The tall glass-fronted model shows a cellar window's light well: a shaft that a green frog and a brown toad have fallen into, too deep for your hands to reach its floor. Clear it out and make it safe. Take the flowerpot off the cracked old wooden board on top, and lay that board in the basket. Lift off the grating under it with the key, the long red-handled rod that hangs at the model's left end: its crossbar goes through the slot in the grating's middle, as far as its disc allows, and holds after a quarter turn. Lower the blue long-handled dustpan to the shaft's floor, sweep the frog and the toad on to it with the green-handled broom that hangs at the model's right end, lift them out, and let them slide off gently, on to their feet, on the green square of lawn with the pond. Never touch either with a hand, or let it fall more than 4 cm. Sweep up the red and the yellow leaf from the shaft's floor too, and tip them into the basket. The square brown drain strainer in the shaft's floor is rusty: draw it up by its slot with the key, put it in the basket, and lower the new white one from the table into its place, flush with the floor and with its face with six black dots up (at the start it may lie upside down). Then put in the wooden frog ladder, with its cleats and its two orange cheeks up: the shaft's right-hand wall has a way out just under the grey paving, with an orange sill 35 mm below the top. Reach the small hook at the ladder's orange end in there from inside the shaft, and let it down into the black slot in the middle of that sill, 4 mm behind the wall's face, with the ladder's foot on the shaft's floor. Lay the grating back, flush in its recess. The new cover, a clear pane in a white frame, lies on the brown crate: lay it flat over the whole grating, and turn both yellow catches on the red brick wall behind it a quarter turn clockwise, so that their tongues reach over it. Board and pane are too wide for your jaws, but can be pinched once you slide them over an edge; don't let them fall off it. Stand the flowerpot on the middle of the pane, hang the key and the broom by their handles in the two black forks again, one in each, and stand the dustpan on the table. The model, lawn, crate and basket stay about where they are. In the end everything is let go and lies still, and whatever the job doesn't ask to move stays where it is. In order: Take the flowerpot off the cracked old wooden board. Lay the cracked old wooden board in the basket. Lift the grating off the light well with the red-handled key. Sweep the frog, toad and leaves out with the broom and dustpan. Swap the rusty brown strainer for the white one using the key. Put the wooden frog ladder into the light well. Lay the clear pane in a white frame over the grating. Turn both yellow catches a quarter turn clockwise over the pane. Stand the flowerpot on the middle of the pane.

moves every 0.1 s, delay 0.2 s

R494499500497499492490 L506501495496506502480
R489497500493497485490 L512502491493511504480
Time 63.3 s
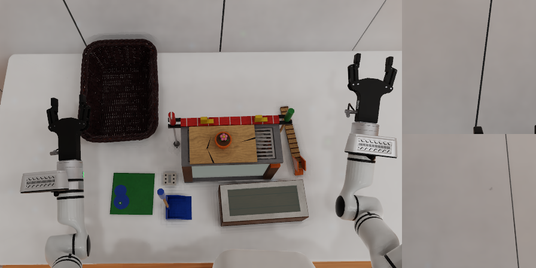C570 R597683364512464593599497486062e589673251 L424702346492481598599485506062e440677230

R489497499492497483493 L508503486492512506488
R491497498492497483500 L508504486491512506500
R488497498493496483500 L509504486491513507500e460479483
R489497498493496482500 L510504486491513507500e458474490
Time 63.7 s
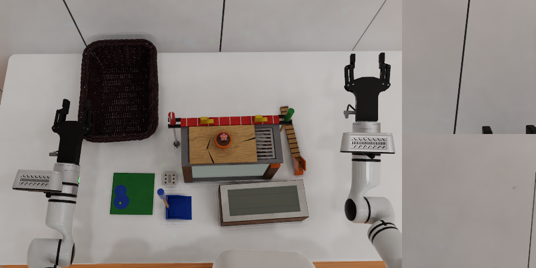C570 R592682364501471596596475491053e596673243 L430703344508490599599489491043e433675223

R487498498493496482500 L507503487491512506500
R487497498493497482500 L509502487491513506500
R487497498493497482500 L510503487492513506500
R488496497494496483500 L510503487492513507500
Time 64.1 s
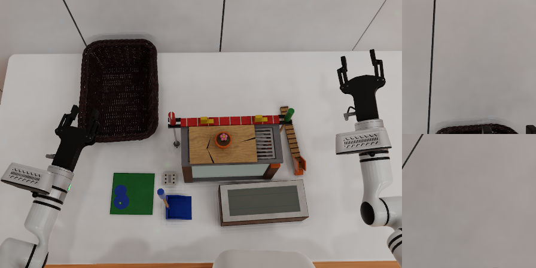C570 R586681364490481598586449499052e604671236 L436704339527504596596494474043e419666219

R488497497494495482500e513493491 L512502488492514507500e469464515
R488497497494495482500 L513500489492514506500e471461521
R487497497494496482500 L511498491492513506500
R487498496495496482500 L512498491493514506500
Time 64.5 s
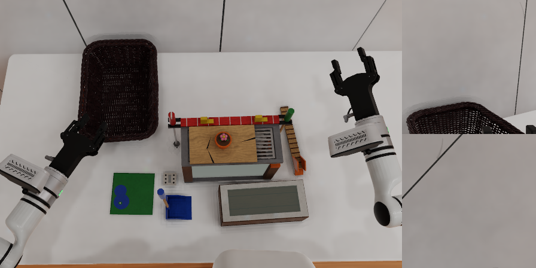C570 R579680362479495598567426511052e609669231 L442706332546520587589496454043e407653222

R486498495495495483500 L512500490493514506500
R486498495495494482500 L512500490492514507500e490466529
R486497495495494481500 L513500490492514507500e493465531
R486497495496494481500 L513497492493514506500
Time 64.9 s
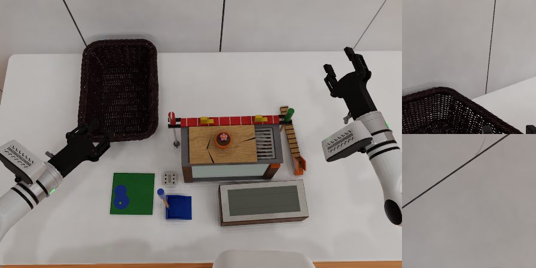C570 R574680361473507596547414519052e611668229 L447707328558532575580495440043e401642230

R485496495497493482500 L513498491493514505500
R485497494496493482500 L512499490493514506500
R484497493497492481500 L512499491493514506500e508475532
R484497493498491482500 L513499491493514506500e511476534
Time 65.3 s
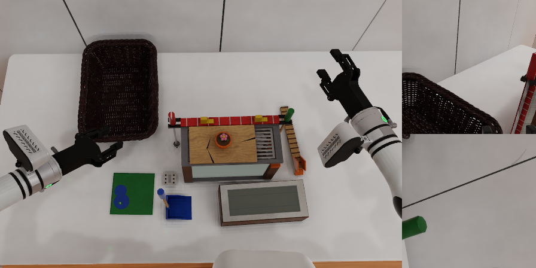C570 R568679358468521593520406528052e614666231 L452707323568545558568491427043e400630241

R484499492497491482500 L513497493493513505500
R484498491498491482500 L514498491493514504500
R483497491499490482500 L514500490490512502500
R483499490498489482500 L517499490488510500500e521494531
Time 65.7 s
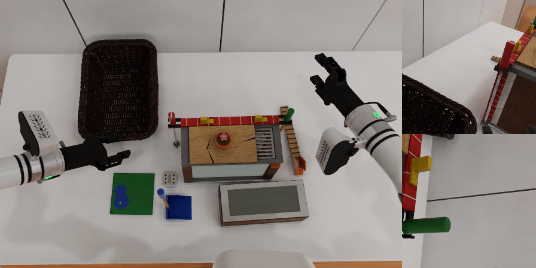C570 R562679354464533587491406532052e619660237 L458708318574555538553485417043e403623253

R482499489498489483500 L516499490487507498500e522499528
R483499488499488484500 L516496493487503495500
R483500487499487484500 L514497494487500494500
R483500487499487484500 L512499494487498493500
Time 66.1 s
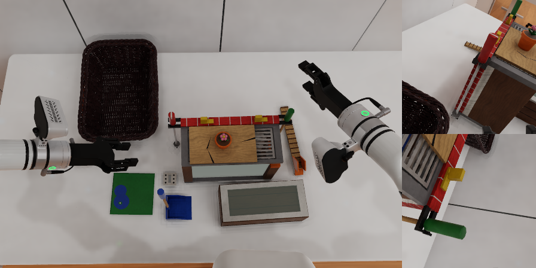C570 R555679350461544581463412530052e624652245 L463708314579559518544468416043e410622263

R482500486500486485500 L510498496488496492500
R482500486500486486500 L509499495487494492500
R483501485499486486500 L506501494487493492500e507516503
R483500485499486486500 L506500495488493492500e506516501
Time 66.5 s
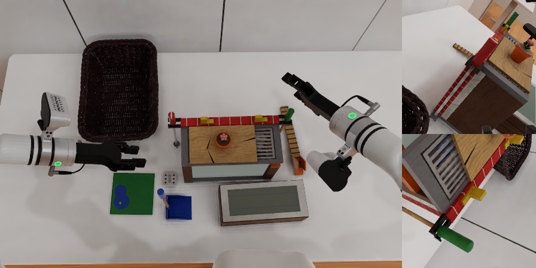C570 R547680343456555571437425520052e627639254 L468706312585551511543445428043e414629266

R483500485500486486500 L506499496488492492500
R482500485500485486500 L505499497489491492500
R482501485499485486500 L504500497489491492500
R483500486499486486500 L504499497489491491500
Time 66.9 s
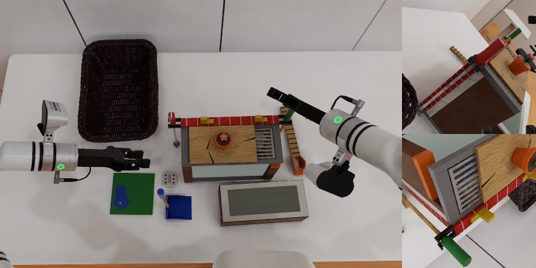C570 R541681337455563563422438507052e627630261 L471706311589544513542431441043e416634266

R484500486500486486500 L504499497489491491500
R483500485500486486500 L504499498489490492500
R483501485499486486500 L504499498489490492500
R482500486500486487500 L502498498489490492500
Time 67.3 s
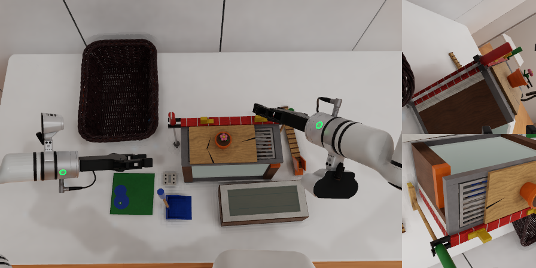C570 R534682329457574552410457487052e620620271 L473705310592534519539416461043e415639263

R482501486500486487500 L502499498490490492500
R482502484499486486500 L503499498489491492500
R482501484499486486500 L502499498489491492500
R481500484499485486500 L503498499489490492500
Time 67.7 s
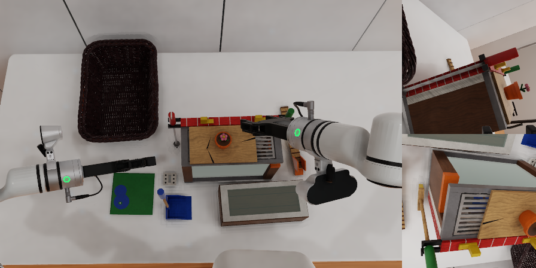C570 R529683323463581545408474471052e612614278 L474704309593527526533408477043e413640260

R482502485499486487500 L503499498489490492500
R483502487500488489500 L502499499491491494500
R488503490500491492500 L501500499493494496500
R491505496500495495500 L501499501495496497500
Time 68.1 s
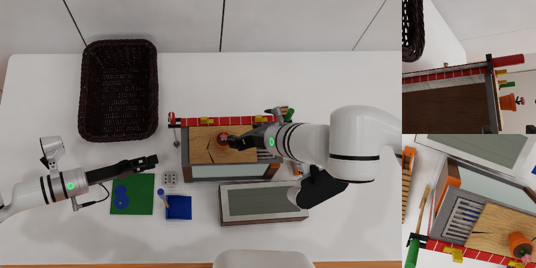C570 R522684317471588538412491453052e600608285 L476704308592521534524403495043e411641257

R494508499499497497500 L502500502497497498500
R495508500500497498500 L502500501498497498500
R496507500500498498500 L501501501498497498500
R495506501 L501501501498498498500
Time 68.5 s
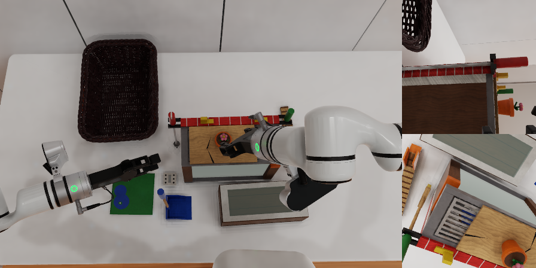C570 R519686316475590535416497446052e593608287 L478703309591519538519402502043e410641256

R495506501500498498500 L502501501498498498500
R495506501 L503500501498498499500
R497504500
R498501500
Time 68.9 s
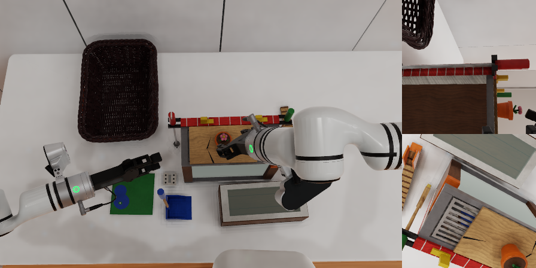C570 R518689316476591535417499445052e590609288 L479704309590518539517402505043e410641255

hold
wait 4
R497509504
R494517507
R496515505
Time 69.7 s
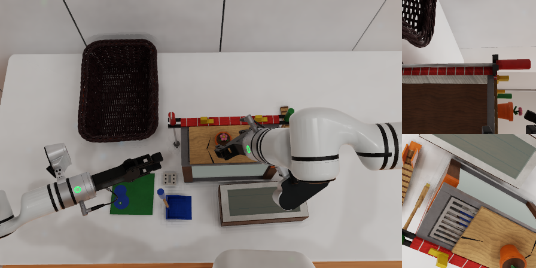C570 R517690316476591535417500444052e589610289 L479703309590518540517402506043e410641255

R496512504
R497511505
R497511504499499499500
R498509503
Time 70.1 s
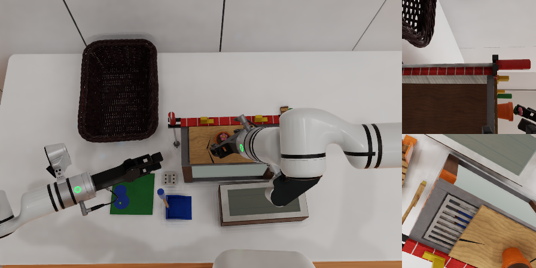C570 R515696318476591535417500444052e587614289 L479703309590518540517402506043e410641255

R498507502
R499507502
R499507502
R499508502
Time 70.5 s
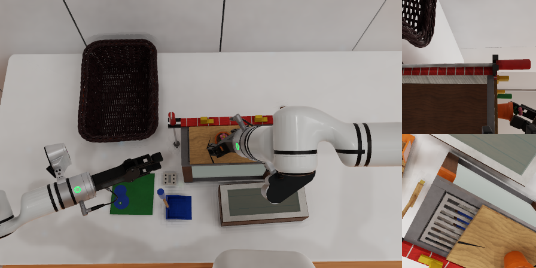C570 R514699320477591534418500443052e585616290 L479703309590518540517402506043e410641255

R499506502
R501503501
hold
hold
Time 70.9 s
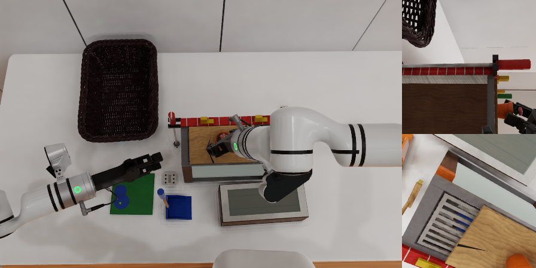C570 R513701321477591534418500443052e585617290 L479703309590518540517402506043e410641255

hold
R501500500500500500475
R500500500500500500475
R500500500500500500484
R500500500500500500491
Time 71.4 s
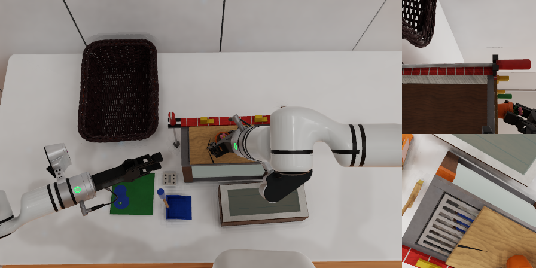C570 R513701321477591534418500443040e585617290 L479703309590518540517402506043e410641255

R500500500500500500491
R500500500500500500491
R510483499
R521466499
R531476500
R536493499
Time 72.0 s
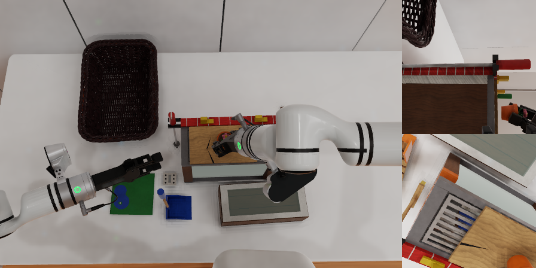C570 R516697320476591534418500443037e588615289 L479703309590518540517402506043e410641255

R539502496
R523500498
R523501498
R529501497
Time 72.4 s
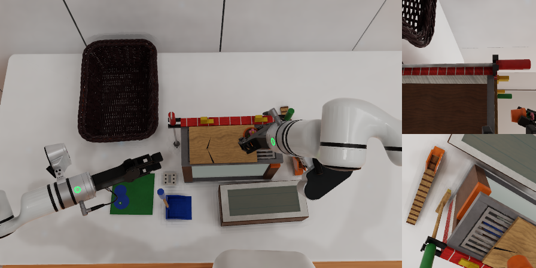C570 R529693320477591534418500443037e601611285 L479703309590518540517402506043e410641255

R539502497
R523501498
R523501498
R528500497
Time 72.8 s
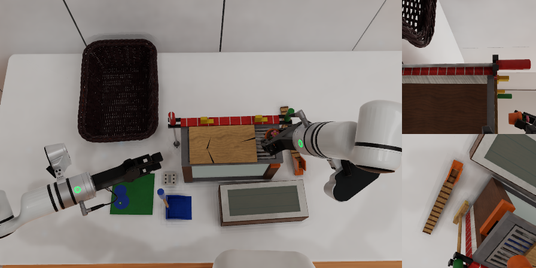C570 R542694320477591534417501444037e612609278 L479703309590518540517402506043e410641255

R539502497
R523501498
R523503498
R528504497
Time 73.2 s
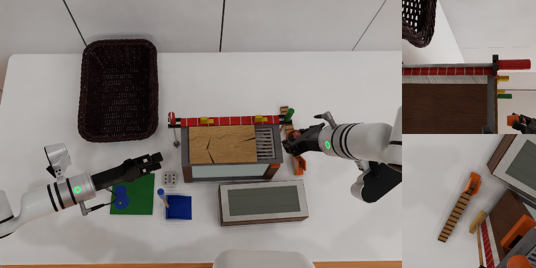C570 R554695319477591534417501444037e621607270 L479703309590518540517402506043e410641255

R539507497e519489472
R523504498e510491483
R521510499
R522518498
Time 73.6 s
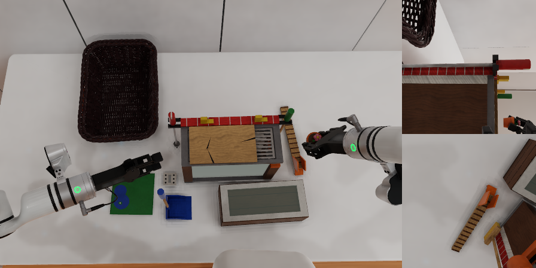C570 R565696318477591534418500443037e627606263 L479703309590518540517402506043e410641255

R531524496
R519514498
R514518499
R513526500
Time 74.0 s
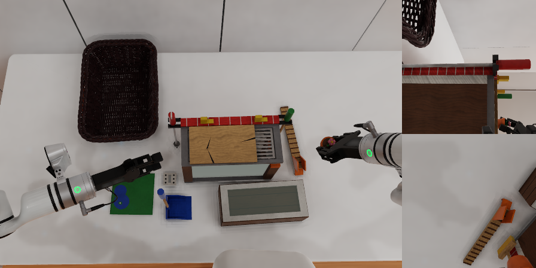C570 R572703318477591534418500443037e630607258 L479703309590518540517402506043e410641255

R517534497
R510520498
R509520498
R511527500
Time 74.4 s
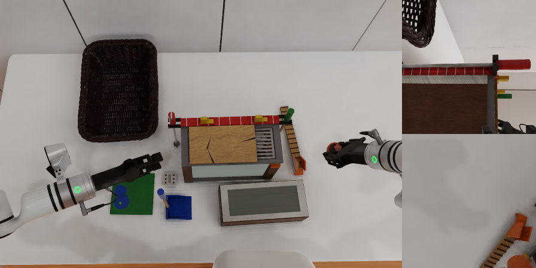C570 R579713318477591534418500443037e632613256 L479703309590518540517402506043e410641255

R516535497
R508521498
R508521498
R511528500
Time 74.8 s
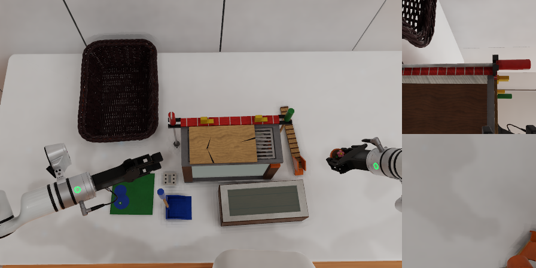C570 R583723318477591534418500443037e632619255 L479703309590518540517402506043e410641255

R514533497
R507520498
R503517499
R501518500
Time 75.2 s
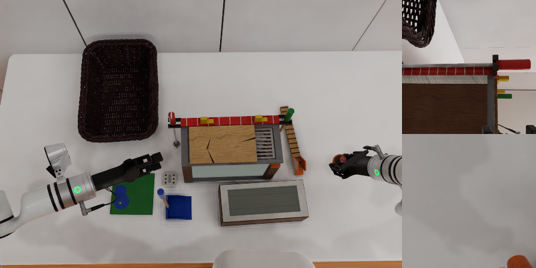C570 R588734317477591534418500443037e632626254 L479703309590518540517402506043e410641255

R500518498
R500514499
R500511499
R500508499
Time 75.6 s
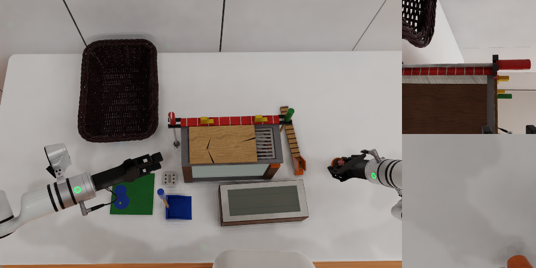C570 R589740317477591534418501443037e631630254 L479703309590518540517402506043e410641255

R499506500
R499507500
R499508499
R499508499
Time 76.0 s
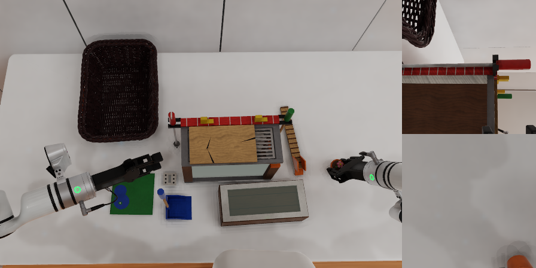C570 R589743317477591534418500443037e630633254 L479703309590518540517402506043e410641255

R499506499
R499503500
hold
hold
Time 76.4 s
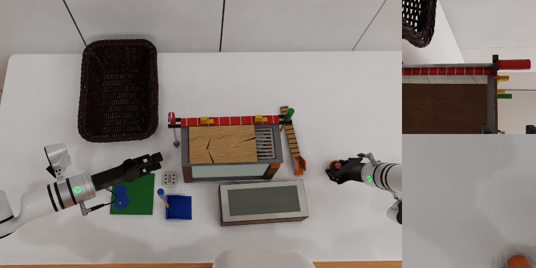C570 R589745317477591534418500443037e629634254 L479703309590518540517402506043e410641255

hold
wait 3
R499500500500500501514
R499500500500500500512
R500500500500501500508
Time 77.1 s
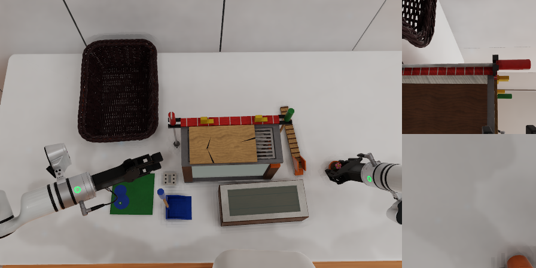C570 R589746317476591534418500443038e629634255 L479703309590518540517402506043e410641255

hold
hold
hold
R499476500
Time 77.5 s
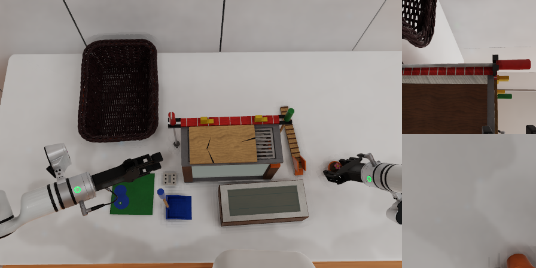C570 R589746317477591534418500443047e630634254 L479703309590518540517402506043e410641255

R498452500
R501440504
R500440502
R497441502
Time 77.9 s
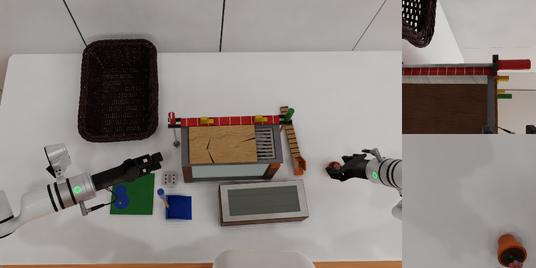C570 R588733317476591534417499444047e632625254 L479703309590518540517402506043e410641255

R495442502500501499500
R484446504499504499500
R474451507499507498500
R467466509499506498500
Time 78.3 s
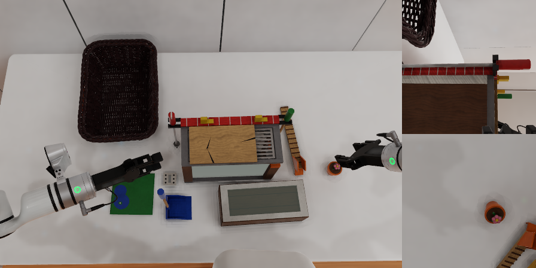C570 R585710317477591533416498446047e633609253 L479703309590518540517402506043e410641255

R468480509499505498500
R466486507498506498500
R477491505499503498500
R475495506499504499500
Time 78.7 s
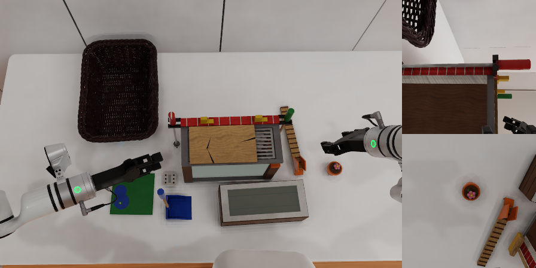C570 R571697320484593533409498459047e626603263 L479703309590518540517402506043e410641255

R471499507497508498500
R461497509498507499500
R474498506499504499500
R476499506499504498500
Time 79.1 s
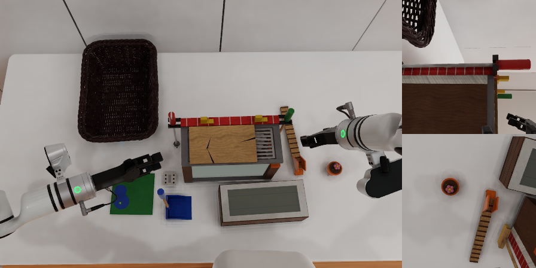C570 R561696322487594531406498467047e618604272 L479703309590518540517402506043e410641255

R475500507498508498500
R470499506498506499500
R478500504498505499500
R485500503499503500500
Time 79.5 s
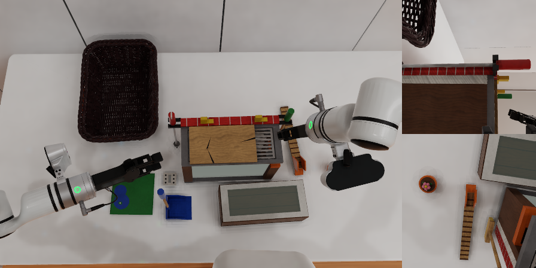C570 R550696324492595530403499476047e607606281 L479703309590518540517402506043e410641255

R491505502
R495509501500501499500
R496509501
R496507502500501500500
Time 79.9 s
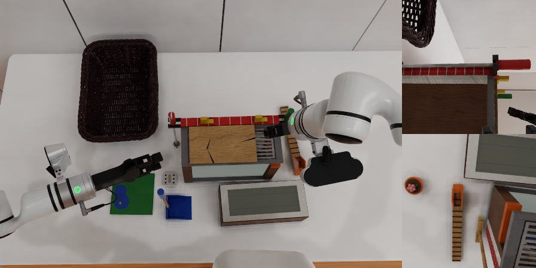C570 R545698324494596529402500480047e599608285 L479703309590518540517402506043e410641255

R497506502
R497506502
R497506502500501499500
R498505502
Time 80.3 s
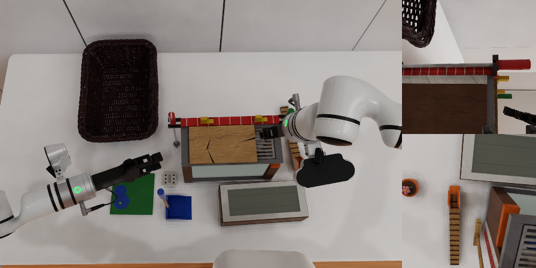C570 R543700325494596528402499481047e598609286 L479703309590518540517402506043e410641255

R498502501
hold
hold
hold
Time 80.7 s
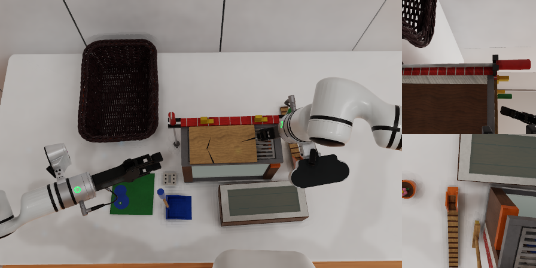C570 R542702325495596528402500482047e596611287 L479703309590518540517402506043e410641255

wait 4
R500504501
R499508501
R499510501
R499510500500500501500
R490506500
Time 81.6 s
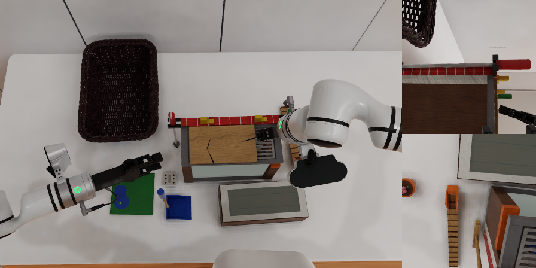C570 R542703325495596529402501481047e595612287 L479703309590518540517402506043e410641255

R481502499
R475500500
R475500500
R475500500
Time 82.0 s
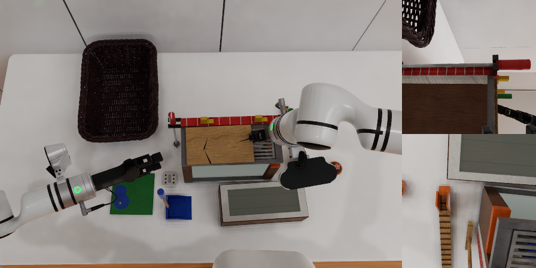C570 R537706325495596529402500482047e591613288 L479703309590518540517402506043e410641255

R475500499
R492484498
R510468496
R528461498
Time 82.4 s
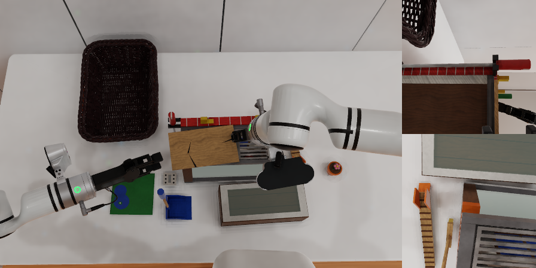C570 R528704324494596528402500481047e586612289 L479703309590518540517402506043e410641255

R534462496
R537473496
R532483497
R526490497
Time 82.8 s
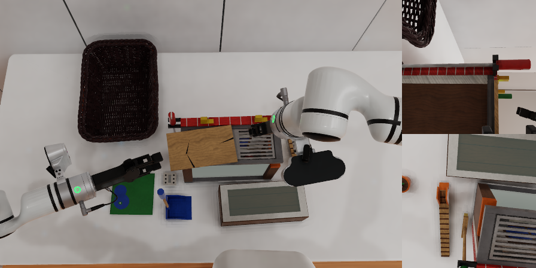C570 R538690323494596529402500481047e593605287 L479703309590518540517402506043e410641255

R520492498
R513495498
R511496498
R510497498
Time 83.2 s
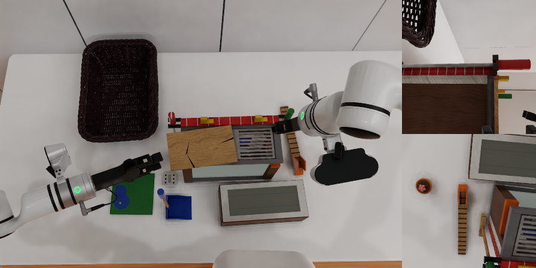C570 R548686323495596529402500481047e602601283 L479703309590518540517402506043e410641255

R510497499
R507498498
R507498498
R507498499
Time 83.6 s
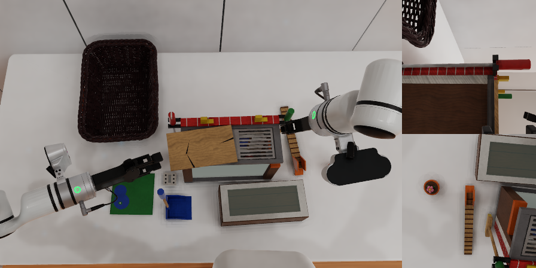C570 R552685322495596529402500481047e606600280 L479703309590518540517402506043e410641255

R507498499
R505498499
R502499499
hold
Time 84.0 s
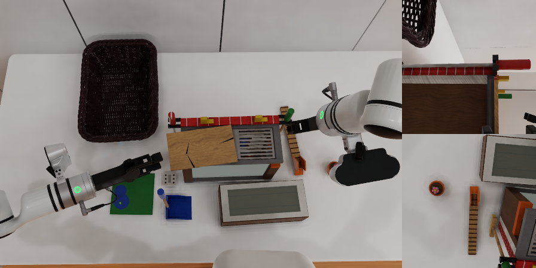C570 R555684322495596529402500481047e608600279 L479703309590518540517402506043e410641255

hold
hold
L506503506500500500482
L512505511499499500482
L512502509500500499489
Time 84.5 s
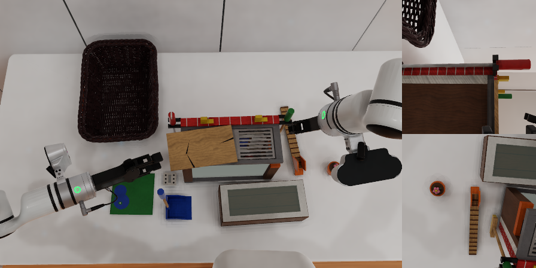C570 R555684322495596529402500481047e608599279 L479704309590518540517402507040e410641255

L511501506
L511502506
L512501506
L508500505
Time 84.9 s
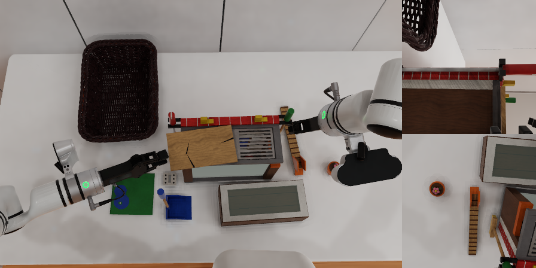C570 R555684322494596529402500482047e608599279 L483706312590518540517402507025e412643257

L507499504
L507499504
L509499504
L509500504
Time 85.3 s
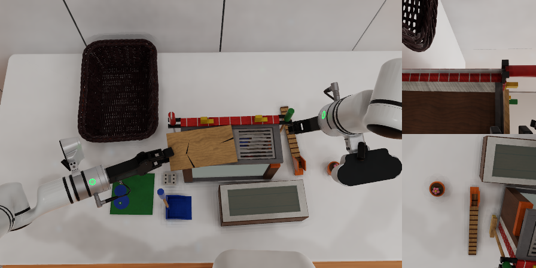C570 R555684322494596529402500482047e608599279 L485706314590518540517402507025e413644258

L508500503
L505499502
L503498502
L502498501
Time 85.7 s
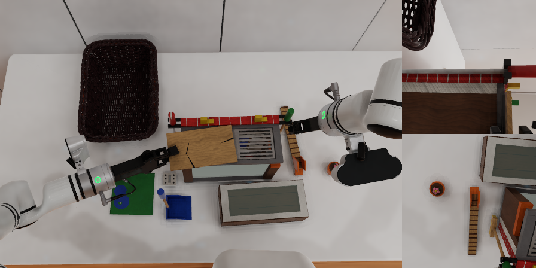C570 R555684322494596529402500482047e609599279 L488707315590518540516402507025e414644259

L501499501
L501499501
L501499501
L501499501
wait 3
L501494500500500500475
L500488500500500500475
L499485501500499500488
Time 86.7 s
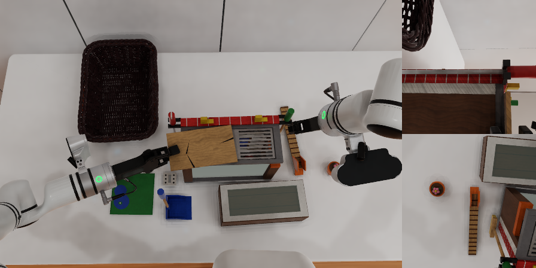C570 R555684322494596529402500481047e609599279 L488706315590518540516402507019e414644259

L497488501500499501495
L490483495500496501500
L483475489502492501500
L473474481501487501496
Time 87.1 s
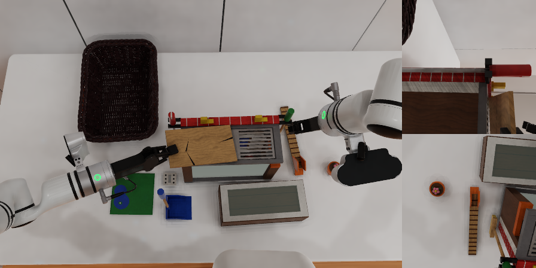C570 R555684322494596529402500481047e609599279 L488699315589517542516401506005e409636256

L467475476501483501496
L465480481500482501496
L464484487498482501496
L473490492499487501496
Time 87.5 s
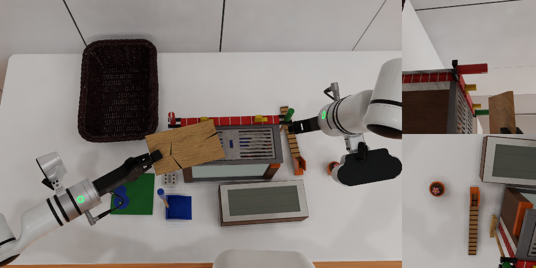C570 R555684322494596529402500481047e609599279 L480689308580516557516401505005e401627245

L471495499498487501496
L465496505497483502496
L474499503497488502496
L476501505497488502496
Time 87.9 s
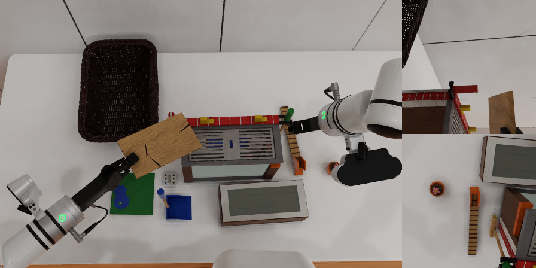C570 R555684322494596529402500481047e609599279 L468684306566518573516402509005e397621234

L469500511498483503496e497495478
L477501506497488502496e498497482
L482508510496488501496
L480512522496484503496
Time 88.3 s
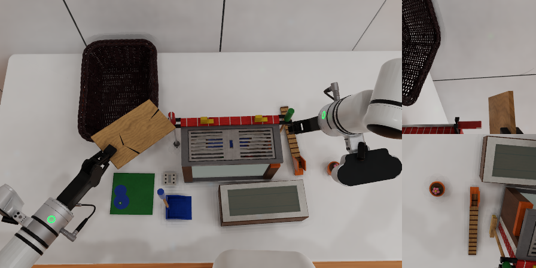C570 R555684322494596529402500481047e609599279 L457683309551522583517403515005e396618227

L488509515496489500496
L496511516496492499496
L495517525496489502496
L500518530496488500496
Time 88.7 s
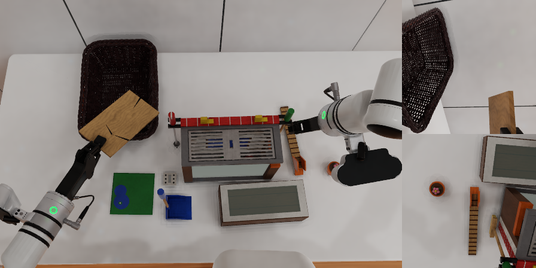C570 R555684322494596529402500481047e609599279 L451687316535527590518404522005e396621225

L503510518497493498496
L502510518497494499496
L498515526497491501496
L500516532497489500496
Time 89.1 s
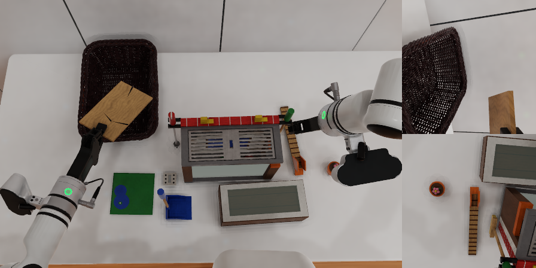C570 R555684322494596529402500481047e609599279 L449693326522532592516406529005e397630230

L503510521498493500496
L503509521498493500496
L498515527497490501496
L500516532497489501496
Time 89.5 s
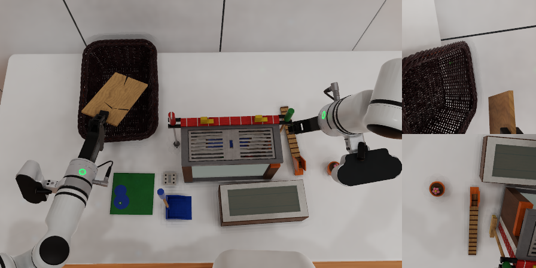C570 R555684322494596529402500481047e609599279 L447699336509536593513407535005e401637240

L503510520498494500496
L503510521498494500496
L498516527497490502496
L501516532497489502496e531519526
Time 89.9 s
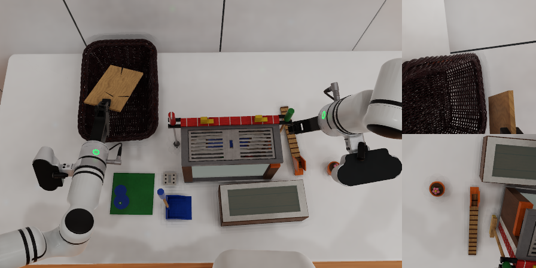C570 R555684322494596529402500481047e609599279 L446705346497541591510409541005e408643250

L503510520498494500496e520513515
L502515517497495500496
L499523521495494502496
L503523523496495501496
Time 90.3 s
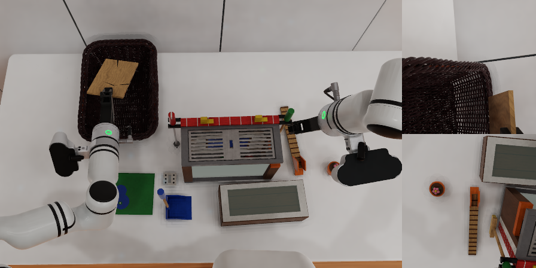C570 R555684322494596529402500481047e609599279 L445711356485544588506411546005e417649259

L504512513498498500496
L502512507498499500496
L501516507497500501496
L502517507497500501496
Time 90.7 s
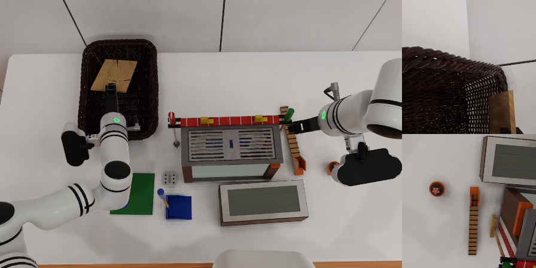C570 R555684322494596529402500481047e609599279 L445718362479549585504414550005e425651264

L502513505498500500496
L502511504498501500496
L501509503
L501507502
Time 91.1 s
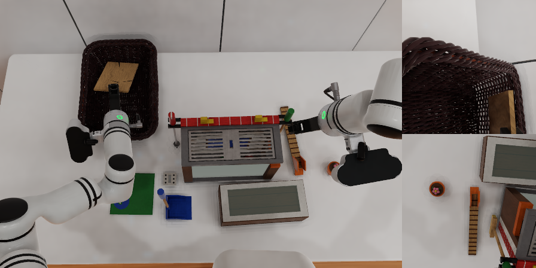C570 R555684322494596529402500481047e609599279 L445724365479552583504416554005e429653266

L501507500
L501507500499500501496
L500508500
L501506500
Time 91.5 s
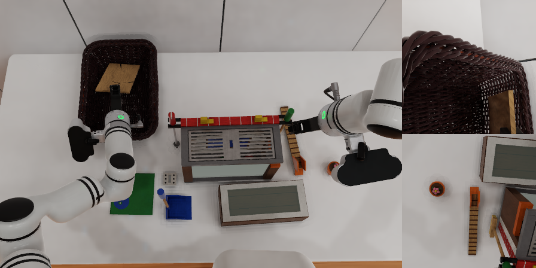C570 R555684322494596529402500481047e609599279 L445727365479552583504416554005e430654266

L501503500
hold
hold
hold
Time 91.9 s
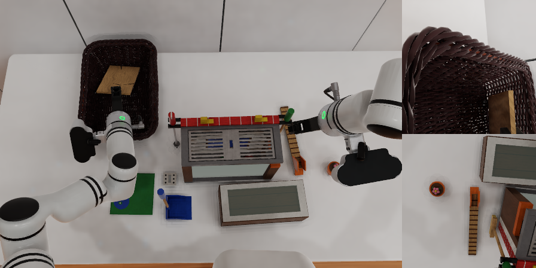C570 R555684322494596529402500481047e609599279 L445729365479553582504417555005e432655267

hold
L500504496494504501526
L499507492488507502526
L497510494487508502520
L498514496487508502500
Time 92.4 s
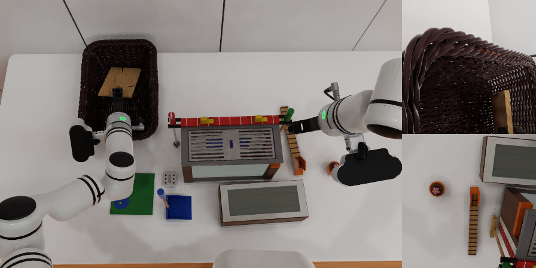C570 R555684322494596529402500481047e609599279 L446731364482558579508421560019e431653267

L498517496487507503500
L498514498489505503500
L500509500493503501500
L500507500495503501500
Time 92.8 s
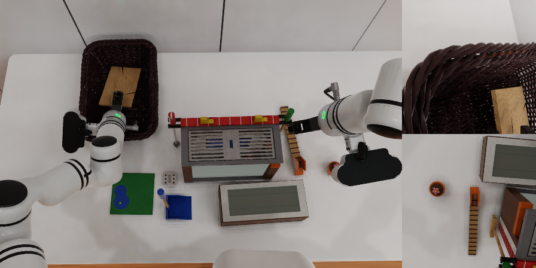C570 R555684322494596529402500481047e609599279 L446738361488572568519434573030e429645272

L499508498495503502500
L500507497496502501500
L502506498497501500500
L500503496
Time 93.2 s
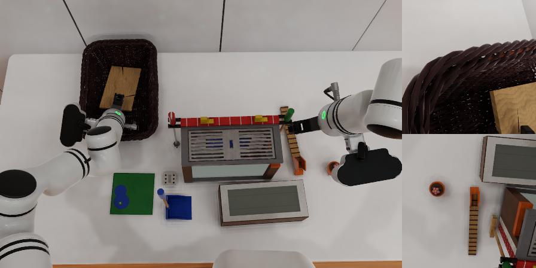C570 R555684322494596529402500481047e609599279 L445742360489578562523441577030e432642275

L500500494
L498500492
L495502493
L496502496
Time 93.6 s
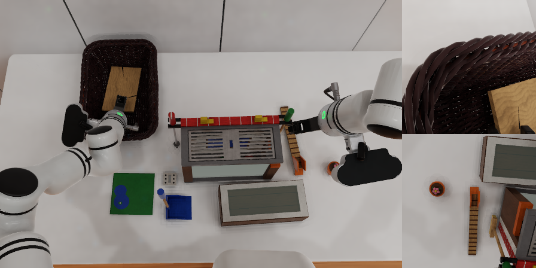C570 R555684322494596529402500481047e609599279 L447743359490579561524443578030e432642275

L497501498
L497501498
L497501498
L498501499
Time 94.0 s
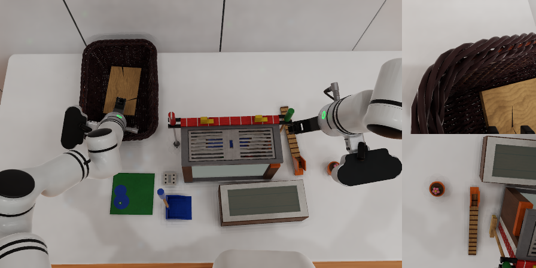C570 R555684322494596529402500481047e609599279 L446743358490579561524443578030e431642275

hold
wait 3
L500477498
L500454497
L500442499501496498500
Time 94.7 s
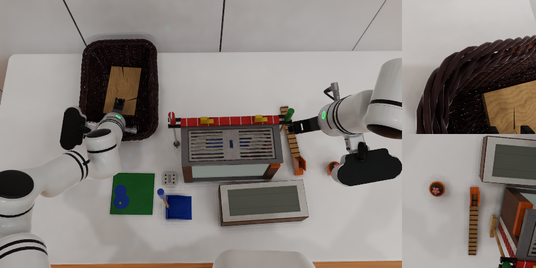C570 R555684322494596529402500481047e609599279 L446741356490580560523444579030e429638274

L502443496501492495500
L505451492500489491500
L505456491500486490500
L507463490500485490500
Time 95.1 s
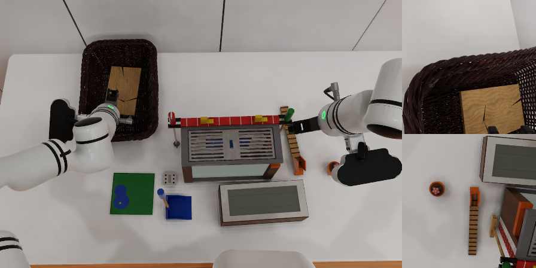C570 R555684322494596529402500481047e609599279 L446722353489580559513442581030e423627274

L511468490501486490500e495489497
L512473490501486490500e497494498
L512479488500485490500
L512483488499485490500
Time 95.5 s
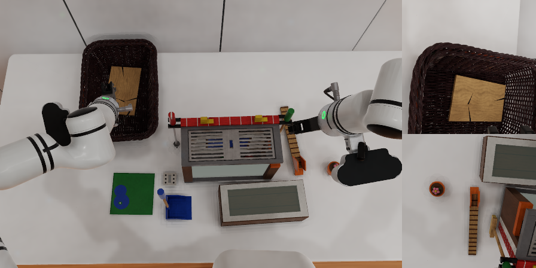C570 R555684322494596529402500481047e609599279 L450706349489581557482442579030e420619273

L517482490500486490500
L517484490500486490500
L519486490500487490500
L520489490500486490500
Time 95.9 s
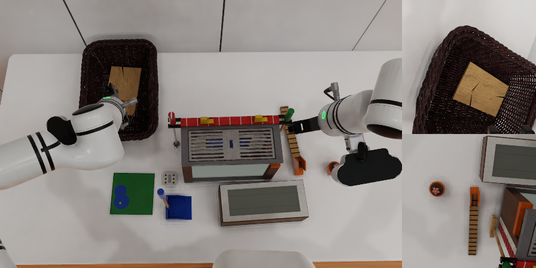C570 R555684322494596529402500481047e609599279 L454701344488583554458447573030e420617273

L521490489500486489500
L522490489500487489500
L521490489500487490500
L521491489500486490500
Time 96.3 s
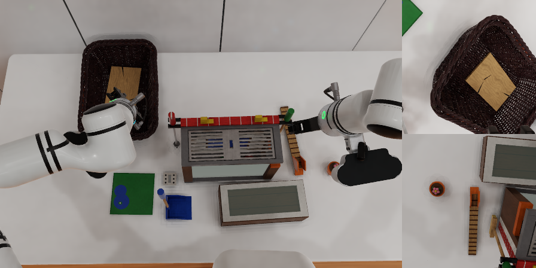C570 R555684322494596529402500481047e609599279 L461697340490585552434455561030e422617275

L521491489500486490500e510508506
L521491489500487490500e510509506
L521491489500487489500
L521491489500487490500
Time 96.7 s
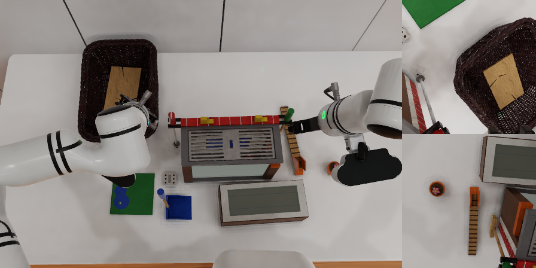C570 R555684322494596529402500481047e609599279 L469693336492586550416467543030e426619277

L521491489500487490500
L521490488500487490500
L520490488499486490500
L514494493500493494500
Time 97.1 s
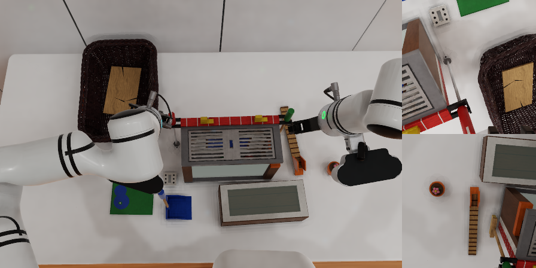C570 R555684322494596529402500481047e609599279 L476690331494587549405481523030e429621279

L513496495500494495500
L513495494500491493500
L515495494500492493500
L510500498500495496500e508509502
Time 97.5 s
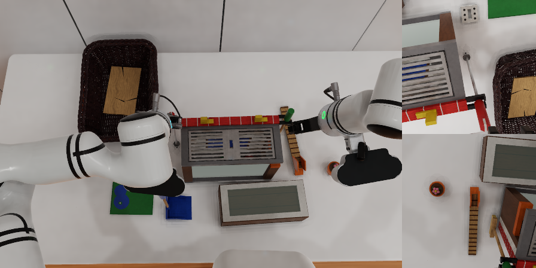C570 R555684322494596529402500481047e609599279 L481688328496588548401492508030e433622281

L507504501e506510501
L504507502500498499500
L503508502500497498500
L503508502500497498500
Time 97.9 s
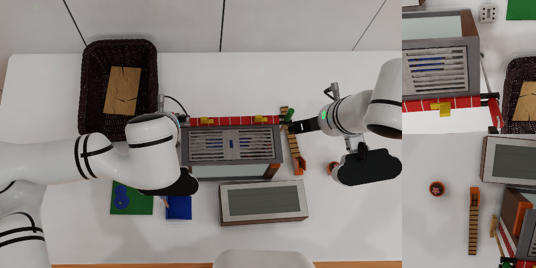C570 R555684322494596529402500481047e609599279 L485688328498588548400497501030e435624282

L502508502
L502505501500499499500
L501502500
hold
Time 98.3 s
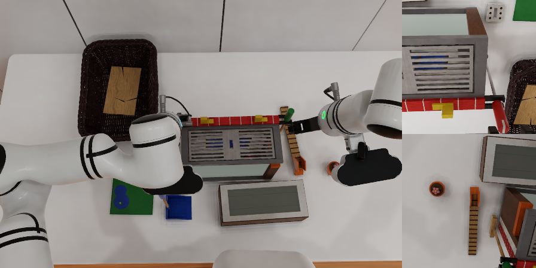C570 R555684322494596529402500481047e609599279 L486690329498588548400500497030e436626282

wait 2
L500508503
L500514506
L498516505
L499513504
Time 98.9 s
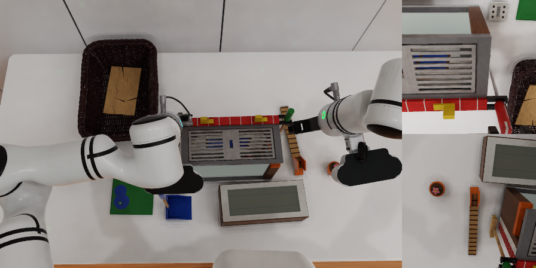C570 R555684322494596529402500481047e609599279 L486692330499587548400500497030e436628281

L499508502
L499506502
L499506503
L499507503
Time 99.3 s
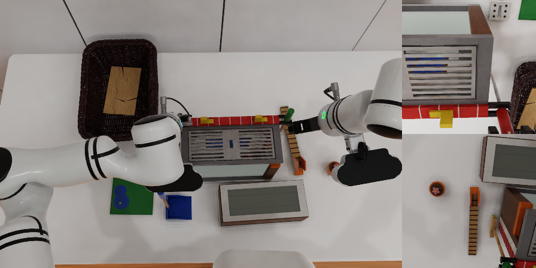C570 R555684322494596529402500481047e609599279 L486697332499588548400500497030e436630281

L500507503
L499507503
L499506503
L499504502
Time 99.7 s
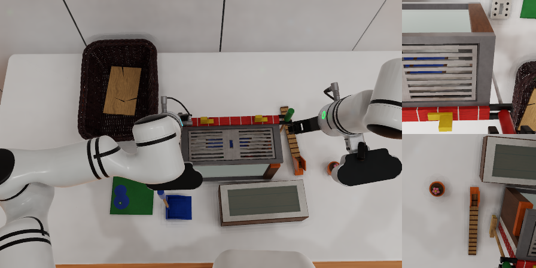C570 R555684322494596529402500481047e609599279 L486699333499588548400500497030e436631281

hold
hold
hold
L499501500500500500470
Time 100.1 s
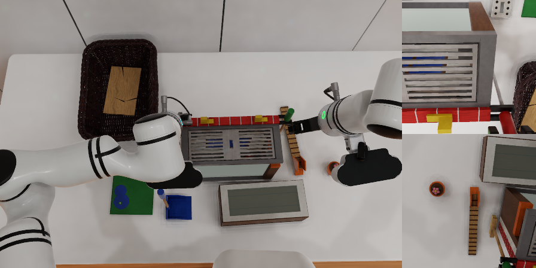C570 R555684322494596529402500481047e609599279 L486700334499588548400500497030e436632280

L499500500500500500470
L500500499500500500483
L500500500500500500488
L500500500500500500488
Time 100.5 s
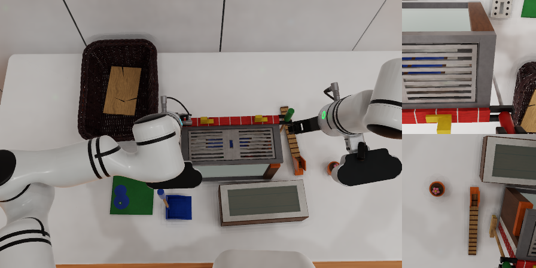C570 R555684322494596529402500481047e609599279 L485700334499588548400500497014e436632280

L500500500500500500488
L498494500
L496489500
L488489500
L483491499
L486484492
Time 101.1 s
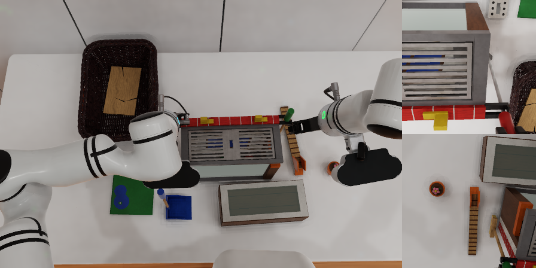C570 R555684322494596529402500481047e609599279 L484698333499588548400500497014e434631280

L495475486
L502460486
L504448489
L506443492e512474507
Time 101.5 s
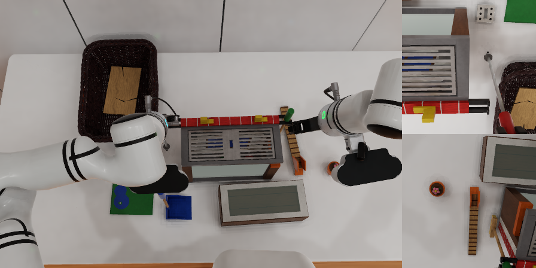C570 R555684322494596529402500481047e609599279 L480691329499588547400500496014e431626279

L508444492e515473507
L511446491
L513445493
L524452494
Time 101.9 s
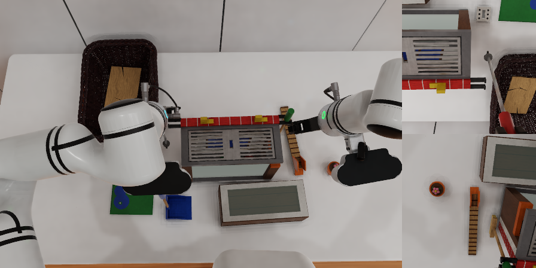C570 R555684322494596529402500481047e609599279 L482670324499588547400500497014e435615282

L535460494
L541478495e536471501
L541493496e533478499
L539498496
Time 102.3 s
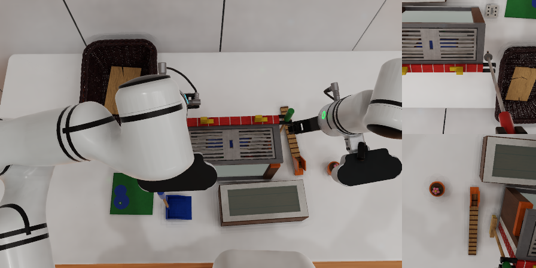C570 R555684322494596529402500481047e609599279 L491653322498588548400500496014e446603284

L539499496
L537500497
L532500497
L526499497
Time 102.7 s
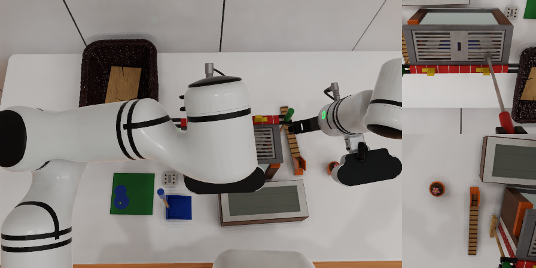C570 R555684322494596529402500481047e609599279 L506652322498588548400500496014e458598284

L519503498
L514507498e509497498
L510508498e506497498
L508505499
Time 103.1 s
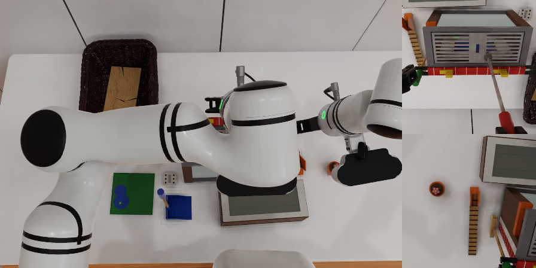C570 R555684322494596529402500481047e609599279 L515654321499588548400500497014e467597283

L507505499
L507505499
L507504499
L505503500
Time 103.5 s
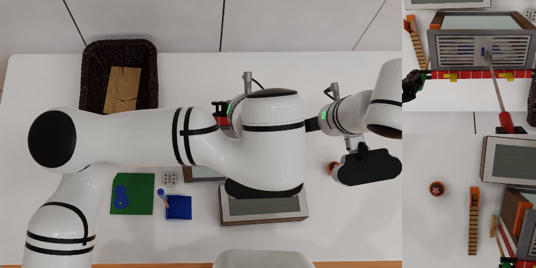C570 R555684322494596529402500481047e609599279 L517657321499588548400500497014e468598283

L503503500
L502502500
L501502499
hold
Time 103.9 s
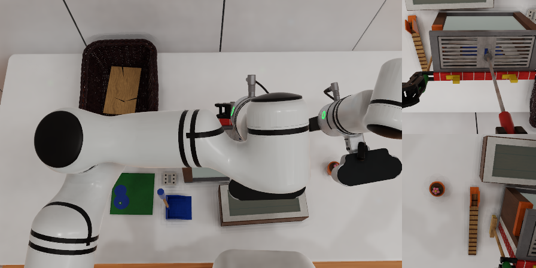C570 R555684322494596529402500481047e609599279 L519658321499588548400500497014e469598283

hold
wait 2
L501502501
L501503501
L500504501
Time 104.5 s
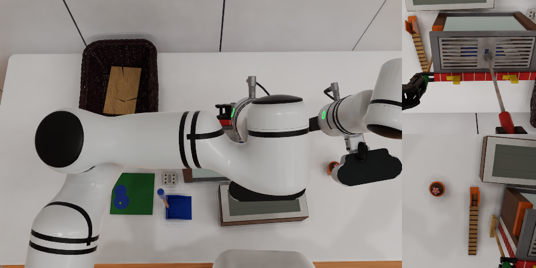C570 R555684322494596529402500481047e609599279 L519659321499588548400500497014e469599283

L500503500
L500503500
L500504500
L500504500
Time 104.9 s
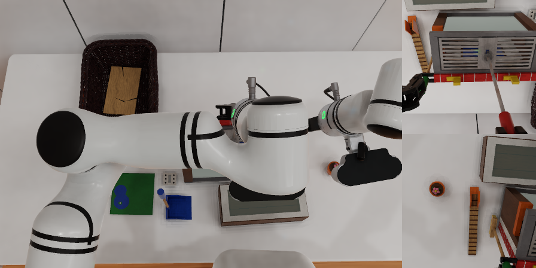C570 R555684322494596529402500481047e609599279 L519660321499588548400500497014e469599284

L500504500
L500503500
hold
hold
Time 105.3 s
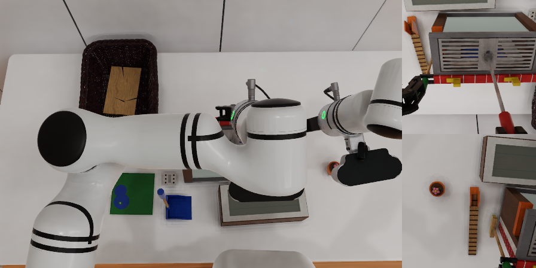C570 R555684322494596529402500481047e609599279 L519661321499588548400500497014e469600284

hold
L501502500
L500505499
L500504499500503500490
L500501500500506500490
L500500500500512500490
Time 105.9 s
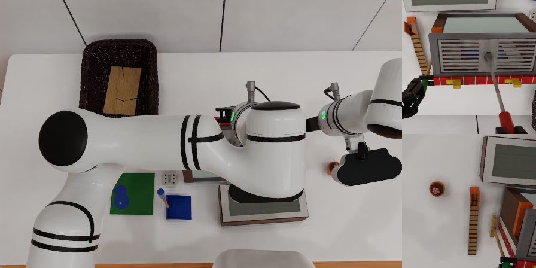C570 R555684322494596529402500481047e609599279 L519663321499588548400500498014e468601284

L500500500500517500490
L499500500500517500490
L499500500499517499490
L499500499499518499490
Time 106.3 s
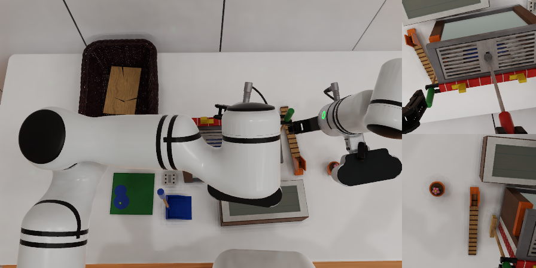C570 R555684322494596529402500481047e609599279 L520663321508587548402499518014e462602285

L499500499499517499490
L499500499499517499490e480514501
L499500499499517499490e481515500
L499501500500517500490
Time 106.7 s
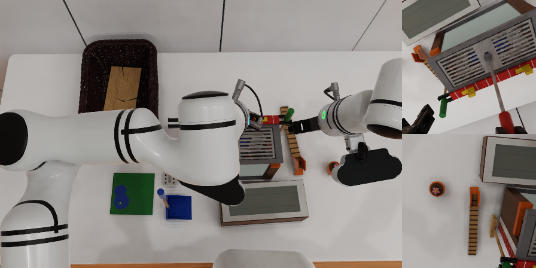C570 R555684322494596529402500481047e609599279 L520663321521587544410500544014e452605285

L499500500500517500490
L499500500499517499490
L498500500499517499490
L498500499499517499490
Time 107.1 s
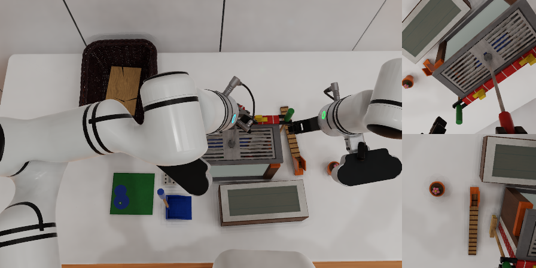C570 R555684322494596529402500481047e609599279 L520663320532587537426499567014e445610285

L499500499499517500490
L499500500498516500490
L499500500498516499490
L499500499499517499490e502510501
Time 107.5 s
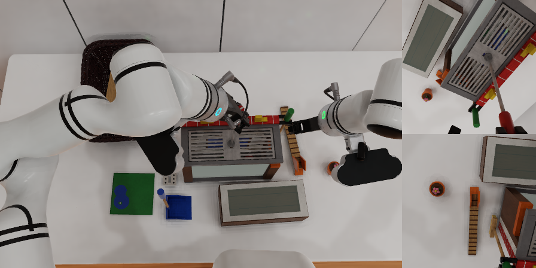C570 R555684322494596529402500481047e609599279 L520663320541588526447499585014e441613284

L500500499499517499490e505509502
L501501498498517500490
L501500498498517500490
L501500497499518500490
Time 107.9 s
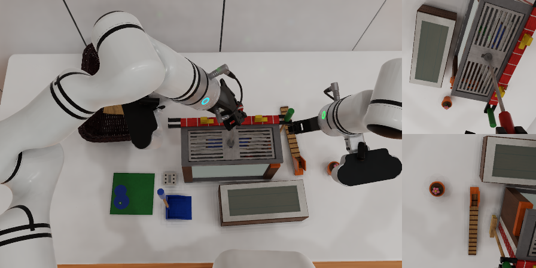C570 R555684322494596529402500481047e609599279 L520663320547587514472499596014e442615284

L500500497499518500490
L500500497499509501490
L501500498
L501500498
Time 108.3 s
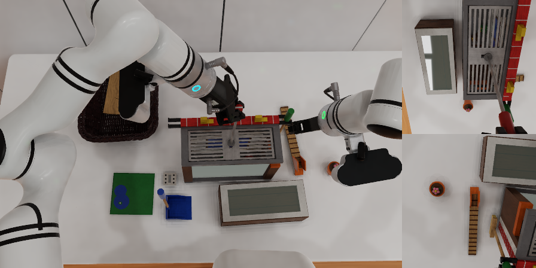C570 R555684322494596529402500481047e609599279 L520663320549587502496500600014e445615285

hold
hold
hold
hold
hold
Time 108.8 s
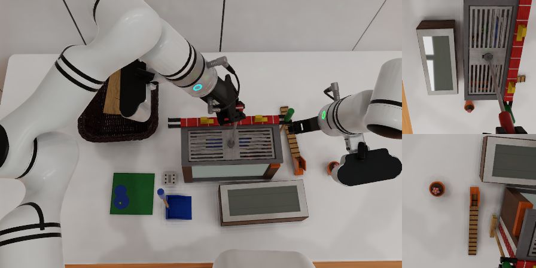C570 R555684322494596529402500481047e609599279 L520663320548587502496500600014e446614285

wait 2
L499498499
L499497500500500499490
L499495500
L499493501
L499488501
L500483502
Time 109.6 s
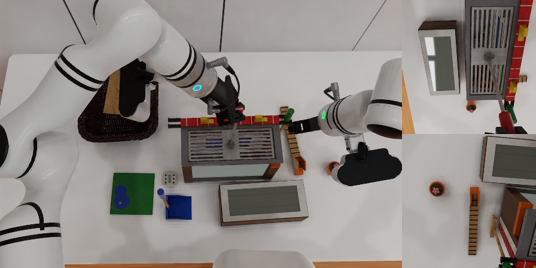C570 R555684322494596529402500481047e609599279 L520662319548587501497500600014e447613285

L501467502
L501453501
L488460500501498499490
L476473501501495498490
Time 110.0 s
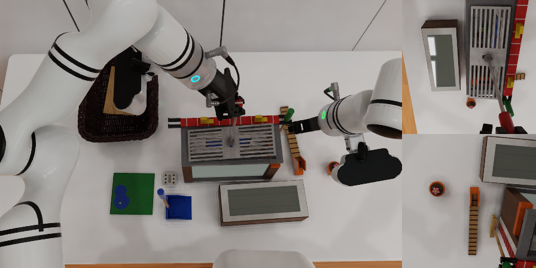C570 R555684322494596529402500481047e609599279 L519654319548588501497501600014e448609285

L471483502500494499490
L468491501500493499490e476505496
L466495500501493499490e472510494
L461500502501493500490
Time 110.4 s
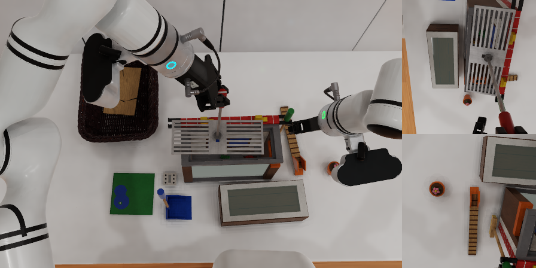C570 R555684322494596529402500481047e609599279 L510644318548588503491501600014e443603283

L474499502501495499490
L475498501500495499490
L470497500500494498490
L462498501500492499490
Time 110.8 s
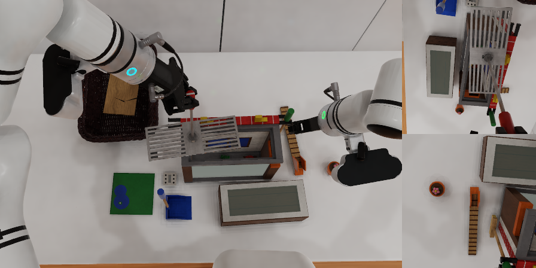C570 R555684322494596529402500481047e609599279 L496644317547588508483501599014e433606280

L474499501501495499490
L475499501501495499490
L470498500501494499490
L462499500500492500490
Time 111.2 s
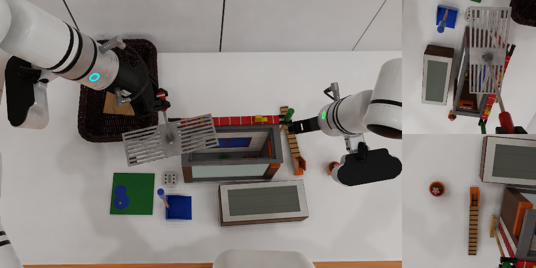C570 R555684322494596529402500481047e609599279 L486644317547588511476501597014e425607276

L475499500500495499490
L475501499501495499490e480498483
L470503498501494499490e476499478
L461505499500492500490
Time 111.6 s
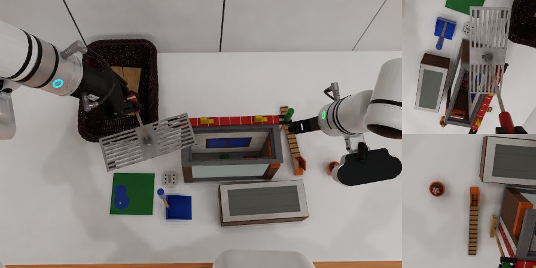C570 R555684322494596529402500481047e609599279 L473644315547587515469501595014e417608269

L475502500500495499490
L476504499501495499490
L470507498501494499490
L463510497500492500490
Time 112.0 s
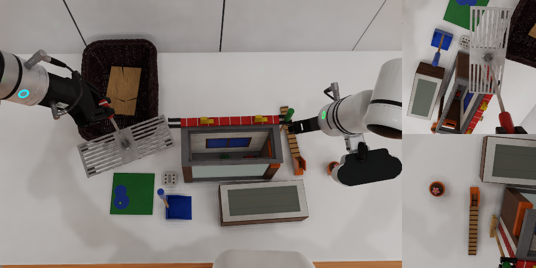C570 R555684322494596529402500481047e609599279 L462646314545588517463501593014e411608263

L476506498500495500490
L477507498501495500490
L471509497501494499490
L464513495500493500490
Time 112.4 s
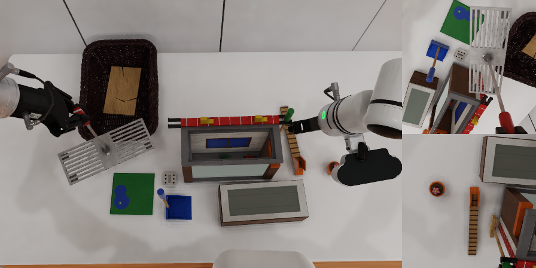C570 R555684322494596529402500481047e609599279 L451650313544588521456501590014e405610256

L476508498500495500490
L476509498501494500490
L471511498501494499490e490503478
L464515495500493500490
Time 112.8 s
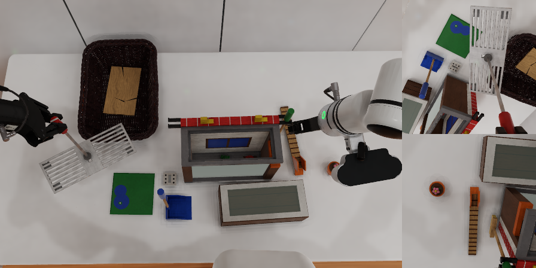C570 R555684322494596529402500481047e609599279 L441654310542588523450501587014e402613249

L476508497500494500490
L477508497501494500490
L471510498501494500490
L464515495500493500490
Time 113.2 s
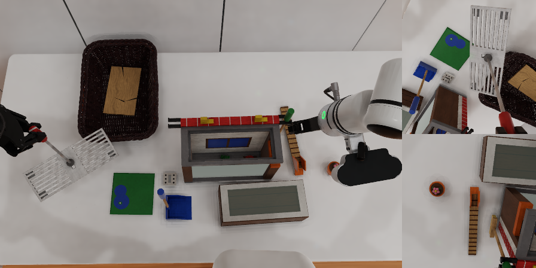C570 R555684322494596529402500481047e609599279 L430659308541588526445501583014e399614242

L476509498501495499490
L477510498500494499490
L474511498501494500490
L472513497500494500490
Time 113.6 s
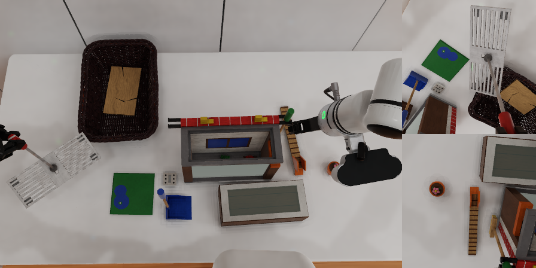C570 R555684322494596529402500481047e609599279 L419664306539587529439501579014e397616237

L478510498500495500490e499508495
L488505499501497500490
L495507500
L495510501
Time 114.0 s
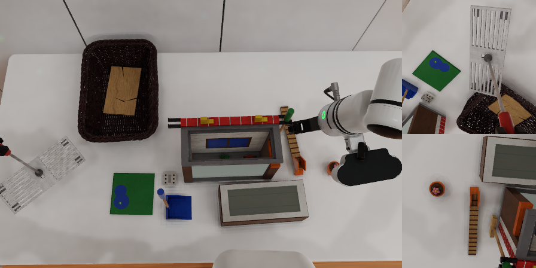C570 R555684322494596529402500481047e609599279 L410669305537588531434501575014e397619235

L495511501
L495509500500498500490
L496508500
L496507501
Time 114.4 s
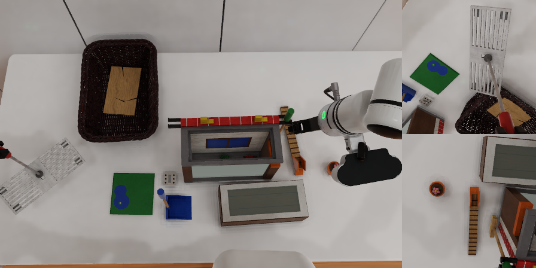C570 R555684322494596529402500481047e609599279 L409672304537587532434501575014e397621234

L496507501
L496506501
L497505500
L497502501
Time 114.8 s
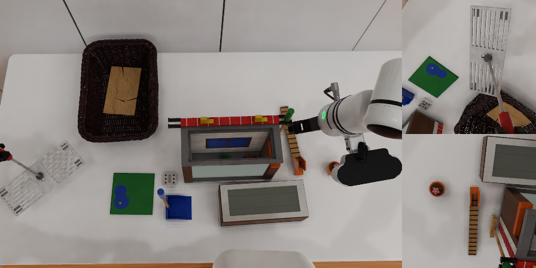C570 R555684322494596529402500481047e609599279 L408675304537587531434501575014e397623233

L498500501
L498499501
L499499501
L498499501
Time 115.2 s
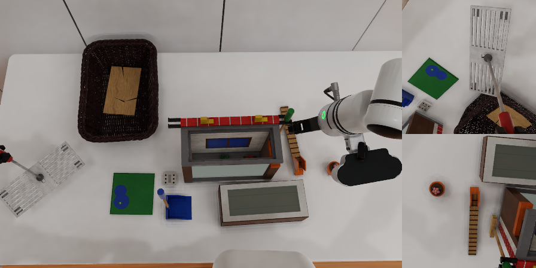C570 R555684322494596529402500481047e609599279 L408677304537587531434501575014e397623233

L499499502
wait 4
L500511500
L501524500
L501532498
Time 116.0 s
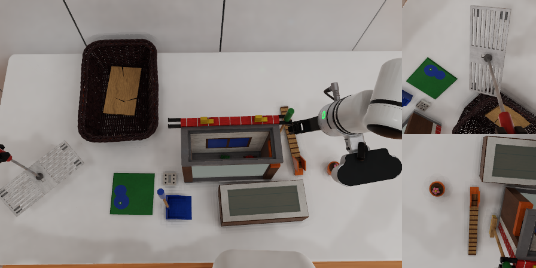C570 R555684322494596529402500481047e609599279 L407677305537587532433500575014e397624233

L501532498
L501530499499500501490
L502527498
L502517498
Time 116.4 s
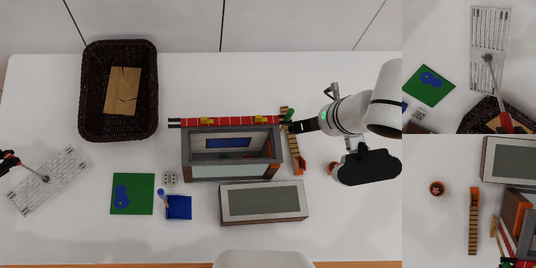C570 R555684322494596529402500481047e609599279 L407688305536587533433500574014e398630231

L500514498e503512501
L500515499e504512502
L502511499
L501508500
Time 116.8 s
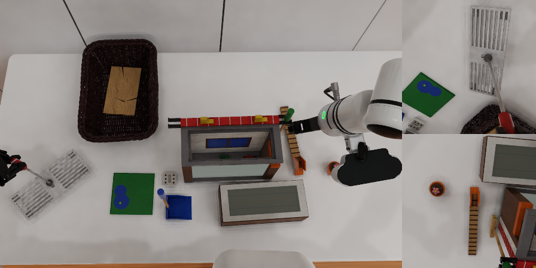C570 R555684322494596529402500481047e609599279 L408696304535588532433500574014e399635231

L500509499
L500507498
L500507498
L500508499
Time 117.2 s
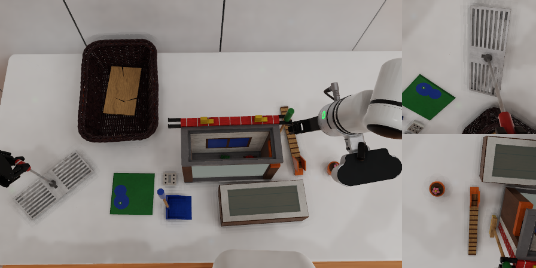C570 R555684322494596529402500481047e609599279 L408698305536588532433500575014e399637231

L500508498
L500506498
L500505498
L500505498
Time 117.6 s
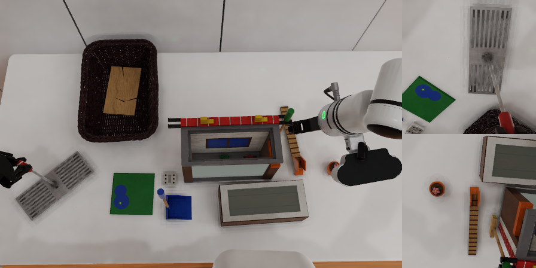C570 R555684322494596529402500481047e609599279 L408700305536588532433500575014e400638231

L500505498
L500504498499497500490
L499503497499494500490
L499502498499489500490
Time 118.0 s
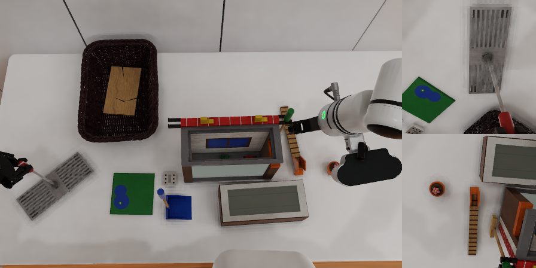C570 R555684322494596529402500481047e609599279 L408701305536588533433500574014e400638230

L499502498499484500490
L499503498500482501490
L499503498500482501490
L499502498500483501490e506514485
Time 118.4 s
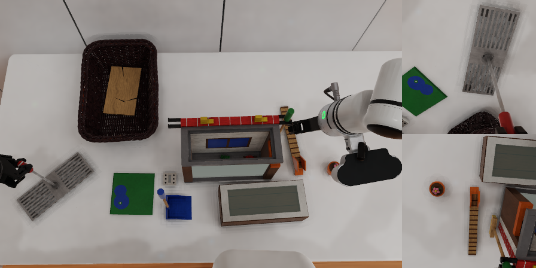C570 R555684322494596529402500481047e609599279 L408701305529588538419501559014e400640225

L499502498500483501490e506514487
L501502498500483500490
L501502498500483500490
L500502499500483501490
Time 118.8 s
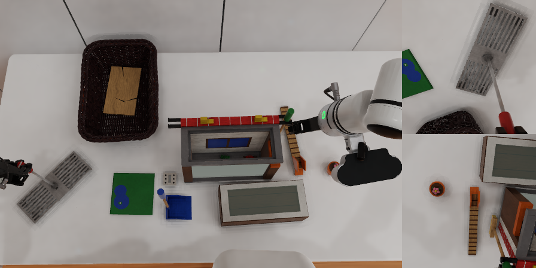C570 R555684322494596529402500481047e609599279 L407701305517588545406501535014e402645219

L500501499500483501490
L500501499500483501490
L500502499500483501490
L501502500500483501490
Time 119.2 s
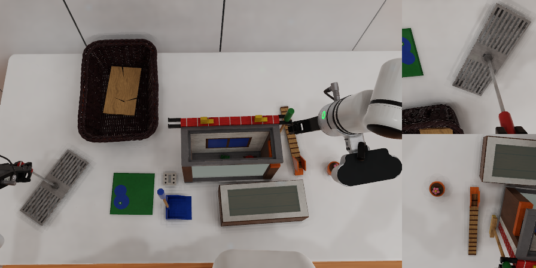C570 R555684322494596529402500481047e609599279 L407701305505588548400501508014e404647216

L502501500500483501490
L502500501500484501490
L502500501500484501490
L502500502500484501490e509513522
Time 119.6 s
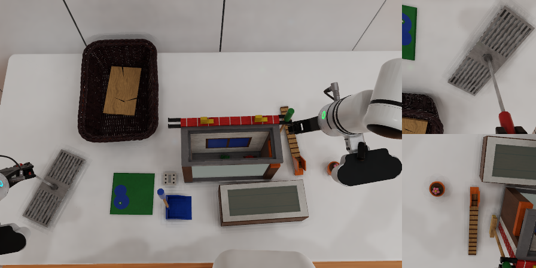C570 R555684322494596529402500481047e609599279 L406702304491588547402501479014e405651218

L502500502500484500490e510513524
L503500502500483500490
L504500502500483500490
L504500502499484500490
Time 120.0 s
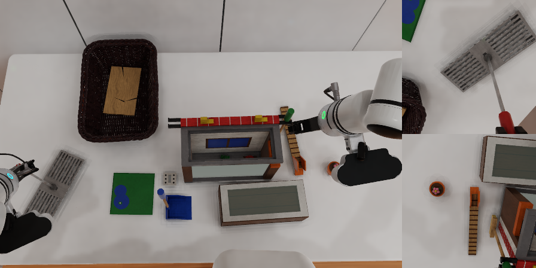C570 R555684322494596529402500481047e609599279 L406702304478588543411501454014e408655226

L504500502499483500490
L503499502500491501490
L504498502
L502498501
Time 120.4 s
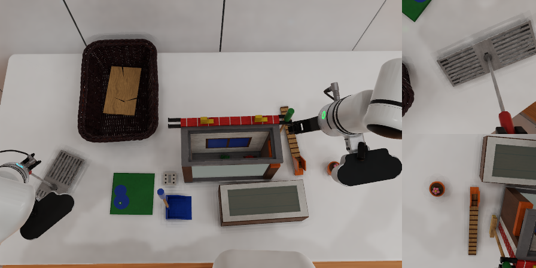C570 R555684322494596529402500481047e609599279 L406702304469588536425500434014e411657236

L501499501e496495501
L501499502e496495501
hold
hold
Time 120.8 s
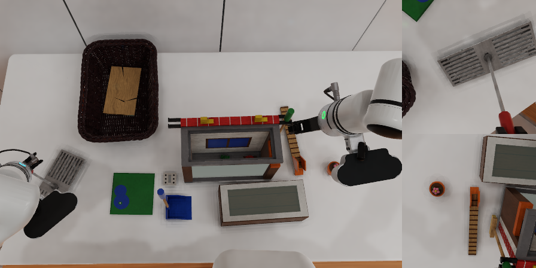C570 R555684322494596529402500481047e609599279 L407701304468588536426500433014e411656237

hold
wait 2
L499500500
L499501499
L499502498500492500490
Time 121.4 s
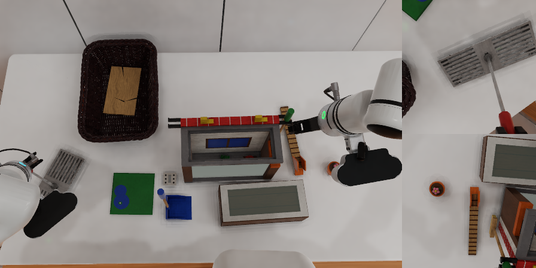C570 R555684322494596529402500481047e609599279 L406701305468588536425500434014e411656237

L498502497500483500490
L501500501500481500490e508497526
L502500501499482500490e508494527
L501499501499482500490
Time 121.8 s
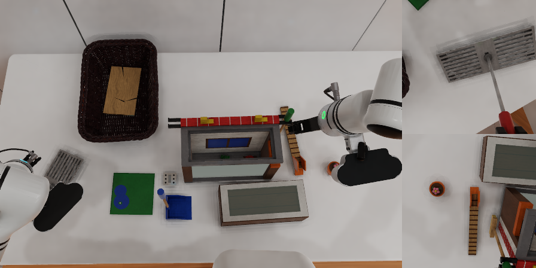C570 R555684322494596529402500481047e609599279 L406701304463588530438500422014e413656241

L501500500500481500490
L502500501500490500490
L502499501
Le494492501
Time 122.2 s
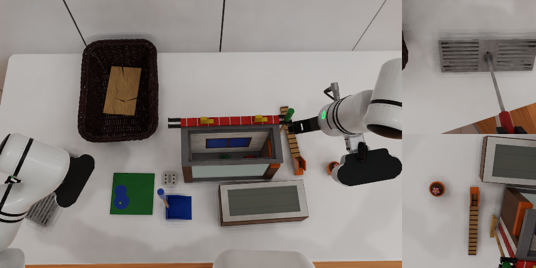C570 R555684322494596529402500481047e609599279 L405701304456588520460500408014e416655251

Le494493500
hold
hold
hold
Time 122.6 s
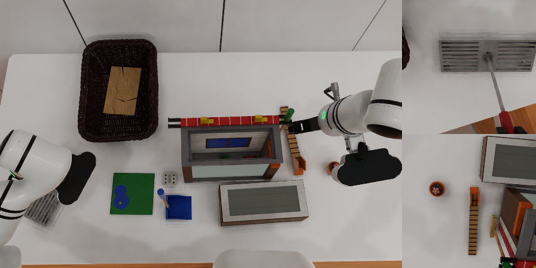C570 R555684322494596529402500481047e609599279 L406701304456588519461500408014e416654252

hold
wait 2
L500500501
L500499501
L500498500e492489501
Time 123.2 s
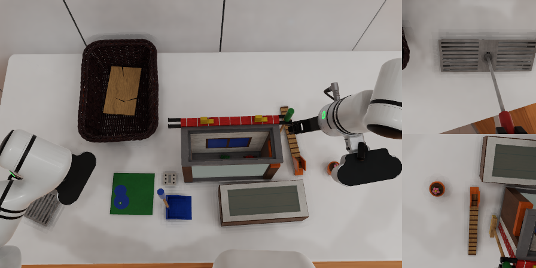C570 R555684322494596529402500481047e609599279 L406701304456588519460500408014e415653252

L500497500e490486501
L498496501
L499495501
L500494500
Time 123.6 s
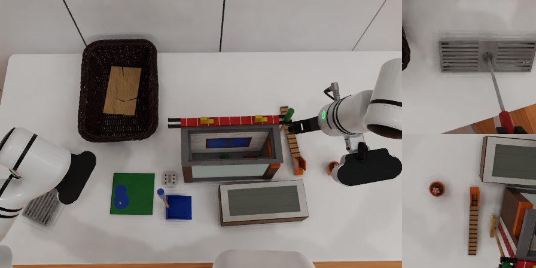C570 R555684322494596529402500481047e609599279 L406700304456588519461500408014e413650252

L500495500e494489502
L499498501e494490501
L498499501
hold
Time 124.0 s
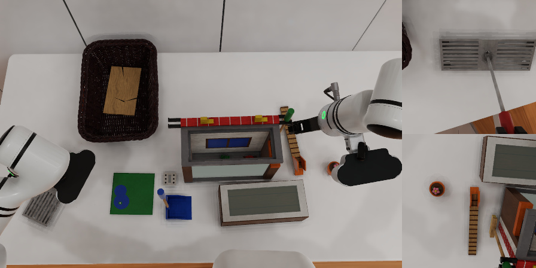C570 R555684322494596529402500481047e609599279 L406699304456588519461500408014e412648253

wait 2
L500496500
L500492500
L500481501500504500490
L500472501500509500490e485472499
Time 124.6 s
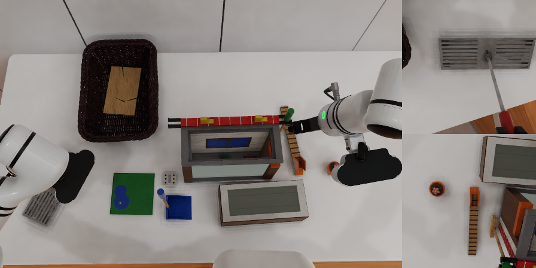C570 R555684322494596529402500481047e609599279 L406697304456588519461500408014e410645252

L499473502501514500490e479468490
L498476502501518501490
L498481499500518501490
L500483499500517500490
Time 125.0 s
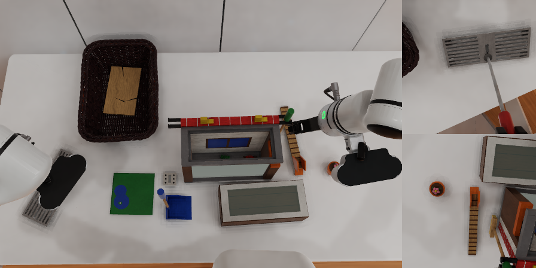C570 R555684322494596529402500481047e609599279 L407688305460588526445500416014e406637251

L504484499500517500490e484475477
L506484499500518500490e485474477
L511484500500518501490
L517485502501517500490
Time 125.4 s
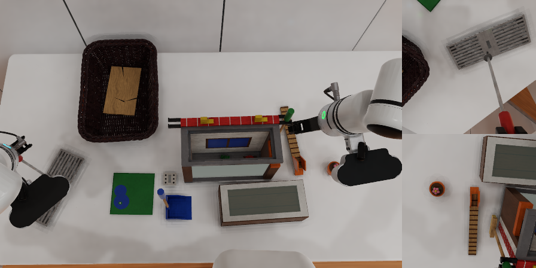C570 R555684322494596529402500481047e609599279 L409681306469588536424500435014e401630244

L527490505500515500490
L531495505500510500490
L536495508501511500490
L537497508500510500490e508491520
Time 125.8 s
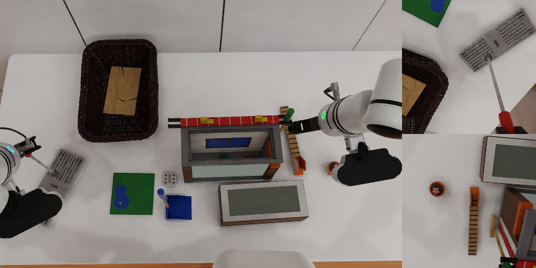C570 R555684322494596529402500481047e609599279 L417676307478588542411500454014e399625243

L537497508500509500490e510490522
L536495509501510500490
L524497505501506500490
L525498505500506500490
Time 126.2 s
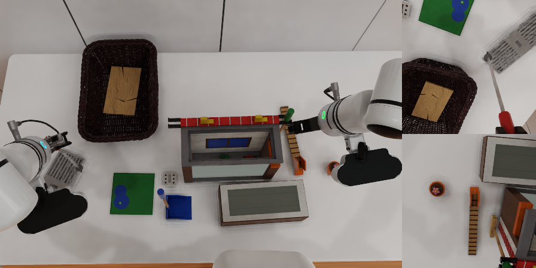C570 R555684322494596529402500481047e609599279 L432675311484588545406500466014e403622252

L532498506500508500490
L538497508500509499490e516491522
L525498505500506500490e509490513
L524497506501506500490
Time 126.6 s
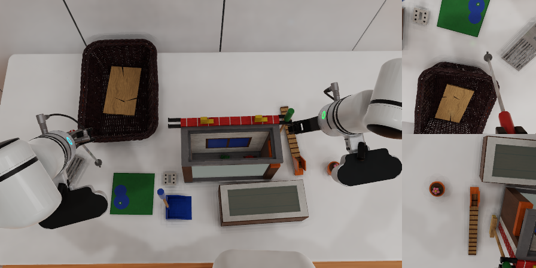C570 R555684322494596529402500481047e609599279 L443674313488588546403500476014e407621259

L530498507500507500490
L538497508500509499490
L525497505501506499490
L524501506501505500490
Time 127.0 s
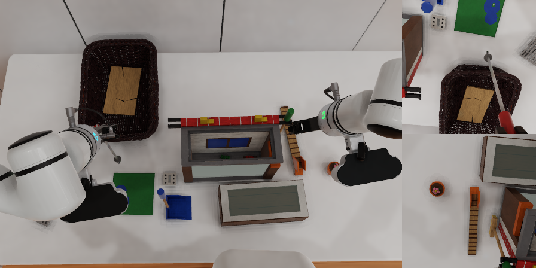C570 R555684322494596529402500481047e609599279 L455674316493588547401500485014e413619266

L530505508500506500490
L538505509500507499490
L524503506500504500490
L520510507
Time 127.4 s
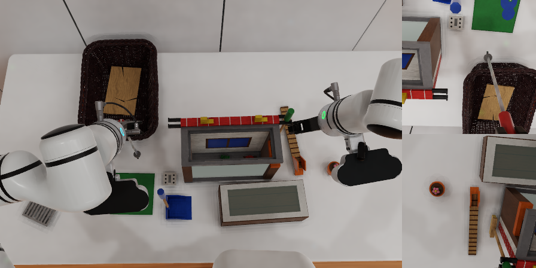C570 R555684322494596529402500481047e609599279 L466674319497588547400500493014e420620273

L522520511e517510509
L527524512500502499490
L517514507
L510517509
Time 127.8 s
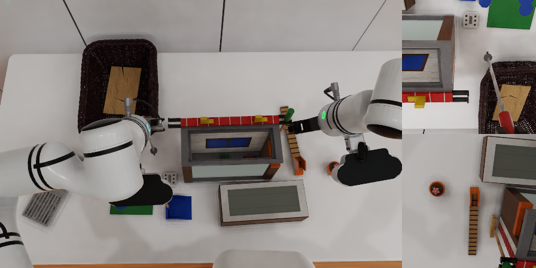C570 R555684322494596529402500481047e609599279 L475680323498588548400500496014e426622277

L507523515
L505525513
L503521510
L501513505
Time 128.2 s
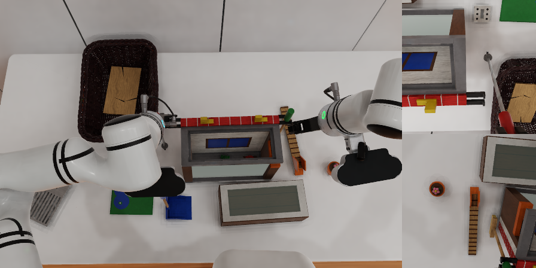C570 R555684322494596529402500481047e609599279 L479687328499588548400500498014e430626279

L501510504
L500511505
L500511505
L500510504
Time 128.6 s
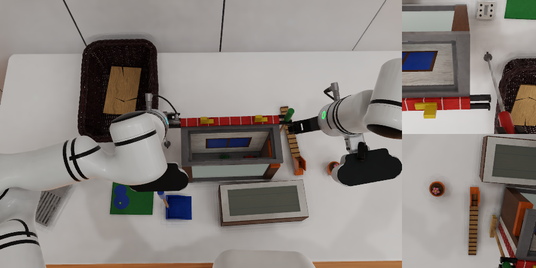C570 R555684322494596529402500481047e609599279 L480693331499588548400500498014e431630279

L500509504e503510499
L500508503
L500508502
L501506501
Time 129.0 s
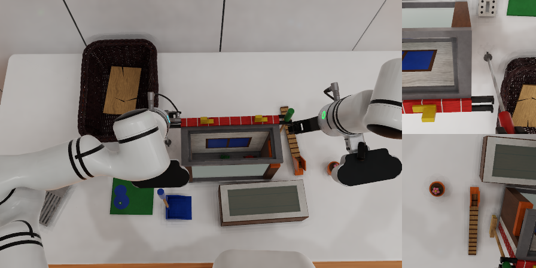C570 R555684322494596529402500481047e609599279 L480696333499588548400500498014e432632278

L501505500
L501504500
L500502500
hold
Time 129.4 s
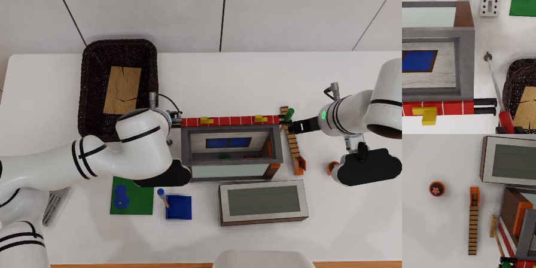C570 R555684322494596529402500481047e609599279 L481697334499588548400500497014e432633278

hold
L501502500
L502502500
L506501500
L510500500
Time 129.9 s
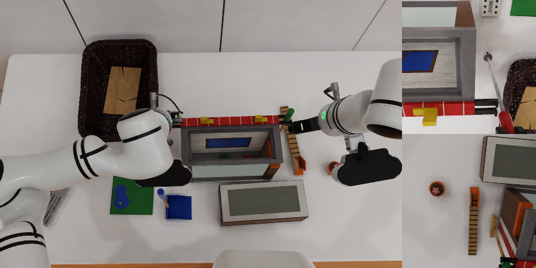C570 R555684322494596529402500481047e609599279 L481698334499588548400500497014e433634279

L508500500
L507500500
L507500501
L508499501
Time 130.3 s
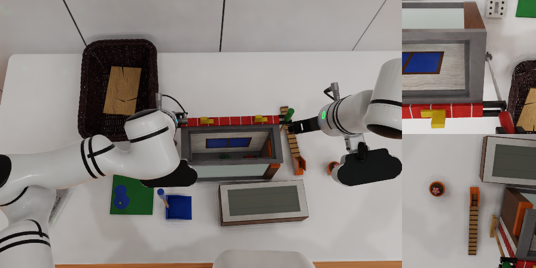C570 R555684322494596529402500481047e609599279 L484698333499588547400500497014e435634279

L505502500
L502505500
L501507500
L500505500
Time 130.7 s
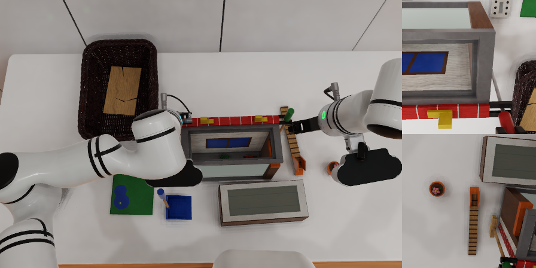C570 R555684322494596529402500481047e609599279 L486699334499588548400500497014e437634280

L499503499
hold
hold
hold
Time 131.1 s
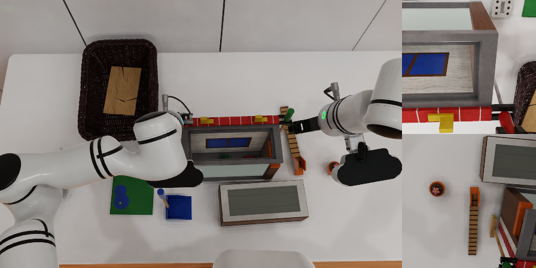C570 R555684322494596529402500481047e609599279 L486700334499588548400500497014e437635280

hold
R500500500500500500484 L500501500500500500519
R500500500500500500484 L500501500500500500519
R500500503500494500490 L500488492500500500516
R501500505501488501500 L499474485
R502500504501493501500 L501478492
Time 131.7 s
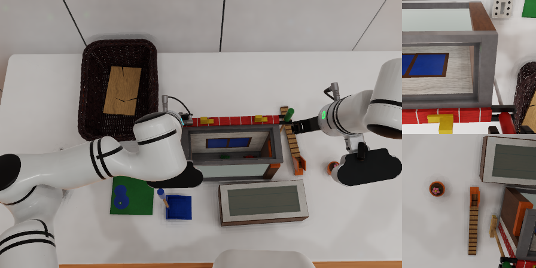C570 R555684322494596528402500479033e609600278 L486700333499588547400500497031e437635280

R502501503500493501500 L499479491500509501500
R500501505501488501500 L496474483499516501500
R502501506501487501500 L491476480499518501500
R501500506501487501500 L489483480498518502500
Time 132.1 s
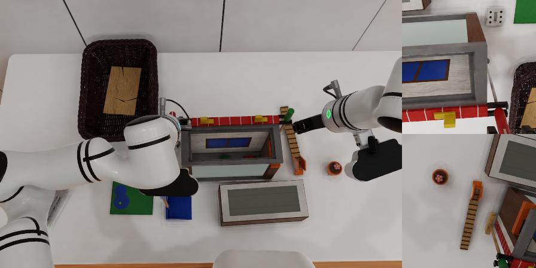C570 R555684324489595528407500464032e612601277 L486691327503588547400500506032e434631280

R501500506501487502500 L490489480498518502500e476498487
R502500506500487502500 L491492480498518501500e477501485
R503501506500487501500 L491498477497517501500
R501501506501487501500 L492500477498517501500
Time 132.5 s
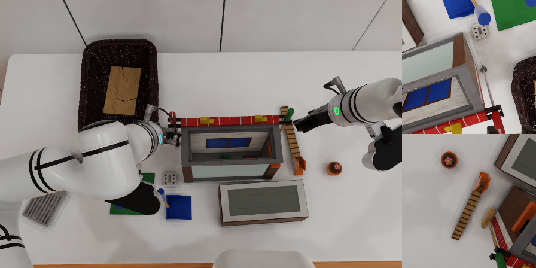C570 R555684326481595526417499444032e615603275 L483685318513590542406498534032e424627275

R500501505500487502500 L493503476498518501500
R500501506500487502500 L492504476498518501500
R501501506500487501500 L492504476497517501500
R500501505500487501500 L492505476497517501500
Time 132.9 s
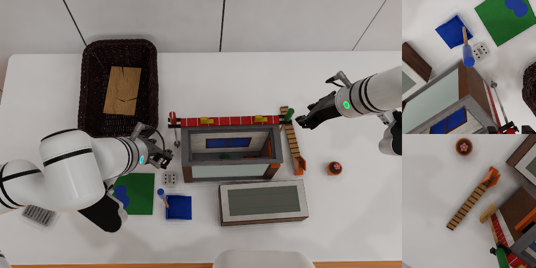C570 R556684329475594523431499428032e616605274 L481685308522591534419498559032e415628268

R500502505501487502500 L493504476498518501500
R500503505501487502500 L492504476498517501500
R500505505500488501500 L493505478498516501500
R498505504500489501500 L494505481498514501500
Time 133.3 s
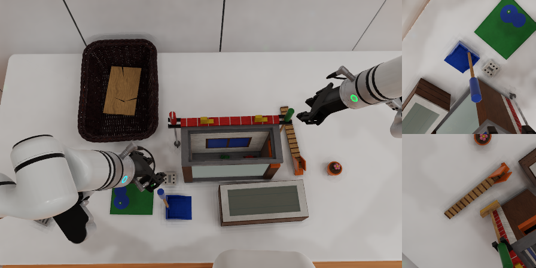C570 R556685332469593519448500414032e616608275 L479687298528593524439498579032e409628261

R497504503500492501500 L496504485498511501500e498506494
R496505503499495501500 L499506492499506501500e501509498
R496506502499497501500 L503509496499503500500
R496506501 L502509497
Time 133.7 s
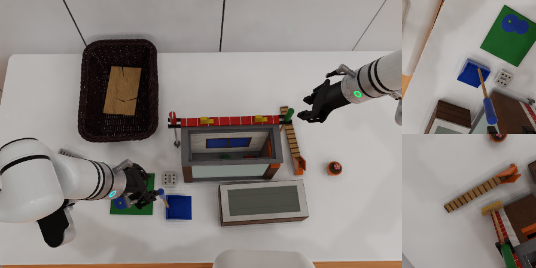C570 R556687333466593515461500408032e614611277 L477689291530594516455499589032e407630257

R497506501500498500500 L502507498500502500500
R498506501 L502507498500503500500
R498505502500498500500 L502507498
R498505502 L502507498499502500500
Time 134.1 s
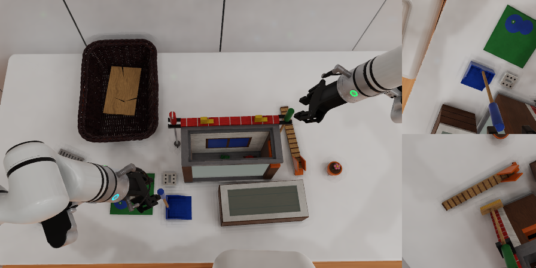C570 R555689334465593513464499407032e612613278 L477693290531594514458500591032e407633256

R499504500 L501504499
hold
hold
hold
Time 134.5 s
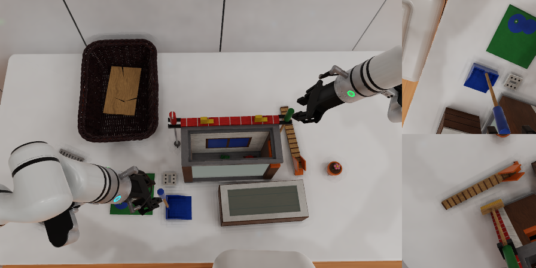C570 R554690334465593512465499406032e611614279 L478695289531594513460501592032e408635256

hold
R497508502 L503508502
R495514503501499500500 L506514503
R494515502 L506514501
R496512501 L505511501
R497507500 L503507500
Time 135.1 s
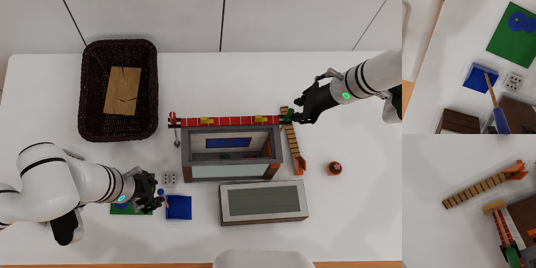C570 R553695335465593513466500406032e611616280 L479699290531594513460500592032e409637257

R498506501 L502505500
R498506501 L502506500
R498507501 L502507501
R498507502 L502507501
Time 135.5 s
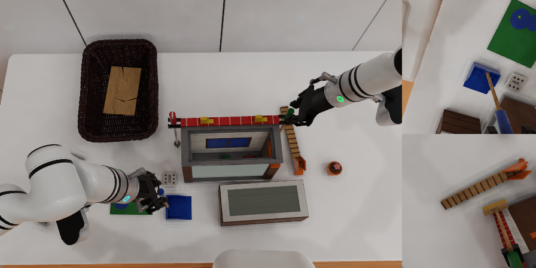C570 R552697335465593513466500406032e610618280 L480701291531594513460500592032e410639257

R498507501 L502507500
R498506501 L502506500
R499503501 L501503500
hold
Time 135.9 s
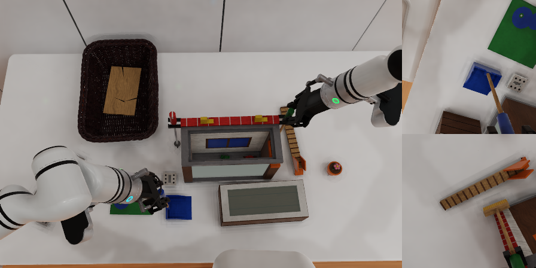C570 R551700336465593513466500406032e609619281 L481704291531594513460500592032e411641257

hold
hold
R500500500500500500468 L500500500501500500468
R500500500500500500468 L500500500501500500468
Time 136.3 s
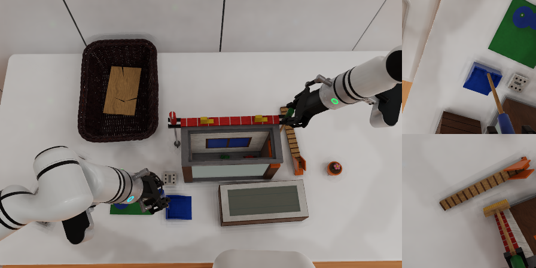C570 R551700336465593513466500406032e609620281 L481704291531594513460501592032e411641257

R500500500500500500481 L500500499500500500481
R500500500500500500486 L500500500500500500486
R500500500500500500486 L500500500500500500486
R500500500500500500486 L500500500500500500486
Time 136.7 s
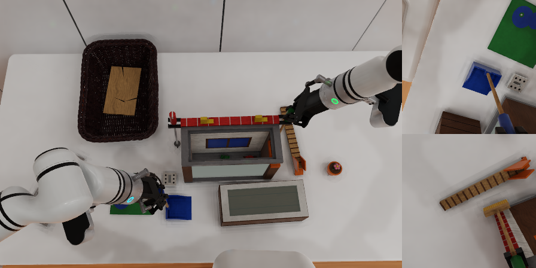C570 R551700336465593513466500406015e609620281 L481704291531594514460500592015e411640257

R502495500 L500487500
R504489500 L500473500
R510488500 L502463504
R515492499 L503462504
R515496498 L503470504
R508485491 L504465505
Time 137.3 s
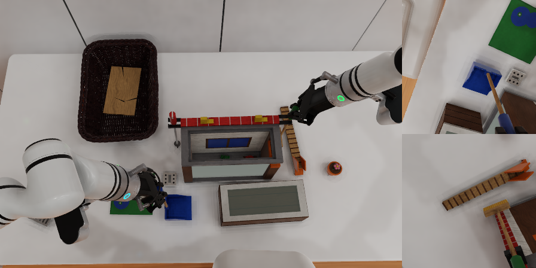C570 R553697336465593513467501406015e610618280 L482694290531594512459501591015e411635260

R503473484 L505455505
R503459482 L506449507
R506451482 L506450506501500500490e514469517
R504446485 L507450507e516470516
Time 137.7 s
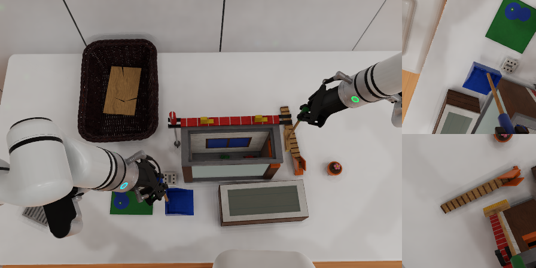C570 R556690331465593513466500406015e615613277 L483679291531594512460501591015e413624266

R502446487 L508450507
R499453490 L510462514
R497459494 L513474520501500500490
R496462495 L514481522499500500490
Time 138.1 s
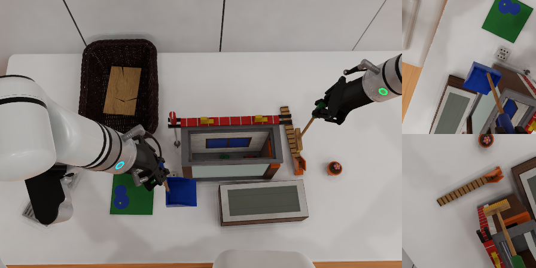C570 R558669325465593513466500406015e617602273 L485660294531594512459502591015e418612271

R497477497 L510488513
R486484498 L511496517
R475482496 L514500526499500501490
R472480497 L517499528
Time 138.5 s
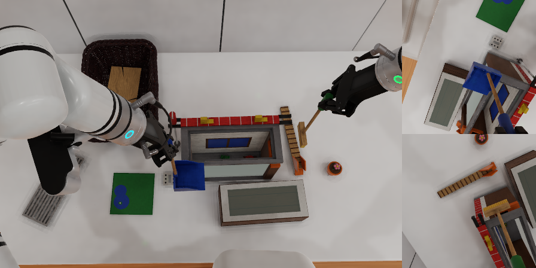C570 R556657323465593513466500406015e615596272 L489654301531594511459503591015e425607276

R470491497 L517499526498500499490
R466500497 L517500527
R463503497 L517500528498500500490
R477501499 L512499516
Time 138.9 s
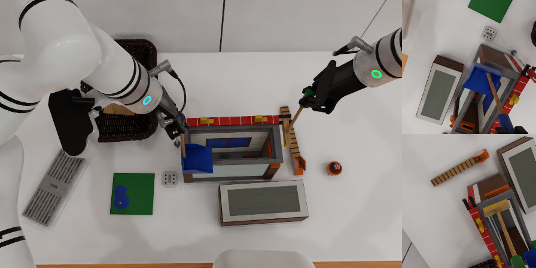C570 R543652322465593513465500406015e608593276 L495655314531595508458506591015e434606280

R481505499 L507503511
R482509499 L504507511499501500490
R480509498 L504507511
R484507499 L505505509
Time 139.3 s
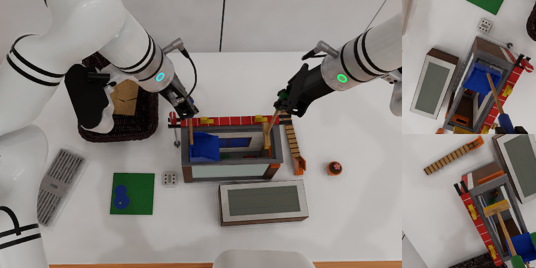C570 R535654321465593513465500406015e604593279 L497656320531595506459507591015e440605283

R490504499 L503502505
R496506499 L502500502
R498508500 L502500501
R499509500 L502501501
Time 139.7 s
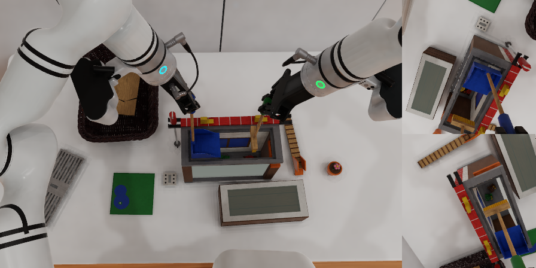C570 R530656321465593513466500406015e601595281 L498659323531595505459508591015e443606284

R499508500
R500508499 L501501500
R499508499 L500502500
R499508500e500508503 L500502501
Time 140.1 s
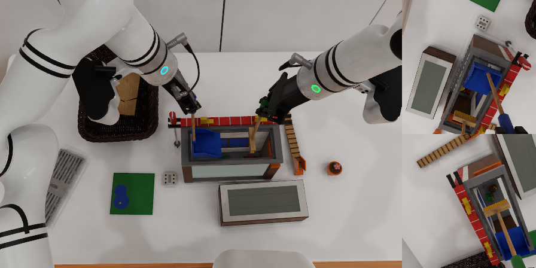C570 R529660321465593513466500406015e601596282 L498659323531595506459508591015e443606284

R500505500e500507502
R500502499
hold
hold
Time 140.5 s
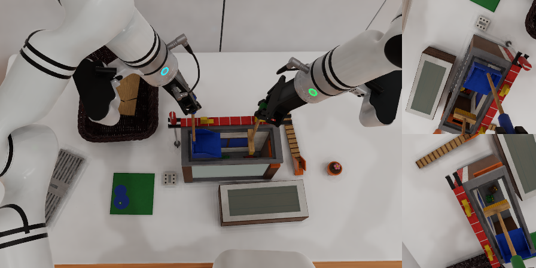C570 R529662321465593513466500406015e601598282 L498659323531595506459508591015e443607284

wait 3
R500510500 L500504500
R500521500 L501508499
R501526500 L500509501
R501526500 L499508503
R500526499 L499509499501499500490
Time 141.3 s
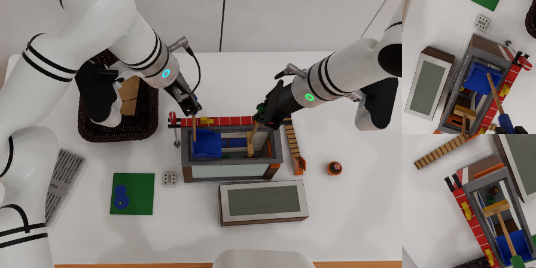C570 R529668321465593513466500406015e602602283 L499662323531595506459508591015e442608284

R500526499 L499510495502499500490
R500525500 L499514491505500500490
R500525500 L499517490507500500490
R500526499 L498526492505501500490
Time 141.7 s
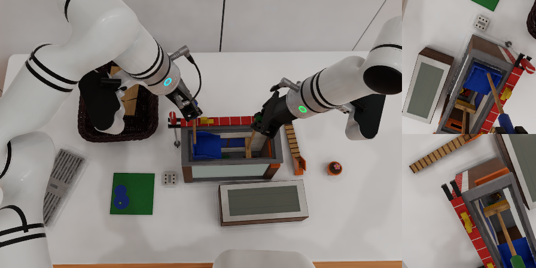C570 R529677321465593513466500406015e603606283 L499665322531595509459505591015e439611283

R500526499 L499533496
R500515499 L499524498
R499514499 L500523499e501520499
R499519500 L501530500500500501490e502525498
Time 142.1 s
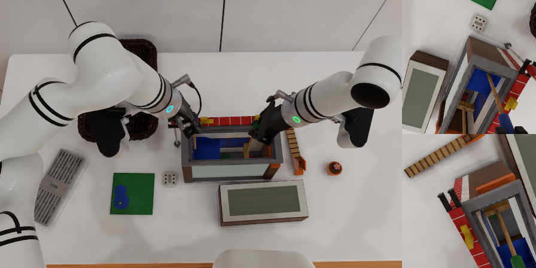C570 R529687321465593513466500406015e604612283 L499675319531594514459500591015e434619281

R501516499 L501525498
R500512500 L501525498
R499514501 L501532500
R500511499 L500525499
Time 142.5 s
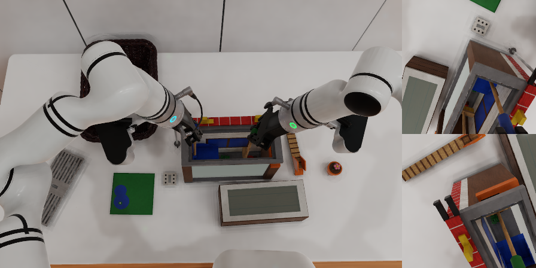C570 R529693321465593513466500406015e604615284 L499685319530594514459499591015e434627281

R501510500 L501522498
R500512501 L500526500
R501511500 L499521498
R500507500 L500510499
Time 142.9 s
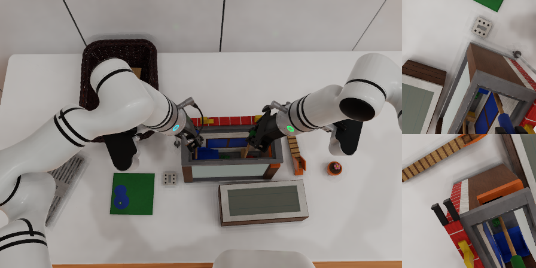C570 R529697321465593513466500406015e604617284 L500696320530594514459499591015e434633279

R496503500 L500504500
R492502500 L499505499
R485500501 L499503499
R482500501
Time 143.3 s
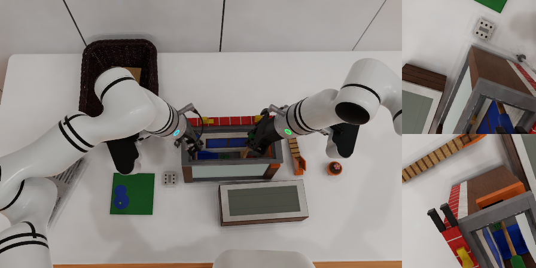C570 R528700321465593513466500406015e603619284 L500700319530594514459500591015e433635278

R481499500
R481500500
R481500500
R481500499
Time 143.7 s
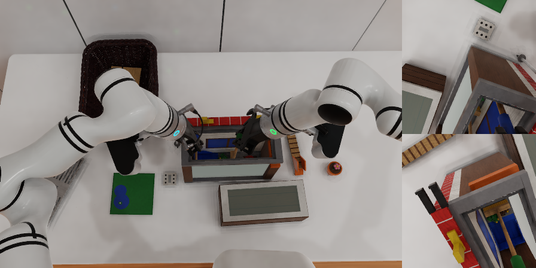C570 R521700321465593513466500406015e598619286 L500700320530594514459499591015e433636278

R482500500500500501490
R483500500
R484500500501500503490
R484499500501500505490
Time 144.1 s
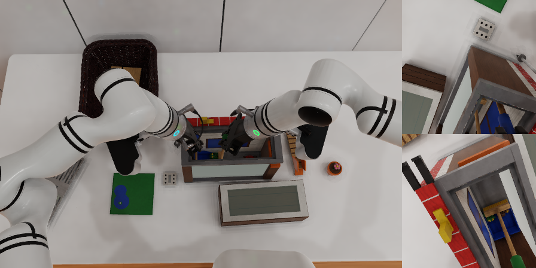C570 R513700320464592513466500406015e592620288 L500700319530594514459499591015e433636278

R498495500500500501490
R509490500500500498490
R508491501
R507492501500500499490
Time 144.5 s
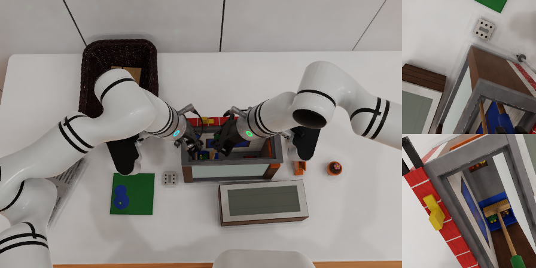C570 R510699320462591513466499406015e591620288 L500700319530594514459499591015e433636278

R508492500
R508492501500500498490
R507494500
R505494500
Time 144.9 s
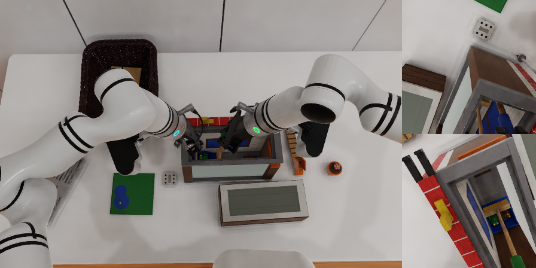C570 R514695320464592513466500406015e593617288 L500700319530594514459499591015e433636278

R505494500
R506495500
R507495500
R505497500
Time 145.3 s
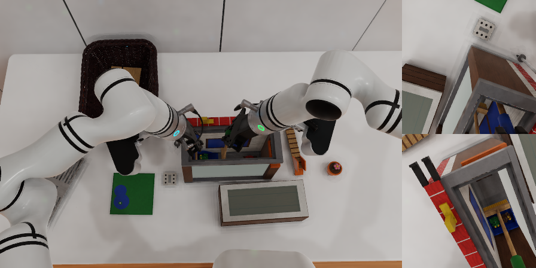C570 R516693320464593513466500406015e594616288 L500700319530594514459499591015e433636278

R502498500
hold
hold
hold
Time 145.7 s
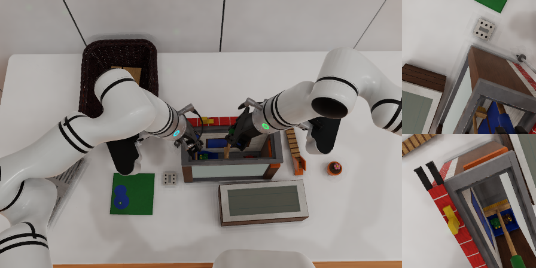C570 R517692320464593513466500406015e596615287 L500700319530594514459499591015e433636278

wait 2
R509501500 L497493500500499499490
R518501500 L495484500500499498490
R523502501 L495471501500500496490
R522501501 L496464501500500496490
R513501501 L499475501
R511500501 L501474501
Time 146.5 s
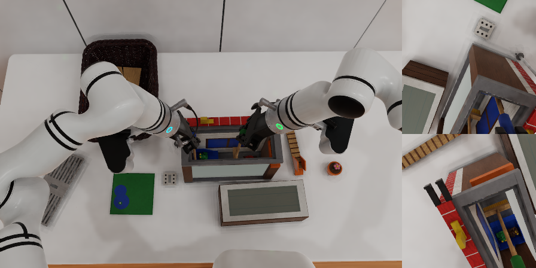C570 R524693320465593513466500406015e600615285 L498693319533593513459502591015e431633278

R514500500 L501466501501500499490
R515501501 L502465502e503486504
R515501501 L501465502501501498490e505487504
R515501500 L501463502
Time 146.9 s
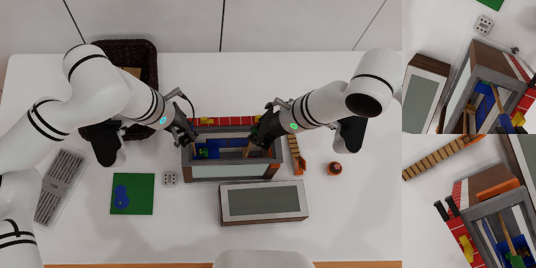C570 R530693321465593513466500406015e605615283 L497682319535593514458502591015e430627279

R514501501 L501466502
R512503501 L502465502
R512504501 L501462501501500498490
R511504500 L502465501
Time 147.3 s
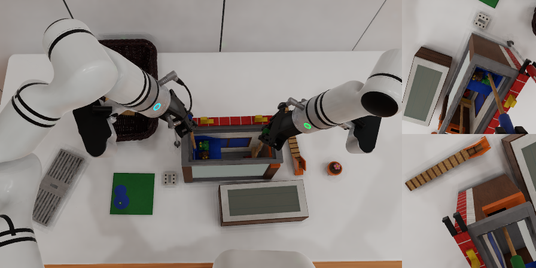C570 R536693321465593513466500406015e609615281 L497670319536592513459503591015e432621280

R505506500 L490472498
R502508500 L479474495
R501507500 L480480496
R501507500 L476491495
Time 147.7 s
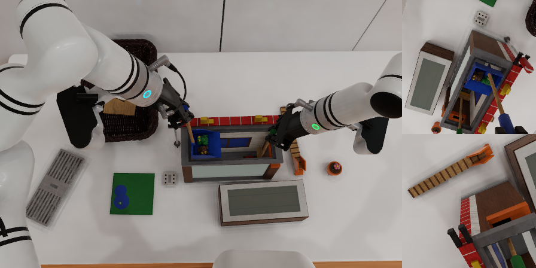C570 R539695321464592513466500406015e611616279 L494658318537592513459503591015e431614280

R500507501 L470496492
R500508500 L464498491
R500505501 L465499490
R500503500 L464500490
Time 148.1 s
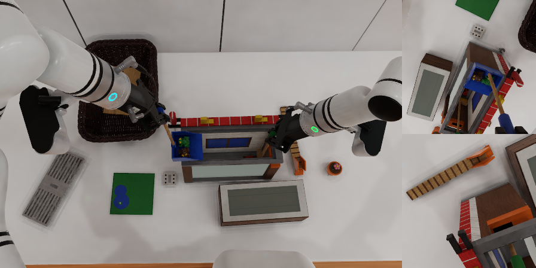C570 R539698321464592513466500406015e612617279 L483655315537592514459503591015e424613276

R500502501 L465500490
R500503500 L466505491
R500503501 L467510491e474503473
R500502501 L469512491e475502472
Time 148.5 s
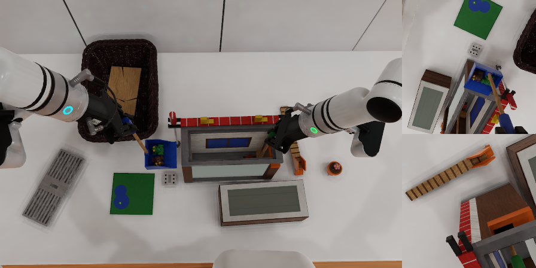C570 R539699321464592513466500406015e612618279 L468656310537592514460503591015e413615267

R500502501 L472517492
R500503500 L475523492
R501503500 L479523493
L483526494
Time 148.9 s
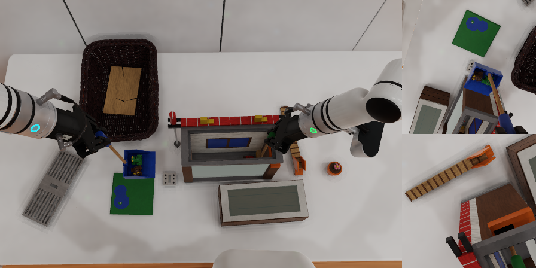C570 R539699321464592513466500406015e612618279 L458662306537592514460503591015e406617258

L486529495
L488528495
L488528496
L488530496
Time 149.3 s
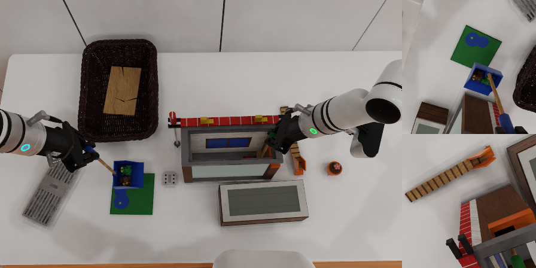C570 R539700321464593513466500406015e612619279 L451673303537592514459503591015e403625251

L489529496500499501490
L490530495
L490531496
L491528496500500501490
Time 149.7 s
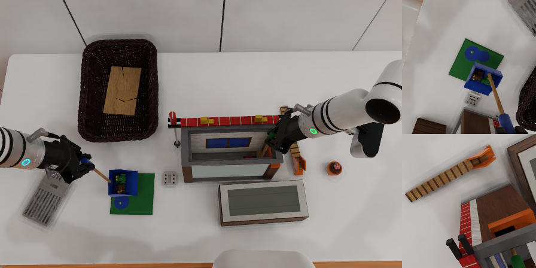C570 R539700321464593513466500406015e612619279 L446686301536592514459502591015e402632245

L501525498500499505490
L509526499500500508490
L513516501501502507490e509513511
L514505504502501506490e509508515
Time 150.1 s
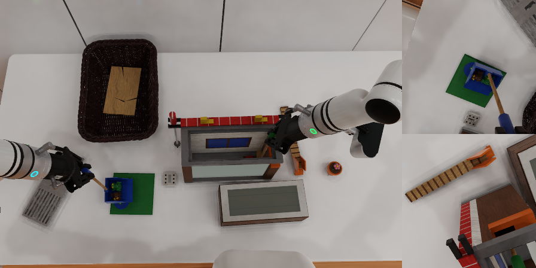C570 R539700321464593513466500406015e612619279 L444698299531594513458501591015e402638242

L514499504501501506490
L512498502501502506490
L511498504502502506490
L512499503501501506490
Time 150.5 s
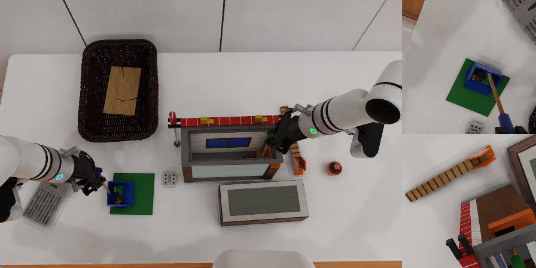C570 R539700321464593513466500406015e612619279 L448701299522597513458497591015e405640247

L516498503501501507490
L519498503501502509490
L521499503501503511490
L522500502501502512490
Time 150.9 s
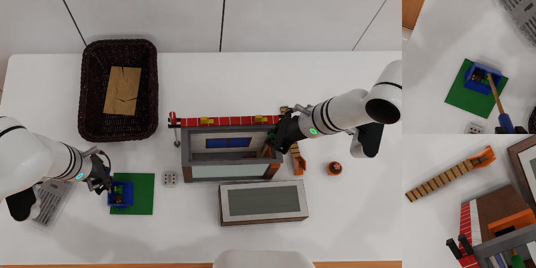C570 R539700321464593513466500406015e612619279 L453701300512598513458493590015e409639255

L523500502500502512490
L522501502500502512490
L514500501500502507490
L509500501500502506490e516487515
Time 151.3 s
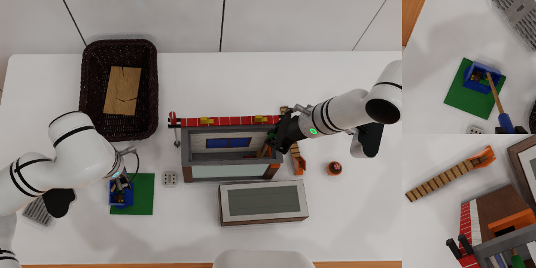C570 R539700321464593513466500406015e612619279 L461701300496599513460487591015e420637268

L508500501500500509490e521483518
L500500502500501507490
L492499501500501504490
L488499501
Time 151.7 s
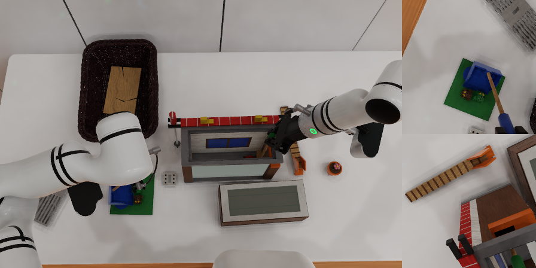C570 R539700321464593513466500406015e612619279 L465702301486598512463483591015e428634276

L493499501e493488499
L495499501e493486500
L493498502501500501490
L491499502
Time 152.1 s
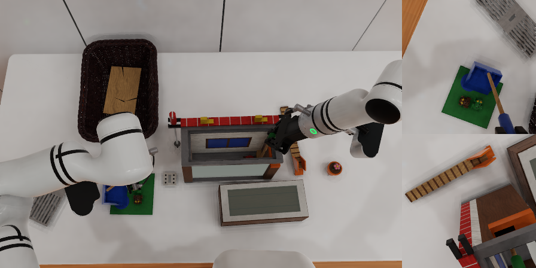C570 R539700321464593513466500406015e612619279 L462702300484598512463483591015e427632276

L492499501500500502490
L494499501
L498498502
L500498502e498494500
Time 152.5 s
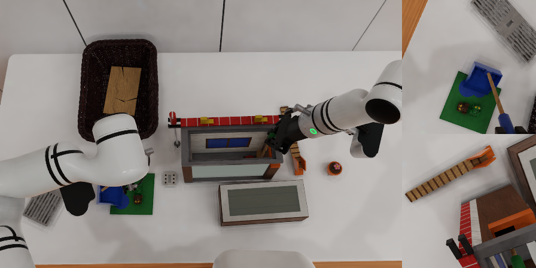C570 R539700321464593513466500406015e612619279 L460702300482598512463482591015e425630275

L500498502e498494500
L500498502
L500498502
L500498502
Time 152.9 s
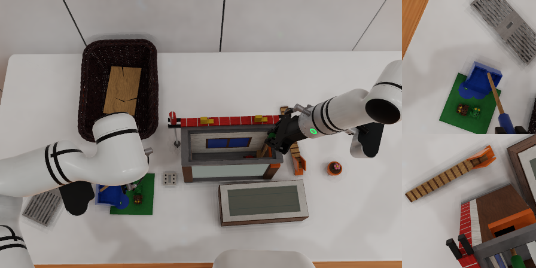C570 R539700321464593513466500406015e612619279 L459702300481598511463482591015e425629275

L501499502
L501499501
hold
hold
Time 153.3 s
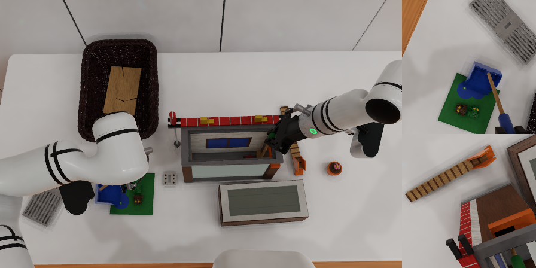C570 R539700321464593513466500406015e612619279 L459702301481598512463482591015e425628275

hold
L505477503500500493490
L509454506500500486490
L507444510501499485490
L505444508500498485490
L507444509500498485490
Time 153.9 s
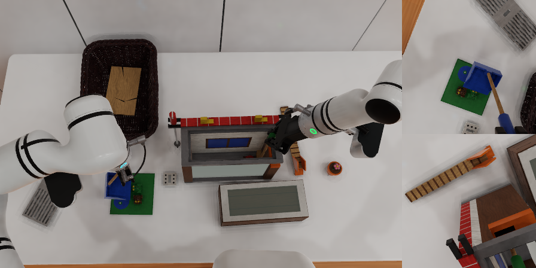C570 R539700321464593513466500406015e612619279 L463689302495599512463487592015e421622273

L508444509500499484490
L514446511500499484490
L519448512500499485490
L527464513499500490490
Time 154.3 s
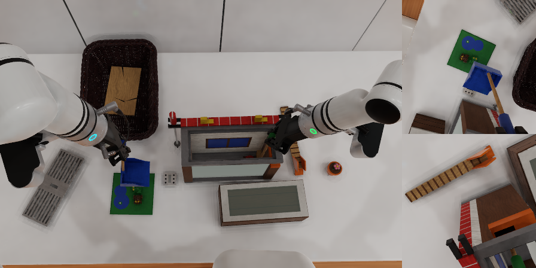C570 R539700321464593513466500406015e612619279 L467667306517598513460495591015e417613270

L531480513498499494490
L534488512498500496490e522487513
L522492508e512489506
L523497507
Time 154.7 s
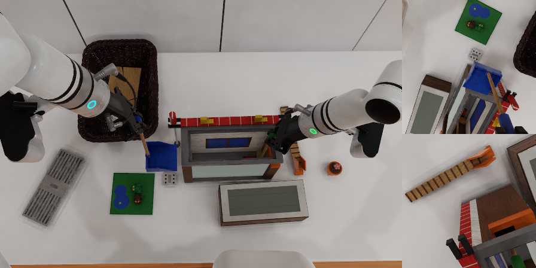C570 R539700321464593513466500406015e612619279 L477654311530595511458502591015e422607273

L529501510499500500490
L537502512498501499490
L525502508
L525502507
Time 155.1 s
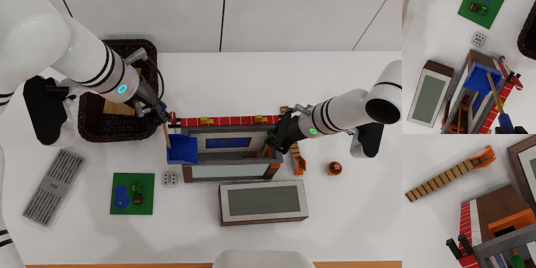C570 R539700321464593513466500406015e612619279 L489653316531594510458504591015e431604278

L528503509498500500490
L530503509
L524503508
L514502504
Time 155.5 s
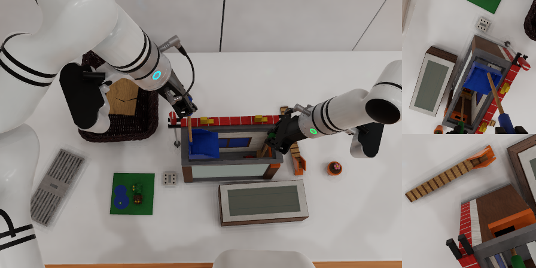C570 R539700321464593513466500406015e612619279 L499654320532594508458506591015e440603282

L511504502499501501490
L510508503
L510508503499500500490
L508507502
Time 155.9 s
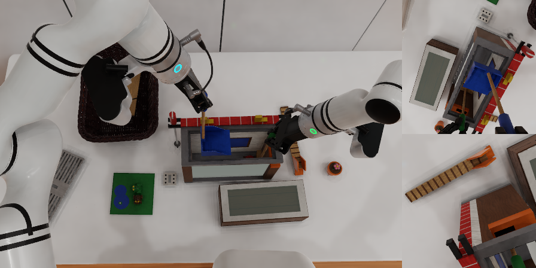C570 R539700321464593513466500406015e612619279 L504655322531595507459507591015e446603284

L507506502499500500490
L506505502
L505505502
L503506501
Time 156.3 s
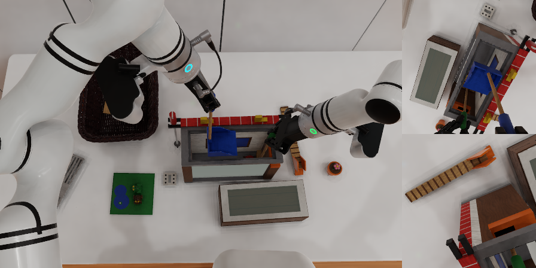C570 R539700321464593513466500406015e612619279 L507657323532595506459508591015e449604284

L501507500
L500505500
L498504500
L499503500
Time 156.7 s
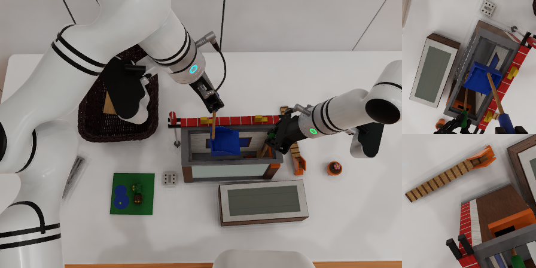C570 R539700321464593513466500406015e612619279 L508658323532595506459508591015e450604285

L499503500
L498503500
L498503500
L499502500
hold
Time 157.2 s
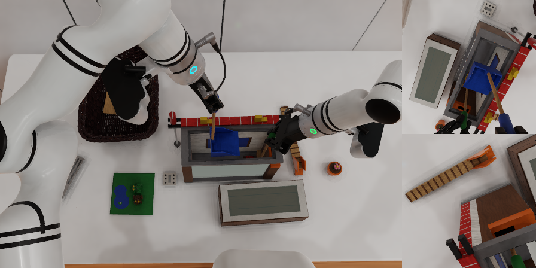C570 R539700321464593513466500406015e612619279 L508659323532595506459508591015e449605285

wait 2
R499500500 L500505500
R499501501 L500509500
L499510501
L499508503
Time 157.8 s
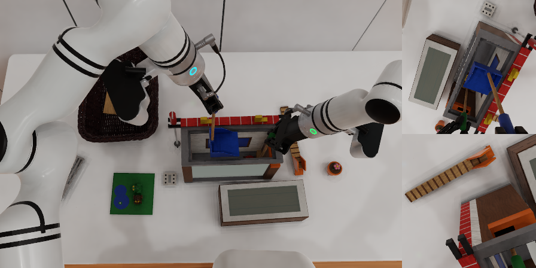C570 R539700321464593513466500406015e612619279 L508660323532595506459508591015e449605285

L500508500501500500490
L500509495503500500490
L500514491505501500490
L499517490506501500490
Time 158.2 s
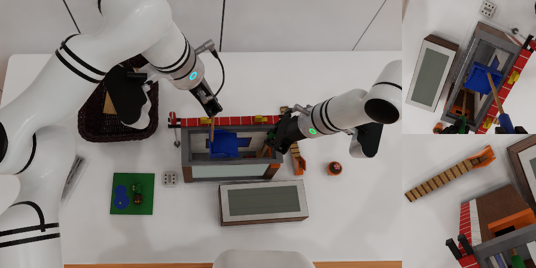C570 R539700321464593513466500406015e611619279 L508664323532595507458507591015e447608285

L499526493505500500490
L499533496
L500522497
L501522499e502520500
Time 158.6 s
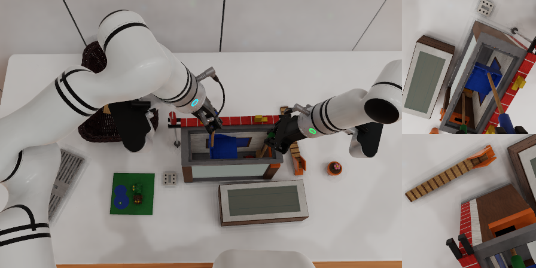C570 R539700321464593513466500406015e611619279 L508673320531594514458500591015e441615284

L502530500500501501490e503525499
L501525498
L502524498
L502531500
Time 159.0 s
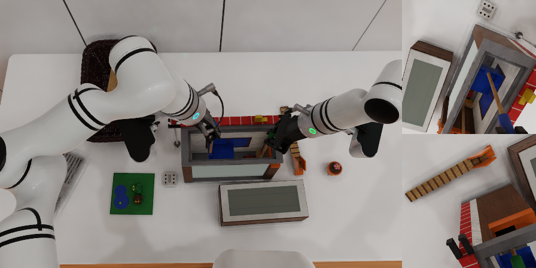C570 R539700321464593513466500406015e611619279 L509683320530594514459500591015e441623284

L500524499
L501521499
L501526500
L500521498
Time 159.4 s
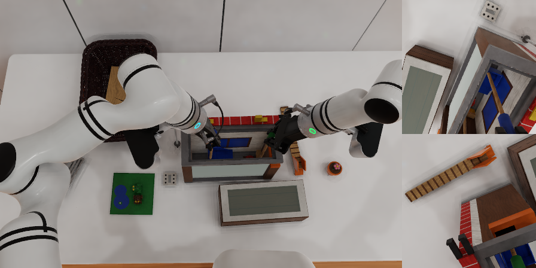C570 R539700321464593513466500406015e611619279 L509693320530594513459500591015e440629283

L500509499
R496500500 L501503500
R491500500 L500504500
R486499499 L500503500e503506499
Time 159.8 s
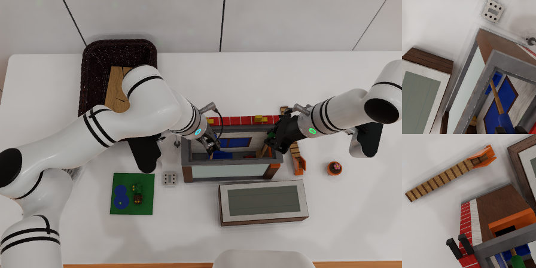C570 R539700321465593513466500406015e611619280 L509700320530594513459500591015e440633282

R484499499 Le503505499
R482500499 L499502499
R482500500 L499501499
R482500500 L499501499
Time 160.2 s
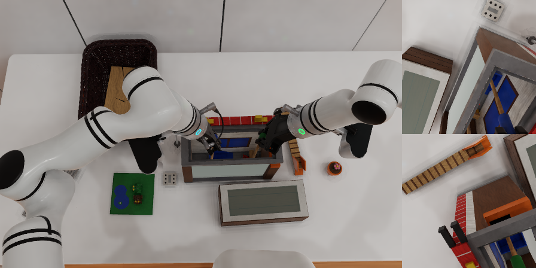C570 R533700321465593513465500406015e608619281 L510700320531594514459500591015e440634281

R483500500 L499502499
R483500499 L499501499
R483499499 L499501499
R484499499500499501490 L499501499
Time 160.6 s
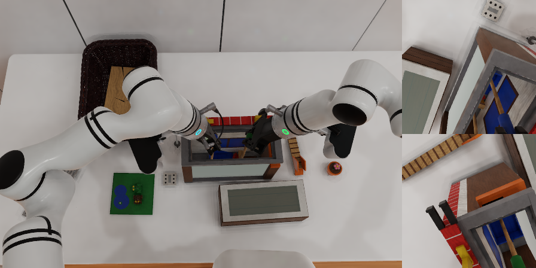C570 R526700321464593513465500406015e602620284 L510700320531594514459500591015e440634281

R485498499500499502490 L499501499
R486499500500500503490 L499501499
R486499500500501504490 L499501499
R499494500500500501490 L499501499
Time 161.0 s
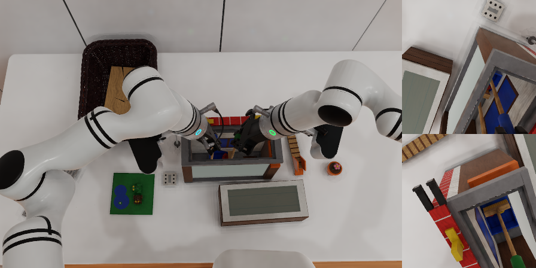C570 R520700320463592513466500406015e599620286 L509700320531594514459500591015e440634281

R511489500500500498490 L499501499
R510492500 L499501499
R508493500500500499490 L499501499
R509492499499500498490 L499501499
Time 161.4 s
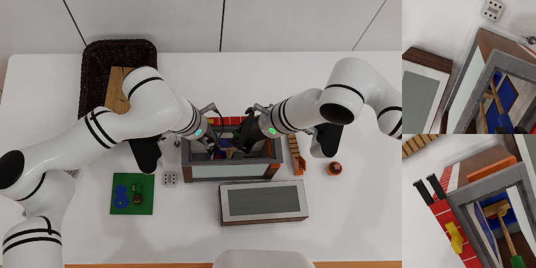C570 R520698321462592513466500406015e599619286 L509700320531594514459500591015e440634281

R510492500 L499501499
R507493500 L499501499
R507495499 L499501499
R507495499 L499501499
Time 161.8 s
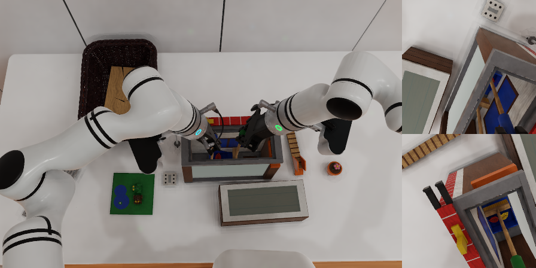C570 R523695321464592513466500406015e600617285 L509700320531594514459500591015e440634281

R507495499 L499501499
R506495499 L499501499
R505496499500500499490 L499501499
R503498499 L499501499
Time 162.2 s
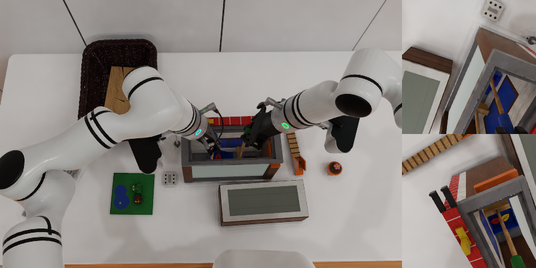C570 R526693321464592513466500406015e602615285 L509700320531594514459500591015e440634281

L499501499
L499501499
L499501499
L499501499
L499501499
L499501499
L499501499
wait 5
R502485500 L497495499
R504470500 L495489499500499499490
R503473502 L496487501
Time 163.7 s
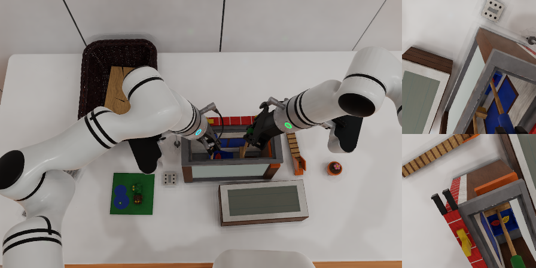C570 R527691321465593513466500406015e603614284 L509700320530594513459500591015e440634281

R504472502 L497478501500500497490
R505464501 L497468501500500496490
R505456502 L498458501501500497490
R506457501 L500452501
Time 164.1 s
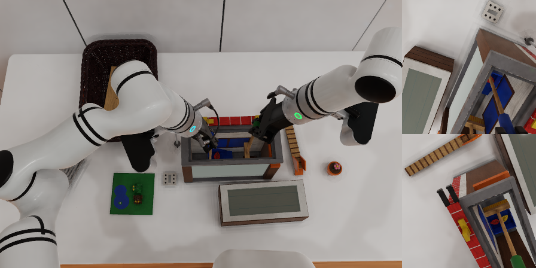C570 R529679320465593513466500406015e603608283 L507694319533594513458502591015e438631281

R506458501 L502449501501501498490
R506458502 L501450502e508478505
R514468502 L500454501e509480504
R522478502 L502459501501501498490
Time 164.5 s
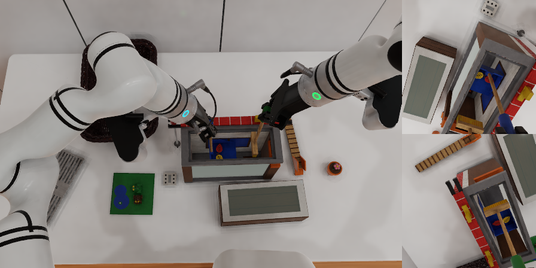C570 R531662320465593513466500406015e603599282 L507676319535593513458503591015e438623283

R522487502 L502467501
R526493502 L493470500
R532497502 L485468499
R528500503 L487474500
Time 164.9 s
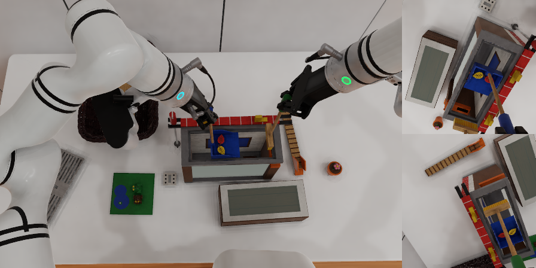C570 R539653321465593513467501406015e606595279 L506662319537592513459504591015e439615284

R524502502 L480486500
R525503502 L471494498
R529504503 L464498499
R520513503 L464498498
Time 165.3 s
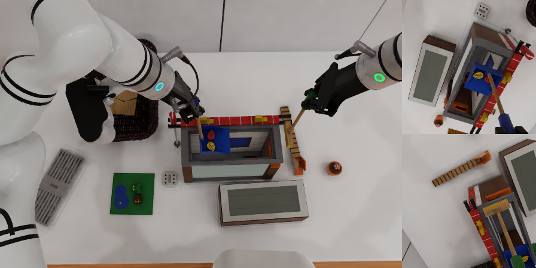C570 R551654322465593513467501406015e612596275 L496654318537592514460503591015e434611281

R512523503 L464498498
R509527504 L464498498
R506528505 L464498499
R503529505 L463499499
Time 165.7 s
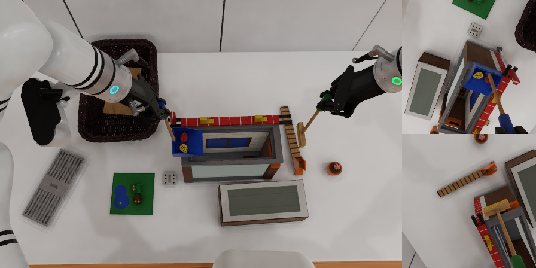C570 R557659324465593513466501406015e616598272 L484654317537592513460503591015e426612277

R502529504 L464499499
R501529506 L465501503501497499490
R500529507 L466503508502496499490e480497483
R500529507 L465505510502496500490e483496484
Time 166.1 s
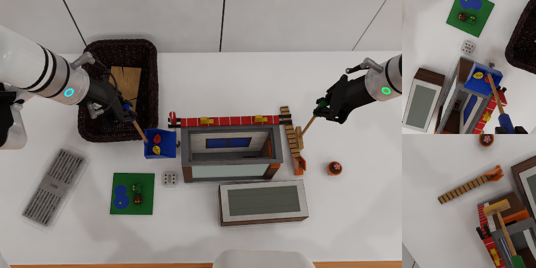C570 R558670326465593513466501406015e618604273 L469655317537592514460502591015e418613271

R500528508 L468508516502494501490
R499527509 L472511521503492501490
R498527509 L475512523504492500490
R499518506 L484508515502495500490
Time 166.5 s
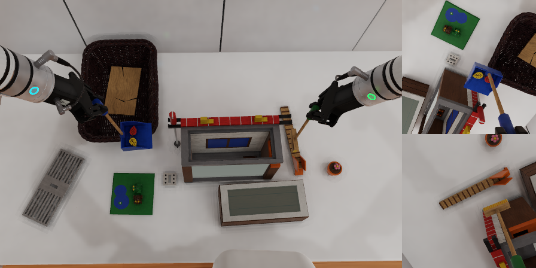C570 R558681329465593513466501406015e617610275 L456658322535591519454499589015e413613266

R499516506 L485509516502495501490
R499519509 L483511522504494501490
R499522509 L479514525504493501490
R499515505 L486510516502495500490
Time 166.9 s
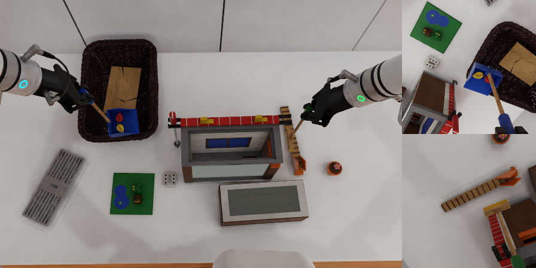C570 R557689332465593513466501406015e615614276 L448662329532591526446495584015e411615265

R499512505 L492516514502496501490
R499513508 L492524517503497503490
R498513508 L492526515502498503490
R497508505 L500527510500500503490
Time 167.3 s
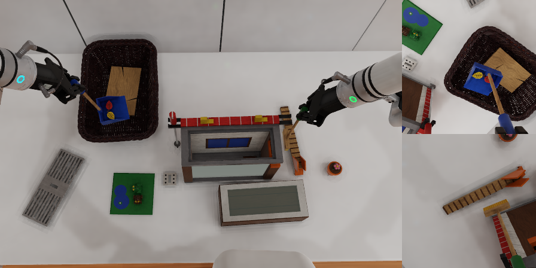C570 R556695334465593513466500406015e613618278 L442669337528590532441490580015e411618264

R498504502 L506532507499501504490
R499503501 L508525504500502504490
R499502501 L511524503500503505490e510517507
L512529504499504506490e515518510
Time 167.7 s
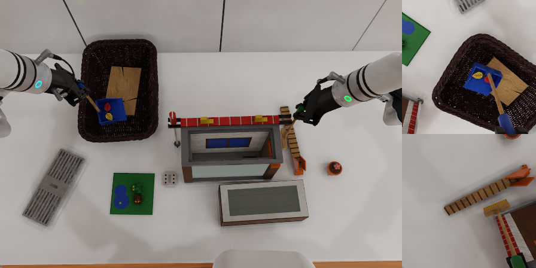C570 R555698336465593513466500406015e611620279 L441681340523592532441487580015e413624266

L514524503499503504490
L522515506499506509490
L530512508499509515490
L527503507500507510490
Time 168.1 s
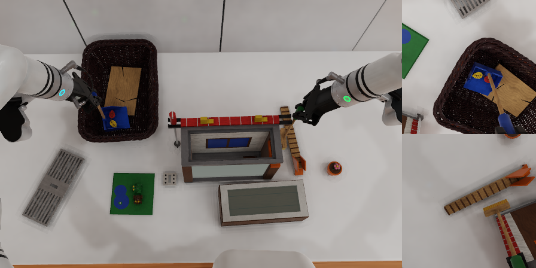C570 R555698336465593513466500406015e611620279 L444692341515595529445484582015e418630269

L522500504500506509490
L520503503500506512490
L528502502500508512490
L526500501500508513490
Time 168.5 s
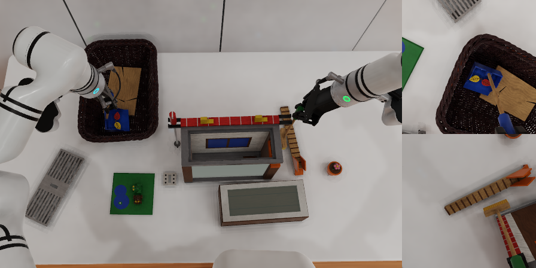C570 R555698336465593513466501406015e611620279 L453696343501597526456478587015e427629277

L524499501501507512490
L522499501501507511490
L516499501501505508490
L514498502501504506490
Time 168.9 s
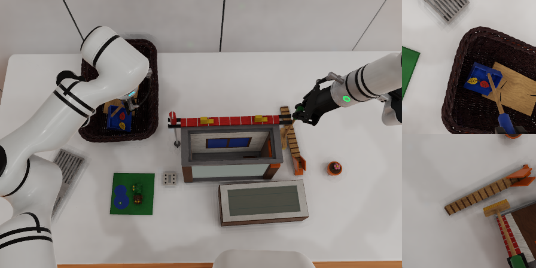C570 R555698336465593513466501406015e611620279 L461697343487596525469472591015e439628282

L511498501500503506490
L511498501500503505490
L510498501501503504490e516503502
L509498501501503504490e515503501
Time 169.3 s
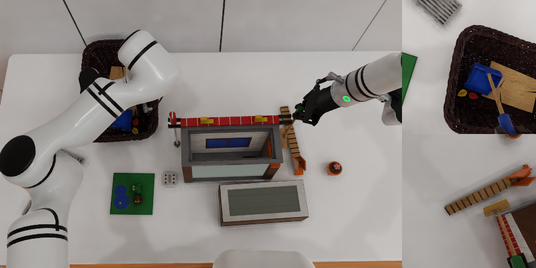C570 R555698336465593513466501406015e611620279 L466698343479594526476470592015e446627285

L508499501500502503490
L502497501500502502490
L497496501501502503490
L497496501
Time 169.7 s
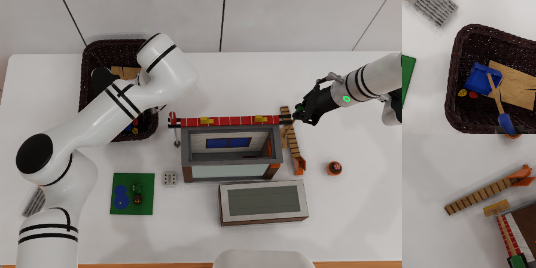C570 R555698336465593513466501406015e611620279 L468698342475593526480469593015e451628285

L498497501
L499498502
L499498502
L499498501
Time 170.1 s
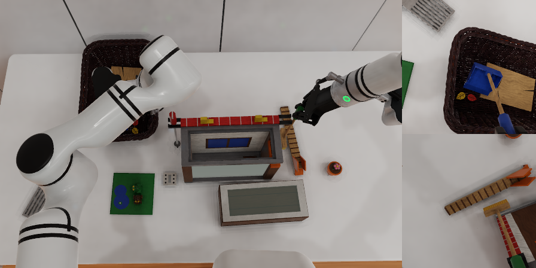C570 R555698336465593513466501406015e611620279 L468698342473593527482468593015e451628285

L500498501
hold
hold
hold
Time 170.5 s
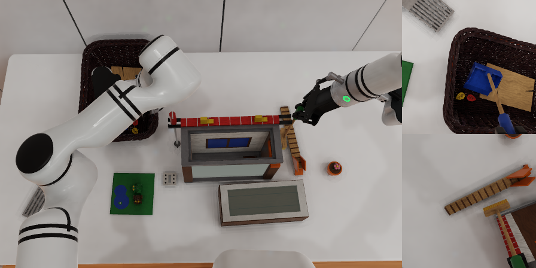C570 R555698336465593513466501406015e611620279 L467697343473593527482468593015e450627285

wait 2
R499500500 L495486501500499497490
L489472502500497493490
R498499500 L485466503500496492490
R498500500500500501490 L489479501499497495490
R497500499 L490479500499497495490
R496500499 L491472500500496493490
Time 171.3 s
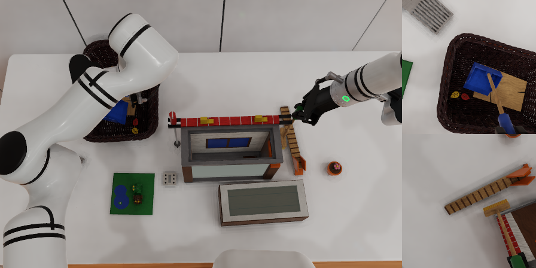C570 R555698336465593513466501406015e611620279 L463687343479594526477469592015e445622285

R494500499 L487465503501495492490
R495500500 L492477502500498494490
R495500500 L502482503500493492490
R494500500 L512481503500487489490
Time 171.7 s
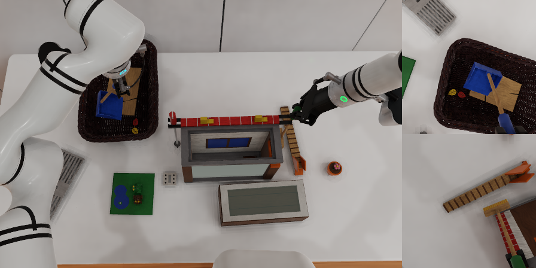C570 R553698336464592513466500406015e611620280 L459677344486596525469472591015e441617284

R492500499 L520485504501484489490
R492500499 L526493503501484489490
R495505500 L529499502501485489490e513507503
R498509500 L529499502501485490490e513508503
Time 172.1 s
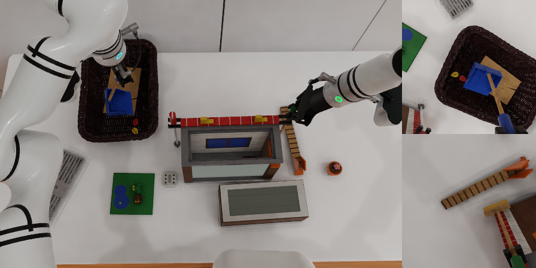C570 R551698336464592513466500406015e610620280 L463671345495597525448476582015e442613284

R500507499 L529500502501485490490
R501503499 L529499503501485490490
L528500503501484490490
L529500502501484490490
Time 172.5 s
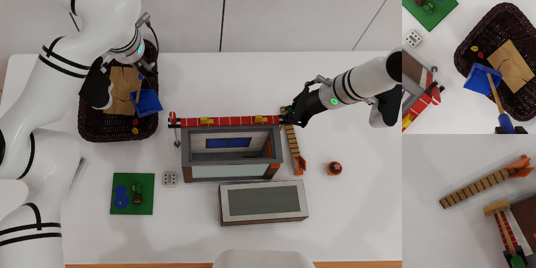C570 R550700336464592513466500406015e609621280 L475670347503596527424485563015e447616286

L529505502501485490490
L530509503501485490490
L522523501500490493490
L513534500500495496490
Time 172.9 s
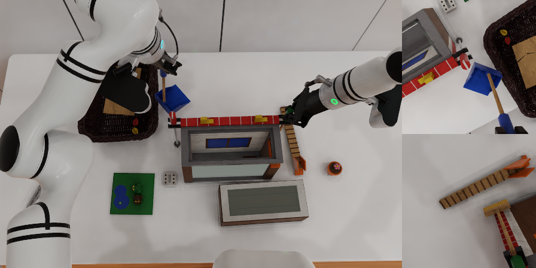C570 R550700336464592513466500406015e609621280 L484671348509595530410495544015e450618286

L508539499499496497490
L506539498
L503538498e502531494
L502535498e503528493
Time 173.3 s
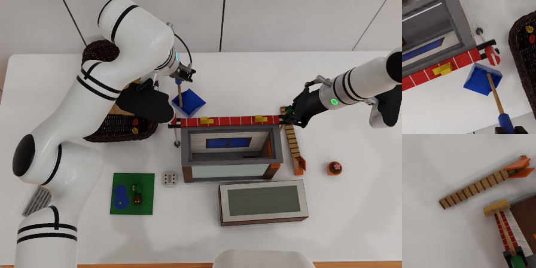C570 R550700336464592513466500406015e609621280 L490683349512594532407500535015e451627285

L503528497
L502523498
L501520499
L501517498
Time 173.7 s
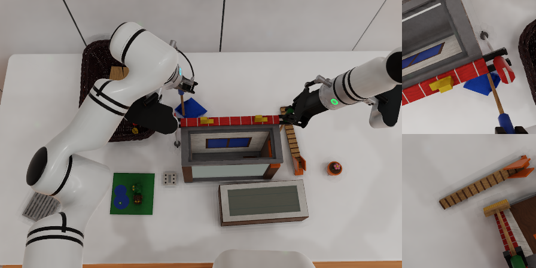C570 R550700336464592513466500406015e609621280 L491694349512594532406500535015e452636284

L500514498
L500512498
L501511498
L501510498
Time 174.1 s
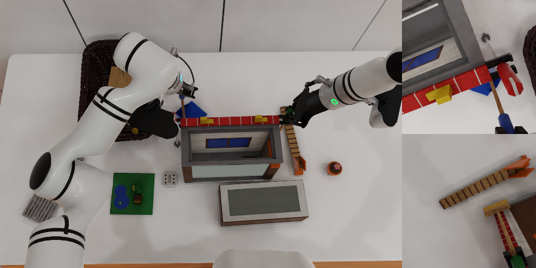C570 R550700336464592513466500406015e609621280 L491700349512594532406500535015e452639282

L500507499
L500506499
L500506499
L500507498
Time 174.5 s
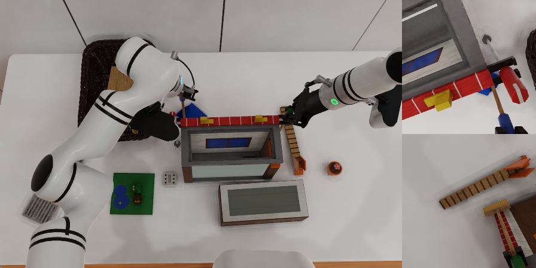C570 R550700336464592513466500406015e609621280 L491702349512594532406500535015e452641282

L500507498
L500505498
L501503499
L501502499
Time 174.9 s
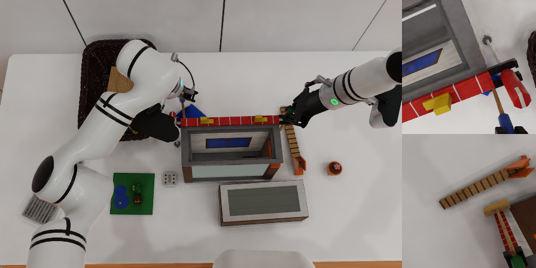C570 R550700336464592513466500406015e609621280 L491704349512594532406500535015e452641282

L501502499
L501502499
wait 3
R500500500500500500518 L500501499500500500518
R500500500500500500518 L500501499500500500518
R500500500500500500514 L500501499500500500515
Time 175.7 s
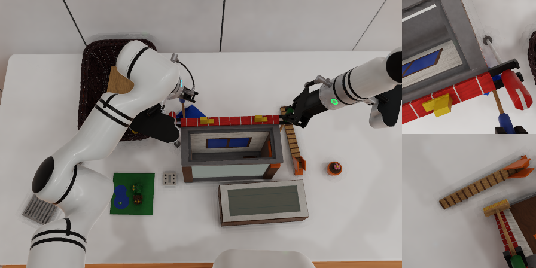C570 R550700336464592513466500406016e609621280 L491704349512594532407500535016e452642281

hold
hold
hold
hold
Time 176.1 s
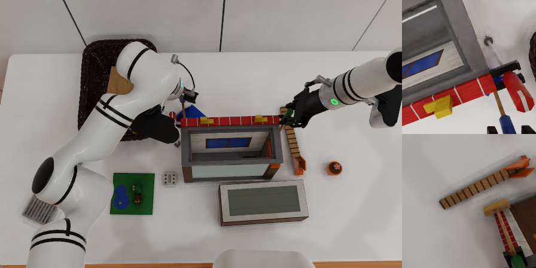C570 R550700336464592513466500406031e609621280 L491705349513594532407501536032e451642281

R503492499 L498486496
R506484498 L496472491
R508479498 L495466486502496499500
R507479497 L495466481504493499500
R507479497 L493476474506489499500
R507480497 L492485474507486499500
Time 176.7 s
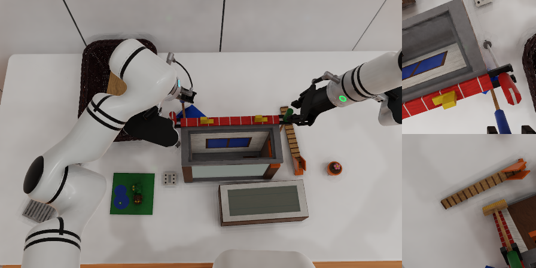C570 R553695335464592513466500406031e611618279 L490695343511594533405501531032e449641281

R504487499 L497494482504492500500
R503489499 L498496485503493500500
R503488498 L497494485504491500500
R503488499 L498495484503493500500
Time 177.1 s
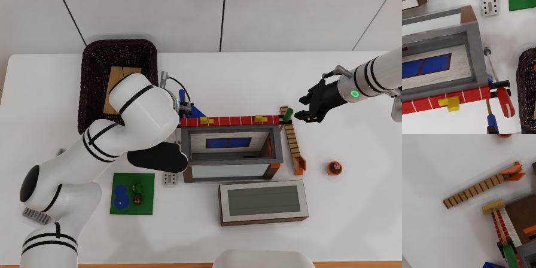C570 R555689334464592513466500406031e613615278 L487689335506591541401500515032e447645279

R502491499 L499496488503494499500
R501494499 L499497492502496500500
R500496499 L500502496501498500500e494495501
R499498499 L500505500501498500500e491494501
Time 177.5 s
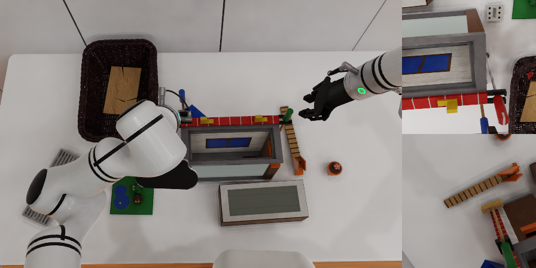C570 R556685334464592513466500406031e614613278 L486687329502589546400500503032e448647278

L498506501502498500500
L498507500501497500500
L499507500501497500500
L500506500e495497500
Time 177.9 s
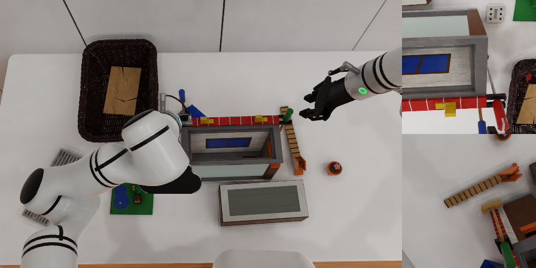C570 R556685333464592513466500406031e614613277 L486690329499588547400500499032e446646278

L501503500e494495501
hold
hold
hold
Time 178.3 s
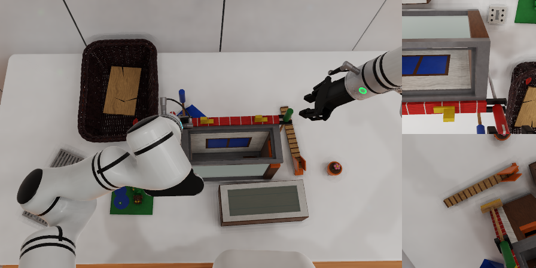C570 R556684333464592513466500406031e614612277 L486691328499588548400500497032e445647278

hold
L500506504
L500512507
L498515507
L499513505500499500500
L500508503
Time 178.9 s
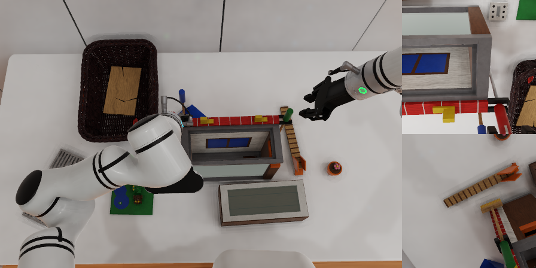C570 R556684333464592513466500406031e614612277 L486694331499588548400500498032e444647277

L500506502
L499507503
L499508503
L499508503
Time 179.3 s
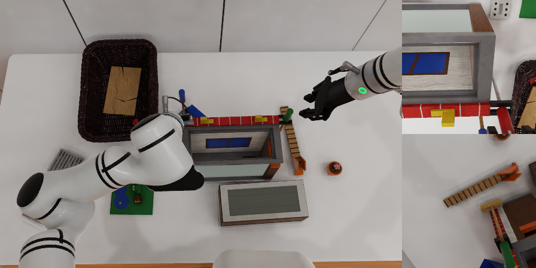C570 R556684333464592513466500406031e614612277 L486697332499587549400500497032e444649276

L499508503
L499506502
L500504500
L500502499
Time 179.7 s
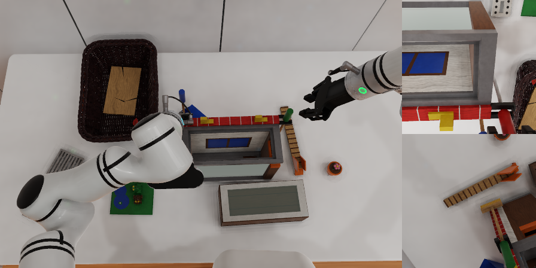C570 R556684333464592513466500406031e614612277 L486699334499587549400500497032e444650276

hold
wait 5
L500500500500500500468
L500500500500500500468
L500500500500500500481
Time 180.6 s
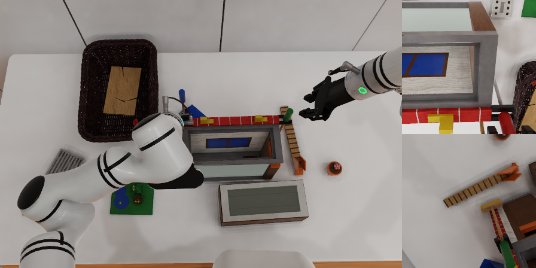C570 R556684333464592513466500406031e614612277 L486700334498588548400500497026e444650275

L500500500500500499487
L500500500500500500487
L500500500500500500487
L498495501
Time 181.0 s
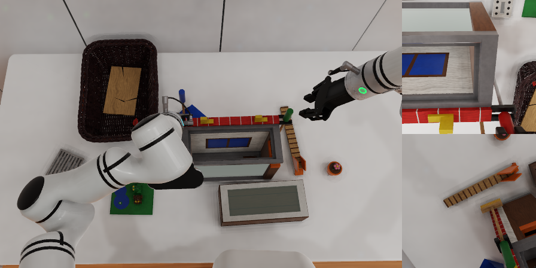C570 R556684333464592513466500406031e614612277 L486700333499588548400500497014e443650275

L496490500
L488489501
L482492501
L484487494
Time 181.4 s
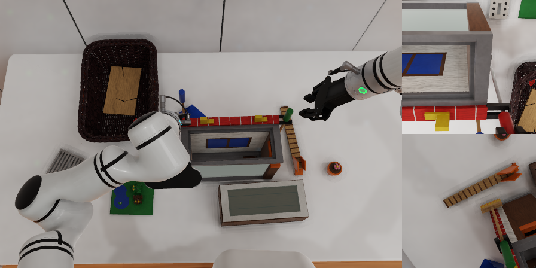C570 R556684333464592513466500406031e614612277 L484698333499588548400500497014e443649275

L492479486
L500463486
L504450489
L507445492
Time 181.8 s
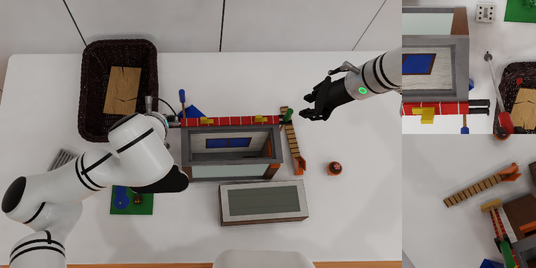C570 R556684333464592513466500406031e614612277 L479692329498588547400500496014e440646276

L508445491e511455518
L512445491e510446516
L513444493
L525453493
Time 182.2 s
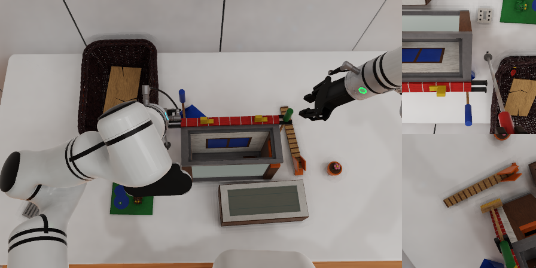C570 R556684333464592513466500406031e614612277 L482672324499588547400500496014e444632283

L535462492
L538482494
L533496497
L527503497e514486499
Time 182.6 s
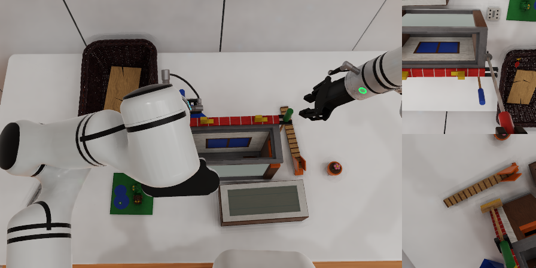C570 R556684333464592513466500406031e614612277 L492656321498588548400500496014e452614286

L522502497e508483498
L515502499
L512504500
L510506500
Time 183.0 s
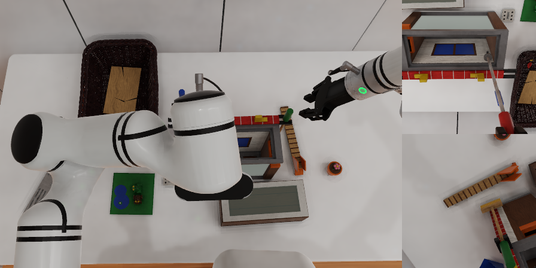C570 R556684333464592513466500406031e614612277 L502657320498588548400500496014e458610286

L509504500e499487498
L508504500e497483498
L506501501
L507502501
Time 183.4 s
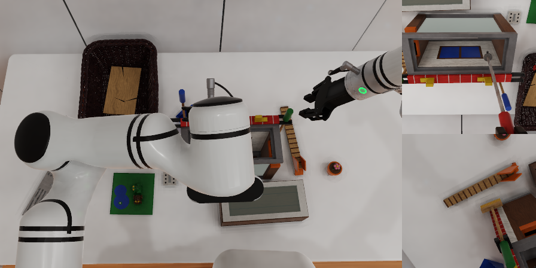C570 R556684333464592513466500406031e614612277 L505660320498588548400500497014e460608286

L507503500
L505501500e501492499
L503499500e499491498
L502497501
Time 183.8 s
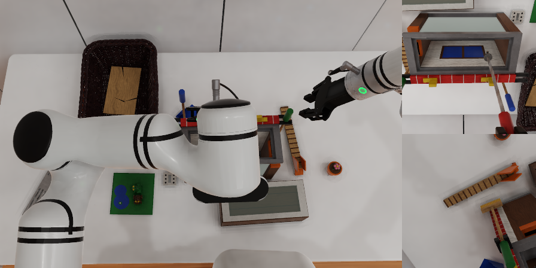C570 R556684333464592513466500406031e614612277 L507661320498588548400500497014e460607286

L502498500
L501498500
L501498500
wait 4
L513508500
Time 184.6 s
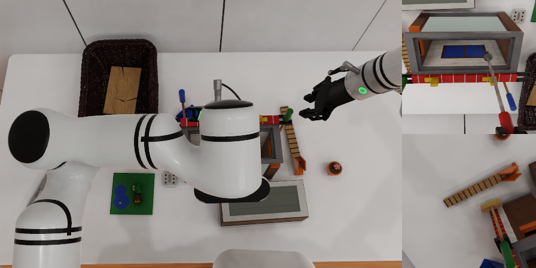C570 R556684333464592513466500406031e614612277 L507661321499588548400500497014e461605286

L526516500
L530519499
L530518499
L530519499
L529519499
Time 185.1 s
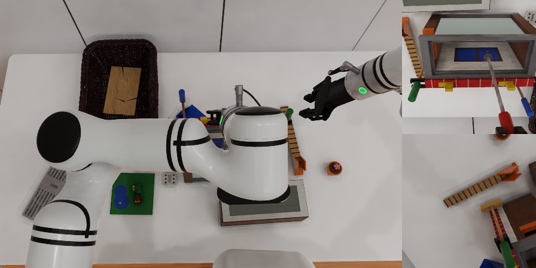C570 R556684333464592513466500406031e614612277 L517666321499588548400500497014e467607285

L526522499
L525526499
L523525498
L515529498
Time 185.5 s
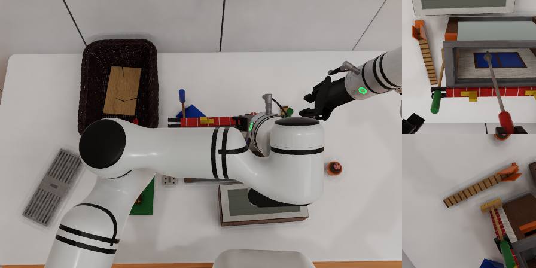C570 R556684333464592513466500406031e614612277 L528674322499587548400501497014e477611284

L508531499
L503531499
L501523500e503519498
L500519500e501517499
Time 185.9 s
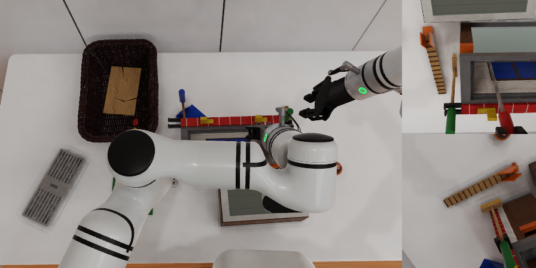C570 R556684333464592513466500406031e614612277 L534685321499587549400500498014e483617283

L499518499
L499516499
L498513500
L498511500
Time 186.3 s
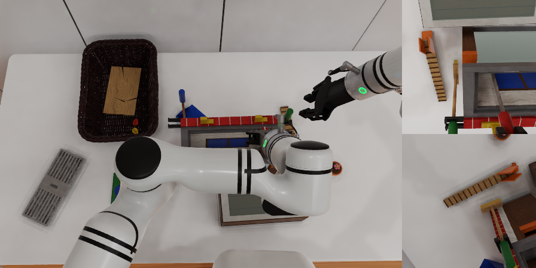C570 R556684333464592513466500406031e614612277 L535692321499587549400500498014e483622282

L498510500
L498510500
L498507500
L498506500
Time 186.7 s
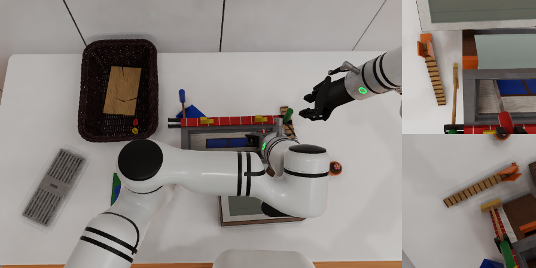C570 R556684333464592513466500406031e614612277 L535696321499587549400500498014e483624282

L498506500
L498506500
L498505500e500496501
L498504500e500495501
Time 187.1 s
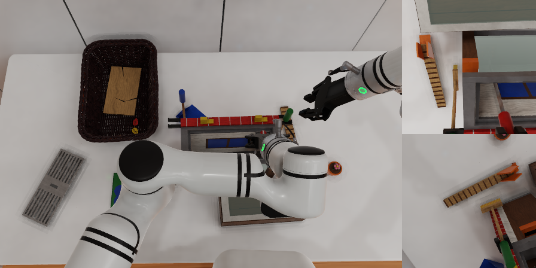C570 R556684333464592513466500406031e614612277 L535697321499587549400500498014e483625282

hold
hold
hold
hold
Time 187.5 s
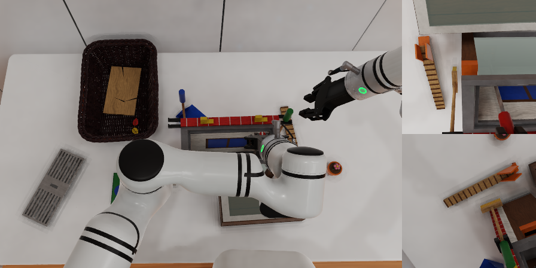C570 R556684333464592513466500406031e614612277 L534698321499588548400500497014e483624282

L500501501
L500502501
L500503500
L500504500
L500505500
L499506500
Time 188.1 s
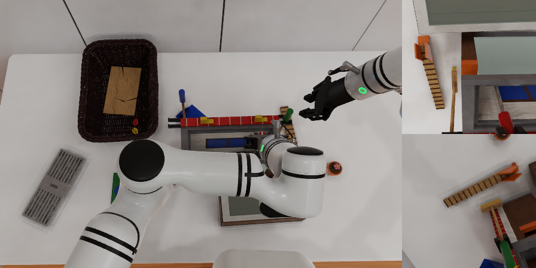C570 R556684333464592513466500406031e614612277 L535698321499587548400500497014e483624282

L499506500
L499506500
L499505500
L498504499e499497501
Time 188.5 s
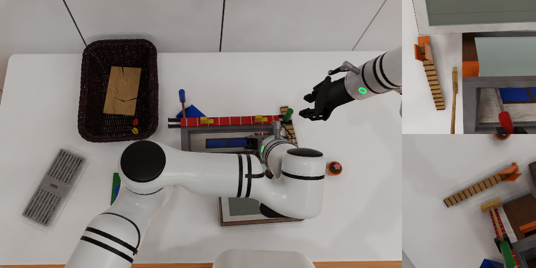C570 R556684333464592513466500406031e614612277 L535700322499587549400500497014e483625282

L498504499e499497501
L499504496
L499504496
L499504496
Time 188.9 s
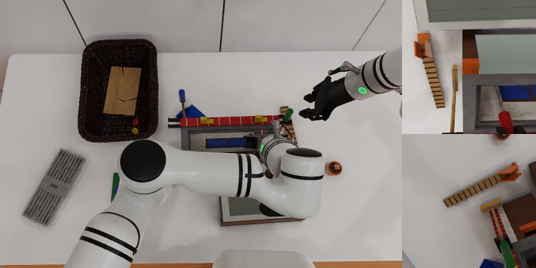C570 R556684333464592513466500406031e614612277 L535700323499587550400501497014e483624282

L499504496
L499504496
L499504496
L499504496
L499504496
L499504496
L499504496
L499501497
L499497498
L500496499
L500496499502500500490
L500498498
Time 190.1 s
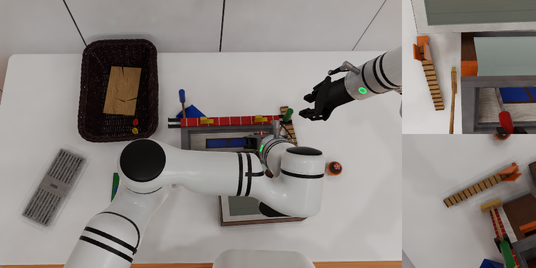C570 R556684333464592513466500406031e614612277 L534699322499587548400500497014e483623282

L500498499502500500490
L500499500
L500501500
hold
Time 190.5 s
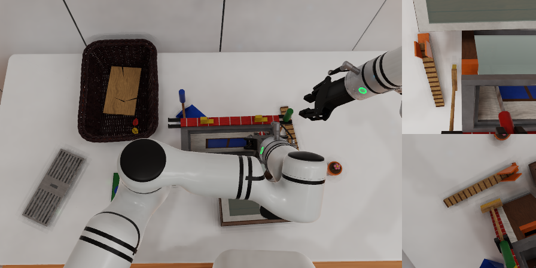C570 R556684333464592513466500406031e614612277 L534698321499586550400501496014e483623282

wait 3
L500501499
hold
L500501498
hold
L500501499
L500502500
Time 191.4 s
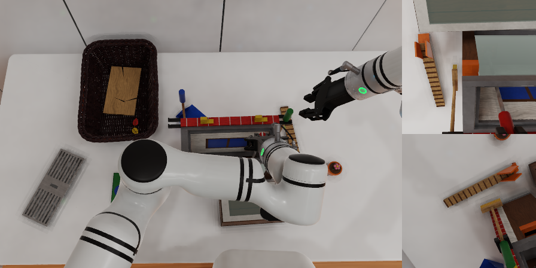C570 R556684333464592513466500406031e614612277 L535699321499586551400501497014e484623282

L500502500
L499502500
L499503500
L499503500e500495500
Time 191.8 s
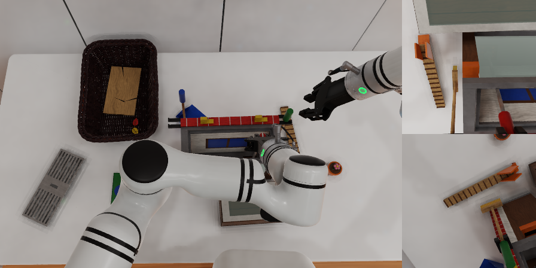C570 R556684333464592513466500406031e614612277 L535699321499586551400500497014e484623282

L500503499e501494500
L501501501
hold
hold
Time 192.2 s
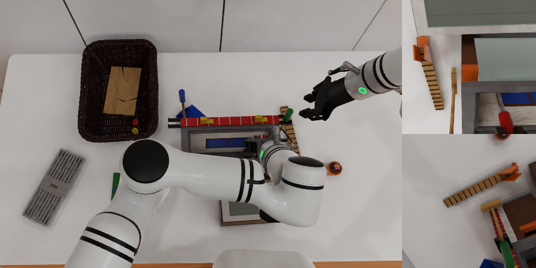C570 R556684333464592513466500406031e614612277 L535701321499586551400500497014e484623282

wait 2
L500502499
L501505499
L501504500500503500490
L500502500500506500490
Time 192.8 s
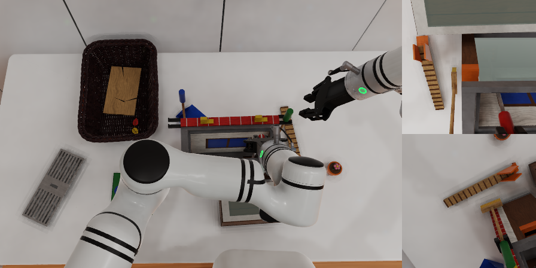C570 R556684333464592513466500406031e614612277 L535702321499586551400500497014e483623282

L499501501500512500490
L499500501500516500490
L499500501500517499490
L499500502500518499490
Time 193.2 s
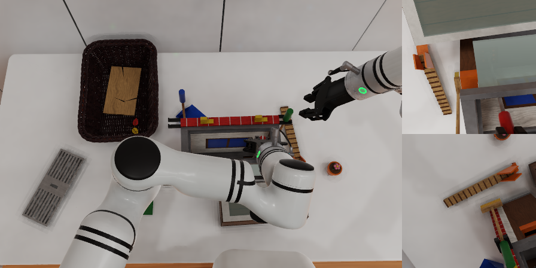C570 R556684333464592513466500406031e614612277 L535702320505586551401499511014e479623283

L499500502499518499490
L498500502499517499490
L498500501499517499490
L498500501500517499490
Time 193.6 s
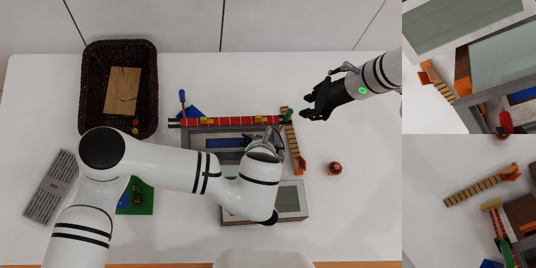C570 R556684333464592513466500406031e614612277 L536702320519586547408499538014e468623286

L498500501499516499490e474507501
L498500501499517499490e475508500
L498501500499516499490
L498501501499516499490
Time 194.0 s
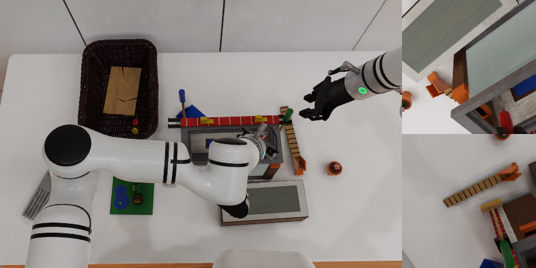C570 R556684333464592513466500406031e614612277 L536702320532586539424499565014e457623286

L498500501499516499490
L497500502499516499490
L498500502499516499490
L497500502498515499490
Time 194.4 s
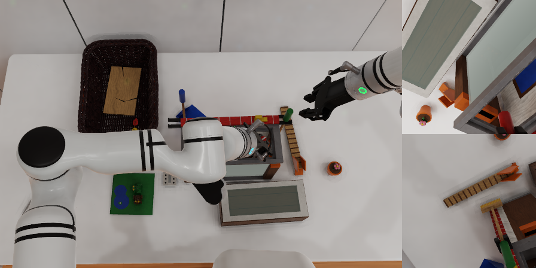C570 R556684333464592513466500406031e614612277 L536702320541586530442499582014e451624286

L498500501498515500490
L498500502499515500490
L499500500499516499490e501514498
L499501499498516499490e504515498
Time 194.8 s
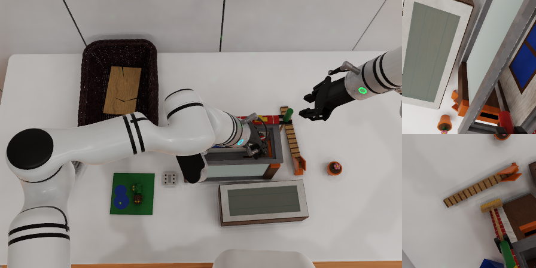C570 R556684333464592513466500406031e614612277 L536702320547586518466499594014e448624285

L499503498497516499490
L500502498498516500490
L501500498498509500490
hold
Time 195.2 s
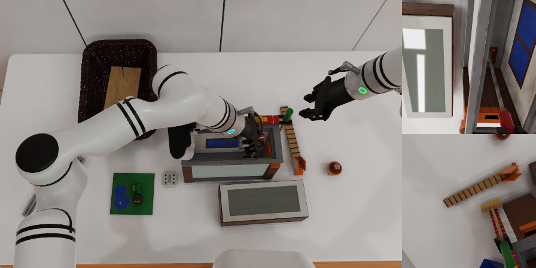C570 R556684333464592513466500406031e614612277 L535702320551586505492499600014e450628285

L500500498
L500500498
hold
hold
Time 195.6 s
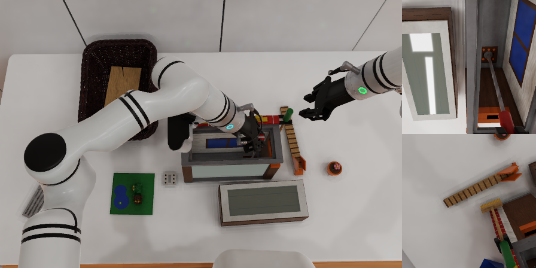C570 R556684333464592513466500406031e614612277 L535702320551586501497500600014e452629285

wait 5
L499500501
L499500502
L499500503
L499498502
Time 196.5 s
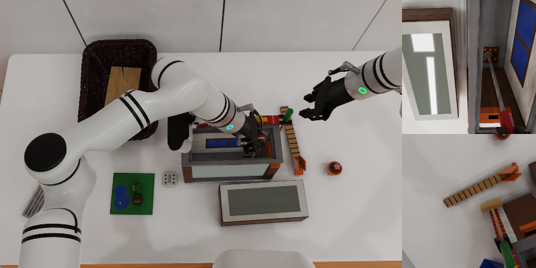C570 R556684333464592513466500406031e614612277 L535702320551586501497501600014e452629285

L499497502
L499495502
L499493503
L499488503
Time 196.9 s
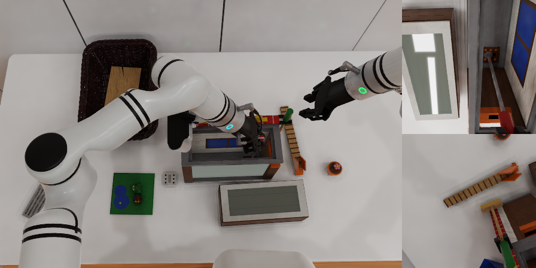C570 R556684333464592513466500406031e614612277 L535702320551586500497501600014e452628285

L500484503
L496473503
L492464502
L487459503502498499490e484485499
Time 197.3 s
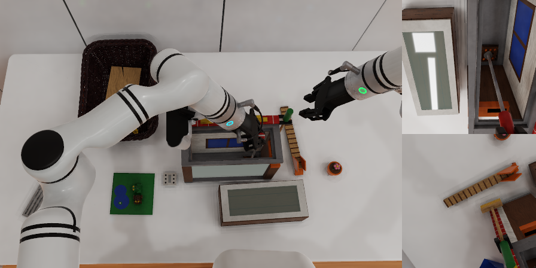C570 R556684333464592513466500406031e614612277 L534696319550586500497502600014e451625286

L483459503501497499490e482486498
L476461503501495500490
L473461504501493500490
L473460504501494499490
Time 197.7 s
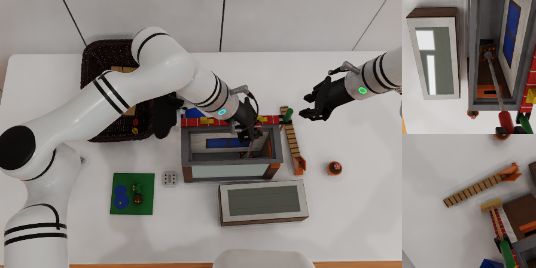C570 R556684333464592513466500406031e614612277 L529681319551586502495501600014e446619285

L472461504501493499490
L471461504501493500490
L471461503501493500490e484485493
L469463504501491500490e482488491
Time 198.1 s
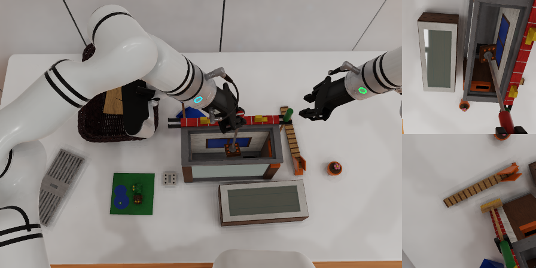C570 R556684333464592513466500406031e614612277 L519665319551586506486501599014e438610282

L464469504501490500490
L461481504500488500490
L461491504500487500490
L467496504501489500490
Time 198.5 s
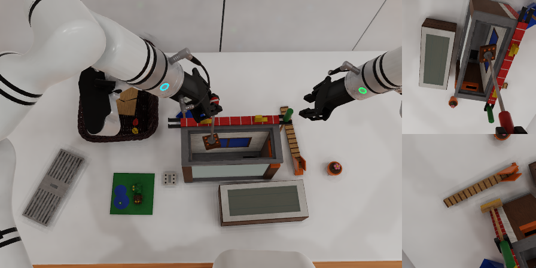C570 R556684333464592513466500406031e614612277 L506652319549586513473501596014e430605278

L468498504501488500490
L465499504500487499490e476505483
L467500504500489500490e479507485
L467504508500489500490
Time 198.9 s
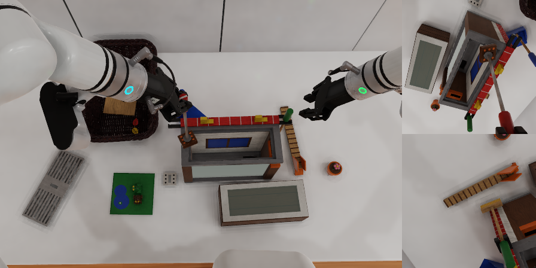C570 R556684333464592513466500406031e614612277 L493650319547586521458501591014e420604271

L465505511501488500490
L468505512501489500490
L473507516501491500490
L473510522500492500490
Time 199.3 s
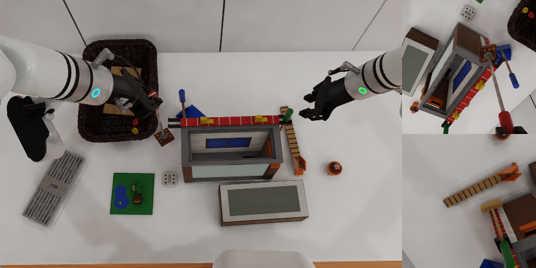C570 R556684333464592513466500406031e614612277 L480651322543586527445501583014e414606266

L476510521500493500490
L479512522500494500490
L480514526500495500490
L482513524500495500490e505513507
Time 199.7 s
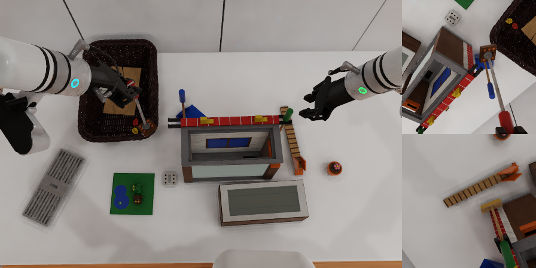C570 R556684333464592513466500406031e614612277 L471655329540586532437500578014e411608264

L484512524500495500490e506513508
L483513526500495499490
L484511524500495499490
L485511524500496500490
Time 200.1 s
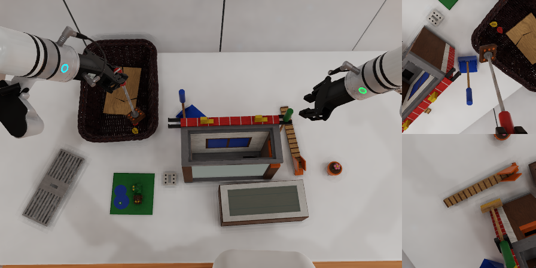C570 R556684333464592513466500406031e614612277 L463660338538586534432500574014e413612267

L483513527501496500490
L485512524501495500490
L488518521500496500490
L490524522
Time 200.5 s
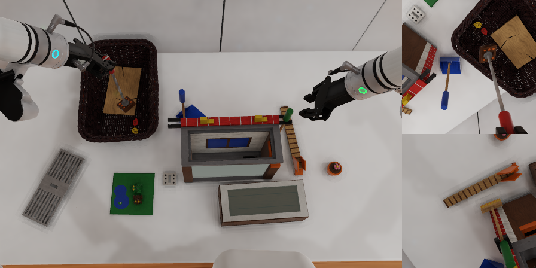C570 R556684333464592513466500406031e614612277 L456665348536586536428501570014e417614270

L490526521500497500490
L495528517
L499530513
L499529510
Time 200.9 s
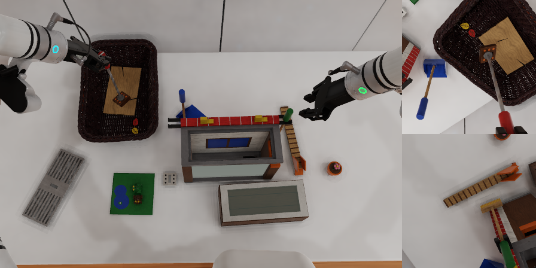C570 R556684333464592513466500406031e614612277 L452675356534586537426501567014e421617274

L498523508e509515505
L498519505e507514503
L500517503
L497516502
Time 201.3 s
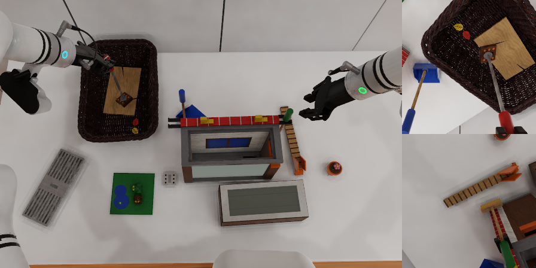C570 R556684333464592513466500406031e614612277 L452685359534586537426500567014e424623276

L496513502
L496510501
L496509501
L496509502
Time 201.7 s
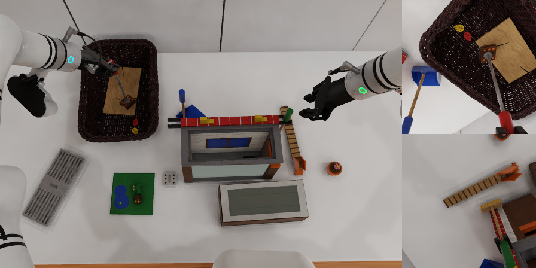C570 R556684333464592513466500406031e614612277 L452690360535586537426501567014e426626277

L496508501
L497506501
L497506501
L496506500
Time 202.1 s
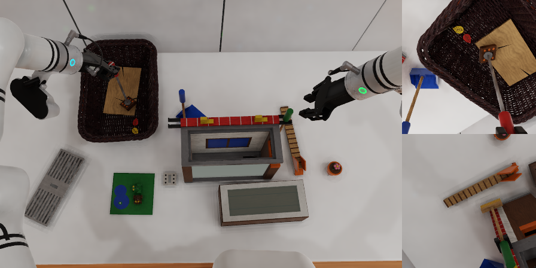C570 R556684333464592513466500406031e614612277 L452693360535586537426501567014e426627277

L495504500
L496503500
L496502501
L496502501
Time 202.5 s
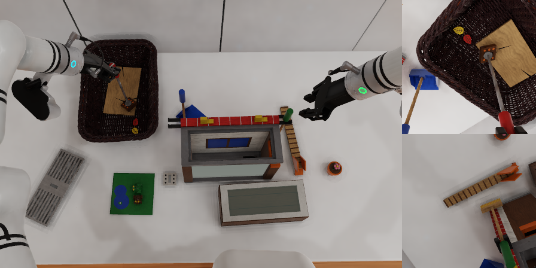C570 R556684333464592513466500406031e614612277 L452694360535586537426501567014e426627277

L496501501
L498500501
L498500501
L497501500
L498501500
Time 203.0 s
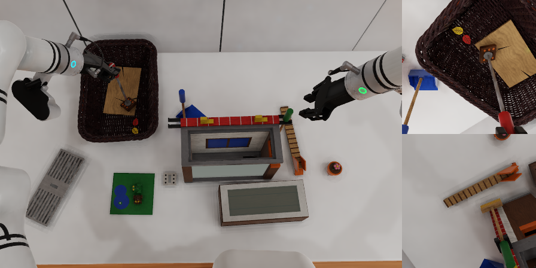C570 R556684333464592513466500406031e614612277 L452694360535586537426501567014e426628277

hold
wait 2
L500503500
L501507500
L501510500
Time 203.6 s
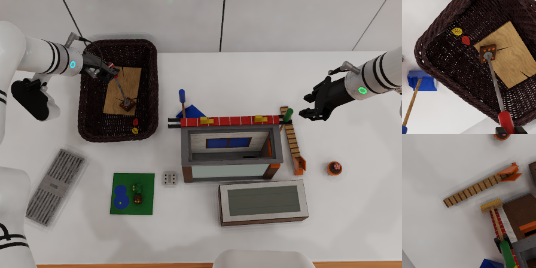C570 R556684333464592513466500406031e614612277 L451695361534586538425500567014e426628276

L502510499
L502507499
L502505500
L501504500
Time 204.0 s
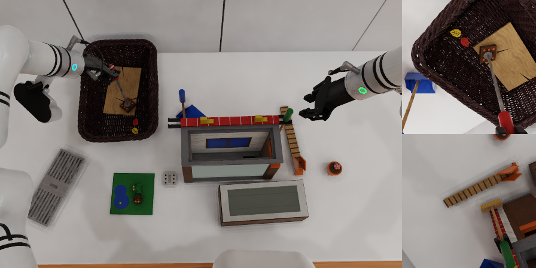C570 R556684333464592513466500406031e614612277 L451698361534586538425500567014e427629276

L502503501
L502502501
L503501501500497500490
L504500501500495500490
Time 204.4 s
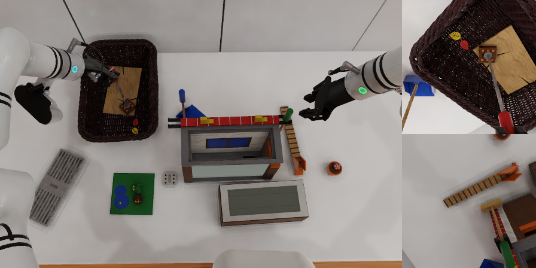C570 R556684333464592513466500406031e614612277 L451699361534586538425500566014e427630276

L501501499500490501490
L498501500500484501490
L499500499500484501490
L499500499500483501490
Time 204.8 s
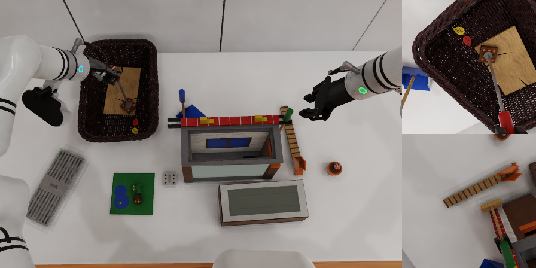C570 R556684333464592513466500406031e614612277 L452699361528586542417501555014e424632274

L500500500501483501490
L500500500501484501490e502509498
L500500500500484501490e506509501
L502502499500483500490
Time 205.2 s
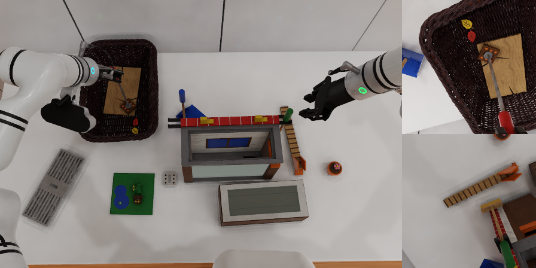C570 R556684333464592513466500406031e614612277 L451699361516586548405501530014e422634272

L504500500500484500490
L504500500500484501490
L504500500500483501490
L505499499500484501490
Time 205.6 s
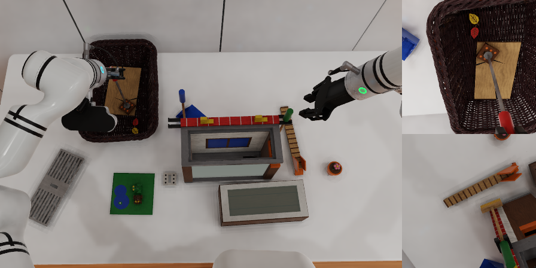C570 R556684333464592513466500406031e614612277 L450699361502586550400501503014e425636273

L505499499500484501490
L505500500500484501490
L504500501500483500490
L504500500499483500490
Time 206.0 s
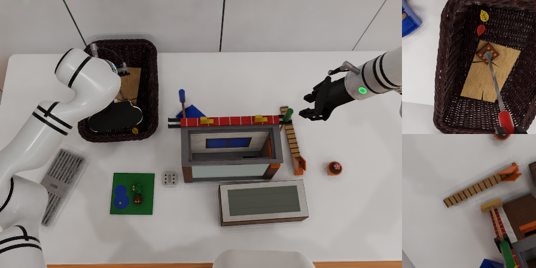C570 R556684333464592513466500406031e614612277 L450699361488586549403501476014e431636277

L504500499499483500490
L505500499499483501490e532500509
L505500499499483501490e534499509
L507500499500483500490
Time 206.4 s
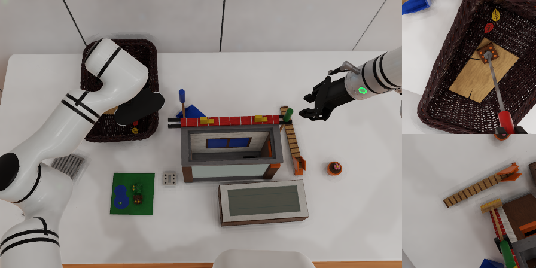C570 R556684333464592513466500406031e614612277 L449699361476586544413501451014e441635281

L506500499500483499490
L506500499500483499490
L506499499499490500490
L507498500
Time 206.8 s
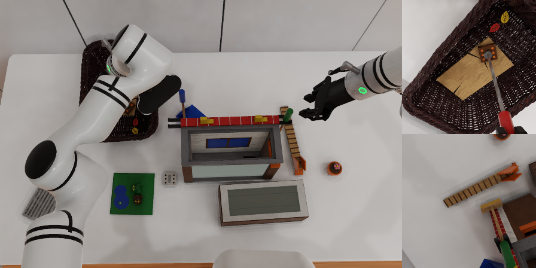C570 R556684333464592513466500406031e614612277 L449699361465586536430500429014e453632285

L506498500
L505499500
L504499500
L504500500
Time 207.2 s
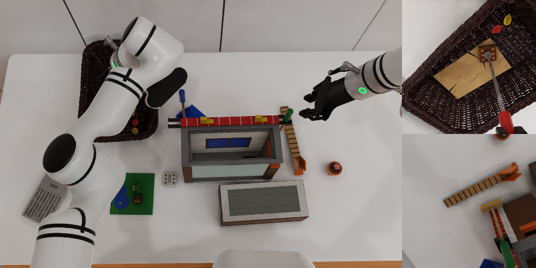C570 R556684333464592513466500406031e614612277 L449699361462586533434500425014e460629286

L504500500
L503500500
L502499500
hold
hold
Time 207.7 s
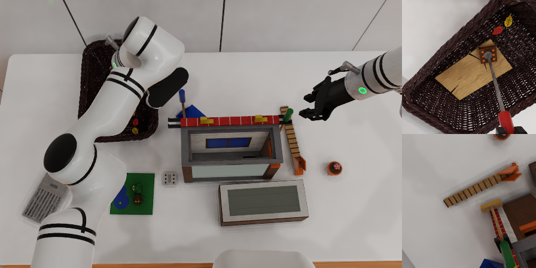C570 R556684333464592513466500406031e614612277 L450699361463587533433500425014e460629286

hold
L498501500
L497502500501500500490
L497502497502495500490
L493502494503489500490
L495501493503487500490
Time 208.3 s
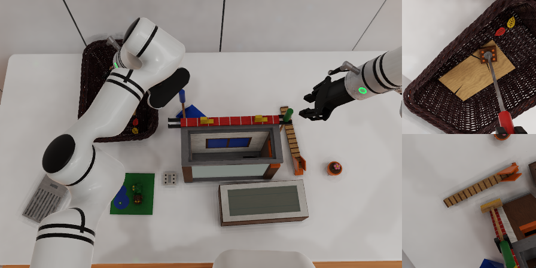C570 R556684333464592513466500406031e614612277 L451699361463586534434501425014e460630286

L498500493503488500490
L499499495502494500490
L500499498
L497500500
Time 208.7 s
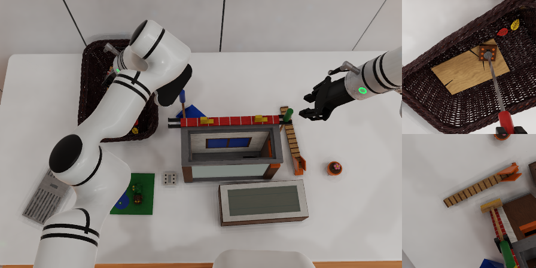C570 R556684333464592513466500406031e614612277 L450699358458585531448506415014e461630285

L495500500
L496500500
L497500500
L497501500
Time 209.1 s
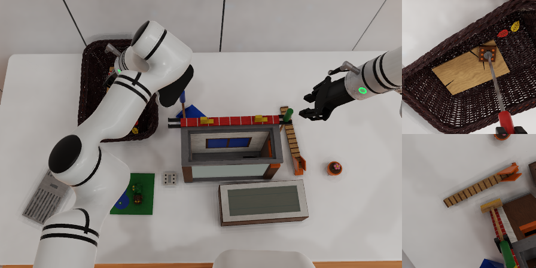C570 R556684333464592513466500406031e614612277 L450699358458585531448506415014e461630285

L498500500
hold
hold
hold
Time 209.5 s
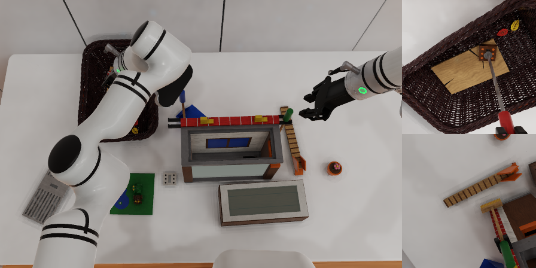C570 R556684333464592513466500406031e614612277 L449699358458585531448506415014e461630285

hold
L501499500
L502499499
L502498499
L501498500
L500498500
L500497500
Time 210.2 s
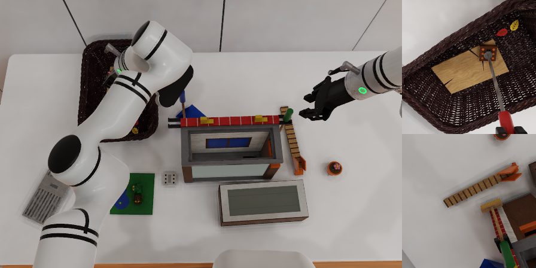C570 R556684333464592513466500406031e614612277 L450699358458585531448506415014e461630285

L501496500
L502494500
L503496500
L504498501
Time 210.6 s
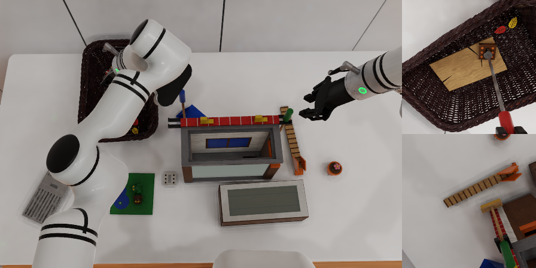C570 R556684333464592513466500406031e614612277 L449697358457585531448505414014e460630286

L504499501
L504499500
L504500500
L503500500
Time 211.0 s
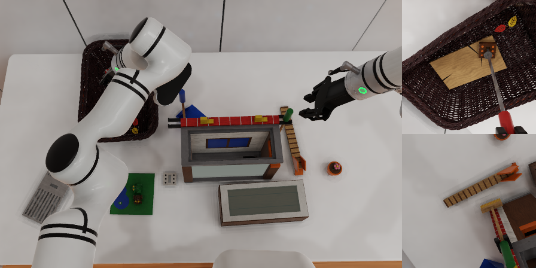C570 R556684333464592513466500406031e614612277 L449696358457585531448505415014e461629286

hold
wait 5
L500496500
L500492500
L500478502500502500490
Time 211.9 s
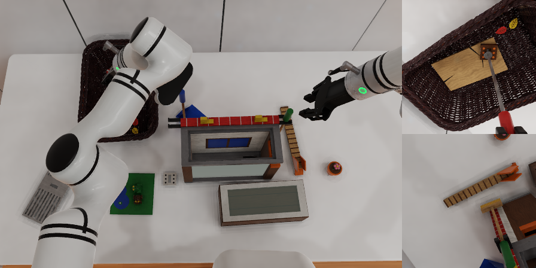C570 R556684333464592513466500406031e614612277 L449696358458585531448506415014e460629286

L500466503499504500490
L502456503498510501490
L504453501497515502490
L508468488499515501490
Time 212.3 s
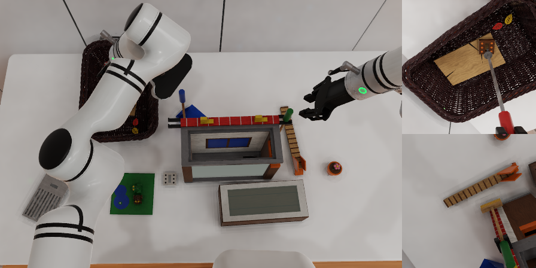C570 R556684333464592513466500406031e614612277 L450684358460586532441503419014e458625286

L512484475500514500490
L506498475498511501490e478519496
L505500475499510501490e483519495
L510502470500512500490
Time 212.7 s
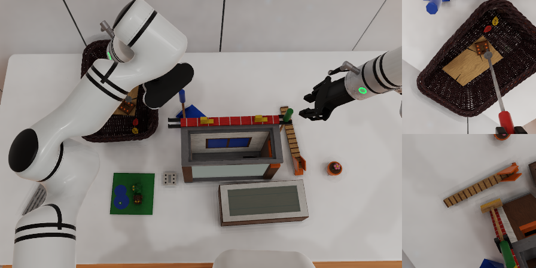C570 R556684333464592513466500406031e614612277 L455675353466586538427501432014e450624286

L510504469499512500490
L508503470499511500490
L510502468499512500490
L510502470499512500490e484501496
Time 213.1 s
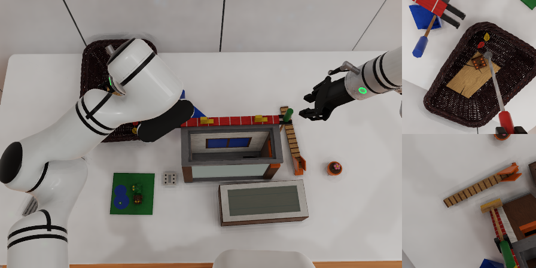C570 R556684333464592513466500406031e614612277 L460675341473586543416501446014e444630284

L511505471500512500490e485500496
L511505470500513501490
L510507473499512501490
L513514476499512500490
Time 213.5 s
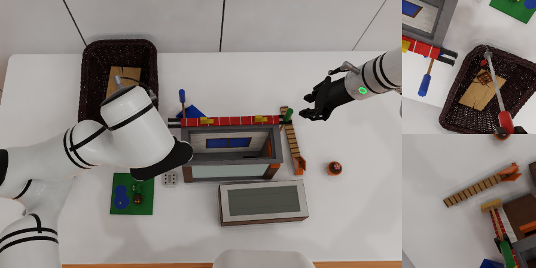C570 R556684333464592513466500406031e614612277 L467675329481586547408501462014e439632282

L515520476500512500490e489505495
L514522477499511501490e488500495
L512522481499512501490
L513524483500511500490
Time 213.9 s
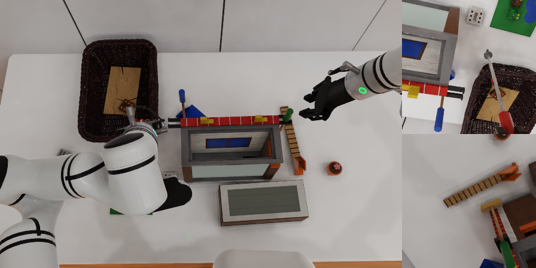C570 R556684333464592513466500406031e614612277 L474681318490586550402500481014e437636280

L513524484500510500490
L510518487499507500490e491497497
L506517492499504500490e490492499
L502513497500503501490
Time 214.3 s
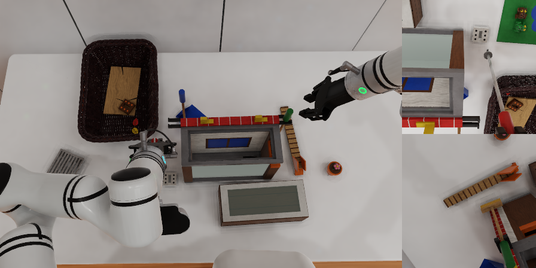C570 R556684333464592513466500406031e614612277 L480690312498586550400501494014e434638278

L502512498500502500490
L500512497
L500511497500501500490
L501510497e495498498
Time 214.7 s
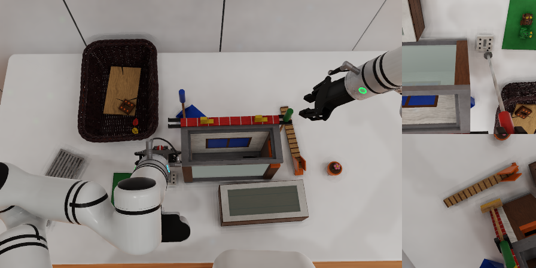C570 R556684333464592513466500406031e614612277 L481694311499586551400500498014e433637277

L501509497499501500490e495497499
L500504499
L499504500
L498505500
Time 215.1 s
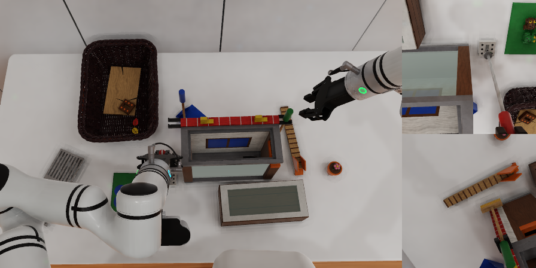C570 R556684333464592513466500406031e614612277 L482697310500586551400500499014e432638277

L498506499
L499505499
L499503499
L499502499
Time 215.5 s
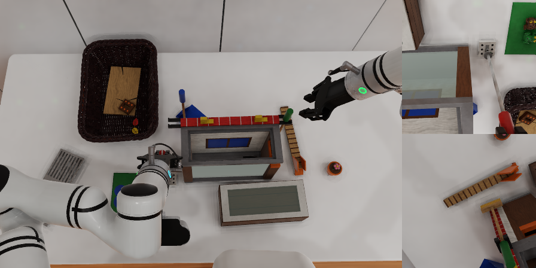C570 R556684333464592513466500406031e614612277 L482698311500586551400500500014e431638276

L499502499
L499502499
L499502499
hold
hold
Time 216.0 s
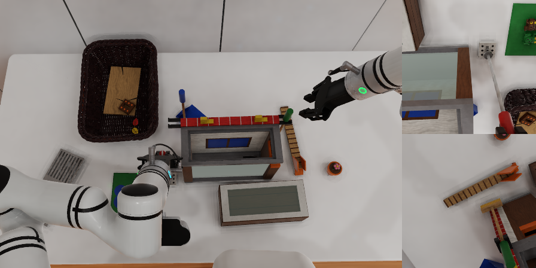C570 R556684333464592513466500406031e614612277 L482699310500586551400500499014e431638276

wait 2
L499502500
L499503500
L500503500
L500503500
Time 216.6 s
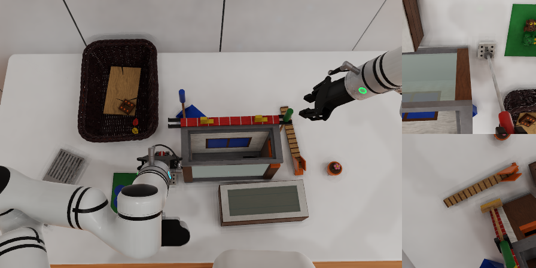C570 R556684333464592513466500406031e614612277 L481699310500586550400500499014e431639276

L500504500
L500504500
L501504500
L501504500
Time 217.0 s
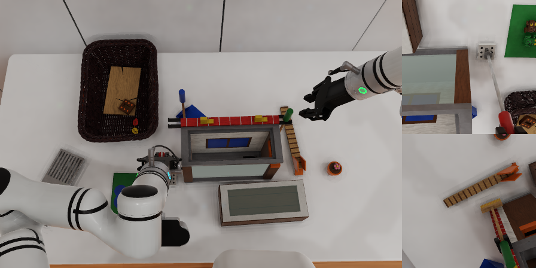C570 R556684333464592513466500406031e614612277 L481701310500586551400500499014e431639275

L500502500
hold
hold
hold
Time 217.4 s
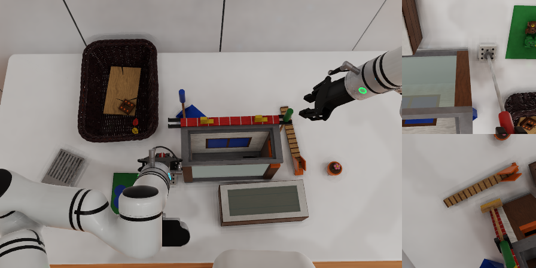C570 R556684333464592513466500406031e614612277 L481702310500586550400500499014e431640275

L500503500
L500505500
L500504500500503500490
L501501500500506500490
L499500500500511500490
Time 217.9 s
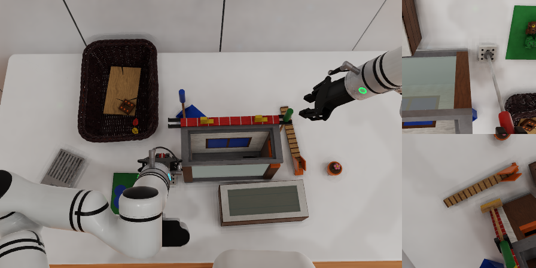C570 R556684333464592513466500406031e614612277 L481703310500586551400500500014e430640274

L499500499500516500490
L497500499500517499490
L497500500500517499490
L497500500500517500490
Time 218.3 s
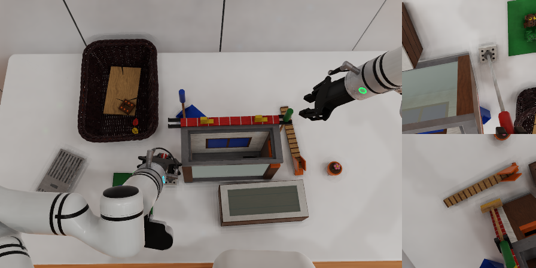C570 R556684333464592513466500406031e614612277 L482703310510586550402500521014e422638270

L497500500500516500490
L497500501500516500490
L497500501499516500490
L496500501499516499490e485488484
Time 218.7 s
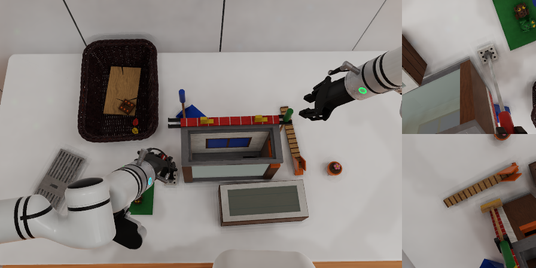C570 R556684333464592513466500406031e614612277 L483703310524586545412499547014e411632262

L497500501499516499490e488489486
L497500501499515499490
L498500500499516500490
L498500500499516500490
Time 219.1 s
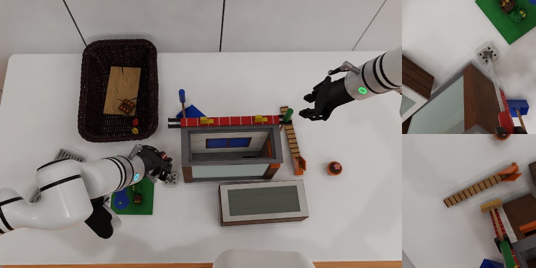C570 R556684333464592513466500406031e614612277 L482703310535586537428500569014e406626256

L498500500499516500490
L498500501499516500490
L499500501499516500490
L499500500499516500490
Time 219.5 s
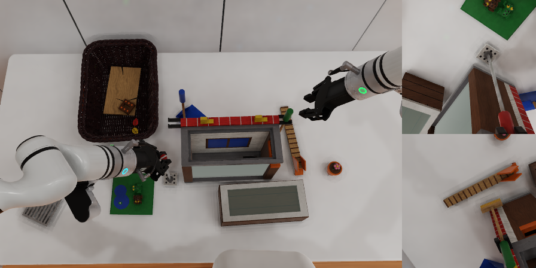C570 R556684333464592513466500406031e614612277 L482703310544586526449500586014e405623255

L500500500499517500490
L501500499499517500490
L501500499499517500490
L501500499499518500490
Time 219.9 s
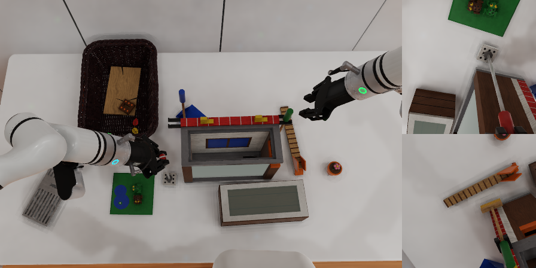C570 R556684333464592513466500406031e614612277 L482703310549586514473499596014e407624258

L501500499499518500490
L501500499499518500490e517511517
L501500499499518501490e520510518
L502500500499510500490
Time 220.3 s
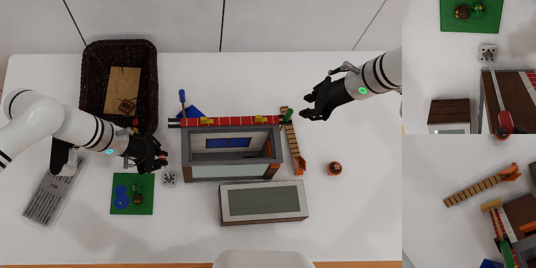C570 R556684333464592513466500406031e614612277 L481703309551586501500499600014e411627263

L502500500
hold
hold
hold
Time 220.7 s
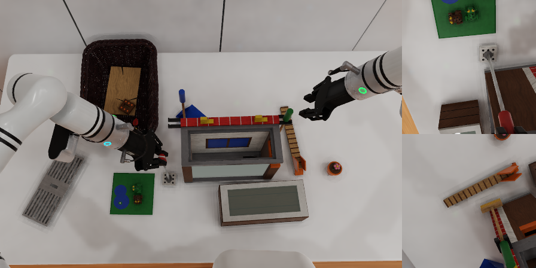C570 R556684333464592513466500406031e614612277 L481703309551586494511500599014e415629267

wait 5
L500499500
L499498500
L499495500
L500493501
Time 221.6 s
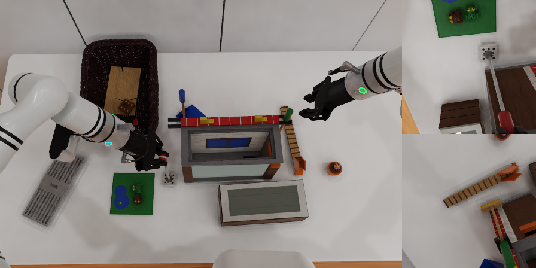C570 R556684333464592513466500406031e614612277 L482703309551586493512500599014e415629267

L501487502
L501482503
L499473502
L498466500501499501490
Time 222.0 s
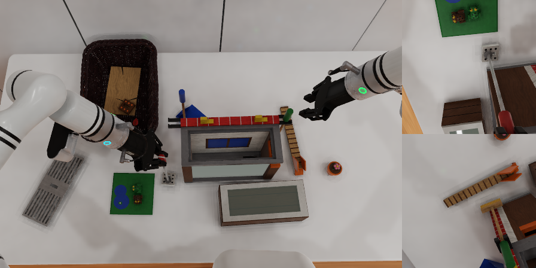C570 R556684333464592513466500406031e614612277 L481700309550586493512501599014e415626268

L498460502
L500456504e501483502
L501453507e504484505
L502453508
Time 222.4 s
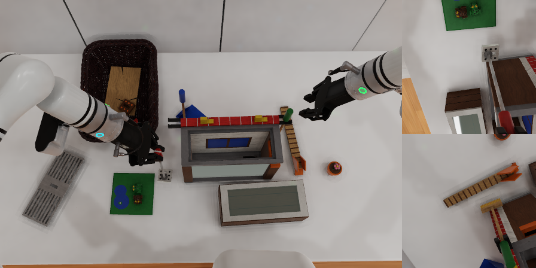C570 R556684333464592513466500406031e614612277 L481687308549587493511502599014e415620268

L503451508
L504450508502500498490
L504451508
L504451508
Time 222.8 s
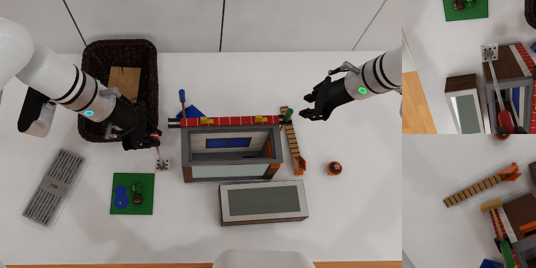C570 R556684333464592513466500406031e614612277 L481669310549587493511501599014e418612271

L516458510501499499490e524483513
L527466511e529487515
L535483508
L537493508
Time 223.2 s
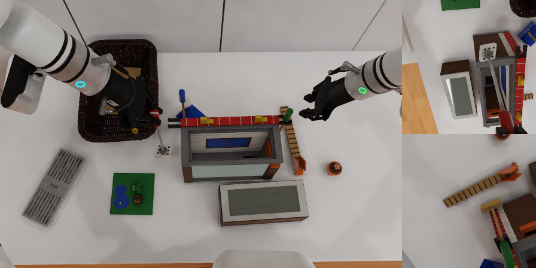C570 R556684333464592513466500406031e614612277 L484652314550586494510501600014e425604275

L525499505
L526501505
L531504506
L527502504
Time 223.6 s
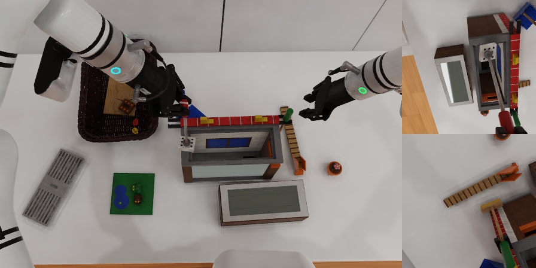C570 R556684333464592513466500406031e614612277 L497650317550586495510501600014e435603280

L525508503500500499490
L528514504
L525512502
L523515501e512515505
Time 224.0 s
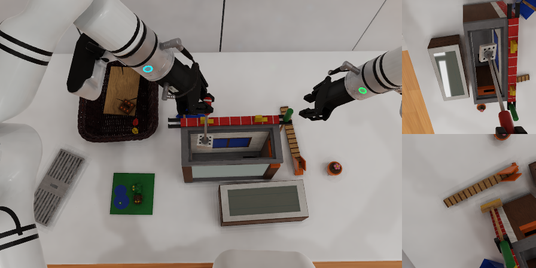C570 R556684333464592513466500406031e614612277 L507653319550586495509501600014e440604282

L526521501e512519506
L523520499
L521520499
L523524501
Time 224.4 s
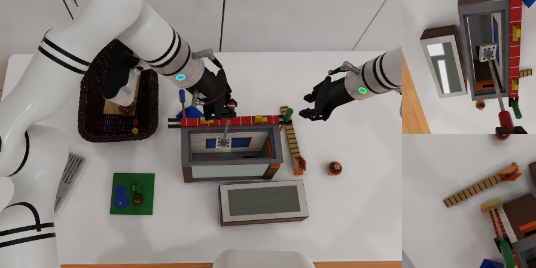C570 R556684333464592513466500406031e614612277 L518661319550586495510500599014e447610285

L521521500
L521521500
L524523501
L522520499
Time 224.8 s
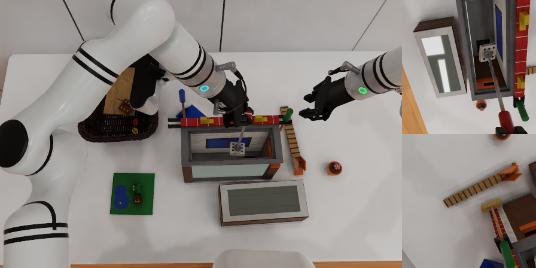C570 R556684333464592513466500406031e614612277 L526671320550586495510500600014e451615286

L517523499
L513528501
L509529501500499499490e506524498
L505520500e503520498
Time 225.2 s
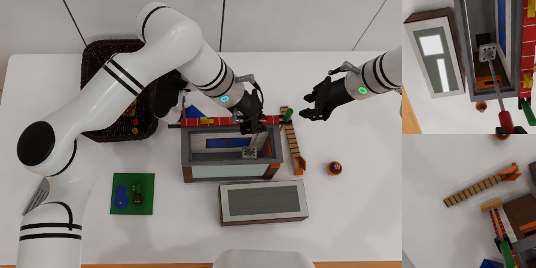C570 R556684333464592513466500406031e614612277 L533679320550586495510500599014e456619287

L504516499
L502515501
L500514501
L500512501
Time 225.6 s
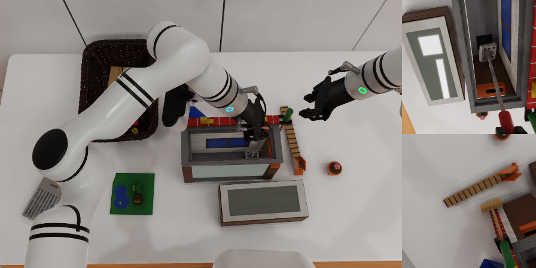C570 R556684333464592513466500406031e614612277 L535688320551586495510500599014e457626286

L501509501
L500508501
L500507501
L499506501
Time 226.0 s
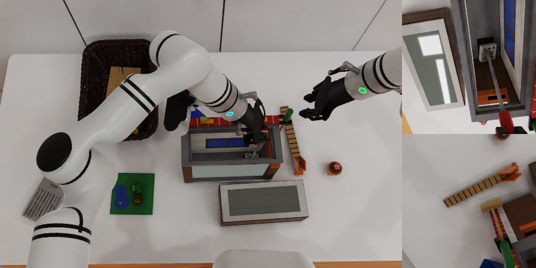C570 R556684333464592513466500406031e614612277 L535692320551586495510500599014e458629286

L499505502
L499504502
L500503501
L500502501
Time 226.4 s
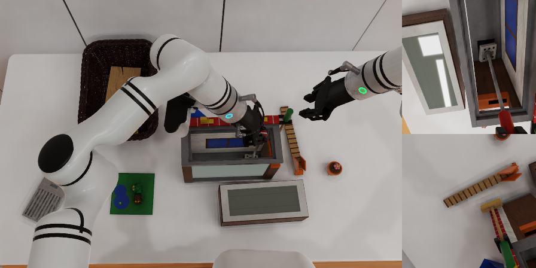C570 R556684333464592513466500406031e614612277 L535695320551586495510500599014e458630286

hold
hold
hold
hold
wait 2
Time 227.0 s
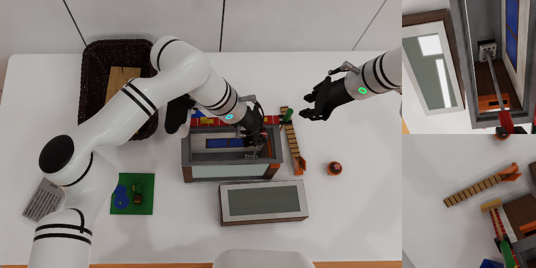C570 R556684333464592513466500406031e614612277 L535695320551586495510500600014e457631285

hold
L500501501500492500490
L500502501500485500490
L498504499501492500490
L498504500
L498505501
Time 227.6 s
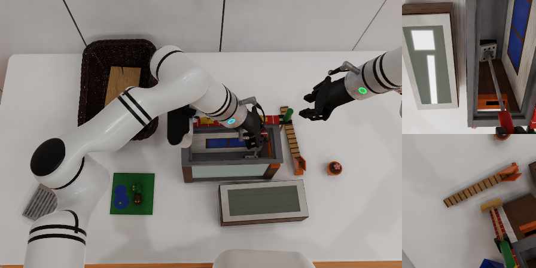C570 R556684333464592513466500406031e614612277 L536696320552586502497500600014e454632285

L499505500
L499506499
L500506499
L500506499
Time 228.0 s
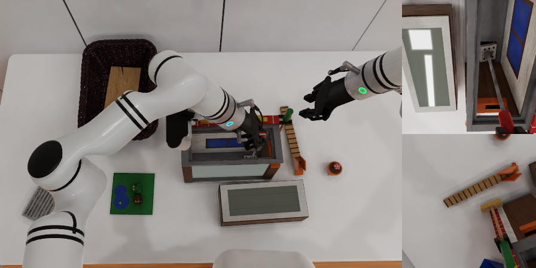C570 R556684333464592513466500406031e614612277 L535698320552586502496500600014e453634284

L500506500
L500506500
L500506499
L500506499
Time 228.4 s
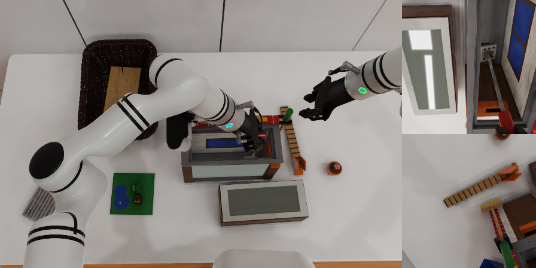C570 R556684333464592513466500406031e614612277 L535700320552586502496500600014e453635284

L500505499
L500503500
L500502500
hold
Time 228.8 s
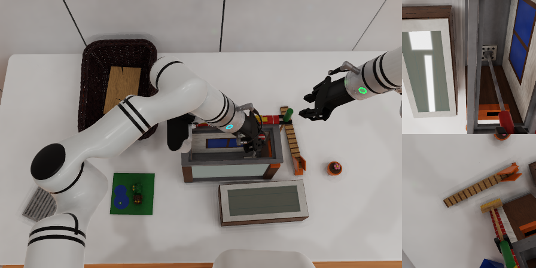C570 R556684333464592513466500406031e614612277 L535701320552586502496500600014e453635284

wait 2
L500502500
L500503501
L500503501500497500490
L500501500500493500490
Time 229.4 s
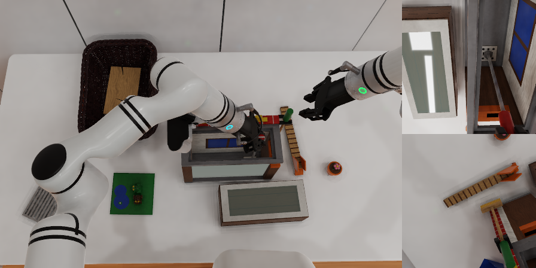C570 R556684333464592513466500406031e614612277 L535702320551586502497500600014e453636284

L500500500500488500490
L499500501500484500490
L499500501500483500490
L499500500501483500490
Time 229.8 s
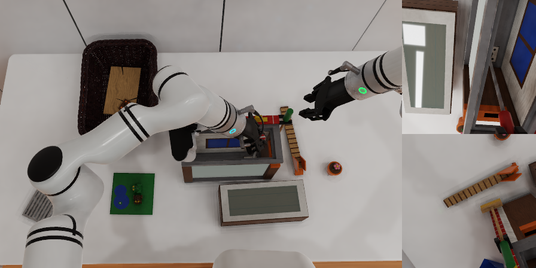C570 R556684333464592513466500406031e614612277 L536702321550586510478501598014e451637283

L499500500501484501490
L499500500501484501490
L499500500501483500490e506511497
L500500499501484500490e509512497
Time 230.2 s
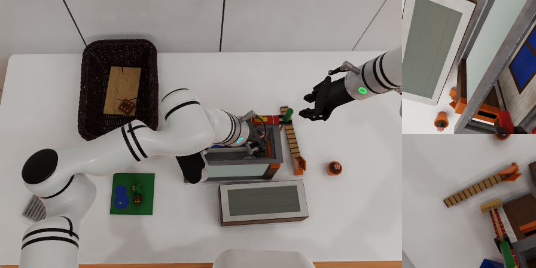C570 R556684333464592513466500406031e614612277 L535702321546586522455501589014e449638282

L501500498500483500490
L501500498500483501490
L502500498501484501490
L502500498501484501490
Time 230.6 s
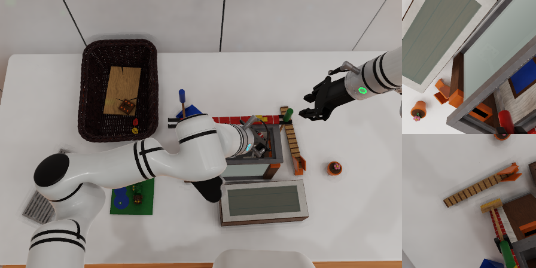C570 R556684333464592513466500406031e614612277 L535702322539586534432501574014e452642281

L501500498500484501490
L501500498500484501490
L501500498500483501490
L501500498500483501490
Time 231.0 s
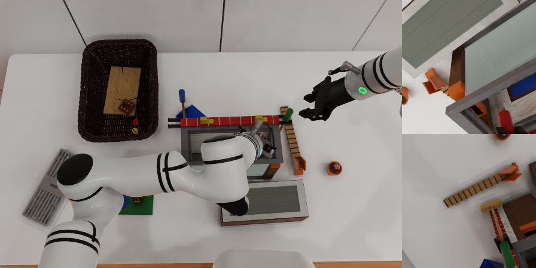C570 R556684333464592513466500406031e614612277 L535702322528586543415501553014e460643281

L501500498500483501490
L501500497500483501490
L501500497500483501490
L502500497500483501490
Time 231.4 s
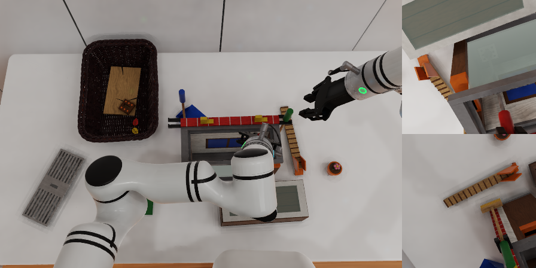C570 R556684333464592513466500406031e614612277 L534702322516586549404501529014e470642280

L502500498500483501490e527486496
L501500497500483501490e527483496
L502499497500491501490
L502498497
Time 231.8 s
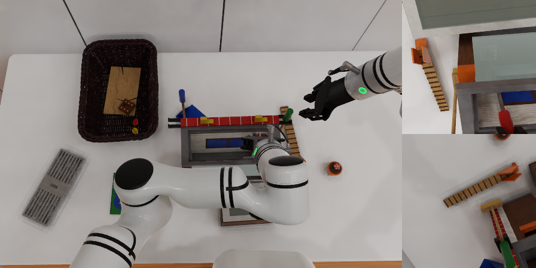C570 R556684333464592513466500406031e614612277 L534702322502586551400501501014e480640279

L501498499
L501498500e500493502
Le500493502
L501498500
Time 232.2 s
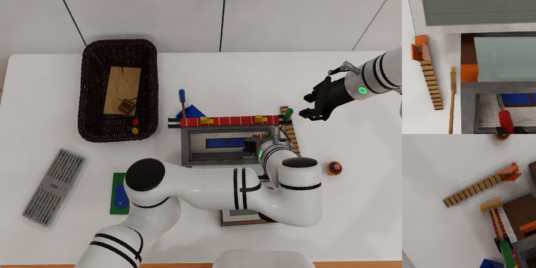C570 R556684333464592513466500406031e614612277 L534702321498586551400500496014e484638278

hold
hold
L501499501
L500499501
L499499502
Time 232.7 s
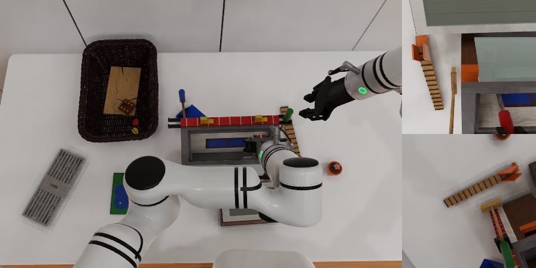C570 R556684333464592513466500406031e614612277 L534702321498586551400500497014e484636279

L500499502e499489504
L500499501e499487505
L500496502
L500497501
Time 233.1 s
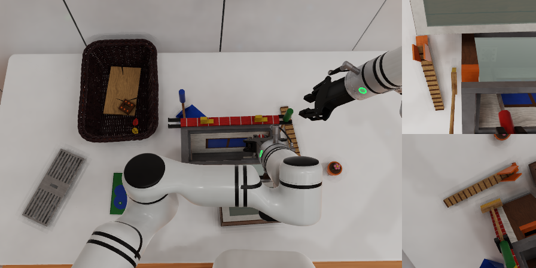C570 R556684333464592513466500406031e614612277 L534702322499586551400500497014e484634280

L500497500
L500497500
L500496500e499488503
L500496500e499487504
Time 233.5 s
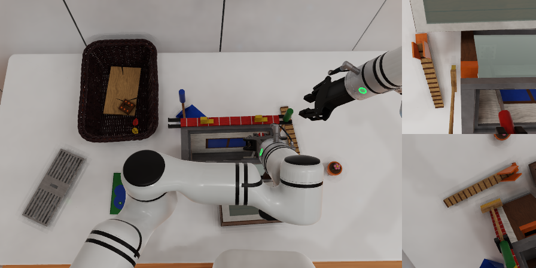C570 R556684333464592513466500406031e614612277 L534700322498586551400500497014e483632280

L500495502
L500498501
hold
hold
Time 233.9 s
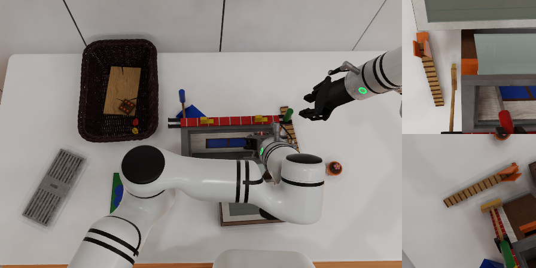C570 R556684333464592513466500406031e614612277 L534699322499586551400500497014e483629281

hold
R500500500500500500505 L500496500
R500500500500500500505 L500492500
L500478500
L499467500
L499475501
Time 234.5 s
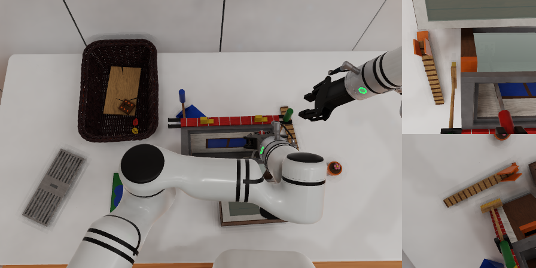C570 R556684333464592513466500406035e614612277 L534696322498586551400500497014e483627281

L495476501
L490470499
L489464501
L493477501501499500490
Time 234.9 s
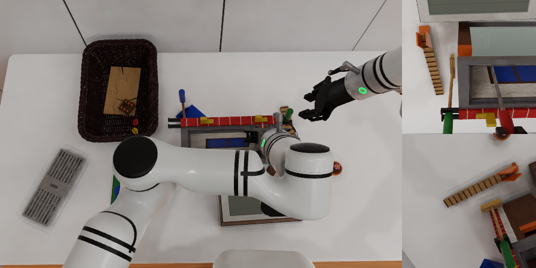C570 R556684333464592513466500406035e614612277 L533685321498586551400500497014e482622282

L488480501
L481476499500498500490
L477471501
L485482501
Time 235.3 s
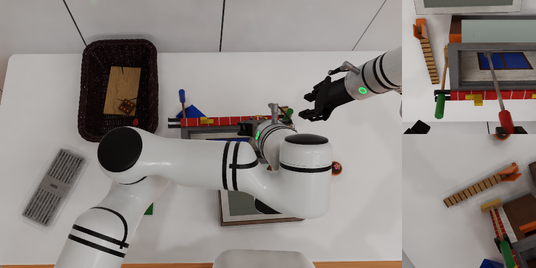C570 R556684333464592513466500406035e614612277 L528675321498586552400500496014e479616284

L483484501500498500490
L476480500499497500490
L472475501500497499490
L482485501
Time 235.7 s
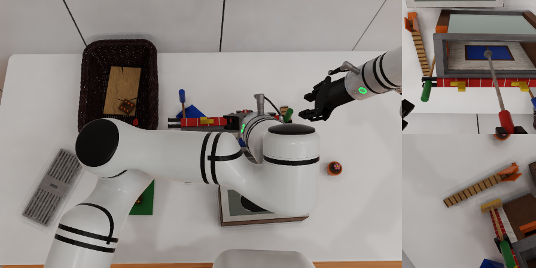C570 R556684333464592513466500406035e614612277 L521666321496586552400500494014e475611285

L480487501500497500490e481481500
L474483501499497500490e476476499
L470475504501497500490
L481485502
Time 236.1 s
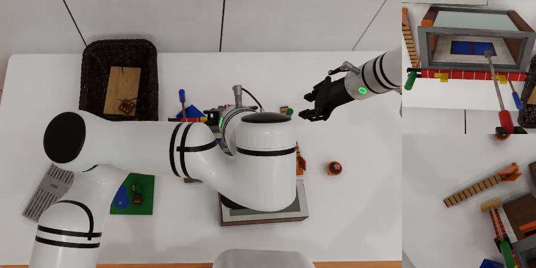C570 R556684333464592513466500406035e614612277 L512659320495586551400500490014e468605285

R503503497500504500500 L477493502499497500490
R507506494501507501500 L469495502499497500490e470487497
R511507493501507500500 L461494504500496500490e463484495
R508505496501505500500 L474496504500497500490
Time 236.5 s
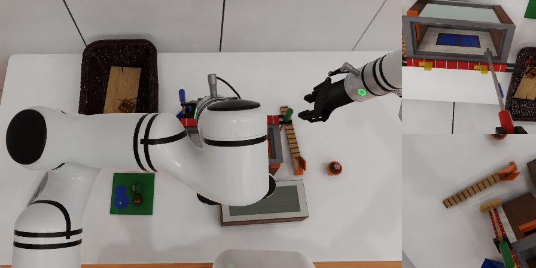C570 R557685332464592515463500407035e615612276 L502653320494586551401500488014e460600284

R506504497501505500500 L474500504500496500490
R508506495501507500500 L468502503499496500490
R509507494501508500500 L461502503499495500490e465494491
R507505496501505500500 L474502502500496500490e475491491
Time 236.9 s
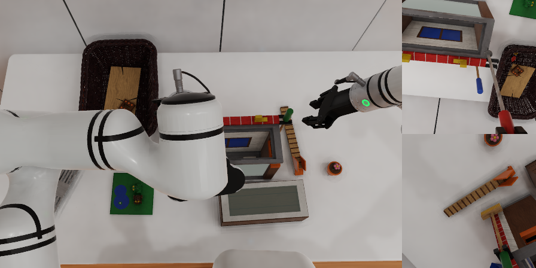C570 R559687330465592519454501411035e620613272 L491651321491585551401500484014e449596282

R507505496501504500500 L473502502500495500490
R508507495501507501500 L468504501500493499490
R509508493501508501500 L461505501499491500490
R506505495501505500500 L475504500499495500490
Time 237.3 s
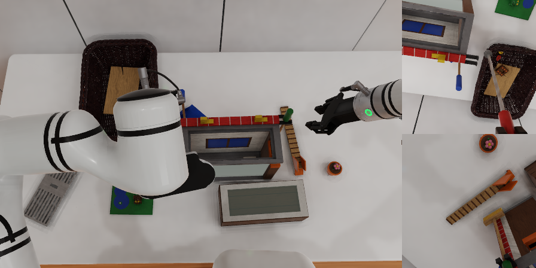C570 R562689329466591523446501416035e623613268 L479652322488585551403500477014e439594279

R505505496501505500500 L475505499500494500490e482497490
R506507495501507500500 L468508498500491500490e479497488
R508510493501507500500 L460508498499488500490
R505506496501504500500 L474506498499492500490
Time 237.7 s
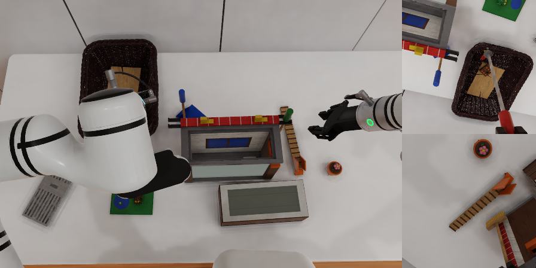C570 R564692327467591527438502421035e626613264 L468653321484585550405500468014e431594275

R505507496500505500500 L475507497500491500490
R505508495501508501500 L469510496500488500490
R506510493501507500500 L464511496499487500490
R506511494501507500500 L464512495499486500490
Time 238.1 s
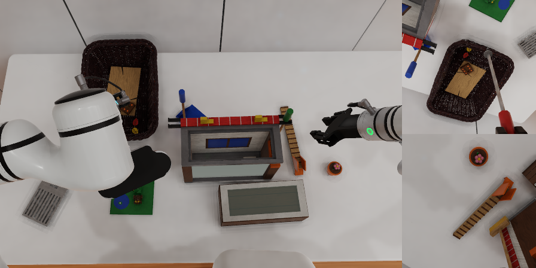C570 R566695325469590531431502428035e629613262 L456656320477585547411501455014e425595272

R505511495501508500500 L463512495500486500490
R504511494501507500500 L466511495500487501490
R502512494501507501500 L465511495499486501490
R502513494501508501500 L464512494499486500490e487500488
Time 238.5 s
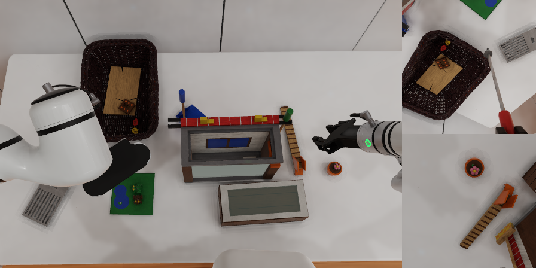C570 R568699323473589536423502437035e630614259 L443660318469586542421501439014e419596268

R502512494501507501500 L465511495500487500490e487500487
R500512495501507501500 L466513493500487500490
R500513495501508500500 L466517492500487500490
R500514494501507500500 L466520491499487500490
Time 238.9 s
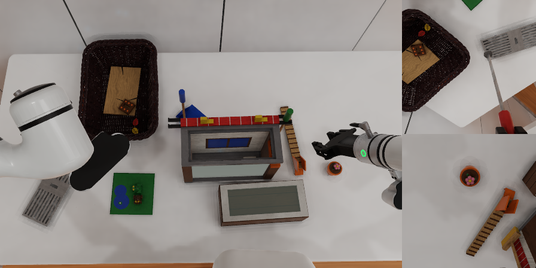C570 R570704321476588540416502446035e631618257 L430664316462586535433501426014e415597264

R499509496500503500500 L479512494499492500490
R499509496500504500500 L482516493499494500490
R499511497501507501500 L480524491500492500490
R498515494500507501500 L475529486499491501490
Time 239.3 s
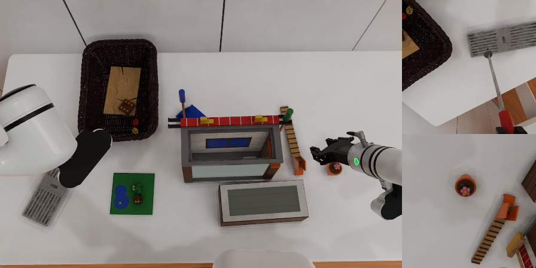C570 R570708320480588543411502455035e631623257 L420670313458586529444501417014e411600260

R499510496500504500500 L485519491499495500490
R498509497501504500500 L487521491499496500490
R499512497501507501500 L484527490500494500490e491520494
R498515494500508501500 L481533485499493500490e490524493
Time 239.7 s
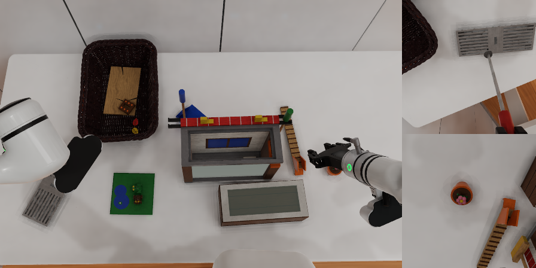C570 R569712319483587546407502463035e630630256 L413678310455585525452501412014e408604258

R499509496500504500500 L489522489499496500490
R498511496500505501500 L493524492498498500490
R499514497501508501500 L493528495499498500490
R498515495500507501500 L494527493
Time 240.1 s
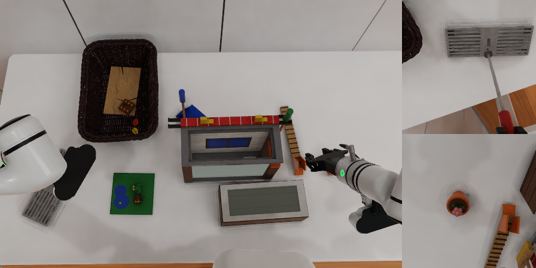C570 R569717318487586549404501473035e627638255 L407689306453585522458501409014e405611256

R497515497500506500500 L497515496
R499516498501506500500 L499508498
R497515498501505501500 L499505498
R499512498500504500500e495508500 L499504498
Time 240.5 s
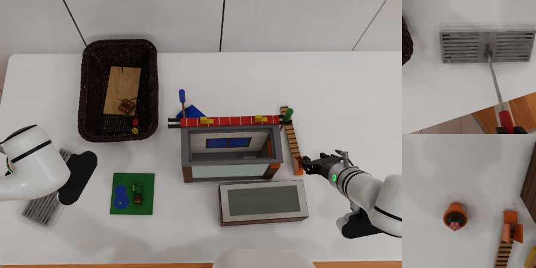C570 R569722317491586550402500482035e625644254 L406695305453585521459500409014e405614256

R499510499e497503502 L499503498
R499507502 L498503498
R498507502 L498503498
R498507501 L499502498
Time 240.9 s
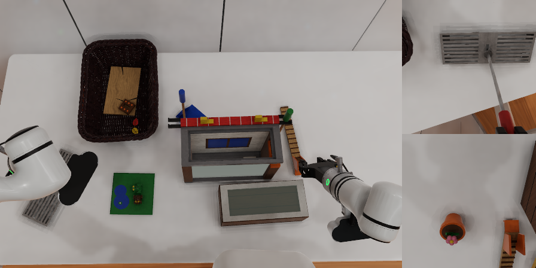C570 R568727316493586551401500486035e622649254 L406696305453586521459500409014e405615256

R498507501 L500502499
R499506500
R500503500
hold
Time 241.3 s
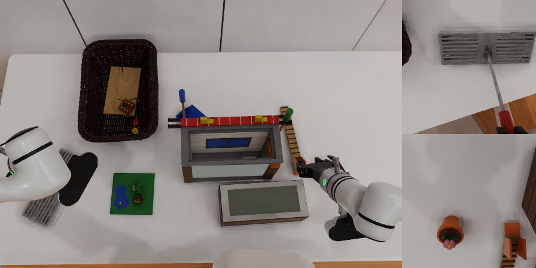C570 R568729317493586551401500486035e622650254 L406697304453586521459500409014e405615256

hold
hold
R499508501 L500501500
R498515503 L501503500
R496518502 L501504500
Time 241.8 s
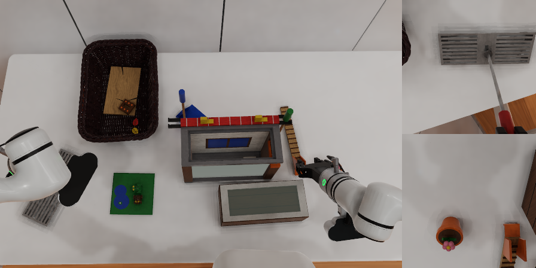C570 R568730317493586551401500486035e621651253 L406697304453586521459500409014e405615256

R497516502500501501500 L501503500
R498511501 L500502500
R498508501 L500502501
R498508501 L500502500
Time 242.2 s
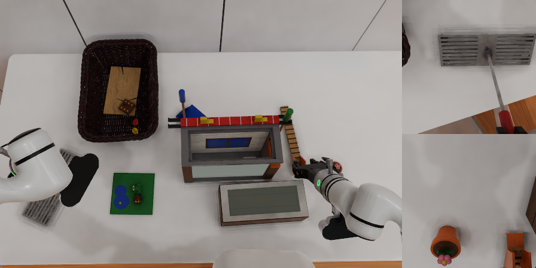C570 R567737318493586551401500487035e619654253 L406698304453586521459500409014e405616256

R498508501 L500502500
R499505501
R498504501 L501502500
R498506501 L501503500
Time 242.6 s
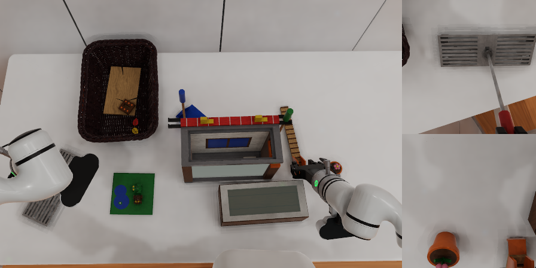C570 R566740318493586551401500487035e618655252 L406699304453586521460500409014e405617256

R498507501 L500503500
R499505500
R499502500
hold
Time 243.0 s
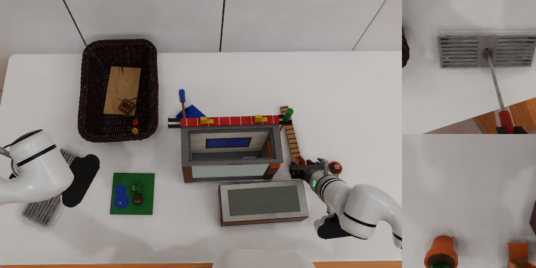C570 R566742319493586551401500487035e617656252 L406700304453586521460500409014e405617256

hold
hold
R499500500500500500474
R499500500500500500474
R503485501500500500484 L500503500
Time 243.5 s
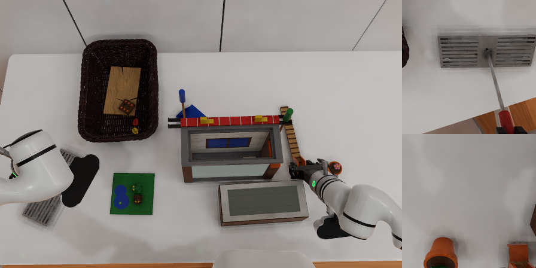C570 R566742319493586551401500487031e617656252 L406700304453586521459500409014e405617256

R506470501500500500488 L500505500
R505476503500500500488 L500504500
R506478504499499499488 L500501500500501499490
R507470505497500499490 L500500500500504499490
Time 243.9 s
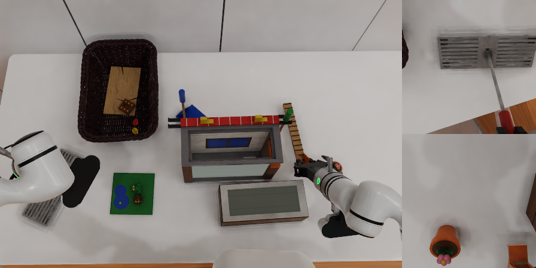C570 R567736319493586551401499487022e619652254 L406701304453586521459500409014e405618256

R509465509498500499490 L500500500500504500490
R509466509498500500490 L501500500500508500490
R510465508497500500490 L501500500500512500490
R510464509497500499490e507462515 L500500499501513500490
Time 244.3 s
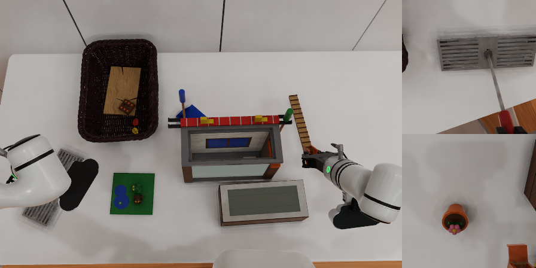C570 R570724321493588548401500487022e622644259 L406701305454586523454500411014e404617254

R506478506e504475510 L500500499501507500490
R506477507499500499490 L500500499500507499490
R507471505497500500490 L500500500500511499490
R510463510498500500490 L500500499500512500490
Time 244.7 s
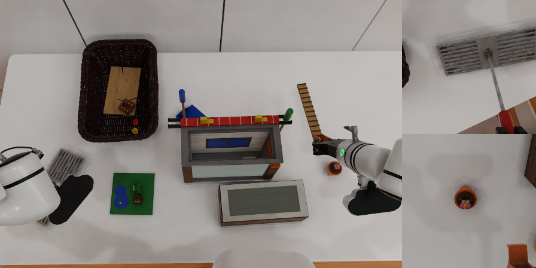C570 R573712323494590543401500486022e625630263 L406701305459586531439500420014e401614248

R508464507498495500490 L501500499500513500490
R505463506499490500490 L500500499500515499490
R503470505499492500490 L500500499500512499490
R500475503500489500490 L500500498500513500490e495492478
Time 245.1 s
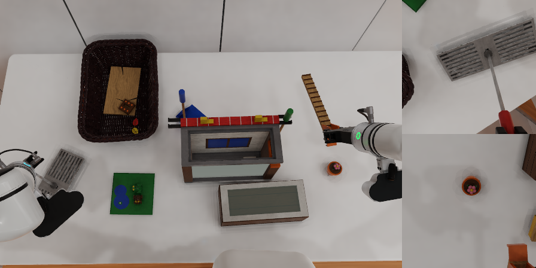C570 R575699326491591540402500480022e626621264 L406701305465586538426500433014e399611241

R497475500501484501490 L501500499500517500490e496488474
R498476500502484502490 L499500498500518499490
R498480499501484501490 L499500498500518499490
R495483498501484501490e503488493 L499500497500517499490
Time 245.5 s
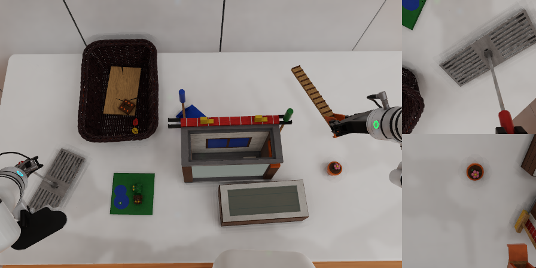C570 R574688327483591538409500459022e629613261 L407701305475586545412499453014e397606232

R493484498501484501490e502491495 L498500497500518500490
R492486498501483501490 L497500498500516500490
R490488498501483501490 L497500498500512499490
R486491498500483501490 L497500498499509499490
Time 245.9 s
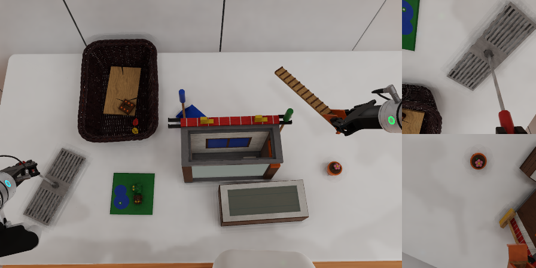C570 R571681326471590533425501434022e630610259 L408701305491585551401500483014e399596226

R483493498500483500490 L497500498499508500490
R479496497500483500490 L498500499500506500490
R476499497499482500490 L498500499500505500490
R474502496498482499490 L498500499499504500490
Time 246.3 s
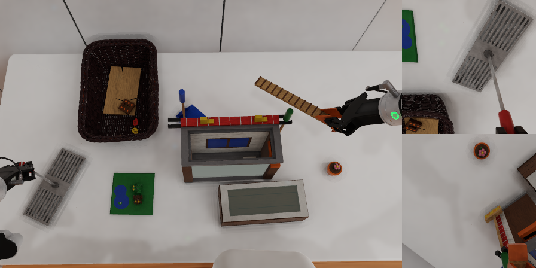C570 R565678325464590525445502417022e627611263 L407701305499585552400500497014e401592226

R472504497499482499490 L497500499499502500490
R472505497499481499490 L498500499499502500490
R472505496498482499490 L499500499500503500490
R471506496498483497490 L498500499500503500490
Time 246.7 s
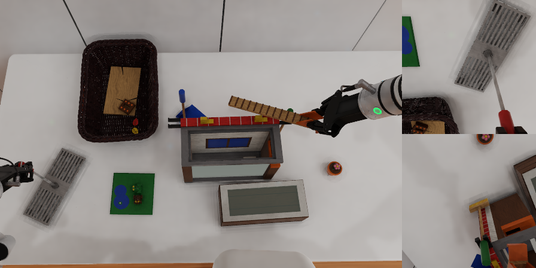C570 R557680324461591515466502406022e621613270 L407701305502585552400500503014e402590226

R471507496498483496490 L499500499500503499490
R473511497499485491490 L500501499499504498490
R476514498499488487490 L500501499499504498490
R478515498499491484490 L500501499499505498490
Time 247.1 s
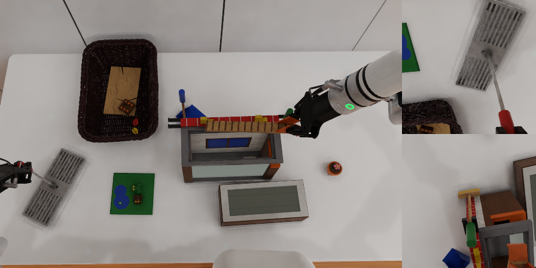C570 R546683322465593504491501400022e610614280 L407701305505585552401499511014e401592224

R481515499499494482490 L500501499500508499490
R482517498499495483490 L500501498500508499490
R484518498500496486490 L500501498500507499490
R488515498500498489490 L501501499499505499490
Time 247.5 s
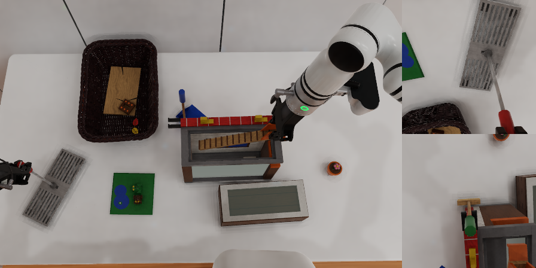C570 R538690321487599500502500400022e591613288 L407701305511586551403499523014e399598220

R491512499500499492490 L501501500499504499490
R494511500500499493490 L502500500500506499490
R496510499500500495490 L502500500500505499490
R496508499500500496490 L502500499500503499490
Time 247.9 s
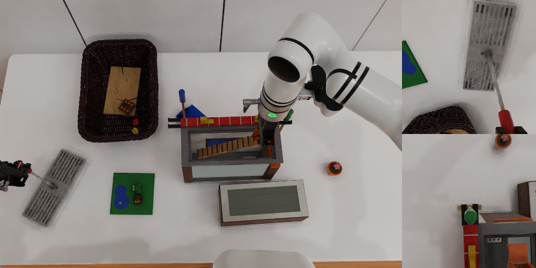C570 R534695321502600501504500400022e576613290 L407701305516586549405499532014e398602219

R497507500500500496490 L502500499500503499490
R496506500500500497490 L502500500500503499490
R497506499500500497490 L502500500499503499490
R497506500500499497490 L502500500499503499490
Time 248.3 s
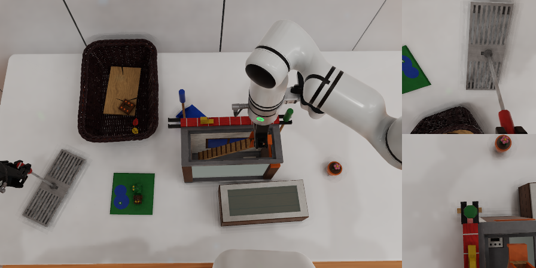C570 R533699321508600501504500400022e569615290 L407701305519586548407499537014e397605218

R498503500 L502500500
L502500500
L503500500
L503500500
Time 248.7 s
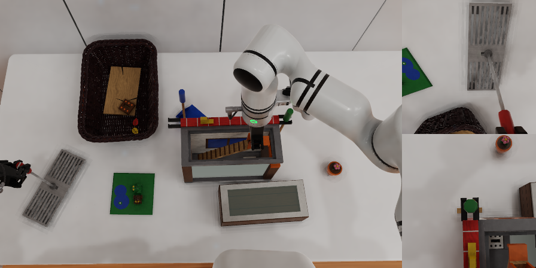C570 R532701321511599501505500400022e566615290 L406701305521586547408500540014e397606218

L503500500
L502500500
hold
hold
hold
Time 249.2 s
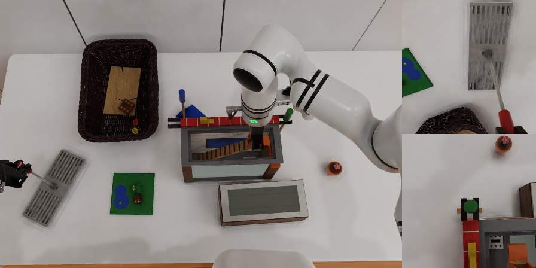C570 R532700321511599501505500400022e566616290 L407701305521586547408500540014e397606218

R501508500
R501516500
R501520499499501500490
R500520499
R501515500
R501510499
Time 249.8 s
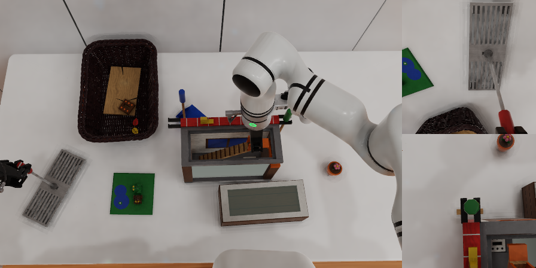C570 R532707321511599501504500400022e566619290 L407701305521586547408500540014e397606218

R504505500
R507502499
R509501500
R510501501
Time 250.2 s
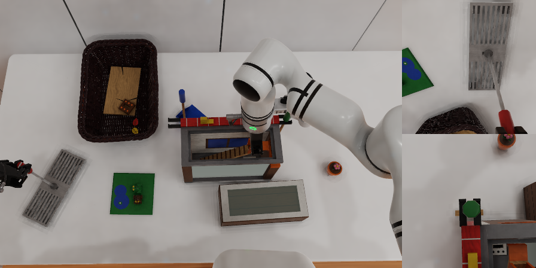C570 R533710321511599500504500400022e566621290 L407701305521586547408500540014e397606218

R506501501
R502502501
R500503500
R500505499
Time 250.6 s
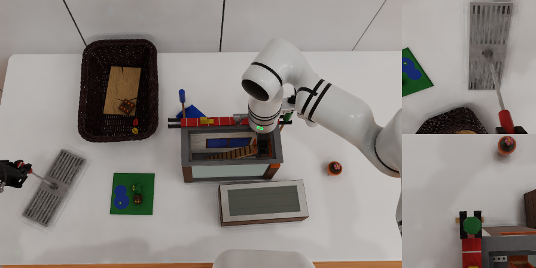C570 R536710321511599500504500400022e569621290 L407701305521586547408500540014e397606218

R500507499
R499507499
R500507500
R500505500
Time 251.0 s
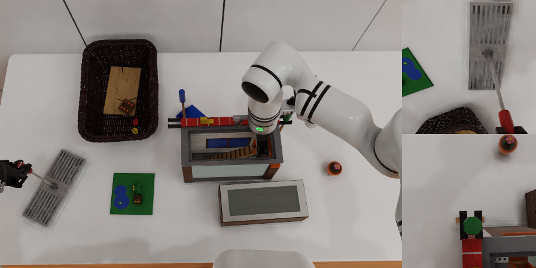C570 R536711321511599500504500400022e569621290 L407701305521586547408500540014e397606218

R500503499
hold
hold
R500501500500500500514
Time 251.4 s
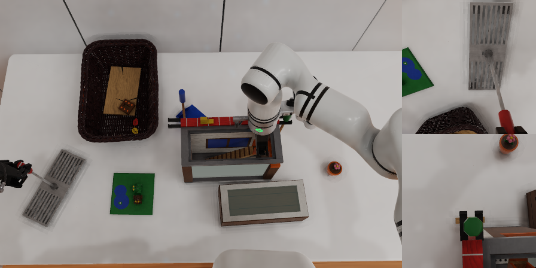C570 R536713321511599500504500400022e569622290 L407701305521586547408501540014e397606218

R500500500500500500506
R500491500 L500500499
R500482500 L501499498
R499470499501499501500 L500498498
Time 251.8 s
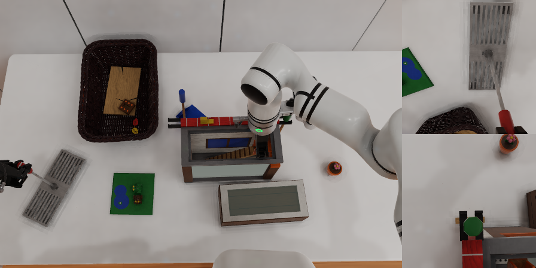C570 R536712321512599500504500400029e570621290 L407701305521586547408501540014e397606218

R500464496502497502500 L497497499
R501475498501497502500 L496497501
R501487493502494504500 L496495501
R501491487504490506500 L496493502
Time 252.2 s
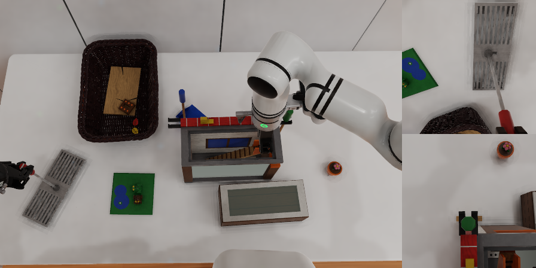C570 R536702320510599502507501400028e573616290 L409701304522586546409502541014e397606218

R503494485505489507500 L495488502
R504498486505489508500 L495484503
R504500487505489507500 L495474502
R504500489505491506500 L495465502
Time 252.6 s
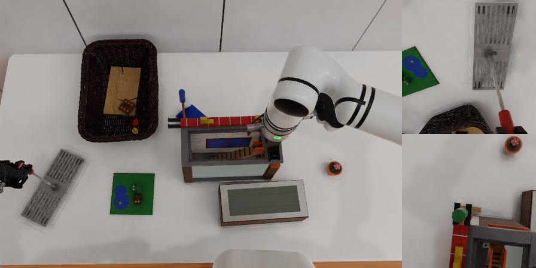C570 R536699315500600508520508402028e585615290 L409698304522586546409502541014e397603218

R502500492503493504500 L494468502
R503501492504493504500 L494469502
R501501491505492505500 L495466502
R503502491504494504500 L495468503e505488495
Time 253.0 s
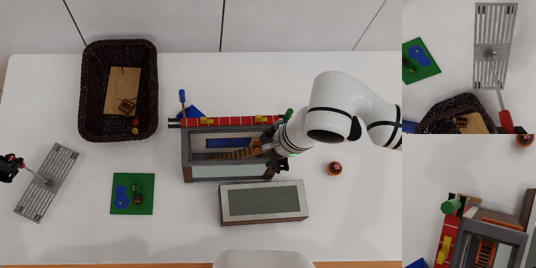C570 R537699310490599514533516407028e597616286 L409684304523586546409502541014e400596216

R502503493505494504500 L500470503501502501490e504491496
R502504493506493504500 L505469503501505501490
R503505493505494504500 L508468505501504501490
R503507494505494504500 L515473506501506502490
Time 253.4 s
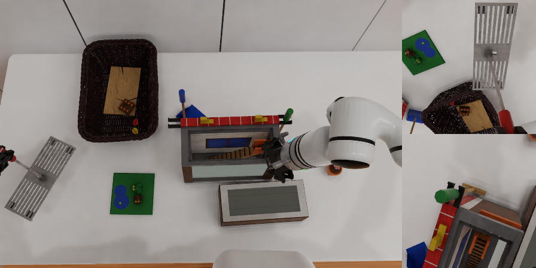C570 R538700307483597518540524412028e604618283 L410673304524586546410502544014e402591216

R503509494507494503500 L522477507501510501490
R503510494507495503500 L527475510502512501490e497504511
R502512495507495503500 L529477512502512501490e496508514
R502514497508496502500 L532481512502513500490
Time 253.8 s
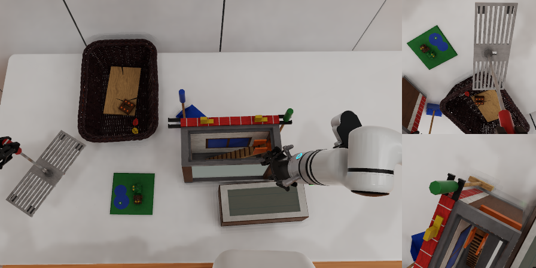C570 R538704304475593526547535419028e612622278 L419663305529586541417502555014e403588219

R501515496508496502500 L532483511502513500490
R500515496508496503500 L532482512503513500490
R501517497508497503500 L533482512503513500490
R501517497508498502500 L532483511502513500490
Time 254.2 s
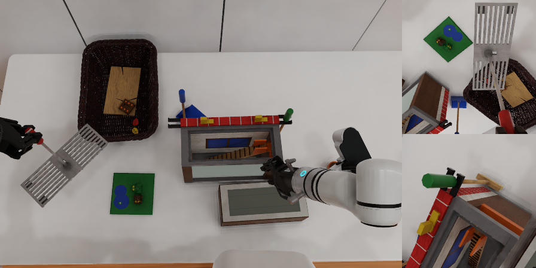C570 R539709304470589534550545426028e616629273 L431658308536586536427502568014e401591225

R500518497508498502500 L533483511502513500490
R499519497508498503500 L534483512503513500490
R501520497507499504500 L535483511503513500490e506512533
R502520498506500504500e507518473 L535485510502512500490e508511534
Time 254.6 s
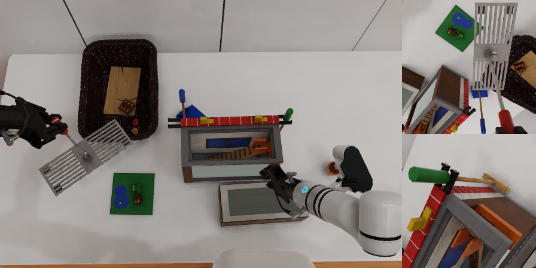C570 R539717303465582545551557435028e621640263 L445652311543586528443502582014e402594238

R502520499505500503500e505515475 L538486510502512499490
R501518499505500503500 L536487509502511499490
R501511499503500502500 L536489508502510499490
R501504498 L537491508502509500490
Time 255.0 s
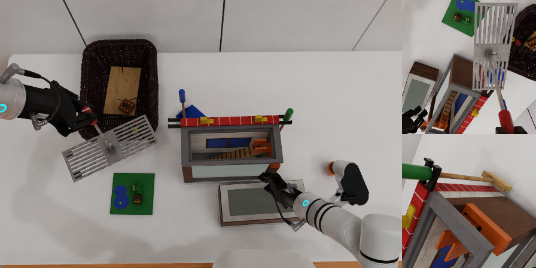C570 R539724303461576551548564440028e623647254 L457648313546586521456501590014e405597249

L535492507501509500490
L535493506501508499490e518506526
L537495506502507499490e519507525
L534495506502507499490
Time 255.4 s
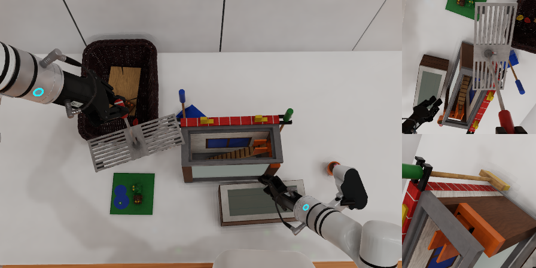C570 R539725302460575552547566441028e624649250 L472646315549586514469502595014e412598261

L534496505502507499490
L536497505501506499490
L533497505501505499490
L533497506501505499490
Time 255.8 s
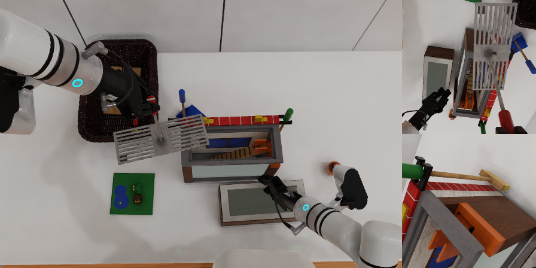C570 R539725302460575552547566441028e624649250 L484646316550586510478501598014e418599268

L536498506501506499490
L533497504502506499490
L533497504502505499490e526505515
L536498505501505499490e531505516
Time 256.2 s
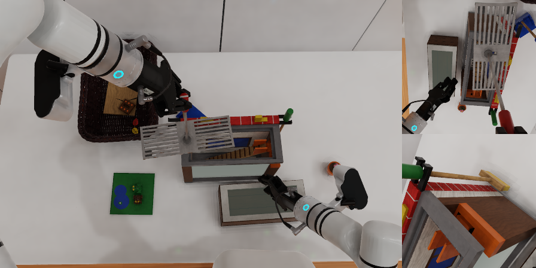C570 R539725302460575552547566441028e624649250 L499646317551586505488501599014e429600276

L534498503500505498490
L528502503501504499490
L523506505501503500490
L520506504
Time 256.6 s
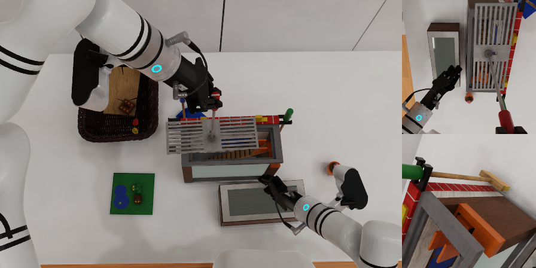C570 R539725302460575552547566441028e624649250 L509646318551586502494501600014e438601281

L515503504
L511504503
L509505504
L507505504501500499490
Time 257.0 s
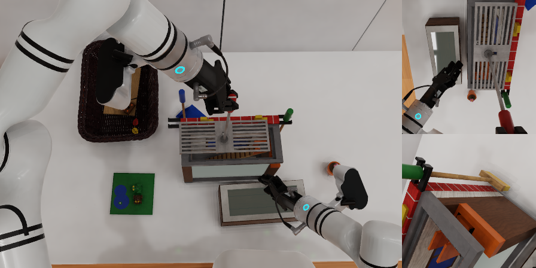C570 R539725302460575552547566441028e624649250 L516650319551586501497501600014e443602283

L505505504
L505505504
L504505504
L504505504
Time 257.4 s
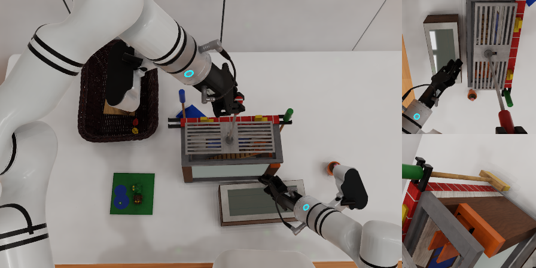C570 R539725302460575552547566441028e624649250 L518652319551586500498501600014e444603283

L503503504
L501500504
L500499504
L500499504
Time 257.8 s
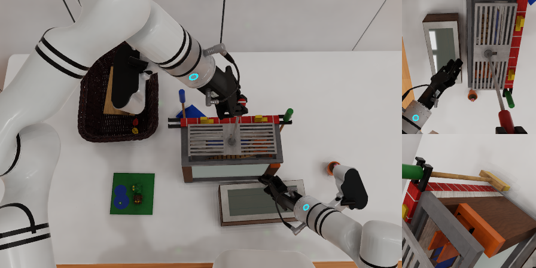C570 R539725302460575552547566441028e624649250 L520653319551586500498501600014e445604284

L500499505
L500499505
L500499503
L500499502
hold
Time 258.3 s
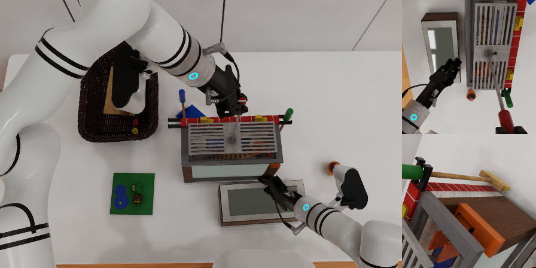C570 R539725302460575552547566441028e624649250 L520654319551586501497501600014e444604284

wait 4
R499503506502500502472 L500502496
R499505511504500504472 L499504493
R500508512503501503484 L499506494
R499509511502500502500 L500506498
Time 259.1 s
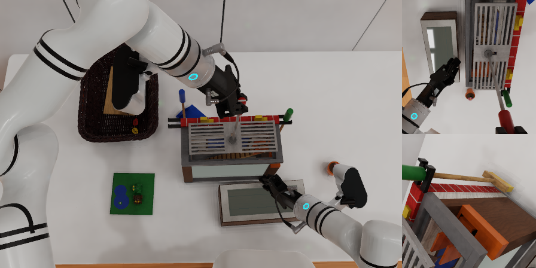C570 R539726304458573554546568443008e624650249 L520654319552586502496500600014e444605284

R498509509 L500506499
R499510507 L500506499
R498509504 L501506498
R498508501 L501506499
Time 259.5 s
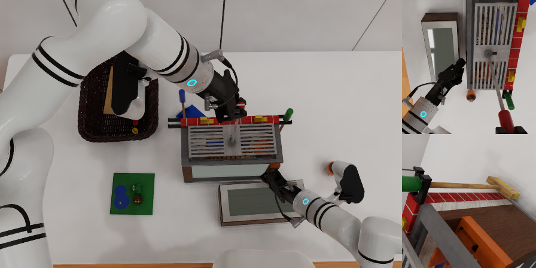C570 R539730308457571556545571445000e623652247 L520656318552585502496500600014e442606283

R498505494 L500507499
R499503487 L500507499
R499501484 L500506498
R500501484 L500506498
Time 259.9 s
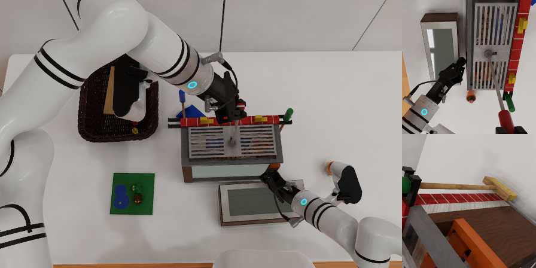C570 R539732308457571556544571445000e623654245 L520657318552585502496500600014e442607283

R500502484 L500507499
R500502484 L500508499
R500492488 L501508498
R500482493 L500508498
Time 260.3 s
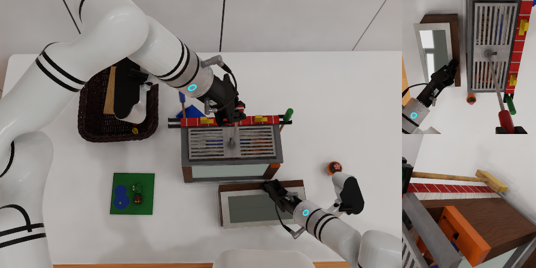C570 R540732303456570556544571446000e624654240 L520659318552585502496500600014e441609283

R508482486504499504500 L500507498
R514487476508497507500 L500505499
R514499478503499504500e508489456 L501503499
R514500478504498504500 L500502499
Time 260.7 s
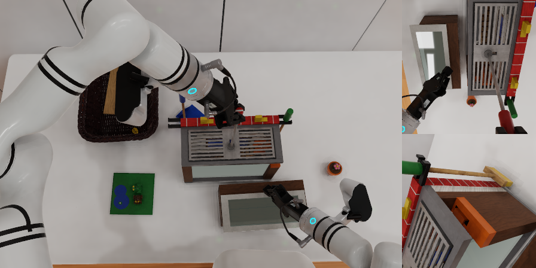C570 R541725298452566558542575450000e627652232 L520661318552586502496500600014e440610283

R515497473508496507500 L500502499
R515505476503499504500 L500502499
R513503476503499505500
R513496475508496508500
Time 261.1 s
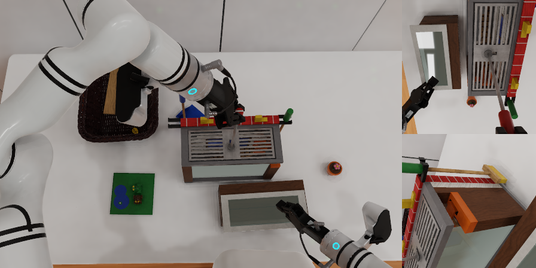C570 R547724289445557561538582458000e626648207 L520662318552586502496500600014e440610284

R512503478503499505500
R510500480504500506500
R511497478508497507500e472508482
R511500483503500507500
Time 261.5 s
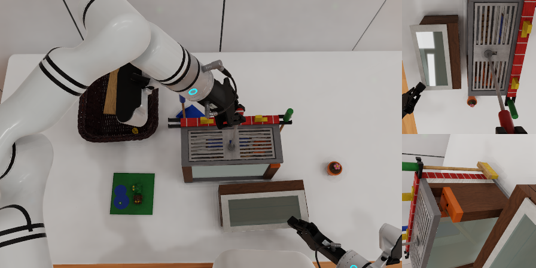C570 R552723281439548563534588466000e615649190 L520662318552586502496500600014e441610284

R506502489504499507500
R506505489507498507500
R505505493504499506500
R502505497504499506500
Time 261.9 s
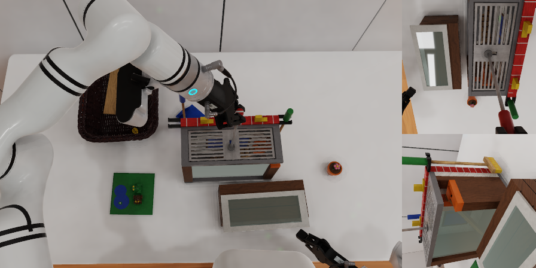C570 R557724274433537564527593475000e608652186 L520662318552586501497500600014e441610284

R502506498506498506500
R502507498505499506500
R500503501503499503500
R500503501502499503500
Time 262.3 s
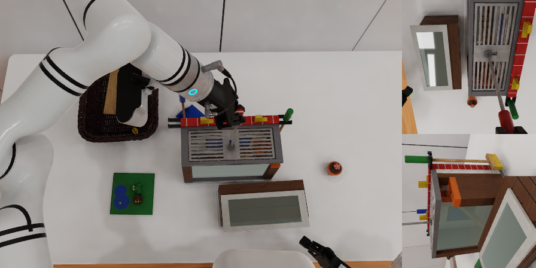C570 R558727271429527565520596482000e606659192 L520662318552586501497500600014e441610284

R500504501503499503500
R501505501503499504500
R500505501504499504500
R500504501503500503500
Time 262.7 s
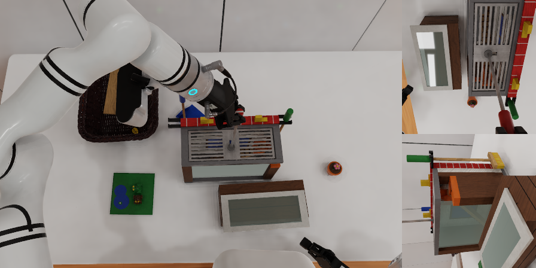C570 R559729270427522564517597486000e606663198 L520662318552586501497500600014e441610284

R499501501
hold
R499499502
R499499502
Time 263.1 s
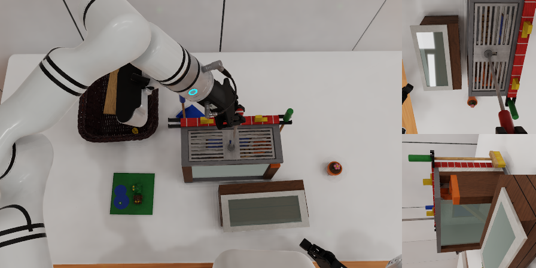C570 R559731270426518565514598489000e605667204 L520662318552586501497500600014e441610284

R499499502
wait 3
R496501505500500500526 L500500499
R493501509500500500526
R490501510500500501519 L500500502
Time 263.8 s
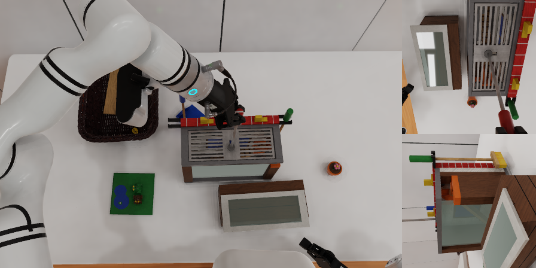C570 R559731271426518565514598489006e604668204 L520662318552586501497500600014e441610284

R489502510 L500500504
R488502510 L501500505
R488502509 L501500505
R489503507 L501500504502497500490
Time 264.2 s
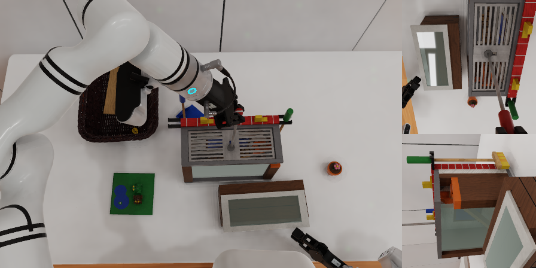C570 R555731275426517565513599489025e603669205 L519662318552585501496501600014e441610284

R490502506 L501500503502495500490
R492502505 L499500502501496500490
R493502504 L499500503501494500490
R494502503 L499500503501491500490
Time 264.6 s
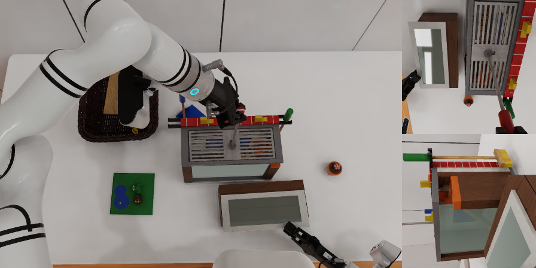C570 R551732279426517565513599489025e602670206 L520662319552585504492501600014e439610283

R493501503 L499500502501491500490
R493501504 L498500502501491501490
R495501502 L498500503501487501490
R498501499 L498500503501484500490
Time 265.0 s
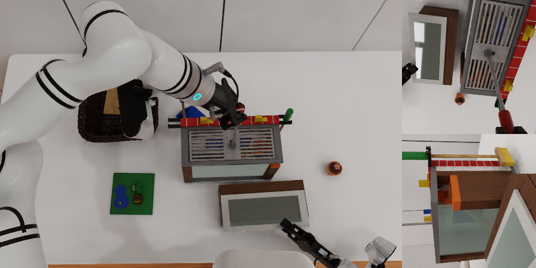C570 R549732280426517565513599489025e601670206 L520662319551585510480501598014e437610282

R499501498 L498500502501483500490e495500498
R499501498 L498500502501483501490e499499499
L499500501502483501490
L500500500502483501490
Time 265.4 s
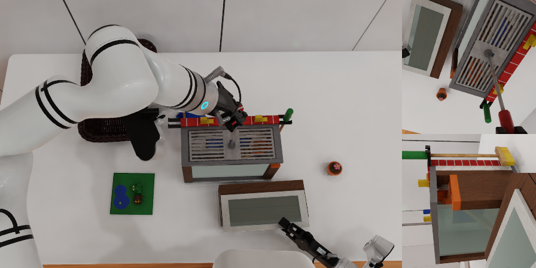C570 R549732281426517565513599489025e601670206 L520662320547585522456502590014e435609281

L500500500501484501490
L499500500501484501490
L499500500501484502490
L500500499501484502490
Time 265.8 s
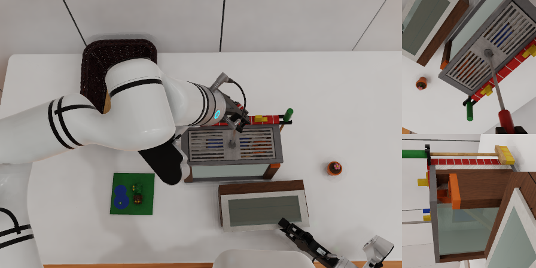C570 R549732281426517565513598489025e601670206 L519662321539585535430502572014e438605282

L500500499501484502490e522495505
L500500499501484502490e524497505
L501500498501483501490
L501500498501483501490
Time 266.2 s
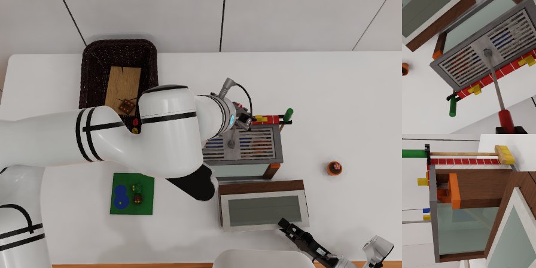C570 R549732280426517565513598489025e601670206 L519662321529585543415501553014e444602283

L501500498500484502490
L501500498500484502490
Re505498502 L501500498500483501490
Re505498502 L501500498500483501490
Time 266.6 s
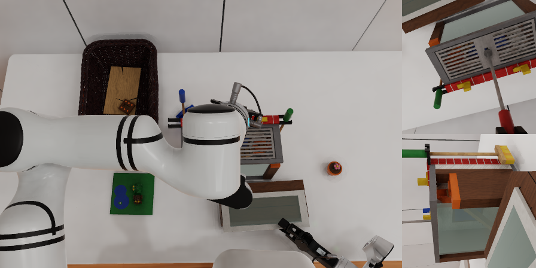C570 R549732280426517565513598489025e601670206 L519662321516585549404501528014e454600284

R503501501 L501500498500483501490
L501500498500483501490e530502497
L502500497500491501490e519504498
L502499497
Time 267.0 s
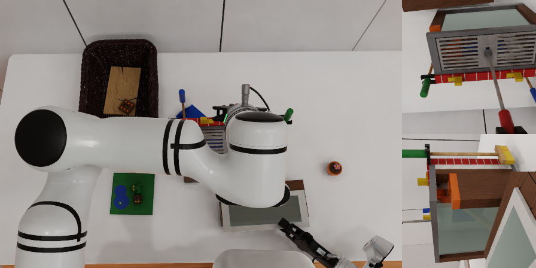C570 R549732280426517565513598489025e602670207 L518662322502586552400501501014e465598284

L501499498
L501499498
L502499498
L502499498
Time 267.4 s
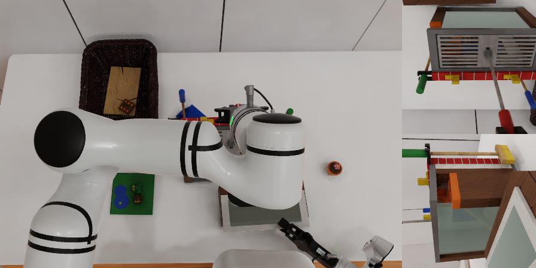C570 R548732280426517565513599489025e602670207 L518662321498586552400500496014e468599284

L502499499
hold
hold
hold
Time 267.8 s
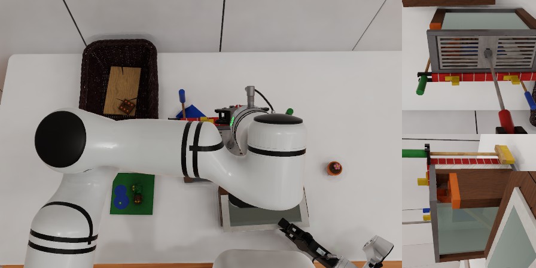C570 R549732280426517565513599489025e602670207 L519662321498586551400500497014e469599284

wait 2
L500499501
L500498501
L500498501
L500497501
L499496500
L499496500
L499495501
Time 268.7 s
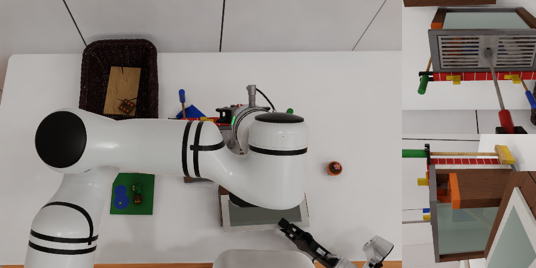C570 R549732280426517565513599489025e602670207 L519661321499586551400500497014e469598283

L499494501
L499496501
hold
hold
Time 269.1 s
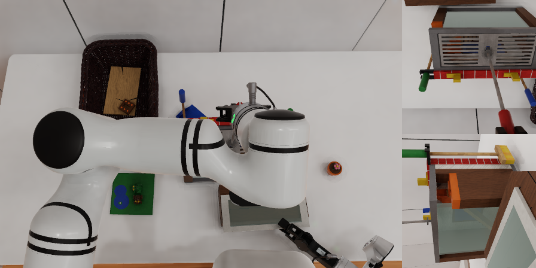C570 R549732280426517565513599489025e602670207 L519660321499586552400500497014e469598283

hold
R500495500500500500475 L500495500
R500490500500500500475 L500492500
R500487499500500500487 L491483501
R500490498500500499494 L480475501
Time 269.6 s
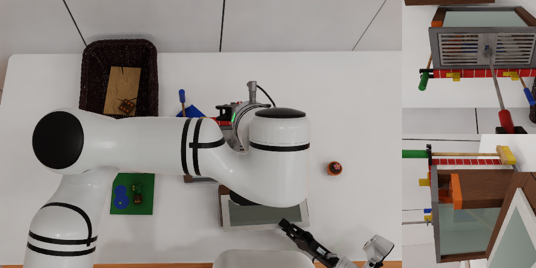C570 R548731281426517565513599489010e602669206 L519659321498586551400500497014e468597283

R501495498500500499495 L484482502
R498490497500500500500 L478493502
R494480497501500502496 L468497501
R492473498503500503496 L460495503
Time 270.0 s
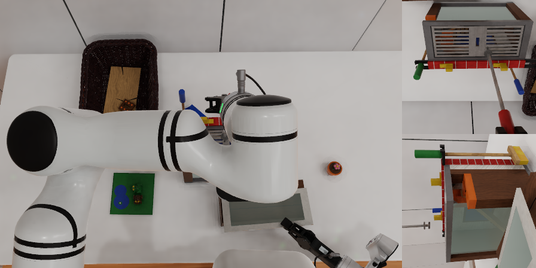C570 R548726281426516565513599490005e604666201 L513651321499585552400500498014e462593282

R495482498 L472497503
R494481498502501502496 L472500503
R492476498503501503496 L467501502
R490471498503500504496 L460502502
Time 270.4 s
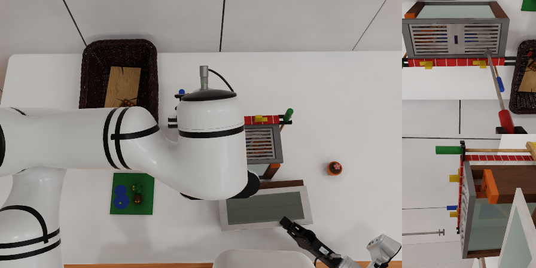C570 R546718281426512566510599493005e604664196 L502649321499585552400500497014e452593281

R494481499502500503496 L471502502
R492480503502501502496 L474510503
R488475508503501503496 L472518503
R486472509504500504496 L467521504
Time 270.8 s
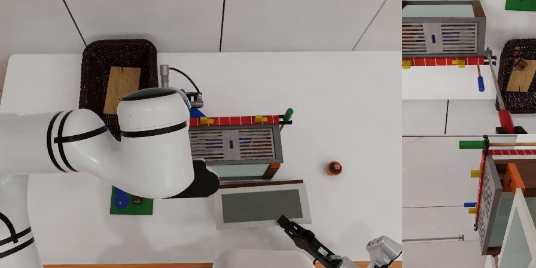C570 R543709280426507567506600496005e603661192 L490650322499585552400500497014e441594279

R487481515502501503496 L479528504
R486487521 L490535505
R485489523502500501496 L496539503
R489491516 L497528502
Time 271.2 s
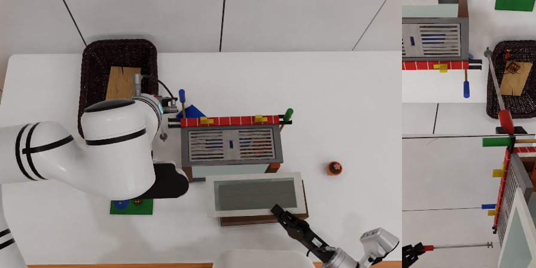C570 R538700286427502568502600498005e602661191 L481659323499585552400500497014e431600277

R490496518 L497529503
R489499523 L498534506
R487498527 L498539506e498533503
R490499519 L499528504e499526502
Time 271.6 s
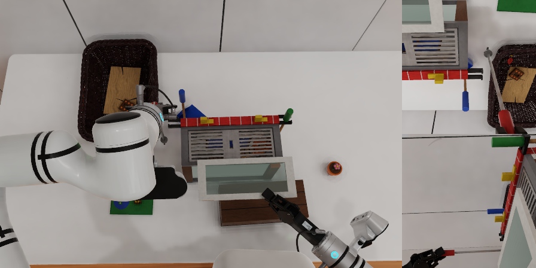C570 R533698294427501568501600500005e601665196 L480670325499585552400500497014e429607278

R492501516 L499530503
R492505517 L500532507
R492504518 L499533507
R493503515 L500527505
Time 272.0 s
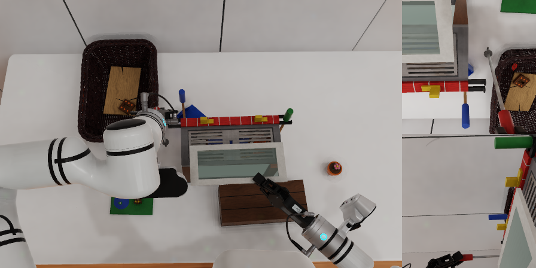C570 R529699302427501568501600500005e601669202 L480682328499585552400500497014e429617279

R496504508 L500522505
R498506503 L501517506
R499505501 L500514505
R500503502 L500512503e501513499
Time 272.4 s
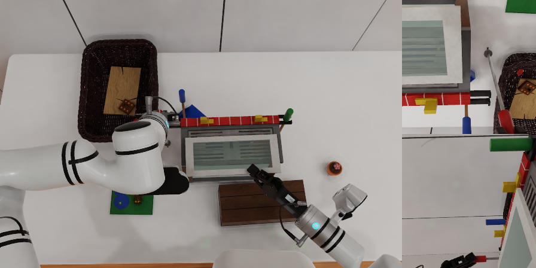C570 R527702306427501568501600500005e599671207 L480692331499585552400500497014e429623279

R500502502 L500511502e501512499
R499502501 L500510502
L500507502
R500501501 L500506500
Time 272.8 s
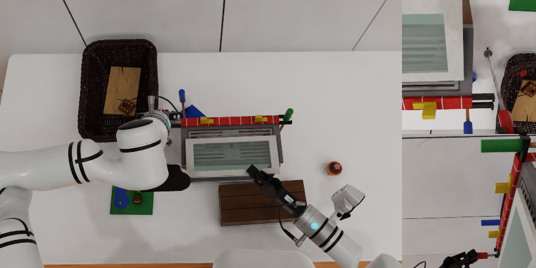C570 R527704306427501568502600500005e598672208 L480695333499585552400500497014e430626279

R500504501e503501507 L500505499
R500503501e504501507 L500504499
L499503499
L499503499
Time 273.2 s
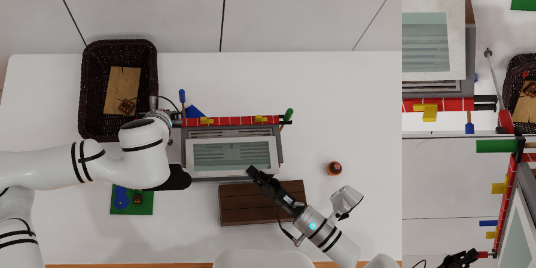C570 R527706307427501568501600500005e598672209 L481696334499585552400500497014e431627279

L499503499
L499503499
L499502499
hold
hold
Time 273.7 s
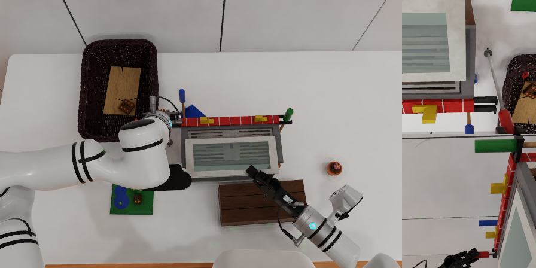C570 R527706307427500568501600500005e599672210 L481697334499586552400500497014e431628279

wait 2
R500500500500500500516
R500500500500500500516
R499500493500500500513 L502500500
R499500486 L503500499
R498501482 L505500500
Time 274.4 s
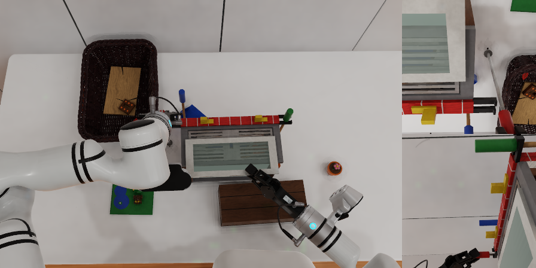C570 R527706306427500568501600501018e599672209 L481697334499586552400500497014e431628279

R499501482 L508499501
R490497489498500498500 L509498502
R481494496496500496500 L509498501
R477492498495500495500 L509498501
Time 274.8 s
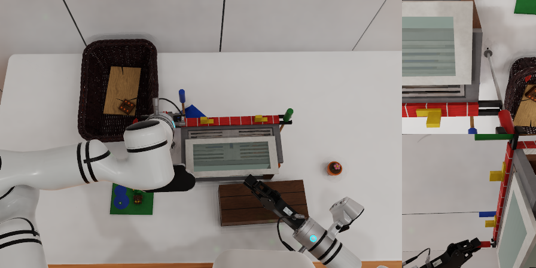C570 R526706300427501568501600500020e598671205 L483698333499586551400501496014e432628280

R479494499495501495500 L509498501
R488496499497500497500 L506498502
R497498505e507500507 L503503502
R501501511 L501507501
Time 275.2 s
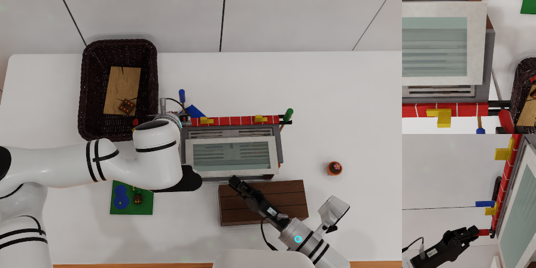C570 R517703299427509568507600494020e599669201 L485698333499586551400501496014e435629281

R499500513 L501506500
R500501512 L500502500
R500500509
R500500507
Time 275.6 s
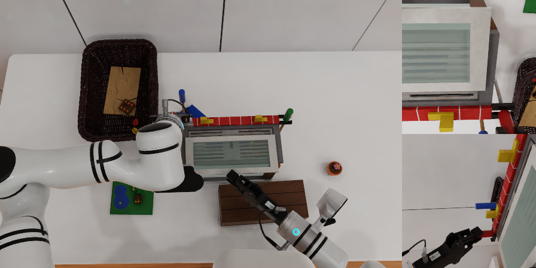C570 R517703303427511567508599493020e601670205 L486700334499586552400500497014e436630281

R501500508
R501500509
R500500507
R500500506
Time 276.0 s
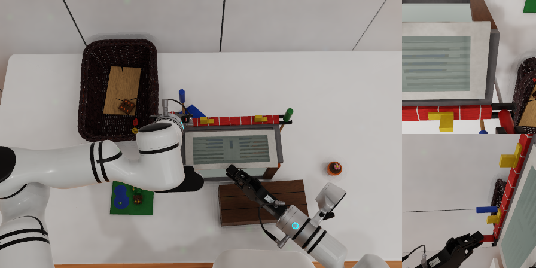C570 R517703306427511567508599493020e601671208 L486700334499586552400500497014e436630281

R500499507
R501500505
R501500502
hold
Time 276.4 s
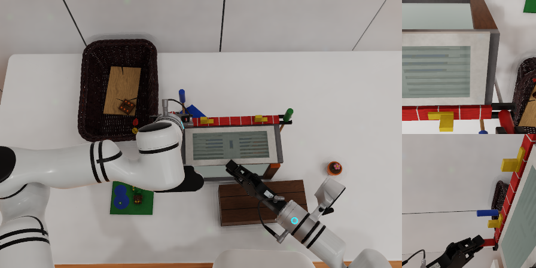C570 R517703308427511567508599493020e601671209 L486700334499586552400500497014e436630281

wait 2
L500500500501500500519
L500500500501500500519
R505488498498501499500 L501489493500504501516
R511477496495502498500 L502476486499506502500
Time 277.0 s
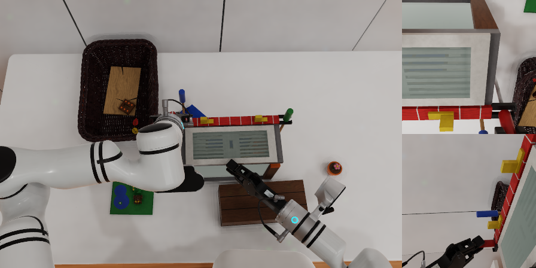C570 R517703308427511567508599493020e602671210 L486700334499585552400501497023e435629281

R512480506491504496500 L506476491499512503500
R512488518486506494500 L509483497499518505500
R509488523485506494500 L508488500499518505500
R509487523486505493500 L509489501499518504500
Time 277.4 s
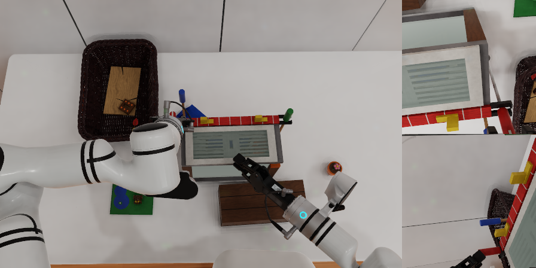C570 R521696310431521570510598481020e612665214 L488694329502587549401496511032e434625281

R508487524485505493500 L509491502499518504500e497495499
R508487524485505493500 L508491502499517504500e499496500
R508488522486506493500 L508494501498517504500
R508489520486506494500 L508494501498517505500
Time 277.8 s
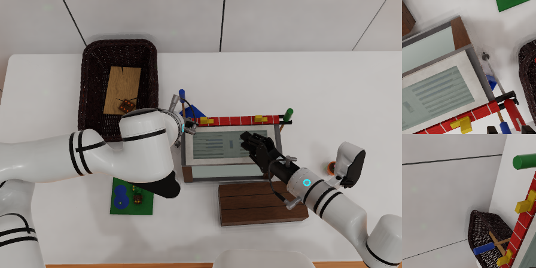C570 R525692320441543568515589457020e623653242 L491691329509589545408490539032e433621281

R506493516486506494500 L509494503498517504500
R506496514486506494500e487452546 L510494503498518504500
R505498511485506494500e484453538 L509496504499517505500
R507498512486506493500 L510497504499518504500
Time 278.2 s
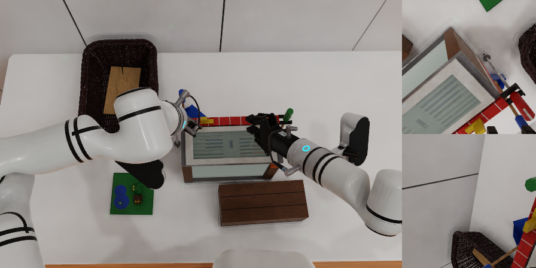C570 R527689327451562561516575436020e620637266 L494690328513592537423486563032e433619281

R506499510485507494500 L509499503498518504500
R506500509485507494500 L508500504498517505500
R505500508485507494500 L510501504498518505500e516504505
R505501507485507495500 L510503504498518505500e517505505
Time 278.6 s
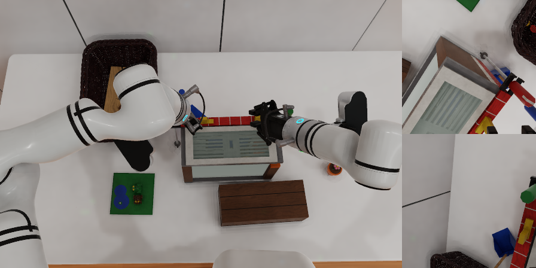C570 R530690330463579549516557420020e612622278 L497690330516594530444483581032e436618282

R503502506485507495500 L510504504498517505500
R503503505484508495500 L510503504498517505500
R503505505484507495500 L509505504497518505500
R504508505484507495500 L509507504497518505500
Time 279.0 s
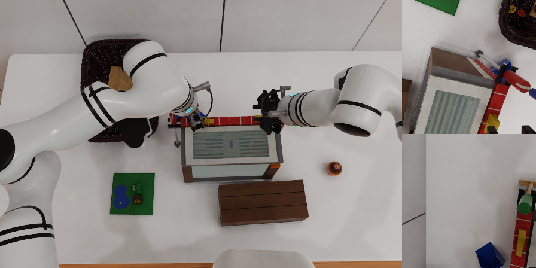C570 R532691333475591533511537408020e602615284 L500691331516596522470483594032e442619284

R502506502491505497500 L506505503499509503500
R499506500496502499500 L504505501500503501500
R501508500497501499500 L502506501500503501500
R501508500497501499500 L502507502500503501500
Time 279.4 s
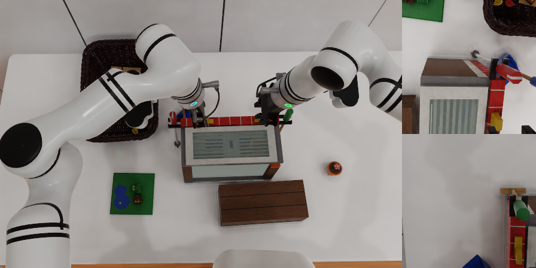C570 R533694335482597519505520402020e591614288 L502694333515598516490485598032e449619286

R501507500498501499500 L502506502
R501507500498501499500 L502506502501502501500
R502507501498501498500 L501506502501503501500
R501505500 L500505501
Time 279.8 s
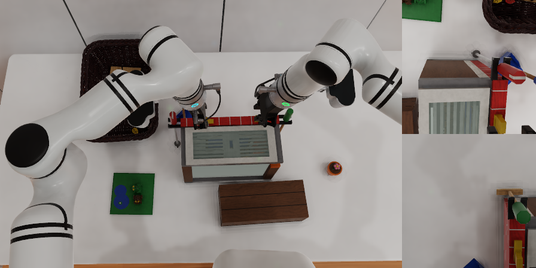C570 R533696335483597516504517401020e589616289 L503697333515598515493486599032e451620286

R500503500 L499502501
L499501501
hold
hold
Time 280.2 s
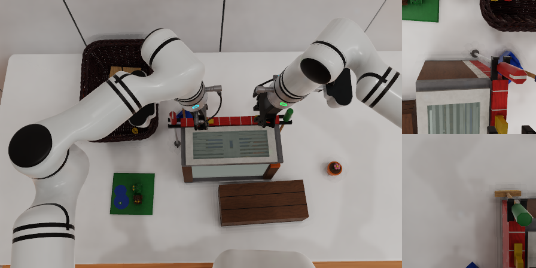C570 R533698335485598514503515401020e587616289 L503698333515598515495486599032e451621286

hold
hold
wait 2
R500502500500500500493 L500502500500500501481
R500505500500500500493 L500503500500500501481
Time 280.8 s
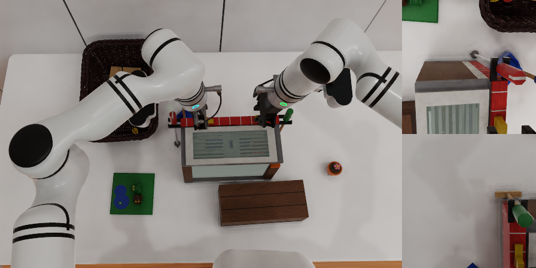C570 R534698335485598515503515401020e587617289 L503698333514598515495485599032e451621286

R501509500499500500495 L501503500500501500488
R502511499 L501503501
R501511499 L500506500
R500510499 L499509500
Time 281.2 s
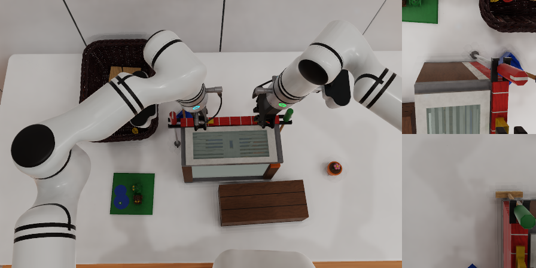C570 R533700335485598514504515401013e587617289 L503699333514598515496485599014e452621286

R500507499 L499508499
R501504500499510502500 L499507499
R501502500497520503500 L499508500
R501501499497521503500 L499508500
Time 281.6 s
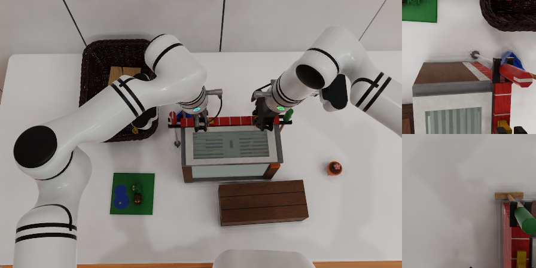C570 R533703335485598514500514401013e587619289 L503702333514598515496485599014e452623286

R501500500496525504500 L498505500502516503500
R500500500495529505500 L499502500504532505500
R501500499495531505500 L500500499505535505500
R500500499495531505500 L501499499505535505500
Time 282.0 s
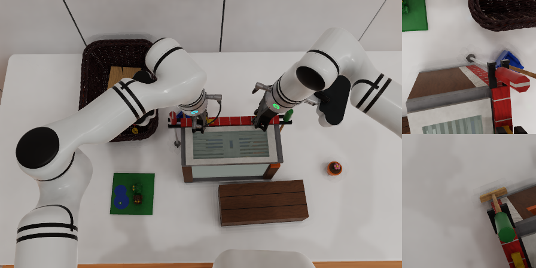C570 R534704335485598514464508407013e587620289 L503704333513598515514483598014e452624286

R500500499495531505500 L501499499505535505500e501506499
R500501499495531505500 L501499499505535505500e501507499
R500501499495531505500 L501501499505535505500
R500501499495531505500 L500501499505535505500
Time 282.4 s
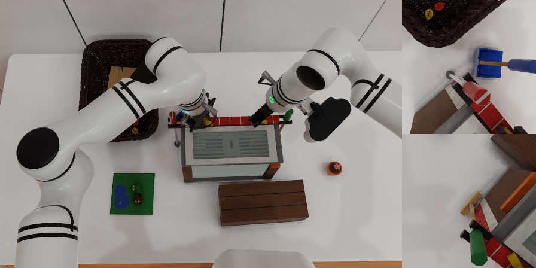C570 R534704335485598514425498434013e587620289 L503704333513598515565480574014e452624286

R500501499495531505500 L500501500505535505500
R500501499495531505500 L500500500505535505500
R500500498495531505500 L500500500505535505500
R500500498495531506500 L499499500505535505500e501506499
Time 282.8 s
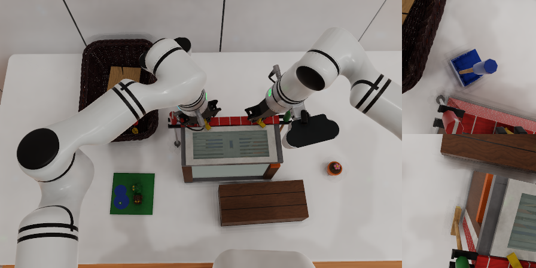C570 R534704335485598515403488477014e587621289 L503704333514598516595482527014e452625286

R500500498494531506500 L499499500505535506500e502506499
R499501498494531505500 L499501499505535506500
R499501499497518503500 L499501499503519503500
R499500499499503501500 L499500500500503500500
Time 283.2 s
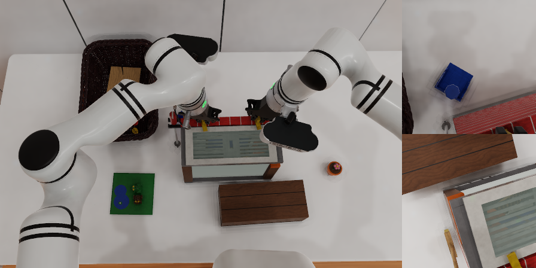C570 R534704335484598515407480532014e587621289 L503704334514598516593492465014e452626286

Re501496500
hold
hold
hold
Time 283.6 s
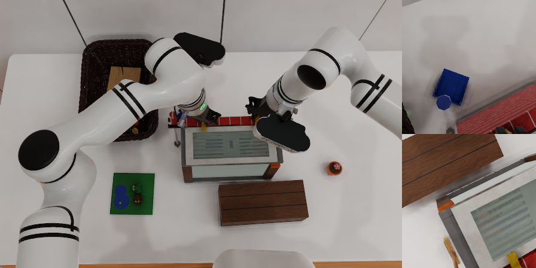C570 R534704335484598515408480534014e587621289 L503704334514598516592493462014e452626286

hold
hold
hold
hold
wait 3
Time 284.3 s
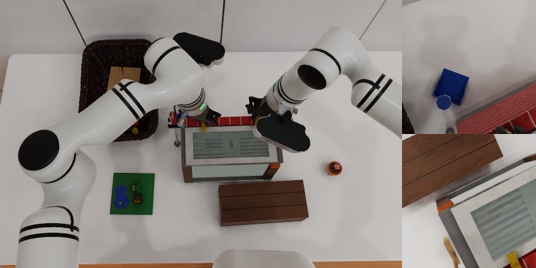C570 R534704335484598514408480535014e587621289 L503704334515598515592492462014e452626286

R499499499501494499535 L500498500499494500517
R499497499502488498535 L500497500499488499517
R503495502503487497523 L502495500499488498510
R505495503503487497506 L503494500498488497500
R505476496503490497500 L502479500499491498500
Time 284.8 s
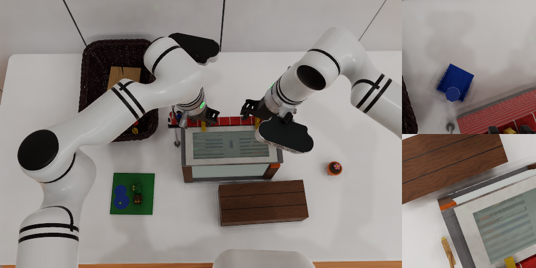C570 R532703334483598513405480524045e587620289 L502704334514598516596491474030e452625286

R506456489503494498500 L502464499500496499500
R517463488505493498500 L498465500501496498500
R530480488506491497500 L491474499501493498500
R536489488505492497500 L488480498501492498500
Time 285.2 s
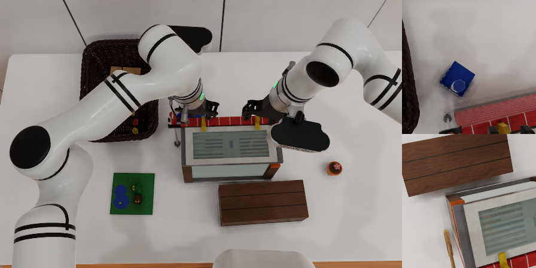C570 R533692330483597514402481510048e591615288 L501695333514598516598488486030e451622286

R536495490505492498500 L486487498501492498500e484503497
R538502490506491498500 L484491498501492498500e483506496
R539506489506491497500 L483495498501491498500
R525503496504496498500 L490497499501495499500
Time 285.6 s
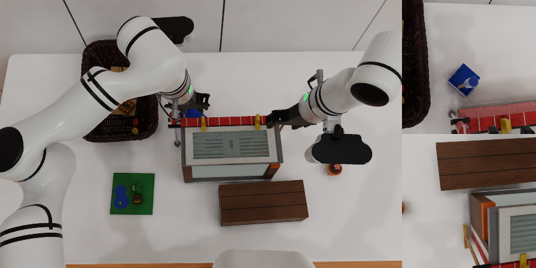C570 R546688324482597518402483495048e605611283 L496687333515597519599486498030e445619285

R523509498504496498500 L490496499501496499500
R526515496506492498500 L488494498501493498500
R535521493506492497500 L483494498501491497500
R522512497504496498500 L491497498501495498500
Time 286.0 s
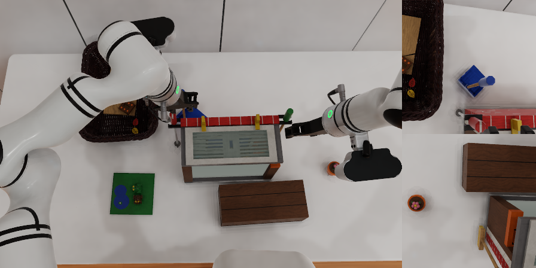C570 R555692320482596522402485484048e615612276 L490685332514596522598484508030e439620283

R520514498503497498500 L491497498500495499500
R523521498505493499500 L488494498501493498500
R531527495505493498500 L484493498501492498500
R520517497503497498500 L490497498500495499500
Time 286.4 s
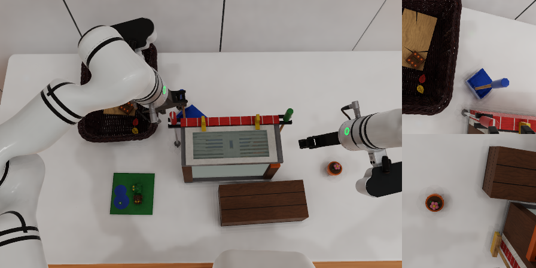C570 R563698318480595525404487474048e623615268 L485683332514596525597481518030e434620281

R519516497503496498500 L491497498501495498500
R523521498505493498500 L488495497501493497500
R531528493504493497500 L484494498501492498500
R519517496503496498500 L491497498500495499500e494504497
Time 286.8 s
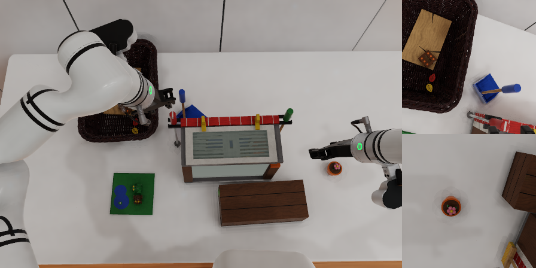C570 R573708316479594528407490463048e629619260 L479681331514595528593478529030e428620279

R520517497503497498500 L491496498500495499500e494505496
R524521497505493498500 L488496497501493498500
R531528493504493497500 L484495498501492498500
R520517496503496498500 L490497499501495499500
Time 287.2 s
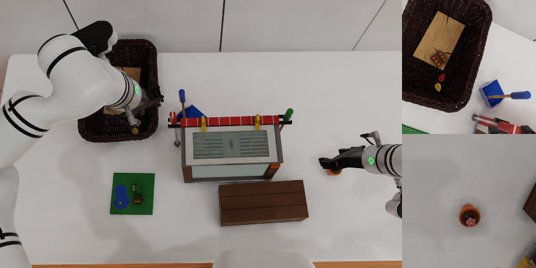C570 R578715314477592531411493456048e633621253 L474679331513594530590476536030e425621277

R517517497503497498500 L498499499
R518520498504494498500 L502500499
R521522494502495498500e502503491 L502500500
R517516496502497498500e501502494 L502500500
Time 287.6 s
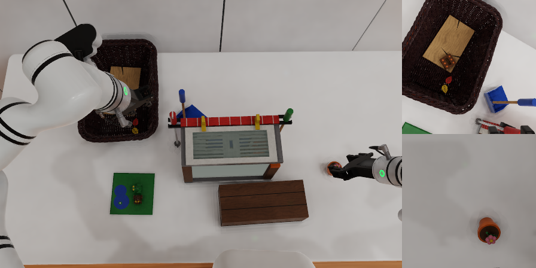C570 R586723313476591533414496448048e635624247 L471678330512594532587475541030e422621275

R513510499502498498500 L502500500
R508510501
R504511502
R502510502501498499500
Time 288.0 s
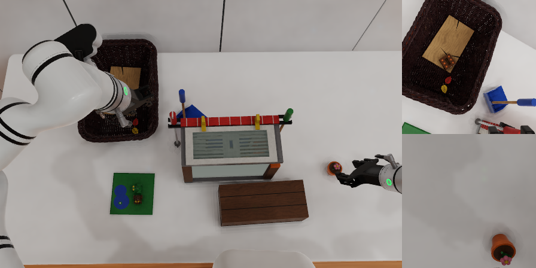C570 R591729312476591534417499445048e635626244 L471678330512594532587475541030e422621275

R503508503
R503508503
R503508502
R502508503
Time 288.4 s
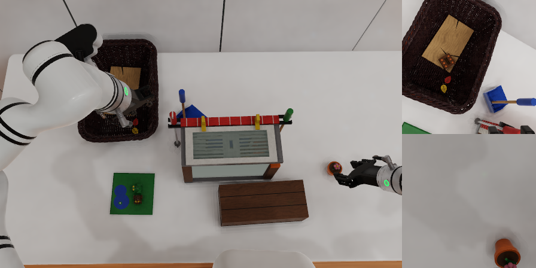C570 R591733312475591535417499444048e635629245 L471678330512594532587474541030e422621275

R503506503
R503503502
R503501501
R503501501
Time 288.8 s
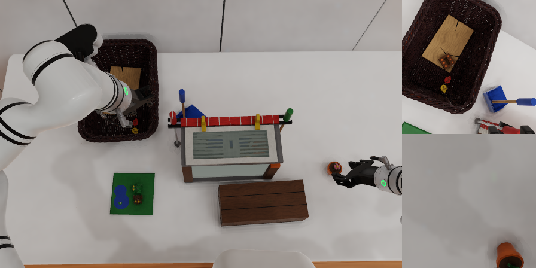C570 R591735313475590534417498444048e634631245 L471678330512594532587474541030e422621275

R503500501
R503500501
R502500501
hold
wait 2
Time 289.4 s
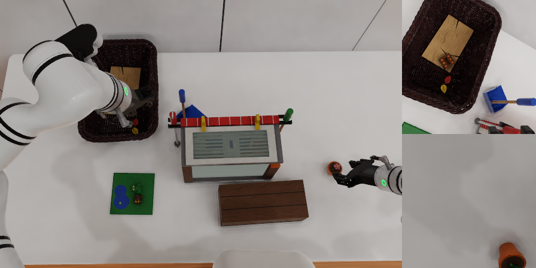C570 R591735313476590535417499444048e634631245 L471678330512594532587474541030e422621275

hold
R498509503
R496516506
R494514506
R494511506
R496511505
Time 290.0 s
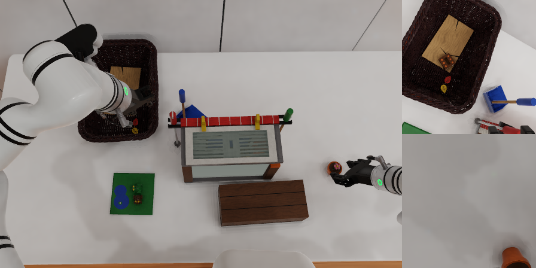C570 R590740315476591535417500444048e633634247 L471678330512594532587474541030e422621275

R496510504
R497507503
R496506503
R497506503
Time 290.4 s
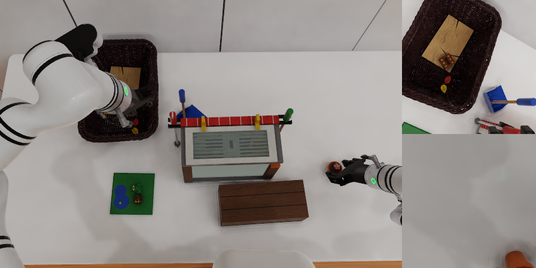C570 R590743316476591535417500444048e631637249 L471678330512594532587474541030e422621275

R497507504
R497507504
R497505502
R498502501
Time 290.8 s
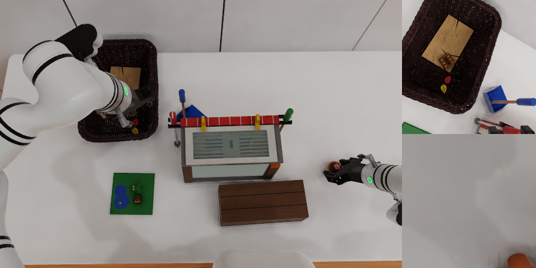C570 R589746317476591535418500443048e630639250 L471678330512594532587474541030e422621275

hold
hold
hold
hold
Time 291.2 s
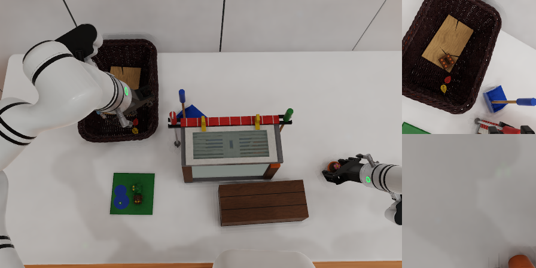C570 R588747318476591535418500443048e629640250 L471678330512594532587474541030e422621275

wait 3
R499500500500499500478
R499500500500499500478
R500500500500500500486
R500500499500500500491
R500500499500500500491
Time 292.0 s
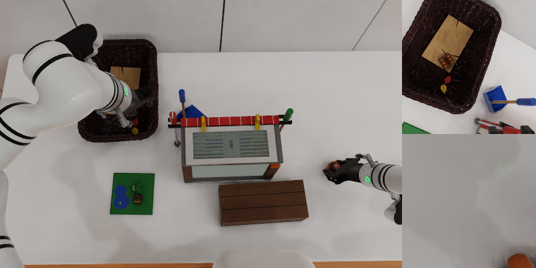C570 R588747318476591535418500443036e629640250 L471678330512594532587474541030e422621275

R500500499500500500491
R500484500
R498468500
R491456503
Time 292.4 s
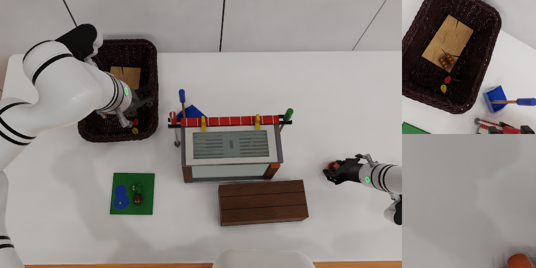C570 R588746317475591534418499443036e629639250 L471678330512594532587474541030e422621275

R482453503
R475450504
R473451504
R472450505
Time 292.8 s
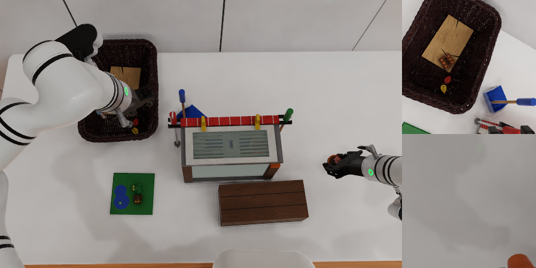C570 R582729317475591534417498444036e632630251 L471678330512594532587474541030e422621275

R472450504
R471451504
R470452504e489470522
R462459505e482476529
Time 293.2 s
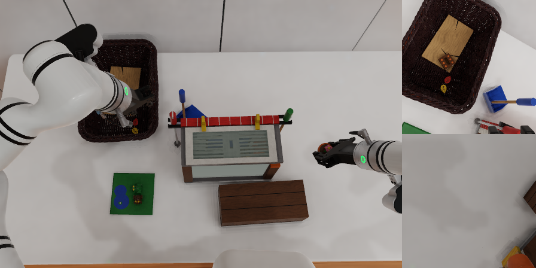C570 R569706318476591534417499444036e630619259 L471678330512594532587474541030e422621275

R455467505
R455482503
R459492502
R463497502
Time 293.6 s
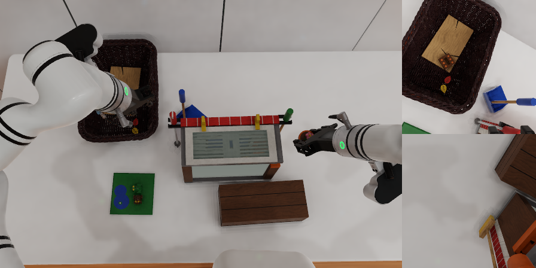C570 R555694319476591535417499444036e623612269 L471678330512594532587474541030e422621275

R475497502
R476498502
R471499503
R461498503
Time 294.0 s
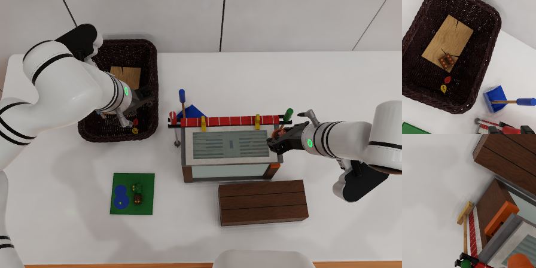C570 R542692320476591535418499443036e613614278 L471678330512594532587474541030e422621275

R475499502
R476501502
R473503503
R469501501
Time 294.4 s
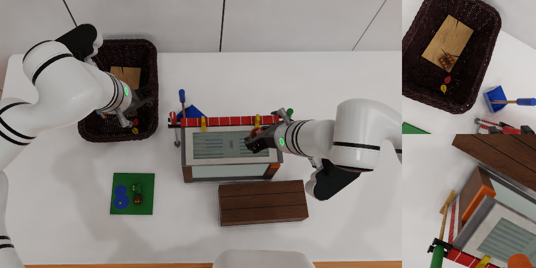C570 R530692320476591535418499443036e603615284 L471678330512594532587474541030e422621275

R478501501
R488507501
R493512501
R495512500
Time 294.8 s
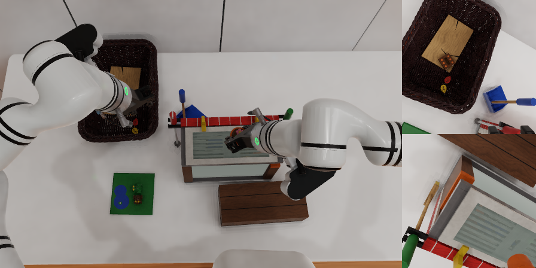C570 R520694321476590535418500443037e593617288 L471678330512594532587474541030e422621275

R496510500e495502501
R497508500
R497504501
R498504501
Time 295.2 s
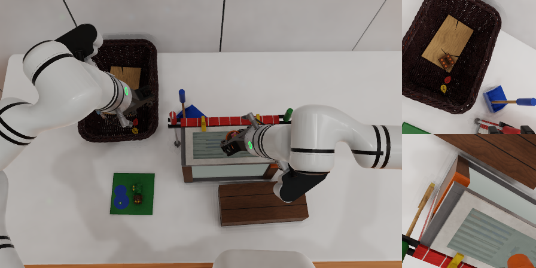C570 R519698320476591535418500443037e591618288 L471678330512594532587474541030e422621275

R499506501
R499507500
R500506500
R500503500
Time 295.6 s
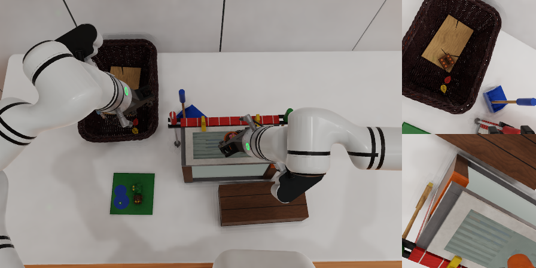C570 R518701320476591535418500443037e591620288 L471678330512594532587474541030e422621275

hold
hold
hold
R500500501500500500516
R500500501500500500516
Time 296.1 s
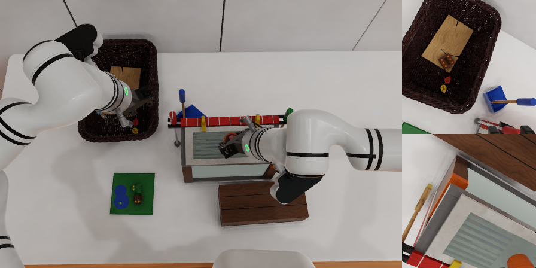C570 R518701320476591535418500443037e591620288 L471678330512594532587474541030e422621275

R500500500500500500512
hold
hold
hold
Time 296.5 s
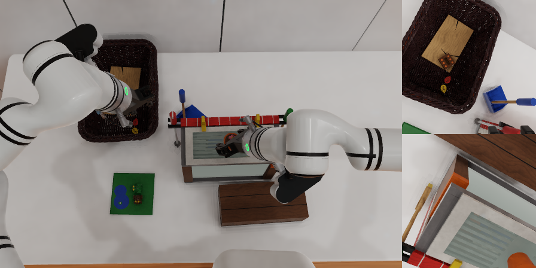C570 R518701321476591535418500443051e591620288 L471678330512594532587474541030e422621275

hold
R503488495
R506476490
R515469493
R524469494
R532476499
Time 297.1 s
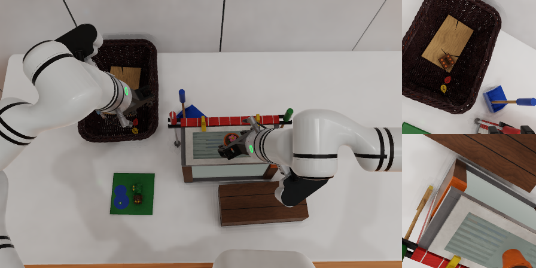C570 R520694317475591534418499443051e595616287 L471678330512594532587474541030e422621275

R534482502
R532486503
R531486503
R532486503
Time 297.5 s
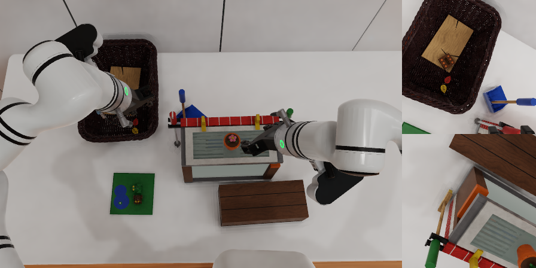C570 R533685318475591535418500442051e605609282 L471678330512594532587474541030e422621275

R530487503
R518492502
R515494501
R514493501
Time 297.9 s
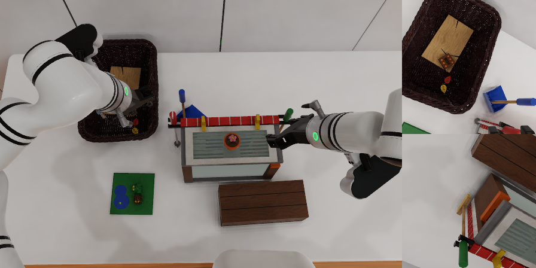C570 R543681319476591535418500443051e614606276 L471678330512594532587474541030e422621275

R516493501
R512494501
R510495501
R508496501
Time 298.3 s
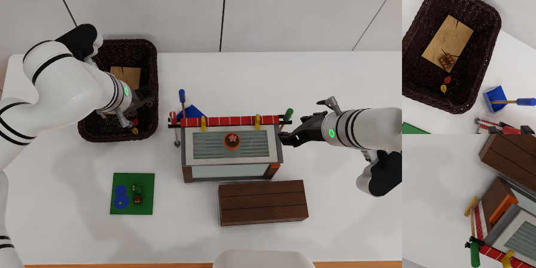C570 R548679319476591535418500442051e618604272 L471678330512594532587474541030e422621275

R507496502
R507496502
R507496501
R506497501
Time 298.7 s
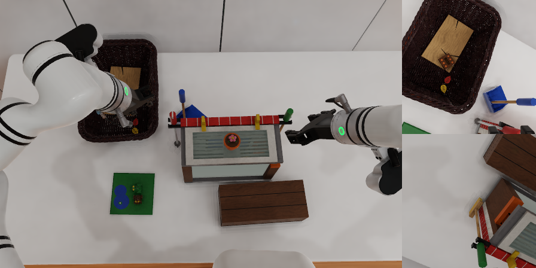C570 R551677319476591535418500443051e620603270 L471678330512594532587474541030e422621275

R504498501
hold
hold
hold
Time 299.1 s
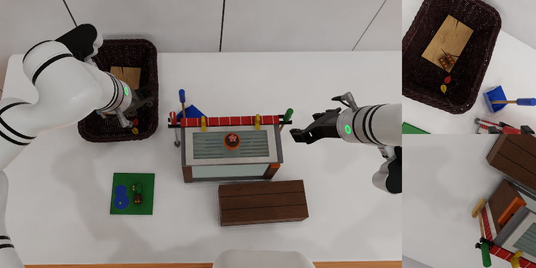C570 R553677320476591535418500443051e621602269 L471678330512594532587474541030e422621275

hold
hold
hold
hold
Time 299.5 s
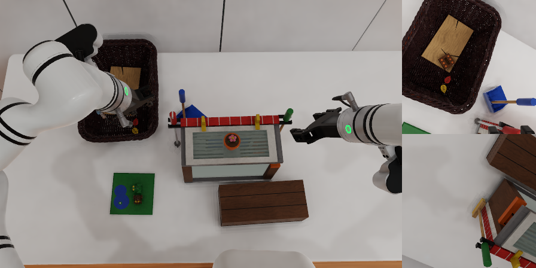C570 R553676320476591535418500443051e621602269 L471678330512594532587474541030e422621275

hold
hold
hold
hold
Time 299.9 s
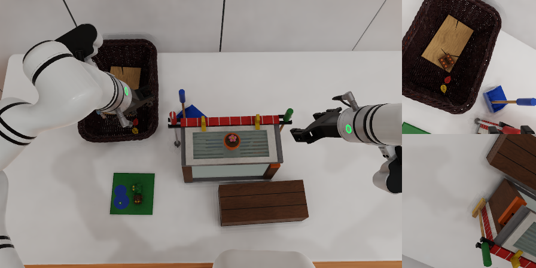C570 R553676320476591535418500443051e621602269 L471678330512594532587474541030e422621275

hold
hold
hold
hold
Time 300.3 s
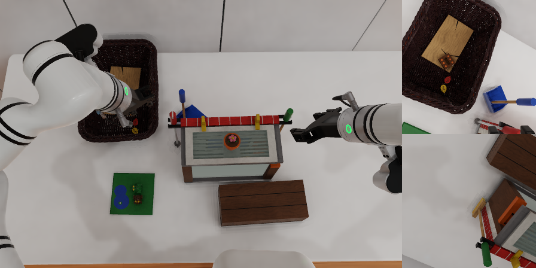C570 R553676320476591535418500443051e621602269 L471678330512594532587474541030e422621275

done
